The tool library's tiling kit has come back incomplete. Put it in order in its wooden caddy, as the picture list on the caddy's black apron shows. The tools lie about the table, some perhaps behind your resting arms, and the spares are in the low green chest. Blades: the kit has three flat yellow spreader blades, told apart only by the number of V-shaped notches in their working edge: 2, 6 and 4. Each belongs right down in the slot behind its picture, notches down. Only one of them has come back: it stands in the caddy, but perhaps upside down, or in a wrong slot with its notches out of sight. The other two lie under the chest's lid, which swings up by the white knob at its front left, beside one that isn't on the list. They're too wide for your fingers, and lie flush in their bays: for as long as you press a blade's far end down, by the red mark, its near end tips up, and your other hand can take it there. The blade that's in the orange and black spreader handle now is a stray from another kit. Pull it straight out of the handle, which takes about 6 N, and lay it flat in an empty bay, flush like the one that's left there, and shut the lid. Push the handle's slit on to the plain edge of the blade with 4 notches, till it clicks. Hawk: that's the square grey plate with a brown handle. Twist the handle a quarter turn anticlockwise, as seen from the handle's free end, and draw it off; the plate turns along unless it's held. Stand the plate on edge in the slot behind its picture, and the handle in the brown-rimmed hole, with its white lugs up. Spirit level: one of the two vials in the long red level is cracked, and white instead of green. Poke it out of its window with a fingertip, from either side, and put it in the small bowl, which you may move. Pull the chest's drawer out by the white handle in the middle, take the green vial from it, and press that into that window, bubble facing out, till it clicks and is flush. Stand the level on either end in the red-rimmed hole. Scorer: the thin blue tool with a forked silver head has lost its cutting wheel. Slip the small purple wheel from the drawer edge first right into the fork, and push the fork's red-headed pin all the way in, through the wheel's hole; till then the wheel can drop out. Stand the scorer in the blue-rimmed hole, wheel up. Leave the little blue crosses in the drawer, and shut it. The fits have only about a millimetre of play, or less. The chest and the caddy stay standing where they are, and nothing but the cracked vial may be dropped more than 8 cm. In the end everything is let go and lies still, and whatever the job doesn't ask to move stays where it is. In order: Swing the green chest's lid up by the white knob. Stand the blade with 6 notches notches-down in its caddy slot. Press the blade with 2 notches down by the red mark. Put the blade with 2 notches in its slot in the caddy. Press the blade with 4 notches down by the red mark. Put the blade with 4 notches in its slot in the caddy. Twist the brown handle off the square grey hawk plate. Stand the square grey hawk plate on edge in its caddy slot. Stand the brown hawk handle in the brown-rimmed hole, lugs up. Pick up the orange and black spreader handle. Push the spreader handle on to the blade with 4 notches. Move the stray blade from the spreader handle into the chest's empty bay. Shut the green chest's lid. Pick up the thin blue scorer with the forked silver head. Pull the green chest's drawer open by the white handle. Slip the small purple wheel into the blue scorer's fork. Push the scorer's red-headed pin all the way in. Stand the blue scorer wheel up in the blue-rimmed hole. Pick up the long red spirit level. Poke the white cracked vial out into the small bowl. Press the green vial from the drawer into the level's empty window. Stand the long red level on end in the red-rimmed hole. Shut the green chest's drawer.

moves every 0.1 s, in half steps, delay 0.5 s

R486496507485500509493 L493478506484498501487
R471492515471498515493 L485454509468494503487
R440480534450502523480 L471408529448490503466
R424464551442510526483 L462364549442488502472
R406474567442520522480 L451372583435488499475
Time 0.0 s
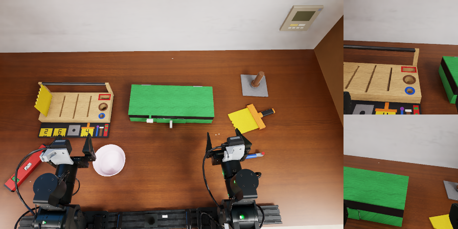C565 R545668315489508599599491512092 L425668311497511599600495503093

R402488576448528514488 L448392608434492496488
R393506572460532506491 L456426601452496495494
R388516568471532500500 L466446584469498497500
R384530553483528494500 L482460545489502499500
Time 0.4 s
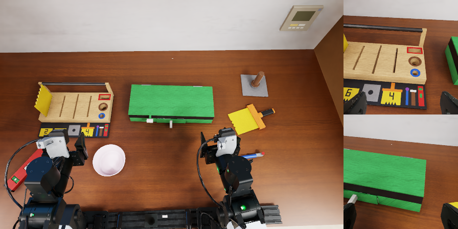C565 R535672318481532593598500520073 L422665312493540591600497509059

R383536545491526491500 L491460529
R406528532497522492500 L496470514508504501500
R433516527502520495500 L498474510506502501500
R466492522508516501500 L496474509506502501500
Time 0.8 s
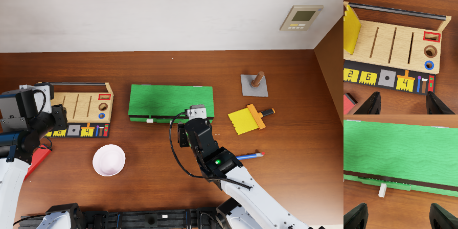C565 R515678327485565575599506514056 L414655327489576564599500517041

R483480519510512502500 L496474509506502501500
R491476516510510502500 L497480507
R491478516508506501500 L500492504
R490480513508504501500
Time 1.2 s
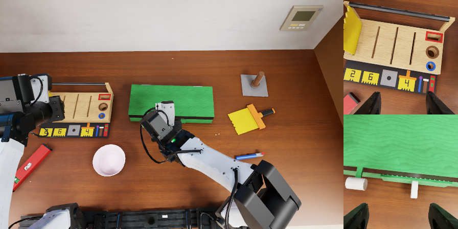C565 R497688331496575567600499507055 L413653330489579560598500517041

R491482511506504501500
R491486509506504501500
R496490505
hold
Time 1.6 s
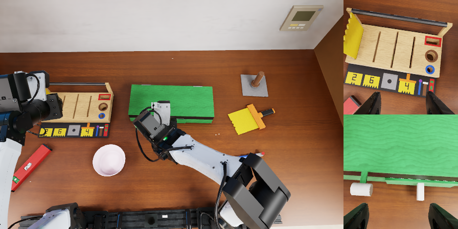C565 R495689332499574567600499503055 L412650331489577562599500517041

hold
hold
hold
R471516496
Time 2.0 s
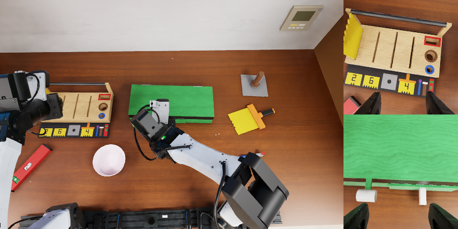C565 R494687334500572569600500501055 L413650331490577562599500516041

R442532491502502501500
R434550496
R444554507504508502500
R472550533505508504500
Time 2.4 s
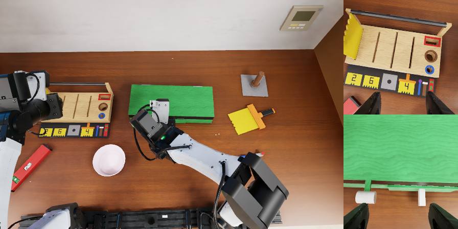C565 R494687334500572570600499500055 L413650331490577562599500516041

R489548548505506504500
R503534541
R512524532
R510510522
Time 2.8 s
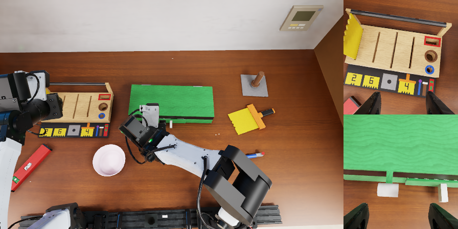C565 R485693332500572569600498502055 L413650331490577562599500516041

R506504516
R506502511
R506504511
R506504511
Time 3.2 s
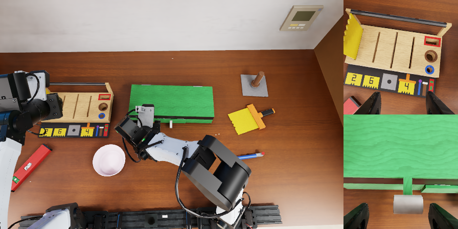C565 R481701337501570571600500499055 L413650331490577562599500516041

R507504510
R506504507
R501504503
hold
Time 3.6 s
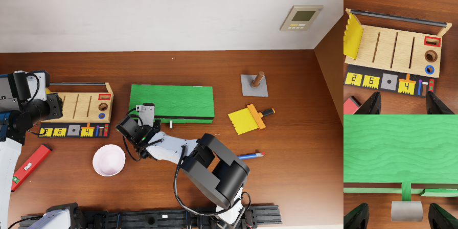C565 R482701338501570571600500499055 L413650331490577562599500516041

hold
hold
R503500499500502500465
R503500499500502500465
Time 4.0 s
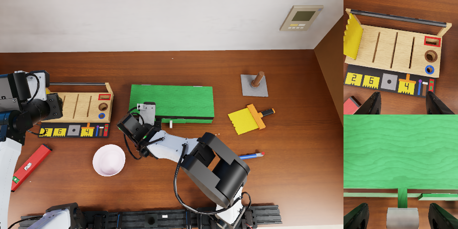C565 R482701339501570571600500498055 L413650331490577562599500516041

R502500501500502500484
R496500498
R496500498
R496500498
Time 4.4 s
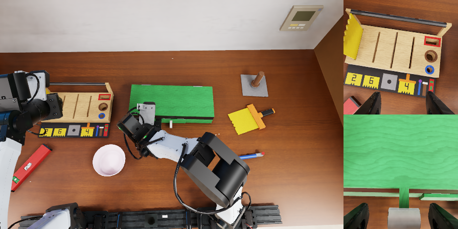C565 R482701339501571571600500499046 L413650331490577562599500516041

R496500498499500502506
R496500498
R496500498
R496500498
R496500498
R496500498
R496500498
R496500498
R496482498502500501500
R497464497
R497430503505500502500
R497398507508500501500
R497372521514498504500
R498362532516498503500
R498364548519498502500
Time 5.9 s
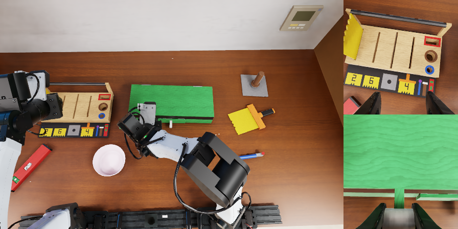C565 R483701339502571571600499498024 L413650331490577563599500516041

R499362559519498502500
R500368572519498502500
R501376580519498502500
R503396585517496501500
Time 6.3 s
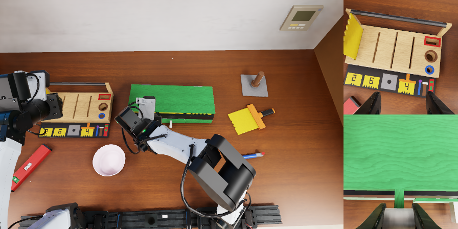C565 R483692341503571570600498498024 L413650331490577563599500516041

R500420581512496499500
R500436581509496500500
R500446581509496500500
R499462559504496500500
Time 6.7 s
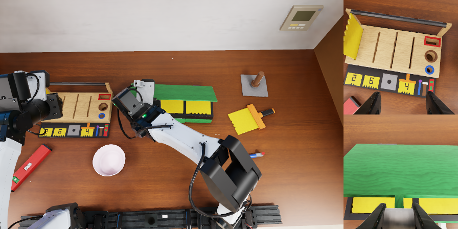C565 R483675350503567574600499497024 L413650331490577563599500516041

R498472558504496500500
R498478558
R498480558504498500500
R497486536
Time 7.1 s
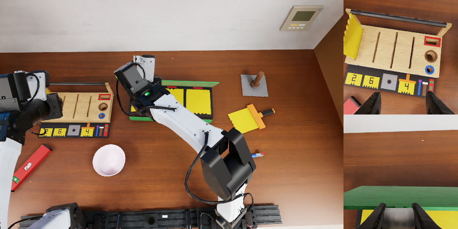C565 R483663367503561579600499497024 L413650331490577563599500516041

R496490529
R496494527503498499500
R496494529
R496496524
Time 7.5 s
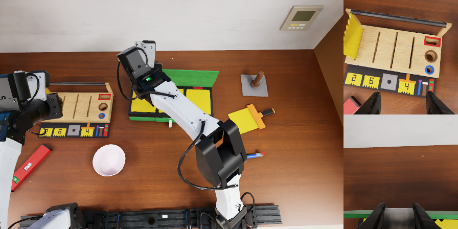C565 R484660376503559580600499497024 L413650331490577563599500516041

R496498523
R495498520503496499500
R494498517
R494500517
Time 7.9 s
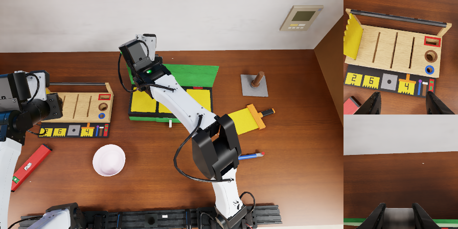C565 R484660382503559581600499497024 L413650331490577563599500516041

R494498517
R495498511
R493498506
R493498501
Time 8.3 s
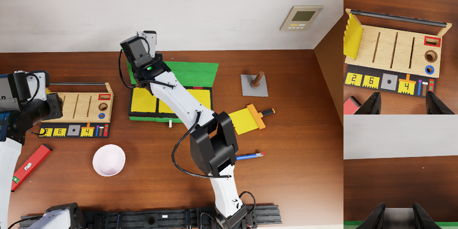C565 R484660385503558582600499497024 L413650331490577563599500516041

R493498501
R494498499
R494498499
R494498499
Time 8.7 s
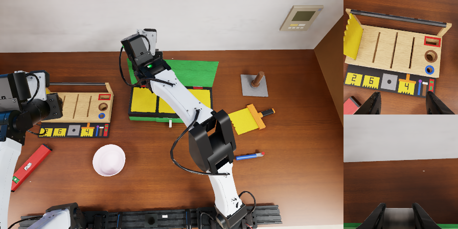C565 R484660388503557582600499497024 L413650331490577563599500516041

R494498499
R496498500
R496496498
R496496498
R496496498
R496496498
R496496498
R496496498
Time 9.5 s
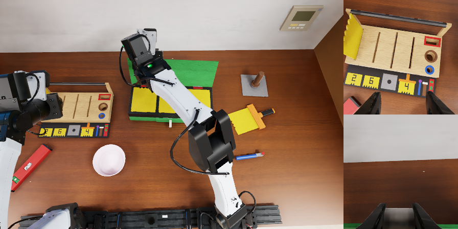C565 R484660388503557582600499497024 L413650331490577563599500516041

R498496499
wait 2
R498498499502500501531
R498496499502500501531
R504498500501504503516
R508498501502508505500
R506498501502508505500
R506498501502508505500
R507500499503506503500
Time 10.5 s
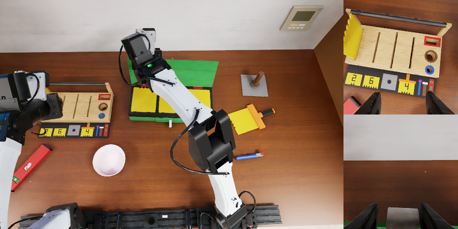C565 R483660388501558582600498501045 L413650331490577563599500516041

R507500499501506503500
R508490473
R508478449
R515462408492504499500
R514440379490502502500
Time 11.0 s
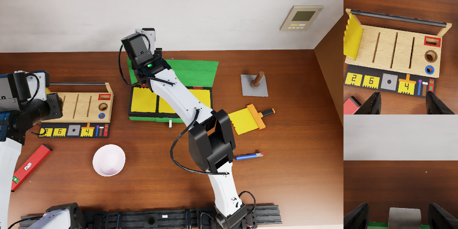C565 R483660388500557582600499501054 L413650331490577563599500516041

R522432356486504507500
R533436350482506510500
R547454350481510509482
R552466352479512508482
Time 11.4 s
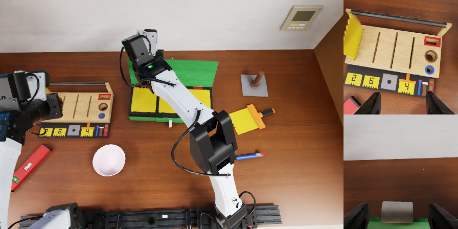C565 R485660385503559581600499498054 L413650331490577563599500516041

R552480367480512504485
R548484386484512506493
R536494415489510504500
R527500435490506502500
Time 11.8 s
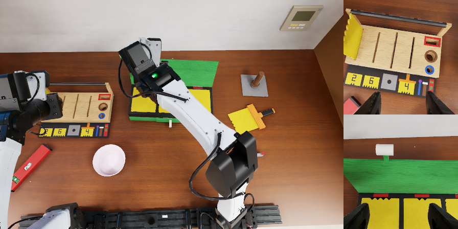C565 R490649362504567574600499496049 L413650331490577563599500516041

R516508461494504499500
R506512477
R502512486
R502512486495498496500
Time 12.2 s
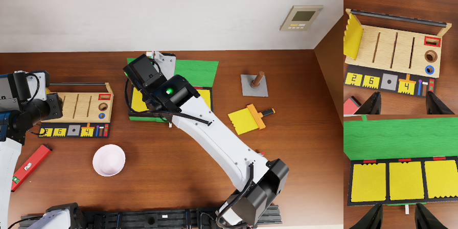C565 R499644340506575566600500491030 L413650331490577563599500516041

R502512486496498494500
R501512487496498494500
R501508492
R504504495
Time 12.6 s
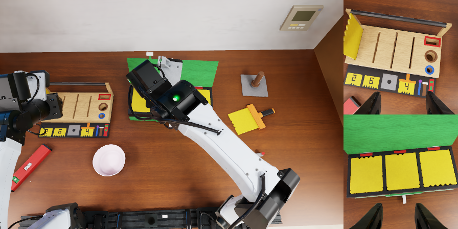C565 R501643336506576565599503487030 L413650331490577563599500516041

R503502497
hold
hold
hold
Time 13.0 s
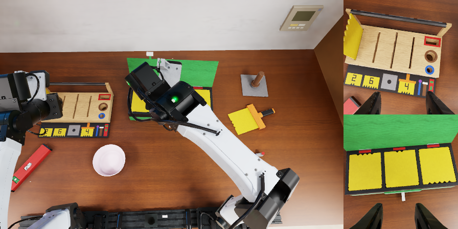C565 R501644334507577564599501488030 L413650331490577563599500516041

hold
hold
hold
L478512519492502503500
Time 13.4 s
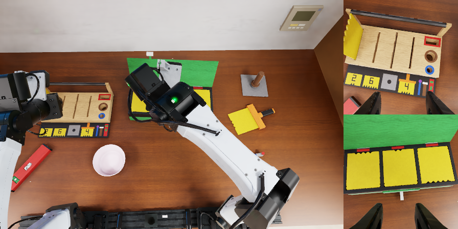C565 R501644334508577564599500488030 L413650331490577563599500516041

L459522536487506505500
L427546559478512505500
L412562572471518506500
L402574570470524504495
L400582564471528500495
L401588549475528497500
L400590545480528495500
L425574530485526495500
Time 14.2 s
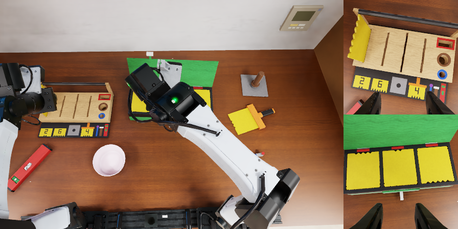C565 R502644334508577564599500488030 L401657340488583554598503517041

L449556521489524495500
L482526511495520496500
L498506510501514498500
L505500504502510496500
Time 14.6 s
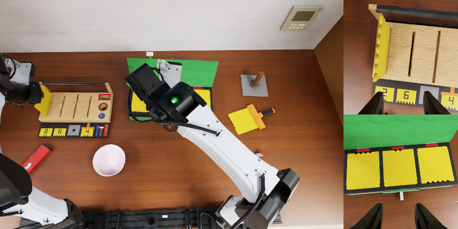C565 R502644334508577564599500488030 L384670348491591541599505511036

L505500502502508496500
L505500504502506496500
L505500502
L504502502
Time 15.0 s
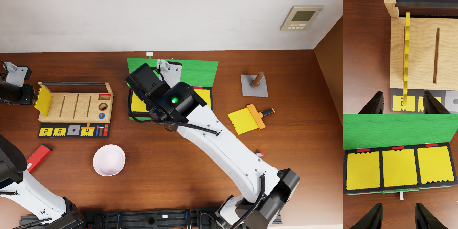C565 R502644334508577564599500488030 L374680351496593535600503503036

L502504501
hold
hold
hold
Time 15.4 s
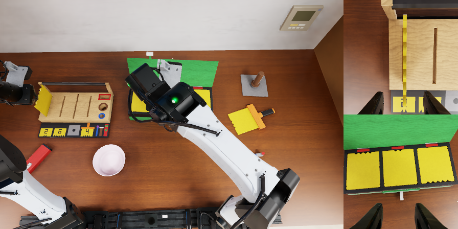C565 R502644334508577564599500488030 L375679351497593536600503500036

hold
hold
L500528504
L500554509
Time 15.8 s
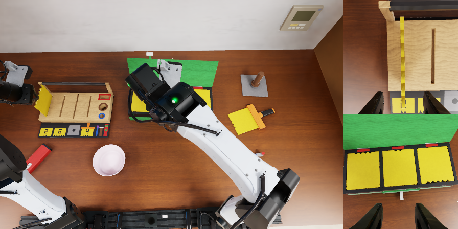C565 R502644334508577564599500488030 L375679352498593537600502499036

L503578512
L511598505489500495500
L514582502489500495500
L514558498491500496500
L514534493495498498500
L514522493
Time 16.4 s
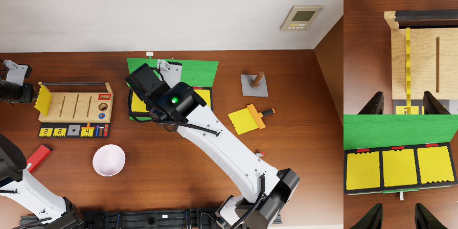C565 R502644334508577564599500488030 L373681355497591540600504499036

L515522491
L516522490495500498500
L516522490495500498500
L516522490495500498500
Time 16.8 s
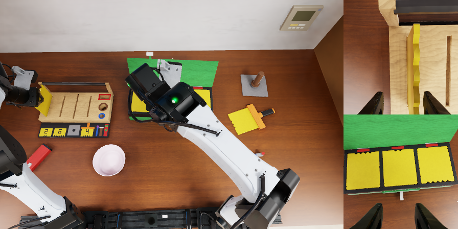C565 R502644334508577564599500488030 L372691356498593538600502499036

L514516493
L510508498
L504502500
hold
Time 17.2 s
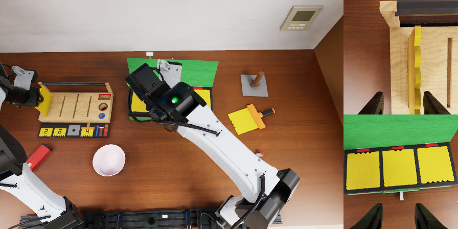C565 R502644334508577564599500488030 L372691356498592538600502499036

hold
hold
L498498499499498502464
L498498499499498502464
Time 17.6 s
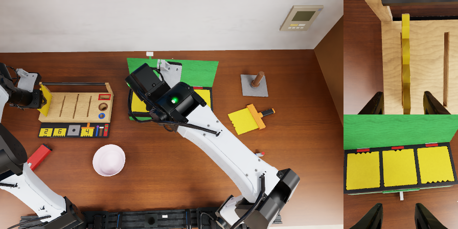C565 R502644334508577564599500488030 L374694355499593536600501499036

L498498499499500502489
hold
hold
hold
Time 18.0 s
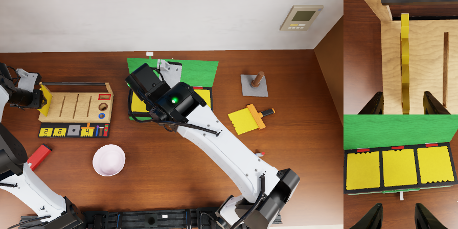C565 R502644334508577564599500488030 L374694355499593536600501499024

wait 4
L500494500
L500490500502502501498
L500486500
L500482500504502502498
L500478500
L501472498505502502498
L501468498505502502498
L502462496507502503498
L502456496507502503498
L502454496506502505498
L502448496508502506498
L500500500500500500498
L500500500
hold
hold
L500494500
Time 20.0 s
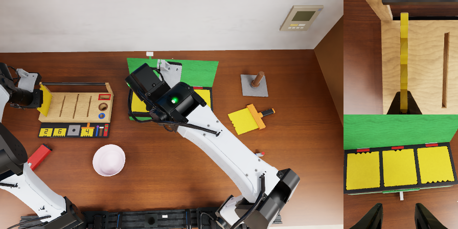C565 R502644334508577564599500488030 L375694355499593536600501500004

L500490500502500501498
L499486502
L502484501504500500498
L502478501
L503472499
L501470498505500502498
L503464499507500503498
L502458496507500503498
L502456496507500503498
L502450496509500504498
L502444495509500504498
L500500500500500500498
L500500500
hold
hold
L503494499
L503490499
L502486501503500499498
L502482501
L503476499504500502498
L503470499
L503468499505500502498
L503462499507500503498
L503456497507500503498
L504454495507500503498
L504448495509500504498
L500500500500500500498
hold
hold
hold
L501494498
L502490496
L502486496
L502482495
L500474496503500503498
L500468496
L502466496
L502460496505500502498
L502454495507500503498
L502452495507500503498
L500500500500500500498
hold
hold
hold
L503494497
L503490499500500500498
L502486501504500502498
L502482501
L503478499
L503472497504500502498
L503468499505500502498
L503462499507500503498
L503458497507500503498
L503454497507500503498
L503448497509500504498
L500500500500500500498
hold
hold
hold
L501494498
L502490501502500501498
L502486501
L501482503504500502498
L502476501
L503470499505500502498
L503468499505500502498
L503462499507500503498
L503456497507500503498
L503454497507500503498
L502448496509500504498
L500500500500500500498
hold
hold
hold
L500494500
L500490500502500501498
L499486502
L501482503504500502498
L502476501
L500470500505500502498
L502468501505500502498
L503462499507500503498
L502456496507500503498
L502454496507500503498
L500500500500500500498
hold
hold
hold
L500498500500498500498
L501498498500494500498
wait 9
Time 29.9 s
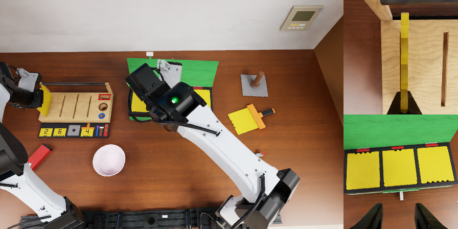C565 R502644334508577564599500488030 L375693355498594535600502500004

hold
L499498502
hold
hold
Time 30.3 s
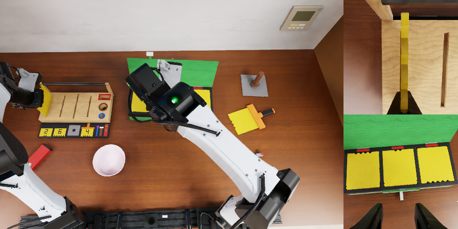C565 R502644334508577564599500488030 L375693355497594535600502502004

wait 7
L498498504
L498498504
hold
L498498504
L498498504
L500498504502502501514
L498498504502502501514
L498500505504502502509
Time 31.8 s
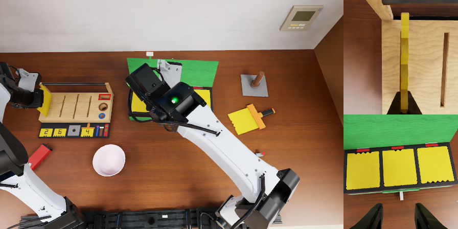C565 R502644334508577564599500488030 L375693355497594535600502503004

L495498511505504502500
L496498509505504502500
L498500505
hold
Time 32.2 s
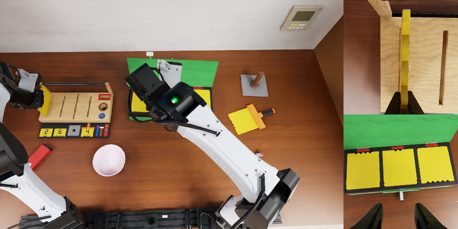C565 R502644334508577564599500488030 L376693354498594533600501503011

hold
hold
L503502499
L503502499
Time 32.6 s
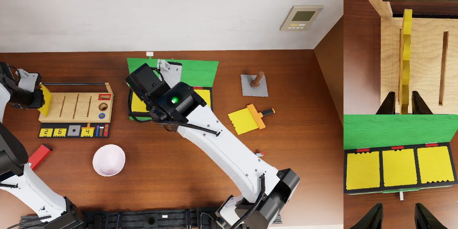C565 R502644334508577564599500488030 L375693354497594534600501504016

L503502499
L503502499
L503502499
L501502498
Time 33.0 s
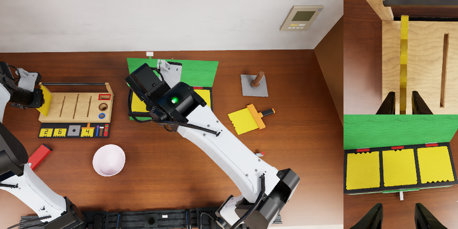C565 R502644334508577564599500488030 L375693355497594535600502503016

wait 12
L501504498
L498506499
L498506499
hold
hold
hold
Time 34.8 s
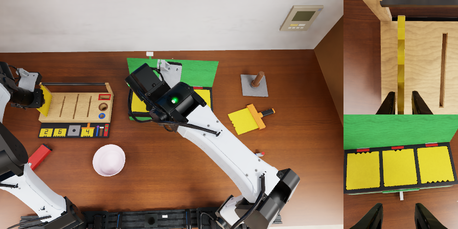C565 R502644334508577564599500488030 L375693355498594535600502502016

hold
L500502500500502500484
L500502500500502500484
hold
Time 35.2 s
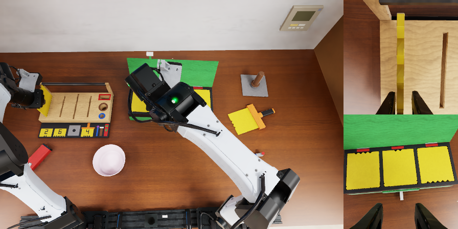C565 R502644334508577564599500488030 L375694355498594535600502502016

hold
hold
hold
hold
hold
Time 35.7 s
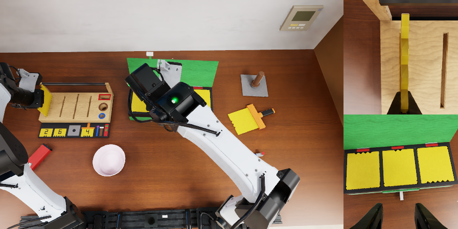C565 R502644334508577564599500488030 L375694355498594535600502502004

hold
L502498501
L502494501
L502490501
L500486500502500501498
L500480500
L501474498504500502498
L503470499
L503466499
L502460496505500502498
L501456498507500503498
L503452497507500503498
L503450497509500504498
L503452497507500503498
L502452496507500503498
L502454496507500503498
L503452497507500503498
L503454497507500503498
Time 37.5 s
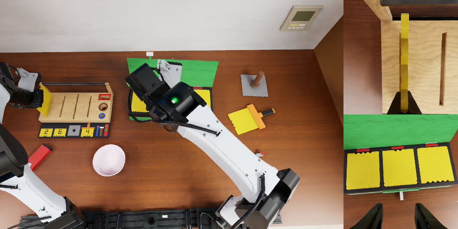C565 R502644334508577564599500488030 L375692355497593536600503501004

L501458498507500503498
L501464498505500502498
L503468499
L503468499
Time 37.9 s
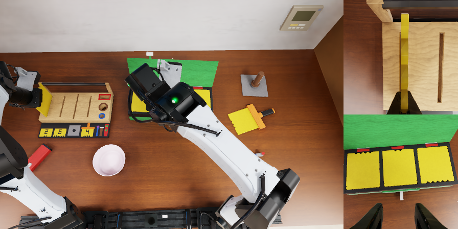C565 R502644334508577564599500488030 L376690354496593537600503501004

L501468498
L500470500
L499476502
L498486505
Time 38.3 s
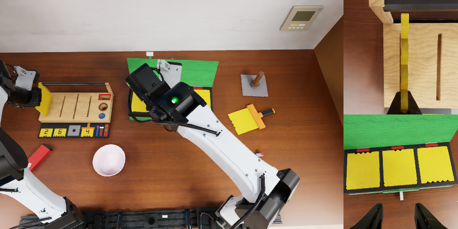C565 R502644334508577564599500488030 L376688354496593538600504501004

L495496506
L493496506
L493498506
L493498506
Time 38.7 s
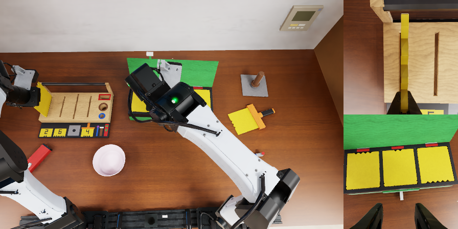C565 R502644334508577564599500488030 L376686353496592538600504501004

L493496506
L494498504
L495502502
L497504501
L497504501
L498504499
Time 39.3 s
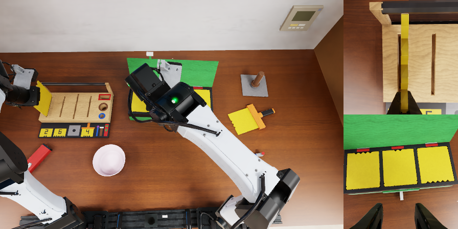C565 R502644334508577564599500488030 L377684354497592539600503501004

L498504499
L498504499
L498504499
L500504500
L500504500
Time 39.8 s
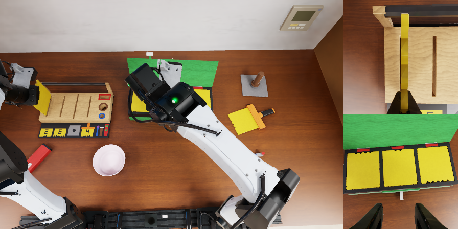C565 R502644334508577564599500488030 L376684354496592540600504501004

hold
R496494505497506516500 L500486496
R491488509497512531500 L501466492
R484474517494524557507 L508446468502502501498
R479458526491534577507 L513434447504504502498
R476440529489540592509 L557410458517522506498
R471436526486542597505 L597400476530542507498
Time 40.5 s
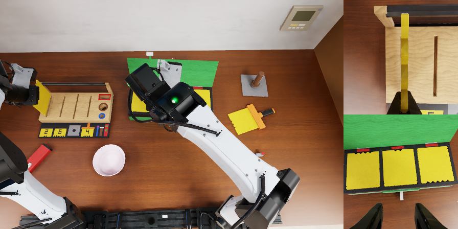C565 R501644334508577563599500488030 L376684354495592540600505501004

R468428523481540599507 L636414500536560508498
R469422521480538601505 L662432517538574508498
R471414520478534602505 L673448515538580508498
R474414514473530602500 L671454510540582509498
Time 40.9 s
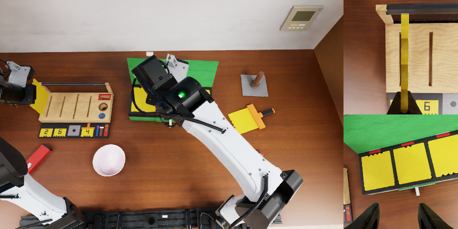C565 R500642336496580560595522476038 L377676351495591540600506500004

R476420509476522586500 L672456499543584511498
R479430503480516568500 L673456491544584514498
R483452499488508545500 L675460477546584514498
R488468501494504528500 L674464470548584515498
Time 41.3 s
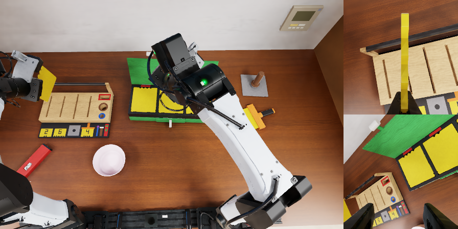C565 R497633339472576558567559455046 L395659353501579561596517477004

R495480502497502516500 L670474459548584515498
R498482504499500511500 L667480451550582516498
R502482505500500509500 L647504457544574514498
R502482505501500507500 L627524463539564511498
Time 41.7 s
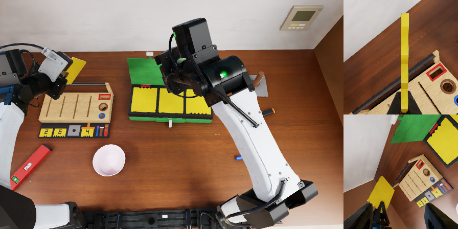C565 R494623341452568556534573441048 L421648357523561576578536448004

R502484505 L593538470526550510498
R498492504 L572546473514538508498
R500500504 L542548480504526506498
R500502504 L525548485496516505498
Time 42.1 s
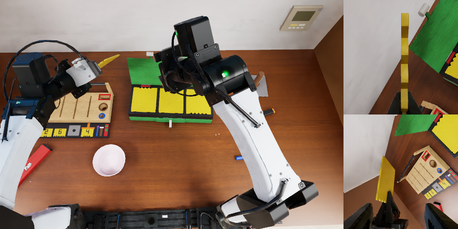C565 R492622340448566554529573438048 L447639355550539577549561438004

R500502504 L515544487492510503498
R498502504 L512540488493508501498
R498502504 L512540488491508500498
R499504502 L512542488491508500498
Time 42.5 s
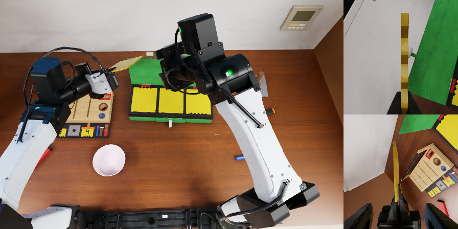C565 R493620341447564555526574439048 L461637353565527571532575442004

L509532489491508500498
L506520492496504500498
L504508495
L502504496
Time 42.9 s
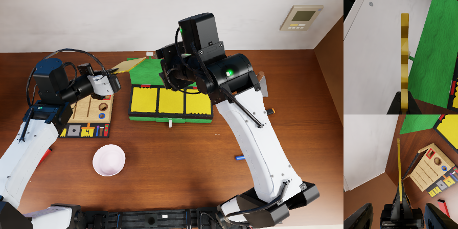C565 R493620341446564555526575439048 L462639352567526570530576443004

hold
hold
hold
hold
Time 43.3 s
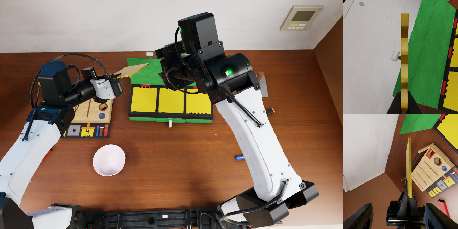C565 R492620341446564555526575439048 L464643351569529566528574439004

L499496502
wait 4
R483544490491500496500
R468586479484498491500
R455592488487500494500
R449564501498500499500
R459530517507504503500
R467522524505504502500
R471528526
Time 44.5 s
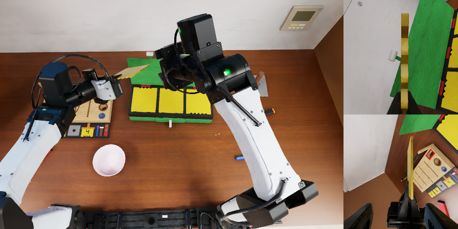C565 R491624342447566554527573437048 L464644351569529566527574439004

R468542527
R466550526495502496500
R466550526
R467548524
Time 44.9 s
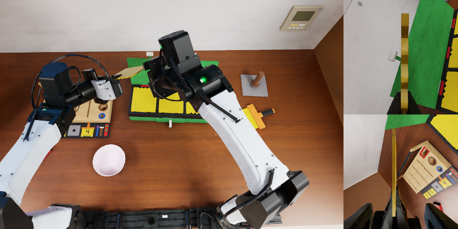C565 R483634343445565553528573438048 L464644351569529566527574439004

R467546524
R471532520500502500486
R475520517502502501486
R483514508500502500493
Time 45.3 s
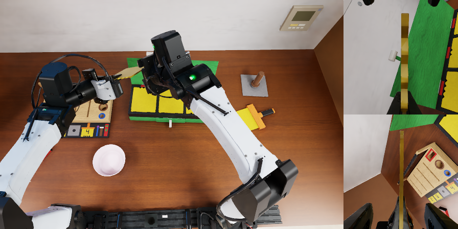C565 R479638348445564554527574439048 L464644351569529566527574439004

R488514501
R492512499
R492510499
R492510499
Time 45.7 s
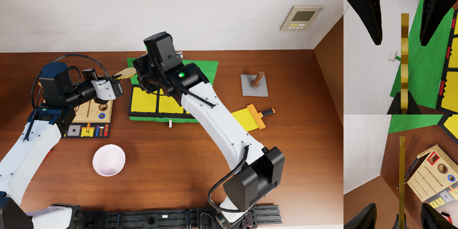C565 R474643353445563554526575439038 L464644351569529566527574439004

R494508499
R496506500
hold
hold
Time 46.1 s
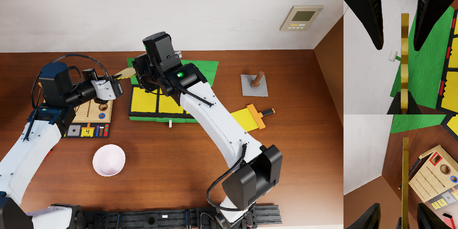C565 R474643354445563555526575439034 L464644351569529566527574439004

hold
R500498500500500500466
R500498500500500500466
R500498500500500500489
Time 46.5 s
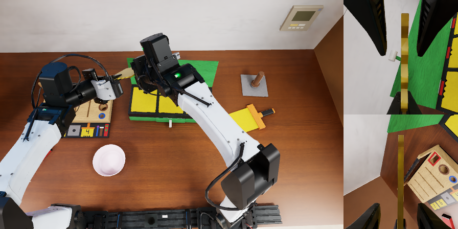C565 R473645354445564554526575439034 L464644351569529566527574439004

hold
hold
hold
hold
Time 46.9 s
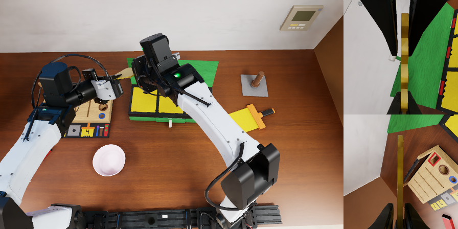C565 R473645354446564554526574439008 L464644351569529566527574439004

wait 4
L501498498498500499520
L501498498498500499520
L500498500500500500513
R501492498
R501490498
R501490498
R501492498
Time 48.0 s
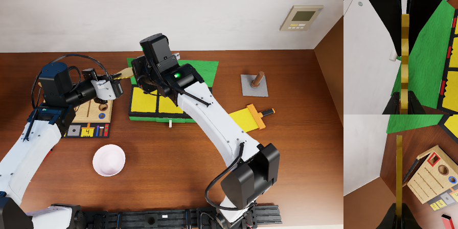C565 R473645354446564554526574438004 L464643351569529566527575439016

R501492498
R501494498
R501492498
R501494498
R501494498
R501494498
R501494498
R501494498
R501494498
R501494498
R501496498
R501496498
R501496498
R501496498
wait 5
L477490478
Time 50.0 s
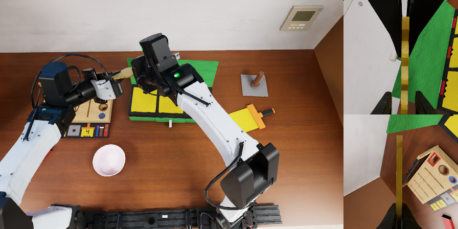C565 R473645354446564554526574438004 L464643351569529566527574439022

L456482458
R496496500509494495497 L431478464483490488500
R493492501518488490497 L415488479466480478500
R464502517539472476497 L414508505447468467508
R440516536560458466497 L415506523438458457508
R422542541570452453497 L415508527435452450508
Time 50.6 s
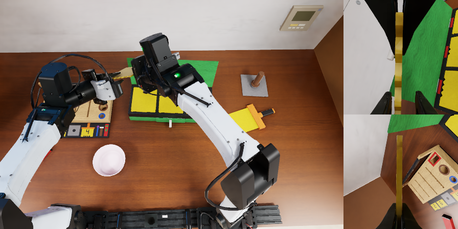C565 R473644354446564555526574439004 L463643349569530566528573438022

R418582544569452441497 L412520530430448446505
R418614540568456432497 L410524523430444446506
R420618536570458429497 L409522520433442445500
R423608529574462428497 L407520515433438445510
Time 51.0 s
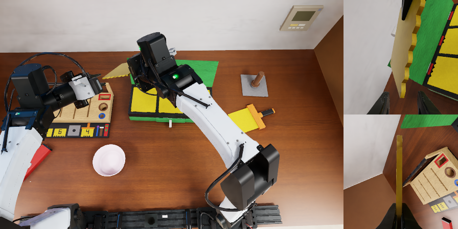C565 R469640355443557559532582452004 L449640346562537569543557430028

R424602522578464430497 L405520511435436444508
R427604515579470428497 L405522505437434445507
R429612507580472426497 L405524501437432445500
R432616500581478425497 L408522495439430446500
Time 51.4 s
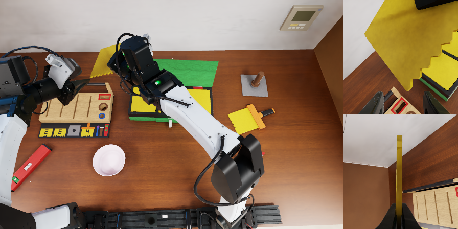C565 R454639362437541566554584500004 L435641349554548569572517433037

R434616496582482425497 L409522492442430445500
R438618487583488424497 L410522485443428446500
R440618482583492424497 L412522482443428446500
R448620474583496424497 L421520480450432451500
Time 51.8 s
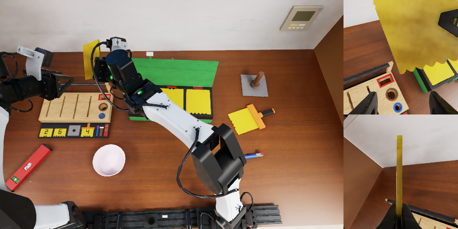C565 R440642365433525570568558545004 L421643349546559567589475461048

R452620469585500424497 L430520481456438456500
R463618470579506428497 L447520487465452466500
R472616470570508433497 L458520492472462474500
R482608476552510444497 L470520497483476484500
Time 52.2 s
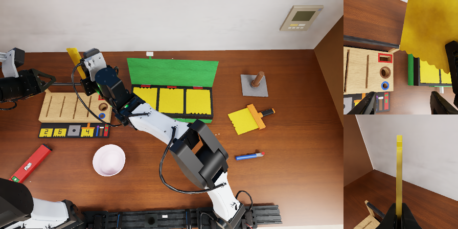C565 R428647363431509572572510569004 L407644345540568562584445506048

R490598484539510454497 L478520501489486491500
R498586495520508465497 L484518501492492494500
R504580502507506475497 L484520501493496497500
R505574504499504482497 L486520502495496498500
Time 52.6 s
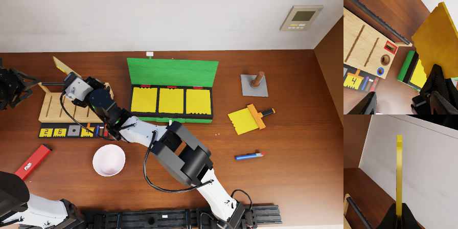C565 R419651357430492571567460562004 L398644342537573558564435541048

R505574504496502485497 L486520502495496498500
R503574503495502487497 L488518501
R503574503494500489497 L493514501
R503564503493500490497 L496508500
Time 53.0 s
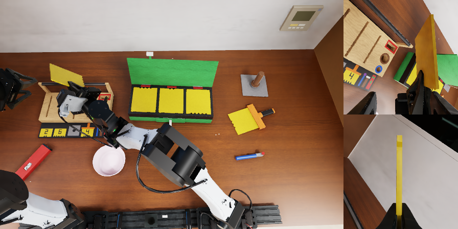C565 R416655353431488571561437548004 L397644341536573558558434547048

R504542502496500494497 L498506499
R504512502 L500504500
R503494503 L500504500
R501496503 L500504500
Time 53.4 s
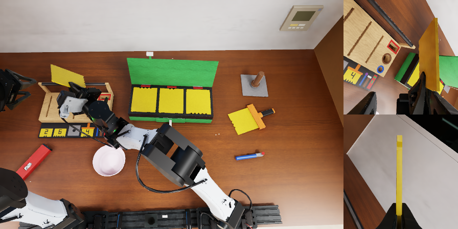C565 R416657353431489572559434547004 L395646341536574557557434550048

R501496503 L500504500
R501496503
R501496503
hold
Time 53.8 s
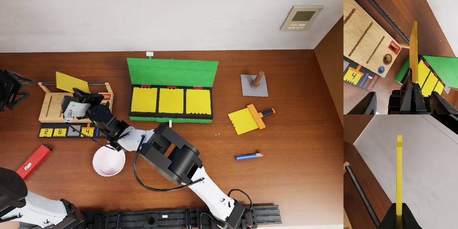C565 R417665353431494572556433548004 L395646341536574557557435550048

hold
R498496499
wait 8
L528516511495500496500
L555532523490500493500
L558536537492500494500
L552528546496498498500
L531528543500496500500
L524534535
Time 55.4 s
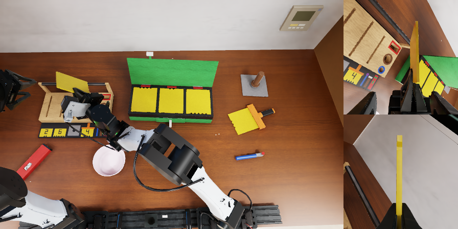C565 R417665353431493572556433548004 L395647342536574557557435550048

L522538530496496498500
L524538529
L527538528
L527538528
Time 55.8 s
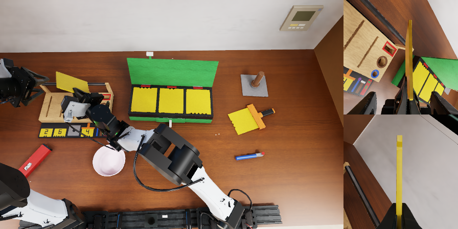C565 R417665353431493572556433548004 L402652348537574556557434549048

L521528527498498499486
L514516526502498501486
L511504518501500503493
L511502509
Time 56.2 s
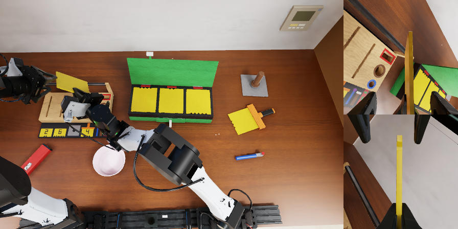C565 R417664353431493572556433548004 L404658354536574557556434550048

L511500505
L511496505
L512494503
L509494504
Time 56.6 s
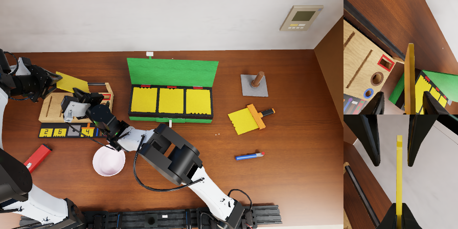C565 R417664353431493572556433548004 L405662358535573558556434549035

L504494502
L501494503
L499494502
L501492503
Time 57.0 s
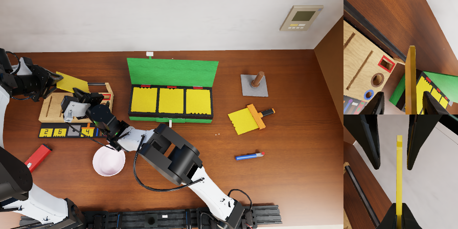C565 R417664353431493572556433548004 L406663359535574558557434550035

L499492502
L498492504
L498494504
L499496502
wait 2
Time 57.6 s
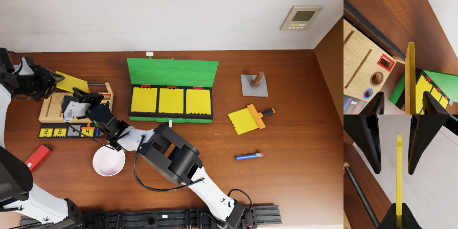C565 R417664353431493572557433548004 L407663359535574557557435550035

L500500500501500498466
L500500500501500498466
L500500500500500500489
hold
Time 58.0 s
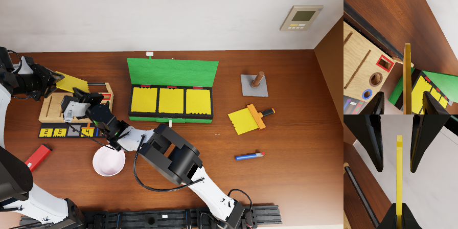C565 R417664353431493572557433548004 L407662359535574558557435550035

hold
hold
hold
hold
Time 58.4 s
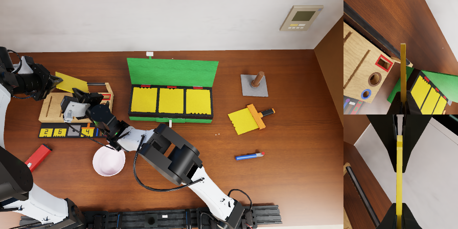C565 R416664353430493571556433549004 L407662359535574558557434550004

hold
hold
R502500501500502500520
R502498501500502500520
R502500501500502500514
R502504501
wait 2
R500504500
R500504500
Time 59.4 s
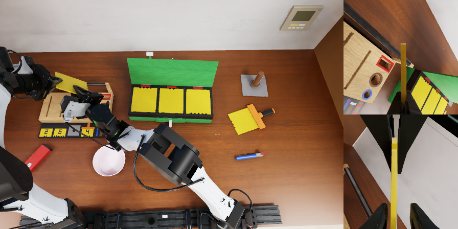C565 R416664353431493572557433548022 L406662359534574558557435550004

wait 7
R515504482
R531506466
R547510455
R548496447
R532480459 L491496491501504507498
R513478471 L480494482502510514498
R505482480 L460510477507528538498
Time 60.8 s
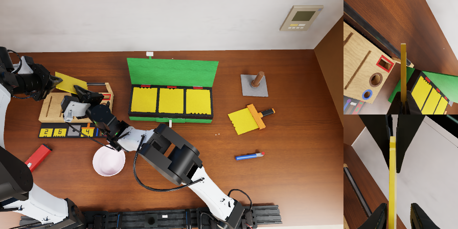C565 R418665353431493572557433548022 L407662359534574558557435550004

R504488482 L437522478514542561498
R509482491 L419536474514554581498
R512476499 L400550468511560595498
R516474507502504505500 L390566465504560598498
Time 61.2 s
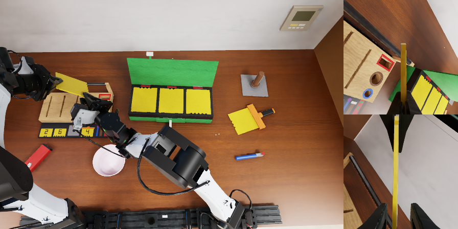C565 R424667348432494573557433548022 L407663358535575556558435549004

R511488505 L408568469497564589498
R504508500 L433568502495548564498
R499516497 L447568529495530540498
R497512497 L461556533496514523498
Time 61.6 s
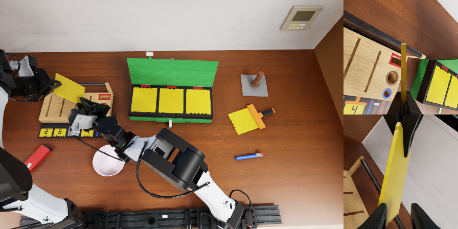C565 R422668344429495571555433550023 L403664356531578555579447530004

R497508497 L467532529500506515498
R497508497 L475498521505502513498
R496506498 L479484517506500511498
R496506498 L482488511503498508498
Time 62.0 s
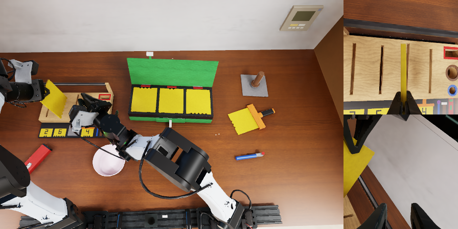C565 R425664345431492572557433547023 L392674354515585550598480504004

R496504498 L482488511503496508498
R496504498 L482488510503496508498
R496504498 L485488509503496508498
R496504498 L488490508504498506498
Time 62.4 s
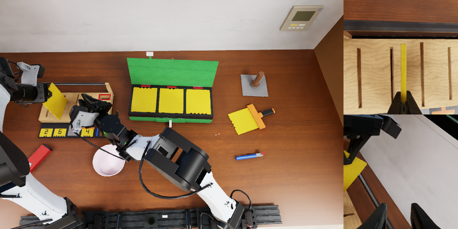C565 R425664345431492572557433548023 L389681357514587546599485499004

R498504499 L491492505
R498504499 L495494502
R498504499 L497496503
R498504499
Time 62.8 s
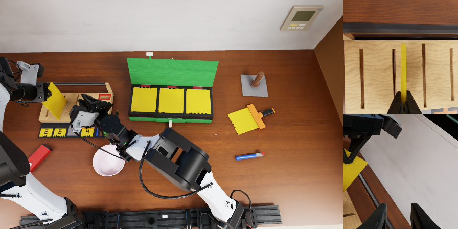C565 R425664345431492572557433548023 L388681357513587547599486499004

R498504499
R498504499
hold
R498504499
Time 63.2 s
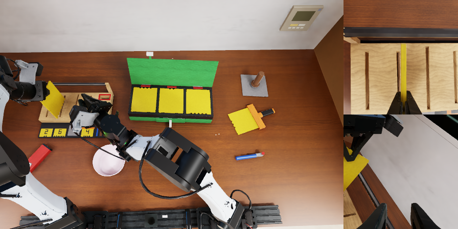C565 R425664345431492572557433548023 L387680358511587548599488499004

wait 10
L497504501
L495506502499498502498
L495510502
L495512502
L496512500
L496510498
L496512498
L496516500496498500498
L496522498494498499498
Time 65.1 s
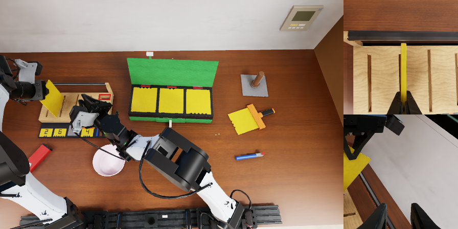C565 R424665345431493572557433548023 L386680359510587549599489499004

L496524498494498499498
L498522499494498499498
L498522499
L498516499
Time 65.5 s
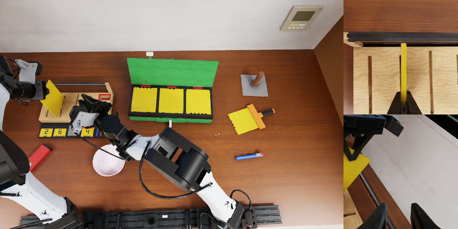C565 R424665345431493572557433548023 L386681359510587549599489499004

L499516497
L499516497
L499516497
L499516497
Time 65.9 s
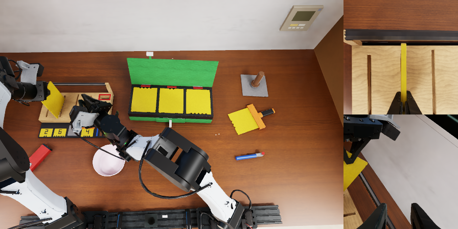C565 R424665345431493572557433548023 L386683360510587547599488500004

L499516497
L500500500500500500498
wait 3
L491500500500498504498
L484502501499496508498
L485502500499496508498
L487502500499496508498
L487504500499496506498
L488506501498498505498
L489508499498498505498
L488510501498498505498
L496514500497500501498
L503518499496500498498
L502518501
L500518500
L500518500
L500518500
L500518500
L500518500
L500518500
L500518500
L501508498
L501502498498498499498
L499494497
L501486498500498500498
L501478498502496501498
L502470496
L505472494
L508474493
L508476493
L508476493
L508476493
L508476493
L508476493
L508476493
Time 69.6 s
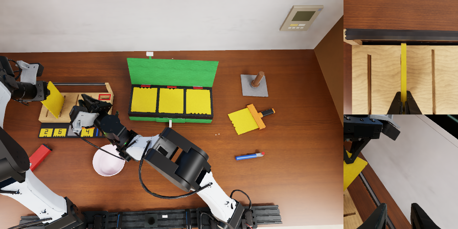C565 R424665345431493572557433548023 L386683360510588547599488500004

L508476493
L506478492
L505486494
L507500494
L506510496
L506512496
L504508500
L504508500
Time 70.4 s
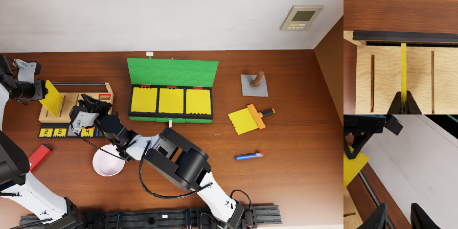C565 R424665345431493572557433548023 L385680359508587549599490502004

L504506502
L504506502
L504504502
L504504502
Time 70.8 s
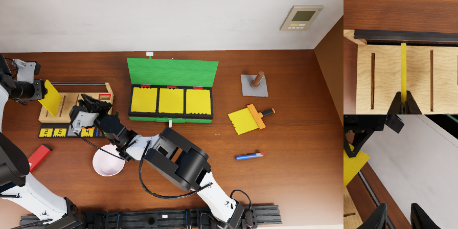C565 R424665345431493572557433548023 L386679358508587549599490502004

L504504502
L504504502
L502504501
L502504501
L502504501
L500504500
L500504500
L502510501501500498498
L501514503499500497498
L503516503500502496498
L501516507
L499514506
L498512504
L497514503498500499498
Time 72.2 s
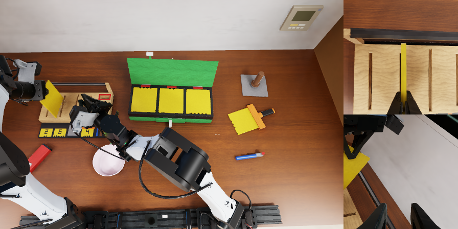C565 R424665345431493572557433548023 L386680358509587548599489502004

L496518505
L495520506496500498498
L500500500500500500498
hold
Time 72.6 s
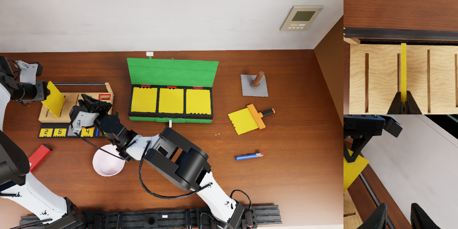C565 R424665345431493572557433548023 L387681359511587548599487501004

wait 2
L497498501
L494496499500498504498
L494500499
L494502499
L487504500499496508498
L478504501499494513498
L478504501499494513498
L481504498498496510498
L487506499498496505498
L489508499
L489510499
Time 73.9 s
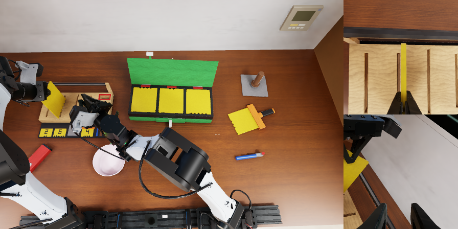C565 R424665345431493572557433548023 L387682359511587548599487501004

L492512499497498503498
L496516498496500500498
L501518498495500496498
L501518498
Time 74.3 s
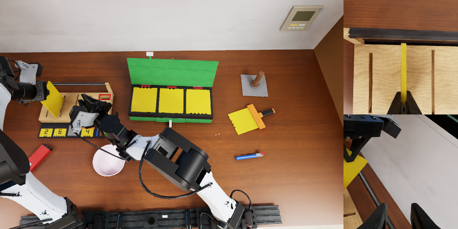C565 R424665345431493572557433548023 L386682359508587548599489502004

L500512500
L500506500
L500506500
L500506500
L500506500
L500506500
L500504500
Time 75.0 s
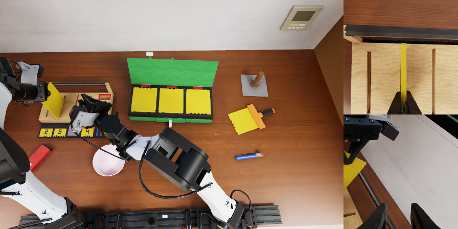C565 R424665345431493572557433548023 L386684359509588547599488502004

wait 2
L502500505501500503498
L507500510501500507498
L509500513502500510498
L512498517503502512498
L513498519502502514498
L514498522503502517498
L515496520504500515498
L515496516504500515498
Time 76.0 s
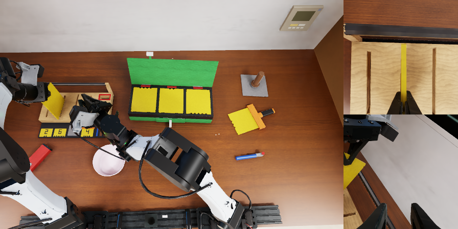C565 R424665345431493572557433548023 L386684359509588547599488503004

L511496509502500510498
L507494503501500507498
L505492502
L505492502
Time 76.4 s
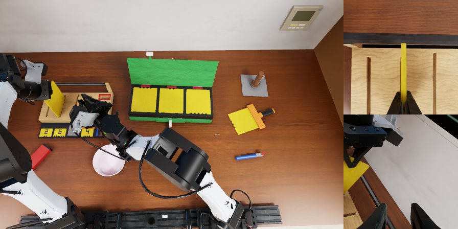C565 R424665345431493572557433548023 L387684361504588547600494502004

L505492502
L505492502
L504492502
L504492502
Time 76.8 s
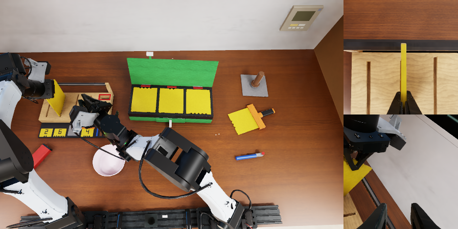C565 R424665345431493572557433548023 L388685363501588547600498502004

L504492502
L502490501
L502490501
L502488501
L502488501
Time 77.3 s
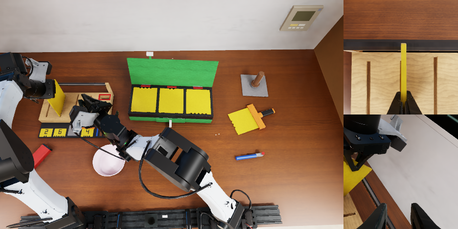C565 R424665345431493572557433548023 L389685363500588547600499502004

L501490503
L501490503
L501490503
L501490503
L502490501
L501492503
L499494502
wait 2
L500498504
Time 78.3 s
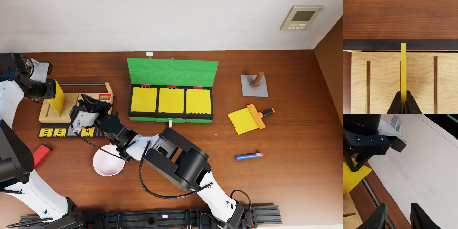C565 R424665345431493572557433548023 L389685363499588547600500502004

L499496508
L499496508
L499496508
L499496508
L499496508
L499496508
L499498508
L499500508
L499502508
L499502506
L499504506
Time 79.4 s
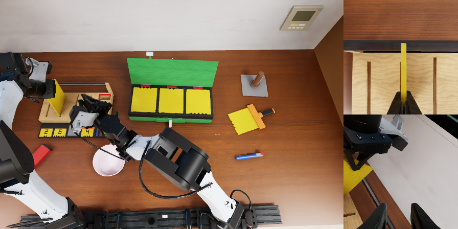C565 R424665345431493572557433548023 L389684363499588548600500502004

L499504506
L499504506
L500504504
L500508500
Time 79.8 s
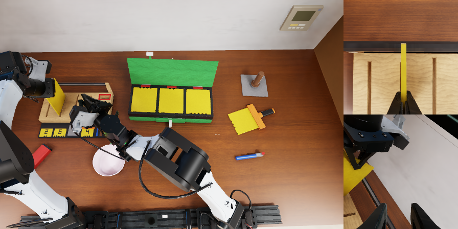C565 R424665345431493572557433548023 L389683363499588548600500502004

L502512496
L502516490501502498498
L504520486
L505524480
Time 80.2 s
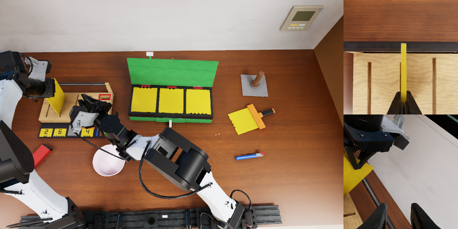C565 R424665345431493572557433548023 L389683363499588547600500502004

L505526478
L505530474497500497497
L505532469500500496497
L504532467
L506530463499500497497
L505530460499500497497
L505528460
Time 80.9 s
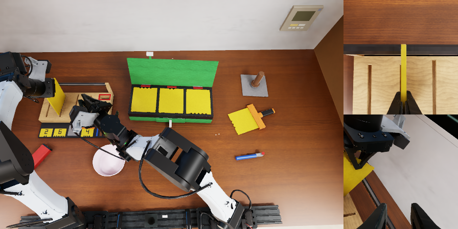C565 R424665345431493572557433548023 L389683364499587550600500502004

L504528458497500497498
L505528456499500497498
L506526454
L505528456496500498498
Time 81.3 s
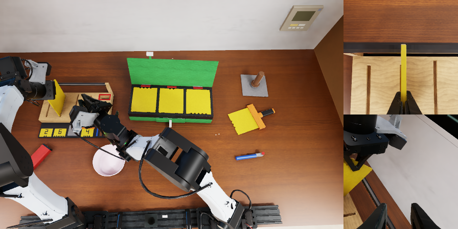C565 R424665345431493572557433548023 L389685363500585553600499502004

L504530458496500498498
L504534462496500498498
L503536469496500498498
L503532469
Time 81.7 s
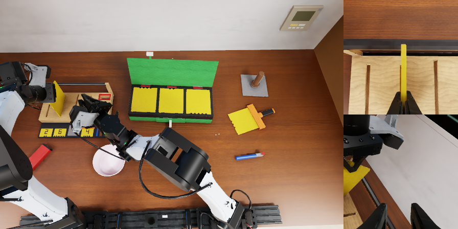C565 R424665345431493572557433548023 L389686362500582557600499502004

L505534469496500498498
L506540472
L506538472
L506536472494502499498
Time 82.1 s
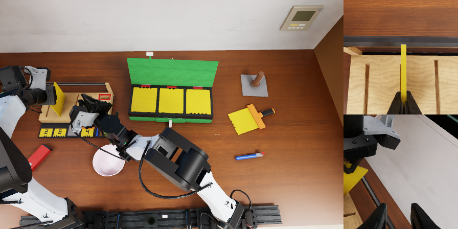C565 R424665345431493572557433548023 L389687361500580559600499502004

L506534472492502499498
L505534474492502499498
L507532475492502499498
L507532475492502499498
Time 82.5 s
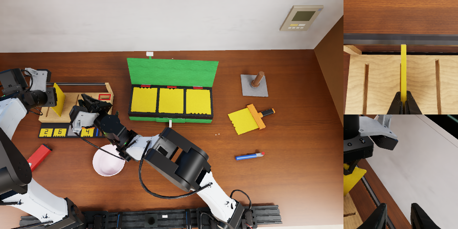C565 R424665345431493572557433548023 L389688361500579561600499502004

L507532475492502499498
L507530475492502499498
L507530475492502499498
L507530475491502500498
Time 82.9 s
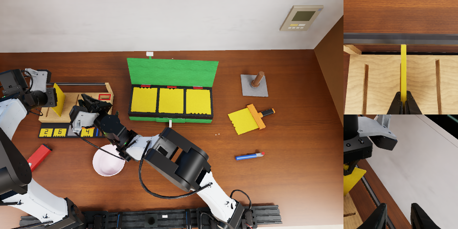C565 R424665345431493572557433548023 L389688361500579561600498502004

L506528472492502499498
L505530469492500499498
L505532469491502500498
L505534469489500499498
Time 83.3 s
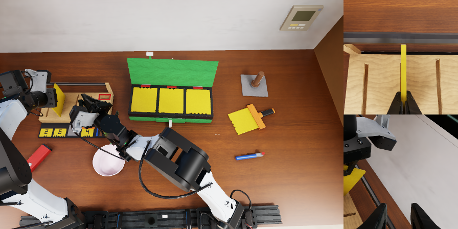C565 R424665345431493572557433548023 L388689360500579562600498502004

L504532471489500499498
L504532471489500499498
L504532471489500499498
L504530471489500499498
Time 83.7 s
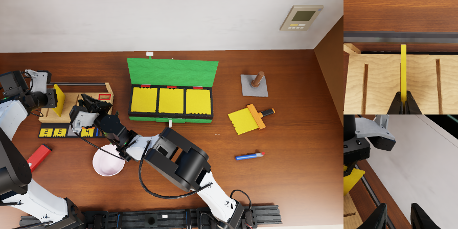C565 R424665345431493572557433548023 L388689360500578562600498502004

L504530471489500499498
L504530471489500499498
L504530471489500499498
L504528471489500499498
R524496515495502491500 L502514486494500499498
R547492528492502483500 L500502500498500499498
R587486555486502472491 L500502500498500499518
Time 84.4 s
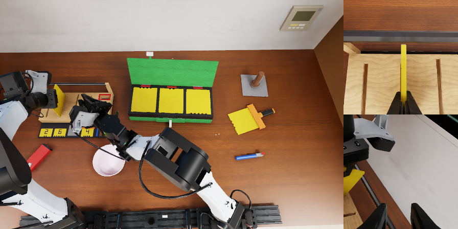C565 R424665345431493572557433548023 L389690360500578563600498502004

R621466573485502469491 L498502499498500499518
R635472579483500470491 L497480488497500501512
R632494571478498470495 L489460475
R629522554469494471495 L484434468498496505500
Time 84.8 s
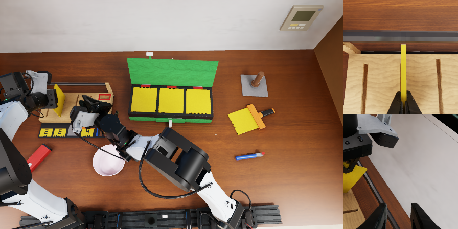C565 R425668346431498572554432550023 L389690360500578563600499501004

R627528545466492473500 L478398470504494511500
R629508535465492484500 L503388488513508519500
R628484532467492491500 L529394504518522528500
R629474521465492499500 L572438524521542540500
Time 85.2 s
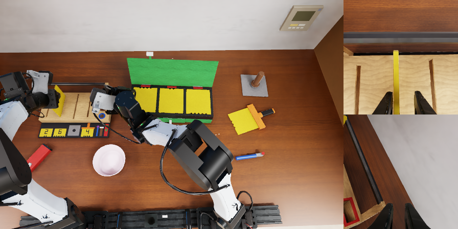C565 R445670360437523574542430558011 L391690360505578562600495499020

R629474515464494506500 L612478538521558549500
R624486513462496511495 L635508531523564556500
R619496515462496516495 L636532509519562559500
R582500518472496518500 L630532495523558561500
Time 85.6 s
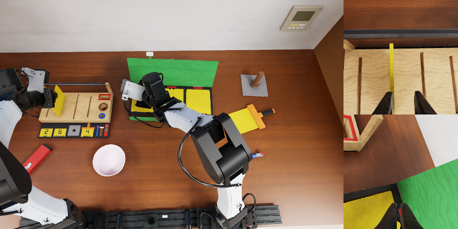C565 R470685368447556563530443576005 L393680357505578562600496496021

R552518515477494516500 L626524489528556563500
R517520501486492511500 L625520476531552562505
R495506496494490508500 L625516467534550560505
R489492495499492506500 L622514454537548559500
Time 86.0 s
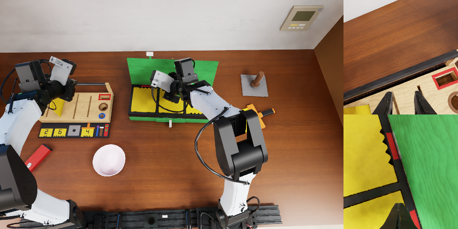C565 R496689371451573547533466588000 L416674366515567573591519464021

R490492498499494506500 L616512447540546556500
R492494499500494504500 L613510435543542555500
R493496497500496504500 L607508428545540551500
R495498498 L586506427543534546500
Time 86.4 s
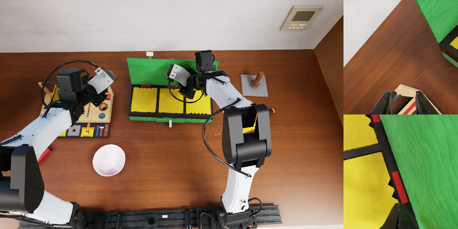C565 R507692374448576538536479591000 L445677367529557577564548440024

L566504433541526541500
L534504450533514535500
L517506464524506529500
L491504485514496522500
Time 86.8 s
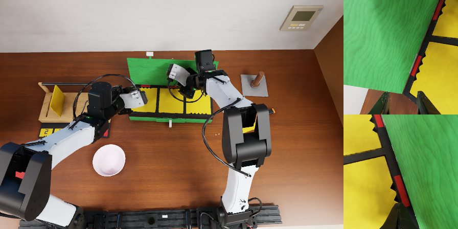C565 R506691374446575537535479592000 L473678358545544577531574440025

L477502498509490515500
L467502505506486511500
L467502505505484509500
L467502505503484508500
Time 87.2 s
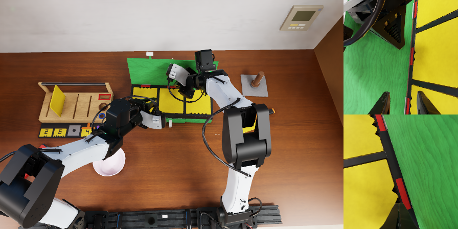C565 R505690374444574537534480592000 L490678346558535573506588453025

L467504505501484507500
L473502505501486507500
L480504504499490506500
L487506505498494504500
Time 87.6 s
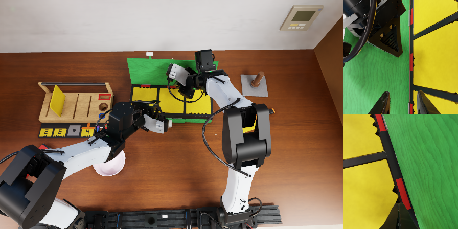C565 R505690374444574537534480592000 L492678344559534573501590457025

L492504503
hold
hold
hold
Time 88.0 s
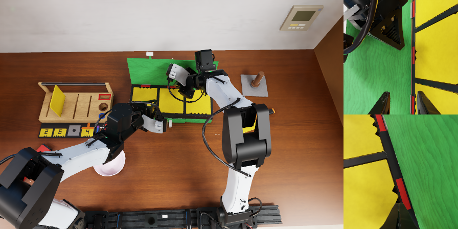C565 R505690374444574537534480592000 L490678345555535576501591458025

hold
R501516498
R500530496497500501500
R501546489
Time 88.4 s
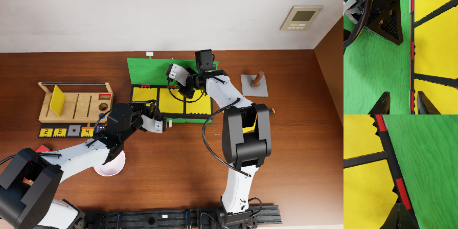C565 R505690374444574537534480592000 L489678345553536577500591458025

R500554487493500501500
R501546489
R500536491
R501528494
R500528496
R501524494
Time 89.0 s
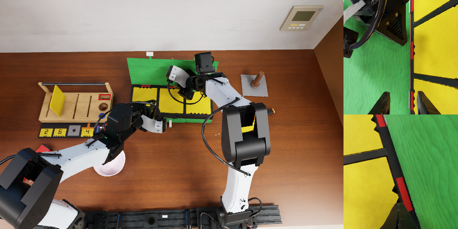C565 R505694374444574537534479592000 L489678345553536577500591457025

R502522490
R501518489
R502514490
R502514490
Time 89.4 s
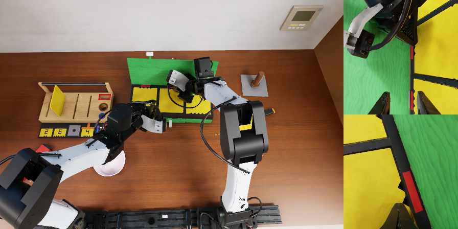C565 R505699374444574537534480592000 L489678345553536577500591457025

R502514490
R501512492
R501512492
R501512492
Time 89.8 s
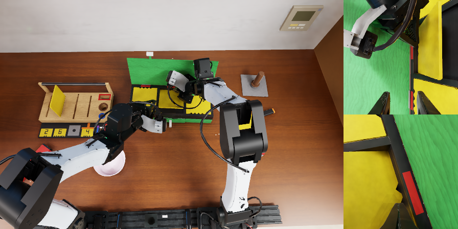C565 R505700374444574537534480592000 L489678345553536577500591457025

R501512492
R501512494
R501512494
R501510494
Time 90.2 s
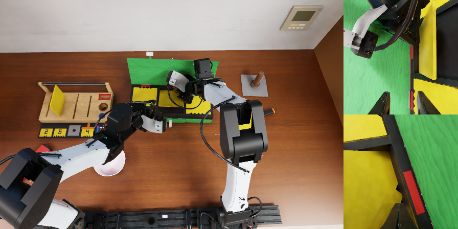C565 R505700374443574537534480592000 L489678345553536577500591457025

R501510494
R501510494 L505532498497502503500
R500508496 L510564493490504507500
R500510496 L516586494488506508500
R500510496 L519600491488506508500
R502508496 L520558496497506503500
R501510494 L516524499503504499500
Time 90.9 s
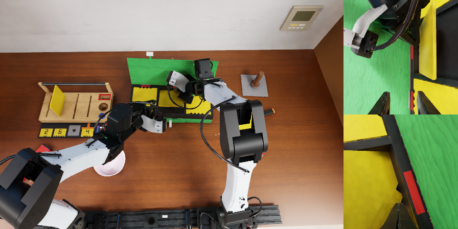C565 R505700374443573537534480592000 L489678345553536577500591458025

R500508496 L514506498
R500508496 L511514494
R500510496 L522530505495504502500
R500508496 L532540521494504504500
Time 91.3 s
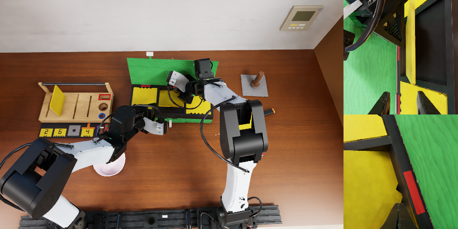C565 R505700374443573537534480592000 L490687346553539575499589455025

R500508496 L542538537
R500508496 L549522547
R502508496 L545512536503504497500
R500508496 L538512524
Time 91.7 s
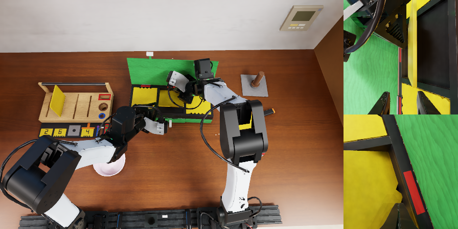C565 R505700374443573537534480592000 L490687346554536576500590457025

R502508496 L527508512
R502508496 L524502509
R500508496 L523498506
R502508496 L523498506
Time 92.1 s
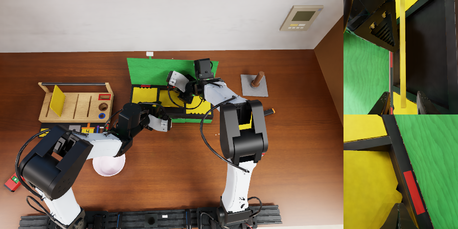C565 R505700374443573537534480592000 L493692352553539575498589455025

R502508496 L522500505
R500508496 L522500505
R500508496 L517502501
R500508496 L511502501
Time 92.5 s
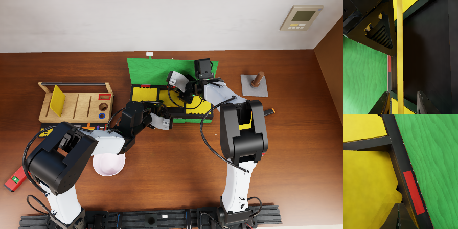C565 R505700374443573537534480592000 L495694353554539575498589455025

R500508496 L505500502
R500508496 L501498503
R500508496
R500508496
R502508496
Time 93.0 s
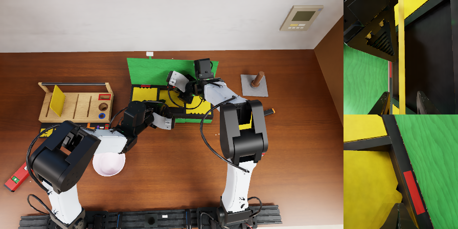C565 R505700374443573537534480592000 L497694354555538575498590456025

R500508496 L500500500500500500475
R502508496 L500500500500500500475
R502508496 L500500500500500500493
R500508496
R500508496
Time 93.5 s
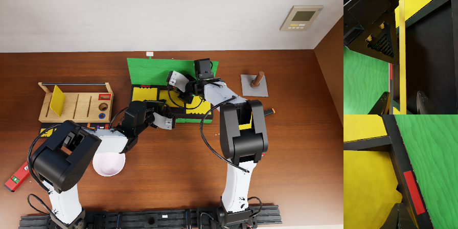C565 R505700374443573537534480592000 L498694354555538574498590456025

R500508496
R502508496
R502510496
R500510496
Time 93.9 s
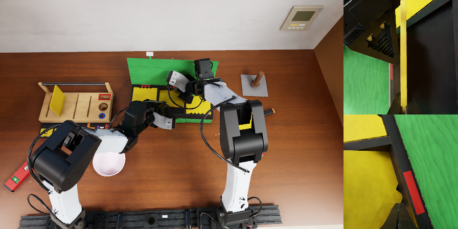C565 R505700374443573537534480592000 L498694354555538575498590456004

R500508496
R501510494
R500510496
R500510496
R500510496
R501496494
R501484494
R502472496 L500490491
R502460496 L499480482
R514436489 L498464466
R525416485 L496448450
R533398484509500500500 L485418445496498498498
R539384496515500500500 L476392452493494497498
R529396509520500500500 L449362486487486490498
R512404521526498501500 L426342521483476484498
R498414528528496502500 L408324553486468478498
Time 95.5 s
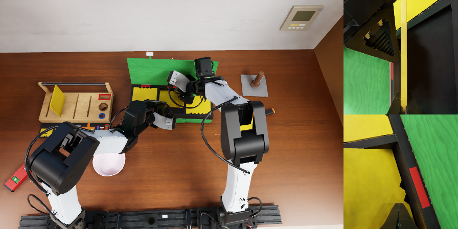C565 R506699370444576533534485593000 L498692352555539574498589455004

R497418525525496503500 L395318562489464475498
R496418527525496503500 L386332552491464476498
R496418527525498503500 L380346542491464476498
R497424525523498504500 L371358531491462476498
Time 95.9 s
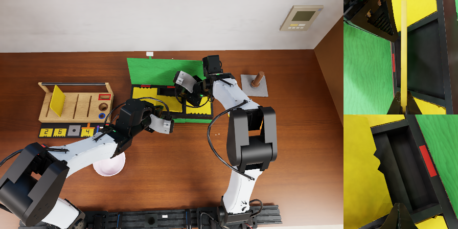C565 R512694365445579528536492593000 L494681344552551569493583444004

R497442521518498504500 L366362525491460476498
R498470514510498502500 L359368515491458476498
R501494507 L355374509492456474498
R502502505 L350396502490454474498
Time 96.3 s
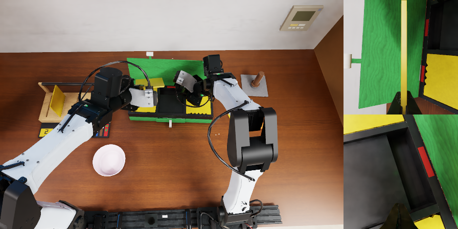C565 R512692365445578529535489593000 L476659353541557571508575434004

R501506503 L347418498487452474498
R499506502 L343448492482448472498
R500506500 L342466490478446470498
R499506502 L341486482477442468498
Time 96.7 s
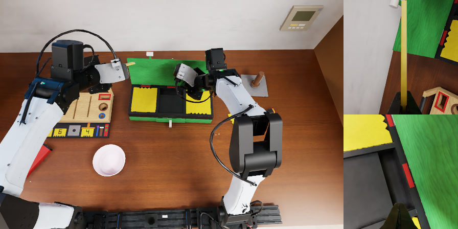C565 R512683368444575535534482592000 L452642358529563572529566431004

R499506502 L342500481479440464498
R500506500 L346530476478438461498
R500506500 L351550474475436458498
R500506500 L369582473472438454498
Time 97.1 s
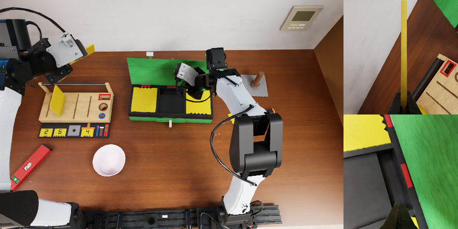C565 R512683368443574536534481592000 L425630357516568572554555436004

R500506500 L384600474473438453498
R500506500 L414624472471442452498
R500506500 L437650465468446450498
R500506500 L465664471467452452498
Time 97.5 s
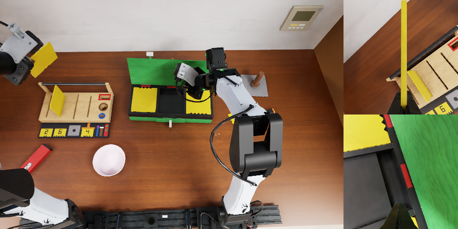C565 R512683368443574536534481592000 L398632353505577564580536452004

R500506500 L481666474470458455498
L490628502479470469498
L492592527488480479498
L490558531494486489498
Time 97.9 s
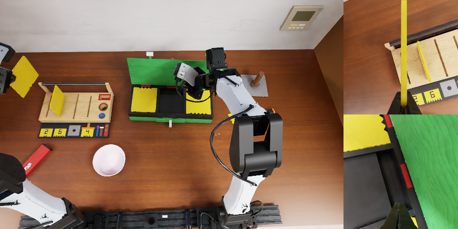C565 R512683368443574536534481592000 L377652349504586551597508478004

L490536522497490492498
L493510515500494496498
L497494512
L499490508
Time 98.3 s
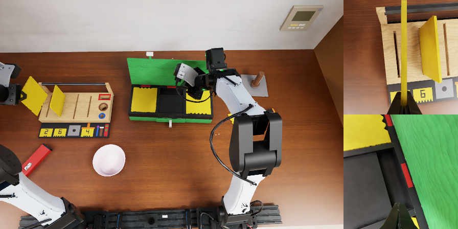C565 R512684368443574536534482592000 L374672349511590542599492493004

L500494504
L503496503
L503496503
L503496503
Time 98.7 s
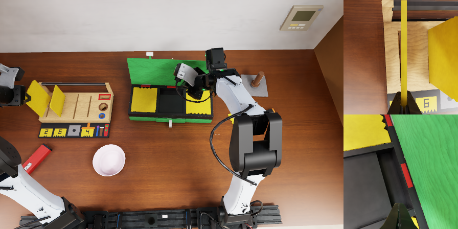C565 R512684368443574536534482592000 L372680351512591539599488497004

hold
hold
hold
hold
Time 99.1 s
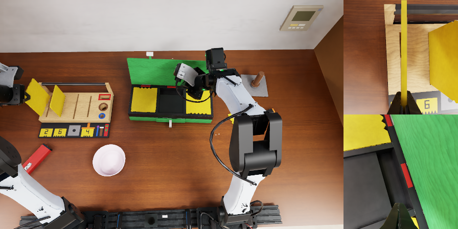C565 R512684368443574536534481592000 L371679352512591540599488497004

hold
hold
L498506499
L498512499
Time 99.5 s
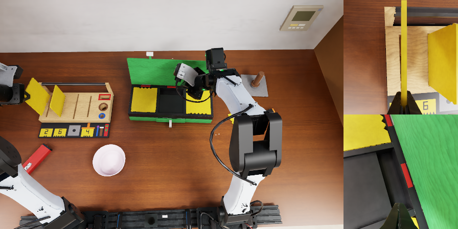C565 R512684368443574536534482592000 L371679352512591540599487498004

L498516499498500499498
L498520499
L498524499496500498498
L499524497
L499524497495500498498
L499524497
L499520497
L499512497
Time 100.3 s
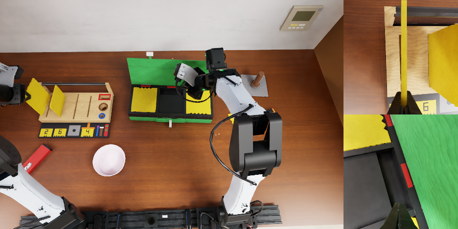C565 R512684368443574536534482592000 L371680353513591540599487499004

L500512496
L499512497
L500512496
L500512496
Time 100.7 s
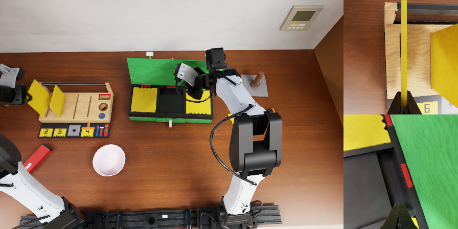C565 R512684368443574536534482592000 L371682353513591539599486499004

L500512496
L500512496
L502510495
L502508495
L502506495
L502506495
L500500500500500500498
hold
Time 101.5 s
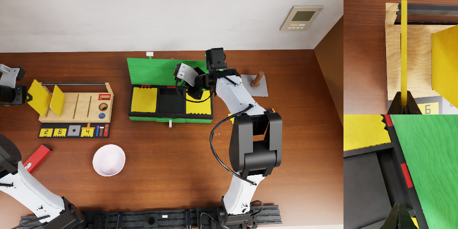C565 R512684368443574536534482592000 L371683353513591539599486499004

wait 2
L505500504500500504498
L508500506499498508498
L513500510499498513498
L516498514499498517498
L518498515498500519498
L516494514498500519498
L517490512498500519498
L518488515500498520498
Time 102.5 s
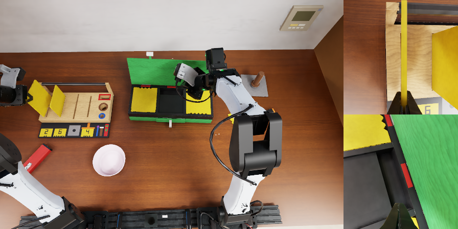C565 R512684368443574536534482592000 L371683353513591539599486500004

L512484512502500514498
L508476510505500509498
L507476510506500505498
L505474509506500505498
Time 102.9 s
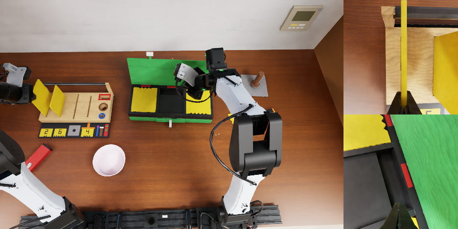C565 R512684368443574536534482592000 L373685355505593537600494501004

L505474509506500505498
L506474511506500505498
L505476509507500503498
L503476508507500503498
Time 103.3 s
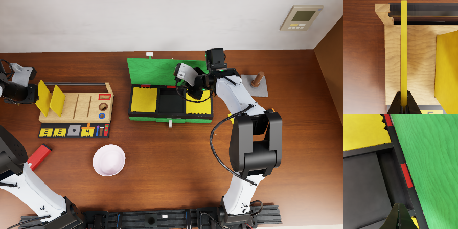C565 R512684368443574536534482592000 L374686355500594534600499501004

L503476508508500501498
L501476507506502501498
L501478507506502501498
L500480509506502501498
L501482507506502501498
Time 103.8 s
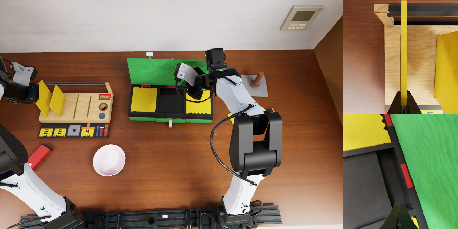C565 R512684368443574536534482592000 L375686355499594534600501502004

L501486507
L499490506
L499492506
L499494506
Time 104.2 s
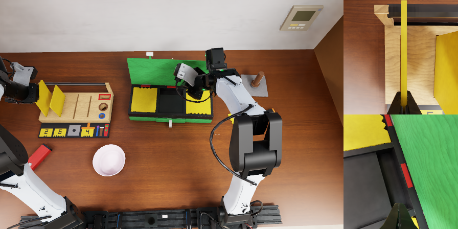C565 R512684368443574536534481592000 L375685355498594534600501502004

L499494506
L502498501
L502500496503500497498
L504504491
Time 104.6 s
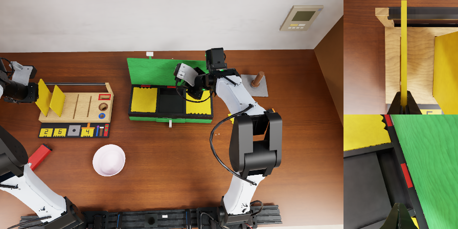C565 R512684368443574536534481592000 L375684355498594535600501502004

L505508485502502495498
L506514481501502494498
L506516481499502493498
L505522478501502494498
L504528476503502493498
L504528476501502492498
L503530475501502494498
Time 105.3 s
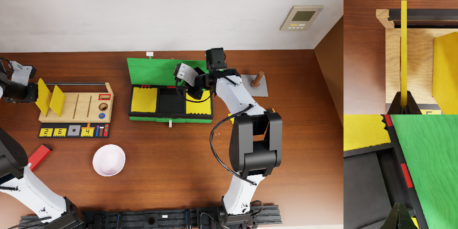C565 R512684368443574536534481592000 L375683355498593538600502502004

L503532475501502494498
L503534470501502494498
L503536470501500494498
L504536471
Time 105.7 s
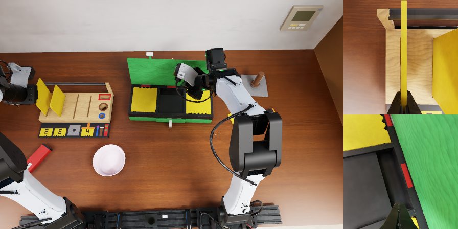C565 R512684368443574536534481592000 L375683354498591541600502502004

L503536470496500494498
L502538468496500494498
L503540469494500495498
L504542473494500493498
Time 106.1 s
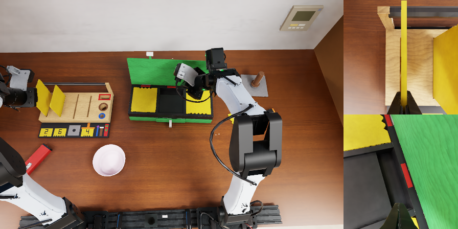C565 R512684368443574536534481592000 L375684353498589546600501502004

L503546475494500493498
L504550477494502493498
L504554482493502492498
L501558483492500494498
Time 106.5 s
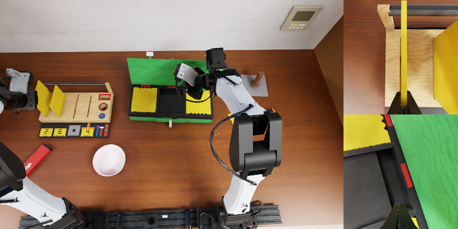C565 R512684368443574536534481592000 L375685352498587550600502502004

L502562486494500495498
L500500500500500500498
L500500500500500500498
hold
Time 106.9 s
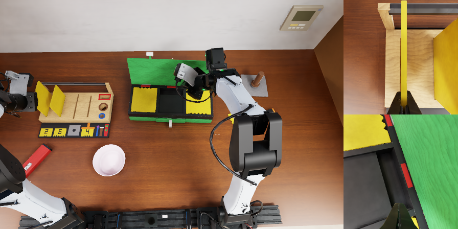C565 R512684368443574536534481592000 L375685352498585552600501502004

hold
hold
L498502495503500499498
L499502493505500498498
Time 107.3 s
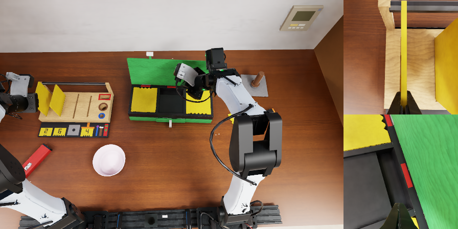C565 R512684368443574536534481592000 L375686352498584554600501501004

L500508491
L499512493
L499516493500500496498
L497520492
L497520492
L497520492
L499520493
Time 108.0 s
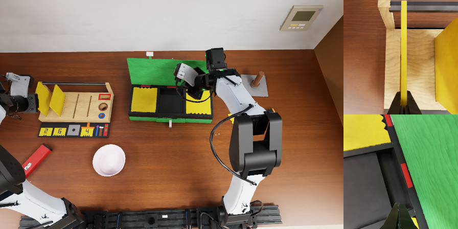C565 R512684368443574536534481592000 L375686352498584555600502501004

L499520493
L499520493
L499518493
L499518493
L499518493
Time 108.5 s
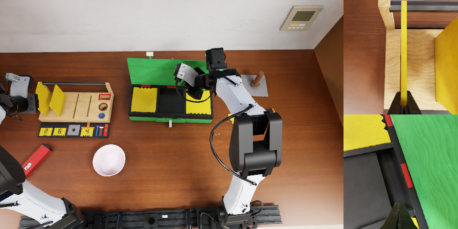C565 R512684368443574536534481592000 L375686352498583555600502501004

L499518493495500498498
L500518491492500499498
L498522490492500499498
L498526490490498498498
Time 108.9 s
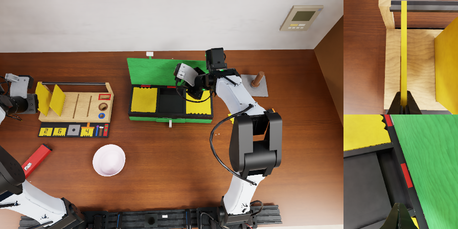C565 R512684368443574536534481592000 L375687352499583556600501501004

L498530490490498498498
L498536490488498497498
L498534490488498497498
L498534490488498497498
L498534490488498497498
L498534490488498497498
L498534490488498497498
L498534490490498498498
L498528490490498498498
L498518490492498499498
L498512490494498499498
L498510490
L500510491
L500510491
L499508493
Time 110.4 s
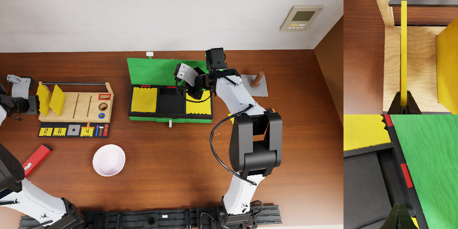C565 R512684368443574536534482592000 L375689352499584554600500501004

L498508495
L498508495
L498506495
L498506495
L498506495
L500506496
L500506496
L500506496
L500506496
L500506496
L500506496
L500506496
L499506497498500499518
L501504498498500499518
L501500503502500501512
L499480513510502502500
L498478514510502502500
L501478512508502501500
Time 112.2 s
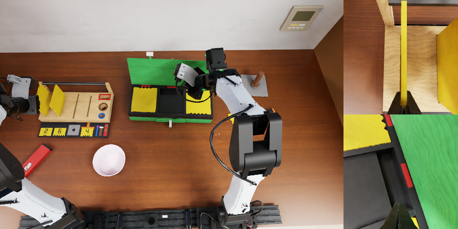C565 R512684368443574536534482592000 L375690351500585553600500501006

L504456502508502501500
L501432492508502501500
L502404486508502501500
L497380492512502503500
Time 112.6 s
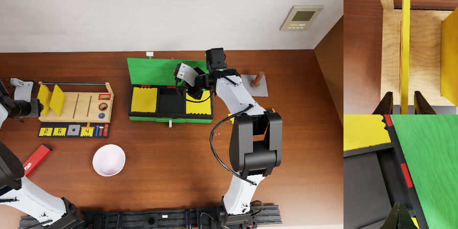C565 R512684368443574536534482592000 L375693349499587549600499502020

L488362501515502505500
L486358502516502507500
L487392505515502507500
L490428508515502507500
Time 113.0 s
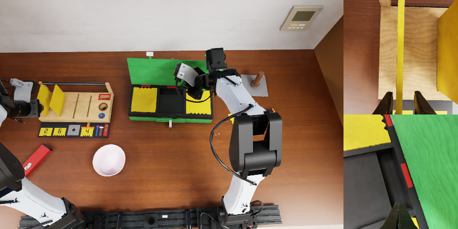C565 R512684368443574536534482592000 L376692347501588547600498502020

L492458507511502505500
L494466504507502503500
L494468504507502503500
L493466506507502503500
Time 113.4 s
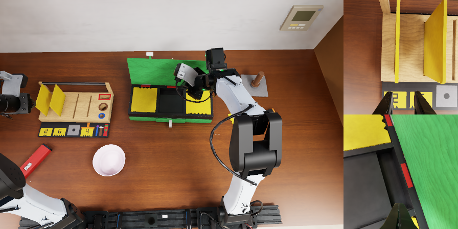C565 R512684368443574536534482592000 L376676345501588547600497503020

L493468506509502504500
L496476505507502503500
L499486502
L499494502
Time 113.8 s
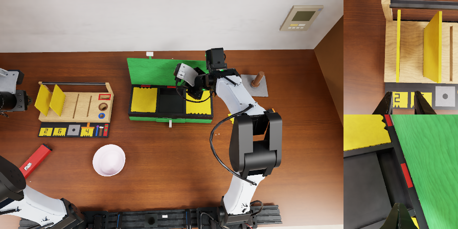C565 R512684368443574536534482592000 L376673345500587549600498503020

hold
hold
R473496507 L521504516506514507500
R447492515 L542510532510530516500
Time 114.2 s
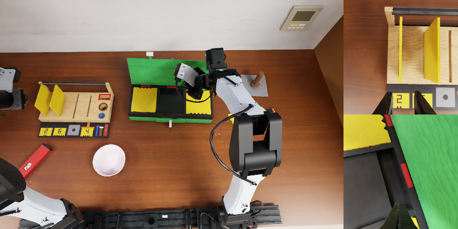C565 R512684368443574536534482592000 L375670346500586552600499502020

R406496528501502498500 L589526547519552526500
R369494537503504499500 L633550552519572531500
R354508535503506499500 L658564544517582534500
R359526530502510501500 L661566532519584540500
R394530524500512500500 L663560515523582541505
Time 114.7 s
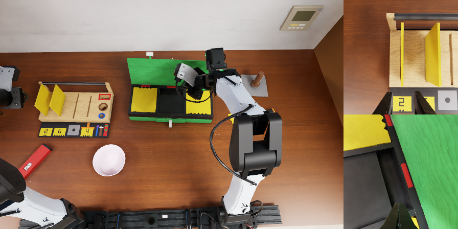C565 R511684368443575535534482592000 L375668348498583555600503499020

R425526519501512498500 L666556503527582543505
R460502519503512499500 L669554487530580545500
R478482523506510501500 L670554474532580545500
R484474521506506501500 L668554454532578545500
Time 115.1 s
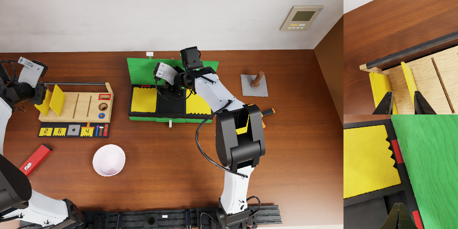C565 R491687371442574534531482593000 L393669359505572569591525468020

R485476519506504501500 L665550441537576545500
R484478515506504501500 L661548422541574545500
R486484511504502500500 L657548411544572544500
R488488508 L624548416532558536500
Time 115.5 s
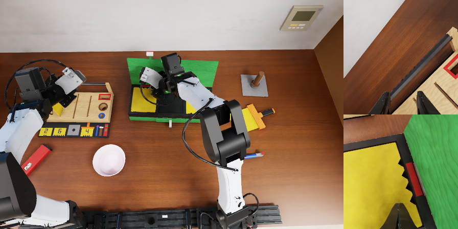C565 R480695372444576533534484593000 L419672364520557580562556444025

R490490507 L591546430522544530500
R497496503 L548540452509524519500
L524536467499512511500
R501504498 L511536476495506506500
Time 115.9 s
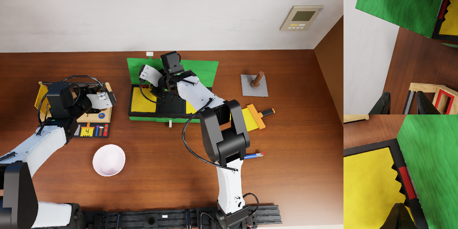C565 R480693373444575535536483592000 L445673357541540581523582448025

L510536478492504503500
L510536478491504500500
L510538478491502500500
L508530482491502500500
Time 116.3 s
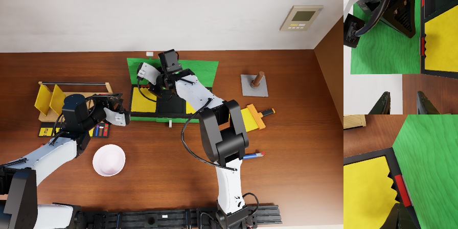C565 R479691375444574537536482591000 L459675350554534577500591459025

L504520491493502501500
L499512497
L499510497
L501508498
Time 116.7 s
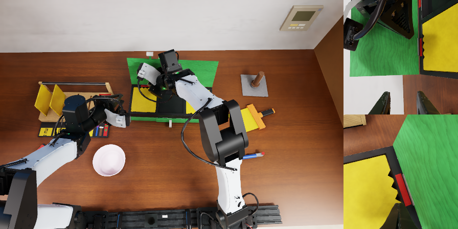C565 R479692374445575537536482592000 L459676349554535577498592460025

L501508498
L500506500
L500506500
L500506500
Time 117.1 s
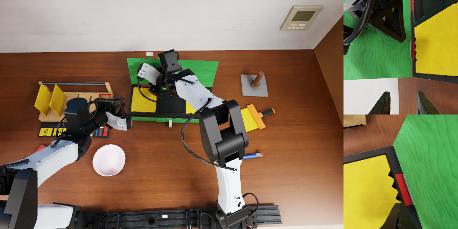C565 R479692374445575537536482592000 L460678347555536575497591458025

L500504500
L500504500
hold
hold
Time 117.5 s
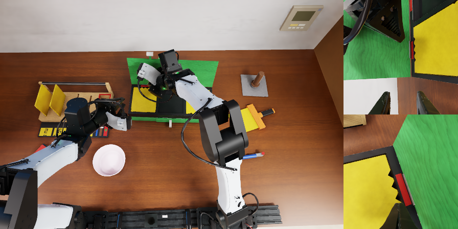C565 R479692374445575537536482592000 L460678347555537575497590457025

hold
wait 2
R497512497
R494524495503498499500
R493536492
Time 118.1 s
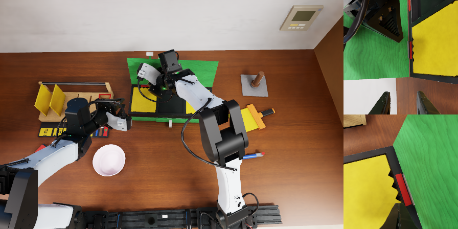C565 R479692374445575537536482592000 L460679347555537575497590457025

R495550487499496497500
R503560484495498496500
R507558485495498496500
R507552485
R506548487
R506538487
R506532487
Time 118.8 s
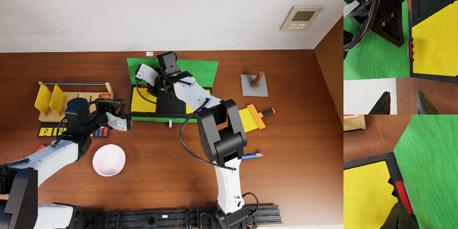C565 R477693375443573538535480591000 L460679347555537575497590457025

R506526487
R506524487
R506524487
R506524487
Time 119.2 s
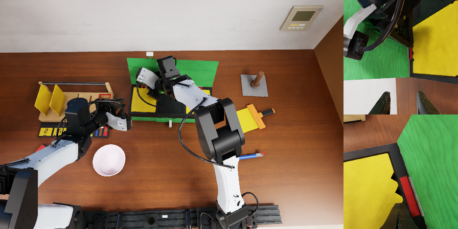C565 R477698375443573538535480592000 L460679347555537575497590457025

R508522488
R505516489
R503512493
R503512493
R503510493
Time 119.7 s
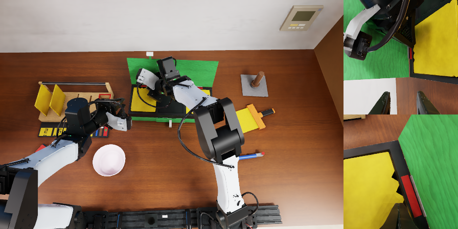C565 R477699375443573538535480592000 L460679347555537575497590457025

R505510494
R503510493 L507534494493500501500
R503510493 L513568486486500502500
R505510494 L520584485486500502500
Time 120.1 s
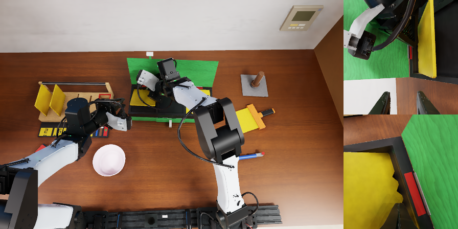C565 R477700374443573538534479592000 L460679347555537575497590457025

R503510493 L518580489490498502500
R503510493 L510534502503496499500
R505510494 L502498510510494498500
R505510494 L498484510508494497500
R503510493 L496492505503494497500
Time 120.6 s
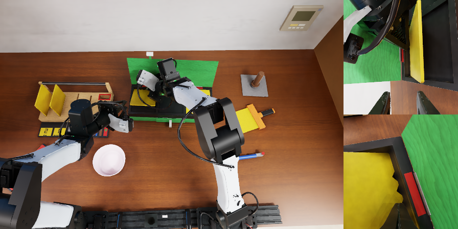C565 R477700374443573538534479592000 L462685346556540572496589454025

R503510493 L507510514498494499500
R503510493 L516522527496494500500
R505510494 L526526540496494498500
R503510493 L526506558503492497500
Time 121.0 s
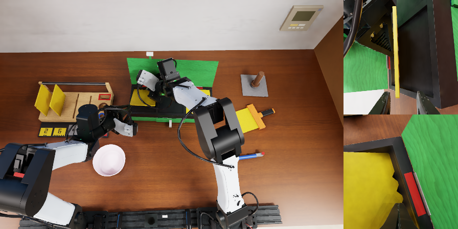C565 R477700374443573538534479592000 L464690346557539572495589456025

R503510493 L521488556507492494500
R503510493 L514482546509492495500
R504512491 L507480532506492496500
R504512491 L505480528506492496500
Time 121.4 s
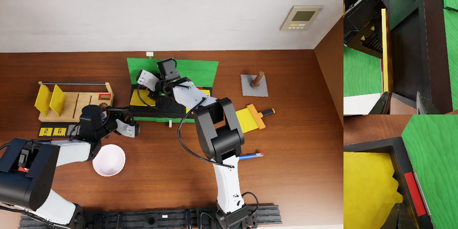C565 R477700374443573538534479592000 L466694346557542571494588453025

R504512491 L503480528506492496500
R504512491 L504480526506494496500
R504512491 L502480525505494498500
R504512491 L502480525505494498500
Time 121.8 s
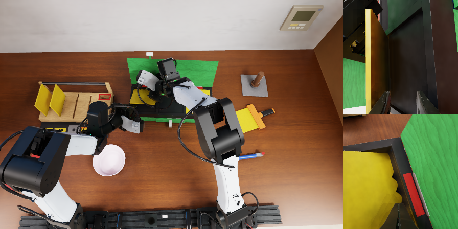C565 R477700375443573538534479592000 L469696351557541571495588454025

R504512491 L502480525505494498500
R504512491 L501480522505494498500
R504514491495500498500 L501480518505494498500
R504514491494500499500 L500480513505496498500
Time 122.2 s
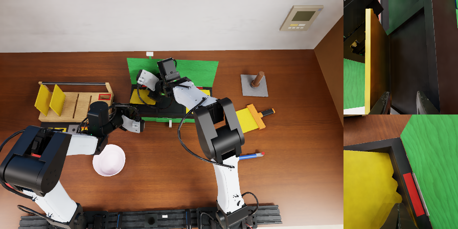C565 R477700375443573538534479592000 L470696351557541572495589454025

R503514493 L499482511505498498500
R501512492 L501490503
R501512492 L503492499
R501512492 L501492498
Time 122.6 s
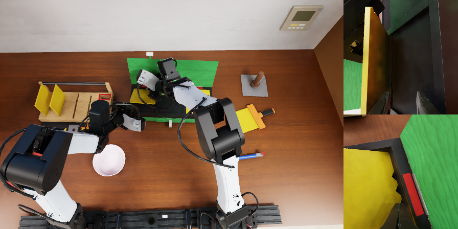C565 R477700375443573538534479592000 L470696353556541572496588453025

R501512492 L501492498
R501512492 L501494498
R501512492 L501494498
R501512492 L501494498
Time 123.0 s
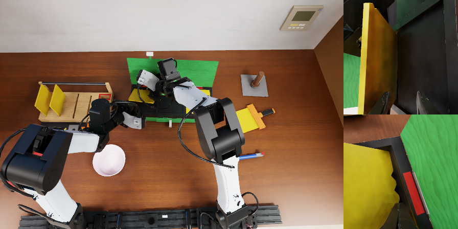C565 R477700375443573538534479592000 L470695355554540574497589454025

R501512492 L501496498
R501512492 L501496498
R501512492 L501496498
R503512493 L501496498
R501512492 L501496498
R501512492 L501496498
R501512492 L501496498
R501512492 L501496498502502501476
R501512492 L501498498502502501476
R502510495 L501502498500500500493
R500508496 L499510497
R500508496 L496512498
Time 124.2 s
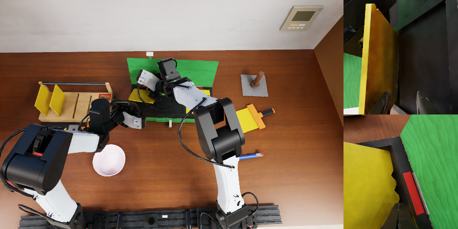C565 R477700375443573538534479592000 L470695355555539574497589455025

R502508496 L496510498
R500508496 L496510498
R500508496 L498510499
R500508496 L499510497
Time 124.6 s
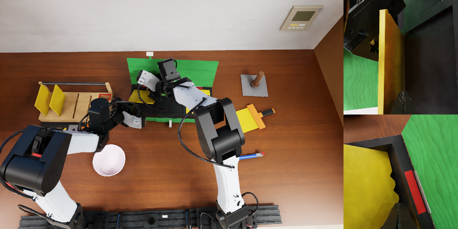C565 R477700374444573538534479592000 L470693355556537574498590457000

R500508496 L499510497
R500508496 L496510498
R500508496 L496510498
R500508496 L496510498
R500508496 L499510497
R502508496 L499510497
R500508496 L497510497
R500508496 L496510498
R500508496 L497510497
R500508496 L499508497
R499506497 L499508497
R499506497 L499506497
R499506497 L499506497
R499506497 L499504497
R501506498 L499504497
R499506497 L499504497
R499506497 L499504497
R499506497
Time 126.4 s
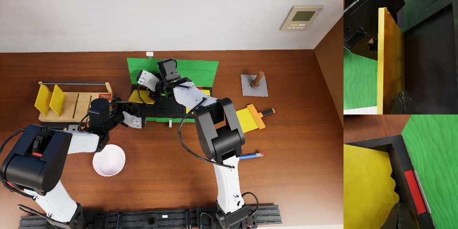C565 R477700374444573538534479592000 L470693355555537574498590457000

R499506497
R499506497
R499496497 L501502498499500502526
R501486498 L501502498499500502526
R499476497 L500500500500500500516
R499468497 L501488507
R498458499 L488478488
R497450501 L475470469
R497452503 L465458451
R497452507507500503500 L460446449507502499500
R496452509509500504500 L475458464505504498500
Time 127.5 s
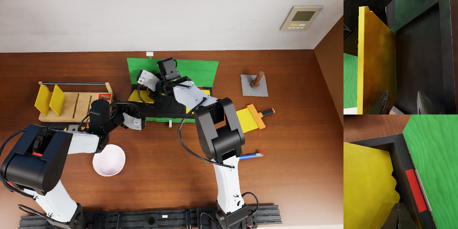C565 R477700374444575536534481592000 L470695354555540574497589454026

R496452509509500504500 L491474481505504498500
R496454509509500504500 L500486491
R496454509509500504500 L500490491
R496454509509500504500 L501488494
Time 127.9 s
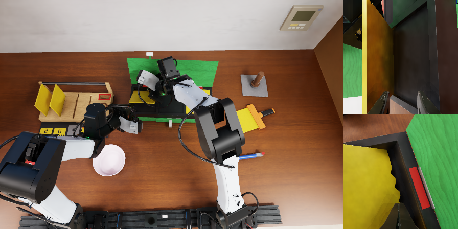C565 R478700373445576534534483593000 L466693349554540574497589454026

R495458511509500504500 L501488494
R494464513509502504500 L500488496
R495466515512502503500 L499490497
R495466515510502502500 L498494499
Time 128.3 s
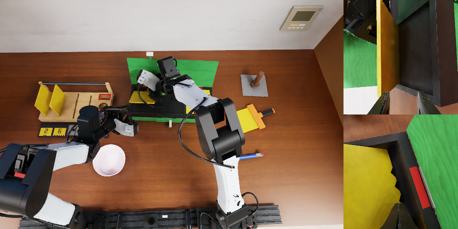C565 R478700372445576534534483593000 L464690346554539575497589455026

R494472513509500504500
R497482512505500502500
R499490508
R499496506
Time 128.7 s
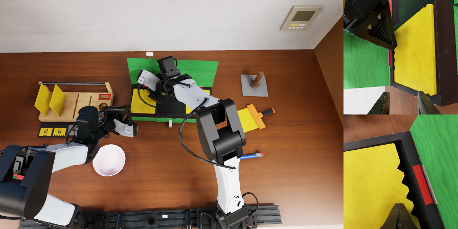C565 R478699371445577533533484593000 L464689345555538574497590456026

hold
hold
hold
hold
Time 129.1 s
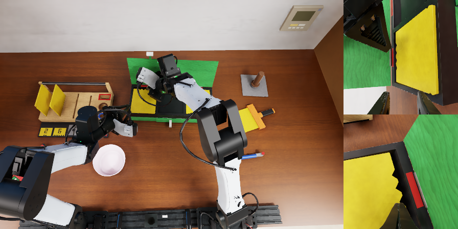C565 R478695373444575535534482592000 L464689345555538574497590456026

R502504501
R503504499
R503504499
R501506498
R501506498
R501506498
R503506499
R501506498
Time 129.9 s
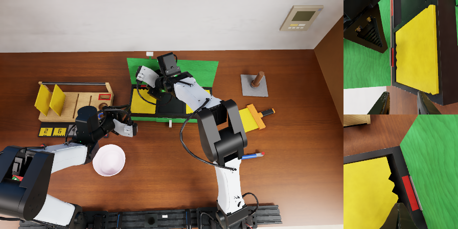C565 R477694373444574536534481592000 L464689345555538574497590456026

R505496498498504499500 L491462500
R512486497497506501500 L481422502
R510486498 L487416509507502499500
R509484500 L500426524517504497500
R507484499 L507464519510504498500
R509484500 L506484511
R509484500 L505484513
R507484499 L505484513
R505488498 L505484513
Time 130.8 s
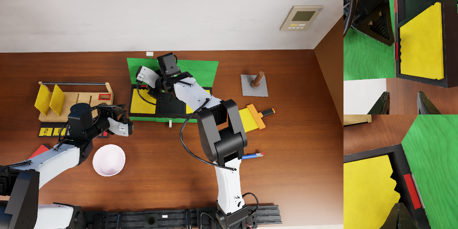C565 R477694373444575535534482592000 L461682343554540574497589454026

R505498498 L503492508
R505508498 L502500505
R503510497 L501504503
R503510497 L502506501
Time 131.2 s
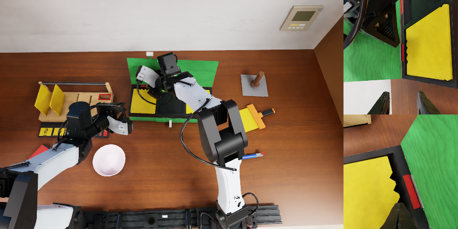C565 R477693373444574536535482592000 L461681344555539574497589455026

R503510497 L500506500
R503510497 L500506500
R503508499
R502504501
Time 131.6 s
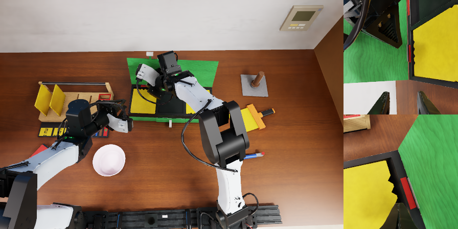C565 R477691373443574537535482592000 L461678345556537574497590457026

hold
hold
R499524502501500498500
R497544503503500497500
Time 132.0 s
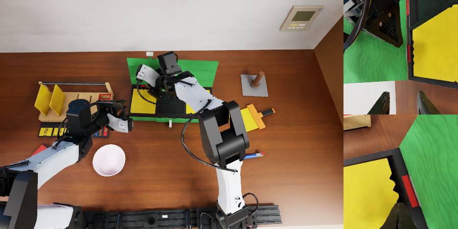C565 R478692373444574536536482592000 L461679345556538574497590456026

R497542501
R498536499
R497534501
R495538502
R496544500
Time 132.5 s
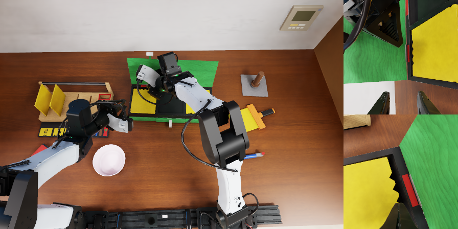C565 R478692373444574537536481591000 L461679345556538574497590456026

R496552498
R498556499
R497558497
R497550497
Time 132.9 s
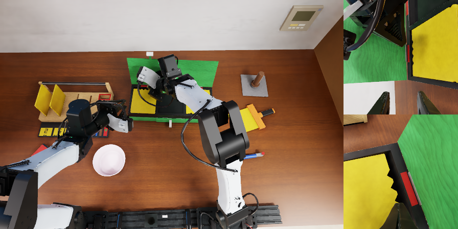C565 R478694373444573539537479591000 L461679345556538574497590456026

R497542497
R496536498
R496534498
R499530497
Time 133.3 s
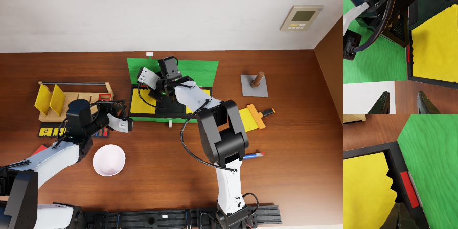C565 R478696374444573540537479591000 L461679345556538574497590456026

R499520497
R499516497
R499512497
R500510496
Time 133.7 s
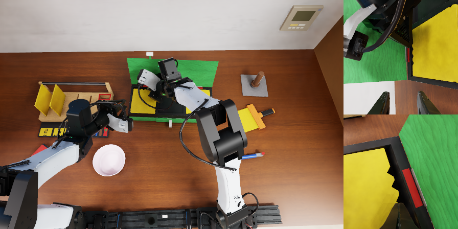C565 R478699374445573539537479591000 L461679345556538574497590456026

R500510496
R500510496
R500510496
R500510496
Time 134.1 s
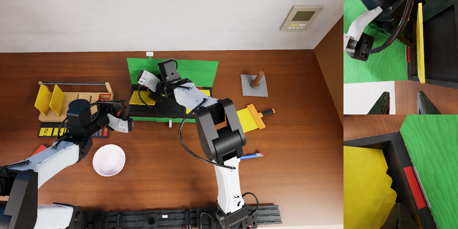C565 R478700374445574539537479591000 L461679345556538574497590456026

R500508496
R499508497 L505514502494500499500
R500508496 L510530507488500501500
R499508497 L515538511484500501505
R499508497 L518538515482498501505
R499508497 L516522509489498499500
R499508497 L508508506495496498500
R499508497 L503498503
R499508497 L503496503
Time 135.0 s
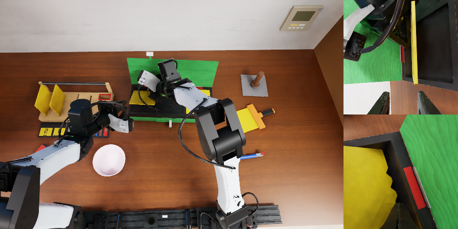C565 R478700374445574539537479591000 L462683346555541572496588453027

R499508497 L504496502
R499508497 L505496502
R499508497 L504496502
R499508497 L501496503
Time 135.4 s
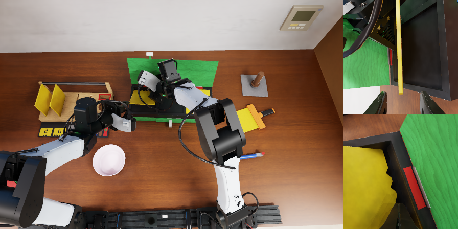C565 R478700374445574539537479591000 L463687347555546570495585448030

R499508497 L501496503
R499508497
R499508497
R499508497
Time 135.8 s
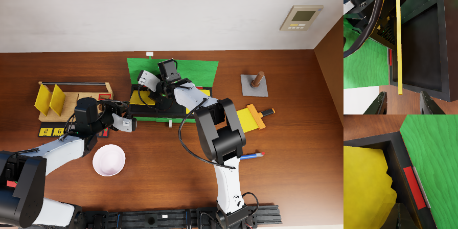C565 R478700374445574539537479591000 L463687347555546570496585447030

R500508496
R499508497 L505508504499502502500
R499508497 L509514509497502501500
R500508496 L514520513
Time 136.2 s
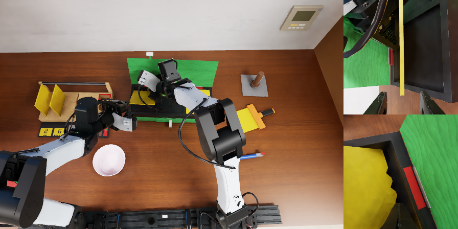C565 R478700374445574539537479591000 L464687347554546570497585447030

R499508497 L515520516
R499508497 L516516518
R499508497 L513516519502498501500
R499508497 L513516519
R499508497 L512520517
R499508497 L511514518501498498500
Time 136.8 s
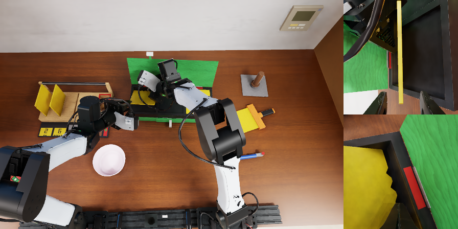C565 R478700374445574539537479591000 L465688349555546570497584447030

R499508497 L510508518
R499508497 L504506511
R499508497 L503506503
R499508497 L500506500
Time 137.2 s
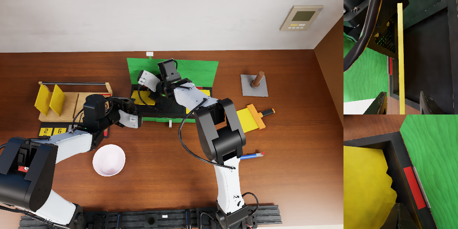C565 R478700374445574539537479591000 L468690352555545570496585448030

R500508496 L500508500
R499508497 L500508500
R499508497 L500508500
R499508497 L500504500
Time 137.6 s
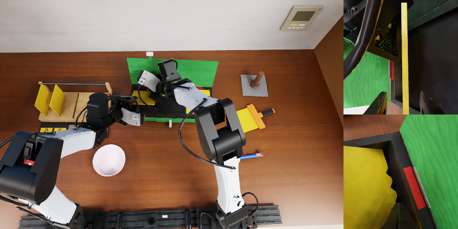C565 R478700374445574539537479591000 L470691355555544571497586449030

R500508496
R499508497
R499508497
R499508497 L500500500502500501470
R499508497 L500502500502500501470
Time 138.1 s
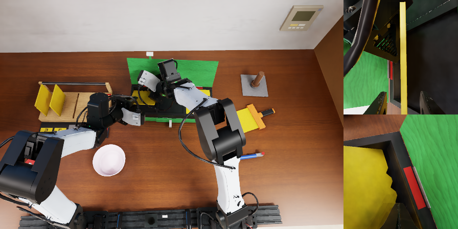C565 R478700374445574539537479591000 L470691355555544571498586448030

R499508497 L498502499500500500491
R500508496
R500508496
R500508496
R500508496
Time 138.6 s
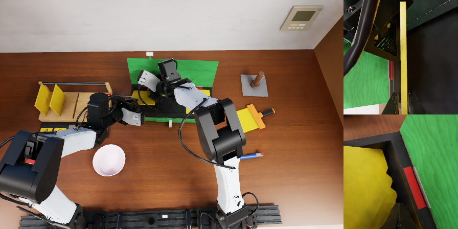C565 R478700374445574539537479591000 L470691355555544571498586448007

R500508496
R500508496
R500508496
R500508496
R500508496
R500508496
R500508496
R500496496
R500482496
R500468496 L501490489
R499458497 L500480480
R509436489 L498462466
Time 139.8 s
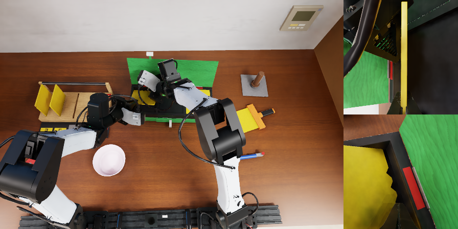C565 R478701374445573539537479591000 L470691355555544571498586448004

R524414482 L497446453
R534392478507498503500 L488422440497496497498
R536378479511498505500 L479404435493490492498
R527388495516500509500 L450404460476468480498
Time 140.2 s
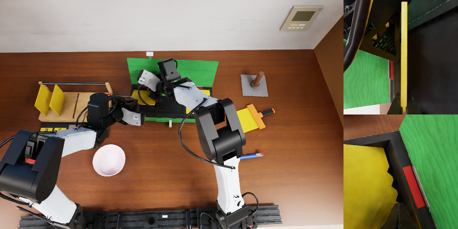C565 R478700374446575538536480591000 L470691355555544571497586449004

R514396508519500511500 L428416485459448468498
R505412509517498510500 L412432510447430458498
R501424507516498509500 L404428527448420454498
R500422509515498511500 L405426525452414452498
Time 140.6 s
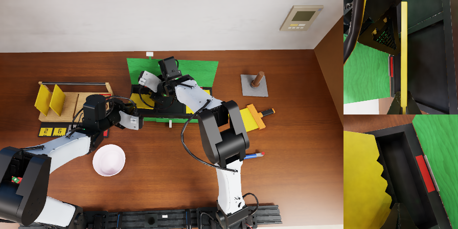C565 R481697368448579532535486593000 L469685347554548569495583445004

R500422509515500511500 L405432520454412452498
R500426509516500509500 L406438514455408453498
R500442509512500508500 L407442510456406456498
R499466506506500505500 L409454507456404458498
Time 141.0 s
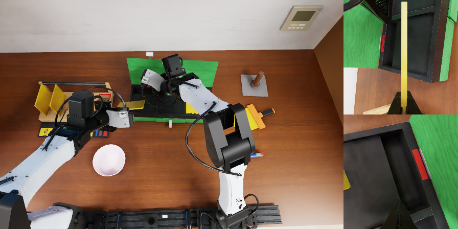C565 R484693367448579533535485592000 L458678341544563564515565426004

R500490504 L410464505457402459498
R500498504 L408476504458400461498
R498498504 L409480502459398464498
R498498504 L412504524464404468498
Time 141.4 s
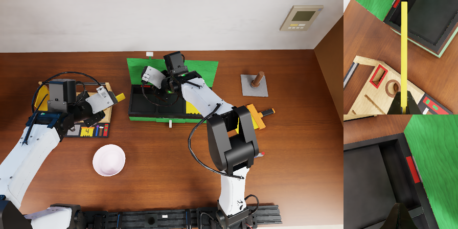C565 R484687368446576536535482592000 L443672341530575559557535425004

R498498504 L417526543469410472498
R498498504 L436542559480436482498
R498498504 L456542563488458488498
R498498504 L471524555498476495498
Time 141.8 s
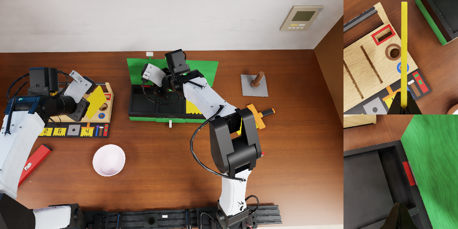C565 R484684368445575537535481592000 L429669339519586547588506454004

R498498504 L474508543503484497498
R498498504 L478494525504486500498
R498498504 L482488516504488500498
L485484513503488499498
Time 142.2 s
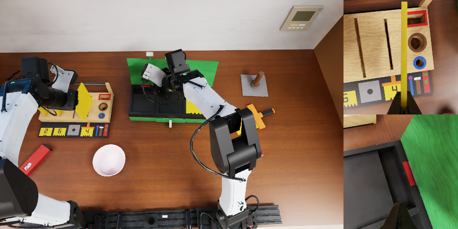C565 R484684368445575537535481592000 L418676345513592537599490489004

L486484511503488499498
L486486511503488499498
L487488509503488499498
L488490508503490499498
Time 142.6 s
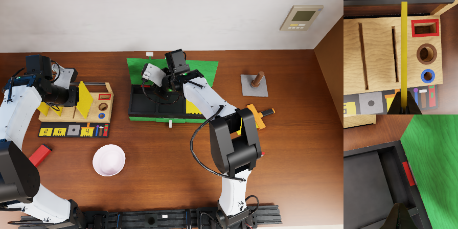C565 R484684368445575537535481592000 L416680350513592537599489493004

L492494503500494500498
L495498502
hold
hold
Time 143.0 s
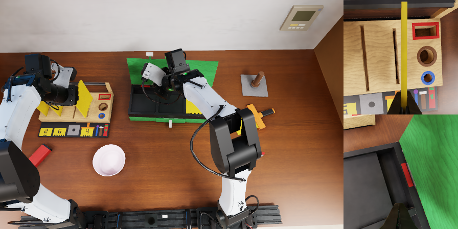C565 R484683368444574537535480592000 L416679351513592538599489494004

hold
hold
hold
hold
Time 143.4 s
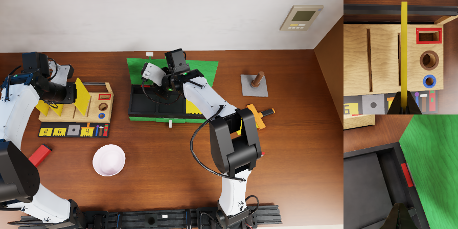C565 R484683369444574537535480592000 L414678352511591539599489498004

hold
L498506499
L496510500497500503498
L496512498
L498508499
hold
L500506500
L501510503497500501498
L501516503
L500518504
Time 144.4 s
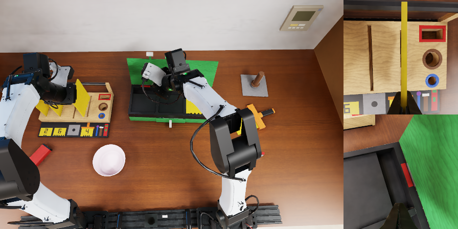C565 R484683369444574537535480592000 L414680352510592537599489499004

L500516504498502499498
L502516505
L503512503
L501510503
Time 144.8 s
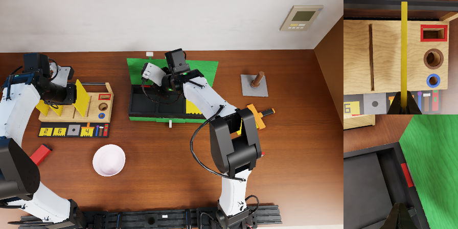C565 R484683369444574537535480592000 L413681352510593536599490499004

L502508501
L500506500
L500506500
L500506500
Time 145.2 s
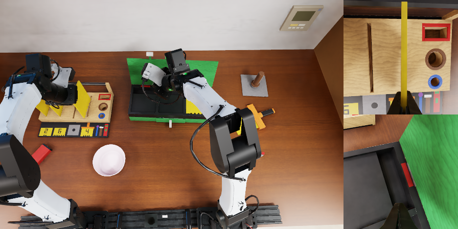C565 R484684369444574537535481592000 L413682352510593535599489499004

L500506500
L501506498
L502508496
L502508496
L500506496
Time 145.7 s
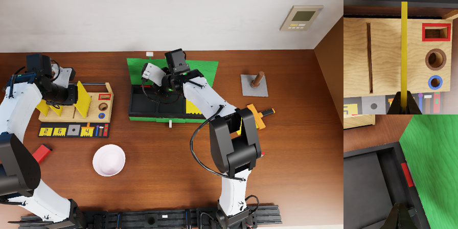C565 R484684369444574537535481592000 L413683353511593535599489499004

L502506496
L501506494
L500506496
L502504496
hold
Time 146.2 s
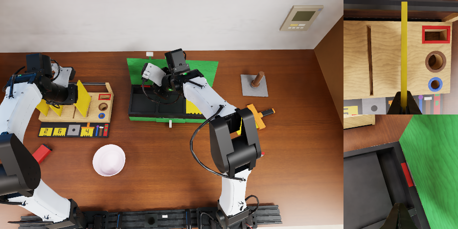C565 R484684369444574537535481592000 L413683353511593536599489499004

hold
L505502502500498504498
L507502508500498509498
L510500511503496512498
L510500516504496515498
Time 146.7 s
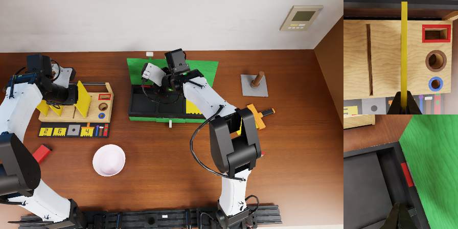C565 R484684369444574537535481592000 L413683353511593536599489498004

L511500518506496516498
L511500520508496517498
L508498517507496514498
L503496512505496509498
L500496509505496504498
L500494509505496504498
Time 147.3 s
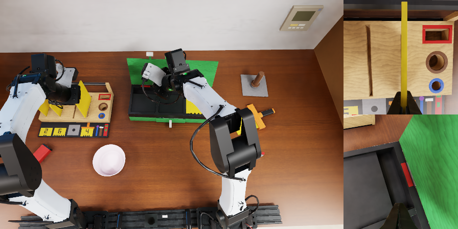C565 R484684369444574537535481592000 L415684353507593536600494499004

L500494509505496504498
L499494508
L498494505
L498494504
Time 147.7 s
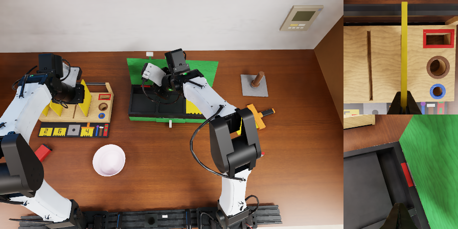C565 R484684369444574537535481592000 L416684355502593537600499499004

L498496504
L497496503
L497496503
L497494503
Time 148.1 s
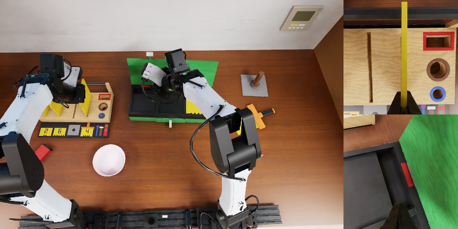C565 R484684369444574537535481592000 L416684356500592538600500499004

L499496502
L499498497
L500502491
L501504487500502500498
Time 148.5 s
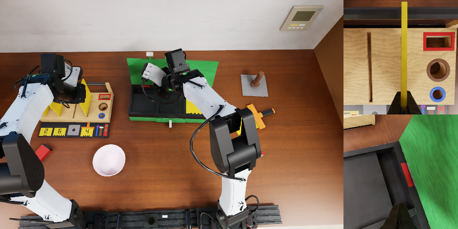C565 R484684369444574537535481592000 L416684356500592538600500500004

L503502484
L505500480
L503498479
L504498477503504499498
L504500476505504498498
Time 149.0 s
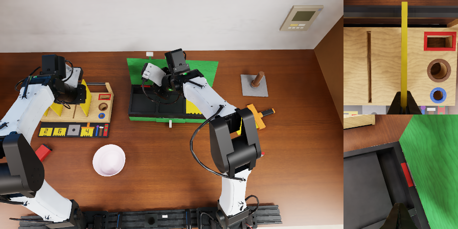C565 R484684369444574537535481592000 L416686355499592538600501501004

L504500476505504498498
L503500475503504497498
L503500475505504498498
L503502470503504497498
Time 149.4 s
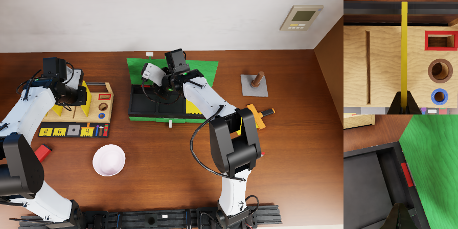C565 R484684369445574537535481592000 L416687355499592540600501501004

L503504469503504497498
L501504470
L502508472499504497498
L501512474499504497498
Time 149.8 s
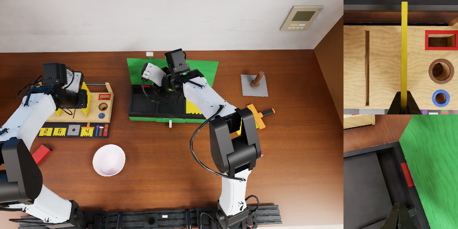C565 R484684369445574537535481592000 L417688354498590544600501501004

L501516478497504497498
L501518483497504497498
L501514483495504496498
L501518483497506497498
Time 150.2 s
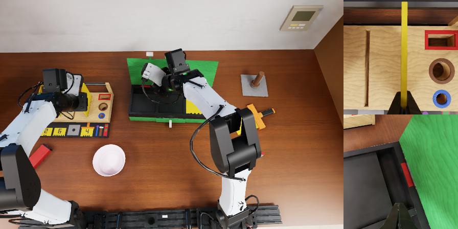C565 R484684369444574537535481592000 L417689353498587549600502501004

L500520485497506497498
L500518485497506497498
L500512485495506496498
L500512485495506496498
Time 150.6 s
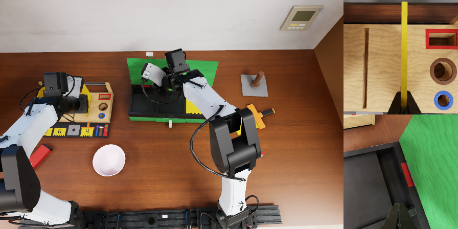C565 R484684369445574537535481592000 L417690352498586551600502501004

L502512486495506496498
L502512486495506496498
L502512486495506496498
L502512486495506496498
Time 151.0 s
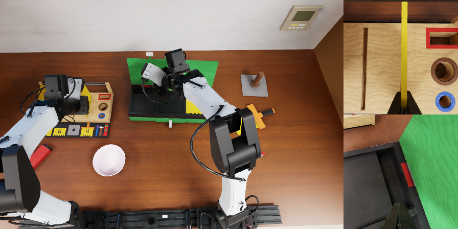C565 R484684369445574537535481592000 L417692352498586552600502501004

L502512486495506496498
L502512486495506496498
R521478498500508500514 L499506493496502498498
R544456496498518499506 L497500501500500500498
R581422491496536500507 L497500501500500500518
R613382488497550501500 L497500501500500500518
R635362484500562504515 L501482489498502499512
R643370480500568504511 L506464477495504498500
R652400479498576505516 L508438473497504497500
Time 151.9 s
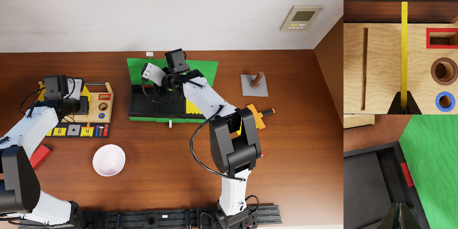C565 R484684368445575537536481591006 L417692352498585552600502501004

R659424480495582506511 L510406483506504496500
R667452486496590509516 L510382493511504496500
R671472490496594509511 L510378493511504496500
R674500500497596512514 L511410501511504496500
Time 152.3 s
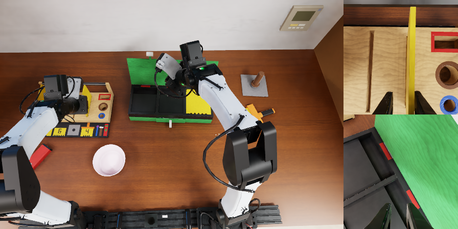C565 R501669367456577547556483581018 L415692351495585552600504503020

R672520508499596513510 L509442504509504495500
R665542518501594512509 L511468501505504494500
R660558525503590512500 L512476499502504495500
R651588529501584512500 L511474501503504493500
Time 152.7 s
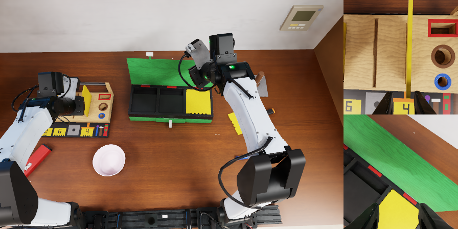C565 R526656367475575561584485552039 L416682346495587549600505503020

R647614525499580513500 L511474501503506493500
R639626519499574513500 L512476503504504495500
R633626512501570512500 L510480502504504495500
R605604502500556509500 L506488501
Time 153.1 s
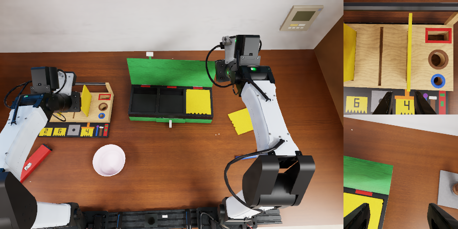C565 R553656372502572569599490508054 L415676347494586551600505503020

R578586492498544505500 L506496501
R546550486498528504500
R525528483499518502500
R515518481497512501500
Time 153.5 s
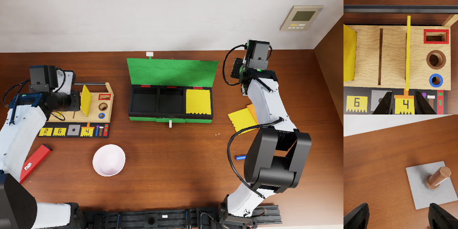C565 R576671380525570568595496469055 L416674347495585552600504503020

R511518481496508500500
R511520481496508500500
R511520481496506500500
R509514484496506500500
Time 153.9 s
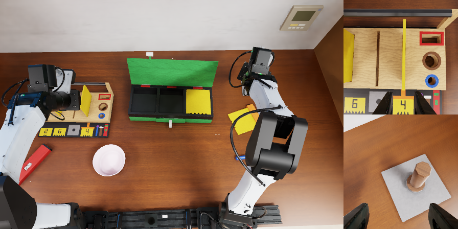C565 R587681382535570563588499452055 L417673347497585553600503502020

R507504490
R502498496
R499500497
hold
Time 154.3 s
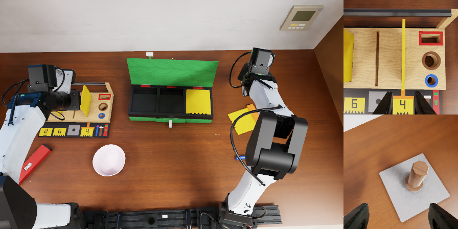C565 R588683381536570562587500450055 L417673347497585553600502502020

hold
R525514512501502498500
R550530525502504496500
R561548541
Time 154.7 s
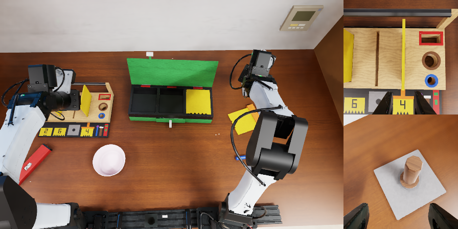C565 R589684380538570560585499448055 L417673347497585553600502502020

R553552553
R538540566
R530530573508494497500
R521516560507494499500
R512508545505494498500
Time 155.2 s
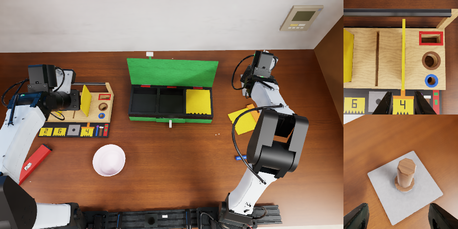C565 R594687380540571559584499445055 L417673347497585553600502502020

R507492534507492499500
R502484529507492499500
R501484527507494499500
R499484526507494499500
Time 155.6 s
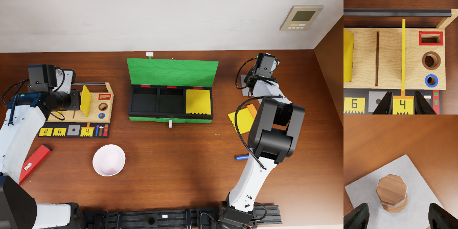C565 R601698386542571557582497443055 L417673347497585553600502502020

R500486524507494499500
R500486524507494499500
R498490519504494500500
R499496513
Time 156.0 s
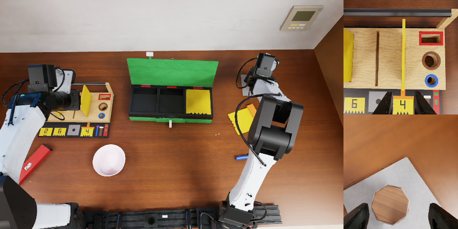C565 R602700388542571557582497443055 L417673347497585553600502502020

R499500506
hold
hold
hold
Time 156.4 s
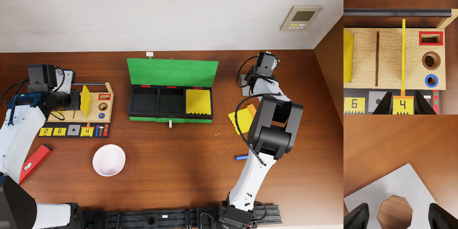C565 R602698390541570559583498444055 L417673347497585553600502502020

hold
R500498500500500500460
R500498500500500500460
R500498500500500500466
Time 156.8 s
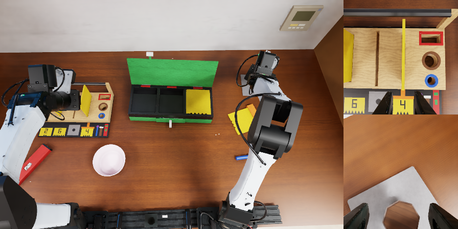C565 R602698391540570560584498446055 L417673347497585553600502502020

R500498500500500500476
R500498500500500500476
R500500500500500500476
hold
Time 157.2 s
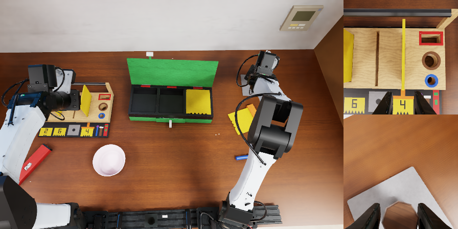C565 R602698392540569560584499446030 L417673347497585553600502502020

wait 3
R500468500
R499436497
R515390487500498500490
R531346479504494500490
R543298469513488500490
R543262463521484498490
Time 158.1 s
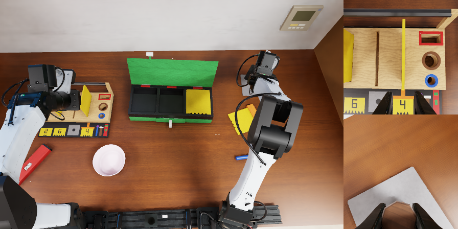C565 R602698391540570560584498446025 L417673347497585553600502502020

R512254455524478500490
R480266453524474504490
R439286455524470509490
R413300458527468512490
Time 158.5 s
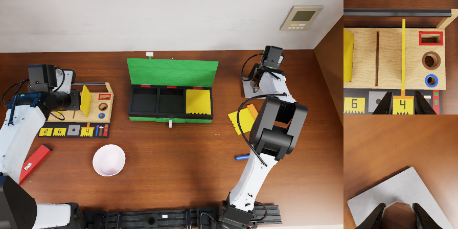C565 R604692387536577553585497447025 L417673347497585553600502502020

R387316459527468517490
R370326458528468520490
R348340462527470523490
R327352465527468528490
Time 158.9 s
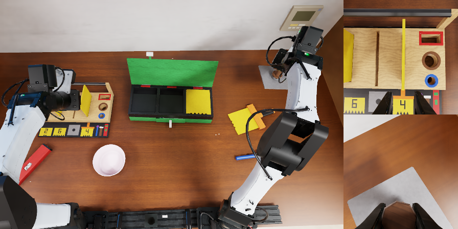C565 R609661379530575559588502453025 L417673347497585553600502502020

R313370467524470535490
R313384463520472538490
R310400459515476540490
R309412457511478543490
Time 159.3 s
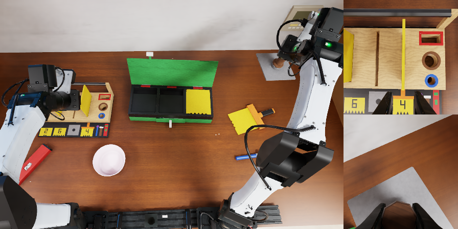C565 R596637373515572568593513465025 L417673347497585553600502502020

R308426454505480546490
R309436452503482547490
R310454453495484548490
R312464454491488549490
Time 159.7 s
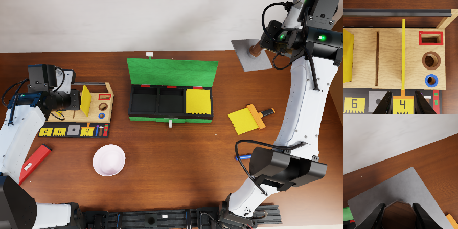C565 R570621370494567574594529481025 L417673347497585553600502502020

R317482458486492546490
R321496463482496545490
R331528471475502539490 L521474498502498486506
R338562479469508534490 L542450499504496471506
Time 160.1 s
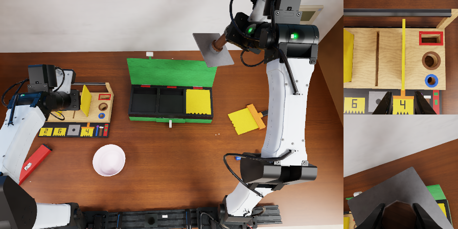C565 R539615367472563572588547493025 L417673347497585553600502502020

R352596487463514527490 L576404502511490446518
R360616493461518522490 L605366502516486426515
R378640497462524516490 L623344486515486414515
R390652496465528510490 L633334473513488409508
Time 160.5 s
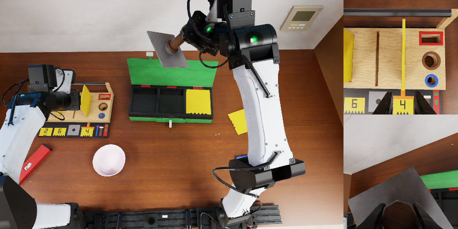C565 R507612363453558566576564498025 L417673346497585552600502501022

R420648492471528506490 L613364468507492422500
R442640491475530502490 L590394471500496436500
R467608491480526500490 L560440479498498457500
R477582492487522499490 L541466488497500472500
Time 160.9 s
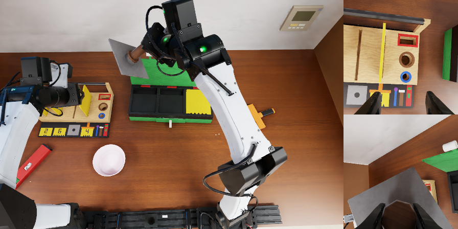C565 R481624361444559559566574489025 L425662346513584553598481507042

R489548491492516499490 L527478488499502484500
R496528489495510498490 L522480490502502490500
R497518488496506498490 L520480494503504493500
R497516488 L519482493503504493500
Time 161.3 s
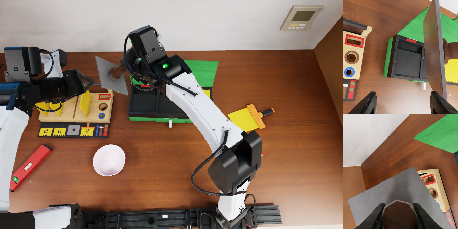C565 R466647361448565556562574472025 L438643343536573558585449511048

R495518487 L514482493504504495500
R495518487 L509484495
R497512488 L505490498
R497502492 L502496501
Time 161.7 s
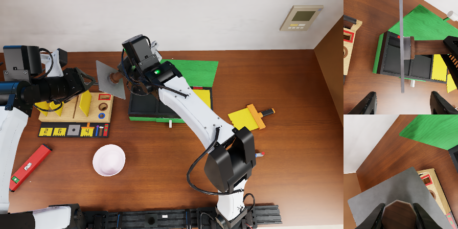C565 R465653362452566557560573466025 L440641342540572557582444513048

R500496496
R501492498
R501492498
R501490498
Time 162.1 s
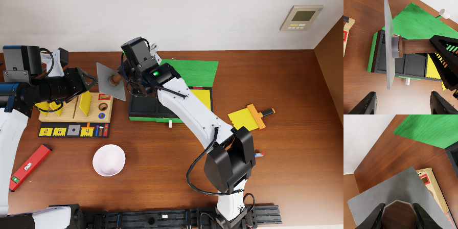C565 R464655361453568557560572465025 L442639341543570557580442511048

R501490498
R501492498
R501492498
R501492498
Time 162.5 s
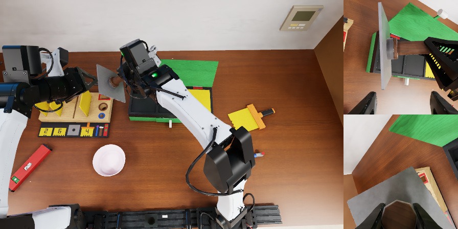C565 R464656360454568557560571464025 L443639341543570558580441511048

R501492498
R501492498
R501492498
R501494498
R501496498
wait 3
L495548502490496502500
L490594502481492502500
L499606517483492503500
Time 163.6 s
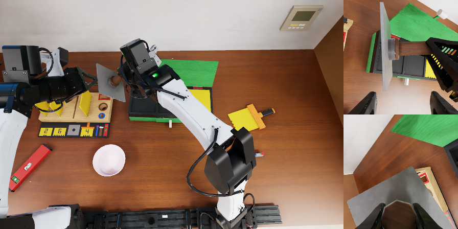C565 R464655360453568557560572464025 L443639341543569558580441511048

L506596529488494503500
L514576537493494501500
L515576529488494501500
L510568522488494501486
L504554520493494501486
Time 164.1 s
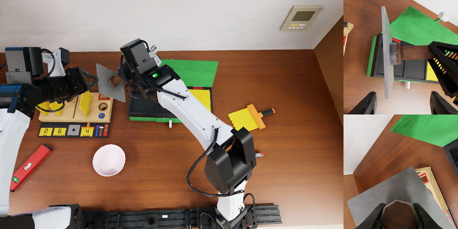C565 R464655360453568557560572464025 L443643343542569559581442511048

L499544508493494501493
L496542498489494499500
L495544491487496500500
L495544491487496500500
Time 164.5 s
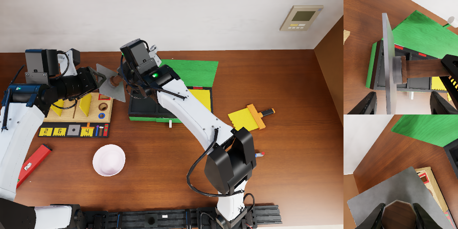C565 R464655360453568557560572464025 L446649351542568560581442509045

L495544491487496500500
L495544491487496500500
L496536494489496499500
L497520497494498499500
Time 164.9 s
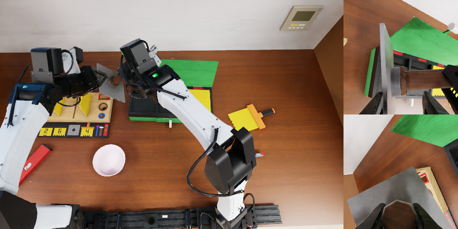C565 R464655360453568557560572464025 L446650354541566563581442508035

L497508497
hold
hold
hold
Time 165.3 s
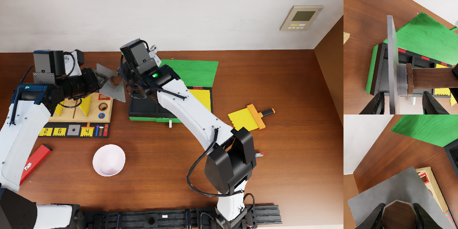C565 R464655360453568557560572464025 L446654353541569560581442511035

L500498500502500501466
L500498500502500501466
L500496500502500501489
hold
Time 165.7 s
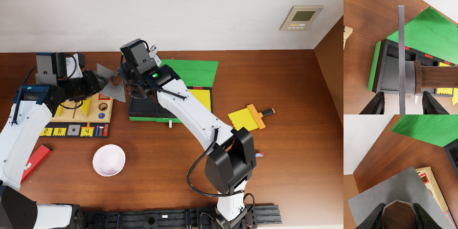C565 R464655360453568557560572464025 L446656352540570559581442513035

L500496500
L500496500
hold
hold
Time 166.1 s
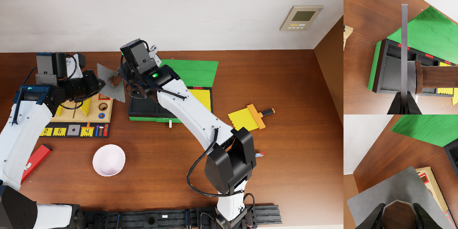C565 R464655360453568557560572464025 L446656352540570559581442513004

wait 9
R499498502508494501490
R497498501517488501490
R501498498530478501490
R503496497541468501490 L503498497
R503496497548462500490 L506498496
R501496494549456498490 L508500497
R501498494552456497490 L508500497
R499498493552454497490 L506500496
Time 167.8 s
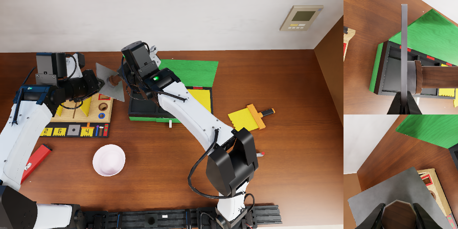C565 R463655361450563560559575470025 L445656353539570560581443514004

R500498491554454498490 L506500496
R500498491554456498490 L505500498
R499500493554456498490 L505500498
R494502493554456498490
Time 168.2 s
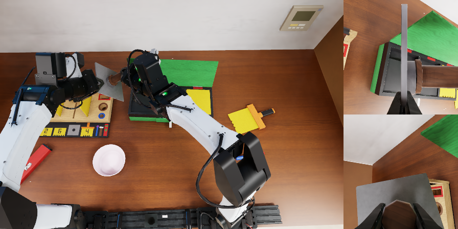C565 R463654361437544565558582501025 L445656353538570561582444514004

R491506496554454498490 L499506502
R492512494554454498490 L499508502
R492512494555454499490 L500508500
R494512493555456499490 L500508500
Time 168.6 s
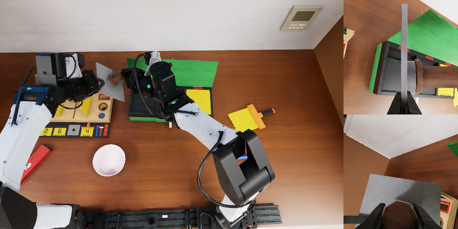C565 R463653361423523560551578536025 L446655353540569560581443513004

R494512493555456501490 L500508500
R493510497555456501490 L501506503
R494510499542464499490 L498504504
R494510499532472497490 L498504504
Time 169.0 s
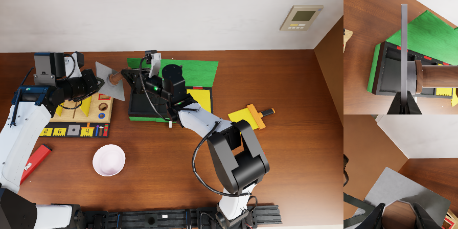C565 R462651361411505546538564567025 L446654353540569561581442512004

R497508503519484498490 L498504504
R498506505512490497490 L498502504
R499506508507494499490 L498502504
R498506510507496499490 L497502503
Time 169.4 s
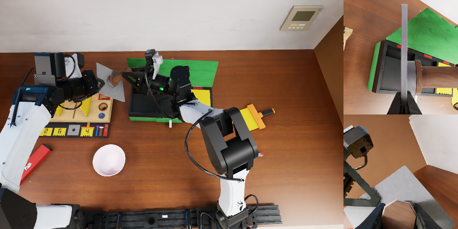C565 R462650360404491526520542589025 L446655352540569560581442512004

R496506509504496500490 L496502505
R496506509504496500490 L496502505
R499506508 L497500503
R499502506
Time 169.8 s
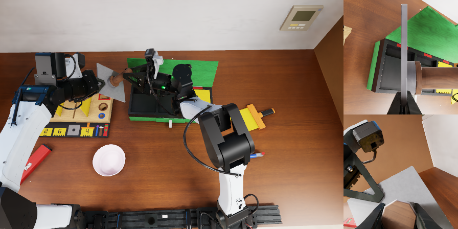C565 R462650359402489518514534593025 L446655352541569559581442512004

R500500504
R500502504
hold
hold
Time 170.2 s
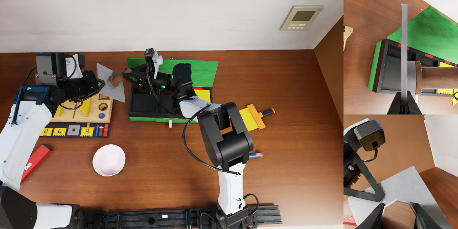C565 R461651360402489516512533594025 L446656352540570559581443513004

hold
hold
hold
R504500502 L496500498
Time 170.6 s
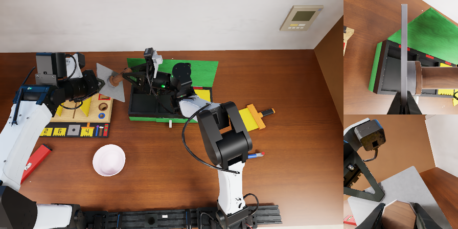C565 R461651360402489515511532594025 L446656353540570560581443513004

R507498503 L495504498
R512494503 L490506498
R514490502 L486508496
R519486502498502499490 L487512494
R522484501 L484514493
R522482501498504499490 L483514494
R525478503500506500490 L483512494497498501498
R529474504499508502490 L483510494
R530472503499510502490 L485508495497496501498
R530472503499510502490 L485508495
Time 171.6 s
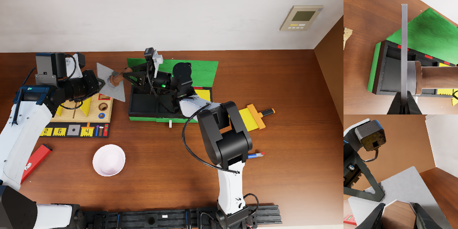C565 R461651360402489515511532594025 L446656353541569560581442512004

R530474503499510502490 L482510496497494501498
R527474504499510502490 L484510497497494503498
R527474504499510502490 L484510497498494504498
R529472504501510503490 L486506498498494504498
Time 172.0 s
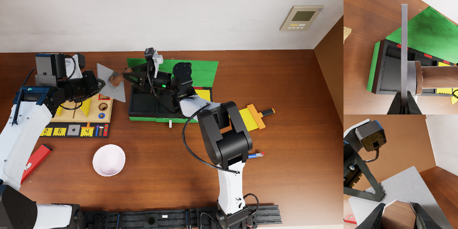C565 R462651360402490515511533594025 L446656353542569559580441512004

R524472504503508503490 L485504500500494504498
R519474506503508503490 L486502502500494504498
R497500497 L505486504
R485526493492496499490 L514480504505504498498
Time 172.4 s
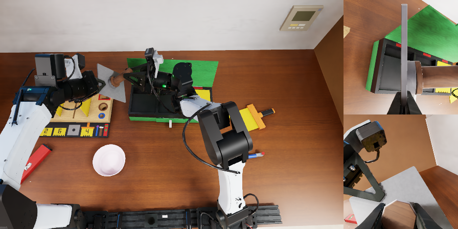C565 R462651360402490515511534594025 L446657352543568559579440511004

R485530495490496498490 L514482502505504498498
R485526495493496497490 L512482503505504498498
R485524495493496497490 L509482504505504498498
R488524497495496498490 L509482504505504498498
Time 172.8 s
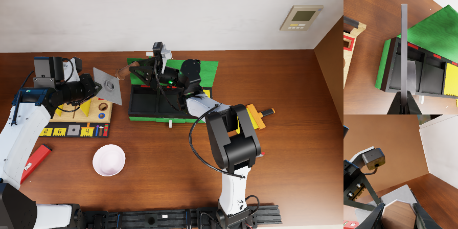C565 R468644362403487520516530594025 L442660351538572558581443517004

R493522501495498498490 L509482504505502498498
R497518503 L509482504505502498498
R498510499 L507484503
R498502499 L504486502
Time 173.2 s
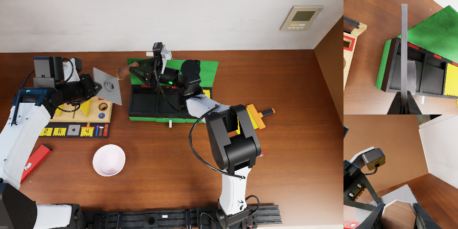C565 R467644361403487520516530594025 L442660351538572558581443517004

L502492501
L502496501
hold
hold
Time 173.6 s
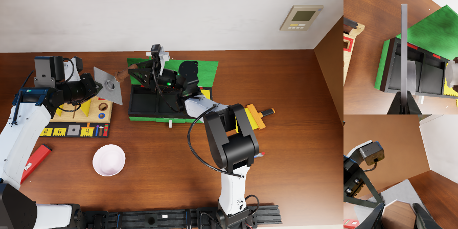C565 R466647361403489520515532593025 L443659352539571559581443516004

hold
L459470517504492511498
L419440533507486523498
L381424529507480532498
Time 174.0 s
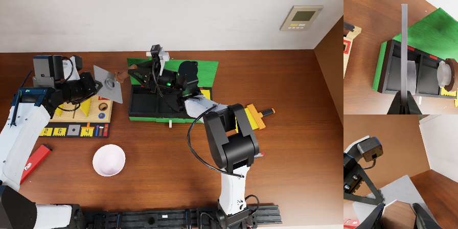C565 R466647361403489520515533593025 L443658352539570560581443515004

L352438521501474536498
L346470485487474534498
L350482462481476533498
L362506432474484528498
L373524416469490525498
L403582434464512525498
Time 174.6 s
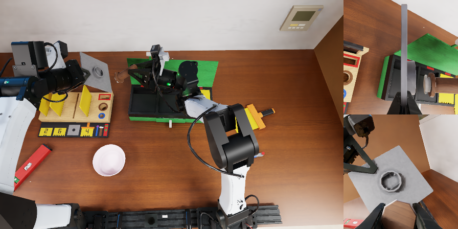C565 R466647361403489520515533593025 L434643354531569566584447516004

L429618463468532527498
L461658500471550529498
L478692523469556530498
L490694537472554527498
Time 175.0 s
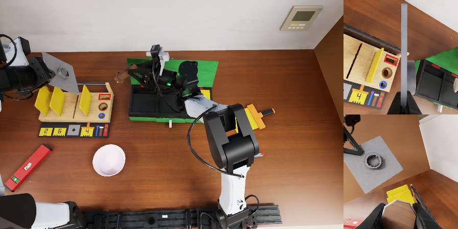C565 R466648361403489520515533593025 L412637345514578561586460531004

L494680537475548526498
L496644538478534519498
L491620535480520511498
L484594521481508507498
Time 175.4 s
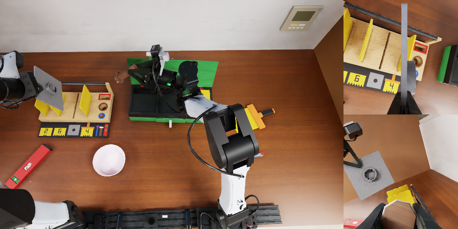C565 R466648361403489520515533593025 L402648341510584553594475522004

L481574513485504504498
L485550504489502504498
L488538501491502505498
L488534497490500502498
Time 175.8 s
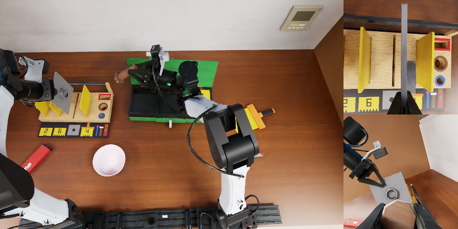C565 R466648361403489520515533593025 L402669351511588547599486502004

L489534495490500502498
L489534495490500502498
L489534495490500502498
L491530496490500502498
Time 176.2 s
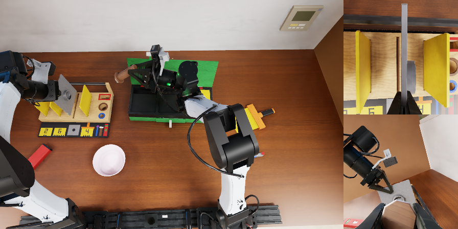C565 R466648361403489520515533593025 L401676354512589544599487500004

L494520495493500501498
L497508497
hold
hold
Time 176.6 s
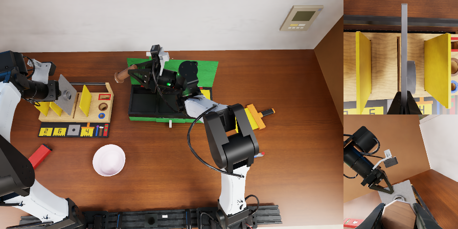C565 R466648361403489520515533593025 L400677354512590543599488499004

hold
hold
hold
L502506501
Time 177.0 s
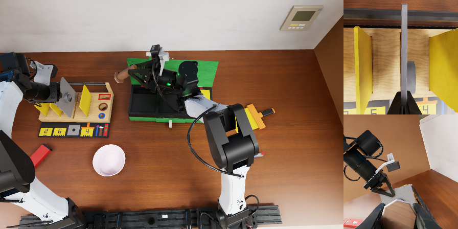C565 R466647361403489520515533593025 L400680354511591540599488499004

L503512503499500497498
L501512503
L501510503
L502504501
L503506503
L503512503499500497498
L503518503
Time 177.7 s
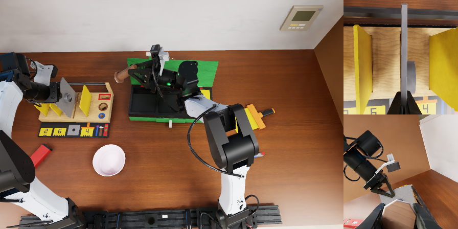C565 R466647361403489520515533593025 L400680354511591539599488499004

L501522503
L501520503497500497498
L504520502
L504516500
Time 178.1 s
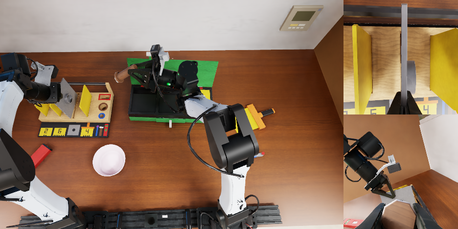C565 R466647361403489520515533593025 L400681354511591539599488499004

L503510499
L503508499
L503508499
L503508499
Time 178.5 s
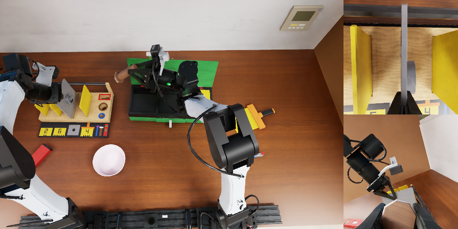C565 R466647361403489520515533593025 L399683355512592538599488499004

L503508499
L503508499
L503508499
L503508499
L503508497
L500500500500500500498
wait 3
L505500504500500504498
L508500510500498509498
L509500515501498512498
L510500516500496515498
L512500512499496517498
L514500513499496517498
L510498511499496513498
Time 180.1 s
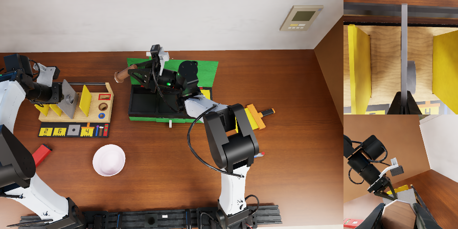C565 R466647361403489520515533593025 L399684355512592538599488500004

L506496511500498509498
L504496511502498505498
L504496511502498505498
L504496511502498505498
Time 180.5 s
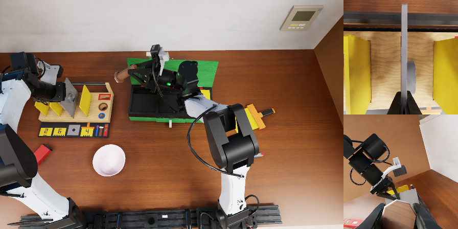C565 R466647361403489520515533593025 L401685357506592538600493500004

L504496511502498505498
L504494511502498505498
L503494512
L504498506
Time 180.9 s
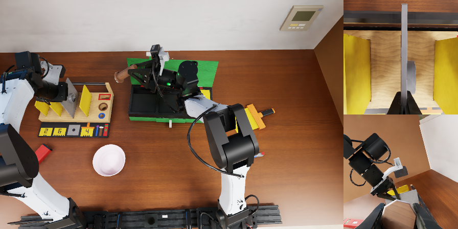C565 R466647361403489520515533593025 L402685357503593537600496501004

L505500502
L508504497
L508504493503500503498
L510502487
L510504483
L509498484
L510496483504500502498
L508496482508500501498
L507494479511500501498
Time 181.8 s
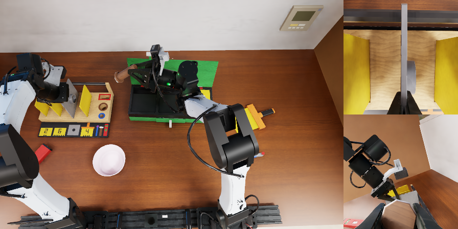C565 R466647361403489520515533593025 L402686357503593538600497501004

L506490481511500501498
L505484478509500500498
L506484477
L507482479
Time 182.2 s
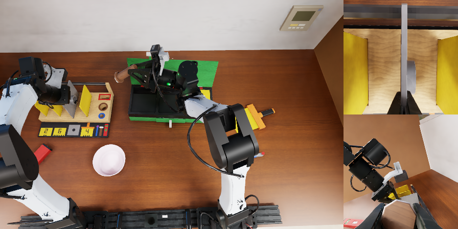C565 R466647361403489520515533593025 L402689356502592540600497501004

L507488479
L506492477
L507498479
L506502481
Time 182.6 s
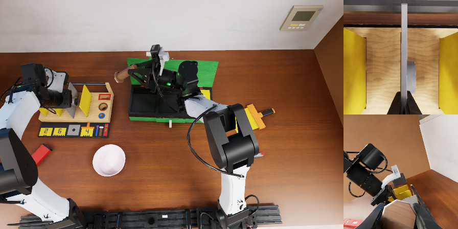C565 R466647361403489520515533593025 L402691355501590544600499501004

L508504482
L507510484499500497498
L507516484502500496498
L507516484
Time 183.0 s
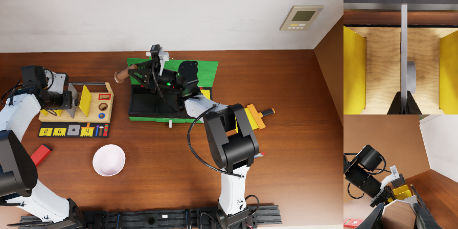C565 R466647361403489520515533593025 L402691355501589546600499500004

L507516485
L508518486495502496498
L508518486495502496498
L507518485495500496498
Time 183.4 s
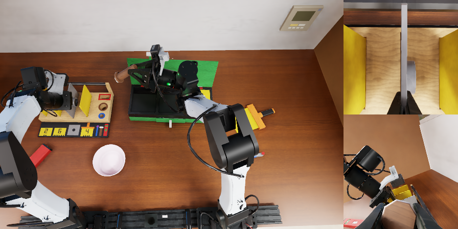C565 R466647361403489520515533593025 L403691355500588547600499500004

L508518486495500496498
L508518486494502495498
L508518486494502495498
L508516488495500496498
L503508493496500498498
L500500500500500500498
L500500500500500500518
L501500498500500500518
L500500496498500499512
L501502494
L499502493
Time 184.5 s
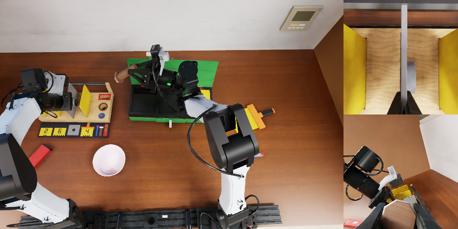C565 R466647361403489520515533593025 L403691355500587549600500500004

L499502493
L499476484
L499452478
L497416483
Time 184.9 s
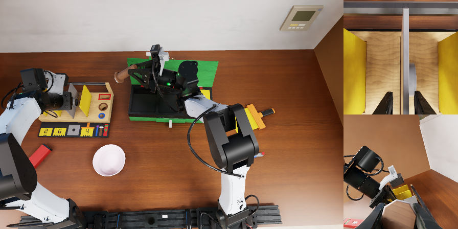C565 R466647361403489520515533593025 L403691355501587550600499500020

L491378496514500504500
L487350505521500507500
L488346503521500507500
L491386505517500506500
L491422509515500505500
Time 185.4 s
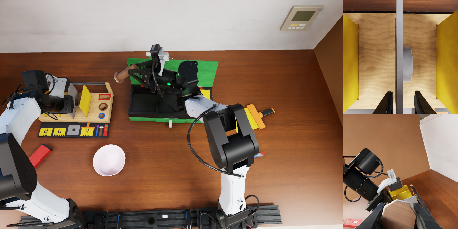C565 R466647361403489520515533593025 L404693350503591542600497500020

L493452506512498503500
L494460504510498502500
L493462506510498502500
L491460505510498502500
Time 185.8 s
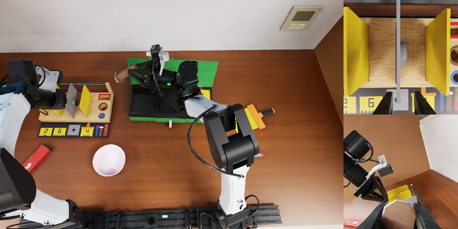C565 R466647361403489520515533593025 L404677349502590544600497500020

L494464504509498504500
L497470503507500503500
L499484502
hold
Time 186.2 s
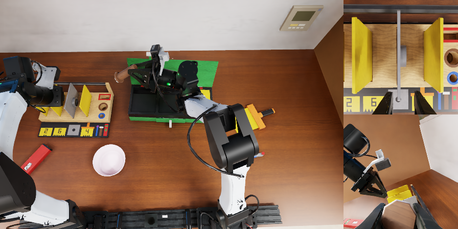C565 R466647361403489520515533593025 L404674349502589545600498500020

hold
L498504499
hold
hold
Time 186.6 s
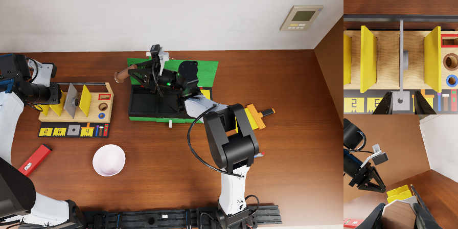C565 R466647361403489520515533593025 L403669350501587549600499500020

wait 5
R505500502483498499490 L528490506506496492505
R512500503465496499490 L557478510513492482505
R521494503439494499490 L605454515523486464517
R531480503423492500490 L648438513530484450515
R539462496415494503490 L673438496525484436520
R549442494418496507490 L675446483516486426514
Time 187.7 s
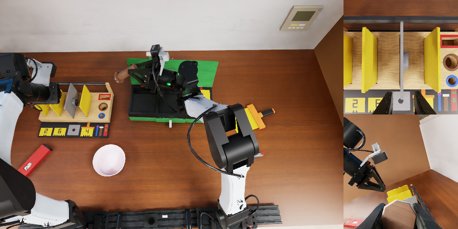C565 R466648361403490520515534593025 L403669350501587549600499500021

R550440487415498508490 L669452467508488420516
R548446482413498509490 L665454456502490418509
R548456478410500510490 L663454442494496416510
R549456474410500510490 L659452432488500415506
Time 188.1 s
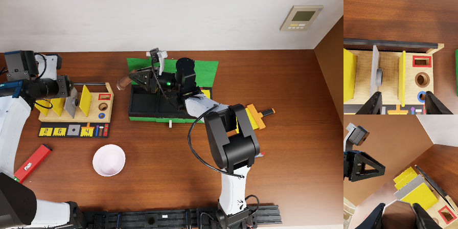C565 R467657362402502519516566574025 L417659354509577563599487502043

R551458470410502510490 L652454418482506415500
R550456468410504510490 L645456408475510414500
R547456464412504510490 L614472418473510428500
R545456463412506510490 L585488433472510446500
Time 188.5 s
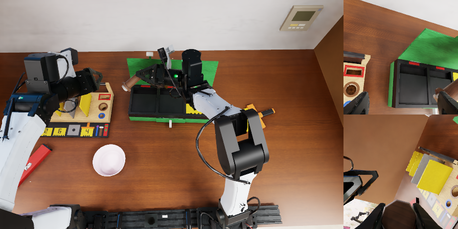C565 R473657360402512515516594531025 L444646352532561573589453501063

R546458462411506512490 L548510458476504467500
R546460462411508512490 L527524475480502480500
R539460467429506512490 L516528485485502489500
R530460472445504510490 L514526489488504492500
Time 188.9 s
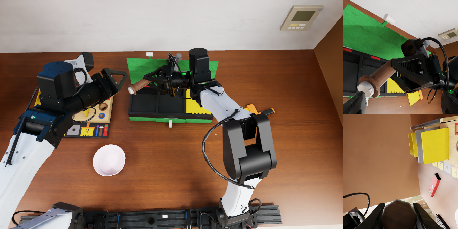C565 R479659355402519510516596477025 L467633341557542571563422496067

R522460481470502508490 L512524488491504496500
R516458490490502508490 L512524488493504497500
R514456493500500509490 L511520490494504499500
R514456493505500509490 L508512493
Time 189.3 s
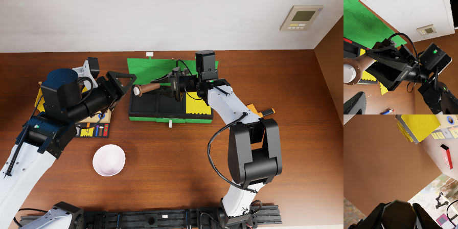C565 R485659349402521505512572432025 L474630336564537567549413501067

R514460493506500507490 L503504497
R514462493506500507490 L501504498
R511470494505500504490
R505486494
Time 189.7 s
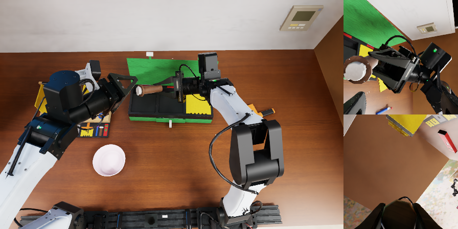C565 R486659346402521503510557418025 L475632335565538566547412504067

hold
hold
R500504500
R500504500
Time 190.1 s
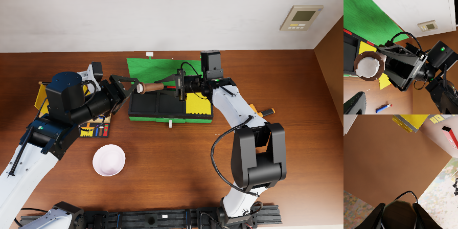C565 R487655346402519503508558419025 L476633334566538565547412504067

R500504500
R500504500
R500504500
R500504500
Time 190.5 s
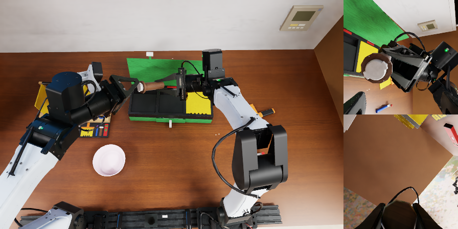C565 R488653346402518503508559420025 L476633334566538565547412504067

hold
R500504500
R500504500
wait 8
L494546504494496504500
L486592507487494509500
L500584524492494507500
L514548542500494504500
L524524553504494502500
L528528550
L521514545502494501500
L517496541507494499500
L507482532508494497500
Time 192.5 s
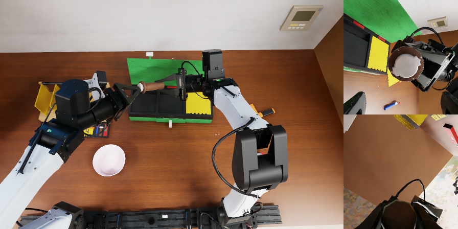C565 R488654346402518503508559419025 L476643334565542563549413507067

L502484525505494498500
L501486522503494499500
L501484522503494499500
L501484522503494497500
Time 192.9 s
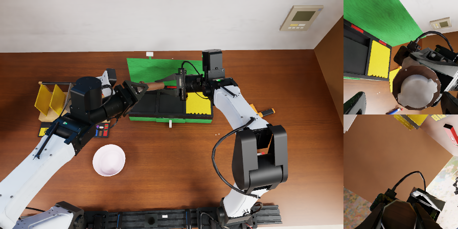C565 R488654346402518503508559419025 L480648340565542563550413506067

L502482521503496497500
L500484515
L499486511
L499492506
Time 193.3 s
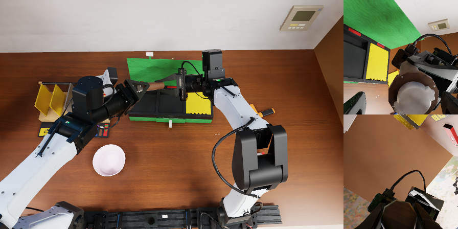C565 R488654346402518503508559419025 L481648341565541564550413505067

L498498504
hold
hold
L499500502500500500460
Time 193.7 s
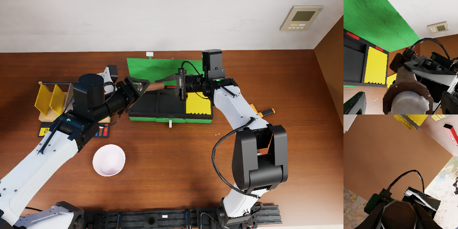C565 R488654346402518503508559419025 L481647343564540565549413504067

L499500502500500500460
L500500500500500500460
L500500500500500500464
L500500500500500500464
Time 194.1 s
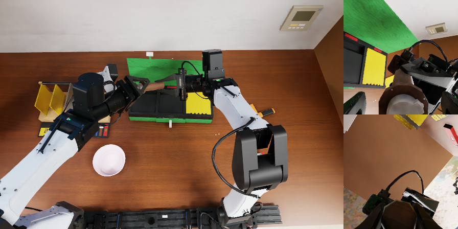C565 R488654346402518503508559419025 L481646343564539566549413505067

L500500500500500500464
hold
hold
hold
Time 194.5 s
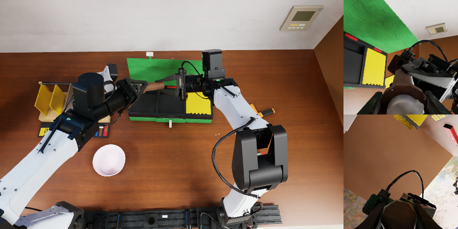C565 R488654346402518503508559419025 L481646343564539566549413505038

hold
R500500500500500500520
R500500500500498500520
R500500500500500500516
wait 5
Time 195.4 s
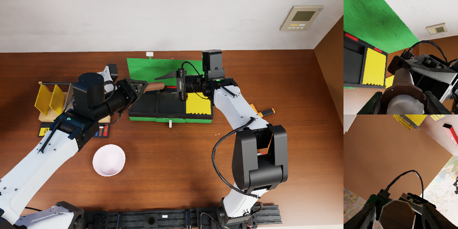C565 R488654345402519503508558419043 L481646343564540566549413505038

hold
hold
R522496499
R545492498
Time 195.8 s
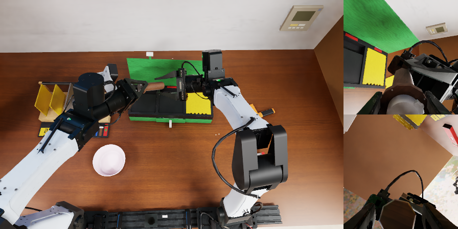C565 R488654346402518503508558419043 L481646343564540566549413505038

R564484500 L484502497502498505490
R566470506518496504500 L468504494501496512490
R541472507523494504500 L432538515501488536490
R516484514526492505500 L402564537504480559490
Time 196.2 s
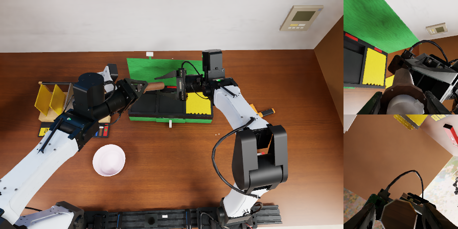C565 R488654345402519503508558419043 L481646343564540566549413505038

R501494512520494505500 L379578548505480577490
R499498508509496504500 L369592550502484587490
R499498506505496504500 L359600539494490594490
R499498506 L354598526488496598490
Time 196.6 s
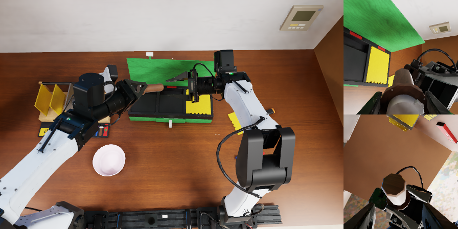C565 R498653344402521504507550414043 L480649343562544565552415508038

R499498506 L350588511481504599490
R500498504 L345582502475510598490
L382574517479510576490
L422568535487510553490
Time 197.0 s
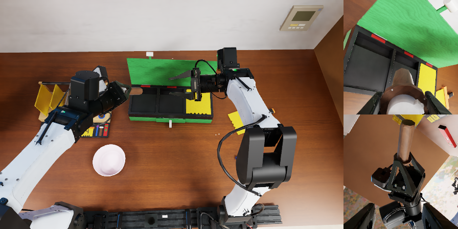C565 R499652344402520504509558419043 L462662348537564568576438517038

L459554527492508532490
L475538515496506518490
L483518503497504512490
L486514498497502507490
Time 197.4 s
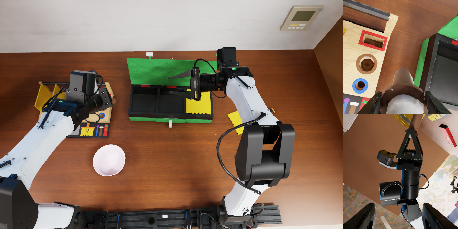C565 R499652345402518503509559420043 L440677350503581559595480523038

L487516494495500506490
L487516494495500506490
L487514494496500505490
L487514494496500505490
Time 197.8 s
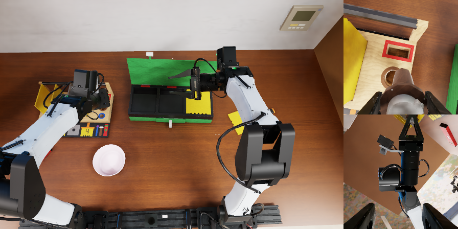C565 R499652345402518502509559420043 L435684355493582556598495519038

L489512495
L494512495
L496510494
L498508495
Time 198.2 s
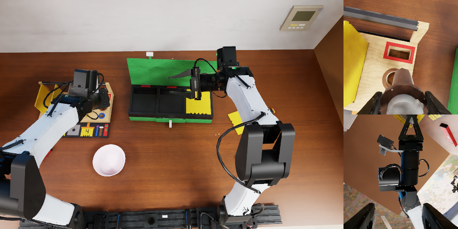C565 R499652345402518502509559420043 L434684355492582557598497519037

L498508495
L501506494
L501506494
L501508494
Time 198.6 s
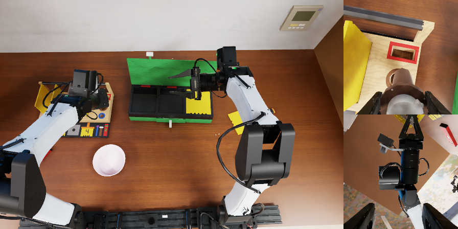C565 R499652345402518502509559420043 L433685355491582556598498519037

L500506496
hold
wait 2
L497504497497500501490
L494506495496498505490
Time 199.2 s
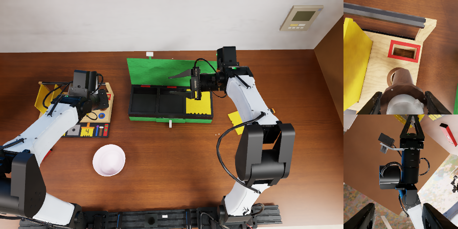C565 R499652345402518502509559420043 L433686354490583555598499519037

L494506495
L495504498
L498508499
L498512499
L500516500496500500490
L499518502
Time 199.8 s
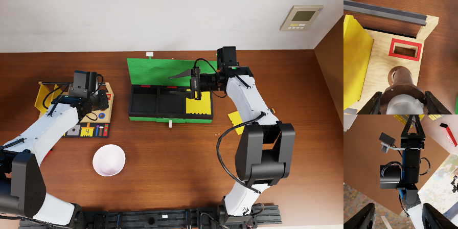C565 R499652345402518502509559420043 L432686354489583555598500519037

L501518503
L500516504497500501490
L499516502
L499516502496500500490
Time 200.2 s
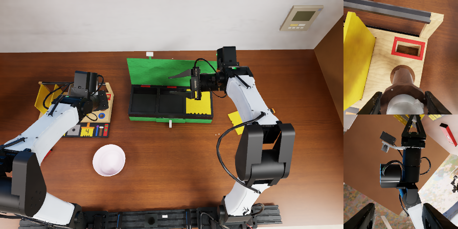C565 R499652345402518502509559420043 L432687354488584554598501520037

L500514504
L500514504497500501490
L500510504
L500506504
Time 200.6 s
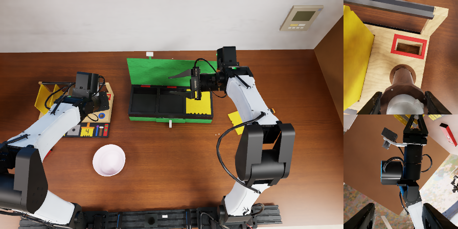C565 R499652345402518502509559420043 L432690354488584552598502520037

L498504504
L499504502
L499502502
L499502502
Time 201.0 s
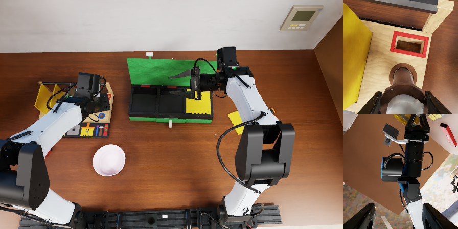C565 R499652345402518502509559420043 L432692354488585551598502520037

L499502502
L499502502
L500500500
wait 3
L499498506498500499490
L501498512497500497490
L501496518495500496490
L501496518496500494490
L501498522493500492490
L500500524489500491490
L500498524491500491490
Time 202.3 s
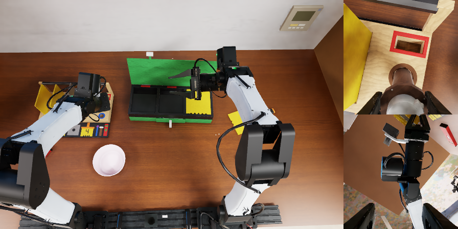C565 R499652345402518502509559420043 L432693354488586550598502520037

L500500524491500491490
L499500526491500491490
L499496526493500492490
L500494520494500493490
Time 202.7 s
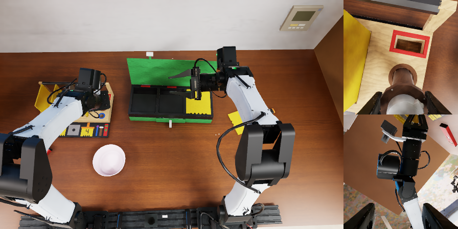C565 R499652345402518502509559420043 L432693355488589545598503520037

L500488515496500494490
L499492511496500494490
L500492509
L500498504498500495490
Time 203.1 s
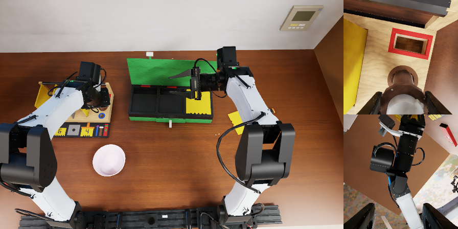C565 R499652345402518502509559420043 L432696357490593535598503520037

L499502502
L499508497497500497490
L498512495495500498490
L498512495
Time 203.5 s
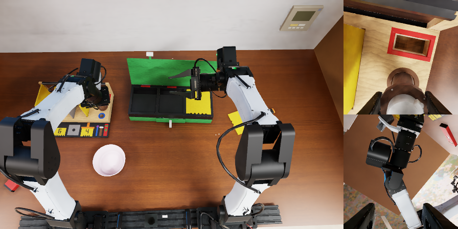C565 R499652345402518502509559420043 L431697358491595531598503520037

L498510495
L498510495
L498510495
L500510496
L500510496
L500510496
L500510496
L499506497498500499490
L500500500
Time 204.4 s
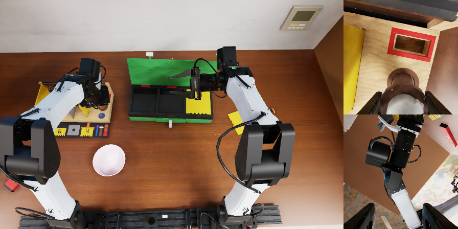C565 R499652345402518502509559420043 L431697358491595530598503520037

L500500500500500500514
L500500500500500500514
L500500500500500500512
L500492500
L501486503
L501486503
L502486501
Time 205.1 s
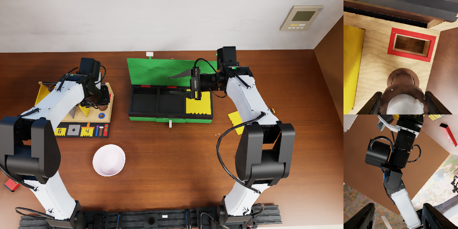C565 R499652345402518502509559420043 L431698358491595529598503520044

L502486501
L504458495
L505432489
L508402493507500499500
L510378507516500499500
L511400514517500497500
L511436514514500498500
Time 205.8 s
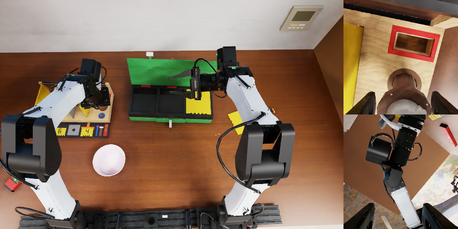C565 R499652345402518502509559420043 L431699357491596527598504520050

L511468509510500498500
L510478507507500499500
L510478507507498499500
L510478507507498499500
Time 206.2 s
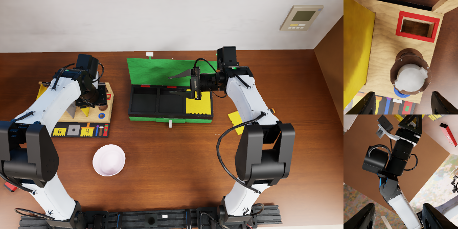C565 R499652345402518502509559420043 L430689353490597524598505519050

L508478506507498499500
L508478506505500498500
L506482505
L503492503
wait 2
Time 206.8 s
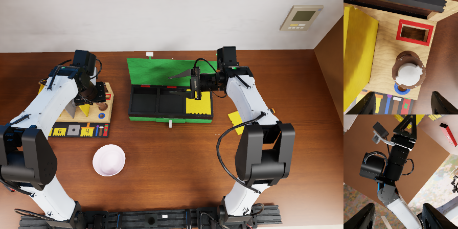C565 R499652345402518502509559420043 L431686354490596527598504520050

hold
hold
hold
hold
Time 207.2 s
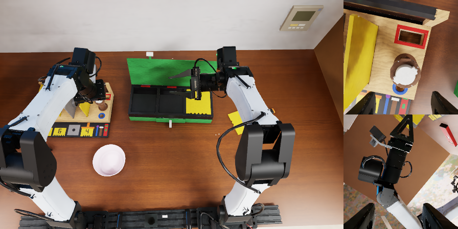C565 R499652345402518502509559420043 L431683355491595529598503520050

hold
R519522515502510486500
R541546532504518471500
R579580554506530448500
R605606570511538428500
R631618570512538415506
R645620562508536409506
R662612545504530405506
R672606532500526403500
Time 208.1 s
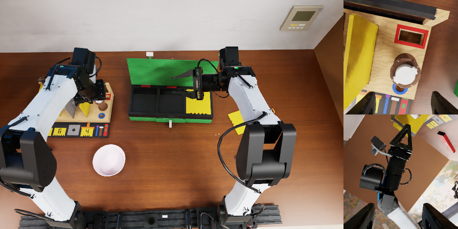C565 R503655348404526508509557418043 L431683355491595529598503520050

R682594515494522403500
R691584501489518403500
R698568485482514404500
R701554473478512404500
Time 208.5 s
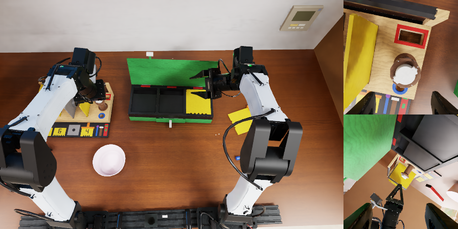C565 R522672357423559526514554417049 L431683355491595529598503520050

R702538458473508404500
R702524447468506406500
R667512451470504421500
R633504459474502436500
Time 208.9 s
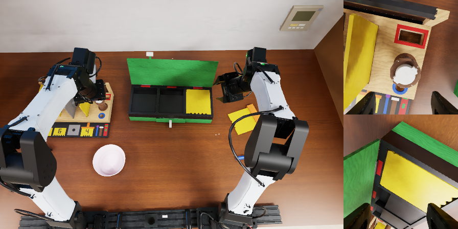C565 R549686359460587529525541412051 L431683355491595529598503520050

R580498473482498457500
R547496484488498473500
R526496492492498483500
R518498495494498489500
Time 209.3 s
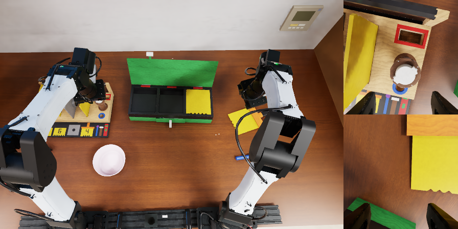C565 R578692353501598518531517407051 L431683355491595529598503520050

R513498495495498491500
R511500496497498492500
R508500497498498495500
R505500498
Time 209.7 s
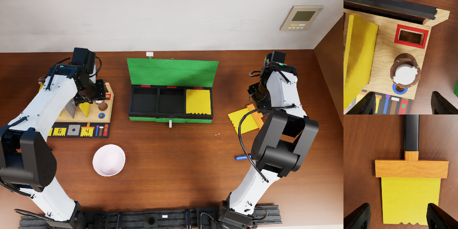C565 R590692349520597511533504406051 L431683355491595529598503520050

hold
hold
hold
hold
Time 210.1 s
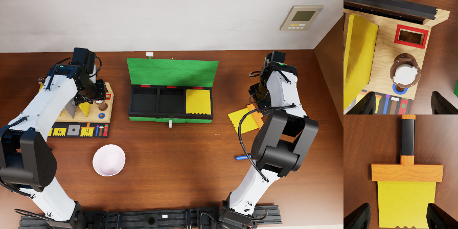C565 R591692349523597509534501406051 L431683355491595529598503520050

R526530505496500498500
R550560510493500497500
R557586510493498497500
R546594506495498498500
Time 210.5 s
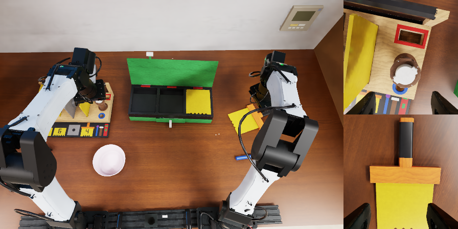C565 R592691349524597509534500406051 L431683355491595529598503520050

R531590503
R519598493493496501500
R508582486492498503500
R501558483492498503500
R498528486
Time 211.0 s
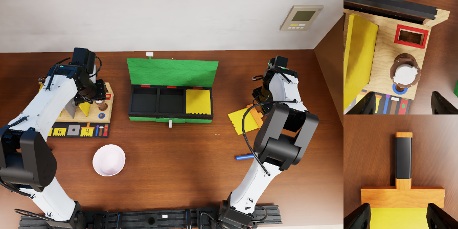C565 R599701351526596508533499406051 L431683355491595529598503520050

R496516489
R495514487
R495514487
R495514487
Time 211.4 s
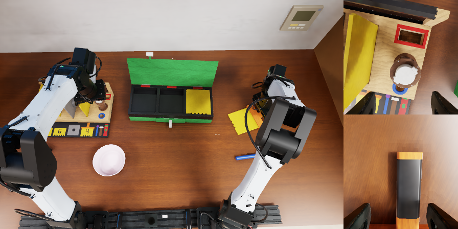C565 R604714353527596508534498406051 L431683355491595529598503520050

R495514487
R496512489
R498506495
hold
hold
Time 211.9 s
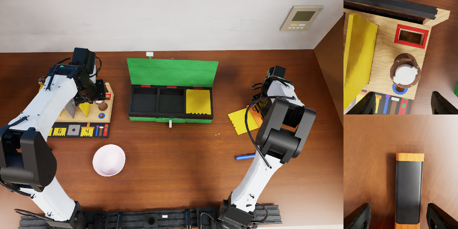C565 R604715353527596508535498406051 L431683355491595529598503520050

hold
R498502499500500500460
R498502499500500500460
R499502497499500502469
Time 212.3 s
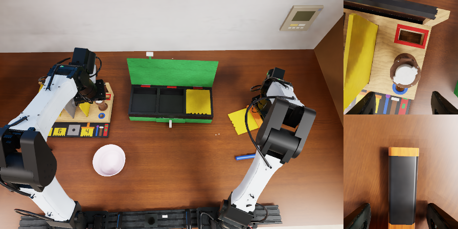C565 R604716351526596506535497406051 L431683355491595529598503520050

R498502499499500502480
R498502499499500502480
R498502499499500502480
hold
hold
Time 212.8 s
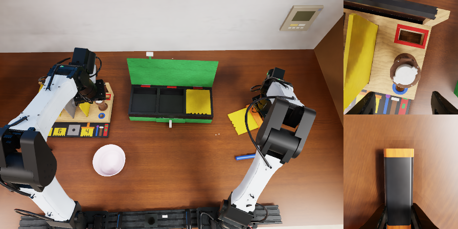C565 R604716351526596507535497406021 L431683355491595529598503520050

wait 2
R498470499 L511476501509500491500
R498438499 L521450503515502481500
R463408505504492506490 L537408501529506465500
R429382520516486509490 L548366500541510453500
R387366536526476516490 L553338489546512446495
R348360545532466521490 L549344474542516447495
R323376536531458529490 L550360463537518449500
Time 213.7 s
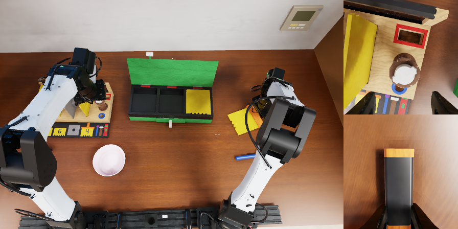C565 R603716350525597504535495407021 L432683355492595529598502520050

R314398517524454533490 L551368455533522451500
R314410503524448535490 L542398456527520460500
R310412501525444536490 L532424459521516468500
R308408501529436537490 L518464471509510480500
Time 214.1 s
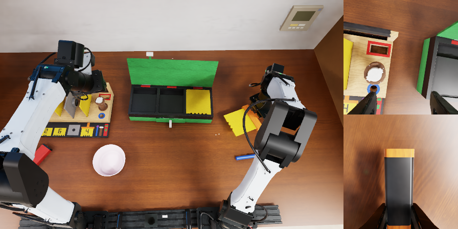C565 R593705347517598503541495409021 L439664357514587548597478512047

R307406500531430538490 L508490477501506487500
R305408499535424540490 L500500485499502493500
R305408499539418540490 L498502486
R305406503548412539490 L495502487
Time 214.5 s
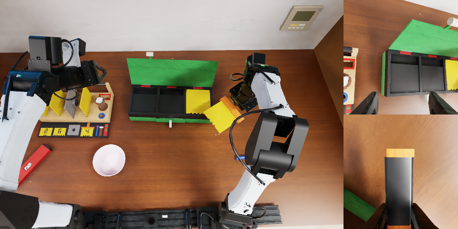C565 R566693350501599513560510421021 L446643353536570562590457497046

R305402503554408540490 L495502487
R311400500560404538490 L494500489
R316396498565404536490 L497494492
R325396499570406534490 L498494495
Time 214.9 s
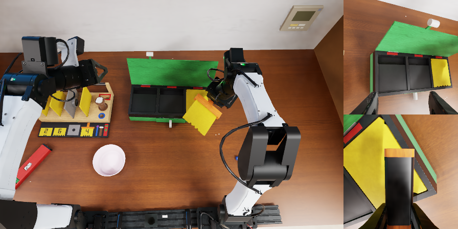C565 R538684350478595521580530447021 L449639352542566562587452492046

R330396497575406534490
R338402499577410533490
R344412499578412531490
R353424495581414530490
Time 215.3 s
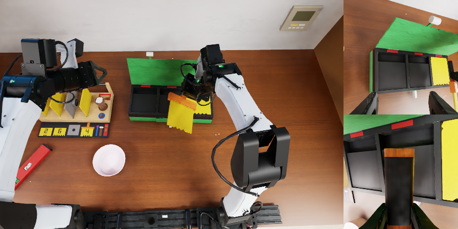C565 R510676354452584526586551494021 L448640351543566561587450493046

R359426491583416529490
R367434488588420529490
R374438487592424531490
R395458485586434528490
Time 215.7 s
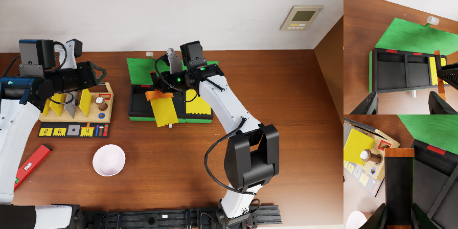C565 R486666357429565526568555549021 L448640350543566562586450493046

R415478483581442526490
R438482483563454520490
R451484478548462515490
R462472476532472512490
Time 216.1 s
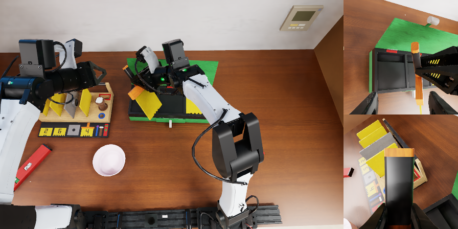C565 R466662361413546519537533587021 L448640350543566562586450493046

R469460477524478511490
R472450479519484511490
R473448481517486510490
R474452484513488510490
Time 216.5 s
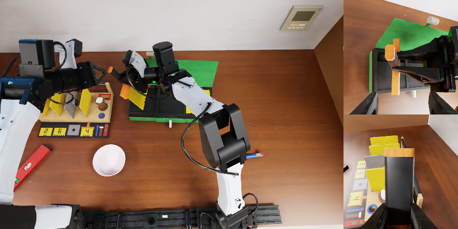C565 R455664363406532511511500599021 L448640350543566562586450493046

R475452482513488510490
R479460484509490509490
R489472491506494505490
R497480497
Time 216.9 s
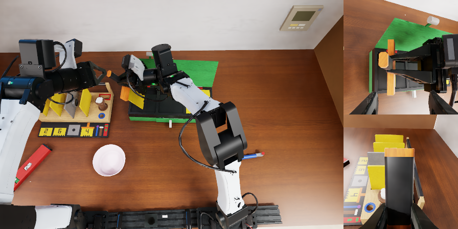C565 R454665362405531508507495600021 L448639350543566562586450493046

R500486500
R502490501
R502490501
R502492501
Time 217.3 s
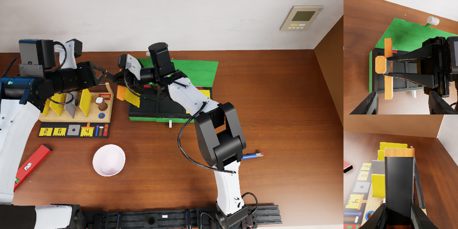C565 R450661360404527505502491600021 L448639350543566562586450493046

R502492501
R502492501
R502492501
R502492501
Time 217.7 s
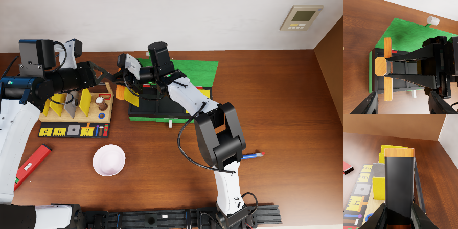C565 R450660360404526504502490599021 L448639350543566562586450493046

R502492501
R502492501
R502492501
R502494501
R502496501
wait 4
L488538501495496502500
L478574501488492501500
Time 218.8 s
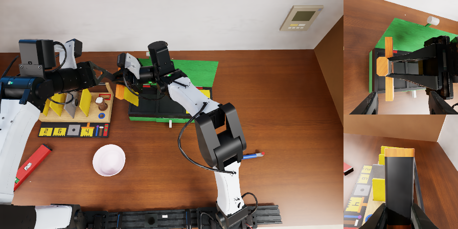C565 R450659360403526504502489599021 L448639350543566562586450493046

L488568517495494502500
L501538536505496502500
L515522544506498501500
L521542540
L520544533496498500500
L521530527498500499500
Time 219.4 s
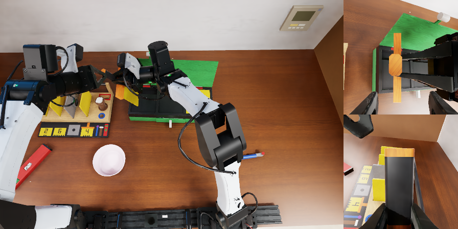C565 R450659360403526504502489599021 L446646351542567561587450496046

L515518516
L514516508
L513516506
L513514506
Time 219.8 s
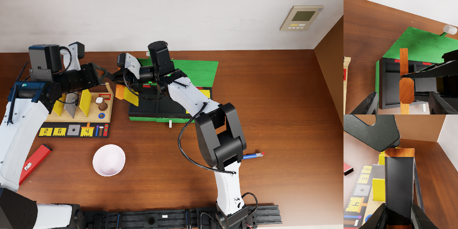C565 R450659360403526504502489599021 L446649357540563566587451494046

L513514506
L513514506
L509510504
L505502502
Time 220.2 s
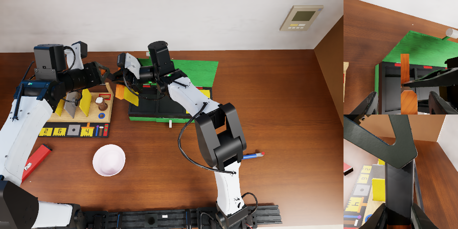C565 R450659360403526505502489599021 L447650359540563567587451494046

L501496503
L501496503
L501496503
L501496503
L502494501
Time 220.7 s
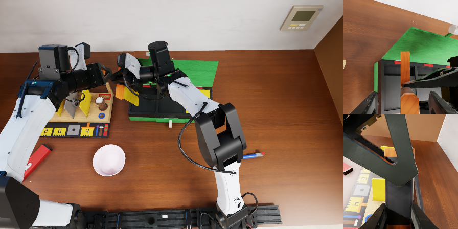C565 R450659360403526505502489599021 L448652360541564565587450495046

L501494503
L499494502
L499494502
L499494502
L499494502
L499494502
L500496500
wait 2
L500498500502500501460
L500500500500500500460
L500500500500500500479
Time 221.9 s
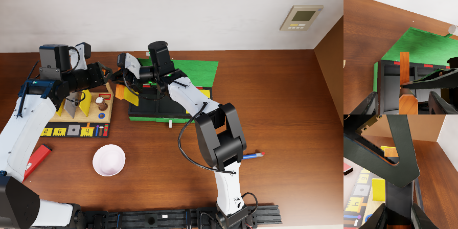C565 R450659360403526505502489599021 L448652360541564565587450495046

L498502499499498502489
L498502499499498502489
L498502499499498502489
hold
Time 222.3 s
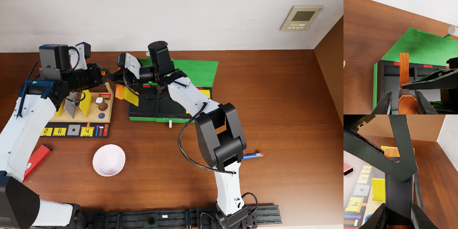C565 R450659360404526505502489599021 L449652360541564565587450494017

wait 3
R498500499498500499524
R498500499498500499524
R500500500498500499518
L503496499
L505496498
L505496498502504496490
L505496498
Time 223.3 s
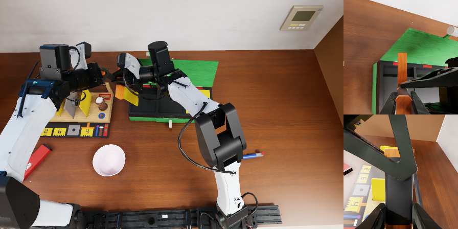C565 R450659360404526505502489599034 L448652360540564566587451495013

L505498498
L505498498
hold
hold
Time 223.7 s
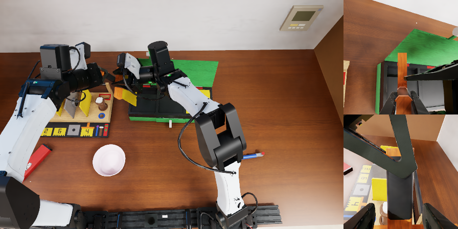C565 R450659360404526505502489599043 L448652360538565566588452497013

hold
hold
hold
hold
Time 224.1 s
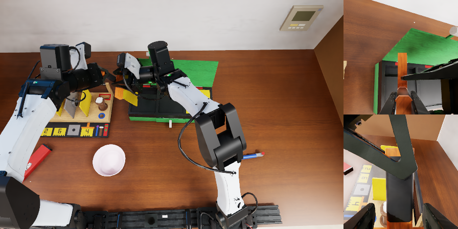C565 R450659360404526505502490599043 L448652360540564566587451495013

R529494498 L486508492488496488490
R559486496 L474512484479490475490
R584460490527492504500 L455516473462480454490
R599444486549488507500 L442514467449472437490
R595440475573482509500 L442506463444468424490
R585444464584478508500 L451494467445468418490
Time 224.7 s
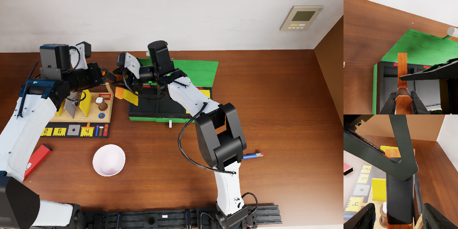C565 R450659360404526505502490599043 L449652360541564566587450495013

R571458460583478505500 L457480469447468414490
R561468462577480504500 L458470472449466413490
R545486470560484503500 L456452476455466411490
R535500476543488502500 L456444476456464409490
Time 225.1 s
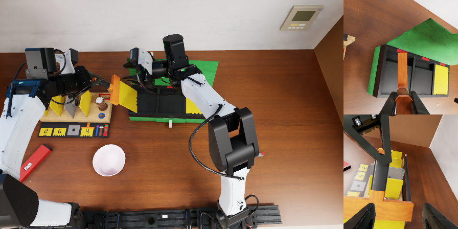C565 R463649360403523507501475597043 L440655355547567557574435515013

R520516485522492499500 L466446482465472422490
R513524491510494498500 L476452489472480437490
R507528494 L492464499484490458490
R505524498 L498474505492496474490
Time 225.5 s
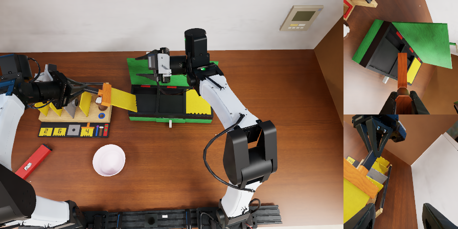C565 R474636355401515507495436577043 L430656348562561549538422549013

R506522501 L499480506497498483490
R506524501 L497484507497498488490
R506522501 L495486506498498490490
R504522500 L495488506497498492490
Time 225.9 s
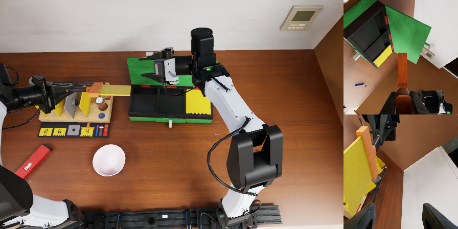C565 R477634352401514505493426566043 L424651344572547551502425567013

R500516500 L496492505498498495490
R499512502 L497494503
R499508502 L497498501
R499506502
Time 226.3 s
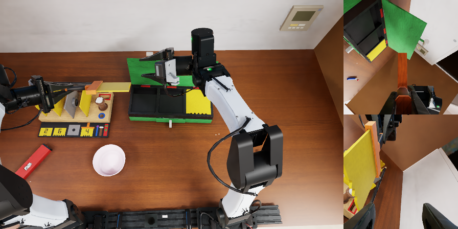C565 R477634352401514504492424565043 L425650344575544550497427568013

R499506502
R499504502
R499504502
R499504502
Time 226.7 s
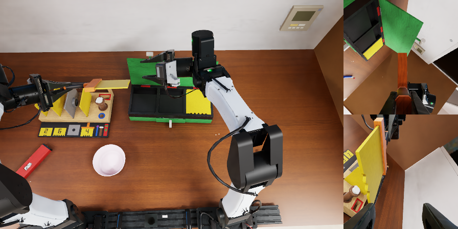C565 R478636352401514504492425566043 L424648344575542551494427568013

R499504502
R499504502
R499504502
R499504502
R499504502
R499504502
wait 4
R488522473489504499500
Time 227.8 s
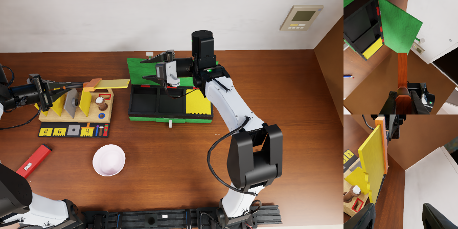C565 R477636352401514504492426566043 L424648344575542551494427568013

R477544444477506496500
R469540429482510496500
R455506425498510499500
R446472454512508503500
R441462484515508505500
R438470505512508503500
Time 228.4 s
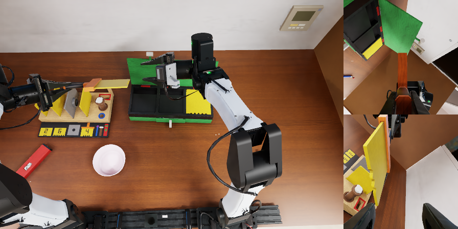C565 R478641351401515504492429570043 L424648344575542551494427568013

R437480509507508503500
R448484514507508503490
R460478515507508503490
R475468515509506504495
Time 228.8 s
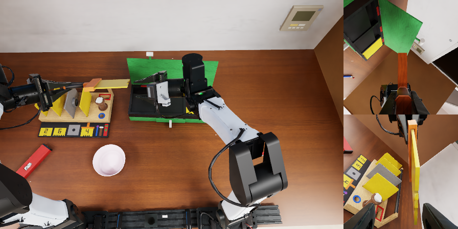C565 R471646341401515505493430571043 L424648344575542551494427568013

R481468509509504504500
R485468509509504504500
R486468507510504502500
R486468507510502502500
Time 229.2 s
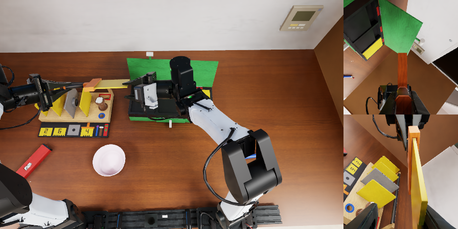C565 R463647341401515507494429570037 L424648344575542551494427568013

R485468504510502502500
R488476503507502503500
R495490502
R499492502
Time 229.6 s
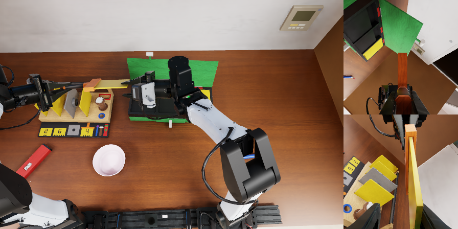C565 R462647341401514508495429571034 L424649344575542551494427569013

R499494502
R500494500
R500494500
R501496498
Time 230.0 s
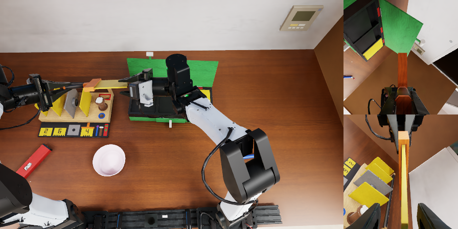C565 R460644342401513508496427568034 L424649344575542551494427569013

hold
hold
R501498498500500500466
R501498498500500500466
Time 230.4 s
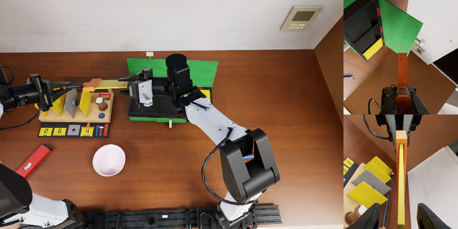C565 R460643342401513509497427568034 L424648344575542551494427569013

R501498498500500500489
hold
hold
hold
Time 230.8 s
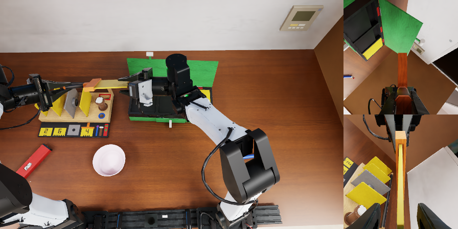C565 R460643342401513509497427568023 L424648344575542551494427568013

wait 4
R509500500 L494500499
R515500500 L486500498
R523500502 L477498498
R530500503 L471498500
R533500504 L464496501
R541504507 L460498501505496504490
R540508509 L461500504504496506490
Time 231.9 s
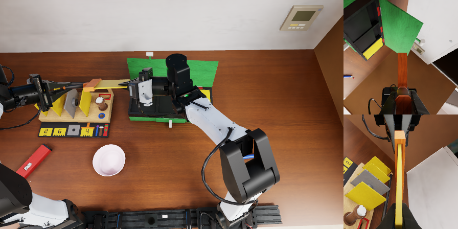C565 R460643342401513509497427568004 L424649344575542551494428569013

R532510506 L472502503504496506490
R518510495 L492506503502500505490
R512508492 L496506500
R514508493 L496506500
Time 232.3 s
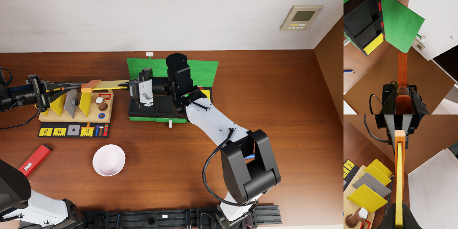C565 R461642341401512508497427568004 L422648343577540549493429570013

R514508493 L496506500
R511506494 L496506500
R508502497 L496506500
R503500499 L496506500
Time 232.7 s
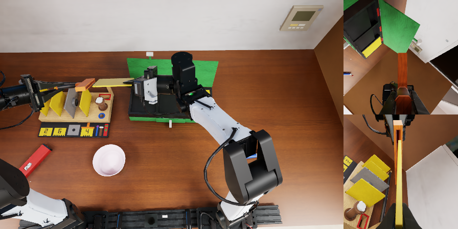C565 R464642344401512510498427568004 L419647343576540551492428569013

R502502501 L496506500
L497506501
L497504501
hold
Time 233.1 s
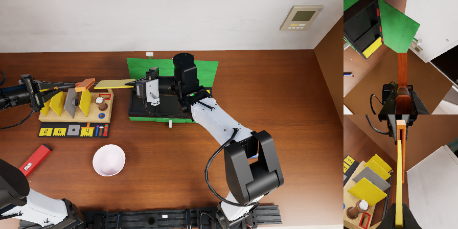C565 R465643343401513509497427568004 L419647343576540551493427568013

hold
hold
hold
hold
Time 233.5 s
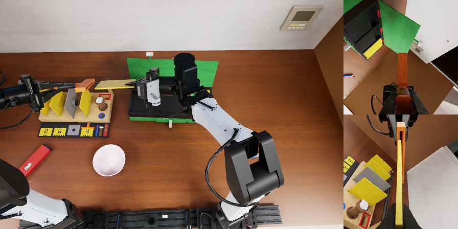C565 R465643342401512509497426568004 L418648343576541551493427568013

R504508491497514492497
R509514480491528485497
R521526472489552475497
R528532473491570467497
R541556483490580460497
R557574504491588456497
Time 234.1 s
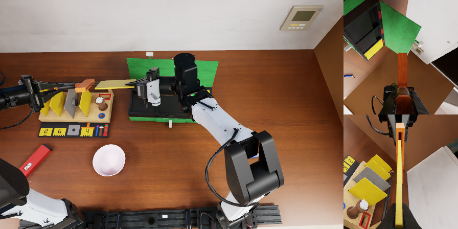C565 R466643342401513509497427568004 L418648344575542551494428569013

R574588525496594452497
R584592534499596449497
R588580542507596446497
R591570546514596445497
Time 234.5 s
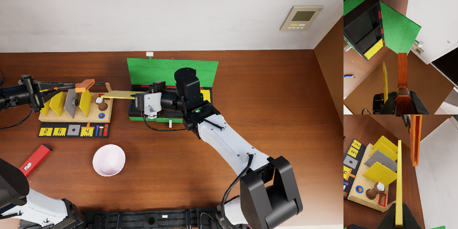C565 R470649335408528529502433574004 L418648344575542551494428569013

R585556550524594443497
R581556550527592440497
R564552547533588438497
R549530547543584438497
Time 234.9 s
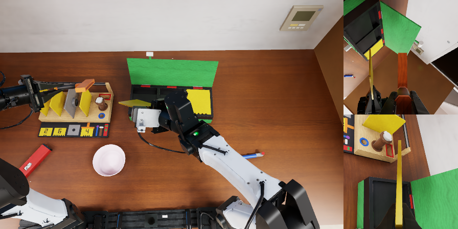C565 R479663334436551558514434574004 L418648344575542551494428569013

R527498541546570453497
R516476533544556465497
R512462523537538482497
R505464513526524492497
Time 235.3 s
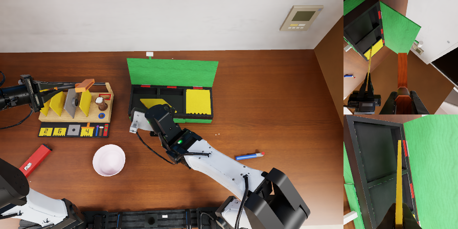C565 R490676339481558579518423561004 L418648344575542551494428569013

R499470508519516498497
R490476507515510500497
R487480505513508500497
R485484504511506501497
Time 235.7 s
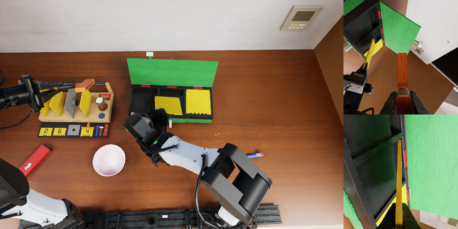C565 R494682343519546587510411545004 L418648344575542551494428569013

R489486504509504500497
R494490504506504501497
R497494503
hold
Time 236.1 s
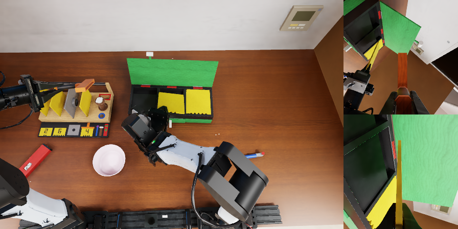C565 R496680344526540588510408539004 L418648344575542551494428569013

hold
hold
hold
R501518522496498500497
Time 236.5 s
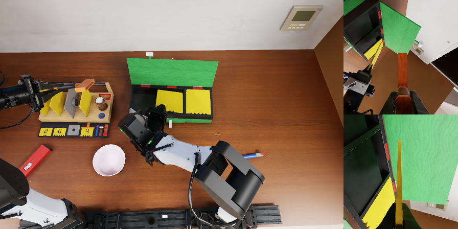C565 R495678345528536589511407534004 L418648344575542551494428569013

R503532546496496500497
R506546555492494499497
R514552557489494495497
R509550537489494495497
R503544521493492497497
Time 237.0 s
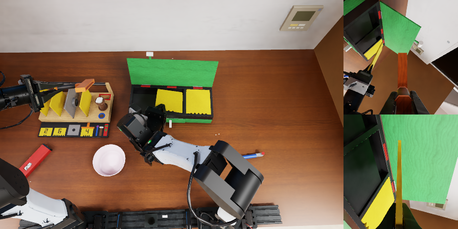C565 R494677345528536589512407534004 L418648344575542551494428569013

R503538512495494496497
R509538509495496496497
R518540504496496489497
R522538499499496488497
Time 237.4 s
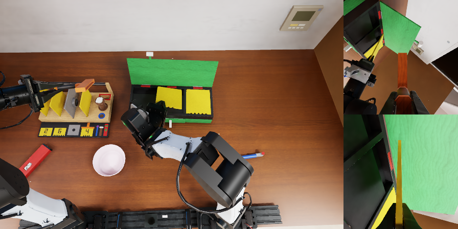C565 R495684352528536589513407534004 L418648344575542551494428569013

R529540494499496482497
R533544491498496479497
R533538491497498479497
R532530493493500481497
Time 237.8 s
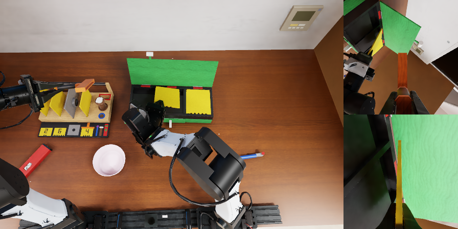C565 R493687354525535590513406533004 L418648344575542551494428569013

R528524495493500486497
R527520495493502490497
R527520495493502490497
R527520495493502490497
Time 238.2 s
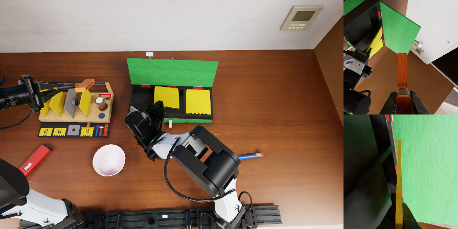C565 R492690355523530592512405528004 L418648344575542551494428569013

R521518497494502493497
R514510498
R508510497
R505510498
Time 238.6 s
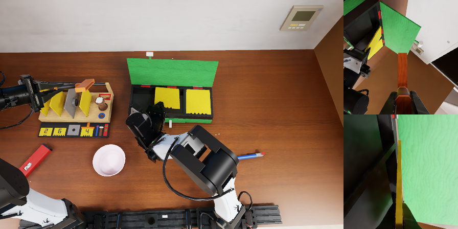C565 R493691354524530592508405529004 L418648344575542551494428569013

R505508498
R503508497
R503508497
R503508497
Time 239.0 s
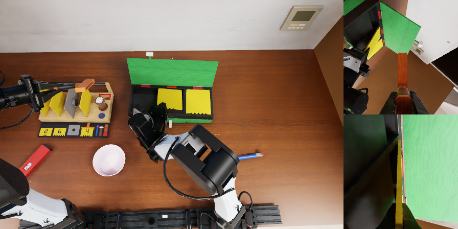C565 R495692354526530592507405530004 L418648344575542551494428569013

R504508500
R503508503
R500508504
R500500500500500500497
R500500500500500500497
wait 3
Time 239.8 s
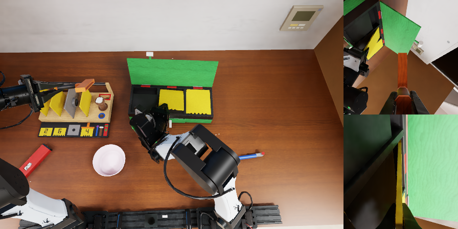C565 R497693354527531591505405531004 L418648344575542551494428569013

R500498500502502505514
R500498500503502503513
R499496502503502503509
R489488506505500504500
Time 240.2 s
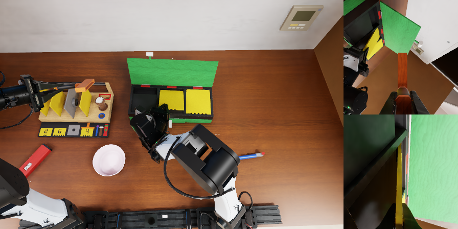C565 R497693354526532591503405532004 L418648344575542551494428569013

R489488506
R489488506
R489486491
R489484475
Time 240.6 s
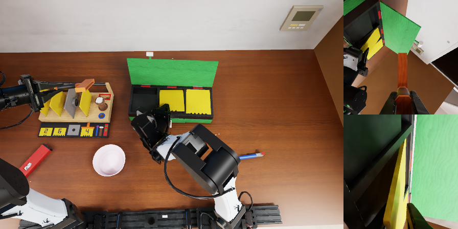C565 R498695353527533591502406533015 L418648344575542551494428569013

R492480464
R492480450
R494456451
R497432459504500506500
R498412466506500507500
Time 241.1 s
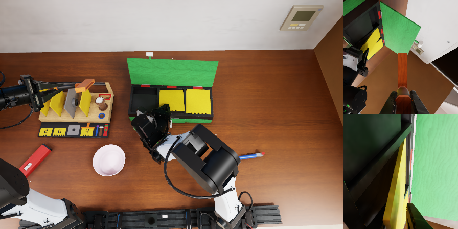C565 R499695353528532591503406533015 L418648344575542551494428569013

R497404472507500508500
R495428482507500508500
R491452491507500508500
R488468497507500508500
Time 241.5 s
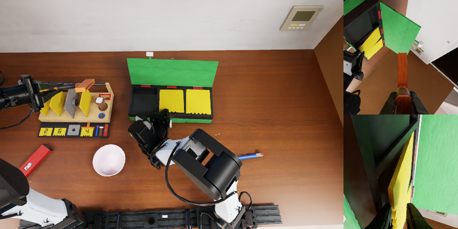C565 R498694347528534590501406535015 L418648344575542551494428569013

R486472498506498505500
R486472498506498505500
R486472498505498504500
R487472499505498504500
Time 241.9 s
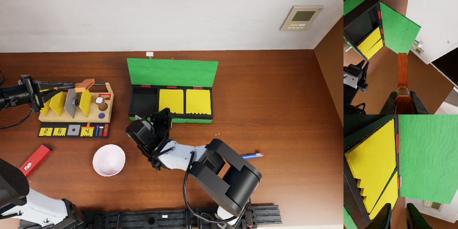C565 R499684343529534590502406534015 L418648344575542551494428569013

R493478501505498504500
R498490499
hold
hold
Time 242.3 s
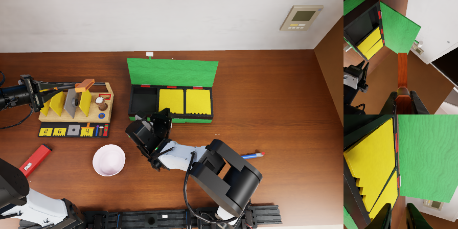C565 R499684343529533590503406534015 L418648344575542551494428569013

hold
R504538506469498510485
R509574513440498521485
R501584516442502535500
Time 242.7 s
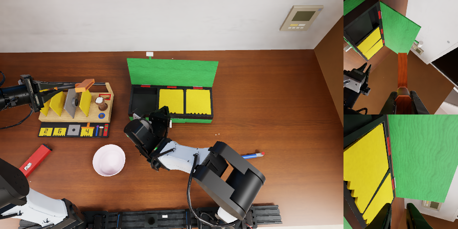C565 R498681343527532591505405532015 L418648344575542551494428569013

R496584518457508542500
R492576503469504530500
R495564496477502516500
R498542499485502509500
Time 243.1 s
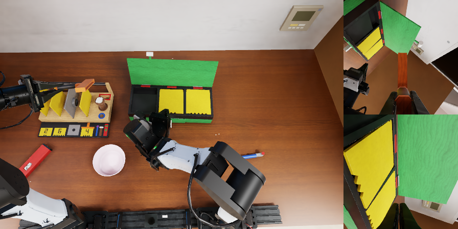C565 R499684342528540587500409541001 L418648344575542551494428569013

R504534500489502506500
R506532501490504502500
R508530501490504502500
R508524501491502500500
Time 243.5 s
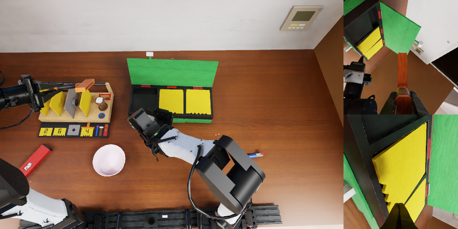C565 R499692344523559577513419558000 L418648344575542551494428569013

R503512503
R499504502
hold
hold
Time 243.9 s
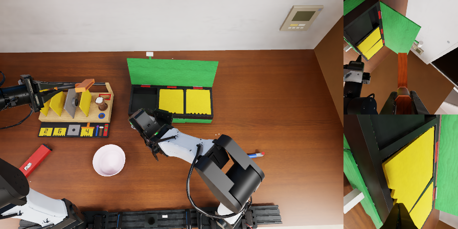C565 R499694344521562575516422560000 L418648344575542551494428569013

hold
hold
R500504500
R502508501
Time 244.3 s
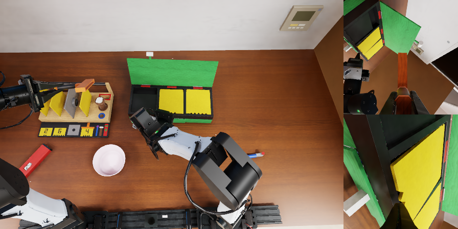C565 R499696344521564573517424562000 L418648344575542551494428569013

R502510501
R500512500
R500512500
R502514501
R503512499
R503510497
R506508496
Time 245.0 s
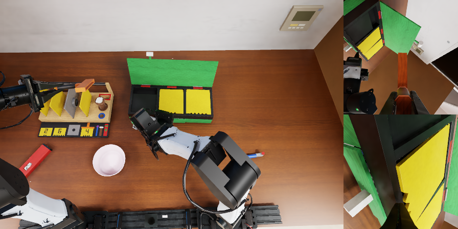C565 R499698344522565573516424563000 L418648344575542551494428569013

R506506496
R506506496
R506506496
R507508494
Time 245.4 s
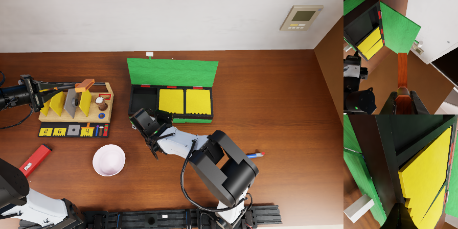C565 R499699344521565573517424563000 L418648344575542551494428569013

R508510493
R507506494
R500500500500500500500
hold
R501498498
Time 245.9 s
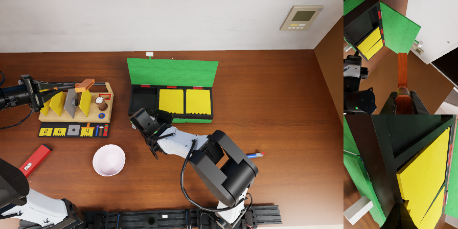C565 R499699345521564574517423562000 L418648344575542551494428569013

R500498496
R500496496
R501494494
R499494493
R500492491
R500490491
R501490489
R498488490
R499488493
R499488493
R501486494
R499486493
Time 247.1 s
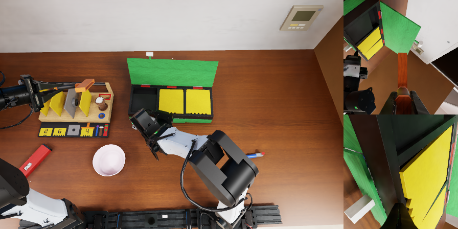C565 R499699344521565573517424562000 L418648344575542551494428569013

R500486500
R499486506
R499490511
R500492513
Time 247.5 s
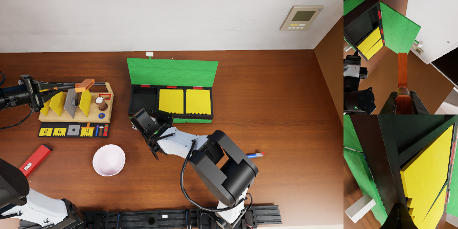C565 R499699344522565573517424562000 L418648344575542551494428569013

R497492516
R498492519504500500500
R498492519
R497492516
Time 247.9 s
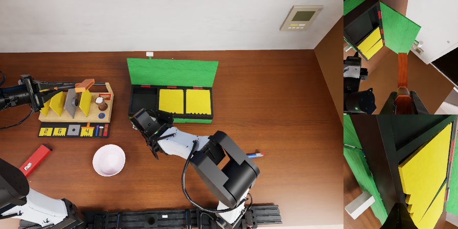C565 R499698344522565573518424562000 L418648344575542551494428569013

R498482514
R498470514
R494454499
R485436484
R476422476508500506500
R465418471511500509500
R467438485511502509500
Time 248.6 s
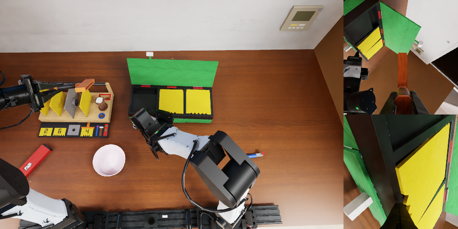C565 R500698344522565573517424562000 L418648344575542551494428569013

R475456502511502509500
R484470510510502507500
R487474509508502506500
R487474509507502503500
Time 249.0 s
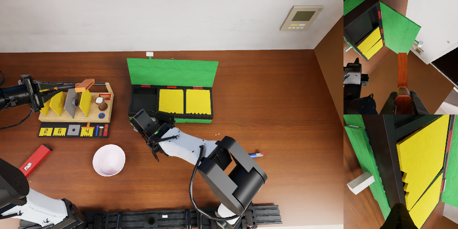C565 R501693339524567571514426565000 L418648344575542551494428569013

R487474509507500503500
R487478509507500503500
R491486505
R494492504
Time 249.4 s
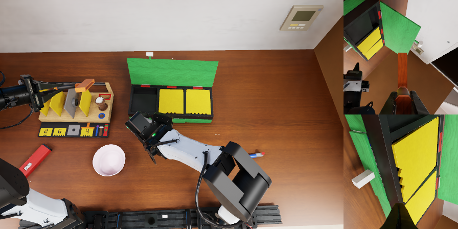C565 R499690337523566572516425564000 L418648344575542551494428569013

R495494502
R497496503
hold
hold
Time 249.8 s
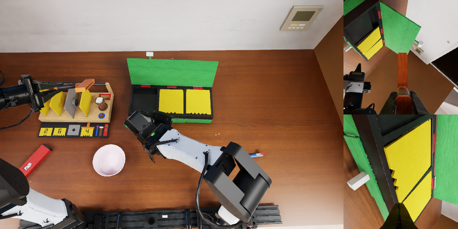C565 R498687338523564573517424562000 L418648344575542551494428569013

hold
R505518542
R511538582498502499500
R519564579492500494500
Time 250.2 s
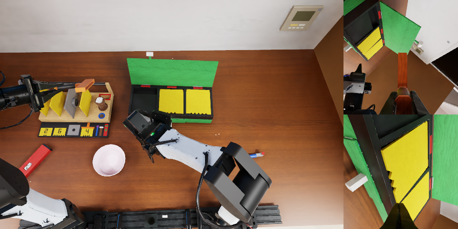C565 R498687338522564574518423561000 L418648344575542551494428569013

R526592554484498486500
R516578518483494488500
R510556502484494491500
R510542498488496492500
R512538499490498493500
R512538497490498493500
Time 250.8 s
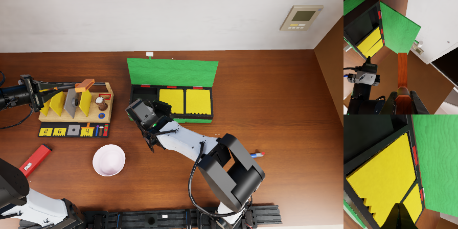C565 R497687350522560577523420556000 L418648344575542551494428569013

R512540497488498492500
R512536497489498495500
R511526496493498497500
R507514494
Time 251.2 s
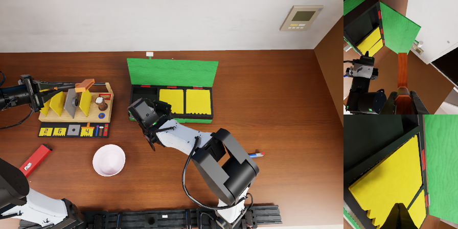C565 R497691351521561576521421558000 L418648344575542551494428569013

R505512494
R505510494
R503506497
R503502499
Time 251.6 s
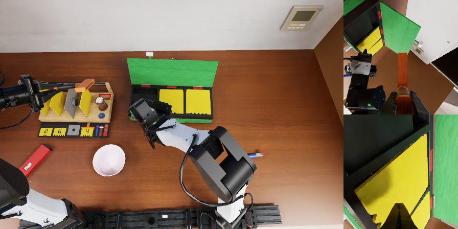C565 R498694351522563574519422560000 L418648344575542551494428569013

R501502498
hold
R500504500
R500508500
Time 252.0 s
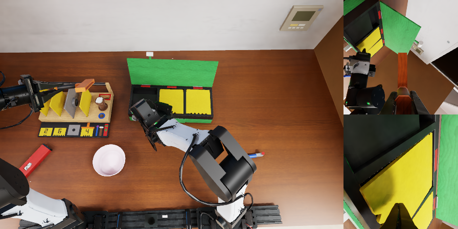C565 R498695351522564574518423562000 L418648344575542551494428569013

R500512500
R501516498
R500514500
R500514500
R501512498
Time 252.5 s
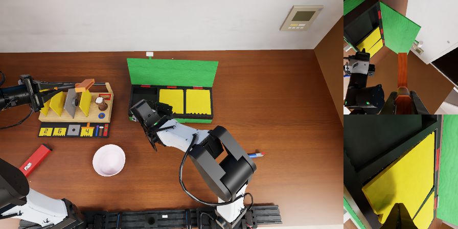C565 R499696351522564574518423562000 L418648344575542551494428569013

R503512497
R504512495
R504512495
R504512495
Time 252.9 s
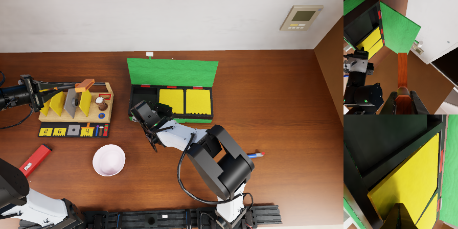C565 R498698351522564574518423561000 L418648344575542551494428569013

R504512495
R504512495
R500500500500500500500
hold
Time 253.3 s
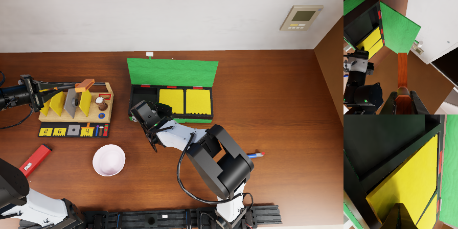C565 R498698351521563574519423560000 L418648344575542551494428569013

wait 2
R500504500
R500506500
R501506503
R500508504
R501508507
R500508509
R499508511
R499510513
R498510510
R499508508
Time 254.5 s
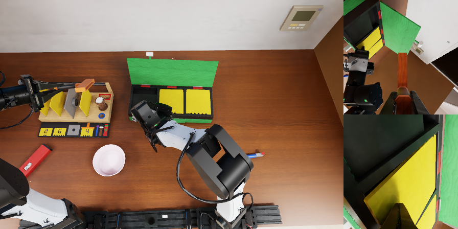C565 R498698352522562575519422559000 L418648344575542551494428569013

R498508505
R498508505
R498508505
R498508505
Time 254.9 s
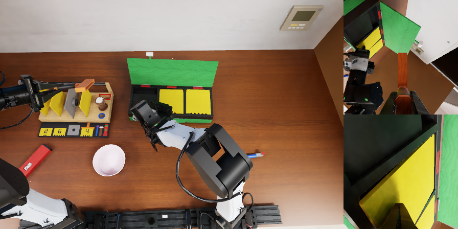C565 R499698353522562576518421559000 L418648344575542551494428569013

R498508505
R498508505
R497508507
R497508507
R495508506
R490506507
R489506506
R486506507
R484506506
R480504504496498505500
R481506502496498505500
R481504502496498505500
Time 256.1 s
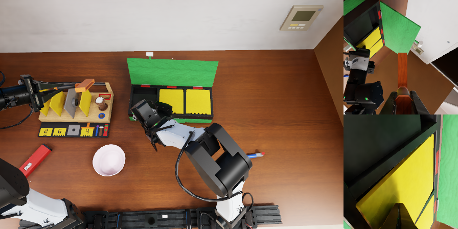C565 R499698353523561576518421558000 L418648344575542551494428569013

R482504501496498505500
R482506501495496506500
R482504501497496507500
R482504501497496507500
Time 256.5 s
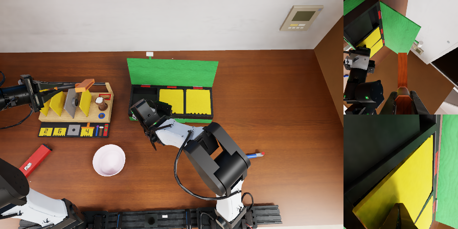C565 R499698354524561576518421558000 L418648344575542551494428569013

R482506501497496507500
R482504501497498507500
R482504501495498506500
R482504501497496507500
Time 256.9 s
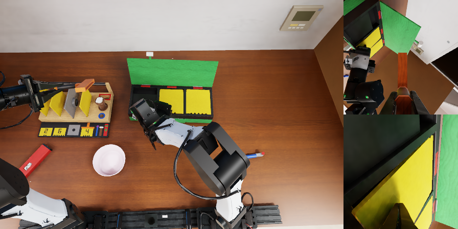C565 R499698354525561575517421558000 L418648344575542551494428569013

R483504499497496507500
R483506499497496507500
R485506500497496507500
R493496501498498504500
R500486500500500500500
R494488489
R488488477
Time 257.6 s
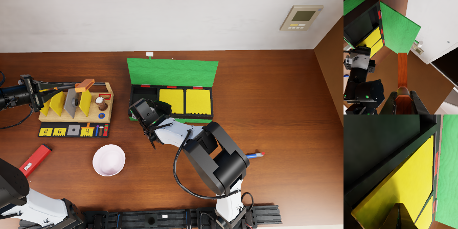C565 R499698354525561575517421559000 L418648344575542551494428569013

R487488470
R483488459
R480490453
R480490451
R487490461
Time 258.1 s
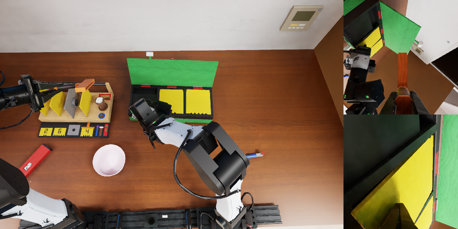C565 R499698354525561575518421559000 L418648344575542551494428569013

R492492470
R497492479
R496492480
R496492480
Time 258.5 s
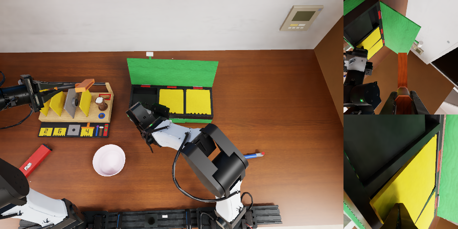C565 R497697350526561575518421558000 L418648344575542551494428569013

R496492480
R498492486
R499492493
R501486503
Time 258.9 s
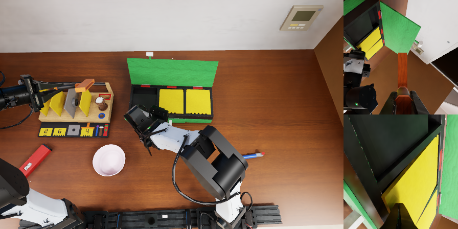C565 R496697349526561575519420558000 L418648344575542551494428569013

R502486505
R500488504
R500488504
R500488504
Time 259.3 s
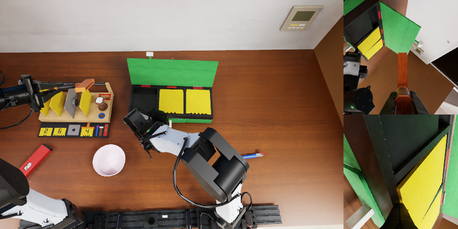C565 R495698345525562574517422560000 L418648344575542551494428569013

R500488504
R500488504
R500490504
R502492505
R502494505
R503494503
R501494503
R500494504
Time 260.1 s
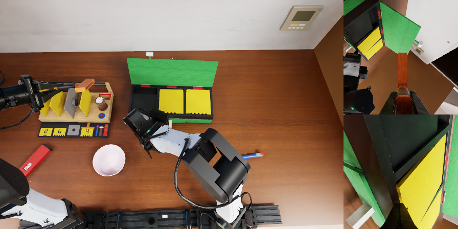C565 R495698345524563574518422560000 L418648344575542551494428569013

R501496503
R501498503
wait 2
R499502502
R498506504
R498510504
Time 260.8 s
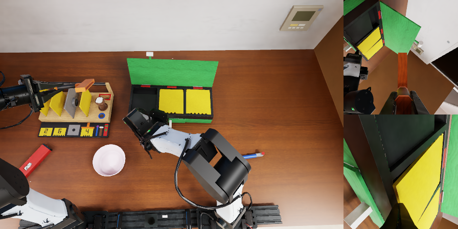C565 R496697345525562574518422559000 L418648344575542551494428569013

R499516502
R502522501
R503526499
R505528498495500496500
R506530496494500495500
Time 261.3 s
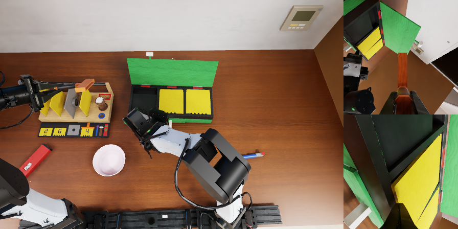C565 R495697346525561575518421559000 L418648344575542551494428569013

R507530494494500495500
R507530494494500495500
R507530494494500495500
R507530494494500495500
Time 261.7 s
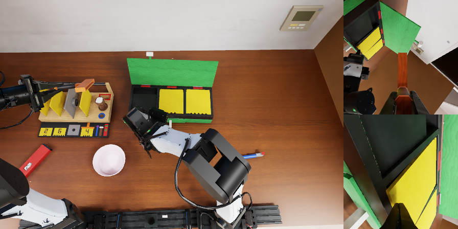C565 R494696347523560576520420557000 L418648344575542551494428569013

R507528494494500495500
R506520496
R503512497
R503512499
R500500500500500500500
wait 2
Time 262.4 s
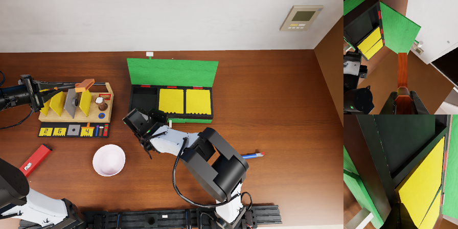C565 R495698346524561575519421558000 L418648344575542551494428569013

hold
R500502500
R500504500
R500504504
R500504509
R499504511
R499504513
R498504514
R498504519
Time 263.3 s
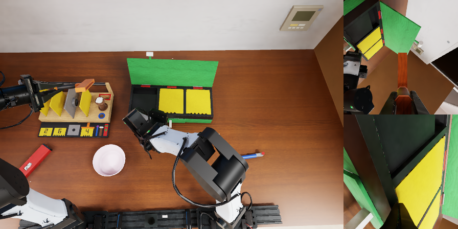C565 R495698346525561575519421558000 L418648344575542551494428569013

R497504516
R498504514
R497504512
R495504511
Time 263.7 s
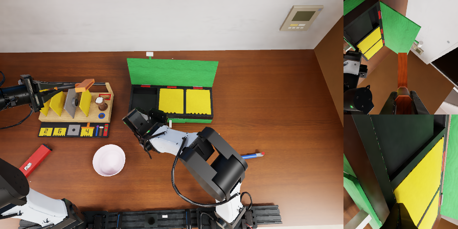C565 R495698347525560576518420557000 L418648344575542551494428569013

R495504511
R495504511
R497504507
R496504505
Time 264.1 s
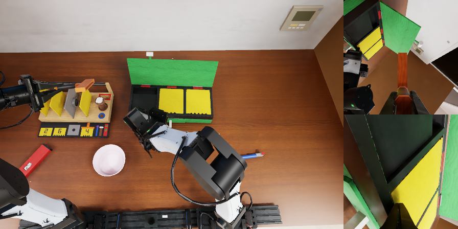C565 R495698348525559576517420557000 L418648344575542551494428569013

R495504502
R496504500
R496504498
R495502498
R498490499 L510516493514510528490
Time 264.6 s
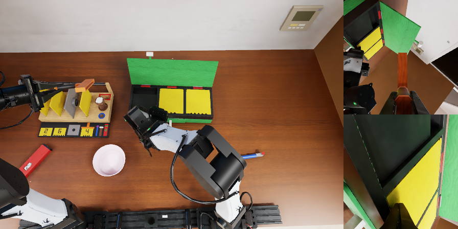C565 R495698349526560576518420557000 L418648344575542551494428569013

R500476500500500500500 L518530489526520558490
R495462482 L519542482539528584490
R489448466 L522542475542532596490
R484432453505502502500 L509538476544534601490
R473420448510502507500 L499540478541534602490
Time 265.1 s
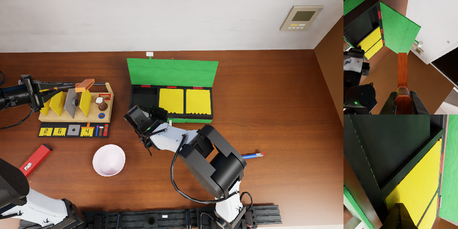C565 R495698349525560576518420557000 L418648344575542551494427568013

R470422469517502512500 L489540482540534604490
R475422493521504516500 L482536481540532606490
R484430506522506514500 L476526480536532609490
R487436505519504511500 L470518480535530611490
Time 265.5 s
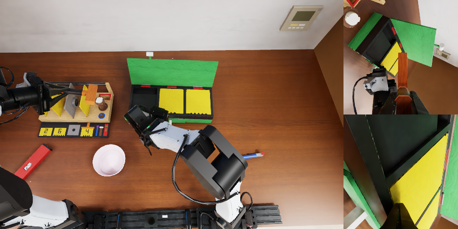C565 R497698346528564572515423562000 L421653342564557552529420552013

R489438506518504508500 L462508483534528612490
R489438506518502508500 L458504481530524613490
R491444505517502506500 L463528499520516591490
R497462503514502504500 L469552519511510567490
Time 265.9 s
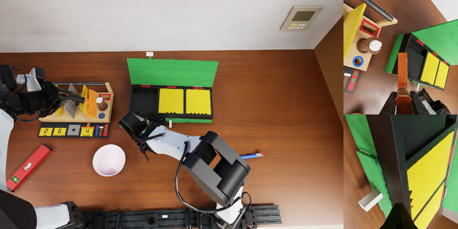C565 R495696340527566570514425564000 L422656340542570558572436526013

R501482503507502499500 L476562518501502542490
R502496501 L485560509495500526490
L489540499494498517490
L492526499494498513490
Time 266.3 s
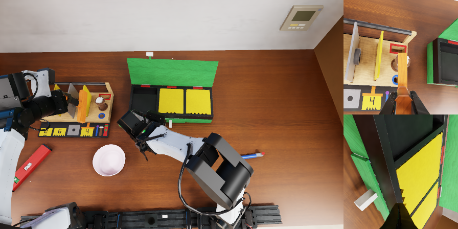C565 R493692341525564573517423562000 L419655339515571569597477502013

L495518498495498511490
R500504500 L495518498496498509490
L495516498496498509490
L495516498496498509490
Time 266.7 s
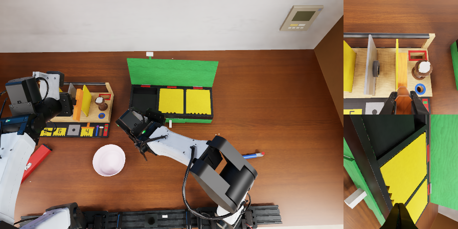C565 R493688341525561575519420558000 L417661342505569572600495498013

L496514498497500507490
L496512498
L498506499
hold
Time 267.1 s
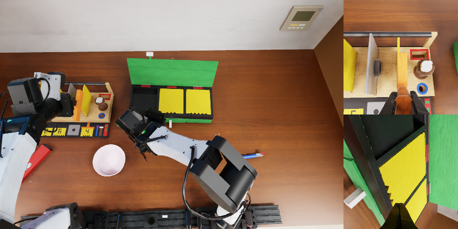C565 R493688341526560576518420557000 L417662342503570571600497498013

hold
hold
hold
hold
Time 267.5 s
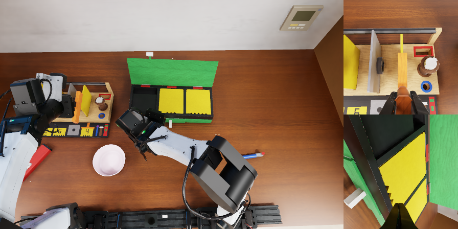C565 R493688341526560576518420557000 L416664342501571570600500499013

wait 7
L501498507503498499490
L501498516
L503500521503498499490
L503500523503496499490
L501492518505496498490
L498490510505496498490
L498488505503496497490
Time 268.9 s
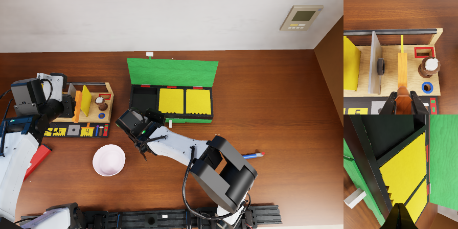C565 R493688341525561575518420558000 L417664343501570571600501498013

L497492503
L497492501
L497492501
L497492501
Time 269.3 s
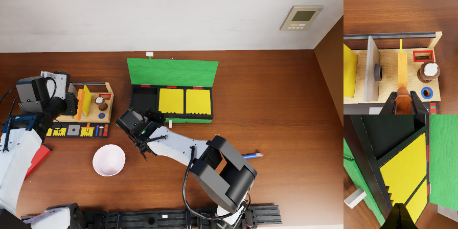C565 R493688341525561575518420558000 L417665345501570572600501497013

L497492501
L497492501
L497492501
L499492502
L499492502
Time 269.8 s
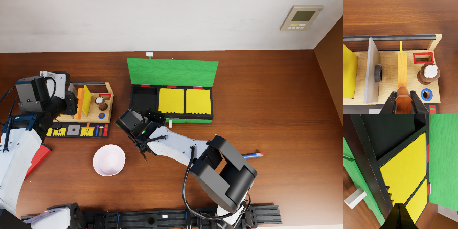C565 R493688341525561575518420558000 L417665346501569572600501498013

L498492504
L498492504
L498492504
L499492502
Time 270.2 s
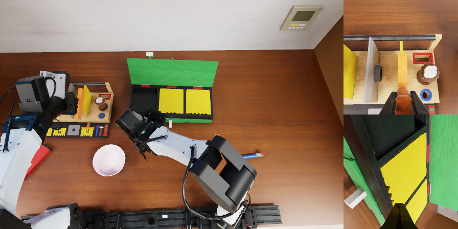C565 R493688341525561575518420558000 L417665346501569572600500499013

L499494502
hold
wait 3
L502504501
L502510501
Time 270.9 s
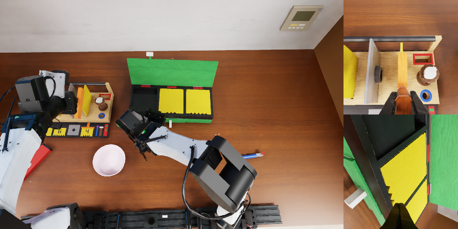C565 R493688341525561575518420558000 L417664346501569572600500499013

L501516498500498500490
L501522498
L500526496
L501530492
L502532490494498499490
L503532488494498499490
L503534488494500499490
L504528491
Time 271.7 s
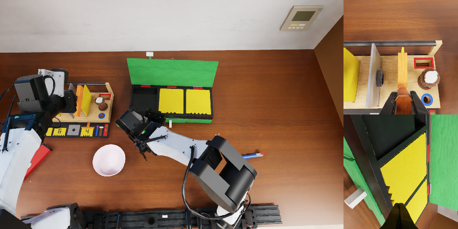C565 R493688341525561575518420558000 L417663347500567574600501499013

L500500500500500500490
hold
hold
hold
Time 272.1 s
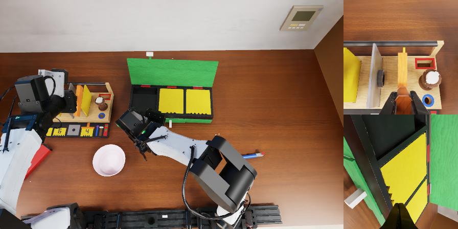C565 R493688341525561575518421558000 L417664347499567574600501500013

L500496500
L500492500
L502496495497500501490
L506498492494502499490
L506498492
L504498495
L503498497
L503498497
L503498497
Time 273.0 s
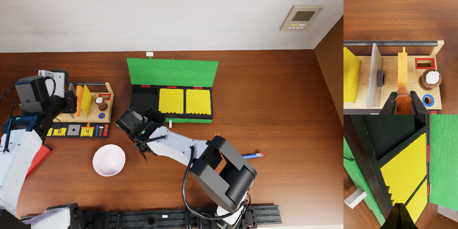C565 R493688341525561575518421558000 L417664347499567574600501500013

L503498497
L503498497
hold
hold
hold
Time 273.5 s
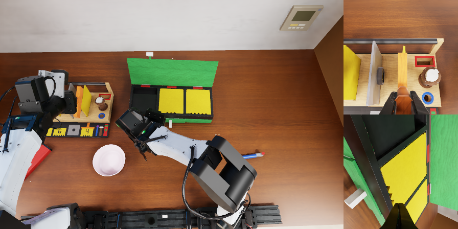C565 R493688341525561575518421558000 L417664346499568573600501500013

hold
L504498500
L504498500
L504498500
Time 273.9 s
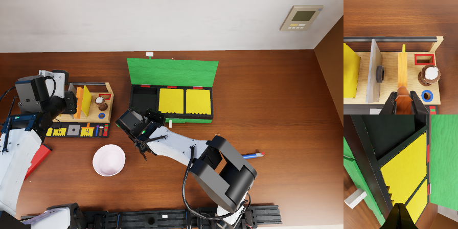C565 R493688341525561575518421558000 L417664346499569573600501500013

L504498500
L504498500
L504498500
L504498500
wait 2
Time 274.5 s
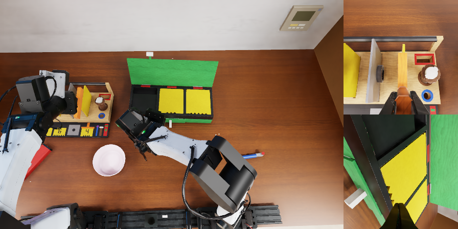C565 R493688341525561575518421558000 L417664346499569572600502500013

hold
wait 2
L499496502
L497496501
L497496501
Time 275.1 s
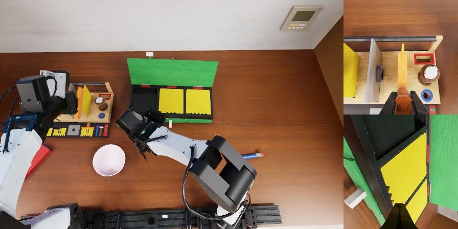C565 R493688341525561575518421558000 L418664346499569572600502500013

hold
L497502501
L497508501
L498516499501500498490
L500526496
L501524494
L499522493
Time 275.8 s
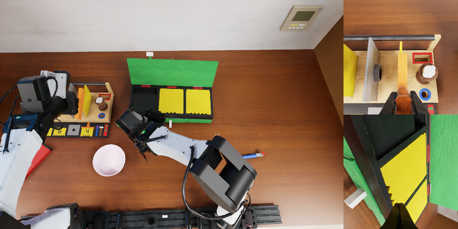C565 R493688341525561575518421558000 L418664346500569572600501499013

L499522493
L499522493
L499522493
L499522493
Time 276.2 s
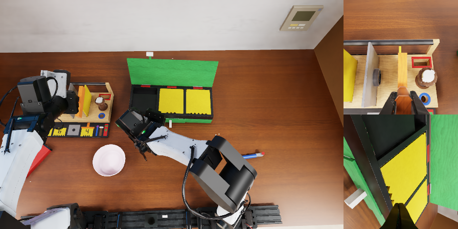C565 R493688341525561575518421558000 L418664347500567574600501499013

L499522493
L500500500500500500490
hold
hold
hold
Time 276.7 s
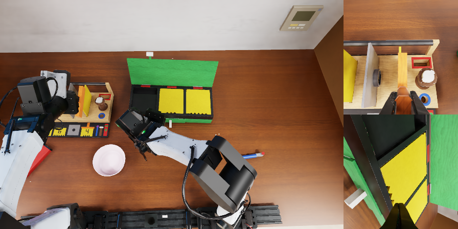C565 R493688341525561575518421558000 L419664347500567575600501499013

L500496500
L500492500
L497496497496498500490
L494500495494498499490
L493500497494498499490
L493498497
L494498499
L494498499
L494498499
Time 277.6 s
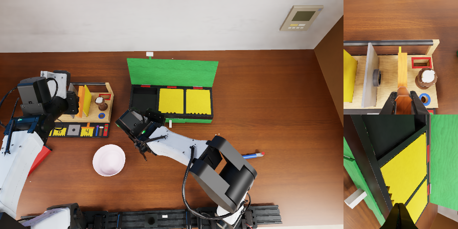C565 R493688341525561575518421558000 L419664346500567575600501499013

L494498499
L495498502
L494498504
L494498504
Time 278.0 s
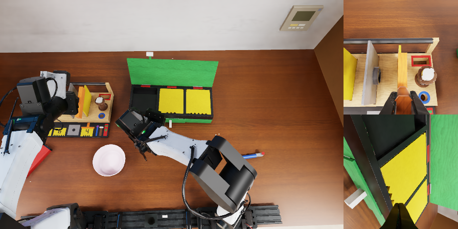C565 R493688341525561575518421558000 L418664346501567574600500499013

L496498505
L498498504
hold
hold
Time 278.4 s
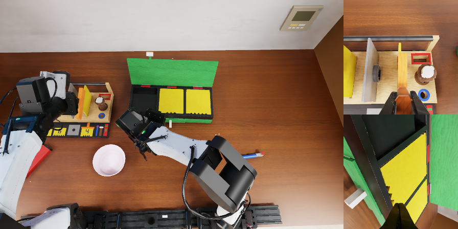C565 R493688341525561575518421558000 L418664345501569573600500499013

hold
L497496501501498503490
L495496502
L495496502
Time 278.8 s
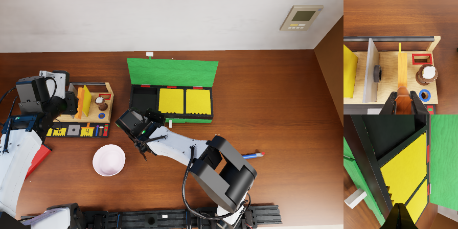C565 R493688341525561575518421558000 L418664346500569573600500500013

L497496503
L497496501
L497496501
L496496500
L496496500
L497496501
L497496501
L497496501
L498496499
L500496500
L500496500
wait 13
L496496500504502502490
L493496501
L494496499
hold
L502498501
L504498502
L504498502
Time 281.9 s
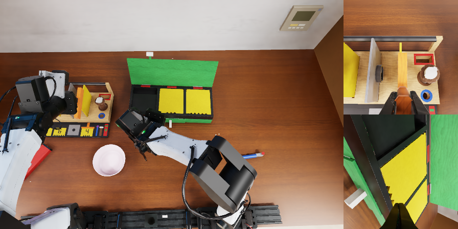C565 R493688341525561575518421558000 L417664346499569572600501501013

hold
hold
L503502497
L503502497
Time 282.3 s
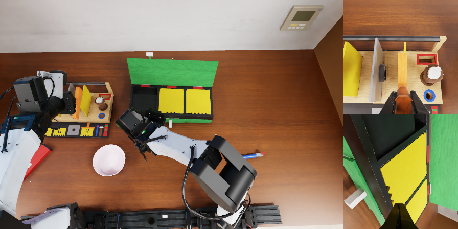C565 R493688341525561575518421558000 L416664346498569572600501501013

L503504497
L503506497
L502506496
L502508496
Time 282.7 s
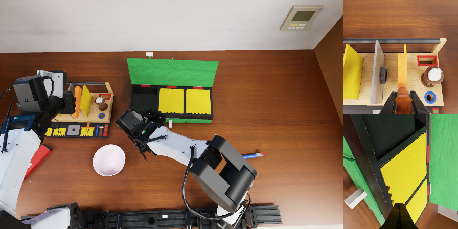C565 R493688341525561575518421558000 L416663346498568573600502501013

L501506498
L501504498
hold
hold
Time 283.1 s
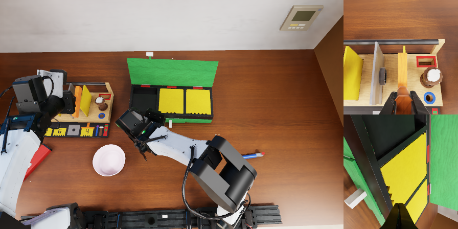C565 R493688341525561575518421558000 L416663346499567574600502500013

L503502499
L507502499
L506500501
L504500500
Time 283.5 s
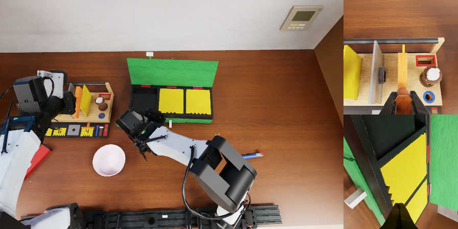C565 R493688341525561575518421558000 L416663346499568574600502500013

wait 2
L504498500
hold
L502504501
L502510501501500498490
L500516500
L500518500
L500518500
L501518498
L500500500500500500490
hold
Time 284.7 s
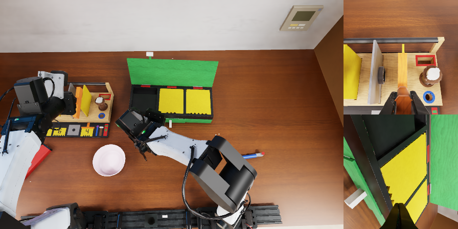C565 R493688341525561575518421558000 L416664346499567574600502500013

hold
hold
L498498499
L500492500
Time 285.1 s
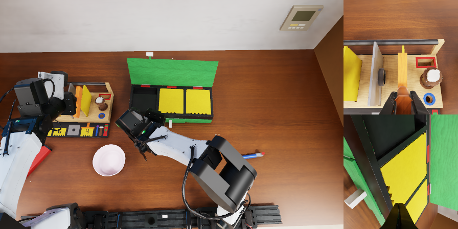C565 R493688341525561575518421558000 L416664346499566575600502500013

L503496499496500498490
L503500499492500499490
L502498501495498498490
L502498505
L502498505
L502498505
L501496507
L501496507
L501496507
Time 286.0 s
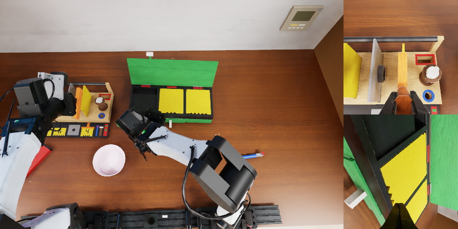C565 R493688341525561575518421558000 L416664345499567574600501500013

L500496509
L499496506
L500496504
L499496502
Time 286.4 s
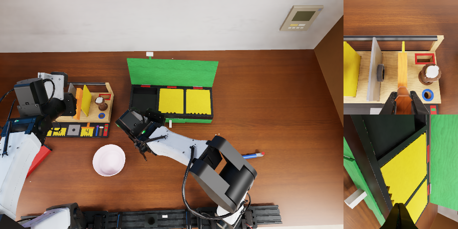C565 R493688341525561575518421558000 L417664345499568573600501500013

L499496502
hold
hold
L499502502
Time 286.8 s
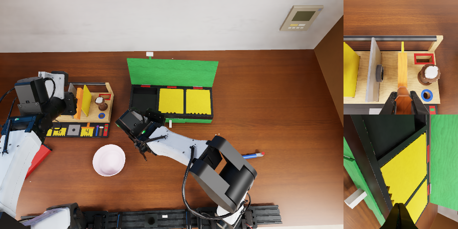C565 R493688341525561575518421558000 L417664345500569573600500500013

L499508502
L499514502499500502490
L499518502
L498518499
L500518496
L501518494
L501518494
L501518494
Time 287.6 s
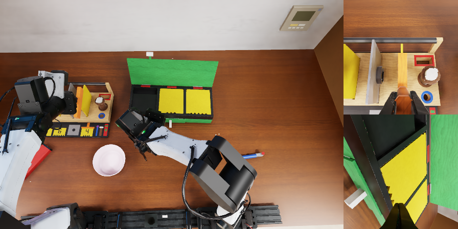C565 R493688341525561575518421558000 L417664346500568573600500500013

L501518494
L501520494
L501518494
L501514494
L502508496
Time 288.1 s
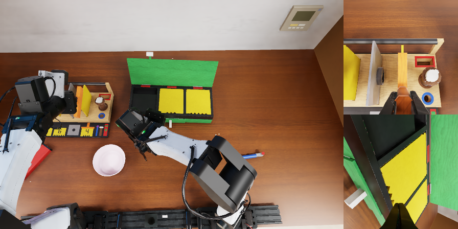C565 R493688341525561575518421558000 L417664347499567574600501500013

L501504498
hold
hold
hold
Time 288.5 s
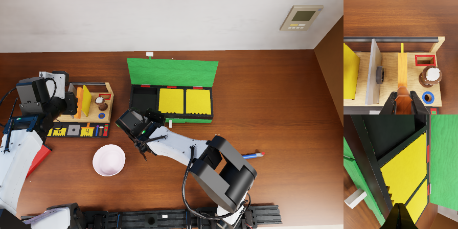C565 R493688341525561575518421558000 L417665346499568573600501500013

L500498509
L499498517
L500496524
L500492529
L498490532
L498490532
L498488532
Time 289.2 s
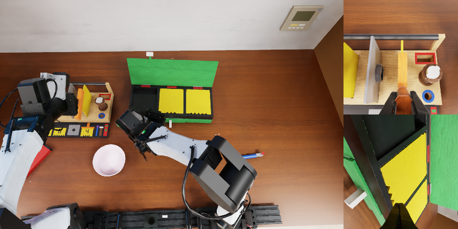C565 R493688341525561575518421558000 L417667346499569573600501500013

L500488533
L499486535
L498486534500500500490
L498486523
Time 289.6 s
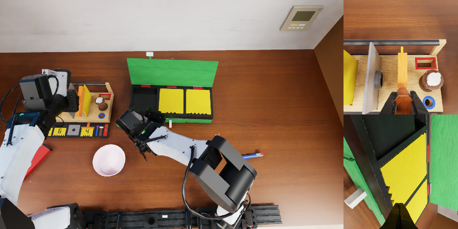C565 R493688341525561575518421558000 L417667350500569573600501500013

L498486514
L499486508
L500488509
L500486509
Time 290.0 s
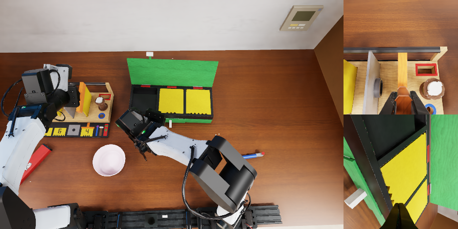C565 R493688341525561575518421558000 L417667354500569572600501500013

L499488508
L499488508
L499488506
L500486504
L498490504
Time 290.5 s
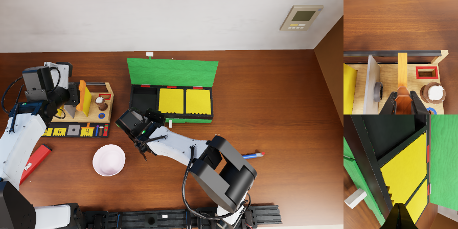C565 R493688341525561575518421558000 L417667355500569572600501500013

L499492502
L500494500
L500496500
hold
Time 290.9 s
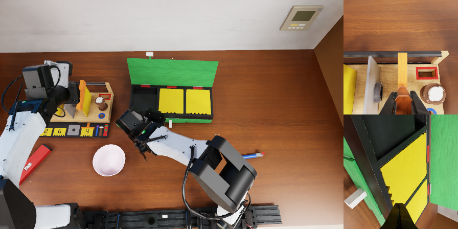C565 R493688341525561575518421558000 L417666356500570572600501500013

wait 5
L499492513499500502490
L498488523
L498492528493500501490
L501508527487500500490
L500508529487500500490
L500506529487500500490
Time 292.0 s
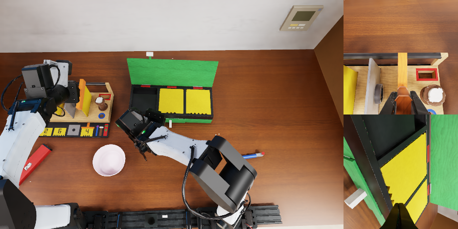C565 R493688341525561575518421558000 L417665356500569572600501500013

L501518516487500500490
L500528504485500500490
L500536500487500500490
L501542498485500500490
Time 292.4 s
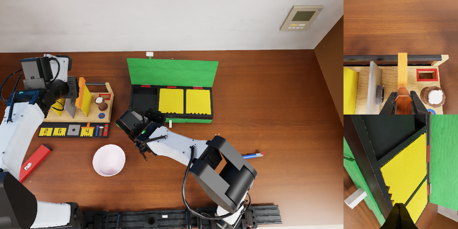C565 R493688341525561575518421558000 L417665359499574568600501500013

L501554494482500501490
L500562491480500500490
L501568489478500499490
L500578487474500499490
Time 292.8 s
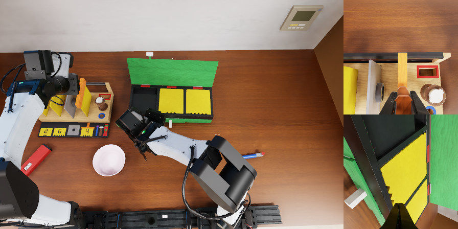C565 R493688341525561575518421558000 L416666360499578562600501500013

L499592482470500499490
L500596476468500498490
L499596473468500498490
L501598470468500498490
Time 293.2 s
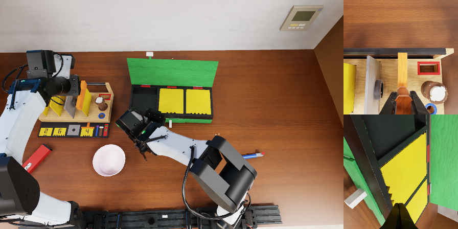C565 R493688341525561575518421558000 L416668360499581559600501500013

L500582471474500499490
L502564472478500499490
L503548475485500500490
L501532478491500500490
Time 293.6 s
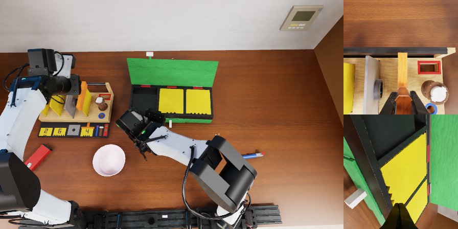C565 R493688341525561575518421558000 L416669361499582557600501500013

L503532479491500500490
L502532481491500500490
L502532481491500500490
L502532481491500500490
L502532481491500500490
L502532481491500500490
L501532483491500500490
L501530483489500499490
L500528485489500499490
L500528487489500499490
L499526488491500500490
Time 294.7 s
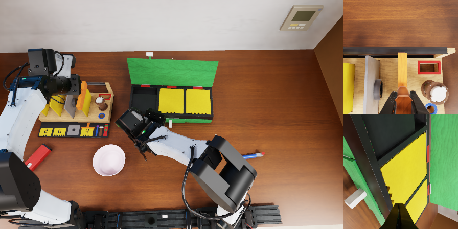C565 R493688341525561575518421558000 L416669360499582557600501500013

R492486514506508516514 L499526488491500500523
R483474527512516532510 L501526489491500500523
R469448549521528560521 L499508497496500500517
R460424569528538583514 L497462525514500502500
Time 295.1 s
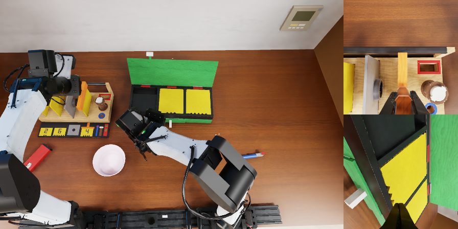C565 R493688341525561575518421558000 L417669360499581558600501500013

R461410581531544596524 L500432515517502501500
R464406580531544602517 L499412502517502501500
R466400579532542604518 L501392492517502501500
R470396576531540606511 L500368496523502502500
R475388574528538607508 L499376508528502502500
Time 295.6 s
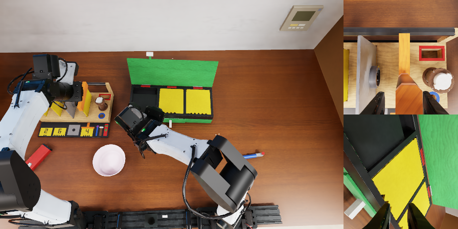C565 R491684345522560577535421551021 L417676356499586551600501500034

R479384574528536607500 L499402517528502502500
R483402561525528590500 L498428519523502502500
R486426546518520572500 L498438519520502500500
R488462525508510545500 L498438519520502500500
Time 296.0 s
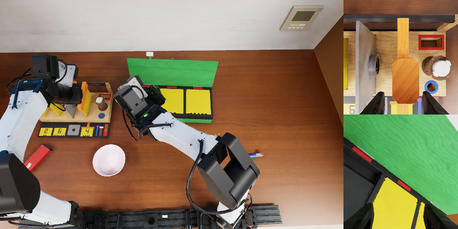C565 R486670357512554584578443526048 L417674352499589546600501500034

R490478517505504528500 L498438519520502500500
R492486512503502517500 L499442517517502501500
R493486510502500510500 L499456511514502502500
R495486511503500508500 L499478506509502500500
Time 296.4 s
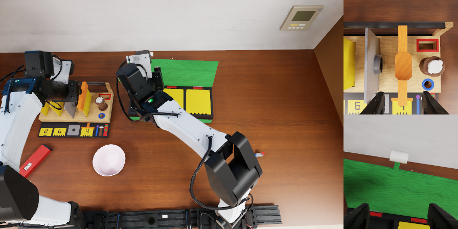C565 R484654367504544590599484503053 L417668351499587550600501500034

R495486511503500508500 L501496503
R496488509 L502506501
R498492505 L503506499
R498496504 L502506501
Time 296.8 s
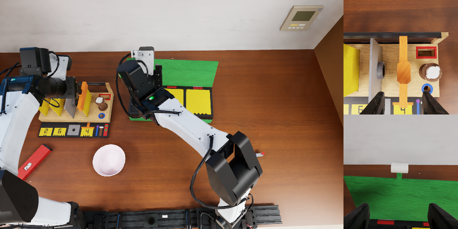C565 R484652369502543590600497500053 L417662353498584555600502500034

L500506500
L500506500
L500506500
L498506499
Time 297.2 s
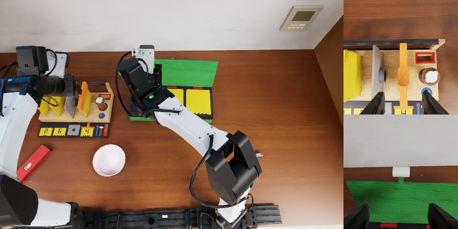C565 R483651370501542591600500499053 L417659354498582558600502499034

L498506499
L498506499
L498506499
L498506499
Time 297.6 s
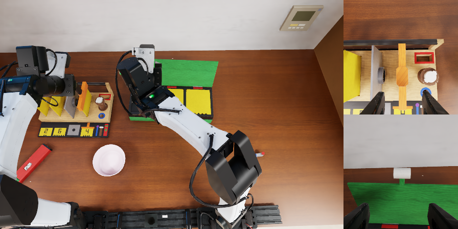C565 R483651370500542591600501499053 L417659354499582558600502499034

L498506499
L498506499
L498506499
L498506499
L498506499
L498506499
L501506498
L501506498
R504510526 L501506498
R507522552 L501506498
R508534565 L501506498
R504540563496498494500 L501504498
R495534559498494495500
R491528559499494497500
R493520543499494497500
R495516526497494497500
R493506510499494497500
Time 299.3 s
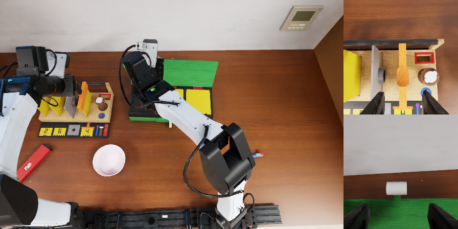C565 R485654379502541591600502497053 L417659354499582558600502499034

R492500503
R494502499
R496502498
R496504498
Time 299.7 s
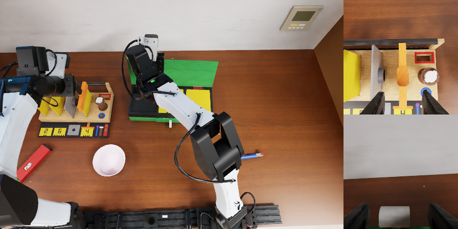C565 R485659388502542591600501497053 L417660354499582558600502499034

R496504498
R496504498
hold
hold
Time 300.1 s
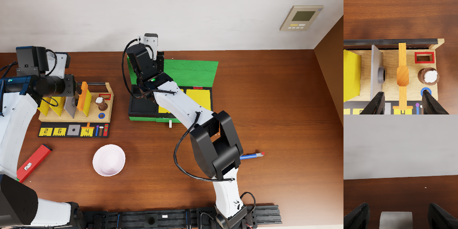C565 R484659389501541591600502499053 L417660354499582558600502499034

R498502499498500499466
R498502499498500499466
R500502500500500500484
hold
hold
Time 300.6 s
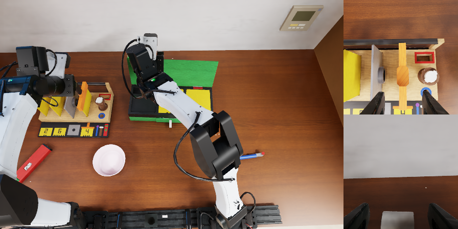C565 R484659389500541591600501499053 L417660354499582558600502499034

hold
R501502498498502499506
hold
hold
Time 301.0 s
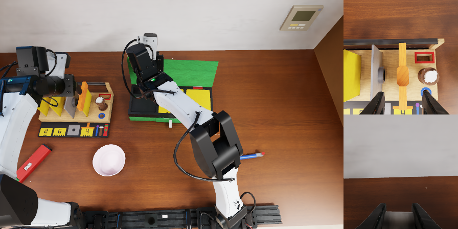C565 R484659389500542591600501500024 L417660354499582558600502499034

hold
R499498482
R501494465496500500500
R504496438492502499500
R504498409487502499500
R506498415489502499500
R506506415489502499500
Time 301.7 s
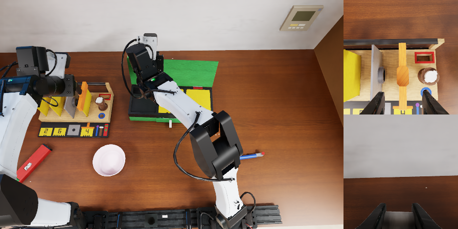C565 R484659389500542591600501500024 L417660354499582557600502499034

R504512409489502499500
R504514418491502500500
R504520418491502500500
R504528414491502500500
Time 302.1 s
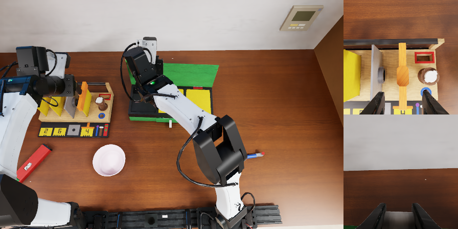C565 R484659382500546589600501500024 L417660354499582557600502499034

R505528421491500500500
R504536423491500500500
R505544421489500499500
R504540429489500499500
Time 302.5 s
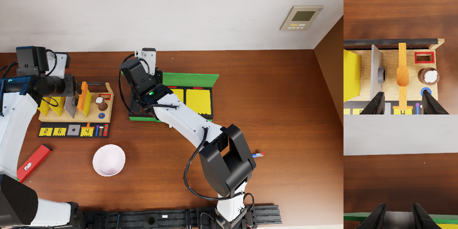C565 R483661371500551586600501500024 L417660354499582557600502499034

R505548432489500499500
R505556432489500499500
R504552438491500500500
R503558444491500500500
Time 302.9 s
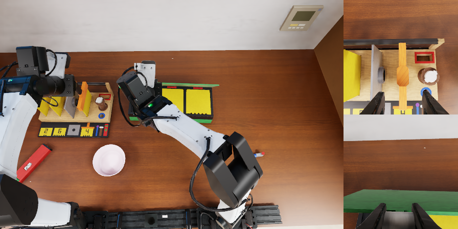C565 R483666360500555584600501499024 L417660354499582557600502499034

R504564449491500500500
R503554455493500501500
R503564460490500502500
R502576461488500501500
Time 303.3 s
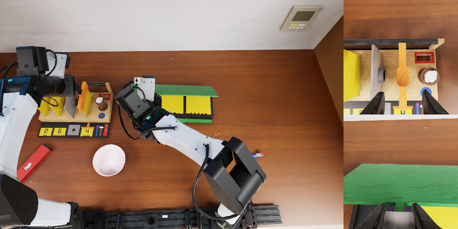C565 R483674351500560580600501499024 L417660354499582557600502499034

R501576463488500501500
R501574470487500500500
R501566478489500499500
R501558483491500500500
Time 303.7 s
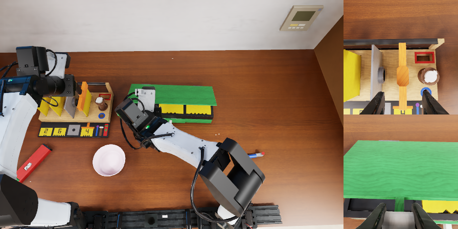C565 R483682345500563577600501499024 L417660354499582557600502499034

R501550487
R501538489
R500530491497500501500
R501522492
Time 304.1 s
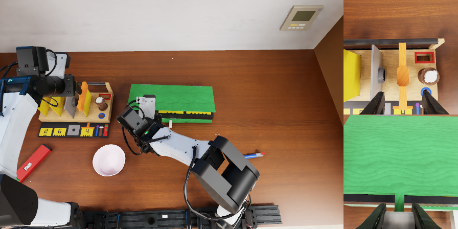C565 R483692342500568574600500499024 L417660354499582557600502499034

R501520489497498501500
R500520487495496502500
R501524483493496501500
R499526482491494500500
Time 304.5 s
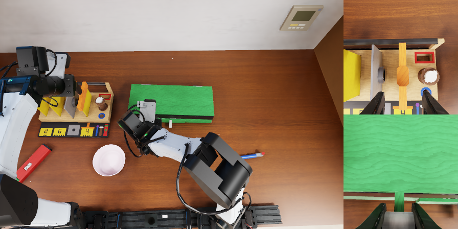C565 R483699341501570571600500499024 L417660354499582557600502499034

R499524482491494500500
R499522482493496501500
R499520482493496501500
R499520482493496501500
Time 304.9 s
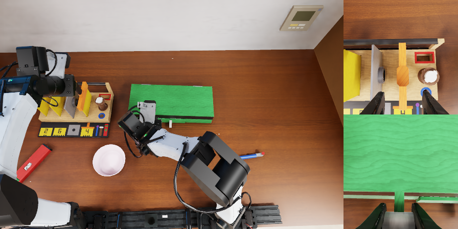C565 R483701341501570571600500499024 L417660354499582557600502499034

R499520482493494501500
R499520482493494501500
R501520483493496501500
R501520483493496501500
R501520483493496501500
R501520483492496499530
R501520483492496499530
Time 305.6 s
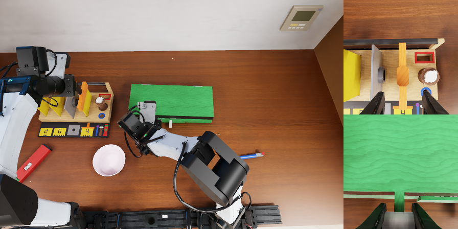C565 R483701341501571571600500499024 L417660354499582557600502499034

R503512488496498498516
R504502495
R503496499
R500494500
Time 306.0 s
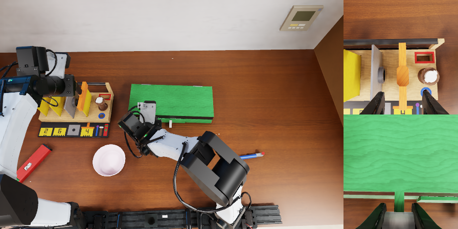C565 R482702340500571570600500499031 L417660354499582557600502499034

R500484509506504501500
R500476520509506500500
R500476520509506500500
R500478520508506501500
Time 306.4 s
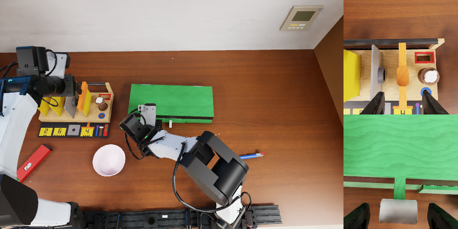C565 R483705338499574568600500501053 L417660354499582557600502499034

R498460495508504501500
R498444471507504503500
R515420482508510506500
R534400507511518509500
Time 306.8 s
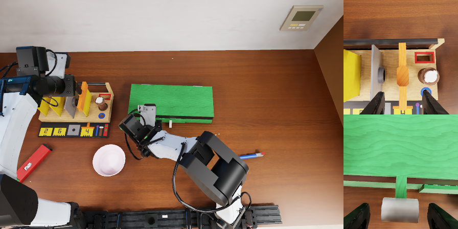C565 R482705338499573568600500501053 L417660354499582557600502499034

R581406554511532509500 L531494499500508500500
R613414589512540512500 L560488499500516500500
R641414606511546514500 L610478495503532499500
R646414599511544514500 L643464495508542497500
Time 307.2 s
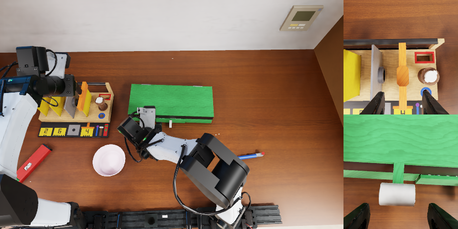C565 R483703334501575567600497502053 L417660354499582557600502499034

R644416583511540514500 L661458494511548496500
R647420573512538512500 L664452491513550495500
R653424559510538511500 L665454490516552494506
R658426550511538509500 L668462489515552491506
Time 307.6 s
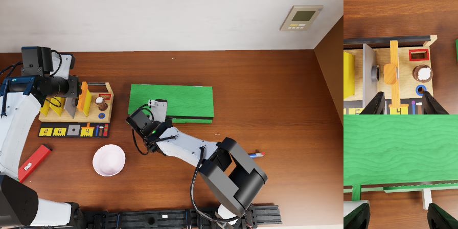C565 R497695339511575566599498487053 L423660353502583556600501494034

R663430537514538508500 L669474487513552491500
R666432527514536508500 L670482483512552492500
R667438510515536507500 L668490478510550492500
R668442498513536506500 L668492473511548490500
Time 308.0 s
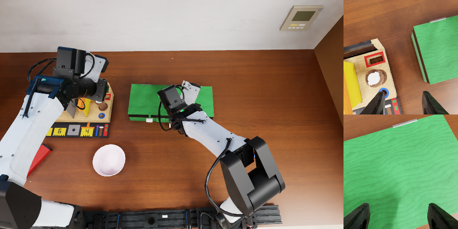C565 R523689350525575562592501461053 L449659350517583554595501469036

R666448483514536504500 L666500468511546490500
R667456471512536503500 L664506463511546490500
R647464462512532503500 L660512457509546491500
R629470458510528502500 L656518452509544491500
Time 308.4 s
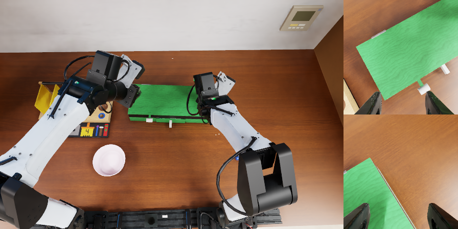C565 R551684354536575556580505440053 L476660346534580549583499444040

R592476467508520501500 L652522446509542489505
R569478474509514500500 L651526439507542490505
R539478487507506499500 L643534431507542490500
R523478493507502499500 L642538429507540490500
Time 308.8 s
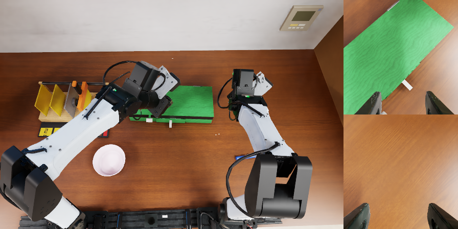C565 R579680350547574548563510423053 L503665340547578541567499426040

R512476499508500497500 L633544420505538489500
R512476499508500497500 L630548417505538489500
R512476499506500496500 L622552411505538489500
R512474499506500496500 L617554406505538489500
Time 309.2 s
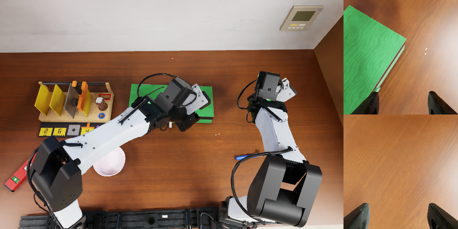C565 R594679344552574543553512416053 L527674330557576531549498413044

R512478499505500498500 L595540422504530491500
R509486500 L573522441504524491500
R504492502 L547494473505514489500
R501496503 L534476493505508489500
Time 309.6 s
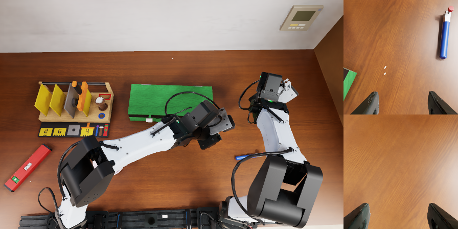C565 R594679344552574543553512416053 L548687316564574520532498405044

R501496503 L525470503505506489500
R501496503 L523472502504506491500
R501496503 L522474501504506491500
R501496503 L522474501504506491500
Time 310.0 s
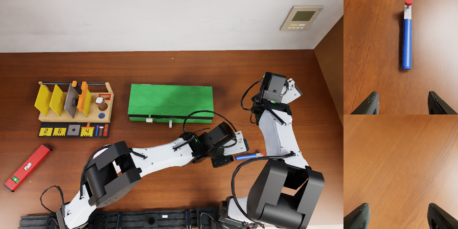C565 R596677343552573544553513416053 L559699303566574510518498402044

R501496503 L518480499503506493500
R501496503 L512488499
R501496503 L506496496
R501496503
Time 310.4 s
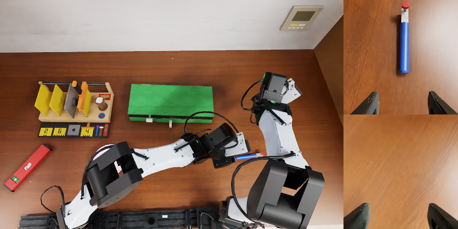C565 R596677343552573545553513416053 L561698303567573510517498402044

R501496503
R501496503
R501496503
hold
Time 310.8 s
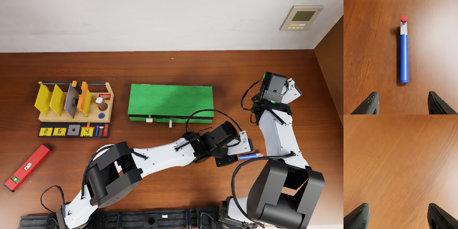C565 R596677343552573545553513416053 L563695303570571510515499401044

hold
hold
hold
hold
L499532497
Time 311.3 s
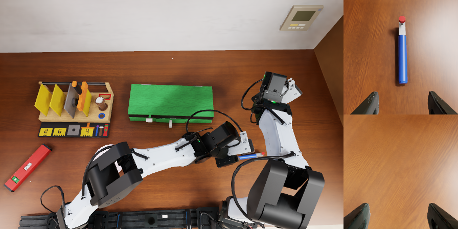C565 R596676344552573545553514416053 L563695303570571510514499401044

L500564496501498498500
L503590493
L503614488494498513500
L514610493494498513500
L532584502497496507500
L534538511
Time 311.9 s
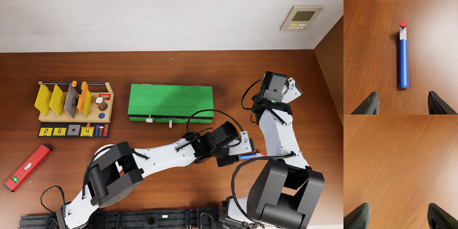C565 R596676344552572545553514416053 L565694304573567511514501401044

L527508512501494498500
L510500511500494500500
L500504509499494502500
L495508506498494504500
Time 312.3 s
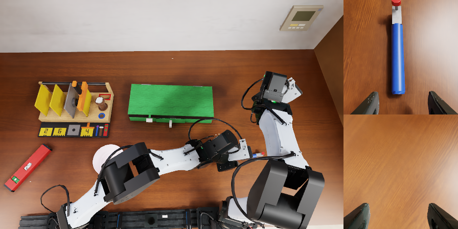C565 R596676344552572545553514416053 L568711301571570508513499401044

L494508508498494504500
L495508506498494504500
L495508506498494504500
L495506506499494502500
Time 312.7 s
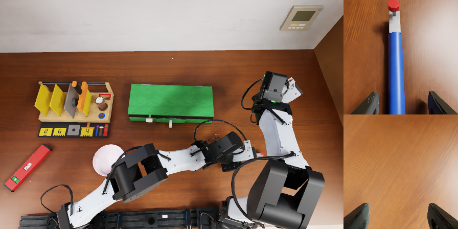C565 R596676344552572545553514416053 L573713302572569509512500401044

L498504505
L498502505
L497502503
hold
L497502501500500500460
L497502501500500500460
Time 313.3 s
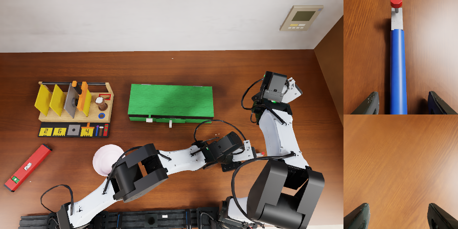C565 R596676344552572545553514416053 L573714303571570509513500401044

L497502501500500500480
L498502499500500500488
L498504499499500502488
L498502499499500502488
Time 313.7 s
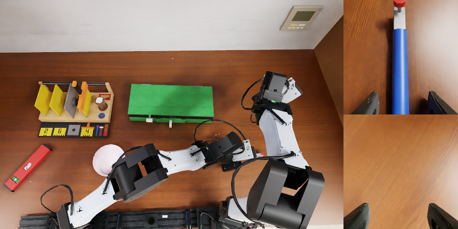C565 R596676344552572545553514416053 L572714303571570510515500401033

hold
hold
hold
hold
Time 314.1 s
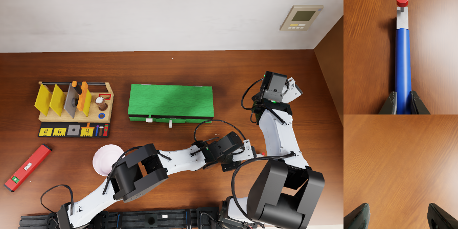C565 R596676344552572545553514416053 L572714303571570510515500401013

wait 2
L500472500
L497444501
L493414525489490491490
L489386548479480479490
L482364584461466465490
L471342616447456452490
L457330628440452444490
L448336619434454442490
R468488503507492510500 L436350596431462444490
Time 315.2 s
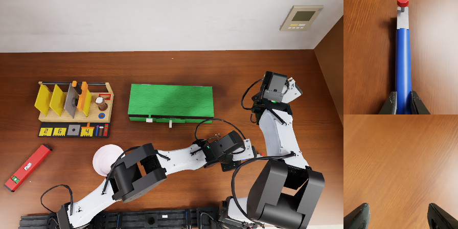C565 R596676344552572545553514416053 L571713303568573509517496401013

R438474507513482519500 L428360581427470447490
R386446509524468535492 L427372563434478452490
R343422512534456546492 L430376552441482456490
R316412504537448554492 L447390529457490465490
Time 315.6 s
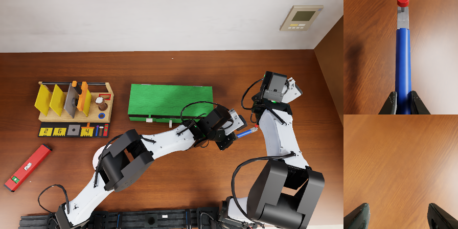C565 R596676344552572545553514416053 L565698324578561513538469413013

R310414493534444560500 L462402511468496470490
R340436484524452553500 L480422495481502478490
R371454483518462543500 L488434488491504485490
R416478490509474528500 L491442487499506488490
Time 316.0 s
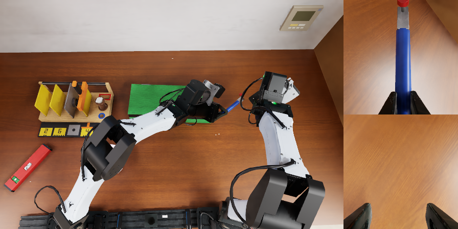C565 R588673343542575552558522421048 L554685342588545514544434439013

R446492493502484519500 L492442488504504491490
R466500493499490511500 L492442490507504490490
R473498496501492507500 L491444491507504490490
R477496498502492505500 L492448494506504492490
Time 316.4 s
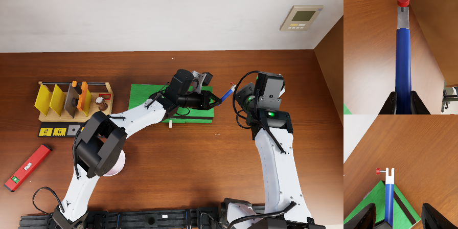C565 R564660343509571570565549442042 L548678347592538513540420455013

R479496497502492505500 L495462498505502494490
R484496497503494503500 L496486498
R488496497 L498504499
R493500497 L500512500
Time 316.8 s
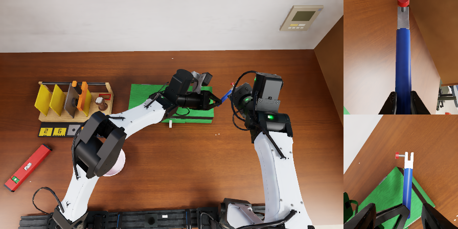C565 R558658342500570571564555446042 L548677346592537511538418457013

R498504499 L502508501
R501508498 L501508503
R501508498 L501506503
R501508498 L501506503
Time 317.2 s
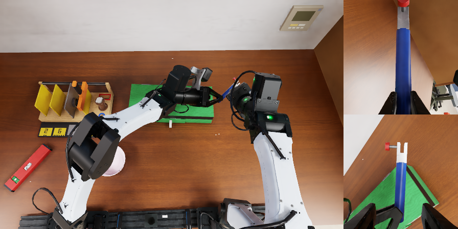C565 R556658342497569572564556448042 L548670346594533511534418454013

R501508498 L501506503
R503506499 L501506503
L501506503
L501506503
L502506501
L501506503
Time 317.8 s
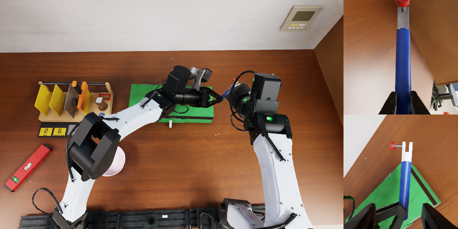C565 R555657342496569572565557449042 L547670345594533511534418454013

L501506503
L501504503
L502504501
L502504501
L502504501
L501504503
R499540508491508500500 L502504501
R498578514483514499500 L500504500
R499582530485512500500 L500504500
R504568544492510499500 L500504500
R507546547499506497500 L499504502
R502544543 L500504500
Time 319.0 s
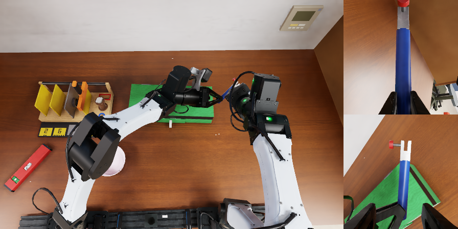C565 R555658342496569572564557449042 L547670345594533511534418454013

R500538533497502497500
R499524530502502496500
R500514520
R499514508
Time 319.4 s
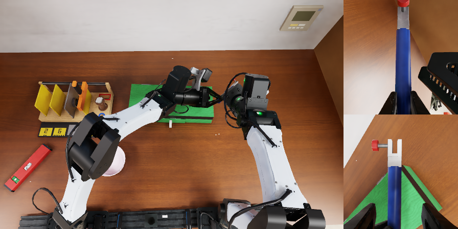C565 R555667348498571571562556445042 L547670345594533511534418454013

R499518502495502498500
R499516502495502498500
R499516502495502498500
R499516502495502498500
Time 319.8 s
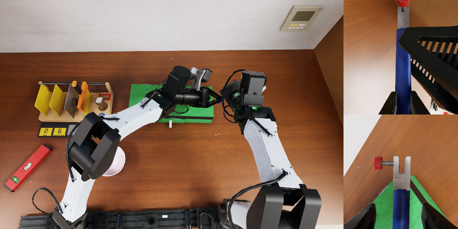C565 R555670354499568573562558447042 L547670346594533511534418454013

R499512502
R500506500
hold
hold
hold
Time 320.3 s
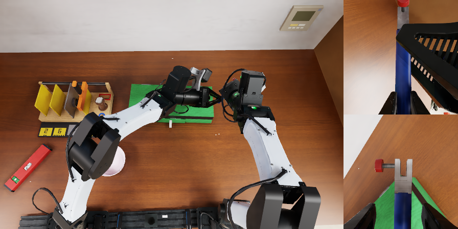C565 R555671355499569573562557446042 L547670346594533511534418454013

R500500500499500502460
R500500500500500500460
R500500500500500500483
R500500500500500500488
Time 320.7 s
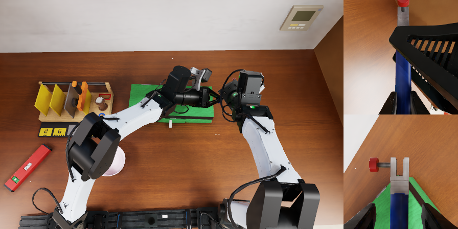C565 R555672355501569572562556445042 L547670346594533511534418454013

R500500500500500500488
R500500500500498500488
R500500500
hold
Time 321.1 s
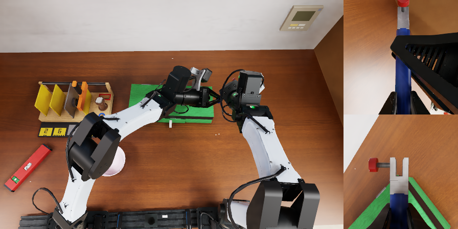C565 R555672355501570572562556445013 L547670346594533511534418454013

hold
hold
L500502500500500500520
L500502500500500500520
L500502500499500502515
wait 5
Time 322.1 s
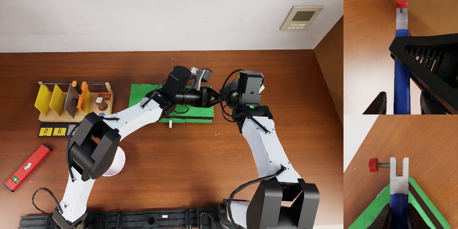C565 R555672355501570572562556445013 L548670346594533511534418454031

hold
hold
L502496501
L502496501
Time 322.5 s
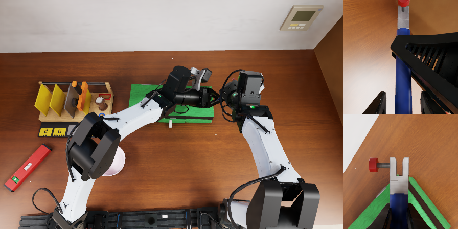C565 R555672355500570572562556445013 L547671346594533511535418454032

L502494501
L502494501
L502494501
L502494501
L502494501
L502494501
L502494501
L502496501
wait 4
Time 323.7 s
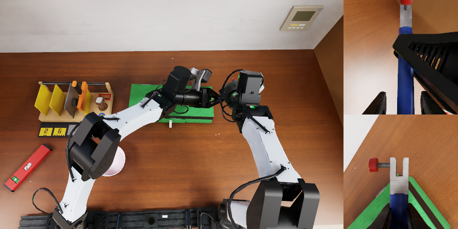C565 R555672355500570572562556445013 L547671346593534511535418455032

L471490496
L442480493
R500494496 L419492476495486515500
R500490491 L405488459493472530500
R504482491 L401512453494456548505
R506476487 L405536457499446559505
R506474492505504498490 L404564461508444570507
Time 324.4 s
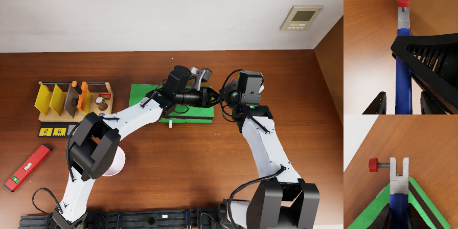C565 R555672355500570572562556445013 L547671346593534511536418454032

R506474496505504498490 L402582460512444576500
R505480498505504498490 L391588474519444579500
R507480499505504498490 L381584487526444582500
R506480501505504498490 L389566498531452576500
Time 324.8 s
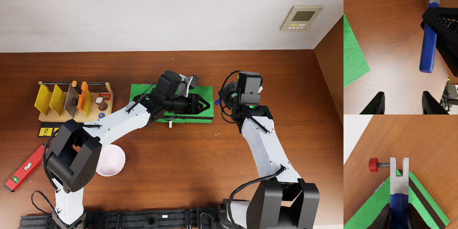C565 R554673353498571570562556445013 L532675339582553519557425467035

R506480501505504498490 L400554503533460568500
R506482501505504498490 L416548506528468554500
R506486501 L427552502519474546500
R504490502 L444538497512480532500
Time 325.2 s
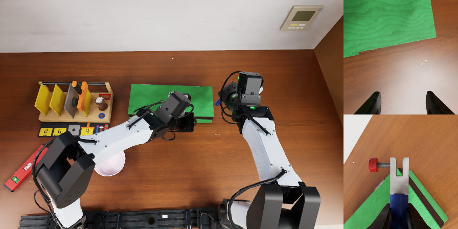C565 R554673352498572570562556445013 L520691330547581535588457481041

R501496503 L460522495507486519500
R501496503 L472512494505490509500
R501496503 L477512492502492505500
R501496503 L481514489500492504500
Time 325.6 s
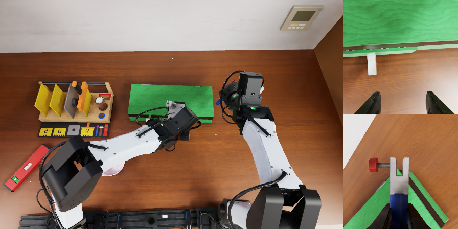C565 R554671352499570571562556445013 L509697331514584552599489491041

R499496502 L481514489500494504500
R499496502 L485512489
R499496502 L491508491
R499496502 L497500497
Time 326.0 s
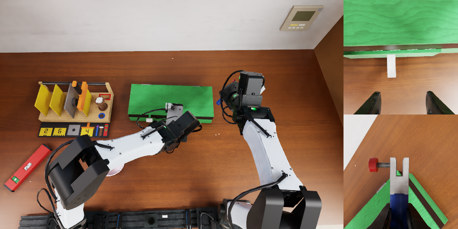C565 R555671352500570571562556445013 L505699331504583556600499495041

hold
L500496500
L502496501
L502494501
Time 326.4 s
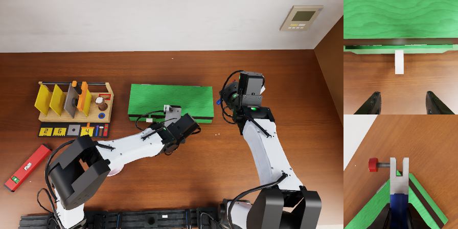C565 R555671352500570571562556445013 L503701330501583556600501497041

L502494501
L502494501
L502494501
L502494501
L502494501
L502494501
L502494501
L502494501
L502496501
L502494501
L502496501
L502496501
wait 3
L501520522503502497500
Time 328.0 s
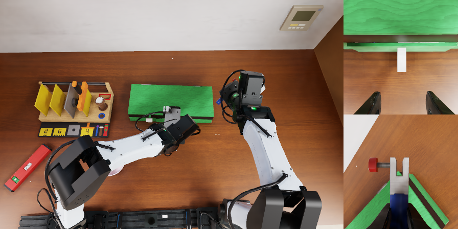C565 R555670353500570572562556445013 L503702330500583556600501498041

L500540544507504494500
L493566549
L478596547492502512500
L476598529488504517500
L486578516488504512500
L497542512493504506500
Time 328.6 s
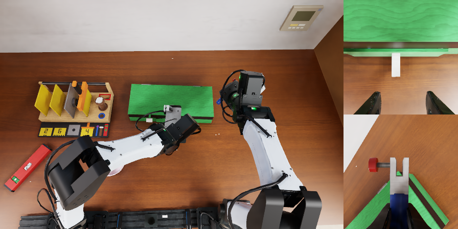C565 R555670353500570572562556445013 L505700332505580559600496497041

L498532510494502504500
L498532510496502505500
L496532509496502505500
L496532509496502505500
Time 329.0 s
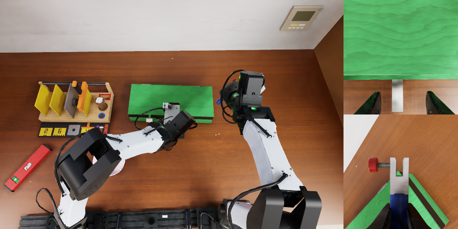C565 R555670353500570572562556445013 L504708339504580560600497497041

L494534508493500506500
L495526506494500504500
L499510506
L503498503
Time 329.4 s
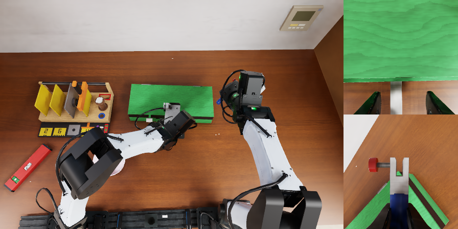C565 R555670353500570572562556445013 L504709339505580560600497496041

L504496502
hold
hold
hold
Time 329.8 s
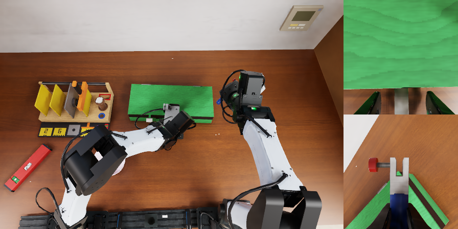C565 R555670353500570572562556445013 L503713339503581558600499496041

L500500500500500500467
L500500500500500500467
L500500500500500500486
L504500500
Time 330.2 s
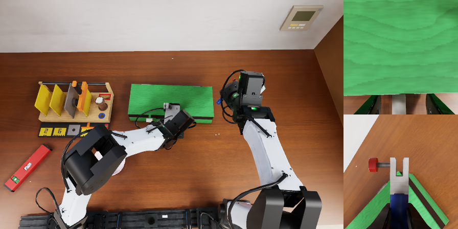C565 R555670353500570572562556445013 L504713340504581558600498495041

L504500500
L504500500
L504500500
L504500500
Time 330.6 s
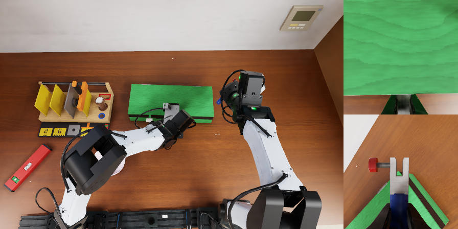C565 R555670353500570572562556445013 L503713340503581558600500496011

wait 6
L503502475
L501502450
L496504428
L495506405495502502500
L494506398492502503500
L494506407491504500500
L494506416491506500500
L495506434491506500500
L497506439493506501500
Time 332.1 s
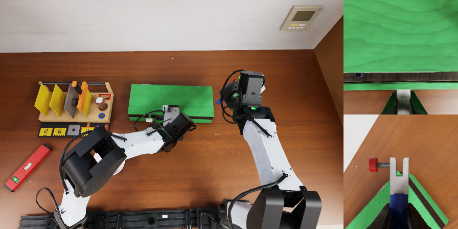C565 R555670352500570572562556445014 L503713337503580560600499497010

L496506441493506501500
L495506438492506503500
L494506440491506505500
L495506443492506503500
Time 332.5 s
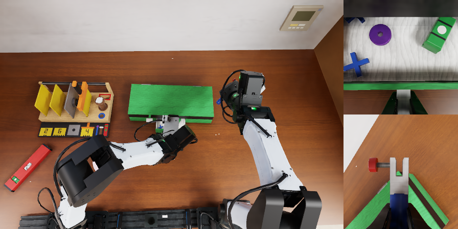C565 R555670352500570572562556445014 L502713328502580560600499497010

L495506443493508501500
L495506443493508501500
L495506447492508503500
L497506454492508503500
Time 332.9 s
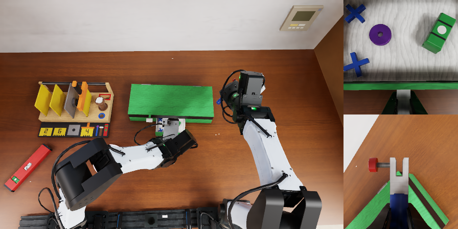C565 R555670352500570572562556445014 L502713324502580560600500497010

L497506459492508503500
L496506461492508503500
L496506461493508501500
L497506468493506501500
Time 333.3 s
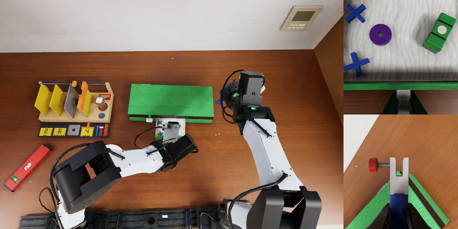C565 R555670352500570572562556445014 L502713321502580559600500497010

L497506479493506501500
L497506488495504502500
L497504492495504502500
L498504495
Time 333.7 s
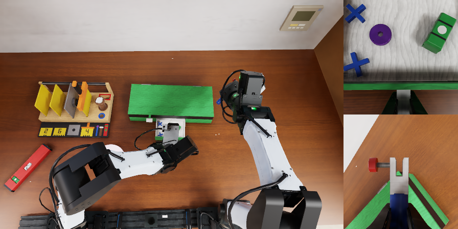C565 R555670352500570572562556445014 L502713319502581559600500497010

L499504497
L499504497
L498504499
L498504499
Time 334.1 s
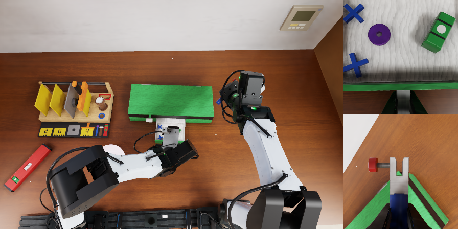C565 R555670352500570572562556445014 L502713316503581558600500496011

L498504499
L498504499
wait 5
L498504499499502502520
L498504499500500500520
L498496510505494498511
L492488523512486499500
L492488523512486499500
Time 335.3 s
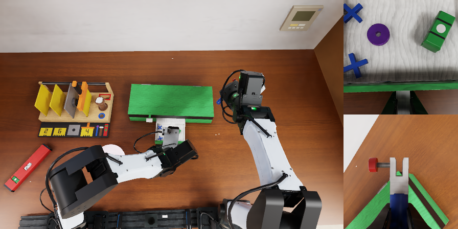C565 R555670352500570572562556445013 L502713316503582557600500495011

L493488521512486499500
L493488521512486499500
L494490517510490498500
L497472507507492499500
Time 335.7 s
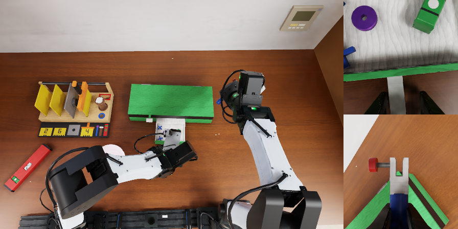C565 R555670352500570572562556445013 L503715313506585552599501488030

L497454497
L500436491
L517410492506500492500
L520398494508500488500
L521398497508500488500
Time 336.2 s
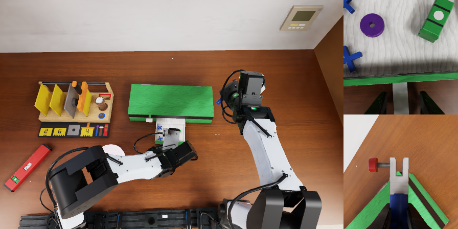C565 R555670352500570572562556445013 L502714314504584555600500492030

L520422500508500488500
L523446504507502490500
L518464504506502492500
L516468503503502493500
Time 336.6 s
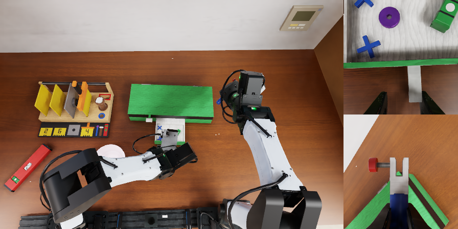C565 R555670352500570572562556445013 L499710311499585553600505494030

L517468501503502493500
L517468501503502493500
L516472503503502493500
L510480502502502495500
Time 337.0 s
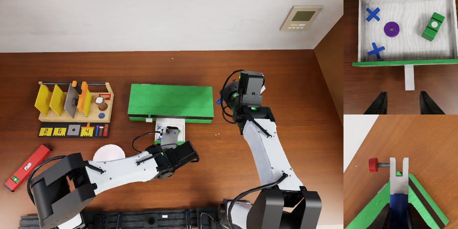C565 R555670352500570572562556445013 L500702311500584554600503494030

L504492500
hold
hold
hold
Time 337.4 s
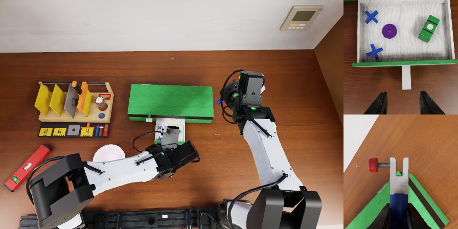C565 R555670352500570572562556445013 L501700311502583555600502494030

L501496507495514511500
L503492517490528522500
L508488530482550534500
L508494541475568546500
L502510545468582551505
L499524541464594554505
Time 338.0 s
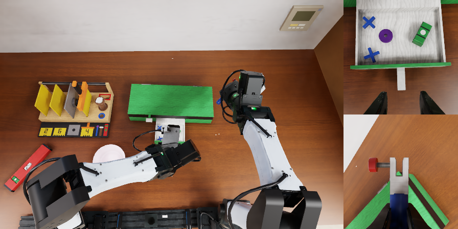C565 R555670352500570572562556445013 L502698311503583556600501493030

L494530537461600548500
L495532535459604543500
L493536534458608534500
L493542534457610527500
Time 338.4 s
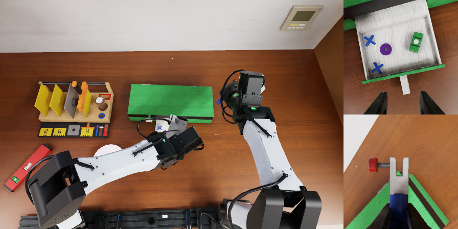C565 R555670352500570572562556445013 L503691316501587549595515472031

L489550530456612519500
L489554530457612513500
L491554520462596507500
L496548514469578501500
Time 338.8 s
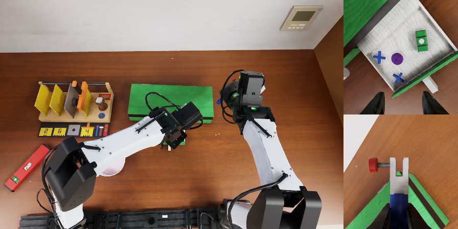C565 R555670352500570572562556445013 L501690323497594533567526431034

L501540503477552498500
L505536498482530496500
L502534495486516498500
L500534496487508499500
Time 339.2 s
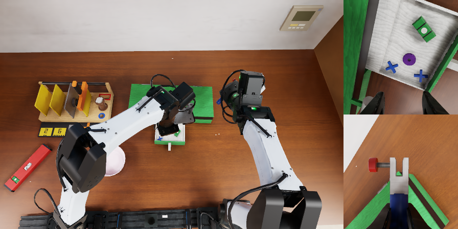C565 R555670352500570572562556445013 L498693329498599516523516404034

L498536495487504499500
L498536495487502499500
L497530497489500499500
L497520497494500499500
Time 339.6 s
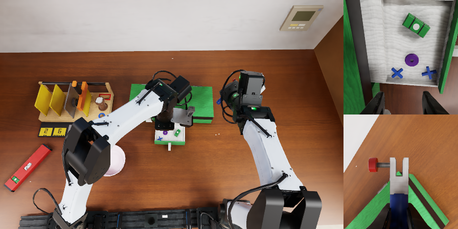C565 R555670352500570572562556445013 L498694331501600509498509400034

L499508497
hold
hold
L496504498
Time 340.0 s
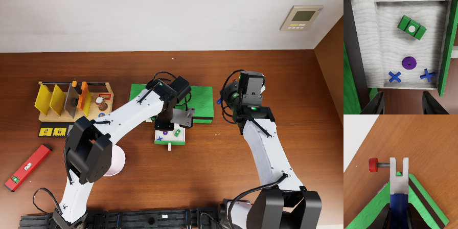C565 R555670352500570572562556445013 L498697330501600506495506400034

L496504498
L496504498
L495502498
L496502498
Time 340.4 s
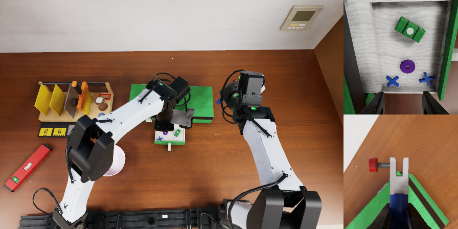C565 R555670352500570572562556445013 L498698330502600504495504400034

hold
hold
hold
L497524497497500501500
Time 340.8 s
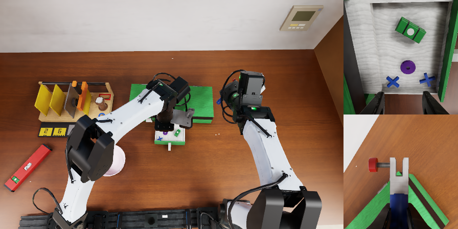C565 R555670352500570572562556445013 L498699330502600504495504400034

L497550492494500499500
L495564491494500499500
L498566490494500499500
L498546490493500501500
L500526491495502502500
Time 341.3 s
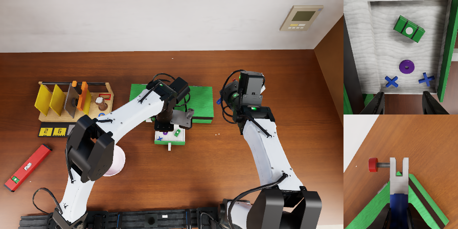C565 R555670352500570572562556445013 L498699330502600504495504400034

L502516496
L502518496
L502524496
L500526496
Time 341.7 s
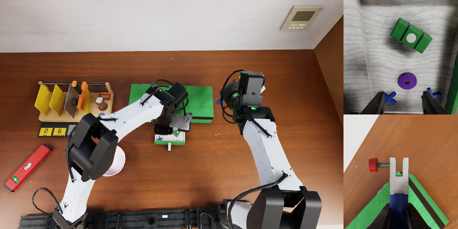C565 R555670352500570572562556445013 L498707330503600503496503400034

L500528496
L500528496
L500522496
L500516496
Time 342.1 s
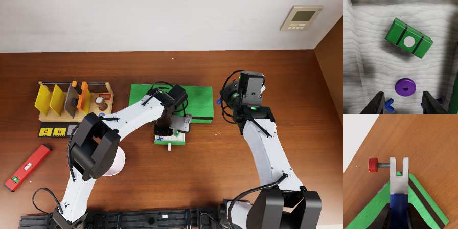C565 R555670352500570572562556445013 L498709329503600503496503400034

L500512496
L500512496
L500512496
L500512496
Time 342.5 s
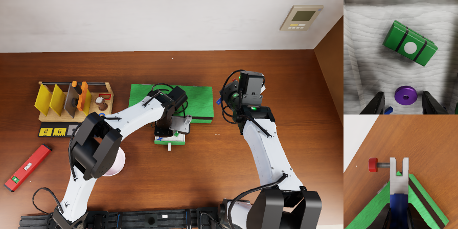C565 R555670352500570572562556445013 L498712329503600502496503400034

L500510496
L500510496
L500510496
L500510496
L500510496
L500510496497500501481
L500510496497500501481
L500510496497500501491
L500510496
L500510496
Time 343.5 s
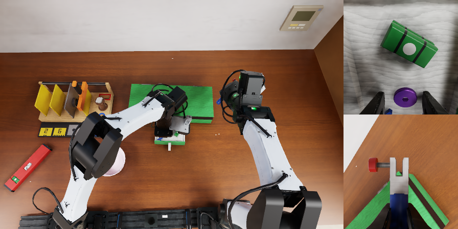C565 R555670352500570572562556445013 L498712329503600502495502400034

L500510496
L500510496
L500510496
L500510496
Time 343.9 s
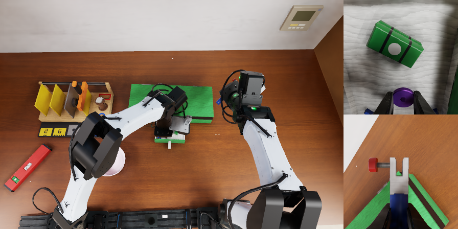C565 R555670352500570572562556445013 L498712329503600502495502400019

L500510496
L500510496
L500510496
L500510496
L500510496
L500482496
L500452496
L511410514507486490500
L532370545522472475500
L543330570536454459500
L545294580544440447500
L542266581548432438500
L535260573546430433500
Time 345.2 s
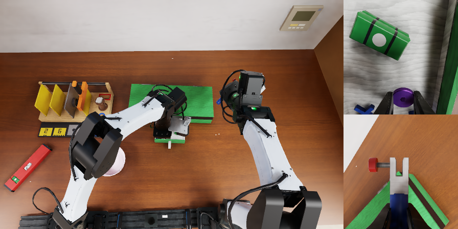C565 R555670352500570572562556445013 L496712327500600498495498400019

R477488516513488500490 L524264559539432430500
R451474530526476501490 L513270548533432427500
R412458543542456499490 L500274533528436425500
R375460538550440496490 L491274520525438421500
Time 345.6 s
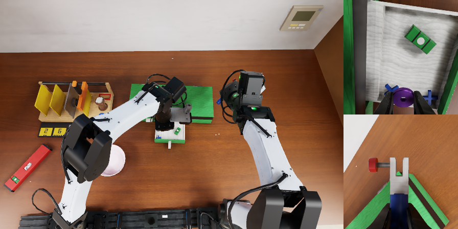C565 R555670352500570572562556445013 L500698335513599511514509401019

R356452522557430491490 L477280503520444417500
R351456504556428488490 L468288492515448414500
R353458479558428485490 L462310483511456419500
R354460464559430481490 L461330475508462425500
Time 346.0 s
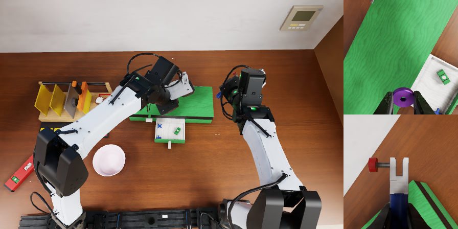C565 R552664358497560580564563456013 L505669346536585538549518415019

R359470442558434478490 L464366473505472441500
R364474427561436477490 L468390474503480451500
R393490431547448480490 L475420478502486468500
R419508446533460480490 L479438479501490478500
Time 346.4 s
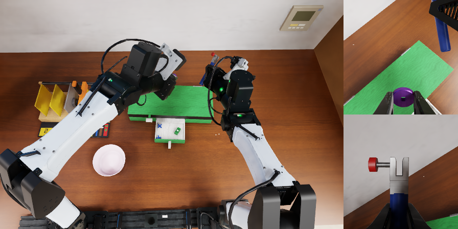C565 R531648365469524592572569506013 L505640350552561560574503433019

R451526469516476485490 L482444481505494485500
R471534482505486489490 L482444481506494487500
R482540492497492492490 L482444481508496488500
R487538494496496494490 L482442481508496488500
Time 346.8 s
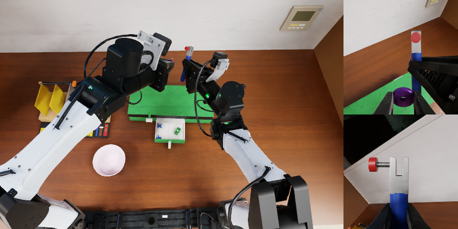C565 R510632358441489580566551555013 L502625349558544569580484443019

R488536497496496494490 L483448484509496491500
R488534497495498496490 L487466490505496494500
R490526498495498496490 L495486498
R495514498
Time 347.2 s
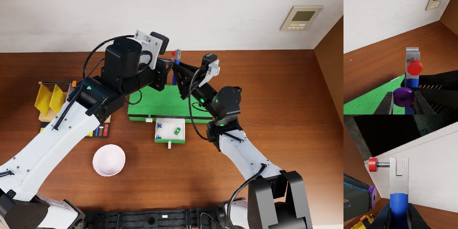C565 R504630353431483571561540569013 L501625349558543569581480445019

R498506499 L500502504
R500506500 L500502504
L500502504
hold
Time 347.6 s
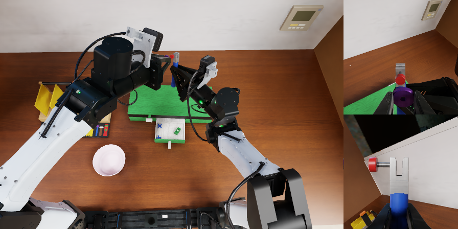C565 R502633353430485570561540569013 L499617346559538571580478445019

hold
hold
L513500526508498497500
L524500548516496494500
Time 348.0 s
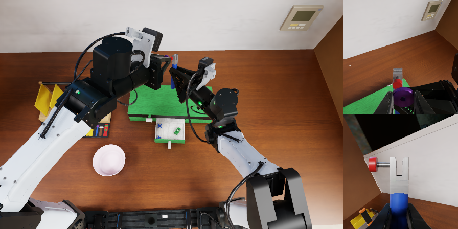C565 R502634353430486570561540569013 L499617346559538571580477445019

L533516559513498495500
L533538557
L524542535495500506500
L513526515495502506500
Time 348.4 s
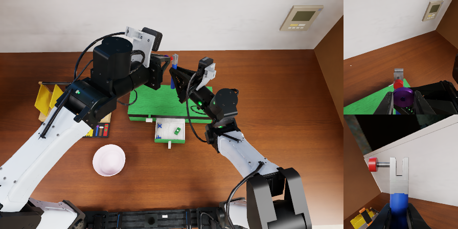C565 R502634353430486570561540569013 L499617347559537572581478445019

L503498503
L502490501
L502490501
L502490501
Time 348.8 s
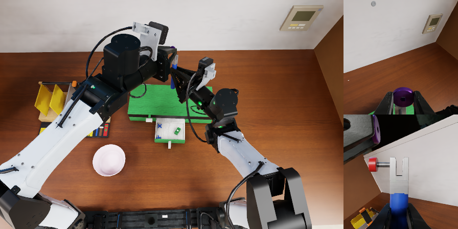C565 R502634353430486570561540569013 L504619355559531574581478445019

L502490501
L502492501
R500496500
hold
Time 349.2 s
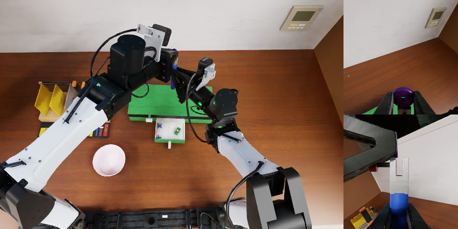C565 R502635353430486570561540569013 L505622356559533574581478446019

R500496500 L502504501
L502504501
L502504501
hold
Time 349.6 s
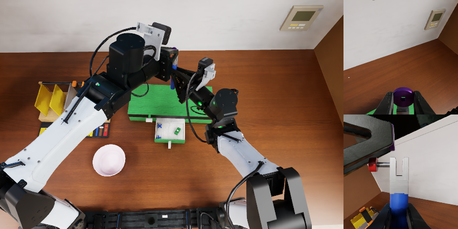C565 R502635353430486570561540569013 L505620356559532574581478445019

hold
hold
hold
hold
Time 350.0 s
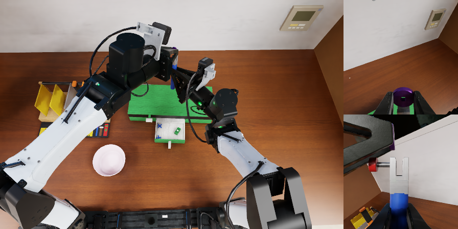C565 R502635353430486570561540569013 L505620356559533574581479445019

R500496500
R500496500
hold
R500496500
R500496500
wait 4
R497494497502498501490 L500502500
R495494496504496500490 L497504501499498502500
R495494496 L497504501
R497494497
R499494497
R498494499
R500496500
hold
hold
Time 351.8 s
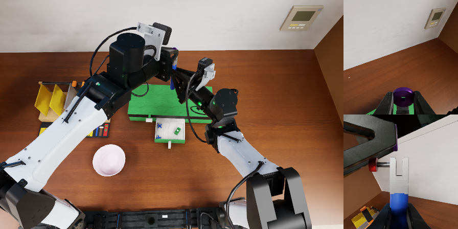C565 R502635352429487569560540569013 L505621356559533574581479445019

hold
hold
hold
R503502503497502501490
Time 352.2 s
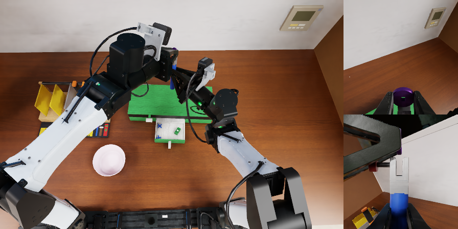C565 R501634352429485569560539570013 L505621356559533574581479445019

R503502503
R503502503
R501502503
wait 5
R503502503
R505502504498504499490
R505502504
R503500503
R504496502
R502496501
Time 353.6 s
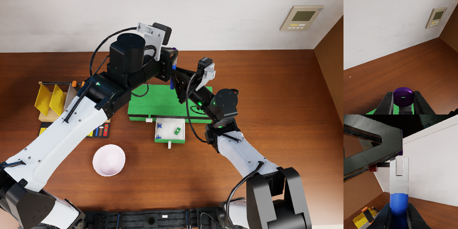C565 R501634352429485568559539570013 L505621356558533574581479445019

R502496501
hold
hold
hold
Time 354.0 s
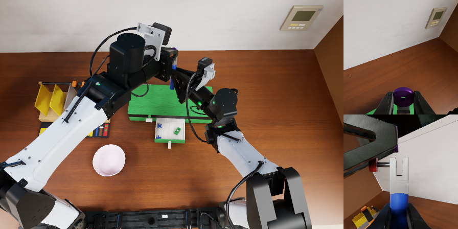C565 R501635353429487569560540569013 L505621356558533574581479445019

hold
hold
hold
R497496497502498501490
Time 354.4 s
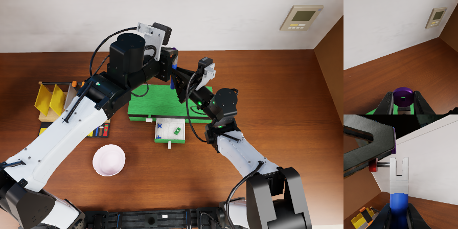C565 R502635353430487570561540569013 L505621356558533574581479445019

R494496493504496500490
R494496493
R496498494
R496500494
R494500493
R494500493
R496500494
R495502496
R495502496
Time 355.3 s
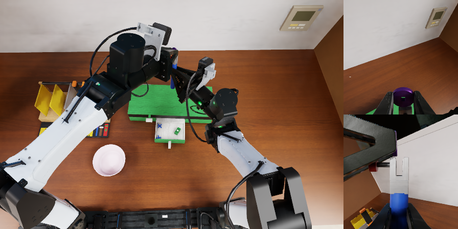C565 R502634353430486570561540569013 L505621356558533574581479445019

R497502497
R496504498
R498504499
R500504500
R500504500
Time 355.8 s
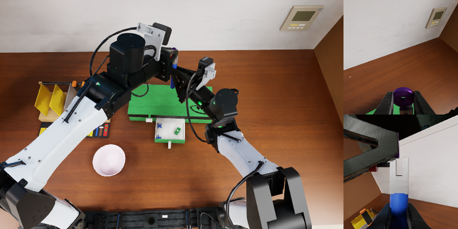C565 R502633353430485569560539570013 L505621356558533574581479445019

R500504500
R500504500
R502504501
hold
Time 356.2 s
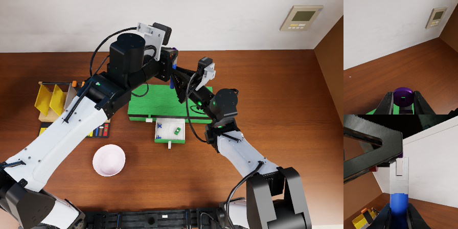C565 R501633352429485569560539570013 L505621356558533574581479445019

hold
R500504500
R500504500
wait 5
R502504501
R503506503497502501490
R503506503
R503506503
R503506503
R501506503
R502504501
R502504501
hold
hold
hold
hold
L501504498497500501500
L500510496495502502500
L500510496
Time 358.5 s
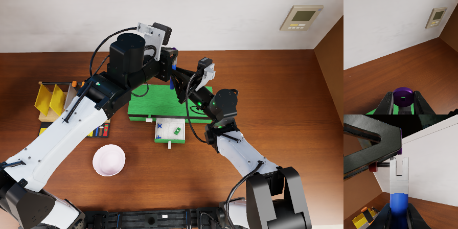C565 R501634352429485569560539570013 L505621356558533574581479445019

L501508494496502500500
L501512492493502501500
L501514492493502501500
L501512492493504501500
L502514490493504501500
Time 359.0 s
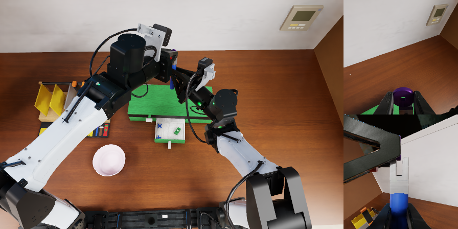C565 R501634352429485569560539570013 L504622356558535573581479446019

L502512490493504501500
L503506493
L502504495
R502496501 L502504495
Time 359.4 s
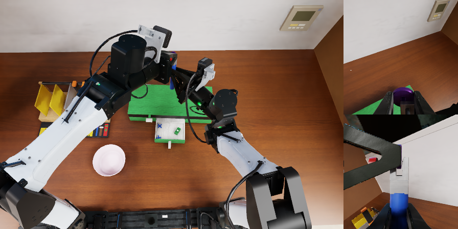C565 R501634352429485569560539570013 L504624355557538572582479446019

R502496501 L504504495
R502496501 L505504494
R502496501 L504504495
R502496501 L504504495
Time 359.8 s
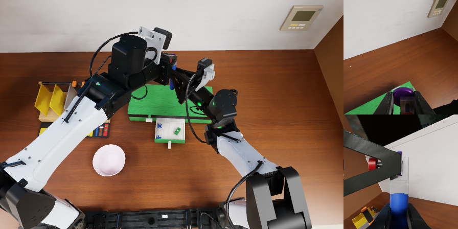C565 R501635352429486569560539570013 L504625355557540571582479446019

R501496503 L504502495
R501496503 L502502496
R503496503
R503496503
R503496503
R501496503
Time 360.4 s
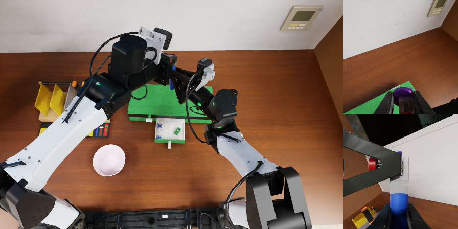C565 R501635352429486569560539570013 L504625354558541571581479446019

R501496503
R501496503
R501496503
R501496503
R502496501
R502496501
R502496501
R502496501
R502496501
R502496501
R500496500
R500496500
R500496500 L500502500500500500514
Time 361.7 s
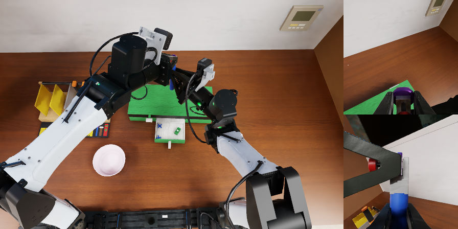C565 R501635352429486569560539570013 L504626354559541570581478445019

R502496501 L500500500500500500514
L501498503503500499507
R494502495 L501496503
R493502492499494497490 L501496503
R494502493499494497490
R487502494513496486490
R479500493526500477490
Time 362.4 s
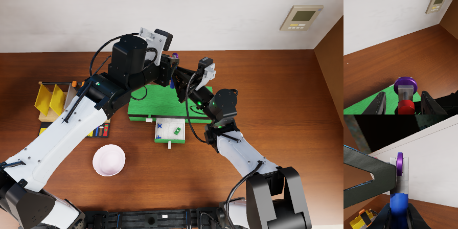C565 R502634353431485571561540569013 L504626354559542569581478445032

R468500494548506458490 L499488508506496496500
R454504494563510443490 L500472515511494494500
R451510497573516432490 L486458507510490487500
R453514501579522428490 L471450500507486484500
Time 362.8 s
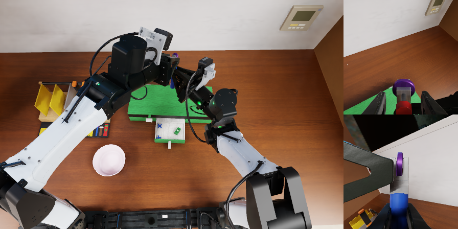C565 R502634353431486571561540568013 L505626354559541570581478445032

R449516496581520425490 L450456479482476468511
R442522493579520424490 L432460460457470454511
R441524491580520422490 L422458445442462443525
R445528495579524424490 L423454438438458434520
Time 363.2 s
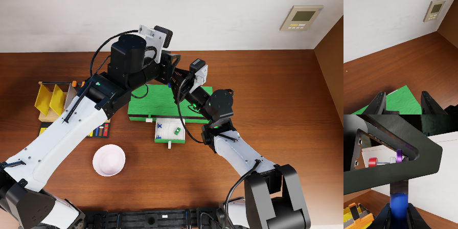C565 R498633352429483568567512573013 L505623355559537572581478445032

R463530503565526435490 L425450433438452430513
R478530510550526448490 L427446429438450428500
R490528513531520466490 L438438432450452431500
R493522510516514479490 L446436440458454437500
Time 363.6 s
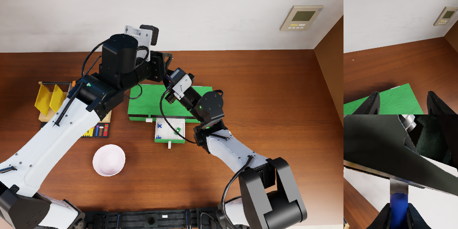C565 R490631350429479567569461561013 L496624354552542574584463461048

R495518506507508490490 L456442456470462451500
R494514504502504495490 L464452468478468461500
R494516504 L477458483490480474500
R495516502 L485462489498488481500
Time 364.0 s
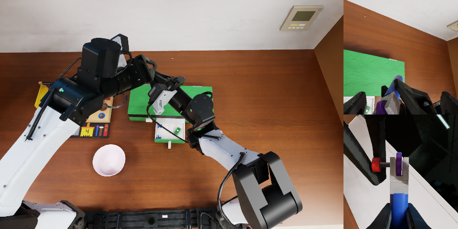C565 R484631348427477565556426537013 L484626344546557568576436503066

R496510500 L488462492503494488500
R498506499 L488462492506496492500
R498504499 L488462492507496494500
R500506500 L488464492507496494500
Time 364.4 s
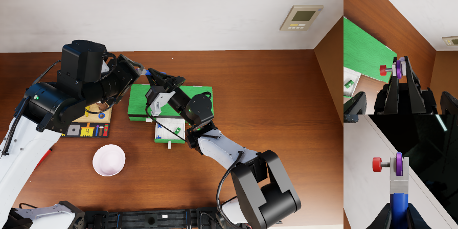C565 R484632349429478567553421531013 L478623337545561566559425529066

R500506500 L489466495506498496500
R500504500 L492478499
R501504498 L497492501
hold
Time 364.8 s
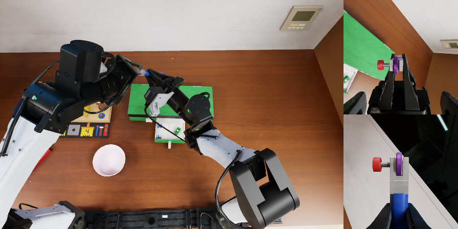C565 R483633349429479567553421530013 L477623337545561565555423533066

L502504501
R500504500 L502504501
L502504501
hold
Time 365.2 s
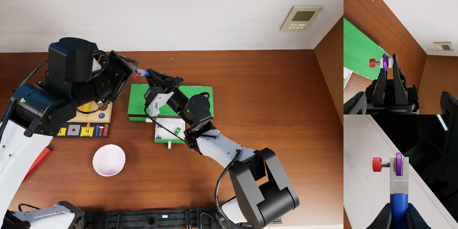C565 R483633349429479567553421530013 L476618336546557568552421532066

hold
L502502501
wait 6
L502504501
L502504501
L502504501
L502504501
L502504501
L502504501
L495546502494500504500
L488590503487500509500
L494590517490500507500
L502558529499498502500
L507514527508498497500
L503512517505498498500
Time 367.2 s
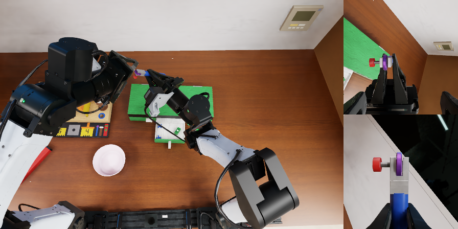C565 R483634349429479567552421531013 L476618336546557568552421531066

L502528514497498501496
L502540514494498504500
L505546518494498504493
L508546521494498504495
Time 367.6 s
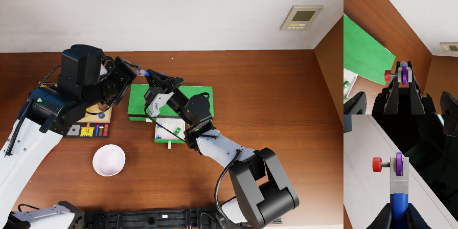C565 R483634349429479567552421531013 L477626339546558567553421531066

L508540521497498503492
L510536522497498503494
L507530514
L501528507
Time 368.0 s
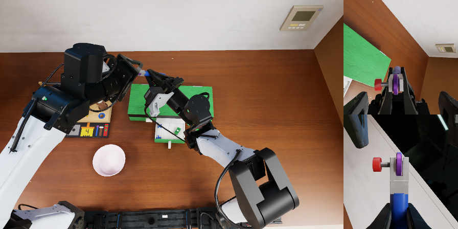C565 R483634349429479567553421531013 L478627342546556569552420530062

L498520504
L497514501
L497516501
L499516502
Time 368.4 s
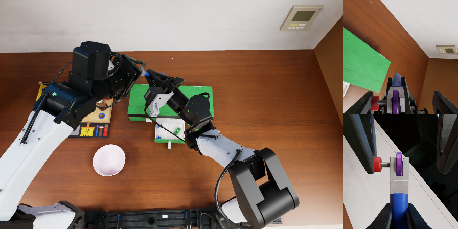C565 R483634349429479567553421531013 L480630346546556569552420530053

L498516499
L498514499
L497510501
L497504501
hold
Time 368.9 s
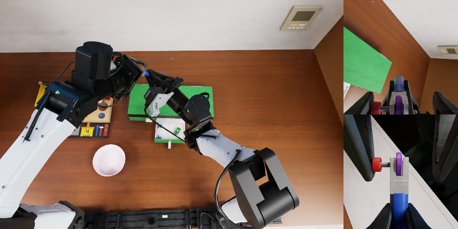C565 R483634349429479567553421531013 L480631346546557568553421530053

hold
hold
L500500500500500500460
L500500500500500500460
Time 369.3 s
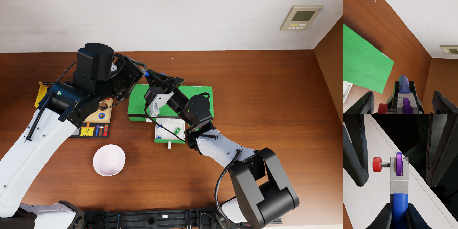C565 R483634349429479567553421531013 L480632346546558568553421531053

L500500500500500500469
L500500500500500500482
L500500500500500500482
L501500498500500500482
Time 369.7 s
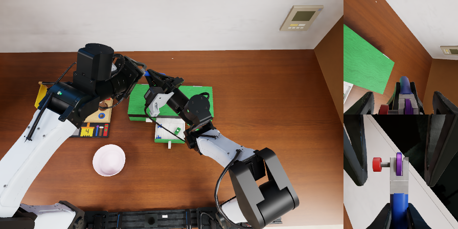C565 R483634349429479567553421531013 L480633346545558568553421531042

hold
hold
hold
hold
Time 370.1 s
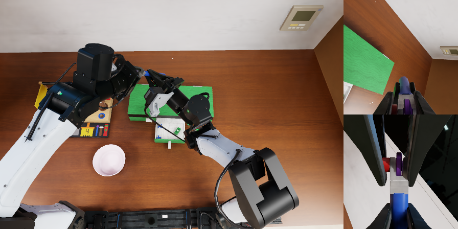C565 R483634349429479567553421531013 L480633346545558568553421531019

R501498498500500500520
R501498498500500500520
R500500500500500500515
hold
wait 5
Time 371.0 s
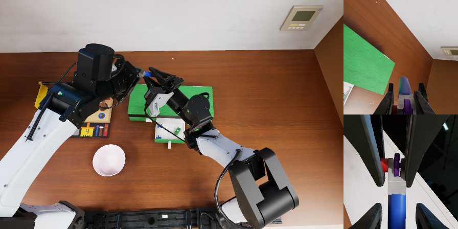C565 R483634349429479567553421531032 L480633346545558568553422532019

hold
R516504483
R532510468
R546508457 L481502494504504506490
R552494453 L464506488507504514490
R538492469 L425540492513514539490
R522490486 L387566501524520559490
R511488496 L368592501525528575490
R512490499 L369604493523536585490
R513490500 L373604480517544587490
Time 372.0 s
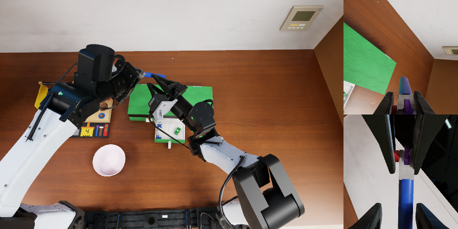C565 R487638344428481567552421533032 L479634346544559568555423532019

R513490501 L375600471517546589490
R509490500 L380598459513550587490
R504492500 L385600450507552587490
R503496499 L415590479504544568490
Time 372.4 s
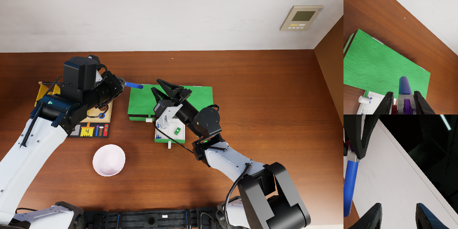C565 R489638341428481566551421533032 L461648346531565569575439524019

L447576511504534548490
L477554521502524529490
L487550509496514518490
L492528503498508510490
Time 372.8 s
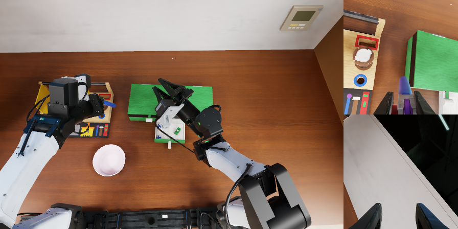C565 R490637341428479566552421532032 L440668340515573567596474506019

L492512503500504504490
L493508501
L494510499
L494510499
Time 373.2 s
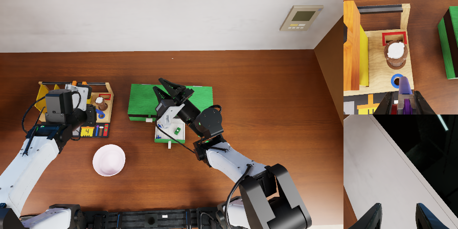C565 R490636341428479566552421531032 L432679341509574567599497490019

L494508499
L496506500
L498504499
hold
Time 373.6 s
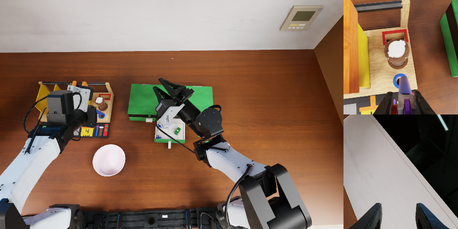C565 R490636341428479566552421531032 L431680341509574567599500487019

hold
hold
hold
L500500504
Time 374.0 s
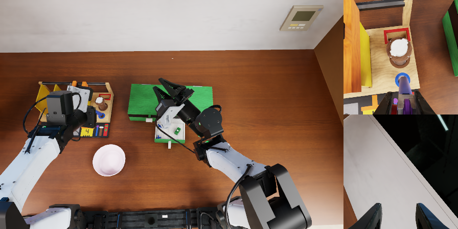C565 R490636341428479566552421531032 L430681341508574567599500487019

L499498508502498501490
L499496506
L500494504
L500498504
L500504504
L500510504497500501490
L502514501
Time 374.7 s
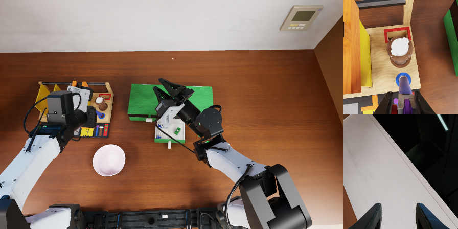C565 R490636341428479566552421531032 L430682341508574567599500487019

L501512503
L501510503497500501490
L501512503
L501512503496500500490
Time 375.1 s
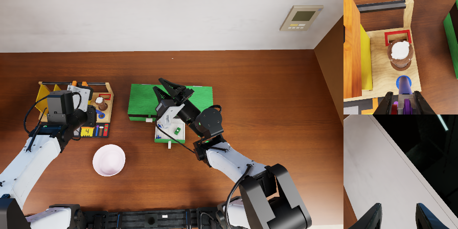C565 R490636341428479566552421531032 L430682342508573567599500488019

L501512503
L500510504497500501490
L500500500500500500490
hold
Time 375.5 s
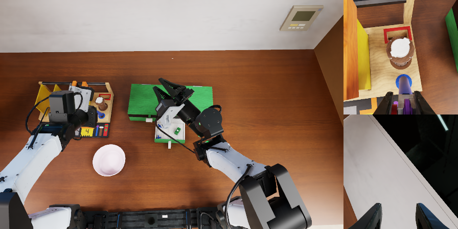C565 R490636341428479566552421531032 L430684342508575566599500487019

L501500498
hold
L501498498
L501496498
L500496496
L501496494
L500498491497500501490
L499500488
L500500491
L499496493
L499496493
L499496493
L499496493
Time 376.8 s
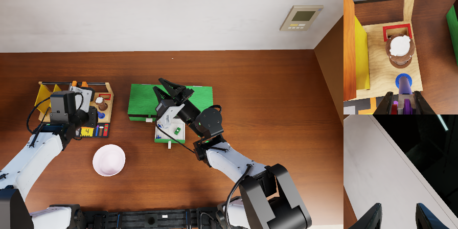C565 R490636341428479566552421531032 L430686342508576565599500487019

L499496493
L499496493
L500498496
hold
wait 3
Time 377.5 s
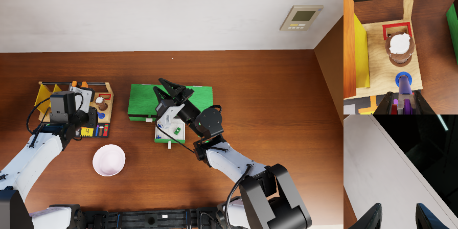C565 R490636341428479566552421531032 L430685342508576565599500487019

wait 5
L501502503
L503500508501500498490
L502500505
L501502503
L500504500498498499490
L501506498
L501506498
L501506498
L501506498
L501506498
L501506498
L501506498
L501506498
L501506498
L501504498
L501504498
L501504498
L501504498
L501504498
hold
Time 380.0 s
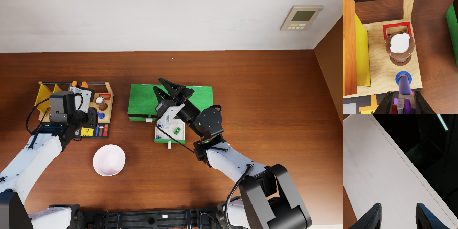C565 R490636341428479566552421531032 L430685341508576565599500487019

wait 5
L500508500496500500490
L500514500
L499518502494500499490
L501522503494500499490
L501516503
L501508503
L500506500
L499504502
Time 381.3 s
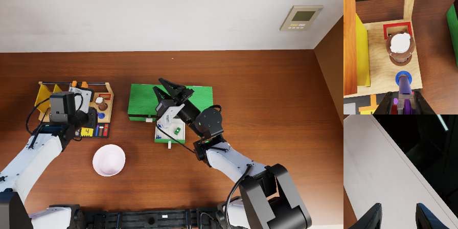C565 R490636341428479566552421531032 L430685342508576565599500488019

L499504506
L501502512495500502490
L501498518
L501496522
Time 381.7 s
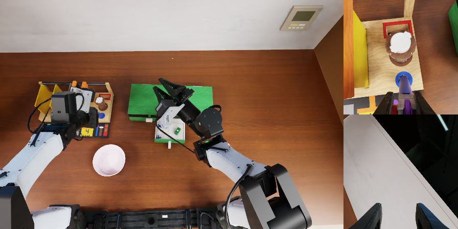C565 R490636341428479566552421531032 L430687342508576564599500488019

L499496526497500503490
L499498522
L500500500500500500490
L500500500
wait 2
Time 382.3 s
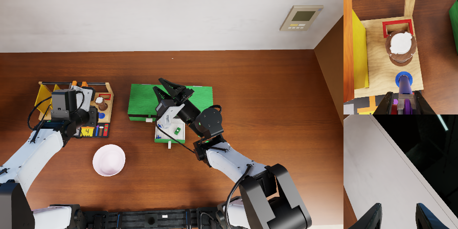C565 R490636341428479566552421531032 L430687343508578561599499488019

hold
L501500507497500501490
L500498513
L502498521495500502490
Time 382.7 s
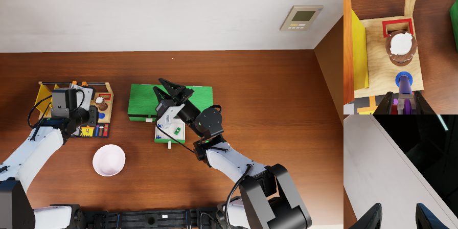C565 R490636341428479566552421531032 L430687343508579560599499488019

L502496525
L503500523491500505490
L504506526489500506490
L504506524491500505490
L503510523491500505490
L503514523489500504490
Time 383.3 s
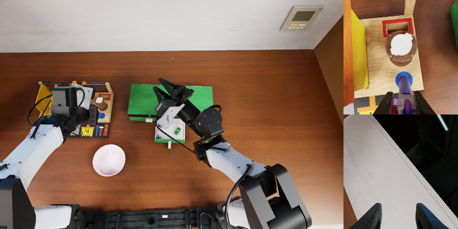C565 R490636341428479566552421531032 L430687344508581559599499489019

L502516525488500503490
L503514523492500503490
L501516516
L502516510497500503490
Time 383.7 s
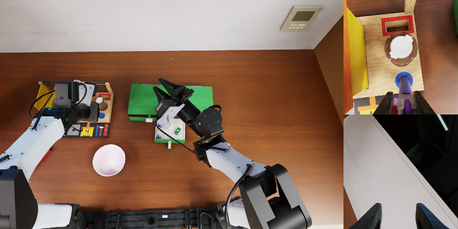C565 R490636341428479566552421531032 L430688345507584553599499488019

L502520505494500504490
L501524503492500503490
L501524503492500503490
L501528503495500502490
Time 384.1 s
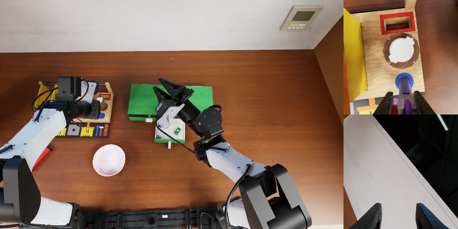C565 R490636341428479566552421531032 L431690346506588548599499488019

L501532503495500502490
L500536500492500503490
L500536500492500503490
L500536500492500503490
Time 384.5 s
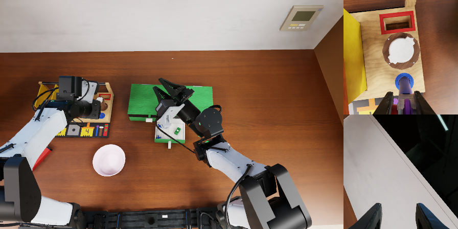C565 R490636341428479566552421531032 L431690347506588547599499488019

L500534500492500503490
L500534500492500503490
L500534500493500501490
L500534500493500501490
L501534498492500503490
L501534498492500503490
L500516500497500501490
L500500500500500500490
L500500500500500500514
L500502500500500500514
L499500502500500500511
L501484518506500501500
L501472522511500501500
L500472524511500501500
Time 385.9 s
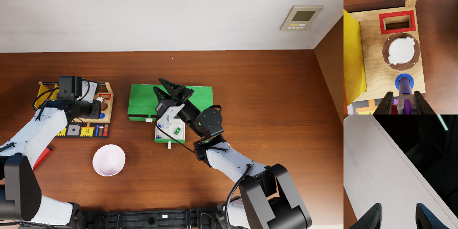C565 R490636341428479566552421531032 L431691347506588547599499488020

L500472524511500501500
L501472522511500501500
L500446513511500501500
L498424499509500500500
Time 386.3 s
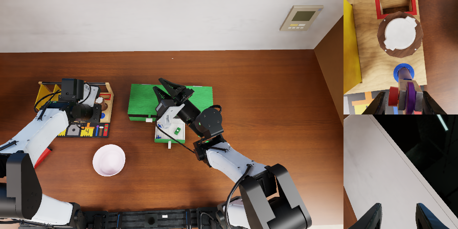C565 R490636341428479566552421531032 L431694344506591542599499488032

L498406486507500499500
L499394484511500501500
L498418495512500499500
L498452499509500500500
L500478500
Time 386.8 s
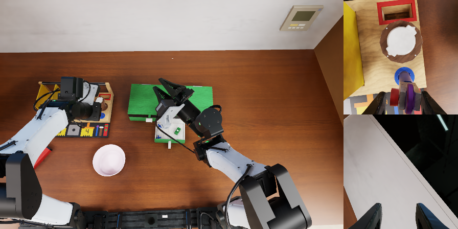C565 R490636341428479566552421531032 L430692344506590542599499488032

L501488498
L500486500
L498486499
L500486500
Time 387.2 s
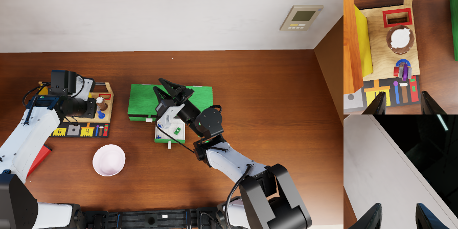C565 R490636341428479566552421531032 L430680342506589545599500488032

L500488500
L500488500
L500494500
hold
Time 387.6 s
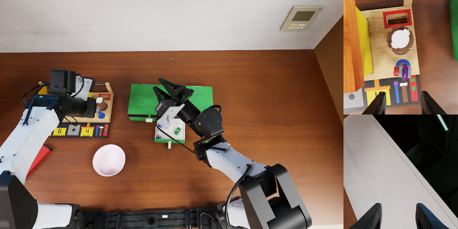C565 R490636341428479566552421531032 L430679342506589544599500488032

hold
hold
L474496484494486493500
L446490469490472489500
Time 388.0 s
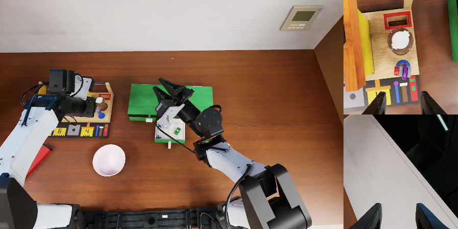C565 R490636341428479566552421531032 L430678342506589546599500488032

L407480449484446477510
L384472436483428470510
L384474427482418463512
L391478426482414461507
L403486427484414458508
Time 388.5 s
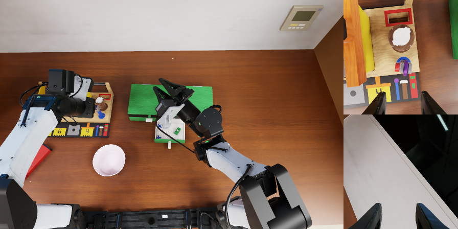C565 R490636341428479566552421531032 L428678340505590543600499491032

L410490428485412456505
L417498431488412455508
L422504436488412455506
L425518437488412453509
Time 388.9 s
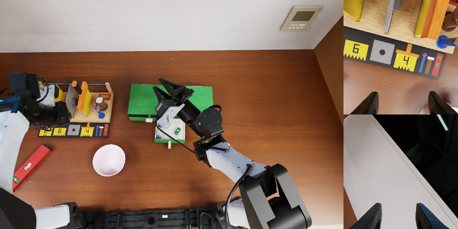C565 R490636341428479566552421531032 L408674327501595532594488531046

L426528440487410450507
L427534438487410450508
L426538440490410449505
L423544438494410451500
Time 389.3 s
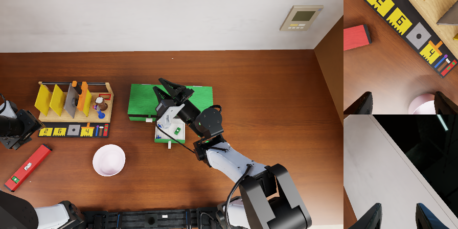C565 R490636341428479566552421531032 L391671313506597525565477573057

L422552436495408449500
L424562430497408448500
L426570427500408447500
L427580418503410446500
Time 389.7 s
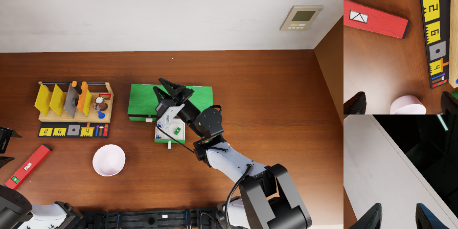C565 R490636341428479566552421531032 L377674300515596523517475595068

L428588417504410447500
L445578433505426456500
L462564452505442465500
L482538481506466477500
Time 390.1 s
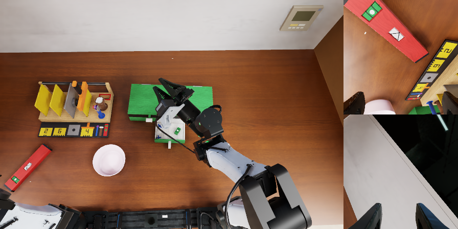C565 R490636341428479566552421531032 L362681287523593529463480591069

L492524499507480485500
L498516505505490489500
L500516504504494491500
L500518504504494491500
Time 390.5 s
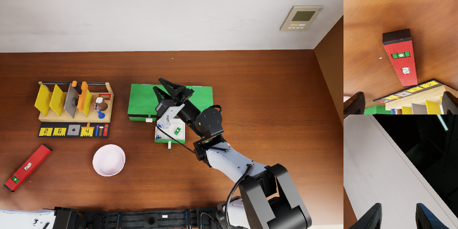C565 R490636341428479566552421531032 L351693272529587540425494566069

L503520503504496491500
L504516502503496493500
L502510501
L503504499
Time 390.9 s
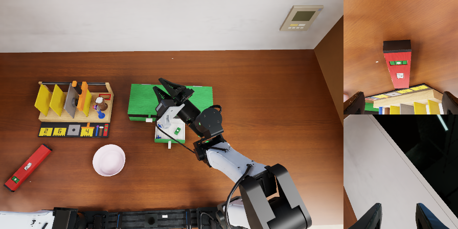C565 R490636341428479566552421531032 L349694270528585544419497558069

L504504500
L505504498
L505504498
L505504498
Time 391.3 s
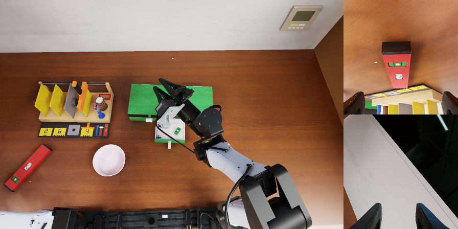C565 R490636341428479566552421531032 L349696271530584545418499557069

L504504500
L506504501
L506504501
L504502500
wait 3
L513528506497500501500
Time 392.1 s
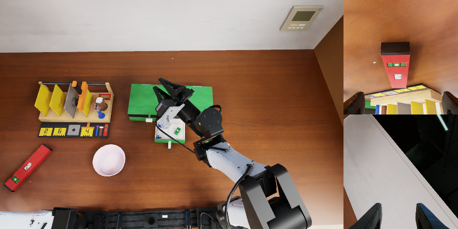C565 R490636341428479566552421531032 L349696270530584546417499556069

L525554513495500502500
L534562522494500499500
L532556530495500498500
L526552534
L526552534
L521540525
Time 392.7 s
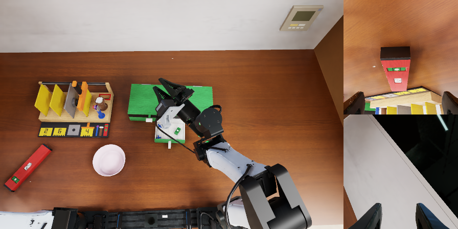C565 R490636341428479566552421531032 L350700271529584546417498555069

L518526519
L508512512
L505504509
L505504509
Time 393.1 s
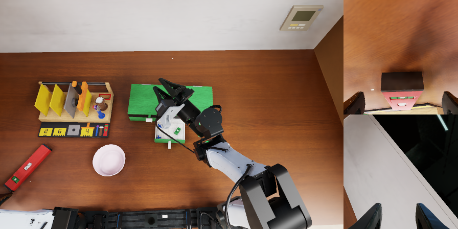C565 R490636341428479566552421531032 L354711275528585545417498555069

L505504509
L505502509
L505504509
L505502509
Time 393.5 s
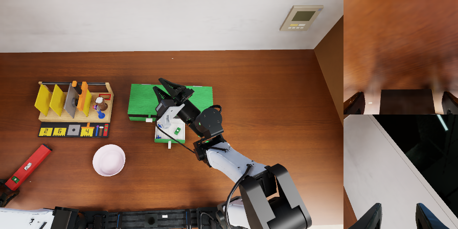C565 R490636341428479566552421531032 L356715276529585545416500554069

L506502507
L504502506499504502460
L504502506499504502460
L500502504499504502460
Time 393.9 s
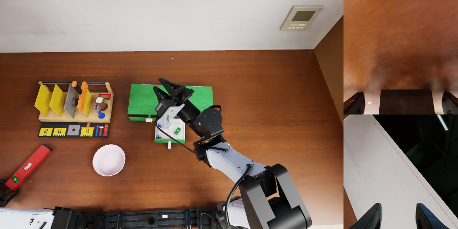C565 R490636341428479566552421531032 L356715277529585545416500554069

L501500503497504501462
L501500503497504501462
L501500503497504501462
hold
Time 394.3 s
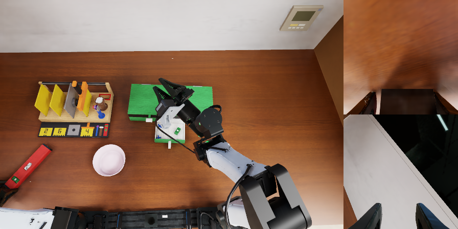C565 R490636341428479566552421531032 L357715277529584545416500554044

hold
hold
hold
hold
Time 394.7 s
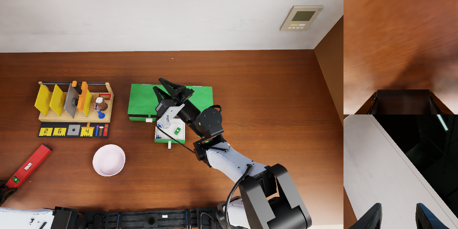C565 R490636341428479566552421531032 L357715277529584545416500554040

R476516509487496494500 L501470503
R453530520476494491500 L501442503
R417546528458488485491 L517412525498514504490
R386552529448484485491 L517386550502522514490
R372570516441484480489 L540382580506536520490
R369574502437484478493 L566394596510544518490
R376574479438486472489 L596416592508550510490
R379572462439488470492 L615430585508552506490
R390568437441488465493 L634450568509552504490
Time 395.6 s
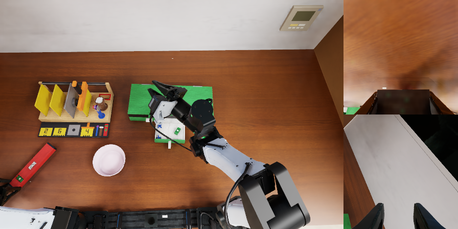C565 R483645345425499566544425549026 L363710279537583542419508557040

R400568421441488460500 L650464553509554500490
R419562402445490453494 L657486532508554497490
R432556390448490450500 L656500519508554497490
R453544375455490444500 L638512501508548497490
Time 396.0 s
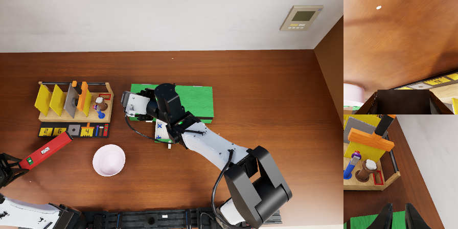C565 R463663343423539551525444579011 L376697293544584531437503578040

R468536369459490442500 L619516490508540497490
R478522393471492454500 L585510488508528497490
R479512425482494468500 L563502491507520499490
R484508462490500484500 L532492502507508499490
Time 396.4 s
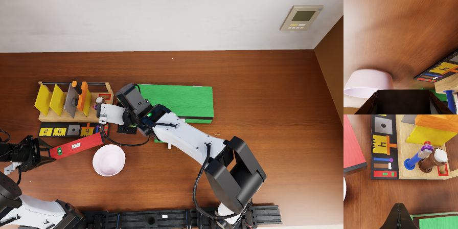C565 R451678327439575524505473596000 L402696301553584515468503595040

R485504484496502494500 L515484507507502499490
R488504492 L505482509507498499490
R488504492 L505482509507498499490
R487504490 L504482511507498499490
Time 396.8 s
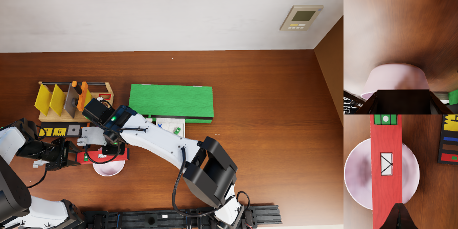C565 R449685305467595500492497600000 L421701299556583501493504600040

R487504490 L503482508507498499490
R489506491 L503484508507498499490
R494504493 L502488505
R495502496 L501494503
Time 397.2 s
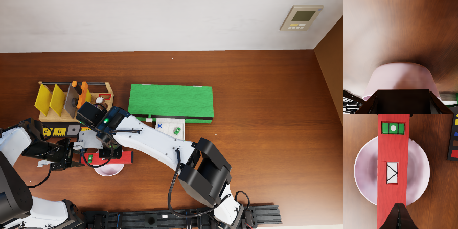C565 R449685303472596499493499600000 L424702298556583500496503600040

hold
hold
hold
hold
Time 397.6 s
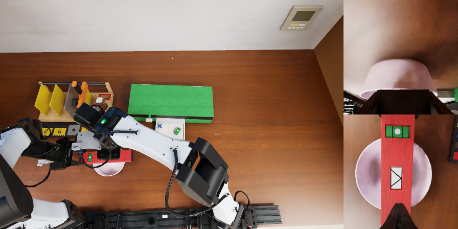C565 R447685302472596498493500600000 L424700299556583502495500600040

hold
R485518495502502501500
R470534493504504500500
R474548495
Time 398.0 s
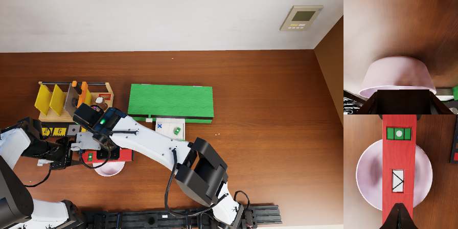C565 R447685302473596498493500600000 L424700299557582503495500600040

R488554501503504497500
R504540506503504497500
R514532504501504494500
R516524503501504494500
R514520504502502495500
R514520504502502495500
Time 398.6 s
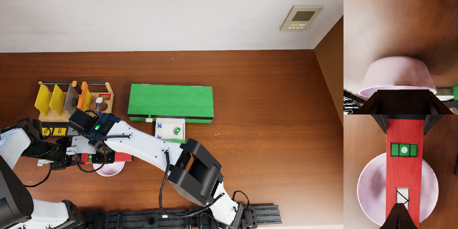C565 R442689300470596499492499600000 L424700299557582503495500600040

R514520504502502495500
R512514503
R507508503
R505502504
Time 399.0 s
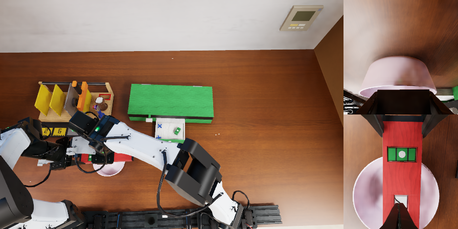C565 R441691301470595499493499600000 L424700299557582503495500600040

hold
hold
hold
R500500504
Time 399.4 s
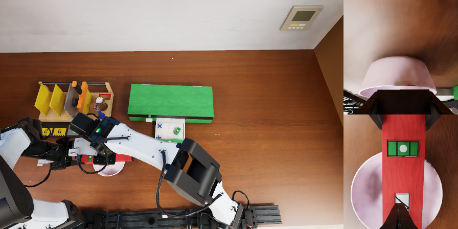C565 R443694301472596500494498600000 L424700299557582503495500600040

R502502505
R503502503
R503502503
R501504503
R499508502
R501514503
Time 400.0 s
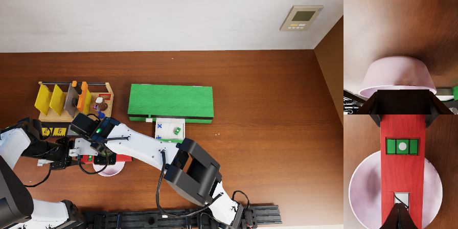C565 R443694301472596500494498600000 L424700299557582503495500600040

R502516501
R502518501
R502520501
R504524500
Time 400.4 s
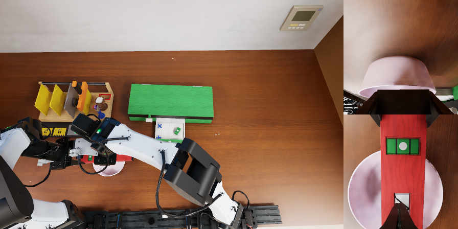C565 R443695301472596500494498600000 L424700299557582503495500600040

R506526501
R507530499496500494500 L504498502
R509532500496500494500 L505496504
R510532498496500494500 L505496504
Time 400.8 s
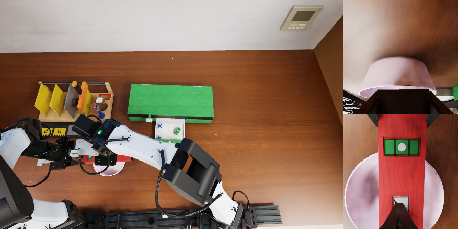C565 R442696301471596501494497600000 L424700299556583503495500600040

R510532498496500494500 L505496504
R510530498497500492500 L505496502
R506520501498500495500
R505512498
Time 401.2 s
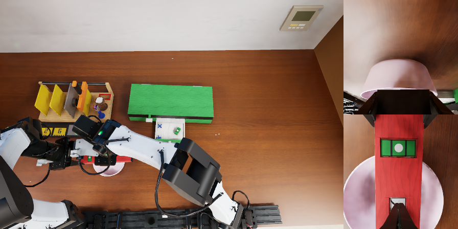C565 R442697301470595502494496600000 L424700299555583502495501600040

R503512497
R503512497
R503512497
R503510497
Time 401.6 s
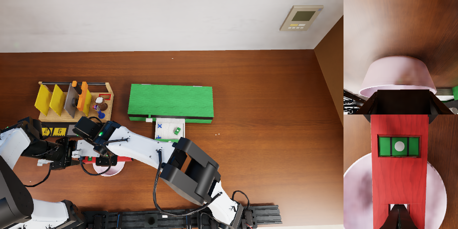C565 R442699302472596502494496600000 L424700299557582503495500600040

R503510497
R505508498
R504508500
R504506500
R504506500
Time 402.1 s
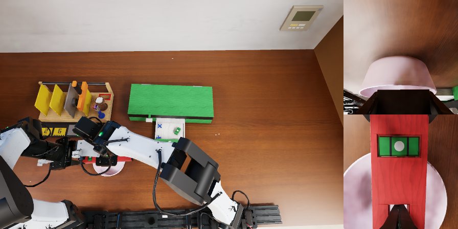C565 R442700301472596502494496600000 L424700299556583503495500600040

R504486500
R504468500
R504438502
R500412500
R490422502502498505500 L494504499
R480436504506498511500 L492506499
R476448504505498513500 L493506497
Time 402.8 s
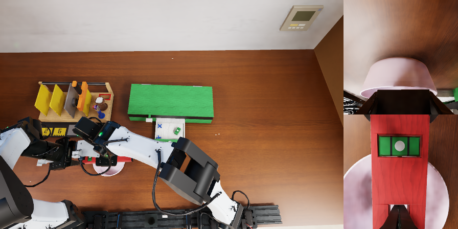C565 R442700301472596501494497600000 L424700299556583502495500600040

R479452503505498513500 L494506495
R479452503505498513500 L494504495
R479454503505498513500 L494504495
R483458503506498511500 L495504496
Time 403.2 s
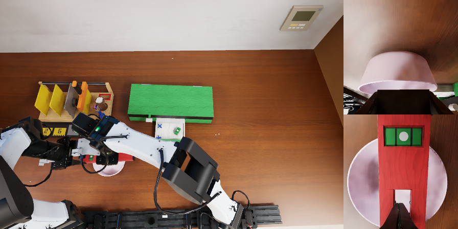C565 R446695301479598499495500600000 L426699300558581503495499600040

R488466501505498509500 L495504496
R493472501503500508500 L497502497
R495474502503500508500
R497478501
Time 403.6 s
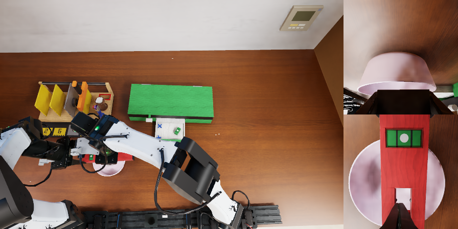C565 R445694301478597499495500600000 L425699300558581503495500600040

R497488501
hold
R500504500
R500506500
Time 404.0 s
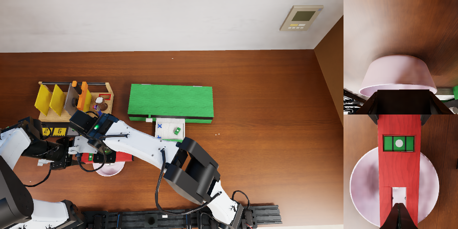C565 R444692301475597500495499600000 L425700299557582503495500600040

R500506500
R502506501
R503506499
R503506499
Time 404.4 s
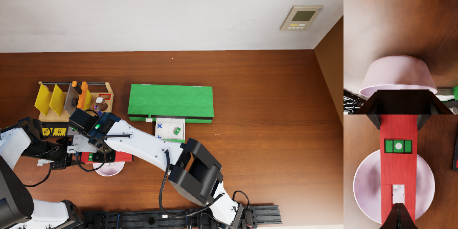C565 R443689302473596501495498600000 L424700299557582502495500600040

R503506499
R503506499
R503506499
R503506499
R503506499
R503506497
R518504513495516496514
R534500527492534494507
R560496547486562492506
R586492566483584488500
R598486573483600488507
R598482573485606489505
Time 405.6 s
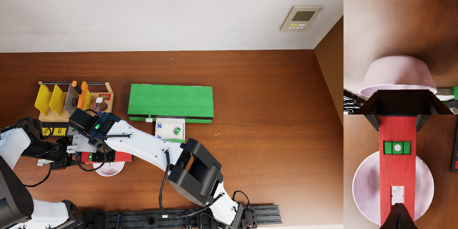C565 R443689302472596501495498600002 L424700299557582503495500600040

R600488565485608489509
R604494561486610487507
R608500553486610487509
R609502550489610486506
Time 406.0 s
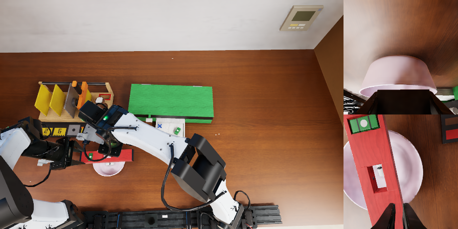C565 R452690308477597500522505597010 L424700299557582503495500600040

R612506544489610486506
R613508541491612487500
R614512534491612485500
R615514528493612486500
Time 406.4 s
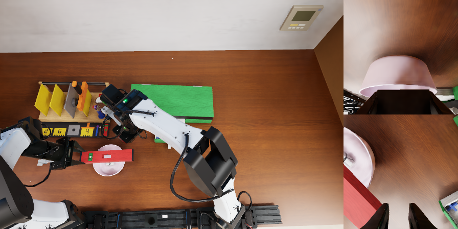C565 R468689318483599502568510573021 L424700299557582503495500600040

R613518523494610484500
R615520517494610484500
R594516515498592486500
R574510512500574487500
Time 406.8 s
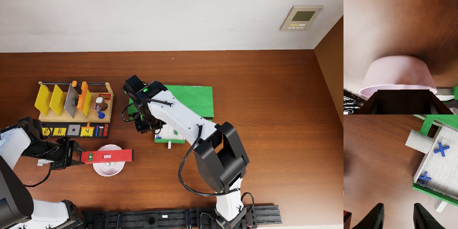C565 R485691325490599501596510526028 L424700299557582503495500600040

R543500511504546491500
R526496510506528492500
R518494508505516494500
R516494507505510494500
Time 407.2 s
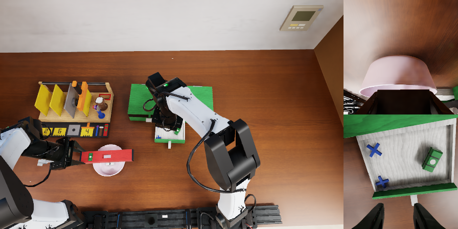C565 R502695327497600498596503473028 L424700299557582503495500600040

R516494507505508494500
R516494507505506494500
R515496507505506494500
R509498504502504495500
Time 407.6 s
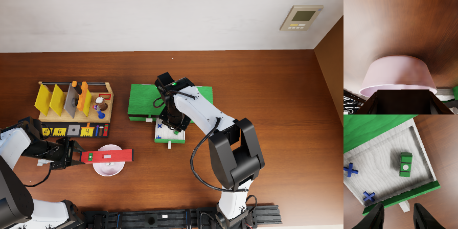C565 R507696327499600497588500453028 L424700299557582503495500600040

R505500502
hold
hold
hold
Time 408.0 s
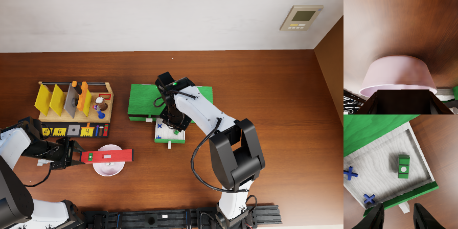C565 R508696327500600498587499450028 L424700299557582503495500600040

hold
R506516507
R514532513500504500500
R514546513
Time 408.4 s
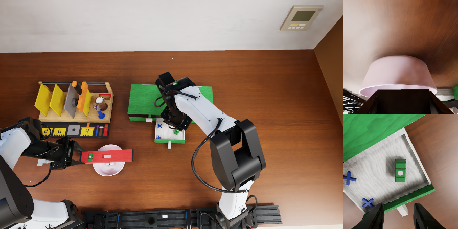C565 R509695328502600500586498449028 L424700299557582503495500600040

R513558501
R506566496495498498500
R504570491493498497500
R505556489491498496500
R505538489491498496500
R502532495495498498500
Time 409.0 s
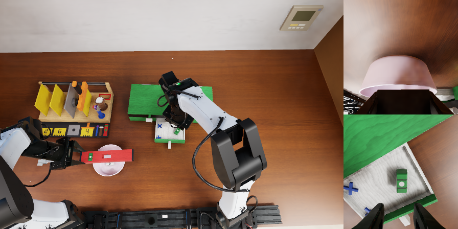C565 R511698330501600503584501446028 L424700299557582503495500600040

R502538496495498498500
R503544493493498497500
R506546492493498497500
R506540492493498497500
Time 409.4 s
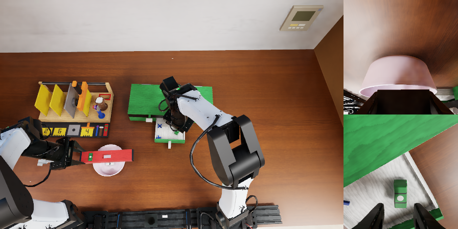C565 R511704330501600502584500446028 L424700299557582503495500600040

R504530491493498497500
R503526493495498498500
R503524493495498498500
R503524493495498498500
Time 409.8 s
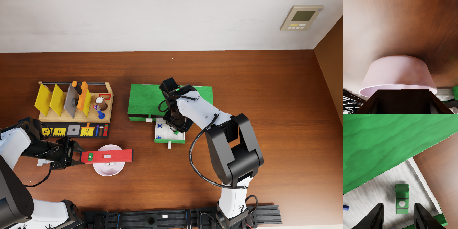C565 R511706331501600503584501446028 L424700299557582503495500600040

R501524492495496498500
R501520494495496498500
R502512496
R500504500
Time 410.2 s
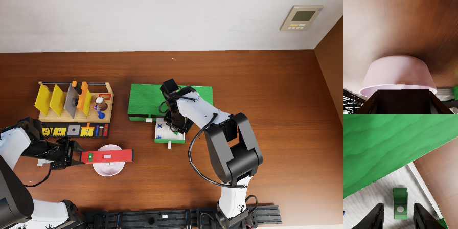C565 R511708331501600502584501446028 L424700299557582503495500600040

R498500499
hold
R500500500499500502472
R500500500499500502472
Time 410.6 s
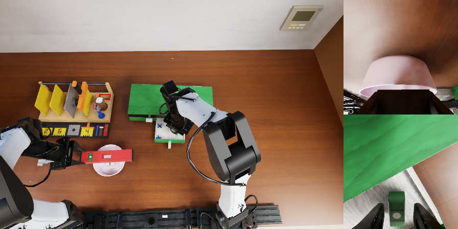C565 R512710330502600500584498446028 L424700299557582503495500600040

R500500500499500502488
R500500500499502502488
R500500500499502502488
hold
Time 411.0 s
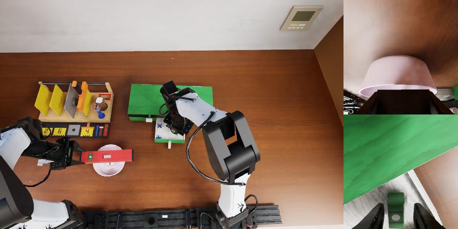C565 R512711330502600500585498447020 L424700299557582503495500600040

hold
hold
hold
hold
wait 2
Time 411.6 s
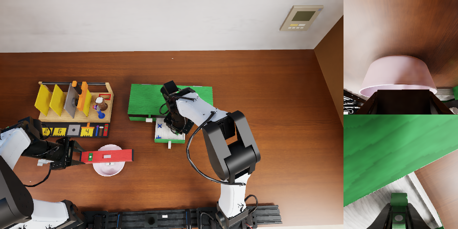C565 R512711330502600500585498447013 L424700299557582503495500600040

L513484501509516504490
L525468503516532507490
L541444501531556514490
L550426501542576519490
L547424499549590522490
L541432492547596526490
L533446486544598529490
L525452483543600531490
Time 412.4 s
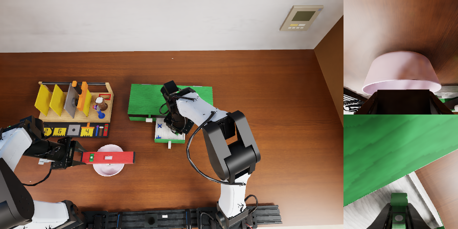C565 R512711330501600499585499447013 L427698299556583500504497600040

L515458482540600533490
L508464482537602534490
L500470487534602535490
L493474490534604537490
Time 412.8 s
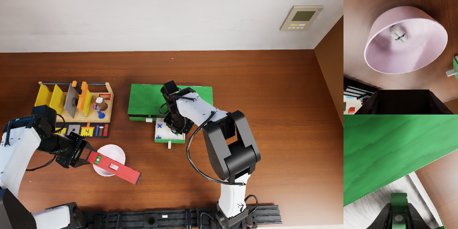C565 R512711330501600499585499447013 L437686297549587495547479586040

L488476497531604538490
L486476502528604539490
L484478510526604540490
L484480517525606542490
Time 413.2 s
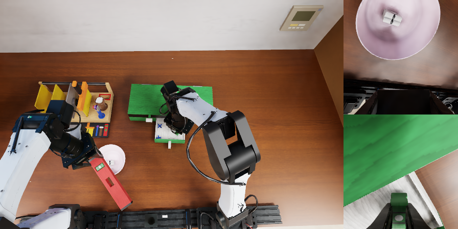C565 R512711330501600499585499447013 L442681293534593489585475546040

L485484524519606544490
L485488528516606547490
L483492536514606552490
L491490544514606550490
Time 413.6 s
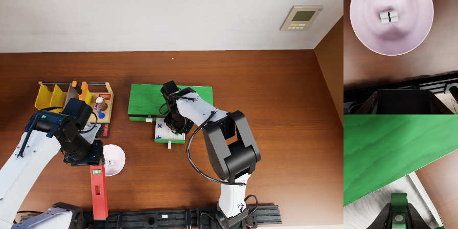C565 R512711330501600499585499447013 L444678290514598488599486493040

L501490551512606551490
L510492555512606551490
L525496560509606552490
L537500563510606551490
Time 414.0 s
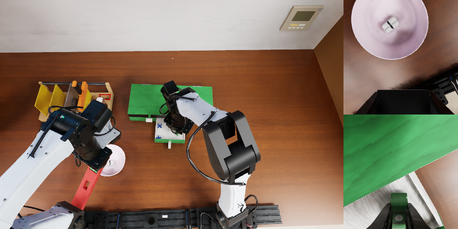C565 R512711330501600499585499447013 L446677291493600494582502443040

R500470500 L558510566508604550490
R499440497 L568518562505604551490
R477412503504482502490 L589538556504602550490
R449390521513464506490 L602550546503602547490
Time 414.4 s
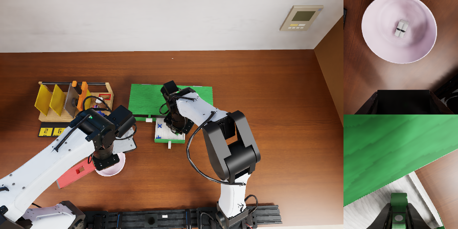C565 R512711330501600499585499447013 L449678295472596504539515409040

R417394524516434509490 L611570531500594539490
R392408515516408509490 L613580518498586534490
R384424500512394508490 L589566512499566526490
R386438490508390506490 L567546508502548521490
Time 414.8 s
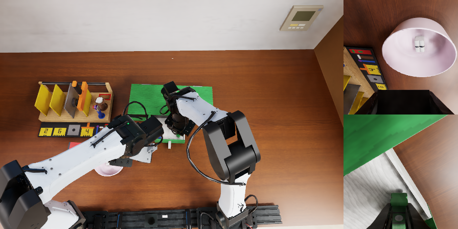C565 R513709327504600494585493447013 L460684301460589521484516403040

R391452479505388502490 L536514512507530514490
R392454473505386502490 L523496517511518509490
R391452464505386502490 L513486519513512506490
R391452459507386503490 L511486518513508506490
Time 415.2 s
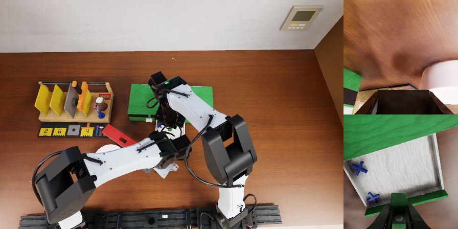C565 R502695329502600499596498474013 L478700303461585535441506420040

R411488464505408504490 L510488518513506506490
R433524469505432504490 L512488517514506504490
R462536483502460501490 L509490515512506503490
R482534485499476497490 L502492510507504503490
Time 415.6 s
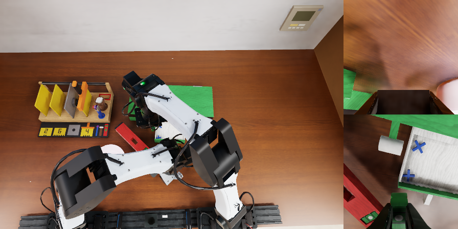C565 R485688326500600502596499527013 L483706302462585537430500429040

R492522488497486497490 L501494507
R492512490498488499490 L501498503
R492506490500490500490
R492504490500492500490
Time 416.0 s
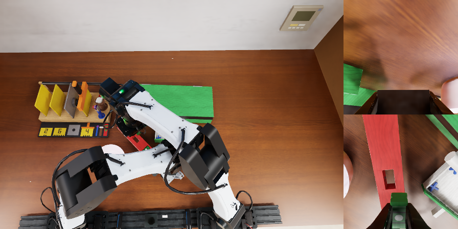C565 R471687322497600504577500564013 L484705303462584540428501430040

R492504490500492500490
R491500491499492502490
R493500492500494500490
R495500496
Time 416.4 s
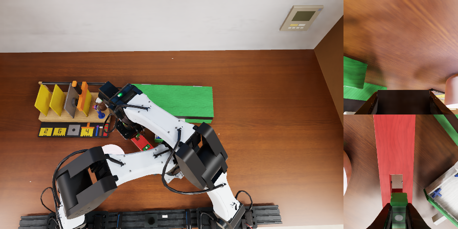C565 R471690321498600504573499568013 L484704305462582543427502431040

R497500497
hold
hold
hold
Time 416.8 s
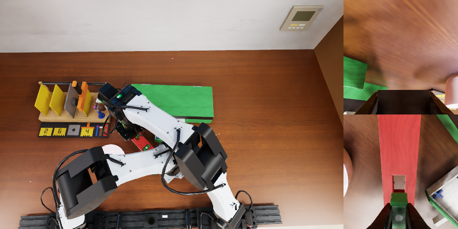C565 R470690321498600504572499570013 L484704305462582543427502431040

R499512502
R498522504499502497490
R499532502500504496490
R501536503501506494490
R502528501501506494490
R504516502500504496490
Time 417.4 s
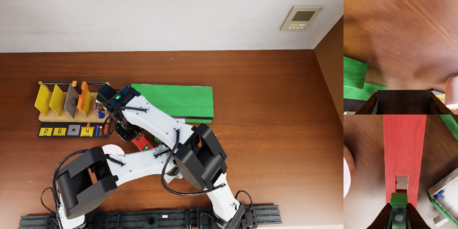C565 R470691320497600504571499570013 L484704305462582543427502431040

R505506504502504496490
R504504506
R504504506
R504504506
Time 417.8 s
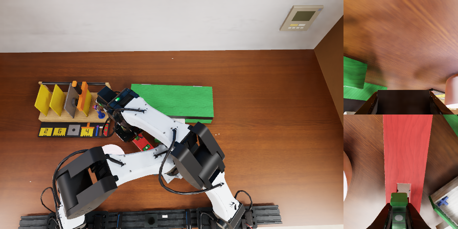C565 R469695320498600503571499571013 L484704305462582543427502431040

R503502503
R503500503
hold
hold
hold
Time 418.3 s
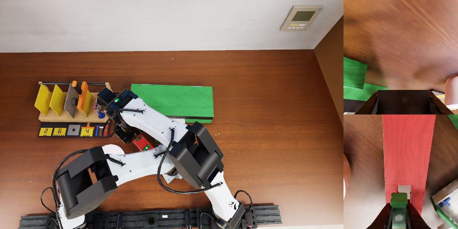C565 R469696320499600503571499570013 L484704304462582543427502431040

hold
R498500504502502501490 L495496502503500503490
R497500507 L489494504503500508490
R494500508503502503490 L488492508505502509490
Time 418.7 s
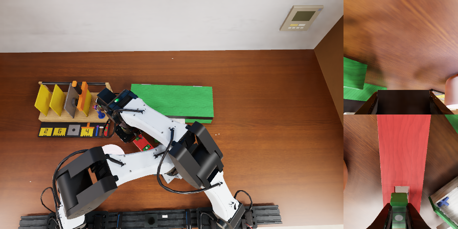C565 R469696321500600504572497569013 L484704304462582543427502431040

R491498509 L487488509508502510490
R491496509505502504490 L488486512509502509490
R492496507505502504490 L487486514511502509490
R495496506504492502490 L490488513508502506490
R498496504502480501490 L491488511508502506490
R498496504502480501490 L491488511508500506490
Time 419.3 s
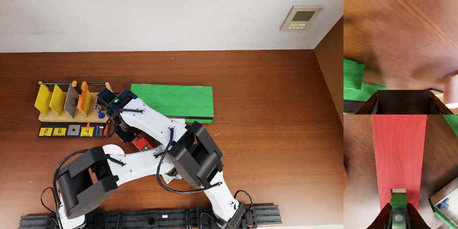C565 R469696321500600505573497569013 L484704304461582543427501431040

R499496502502484501490 L491488511508500506490
R499496502502490501490 L491488511508500506490
R499496502502494501490 L491488511508502506490
R499496502 L492488512508502506490
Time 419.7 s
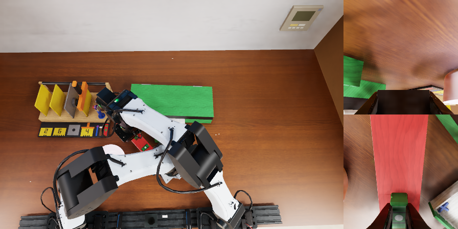C565 R468696322499600506572497569013 L483703305460580544427500432040

R499496502 L491488509508502506490
R499496502 L493488510506502505490
R499496502 L493488510507500503490
R500496500 L496490509507500503490
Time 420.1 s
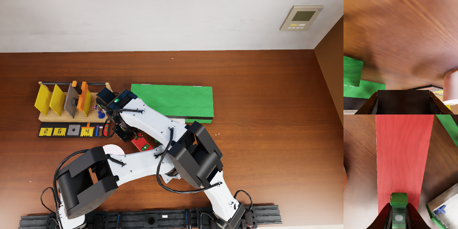C565 R468696322498600506569496573013 L483703305459580544427500432040

R502496501 L496490509507500503490
R502496501 L499492508505500502490
R504498500 L499494506
R505498498 L501494507
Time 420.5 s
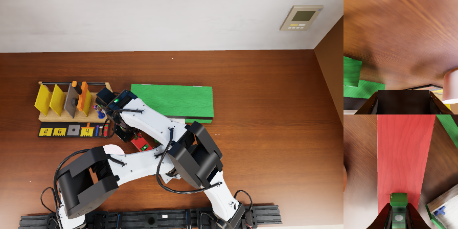C565 R468696322498600507567496574013 L483703305459580544427500432040

R505498498 L502496505
R506500496 L503496503
R506500496 L503498503
R506500496 L503498503
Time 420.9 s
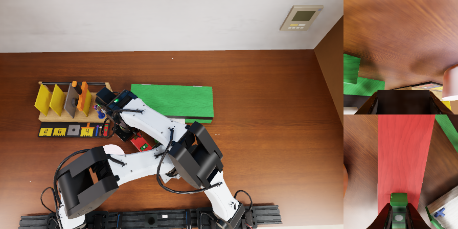C565 R467696323497600507567496574013 L482703305458579545427499432040

R510500492495508498490 L506500501500500496490
R515500487493520497490 L509502500
R516500485491518496490 L507502499
R516500483491514496490 L507502499
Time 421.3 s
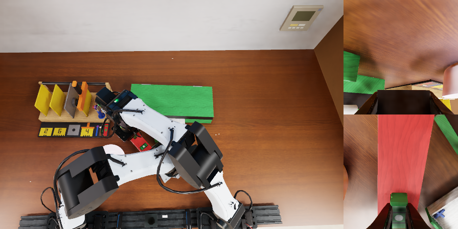C565 R467696323497600508567496574013 L482702306457578546427500432040

R518500484492510494490 L507502499
R516500485492506494490 L506504496495500496490
R514500484491506496490 L509506495494500493490
R510500483490504498490 L509508495494500493490
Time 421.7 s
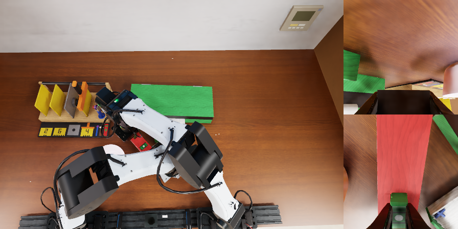C565 R467696323497600508570497572013 L482702306457578546427500432040

R506500487492504499490 L507508494494498495490
R505500489494504499490 L501506492493500497490
R507500490494514499490 L503508493494500495490
R505500489493524501490 L503508493494500495490
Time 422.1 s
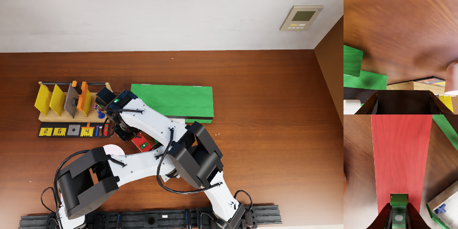C565 R468696323499600508572496569013 L482701306457576549426501433040

R505500489493522501490 L501508492493500497490
R505500489493516501490 L501508492493500497490
R505500489493514501490 L501508492493498497490
R505500489493514501490 L501508492493498497490
R506500487493512501490 L501508492493498497490
R504500486493512501490 L501506492493498497490
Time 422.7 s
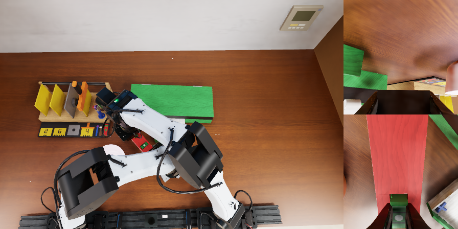C565 R468696323499600508575495566013 L482701306457576549426501433040

R503500488493512501490 L501506494494498495490
R503500488493510501490 L501506494495496496490
R501500487493508501490 L501506494495496496490
R501498487493508501490 L501506494495496496490
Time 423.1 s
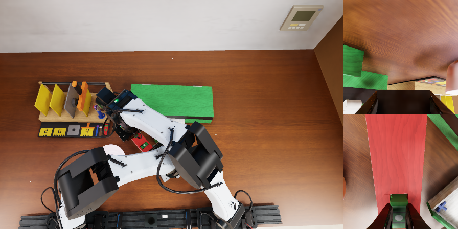C565 R468696323499600508576495565013 L482701306457576549425501433040

R501498489493508501490 L501506494495496496490
R501498489493508501490 L500506496495494496490
R500498491494508504490 L500506496498494495490
R498498490494506504490 L499504497498494495490
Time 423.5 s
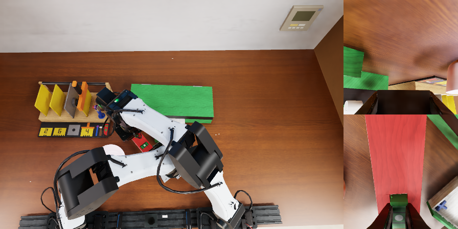C565 R469696323500600508577495564013 L482701306457576549425500434040

R498496490494506504490 L499504497498494495490
R498496490495496502490 L499504497498494495490
R498498490495484502490 L499504497497494497490
R498496490495486502490 L499506497497494497490
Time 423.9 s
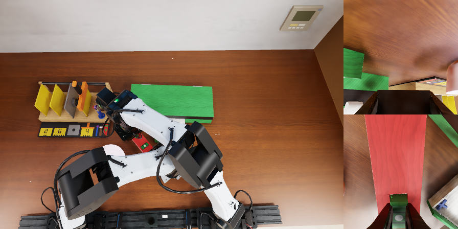C565 R469696323500600508577495564013 L483702306458577548424499435040

R497496492495486502490 L499506497497494497490
R499496493495488502514 L498504499497496497490
R499496493497488501510 L498504499
R498494495497488501507 L498504499
R494494508505486502500
R495494511506488501500 L502500496
R497494512506488501500
R497494512506492501500 L510482492510498493490
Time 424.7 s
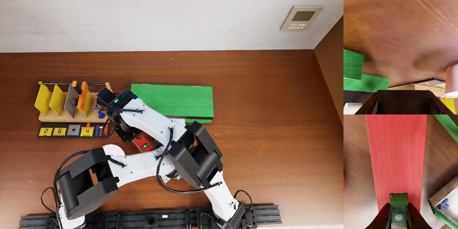C565 R470697321501600505577496564019 L482702306458578547425500433040

R496494509505494502500 L521466488519492482490
R500472504 L523458497533482467490
R506448501 L521454507546476453490
R518444495482494516507 L507458514551470451490
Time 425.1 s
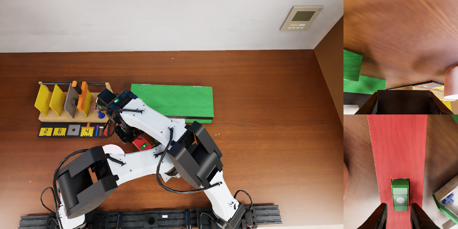C565 R470697320501600502576498566023 L482702306458579545427500432040

R523446493464490532507 L496456514551466451490
R524450491450486552521 L491462509544468456490
R523454493444486565517 L487464509540470461490
R520450496448486575516 L481468509534476474490
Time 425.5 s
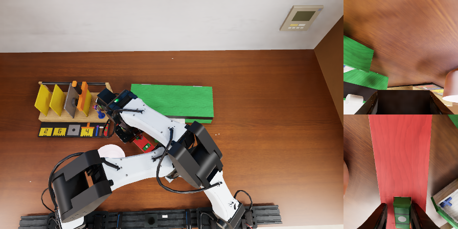C565 R469696320500600502573498568023 L486699305466579550432516428040

R510442487450486585509 L487476505527482479490
R500432487461488586505 L488488501518488490490
R495424491471494583500 L489494499512494497490
R493432492479496570500 L489496499509498500490
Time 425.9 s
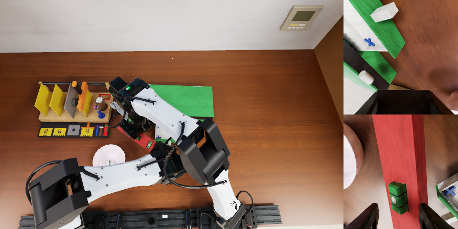C565 R473691320486598484569521569041 L489694307480575563454549426040

R493440490483498556500 L490496498507500503490
R492454490489498539500 L490494498505500504490
R492468488493500525500 L492494499505500502490
R494478489493502515500 L492496499
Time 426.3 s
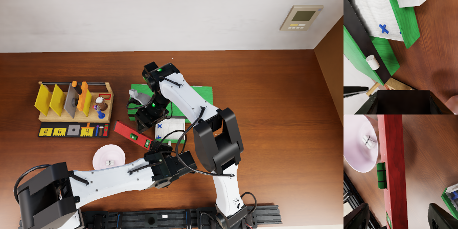C565 R478685322455581464553557562054 L488691308482570569467562429040

R498482490493502510500 L495498498
R500482491494502508500
R501482494495502506500
R502486495496504505500
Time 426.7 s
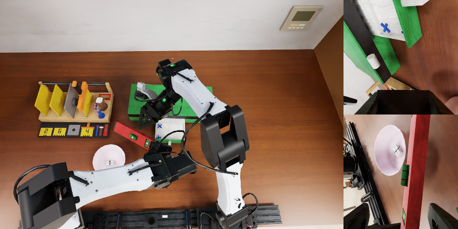C565 R477679323437566458536572559054 L488691309482569570469563429040

R502490496
R501494498
hold
hold
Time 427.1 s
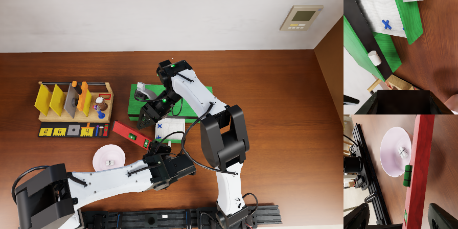C565 R476678322435563457534574558054 L488690308482568571468564431040

hold
R495534502494508495500
R486566502487514490500
R473578492485514489500
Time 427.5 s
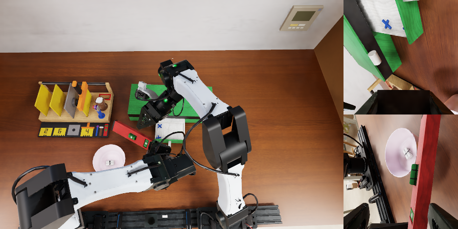C565 R476677321433561457532575557054 L487690308482568571468564431040

R461574480485510489500
R448570465484506491500
R437566454486502492500
R452552461488500492492
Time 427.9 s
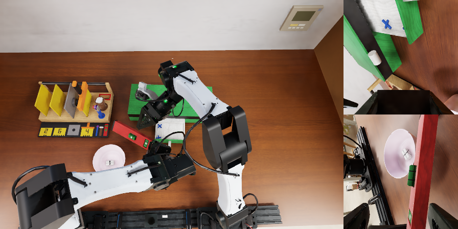C565 R476679322433561458534575556054 L487690308482568571468564431040

R470538469488500492492
R483526484492500494500
R488524488493500497500
R489522491
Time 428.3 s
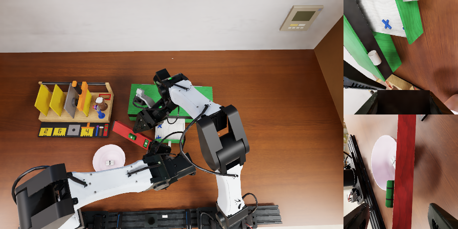C565 R471689321431562462539576553054 L487690308482568571468564431040

R490522489
R490520489
R490520489
R492520490
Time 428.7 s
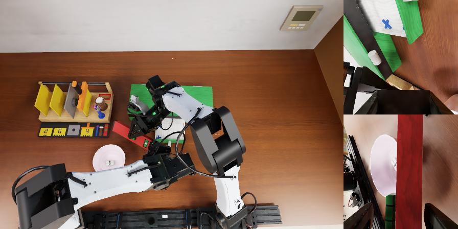C565 R467692317432562460541577549047 L487690308482568571468564431040

R494518493
R499512497
R500506500
hold
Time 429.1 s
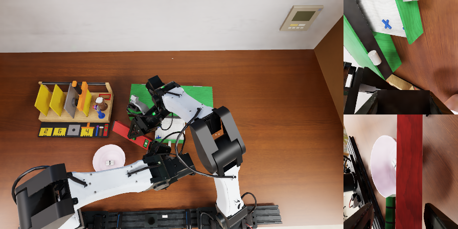C565 R466693317432561460541577549047 L487690308482568571468564431040

hold
R500500500501500498460
R500500500501500498460
R500502500501500498476
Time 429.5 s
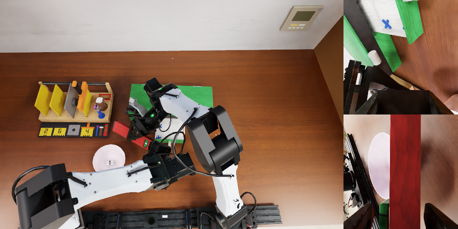C565 R466695316433561458541578548047 L487690308482568571468564431040

R499496497499500502484
R499496497499500502484
R499496497499500502484
R499496497
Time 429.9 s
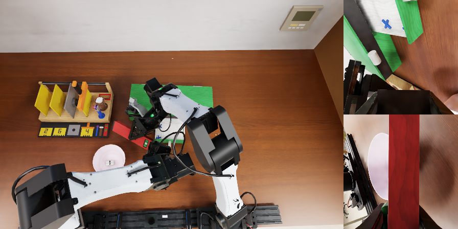C565 R466695316433562459541577549021 L487690308482568571468564431040

R499496497
R498496499
R498494499
R498494499
R498494499
R498494499
R498494499
R498494499
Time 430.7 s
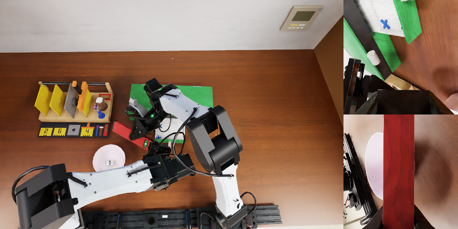C565 R466696316433562459542577549017 L487690308482568571467564430040

R498494499
R498494499
R498494499
R498494499
R498496499
R498496499
R498496499
R498496499
R498496499
R498496499
R498496499
R500496500
R500496500
R498496499
R498496499
R500496500
R500496500 L499498502502500501524
L499498502502500501524
L499500502502500501520
R506506507505500494490 L493502497
R507510508508500493490 L495504496
R507510508508500493490 L495504496
R507510508508500493490 L495504496
R506508507505500494490 L497504497
R504506506 L499504497
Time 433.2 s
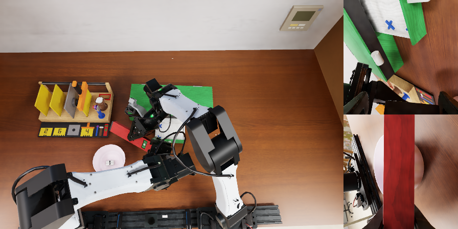C565 R464694315431558457538580546017 L488690309483567572469566432062

R502502505
hold
hold
R499498502
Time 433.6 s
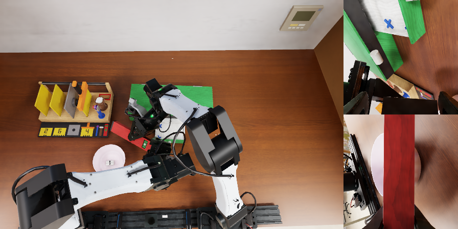C565 R465695315432560458540579547017 L488690309482567572468565431062

R498498504
R498498504
R498498504
R498496504
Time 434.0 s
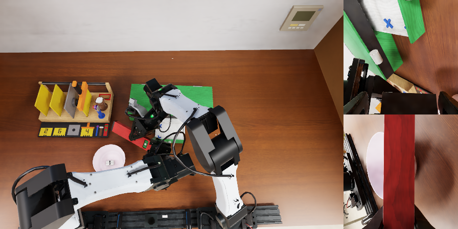C565 R466695316433562458542577548017 L487690309482567572468565431062

R498498504
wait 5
L504480477
L510460454
R501484518512498512490 L523440464497486477500
R500468538529494524490 L537424486496470450500
R502440563552490539490 L532426517494452427500
R507410582568486553490 L527424537493442413500
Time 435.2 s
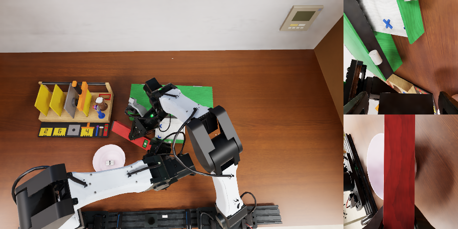C565 R465695316433562459541577549017 L487690308481567571467564431062

R514388585579484558490 L516422551491436408505
R519382579584480558490 L515420555491436408505
R523380570588480553490 L517412554492438406500
R528378563591480550490 L516404556492440406500
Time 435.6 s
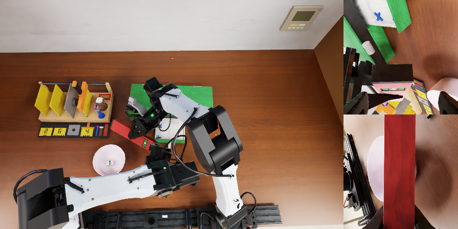C565 R465694319431561461536576555018 L487685302479571567472562426062

R534374555595480548490 L511394558493442404500
R540374547596480544490 L507384558494442403500
R546376539597482538490 L499372555494444403507
R549376531599482534490 L496362553496446402507
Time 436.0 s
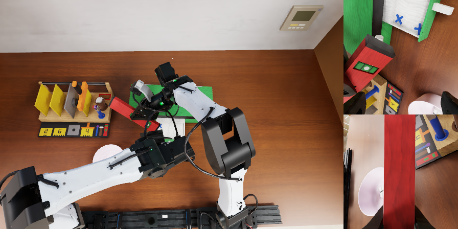C565 R466679334416551480513554583018 L488677309489581558522559423067

R541396521582486527490 L488350550497450400500
R532416512565488521490 L481342546499452401500
R517450501538492513490 L471328540500456399500
R510472498521494507490 L466318531502458400500
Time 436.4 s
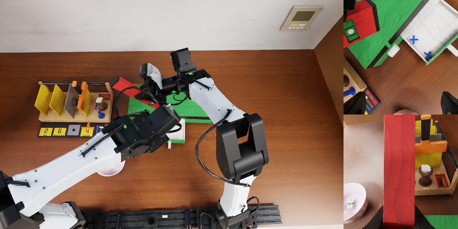C565 R471660346407535495497508600018 L487665318506584554567536436069

R506482496509498504490 L464324517503466407500
R505484498505500502490 L464334506505474417500
R507486499 L473366496506484434500
R506486501 L481388494508490449500
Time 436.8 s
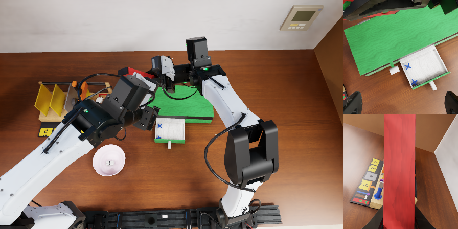C565 R477645351403523501493467594018 L482648328527578557592498460073

R504488500 L491420491507496466500
R504492500 L494438493508498477500
R503496499 L496446494511500485500
L494448495513500491500
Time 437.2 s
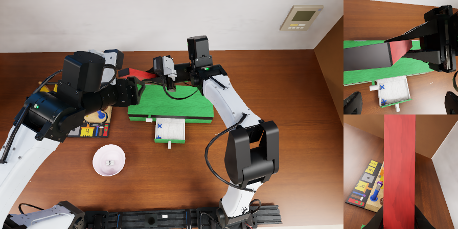C565 R477644350402521500492462592018 L475627333543563564589459481073

L491448496513500491500
L491448496514500493500
L494456495511500494500
L495470496508500497500
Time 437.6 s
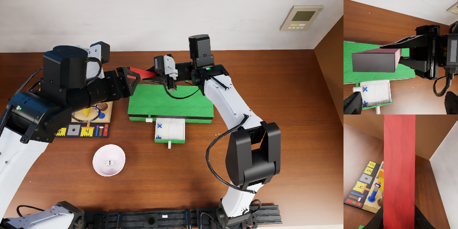C565 R478642350402520501492460591018 L474621333549558565583446485073

L498488499
hold
L501504503
L501504503
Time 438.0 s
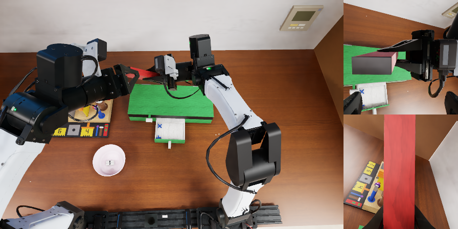C565 R478642350402520501492460591018 L474617332551554567581444484073

L501504503
L501504503
L501504503
L501504503
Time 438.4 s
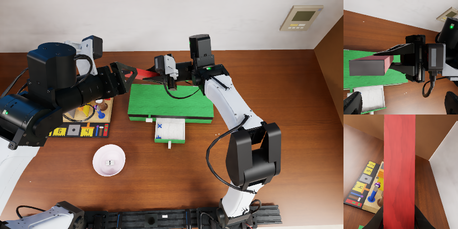C565 R478642350402520501492460591018 L473614332552552568580443483074

L501504503
L501504503
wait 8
L472540509498498505500
L443578518493494510500
L458584529493494510500
L497560531498502505500
L524538533
L528554535495504502500
L524554529493504501500
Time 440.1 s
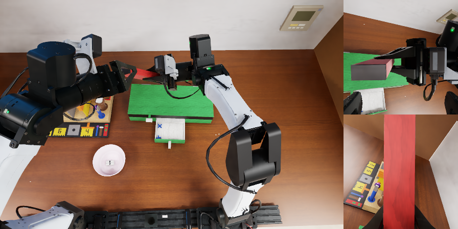C565 R478642350402520501492460591018 L471616334550552570581444484074

L520540520496502500500
L515528507
L510528498495502502500
L507530494493502501500
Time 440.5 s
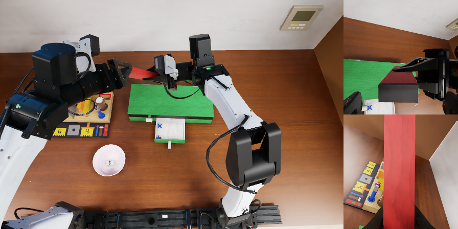C565 R478642350402520501492460591018 L469621341547550573582446484074

L504530495493502501500
L504532495492502503500
L505534494492502503500
L504526495493502501500
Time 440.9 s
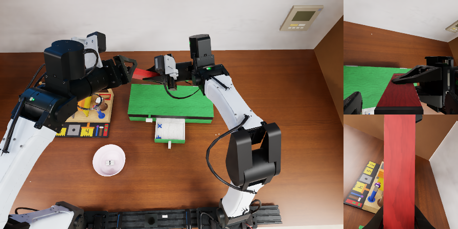C565 R478642350402520501492460591018 L471623345548549573582445483074

L504516495
L502506496
L502504496
hold
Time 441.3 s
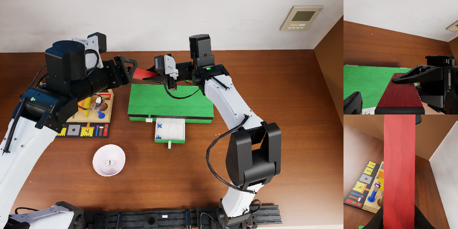C565 R478642350402520501492460591018 L471624345548549573582445483074

hold
hold
L501498498500500500460
L501498498500500500460
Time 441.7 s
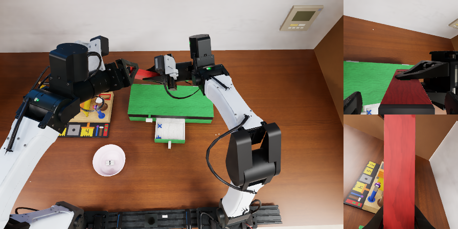C565 R478642350402520501492460591018 L472627345548551571582446484074

L500498500500500500460
L497500501500498500461
L497500501500498500461
L497500501500498500461
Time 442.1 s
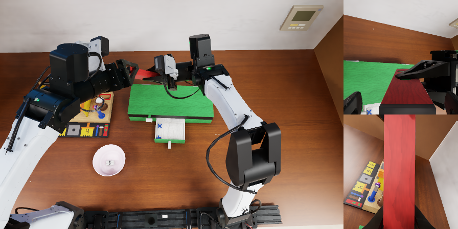C565 R478642350402520501492460591018 L472627345548551571582446484063

hold
hold
hold
hold
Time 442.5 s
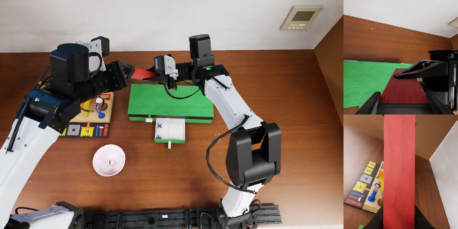C565 R478642350402520501492460591018 L472627345548551571582445483040

R500500500500500500520
R500500500500500500520
R500500500500500500516
L499492502
L499492502
L500492500
L500492500
L500492500
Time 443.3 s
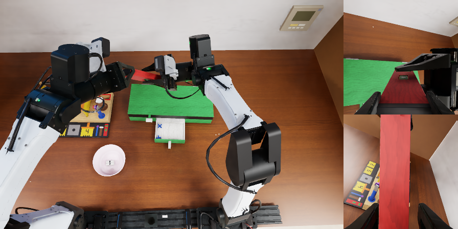C565 R478642350402520501492460592036 L472628345548552570582445484040

L500492500
L500492500
L502492501
L502492501
L500494500
L500494500
L500494500
L500494500
L500496500
L500494500
L500494500
L500496500
L500496500
L500496500
L500496500
L500496500
L500496500
L500496500
L500496500
L500496500
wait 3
R522496501
R544492500
R560482503506498501500 L482500501499498508490
R561466506518496504500 L462500500499494517490
R536464508526494505500 L419524529495488544490
R514478508524494504500 L379550559493480569490
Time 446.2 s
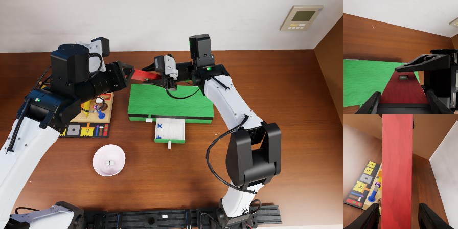C565 R478643350402521500492462592036 L472628345548552571582445484040

R499490506516494503500 L348570578486480588490
R498494505512496503500 L334590574477482599490
R497494507510496502500 L354584554478490587490
R497494507507498503500 L377568538482496573490
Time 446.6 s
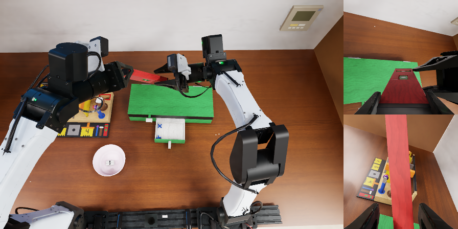C565 R488642350403523501494469595036 L470627344546555570584448486040

R497496507 L418560520487500547490
R498502505 L449560512490502531490
R498506504 L470574508490502517490
R498506504 L477596498485500513490
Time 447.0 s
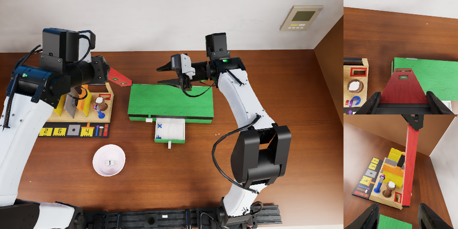C565 R489641349402522501493463593036 L449635353513572568599483499040

R499504502 L476598496484500510490
L477590494487500509490
L478580495488500508490
L481576494488500508490
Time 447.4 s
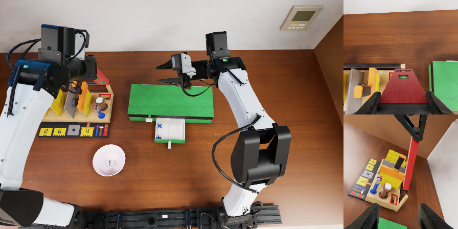C565 R489639350402520501492459591036 L438639358497574567600504500040

L482574496488500508490
L482576496488500508490
L481568494486500507490
L483562490486500507490
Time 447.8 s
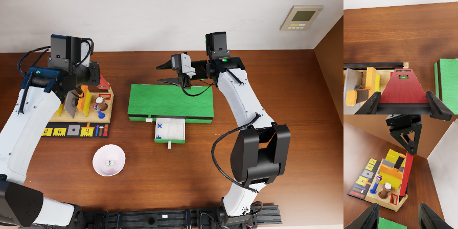C565 R489640350402520501492459591036 L437649360496575566600506500040

L483554490486498507490
L485554489486500507490
L484552491487500505490
L484552491486500507490
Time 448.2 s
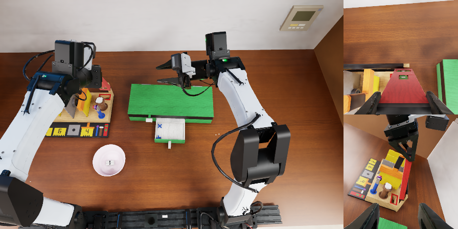C565 R489640350402520501493460591036 L437654361496574567600506500040

L486542492489500506490
L494528495492500503490
L495516496
L498506499
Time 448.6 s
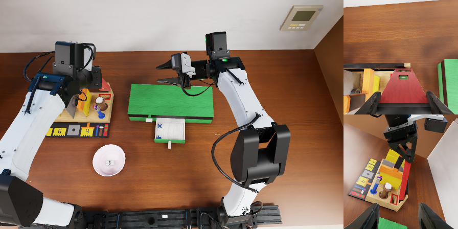C565 R489640350402520501493460591036 L436655361495574567600506500040

hold
hold
hold
hold
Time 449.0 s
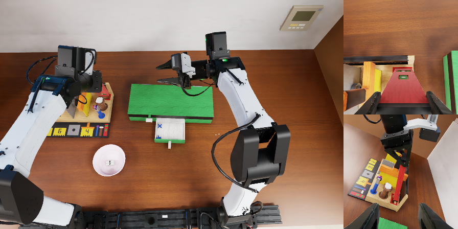C565 R489640350402520501493460591036 L435660360494577563600508499040

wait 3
L498498504502498501490
L498496505
L498496505
L498496504
L500492504
L500492504
L500492504
L500492504
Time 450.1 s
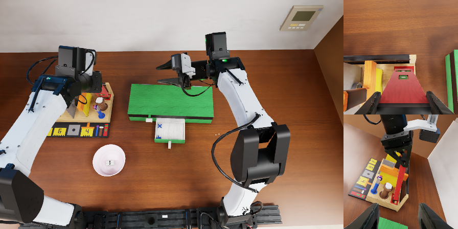C565 R489640350402520501493460591036 L434661360493578563600509500040

L500492504
L500494504
L500494504
L500494504
L501494503
L499494502
L499494502
L499494502
L501494503
L502494501
L502494501
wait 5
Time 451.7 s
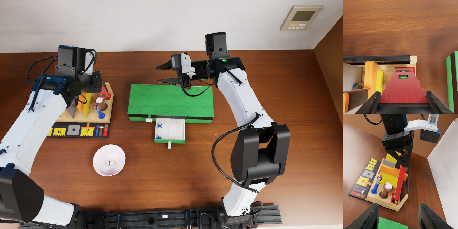C565 R489640350402520501493460591036 L434661360493577563600509500040

L502504501
L501508503
L500514504497500501490
L501520503
L501524503
L501522503
L501524503495500502490
L502528501493500501490
L502530501492500503490
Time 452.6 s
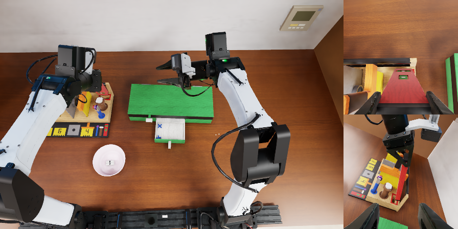C565 R489640350402520501493460591036 L434661361493577564600509500040

L502526501493500501490
L501524503495500502490
L501524503
L503528503493500501490
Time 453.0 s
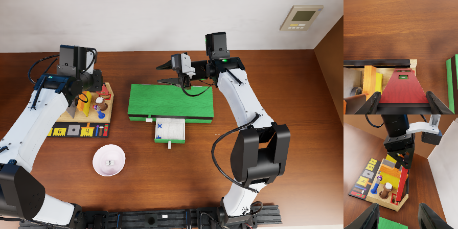C565 R489640350402520501493460591036 L434662362493577563600509500040

L500500500500500500490
hold
hold
hold
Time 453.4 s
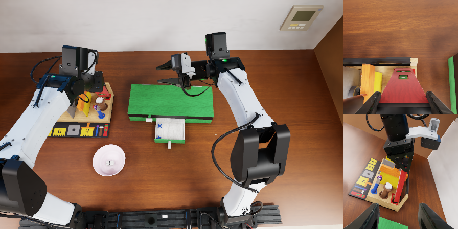C565 R489640350402520501493460591036 L434664363492578562600510500040

hold
L501500498
L503500493499502497490
L508500488497504497490
L510500487495504496490
L510502487496506494490
L510502487496504494490
L510502487496504494490
L509502489496504494490
L509500489496504494490
L509500489496504494490
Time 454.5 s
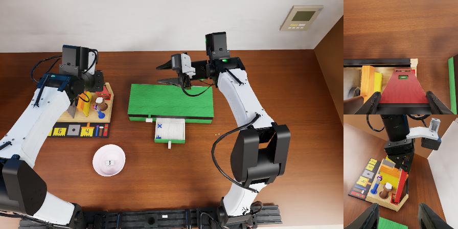C565 R489640350402520501493460591036 L434664363492578562600510500040

L509500489496504494490
L509500489498504495490
L508500493
L507500494
L507500494
L507500494
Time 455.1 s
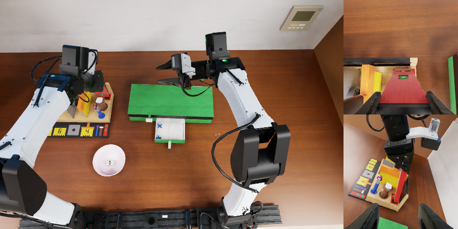C565 R489640350402520501493460591036 L434664362493579561600510500040

L506500496
L506502496
L505502498
L505504498
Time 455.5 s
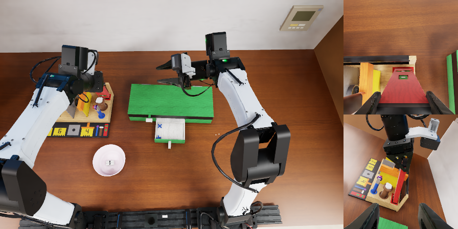C565 R489640350402520501493460591036 L434664362493579561600509499040

L504504500
L502506501
L495506502
L490506502499496506490
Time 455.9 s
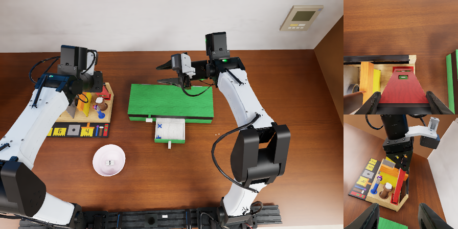C565 R489640350402520501493460591036 L434664361494579561600508499040

L490506502499496506490
L490506502499496506490
L493506501
L493506501
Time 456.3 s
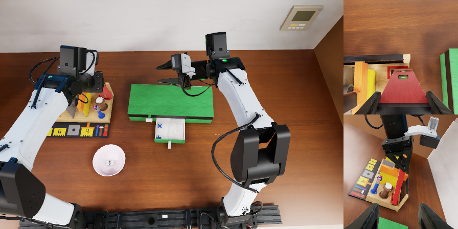C565 R489640350402520501493460591036 L436664361498579561600505497040

L493504501
L493504501
L493504501
L496504500
L499510502
L501516503496502500490
L502520505
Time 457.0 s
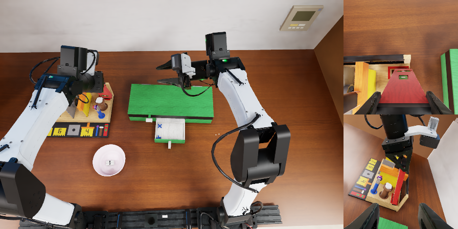C565 R489640350402520501493460591036 L436664361497579561600506498040

L501526507494502499490
L502526505494502499490
L502524505494502499490
L504524506494502499490
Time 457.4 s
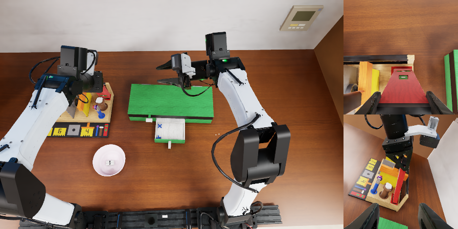C565 R489640350402520501493460591036 L435664361495579561600507499040

L504524506494502499490
L499522511494500499490
L497520516491500500490
L495518522491500500490
L496516523491500500490
L493518521489500499490
L489520519488498501490
L485522519487498500490
L484522517489498499490
L484524517487498499490
L481526518486498498490
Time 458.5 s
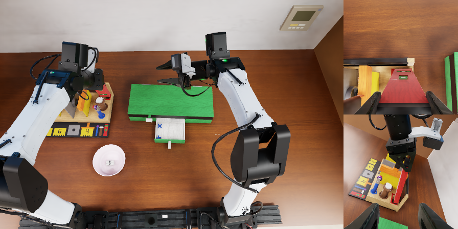C565 R489640350402520501493460591036 L435663363494580560600508499040

L482528520486498498490
L480530520486498496490
L479532521486498498490
L479534521486498498490
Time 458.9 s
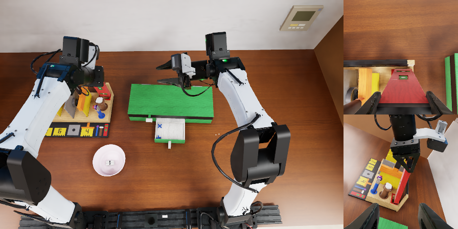C565 R489640350402520501493460591036 L435663365494582557600508499040

L500500500500500500490
L500500500500500500490
hold
L496502500
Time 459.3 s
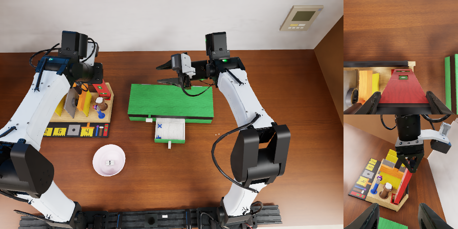C565 R489640350402520501493460591036 L434663367495584553600506499040

hold
L498492499
L498482499
L497474497
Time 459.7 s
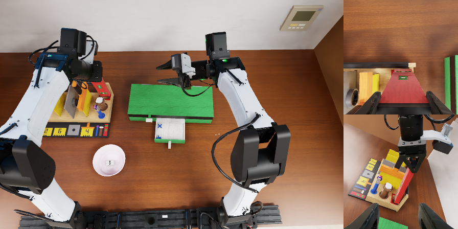C565 R489640350402520501493460591036 L434663368496585552600505499040

L498466495504500502490
L502464490514500502490
L502464477521500503490
L504464462523500504490
L506460454522500505490
L506464468518500504490
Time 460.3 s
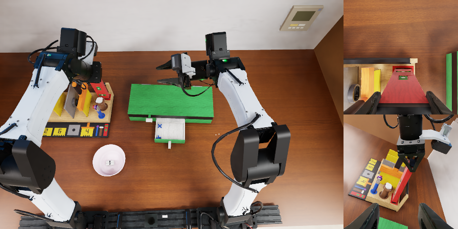C565 R489640350402520501493460591036 L433663367495586550600506499040

L503472479513500501490
L502474490510500498490
L503474493508502497490
L503472493508502497490
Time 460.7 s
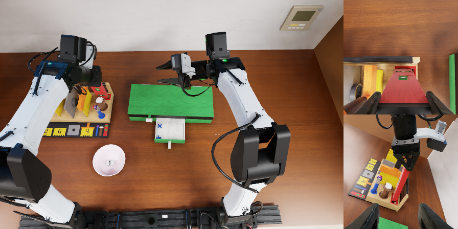C565 R489640350402520501493460591036 L433663364492583556600509501040

L504472495508502497490
L504472495508502497490
L504472495508502497490
L504472495508502497490
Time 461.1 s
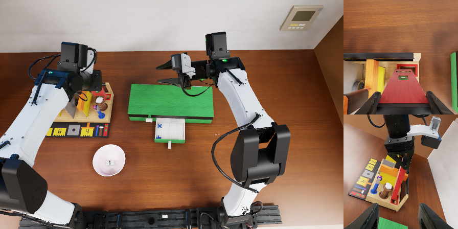C565 R489640350402520501493460591036 L433663361491581558599511501040

L503476497505502498490
L504486500
L504498500
L504500502
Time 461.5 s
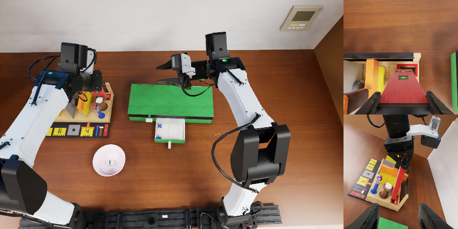C565 R489640350402520501493460591036 L433663361491580559599511501040

L504500502
hold
hold
hold
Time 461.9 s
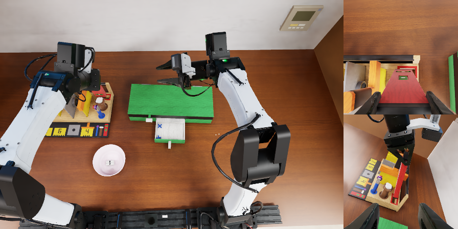C565 R489640350402520501493460591036 L433660361491579561599510502040

hold
L501498503
L501498503
L501498503
L501498503
L501498503
L501498503
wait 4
L502502505501500498490
L503502508
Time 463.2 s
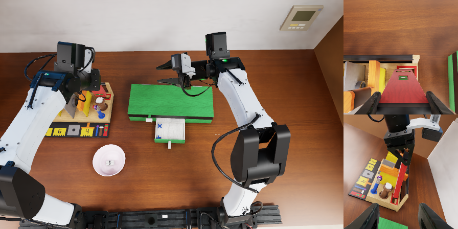C565 R489640350402520501493460591036 L433660360491579561600510501040

L503502508
L501504507
L502506505
L500508504
L500506504
L500506504
hold
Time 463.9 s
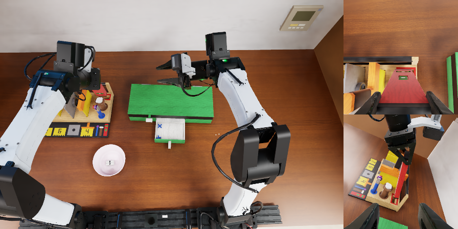C565 R489640350402520501493460591036 L433659361492578562600510501040

hold
hold
hold
hold
L499502502
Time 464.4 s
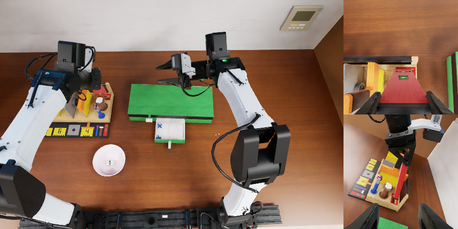C565 R489640350402520501493460591036 L434660361492579561600509501040

L499508502
L499512502
L499518502
L498524499493500501490
L499530497492500503490
L499528497493500501490
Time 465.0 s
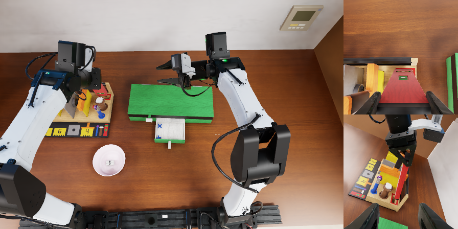C565 R489640350402520501493460591036 L434659362492578562600509501040

L499524497493500501490
L499524497495500502490
L498524499495500502490
L498524499495500502490
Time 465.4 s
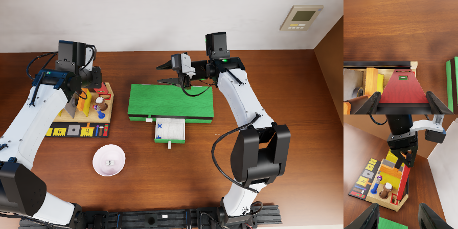C565 R489640350402520501493460591036 L434660363492578562600509501040

L499526497493500501490
L499526497493500501490
L498524499495500502490
L500500500500500500490
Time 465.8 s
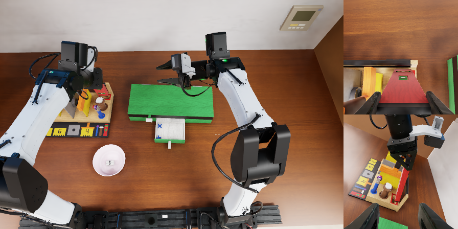C565 R489640350402520501493460591036 L434662364492579561600509501040

hold
hold
hold
L500500500
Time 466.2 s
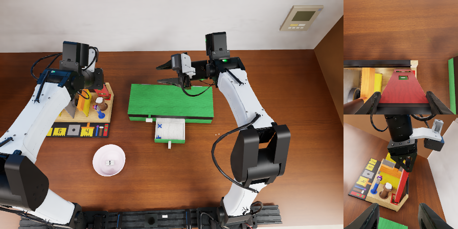C565 R489640350402520501493460591036 L434664364492579560600509501040

L500498500
L502498495
L505498489496502498490
L506502487495502496490
L508502488495504496490
L506498492
L504498491
L504498491
L504498491
L504498491
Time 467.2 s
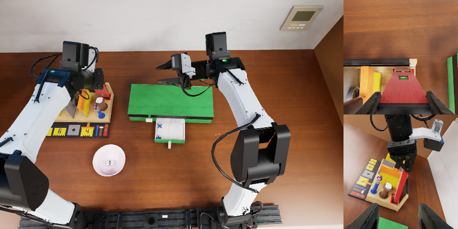C565 R489640350402520501493460591036 L434664364493580560600509500040

L503498493
L503498493
L505498494
L504498495
L504498495
L504498495
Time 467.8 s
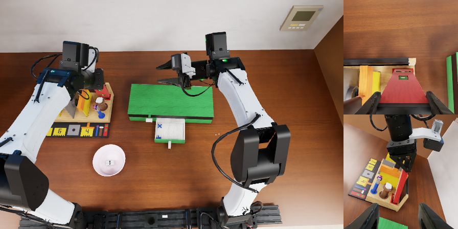C565 R489640350402520501493460591036 L435664364493580559600509500040

L504498495
L503498497
L503498499
L503498499
L503498499
L503498499
hold
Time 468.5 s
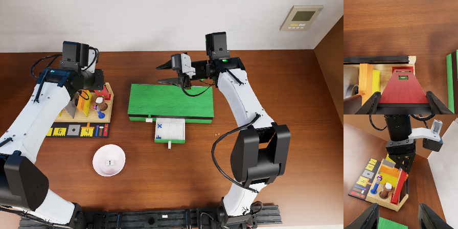C565 R489640350402520501493460591036 L435664363493581558600509499040

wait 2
L504506502
L504510502
L503514503498500499490
L503518503
L502518505
L502518505
L502518505
L502518505
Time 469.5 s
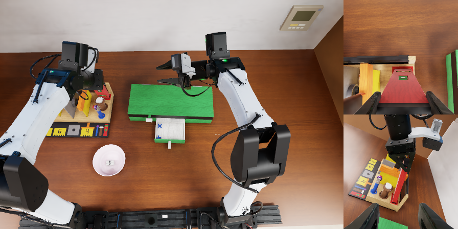C565 R489640350402520501493460591036 L435664363494581559600509499040

L502516510496500500490
L502514514493498501490
L502510521493498501490
L503510523493498501490
L500512524491498500490
L495514526489498499490
L492516527489498499490
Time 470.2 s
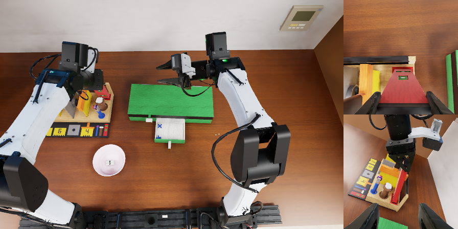C565 R489640350402520501493460591036 L435664363494581559600508499040

L492518527489498499490
L492518527487498499490
L492520527487498499490
L491524529487498499490
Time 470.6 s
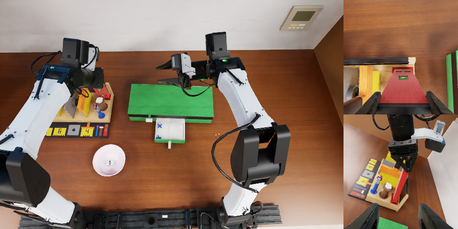C565 R489640350402520501493460591036 L435664364494582556600509499040

L491526529487498499490
L491528529487498499490
L491530529487498499490
L493534530487500499490
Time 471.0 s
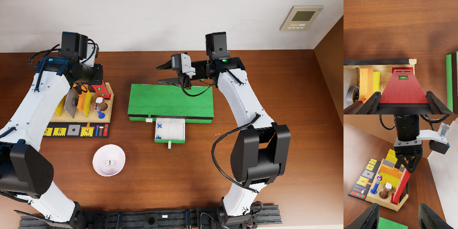C565 R489640350402520501493460591036 L434664366495585552600507499040

L492534532487500500490
L495542526487500500490
L495548520488500501490
L496554514487500500490
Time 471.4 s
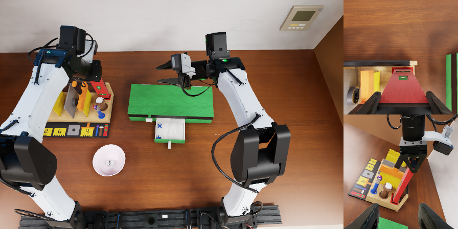C565 R489640350402520501493460591036 L433664368497587548600505499040

L496554514487500500490
L497558512487500500490
L496564509486500502490
L497568507486500502490
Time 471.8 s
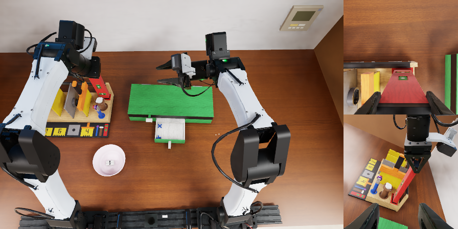C565 R489640350402520501493460591036 L432664370498589545600503499040

L497568507486500502490
L496568505486500502490
L496568505486500502490
L497568503485500504490
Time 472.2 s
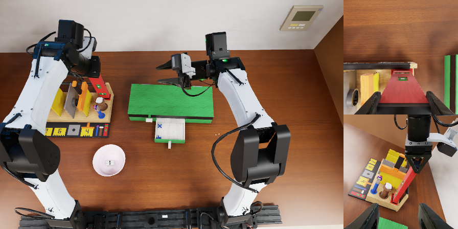C565 R489640350402520501493460591036 L432664371499589545600502498040

L500500500500500500490
hold
hold
hold
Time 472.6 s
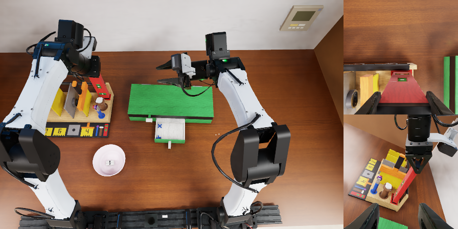C565 R489640350402520501493460591036 L433664371499589546600502498040

L500494500
L500486500
L501476498
L502468496504500502490
L495472491513496510490
L489476480519492517490
L486480463519490522490
L482484459517486525490
L474490462516484527490
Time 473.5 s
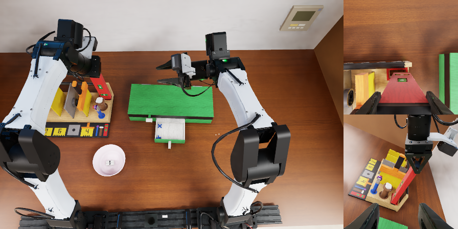C565 R489640350402520501493460591036 L434663370503589545600498496040

L469496462516482527490
L466504473511482525490
L463506485505482522490
L462504496503484521490
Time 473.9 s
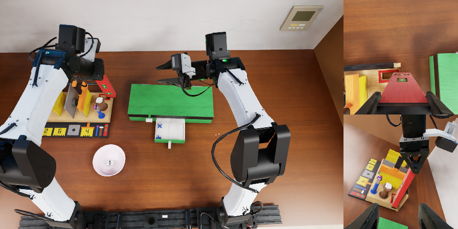C565 R489640350402520501493460591036 L439661367506585553600497494040

L461502498502484519490
L465496499502486519490
L465494499503486517490
L467492500503486517490
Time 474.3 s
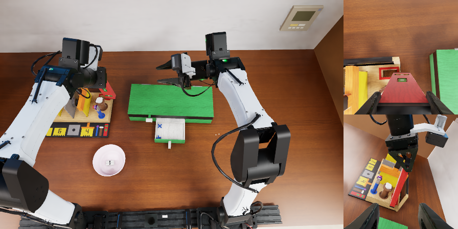C565 R489640350402520501493460591036 L440661362502581559600502495040

L467492500503486517490
L470492499503488517490
L474494499502490514490
L478496499502492510490
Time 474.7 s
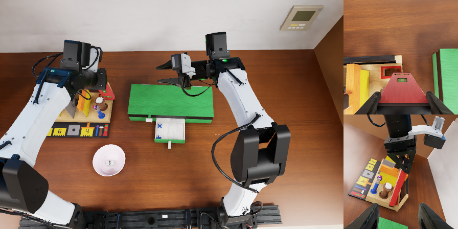C565 R489640350402520501493460591036 L439662362500581559600503496040

L486498498501494507490
L492500499
L496502500
hold
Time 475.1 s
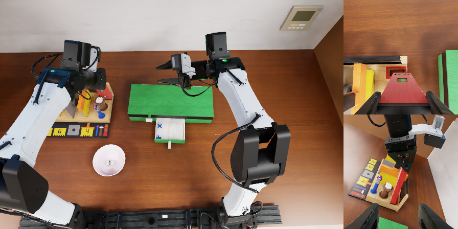C565 R489640350402520501493460591036 L437661362495580560600507499040

hold
hold
hold
L501504503
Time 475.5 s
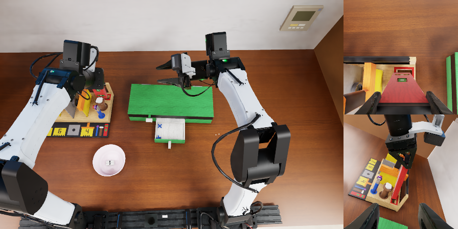C565 R489640350402520501493460591036 L435661362490579560599511502040

L500504504
L500504504
L500506504
L502510505
L501514507497500501490
L502518505
L501522507
L501526507493500501490
L500530509493500501490
L502534510493500501490
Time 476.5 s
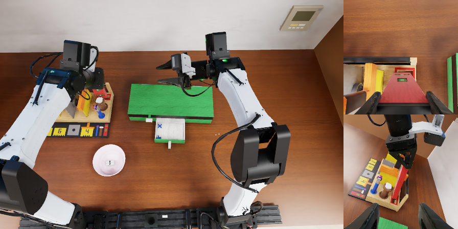C565 R489640350402520501493460591036 L435661362490579560599511502040

L501538512490500502490
L501540512490500502490
L501540512490500502490
L501536512493500501490
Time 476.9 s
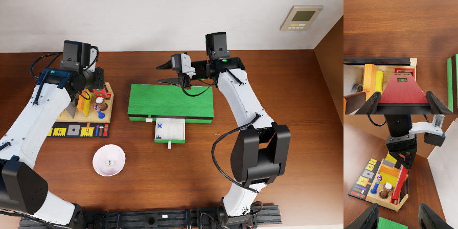C565 R489640350402520501493460591036 L435661362490579561599511502040

L500500500500500500490
hold
hold
hold
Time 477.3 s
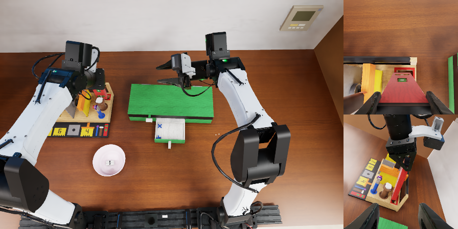C565 R489640350402520501493460591036 L435663363489580559599511502040

L498502499
L496502498
hold
hold
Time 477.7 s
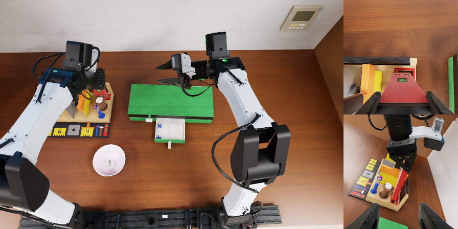C565 R489640350402520501493460591037 L435663363489580560599511502040

L497506501499500502490
L497510501
L498514504497498503490
L498520504
L498524505495500502490
L499528506495500502490
L500532509492500503490
L499536511492500503490
L499540511492500503490
L500544513490500502490
L500500500500500500490
hold
hold
hold
L499506502
L500512504
L500516504497500501490
L500520504
L499524506495500502490
L499528506495500502490
L500532509493500501490
L499536511492500503490
L499540511492500503490
L499544513490500502490
L499544513490500502490
L499540508490500502490
L500500500500500500490
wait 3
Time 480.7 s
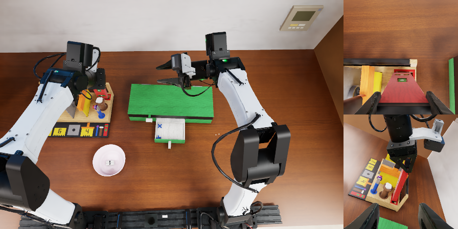C565 R489640350402520501493460591037 L435664364489579560599511503040

L500500500
hold
L502500495
L504498491496502498490
L505500489
L508502488495504496490
L508502488495504496490
L508502488495504496490
L505502489495504496490
L507500490495504496490
L507502490495504496490
L507502490495504496490
L506500492
L506498492
L507498494
L508500497
L507500499
L507500503
L505500502
L505500502
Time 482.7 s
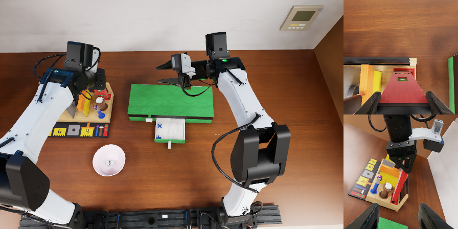C565 R489640350402520501493460591037 L435664363490580559599511502040

L504500502
L503500503
hold
hold
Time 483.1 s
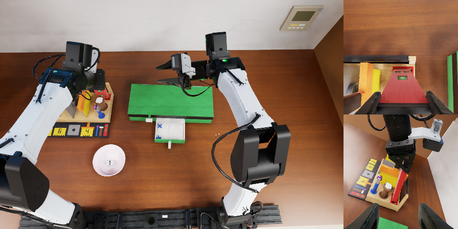C565 R489640350402520501493460591037 L435664363491580559599510502040

hold
L501504503
L501508503
L500512504
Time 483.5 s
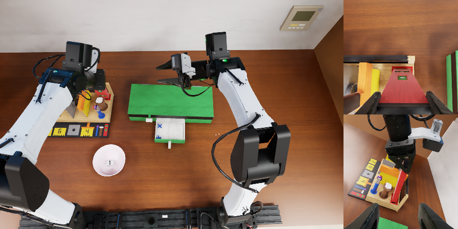C565 R489640350402520501493460591037 L436664363491581559600510501040

L501516507497498501490
L501516507
L501514507
L501514507
L501514507
L497514512
L493512516
L489510519495500502490
L486510522
L487512523494502499490
L488512525492502499490
L488512525494502499490
L490514526494500499490
L490514526492500499490
L490514526492500499490
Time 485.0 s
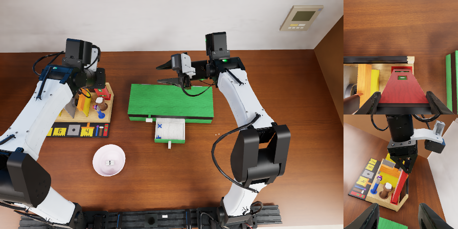C565 R489640350402520501493460591037 L435664364492582556600509500040

L490516526492500499490
L490516526492500499490
L490516526494500499490
L490518526494500499490
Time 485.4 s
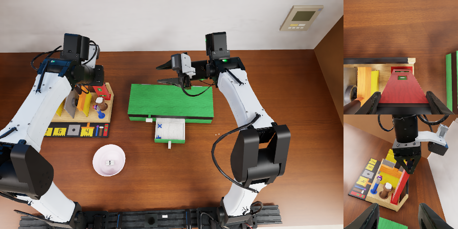C565 R489640350402520501493460591037 L435665366494585552600507499040

L490518526492500499490
L489516528492500499490
L492520523494502499490
L494524517494502499490
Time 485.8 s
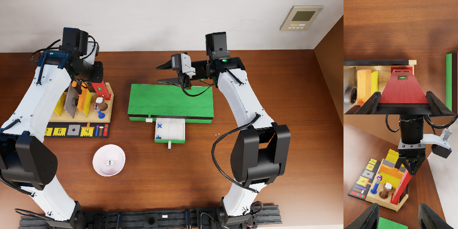C565 R489640350402520501493460591037 L434666368496588548600505499040

L494526513
L496528509496500500490
L495534506
L495538506
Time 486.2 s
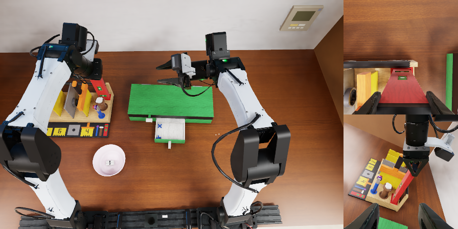C565 R489640350402520501493460591037 L433667370498590543600503499040

L496538505495500502490
L494536504495500502490
L494534504
L494534504
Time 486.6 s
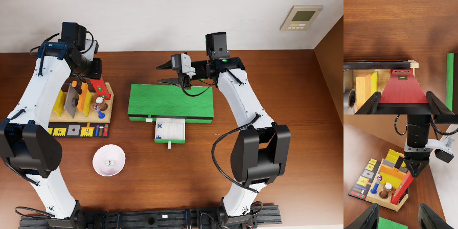C565 R489640350402520501493460591037 L432668371499591542600502499040

L494534504
L494534504
L494528504
L495518502
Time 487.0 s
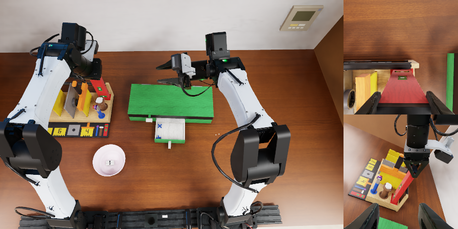C565 R489640350402520501493460591037 L432669371499591542600502498040

L497514501
L497514501
L496514500
L497508501
L502502501500500500490
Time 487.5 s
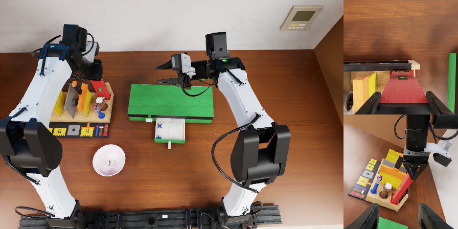C565 R489640350402520501493460591037 L432671372499591541600502498040

L500502500500500500514
L500502500500500500514
L500502500500500500512
L494492504
L489484504504498506500
L489482504504498506500
L489482504504496506500
L491482505505498504500
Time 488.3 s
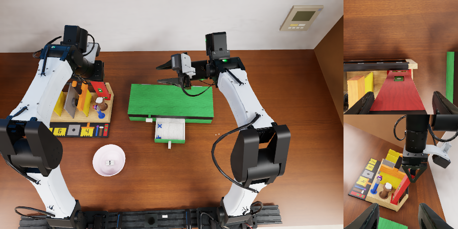C565 R489640350402520501493460591037 L433673371502592539600500497052

L490456498505498504500
L492428488505498504500
L495406487507498503500
L497396488510498502500
L498420495511498501500
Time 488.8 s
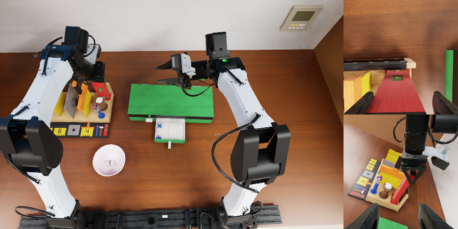C565 R489640350402520501493460591037 L434674371502592539600499497052

L500448500511500501500
L501472498506500501500
L502476496
L501476498506500501500
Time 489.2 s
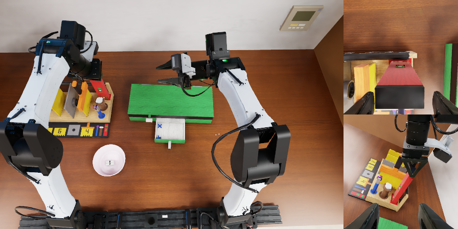C565 R489640350402520501493460591037 L432666368500593536600501497052

L500476500506500501500
L501476498506500501500
L501478498506500501500
L502482496
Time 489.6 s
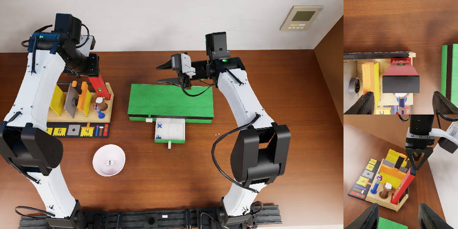C565 R489640350402520501493460591037 L432661368500593538600501498052

L502484496
L501490498
hold
hold
L502504501
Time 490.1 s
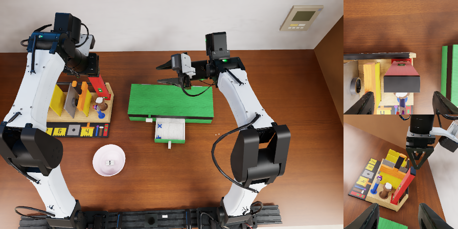C565 R489640350402520501493460591037 L432660368500592539600501498052

L502504501
L502504501
L499504502
L499504502
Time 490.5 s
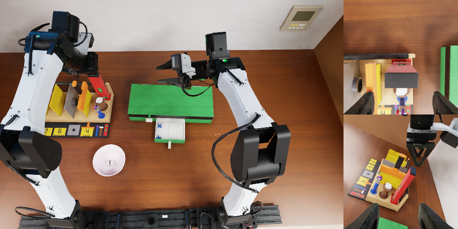C565 R489640350402520501493460591037 L432657368500591541600501498052

L499504502
L499504502
L500504500
hold
L499504502
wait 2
R521500512500506500500 L526508487
R542500524500512500500 L553512476
R578500540500522500500 L593524450
R605500550500528500500 L617524430497496501500
R618500549500532500500 L622528420499492502500
R622500547500532500500 L617536417502488501500
R595500532500524500500 L605550414504486502494
R571500523500518500500 L597558412504484502494
R534498511500508500500 L592564410505484502494
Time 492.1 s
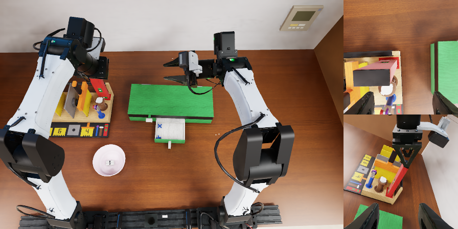C565 R497640355402520508500460592037 L444661364500591541600502494052

R517498506 L585568409508484501500
R507498503 L576574405509486500500
R506496505 L570578404509486500500
R506496507 L560582402512486499500
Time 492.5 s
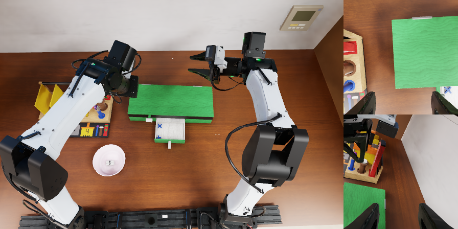C565 R516640362405520525516460590037 L467667351501591543600503492049

R506496507 L556584400512486497500
R506496505 L544588395512488497500
R505500504 L537590394515488496500
R503504503 L518578416512488497500
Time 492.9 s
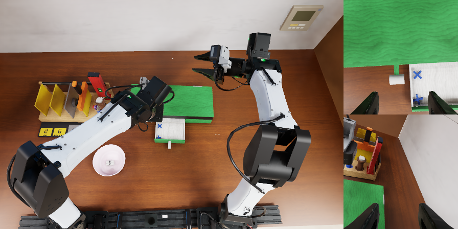C565 R518640362406521527517461591037 L486679336501588547600503492044

R501504503 L502564437509488500500
R499504502 L486546472505488504500
L476538489503488508500
L477530498500490509500
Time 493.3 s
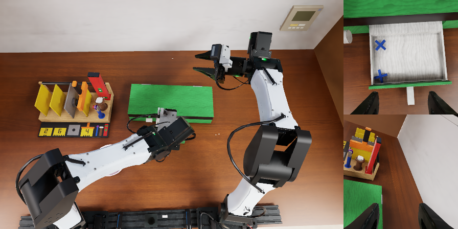C565 R519639363406520528518460590037 L500692318506585553600499491044

L477530496500494509500
L478530495498496510500
L478530495498496510500
L483524494498498510500
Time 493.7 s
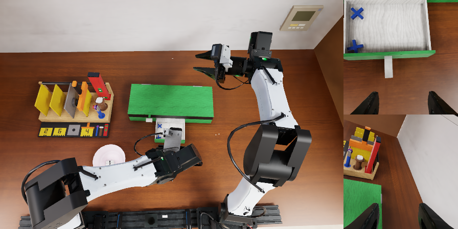C565 R519640363406521528518460590037 L505698309508581557600495493044

L488514497499498506500
L495506498
L496504498
hold
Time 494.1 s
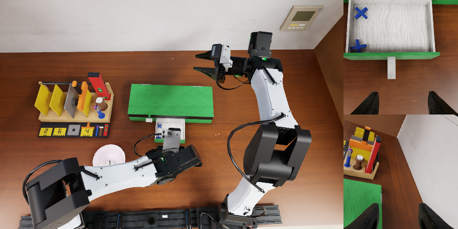C565 R519640363406521528518460590037 L504699309507581558600495496044

hold
hold
hold
hold
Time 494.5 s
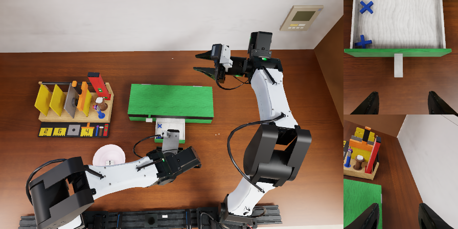C565 R519640363406520528518460590037 L502701308504581558600498497044

L501516518501500503500
L499534537502500505500
L500548548
L497550556
L496534542
L496522529
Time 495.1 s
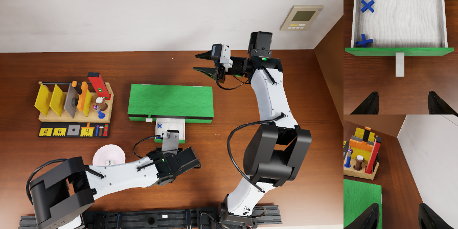C565 R519640363406520527518460590037 L502702308503581558600499497044

L501506516
L501502512
L502500510
L502500510
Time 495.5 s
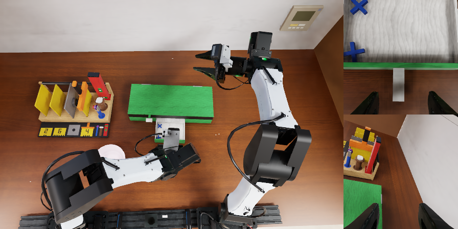C565 R519640363406520528518460590037 L502710314501581559600500498044

L502500510
L502498510
L501500507
L503498503
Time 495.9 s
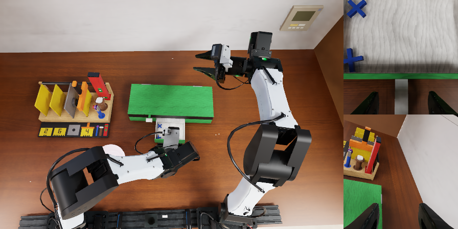C565 R519640363406520528518460590037 L502712316501581559600501497044

L504500502
hold
hold
hold
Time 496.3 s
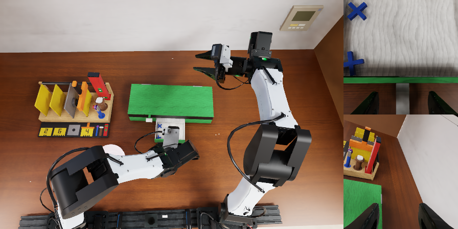C565 R519640363406520528518460590037 L502712316501581559600501497044

hold
hold
L501498503501500498464
L502498501500500500464
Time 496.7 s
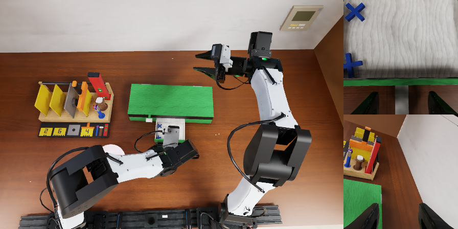C565 R519640363406520528518460590037 L502712317501581558600501496044

L500500500500500500484
hold
hold
hold
hold
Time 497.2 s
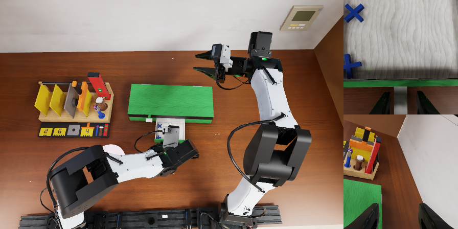C565 R519640363406520528518460590037 L502712317502581559600501496017

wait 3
L503498523
L503496547
L504496568
L504494579
L504494554502504501500
L505494551502506501500
L504494548501504503500
L504494554
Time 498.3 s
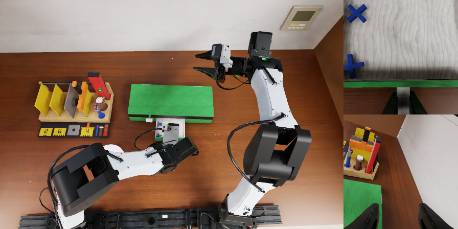C565 R519640363406520528518460590037 L502712320501581559600500497010

L504494539
L503492532498506504500
L504494530496506505500
L504492530497506503500
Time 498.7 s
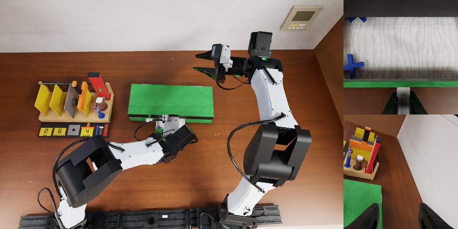C565 R519640363406520528518460590037 L502712329502581559600500497010

L505492528500506500500
L504492526
L505492528502504501500
L503492532504502502500
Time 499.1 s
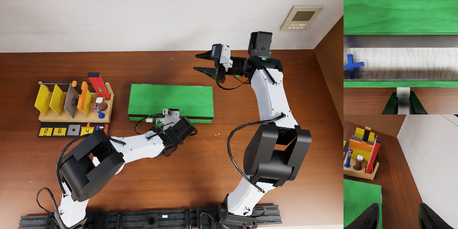C565 R519640363406520528518460590037 L502712334501581558600500497010

L504492526
L504492520
L503492517
L502492514
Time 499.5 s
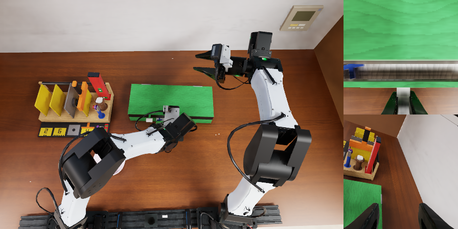C565 R519640363406520528518460590037 L503712337501582558600500497010

L502492514
L502492514
L503492512
L503492508
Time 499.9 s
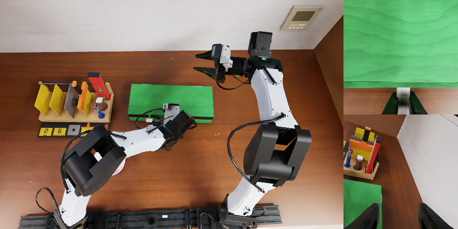C565 R519640363406520528518460590037 L503712339501582558600500498010

L503492508
L503492508502502501521
L503492508502502501521
L500494504502498501512
L496500500
L496502500
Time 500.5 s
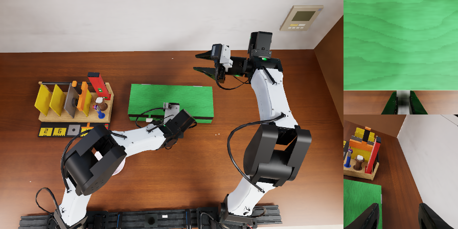C565 R519640363406520528518460590037 L503712340501582558600501497010

L496502500
L496500500
L496500500
L498480495
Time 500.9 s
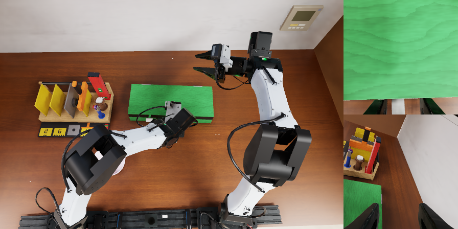C565 R519640363406520528518460590037 L504711341502581558600502494030

L499460488
L503440484
L509416484505500494500
L517396488508500488500
L519384487510500487500
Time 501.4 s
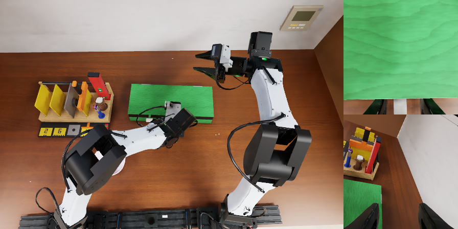C565 R519640363406520528518460590037 L503711341500581558600503496030

L519408493510500487500
L520436494509502489500
L514460493506504492500
L512468492505504494500
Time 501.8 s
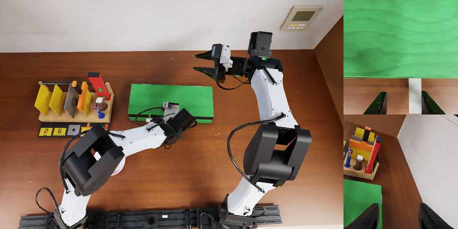C565 R519640363406520528518460590037 L500709338495584554600507497030

L513468491505504494500
L513468491505504494500
L510472492505504494500
L504482495
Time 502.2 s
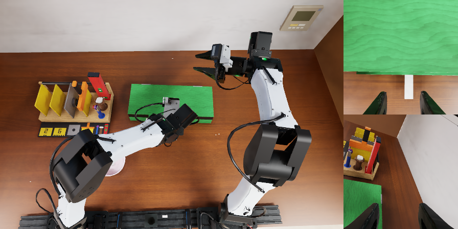C565 R519640363406520528518460590037 L501700338497583556600504499031

L499496497
L495510496
L495512496
L495512496
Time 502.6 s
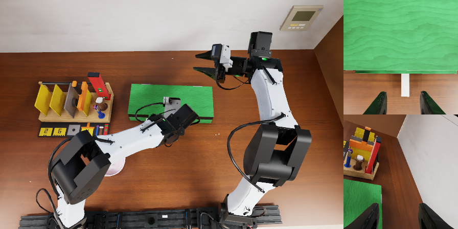C565 R519640363406520528518460590037 L502698337499582558600503498031

L495508496
L497506497
hold
hold
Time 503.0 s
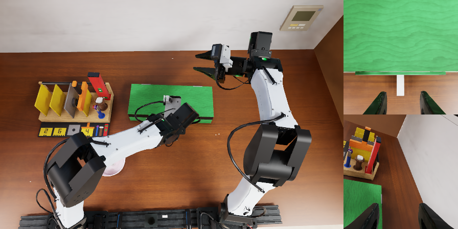C565 R519640363406520528518460590037 L503695337501581559600501497031

hold
L477480512499498506500
L454460523500498509500
L418424540501496516510
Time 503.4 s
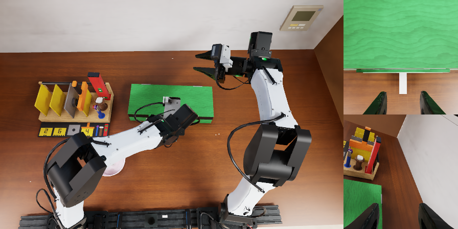C565 R519640363406520528518460590037 L502696337501581558600501497031

L389390561507494519510
L369372566509492519511
L366368562511494520507
R473498481487500494506 L359378544507496523510
R447498463473502488506 L353388532505496527507
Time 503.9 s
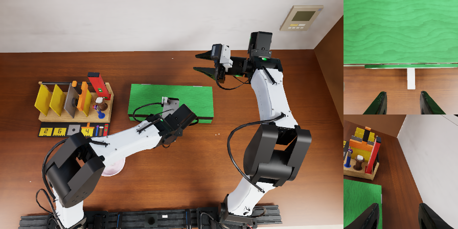C565 R519640363406520528518460590037 L498695336496583556600507497033

R412494427454506475510 L348396516503496528509
R386480398445506462507 L345400506500496529506
R393470372446512454511 L341408491497496530505
R413470368450518446508 L340416480497496531500
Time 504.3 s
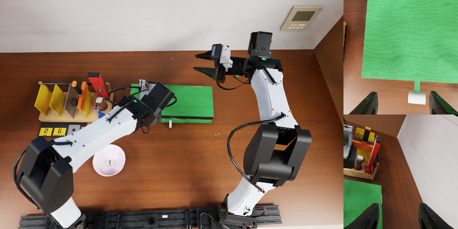C565 R519640363406521527518461590038 L476679343484582555598518502048

R445474361457524441507 L370434480496498527500
R467480355460528438500 L401454481496500524500
R492478388476526447500 L446480489493502516500
R504476423489524457500 L469494495493502510500
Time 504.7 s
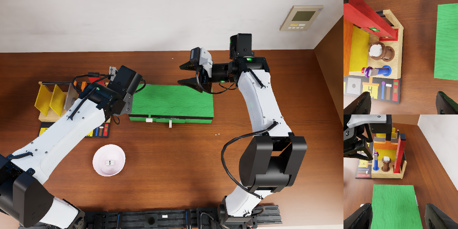C565 R504643350409538516512488599050 L450666343471581551595531505059

R512478468501520474500 L483500499495500506500
R513480491505514485500 L487500500
R511478501509510491500 L487500500
R507474499511506496500 L487500499
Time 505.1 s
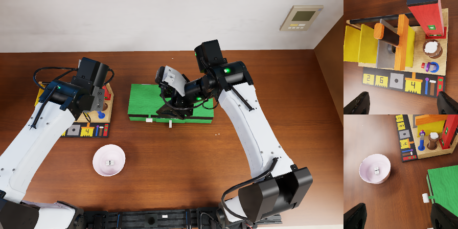C565 R491643323425566502515515598059 L431656339461577550591541508060

R503472497512502499500 L489498499
R503470497512500499500 L493498501
R502472495511500501500 L497498503
R502482495508500501500 L498498504
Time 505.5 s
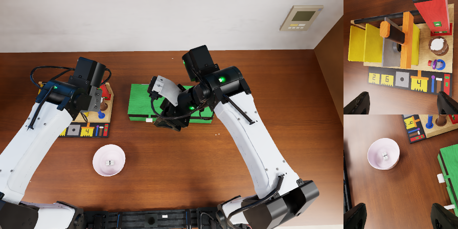C565 R492644316435576502525519595059 L430655339460577549590544506060

R502492496
hold
R498504504 L503498503
R499504502 L503498503
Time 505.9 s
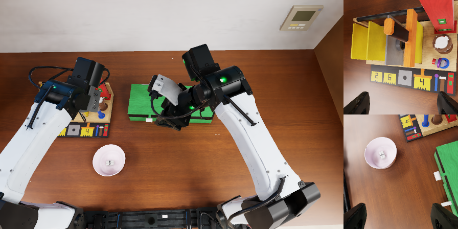C565 R493642316436577505527517595059 L428655338458577548589545506060

R499504502 L503498503
R499504502 L503498503
R499504502
R499504502
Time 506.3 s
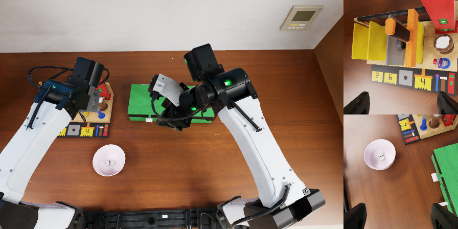C565 R493640316436576507527514595059 L428655338458577548589545506060

R499504502
R499504502
R499504502
R499504502
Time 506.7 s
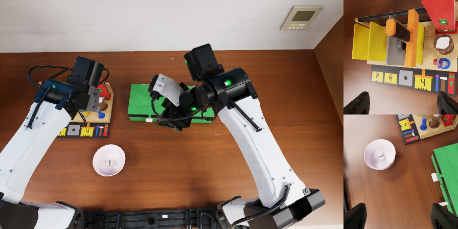C565 R493640316436577507527514595059 L428655339458577548589545506060

R499504502
R499504502
hold
hold
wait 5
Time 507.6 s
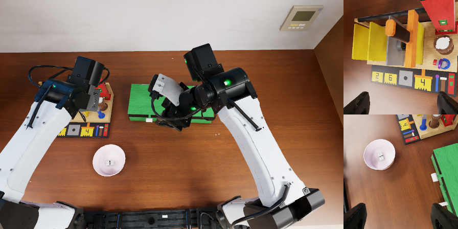C565 R493640316436577507527514595059 L428655339458577548589545506060

hold
hold
hold
hold
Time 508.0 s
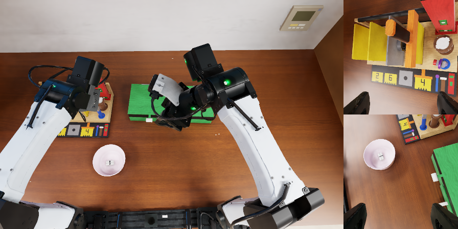C565 R493640316436577507527514595059 L428655339458577548589545506060

hold
hold
hold
hold
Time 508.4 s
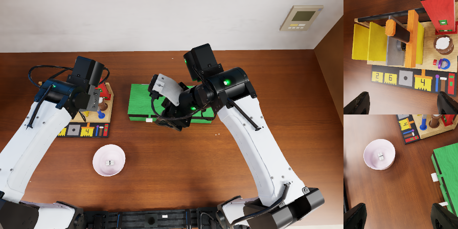C565 R493640316436577507527514595059 L428655339458577548589545506060

done
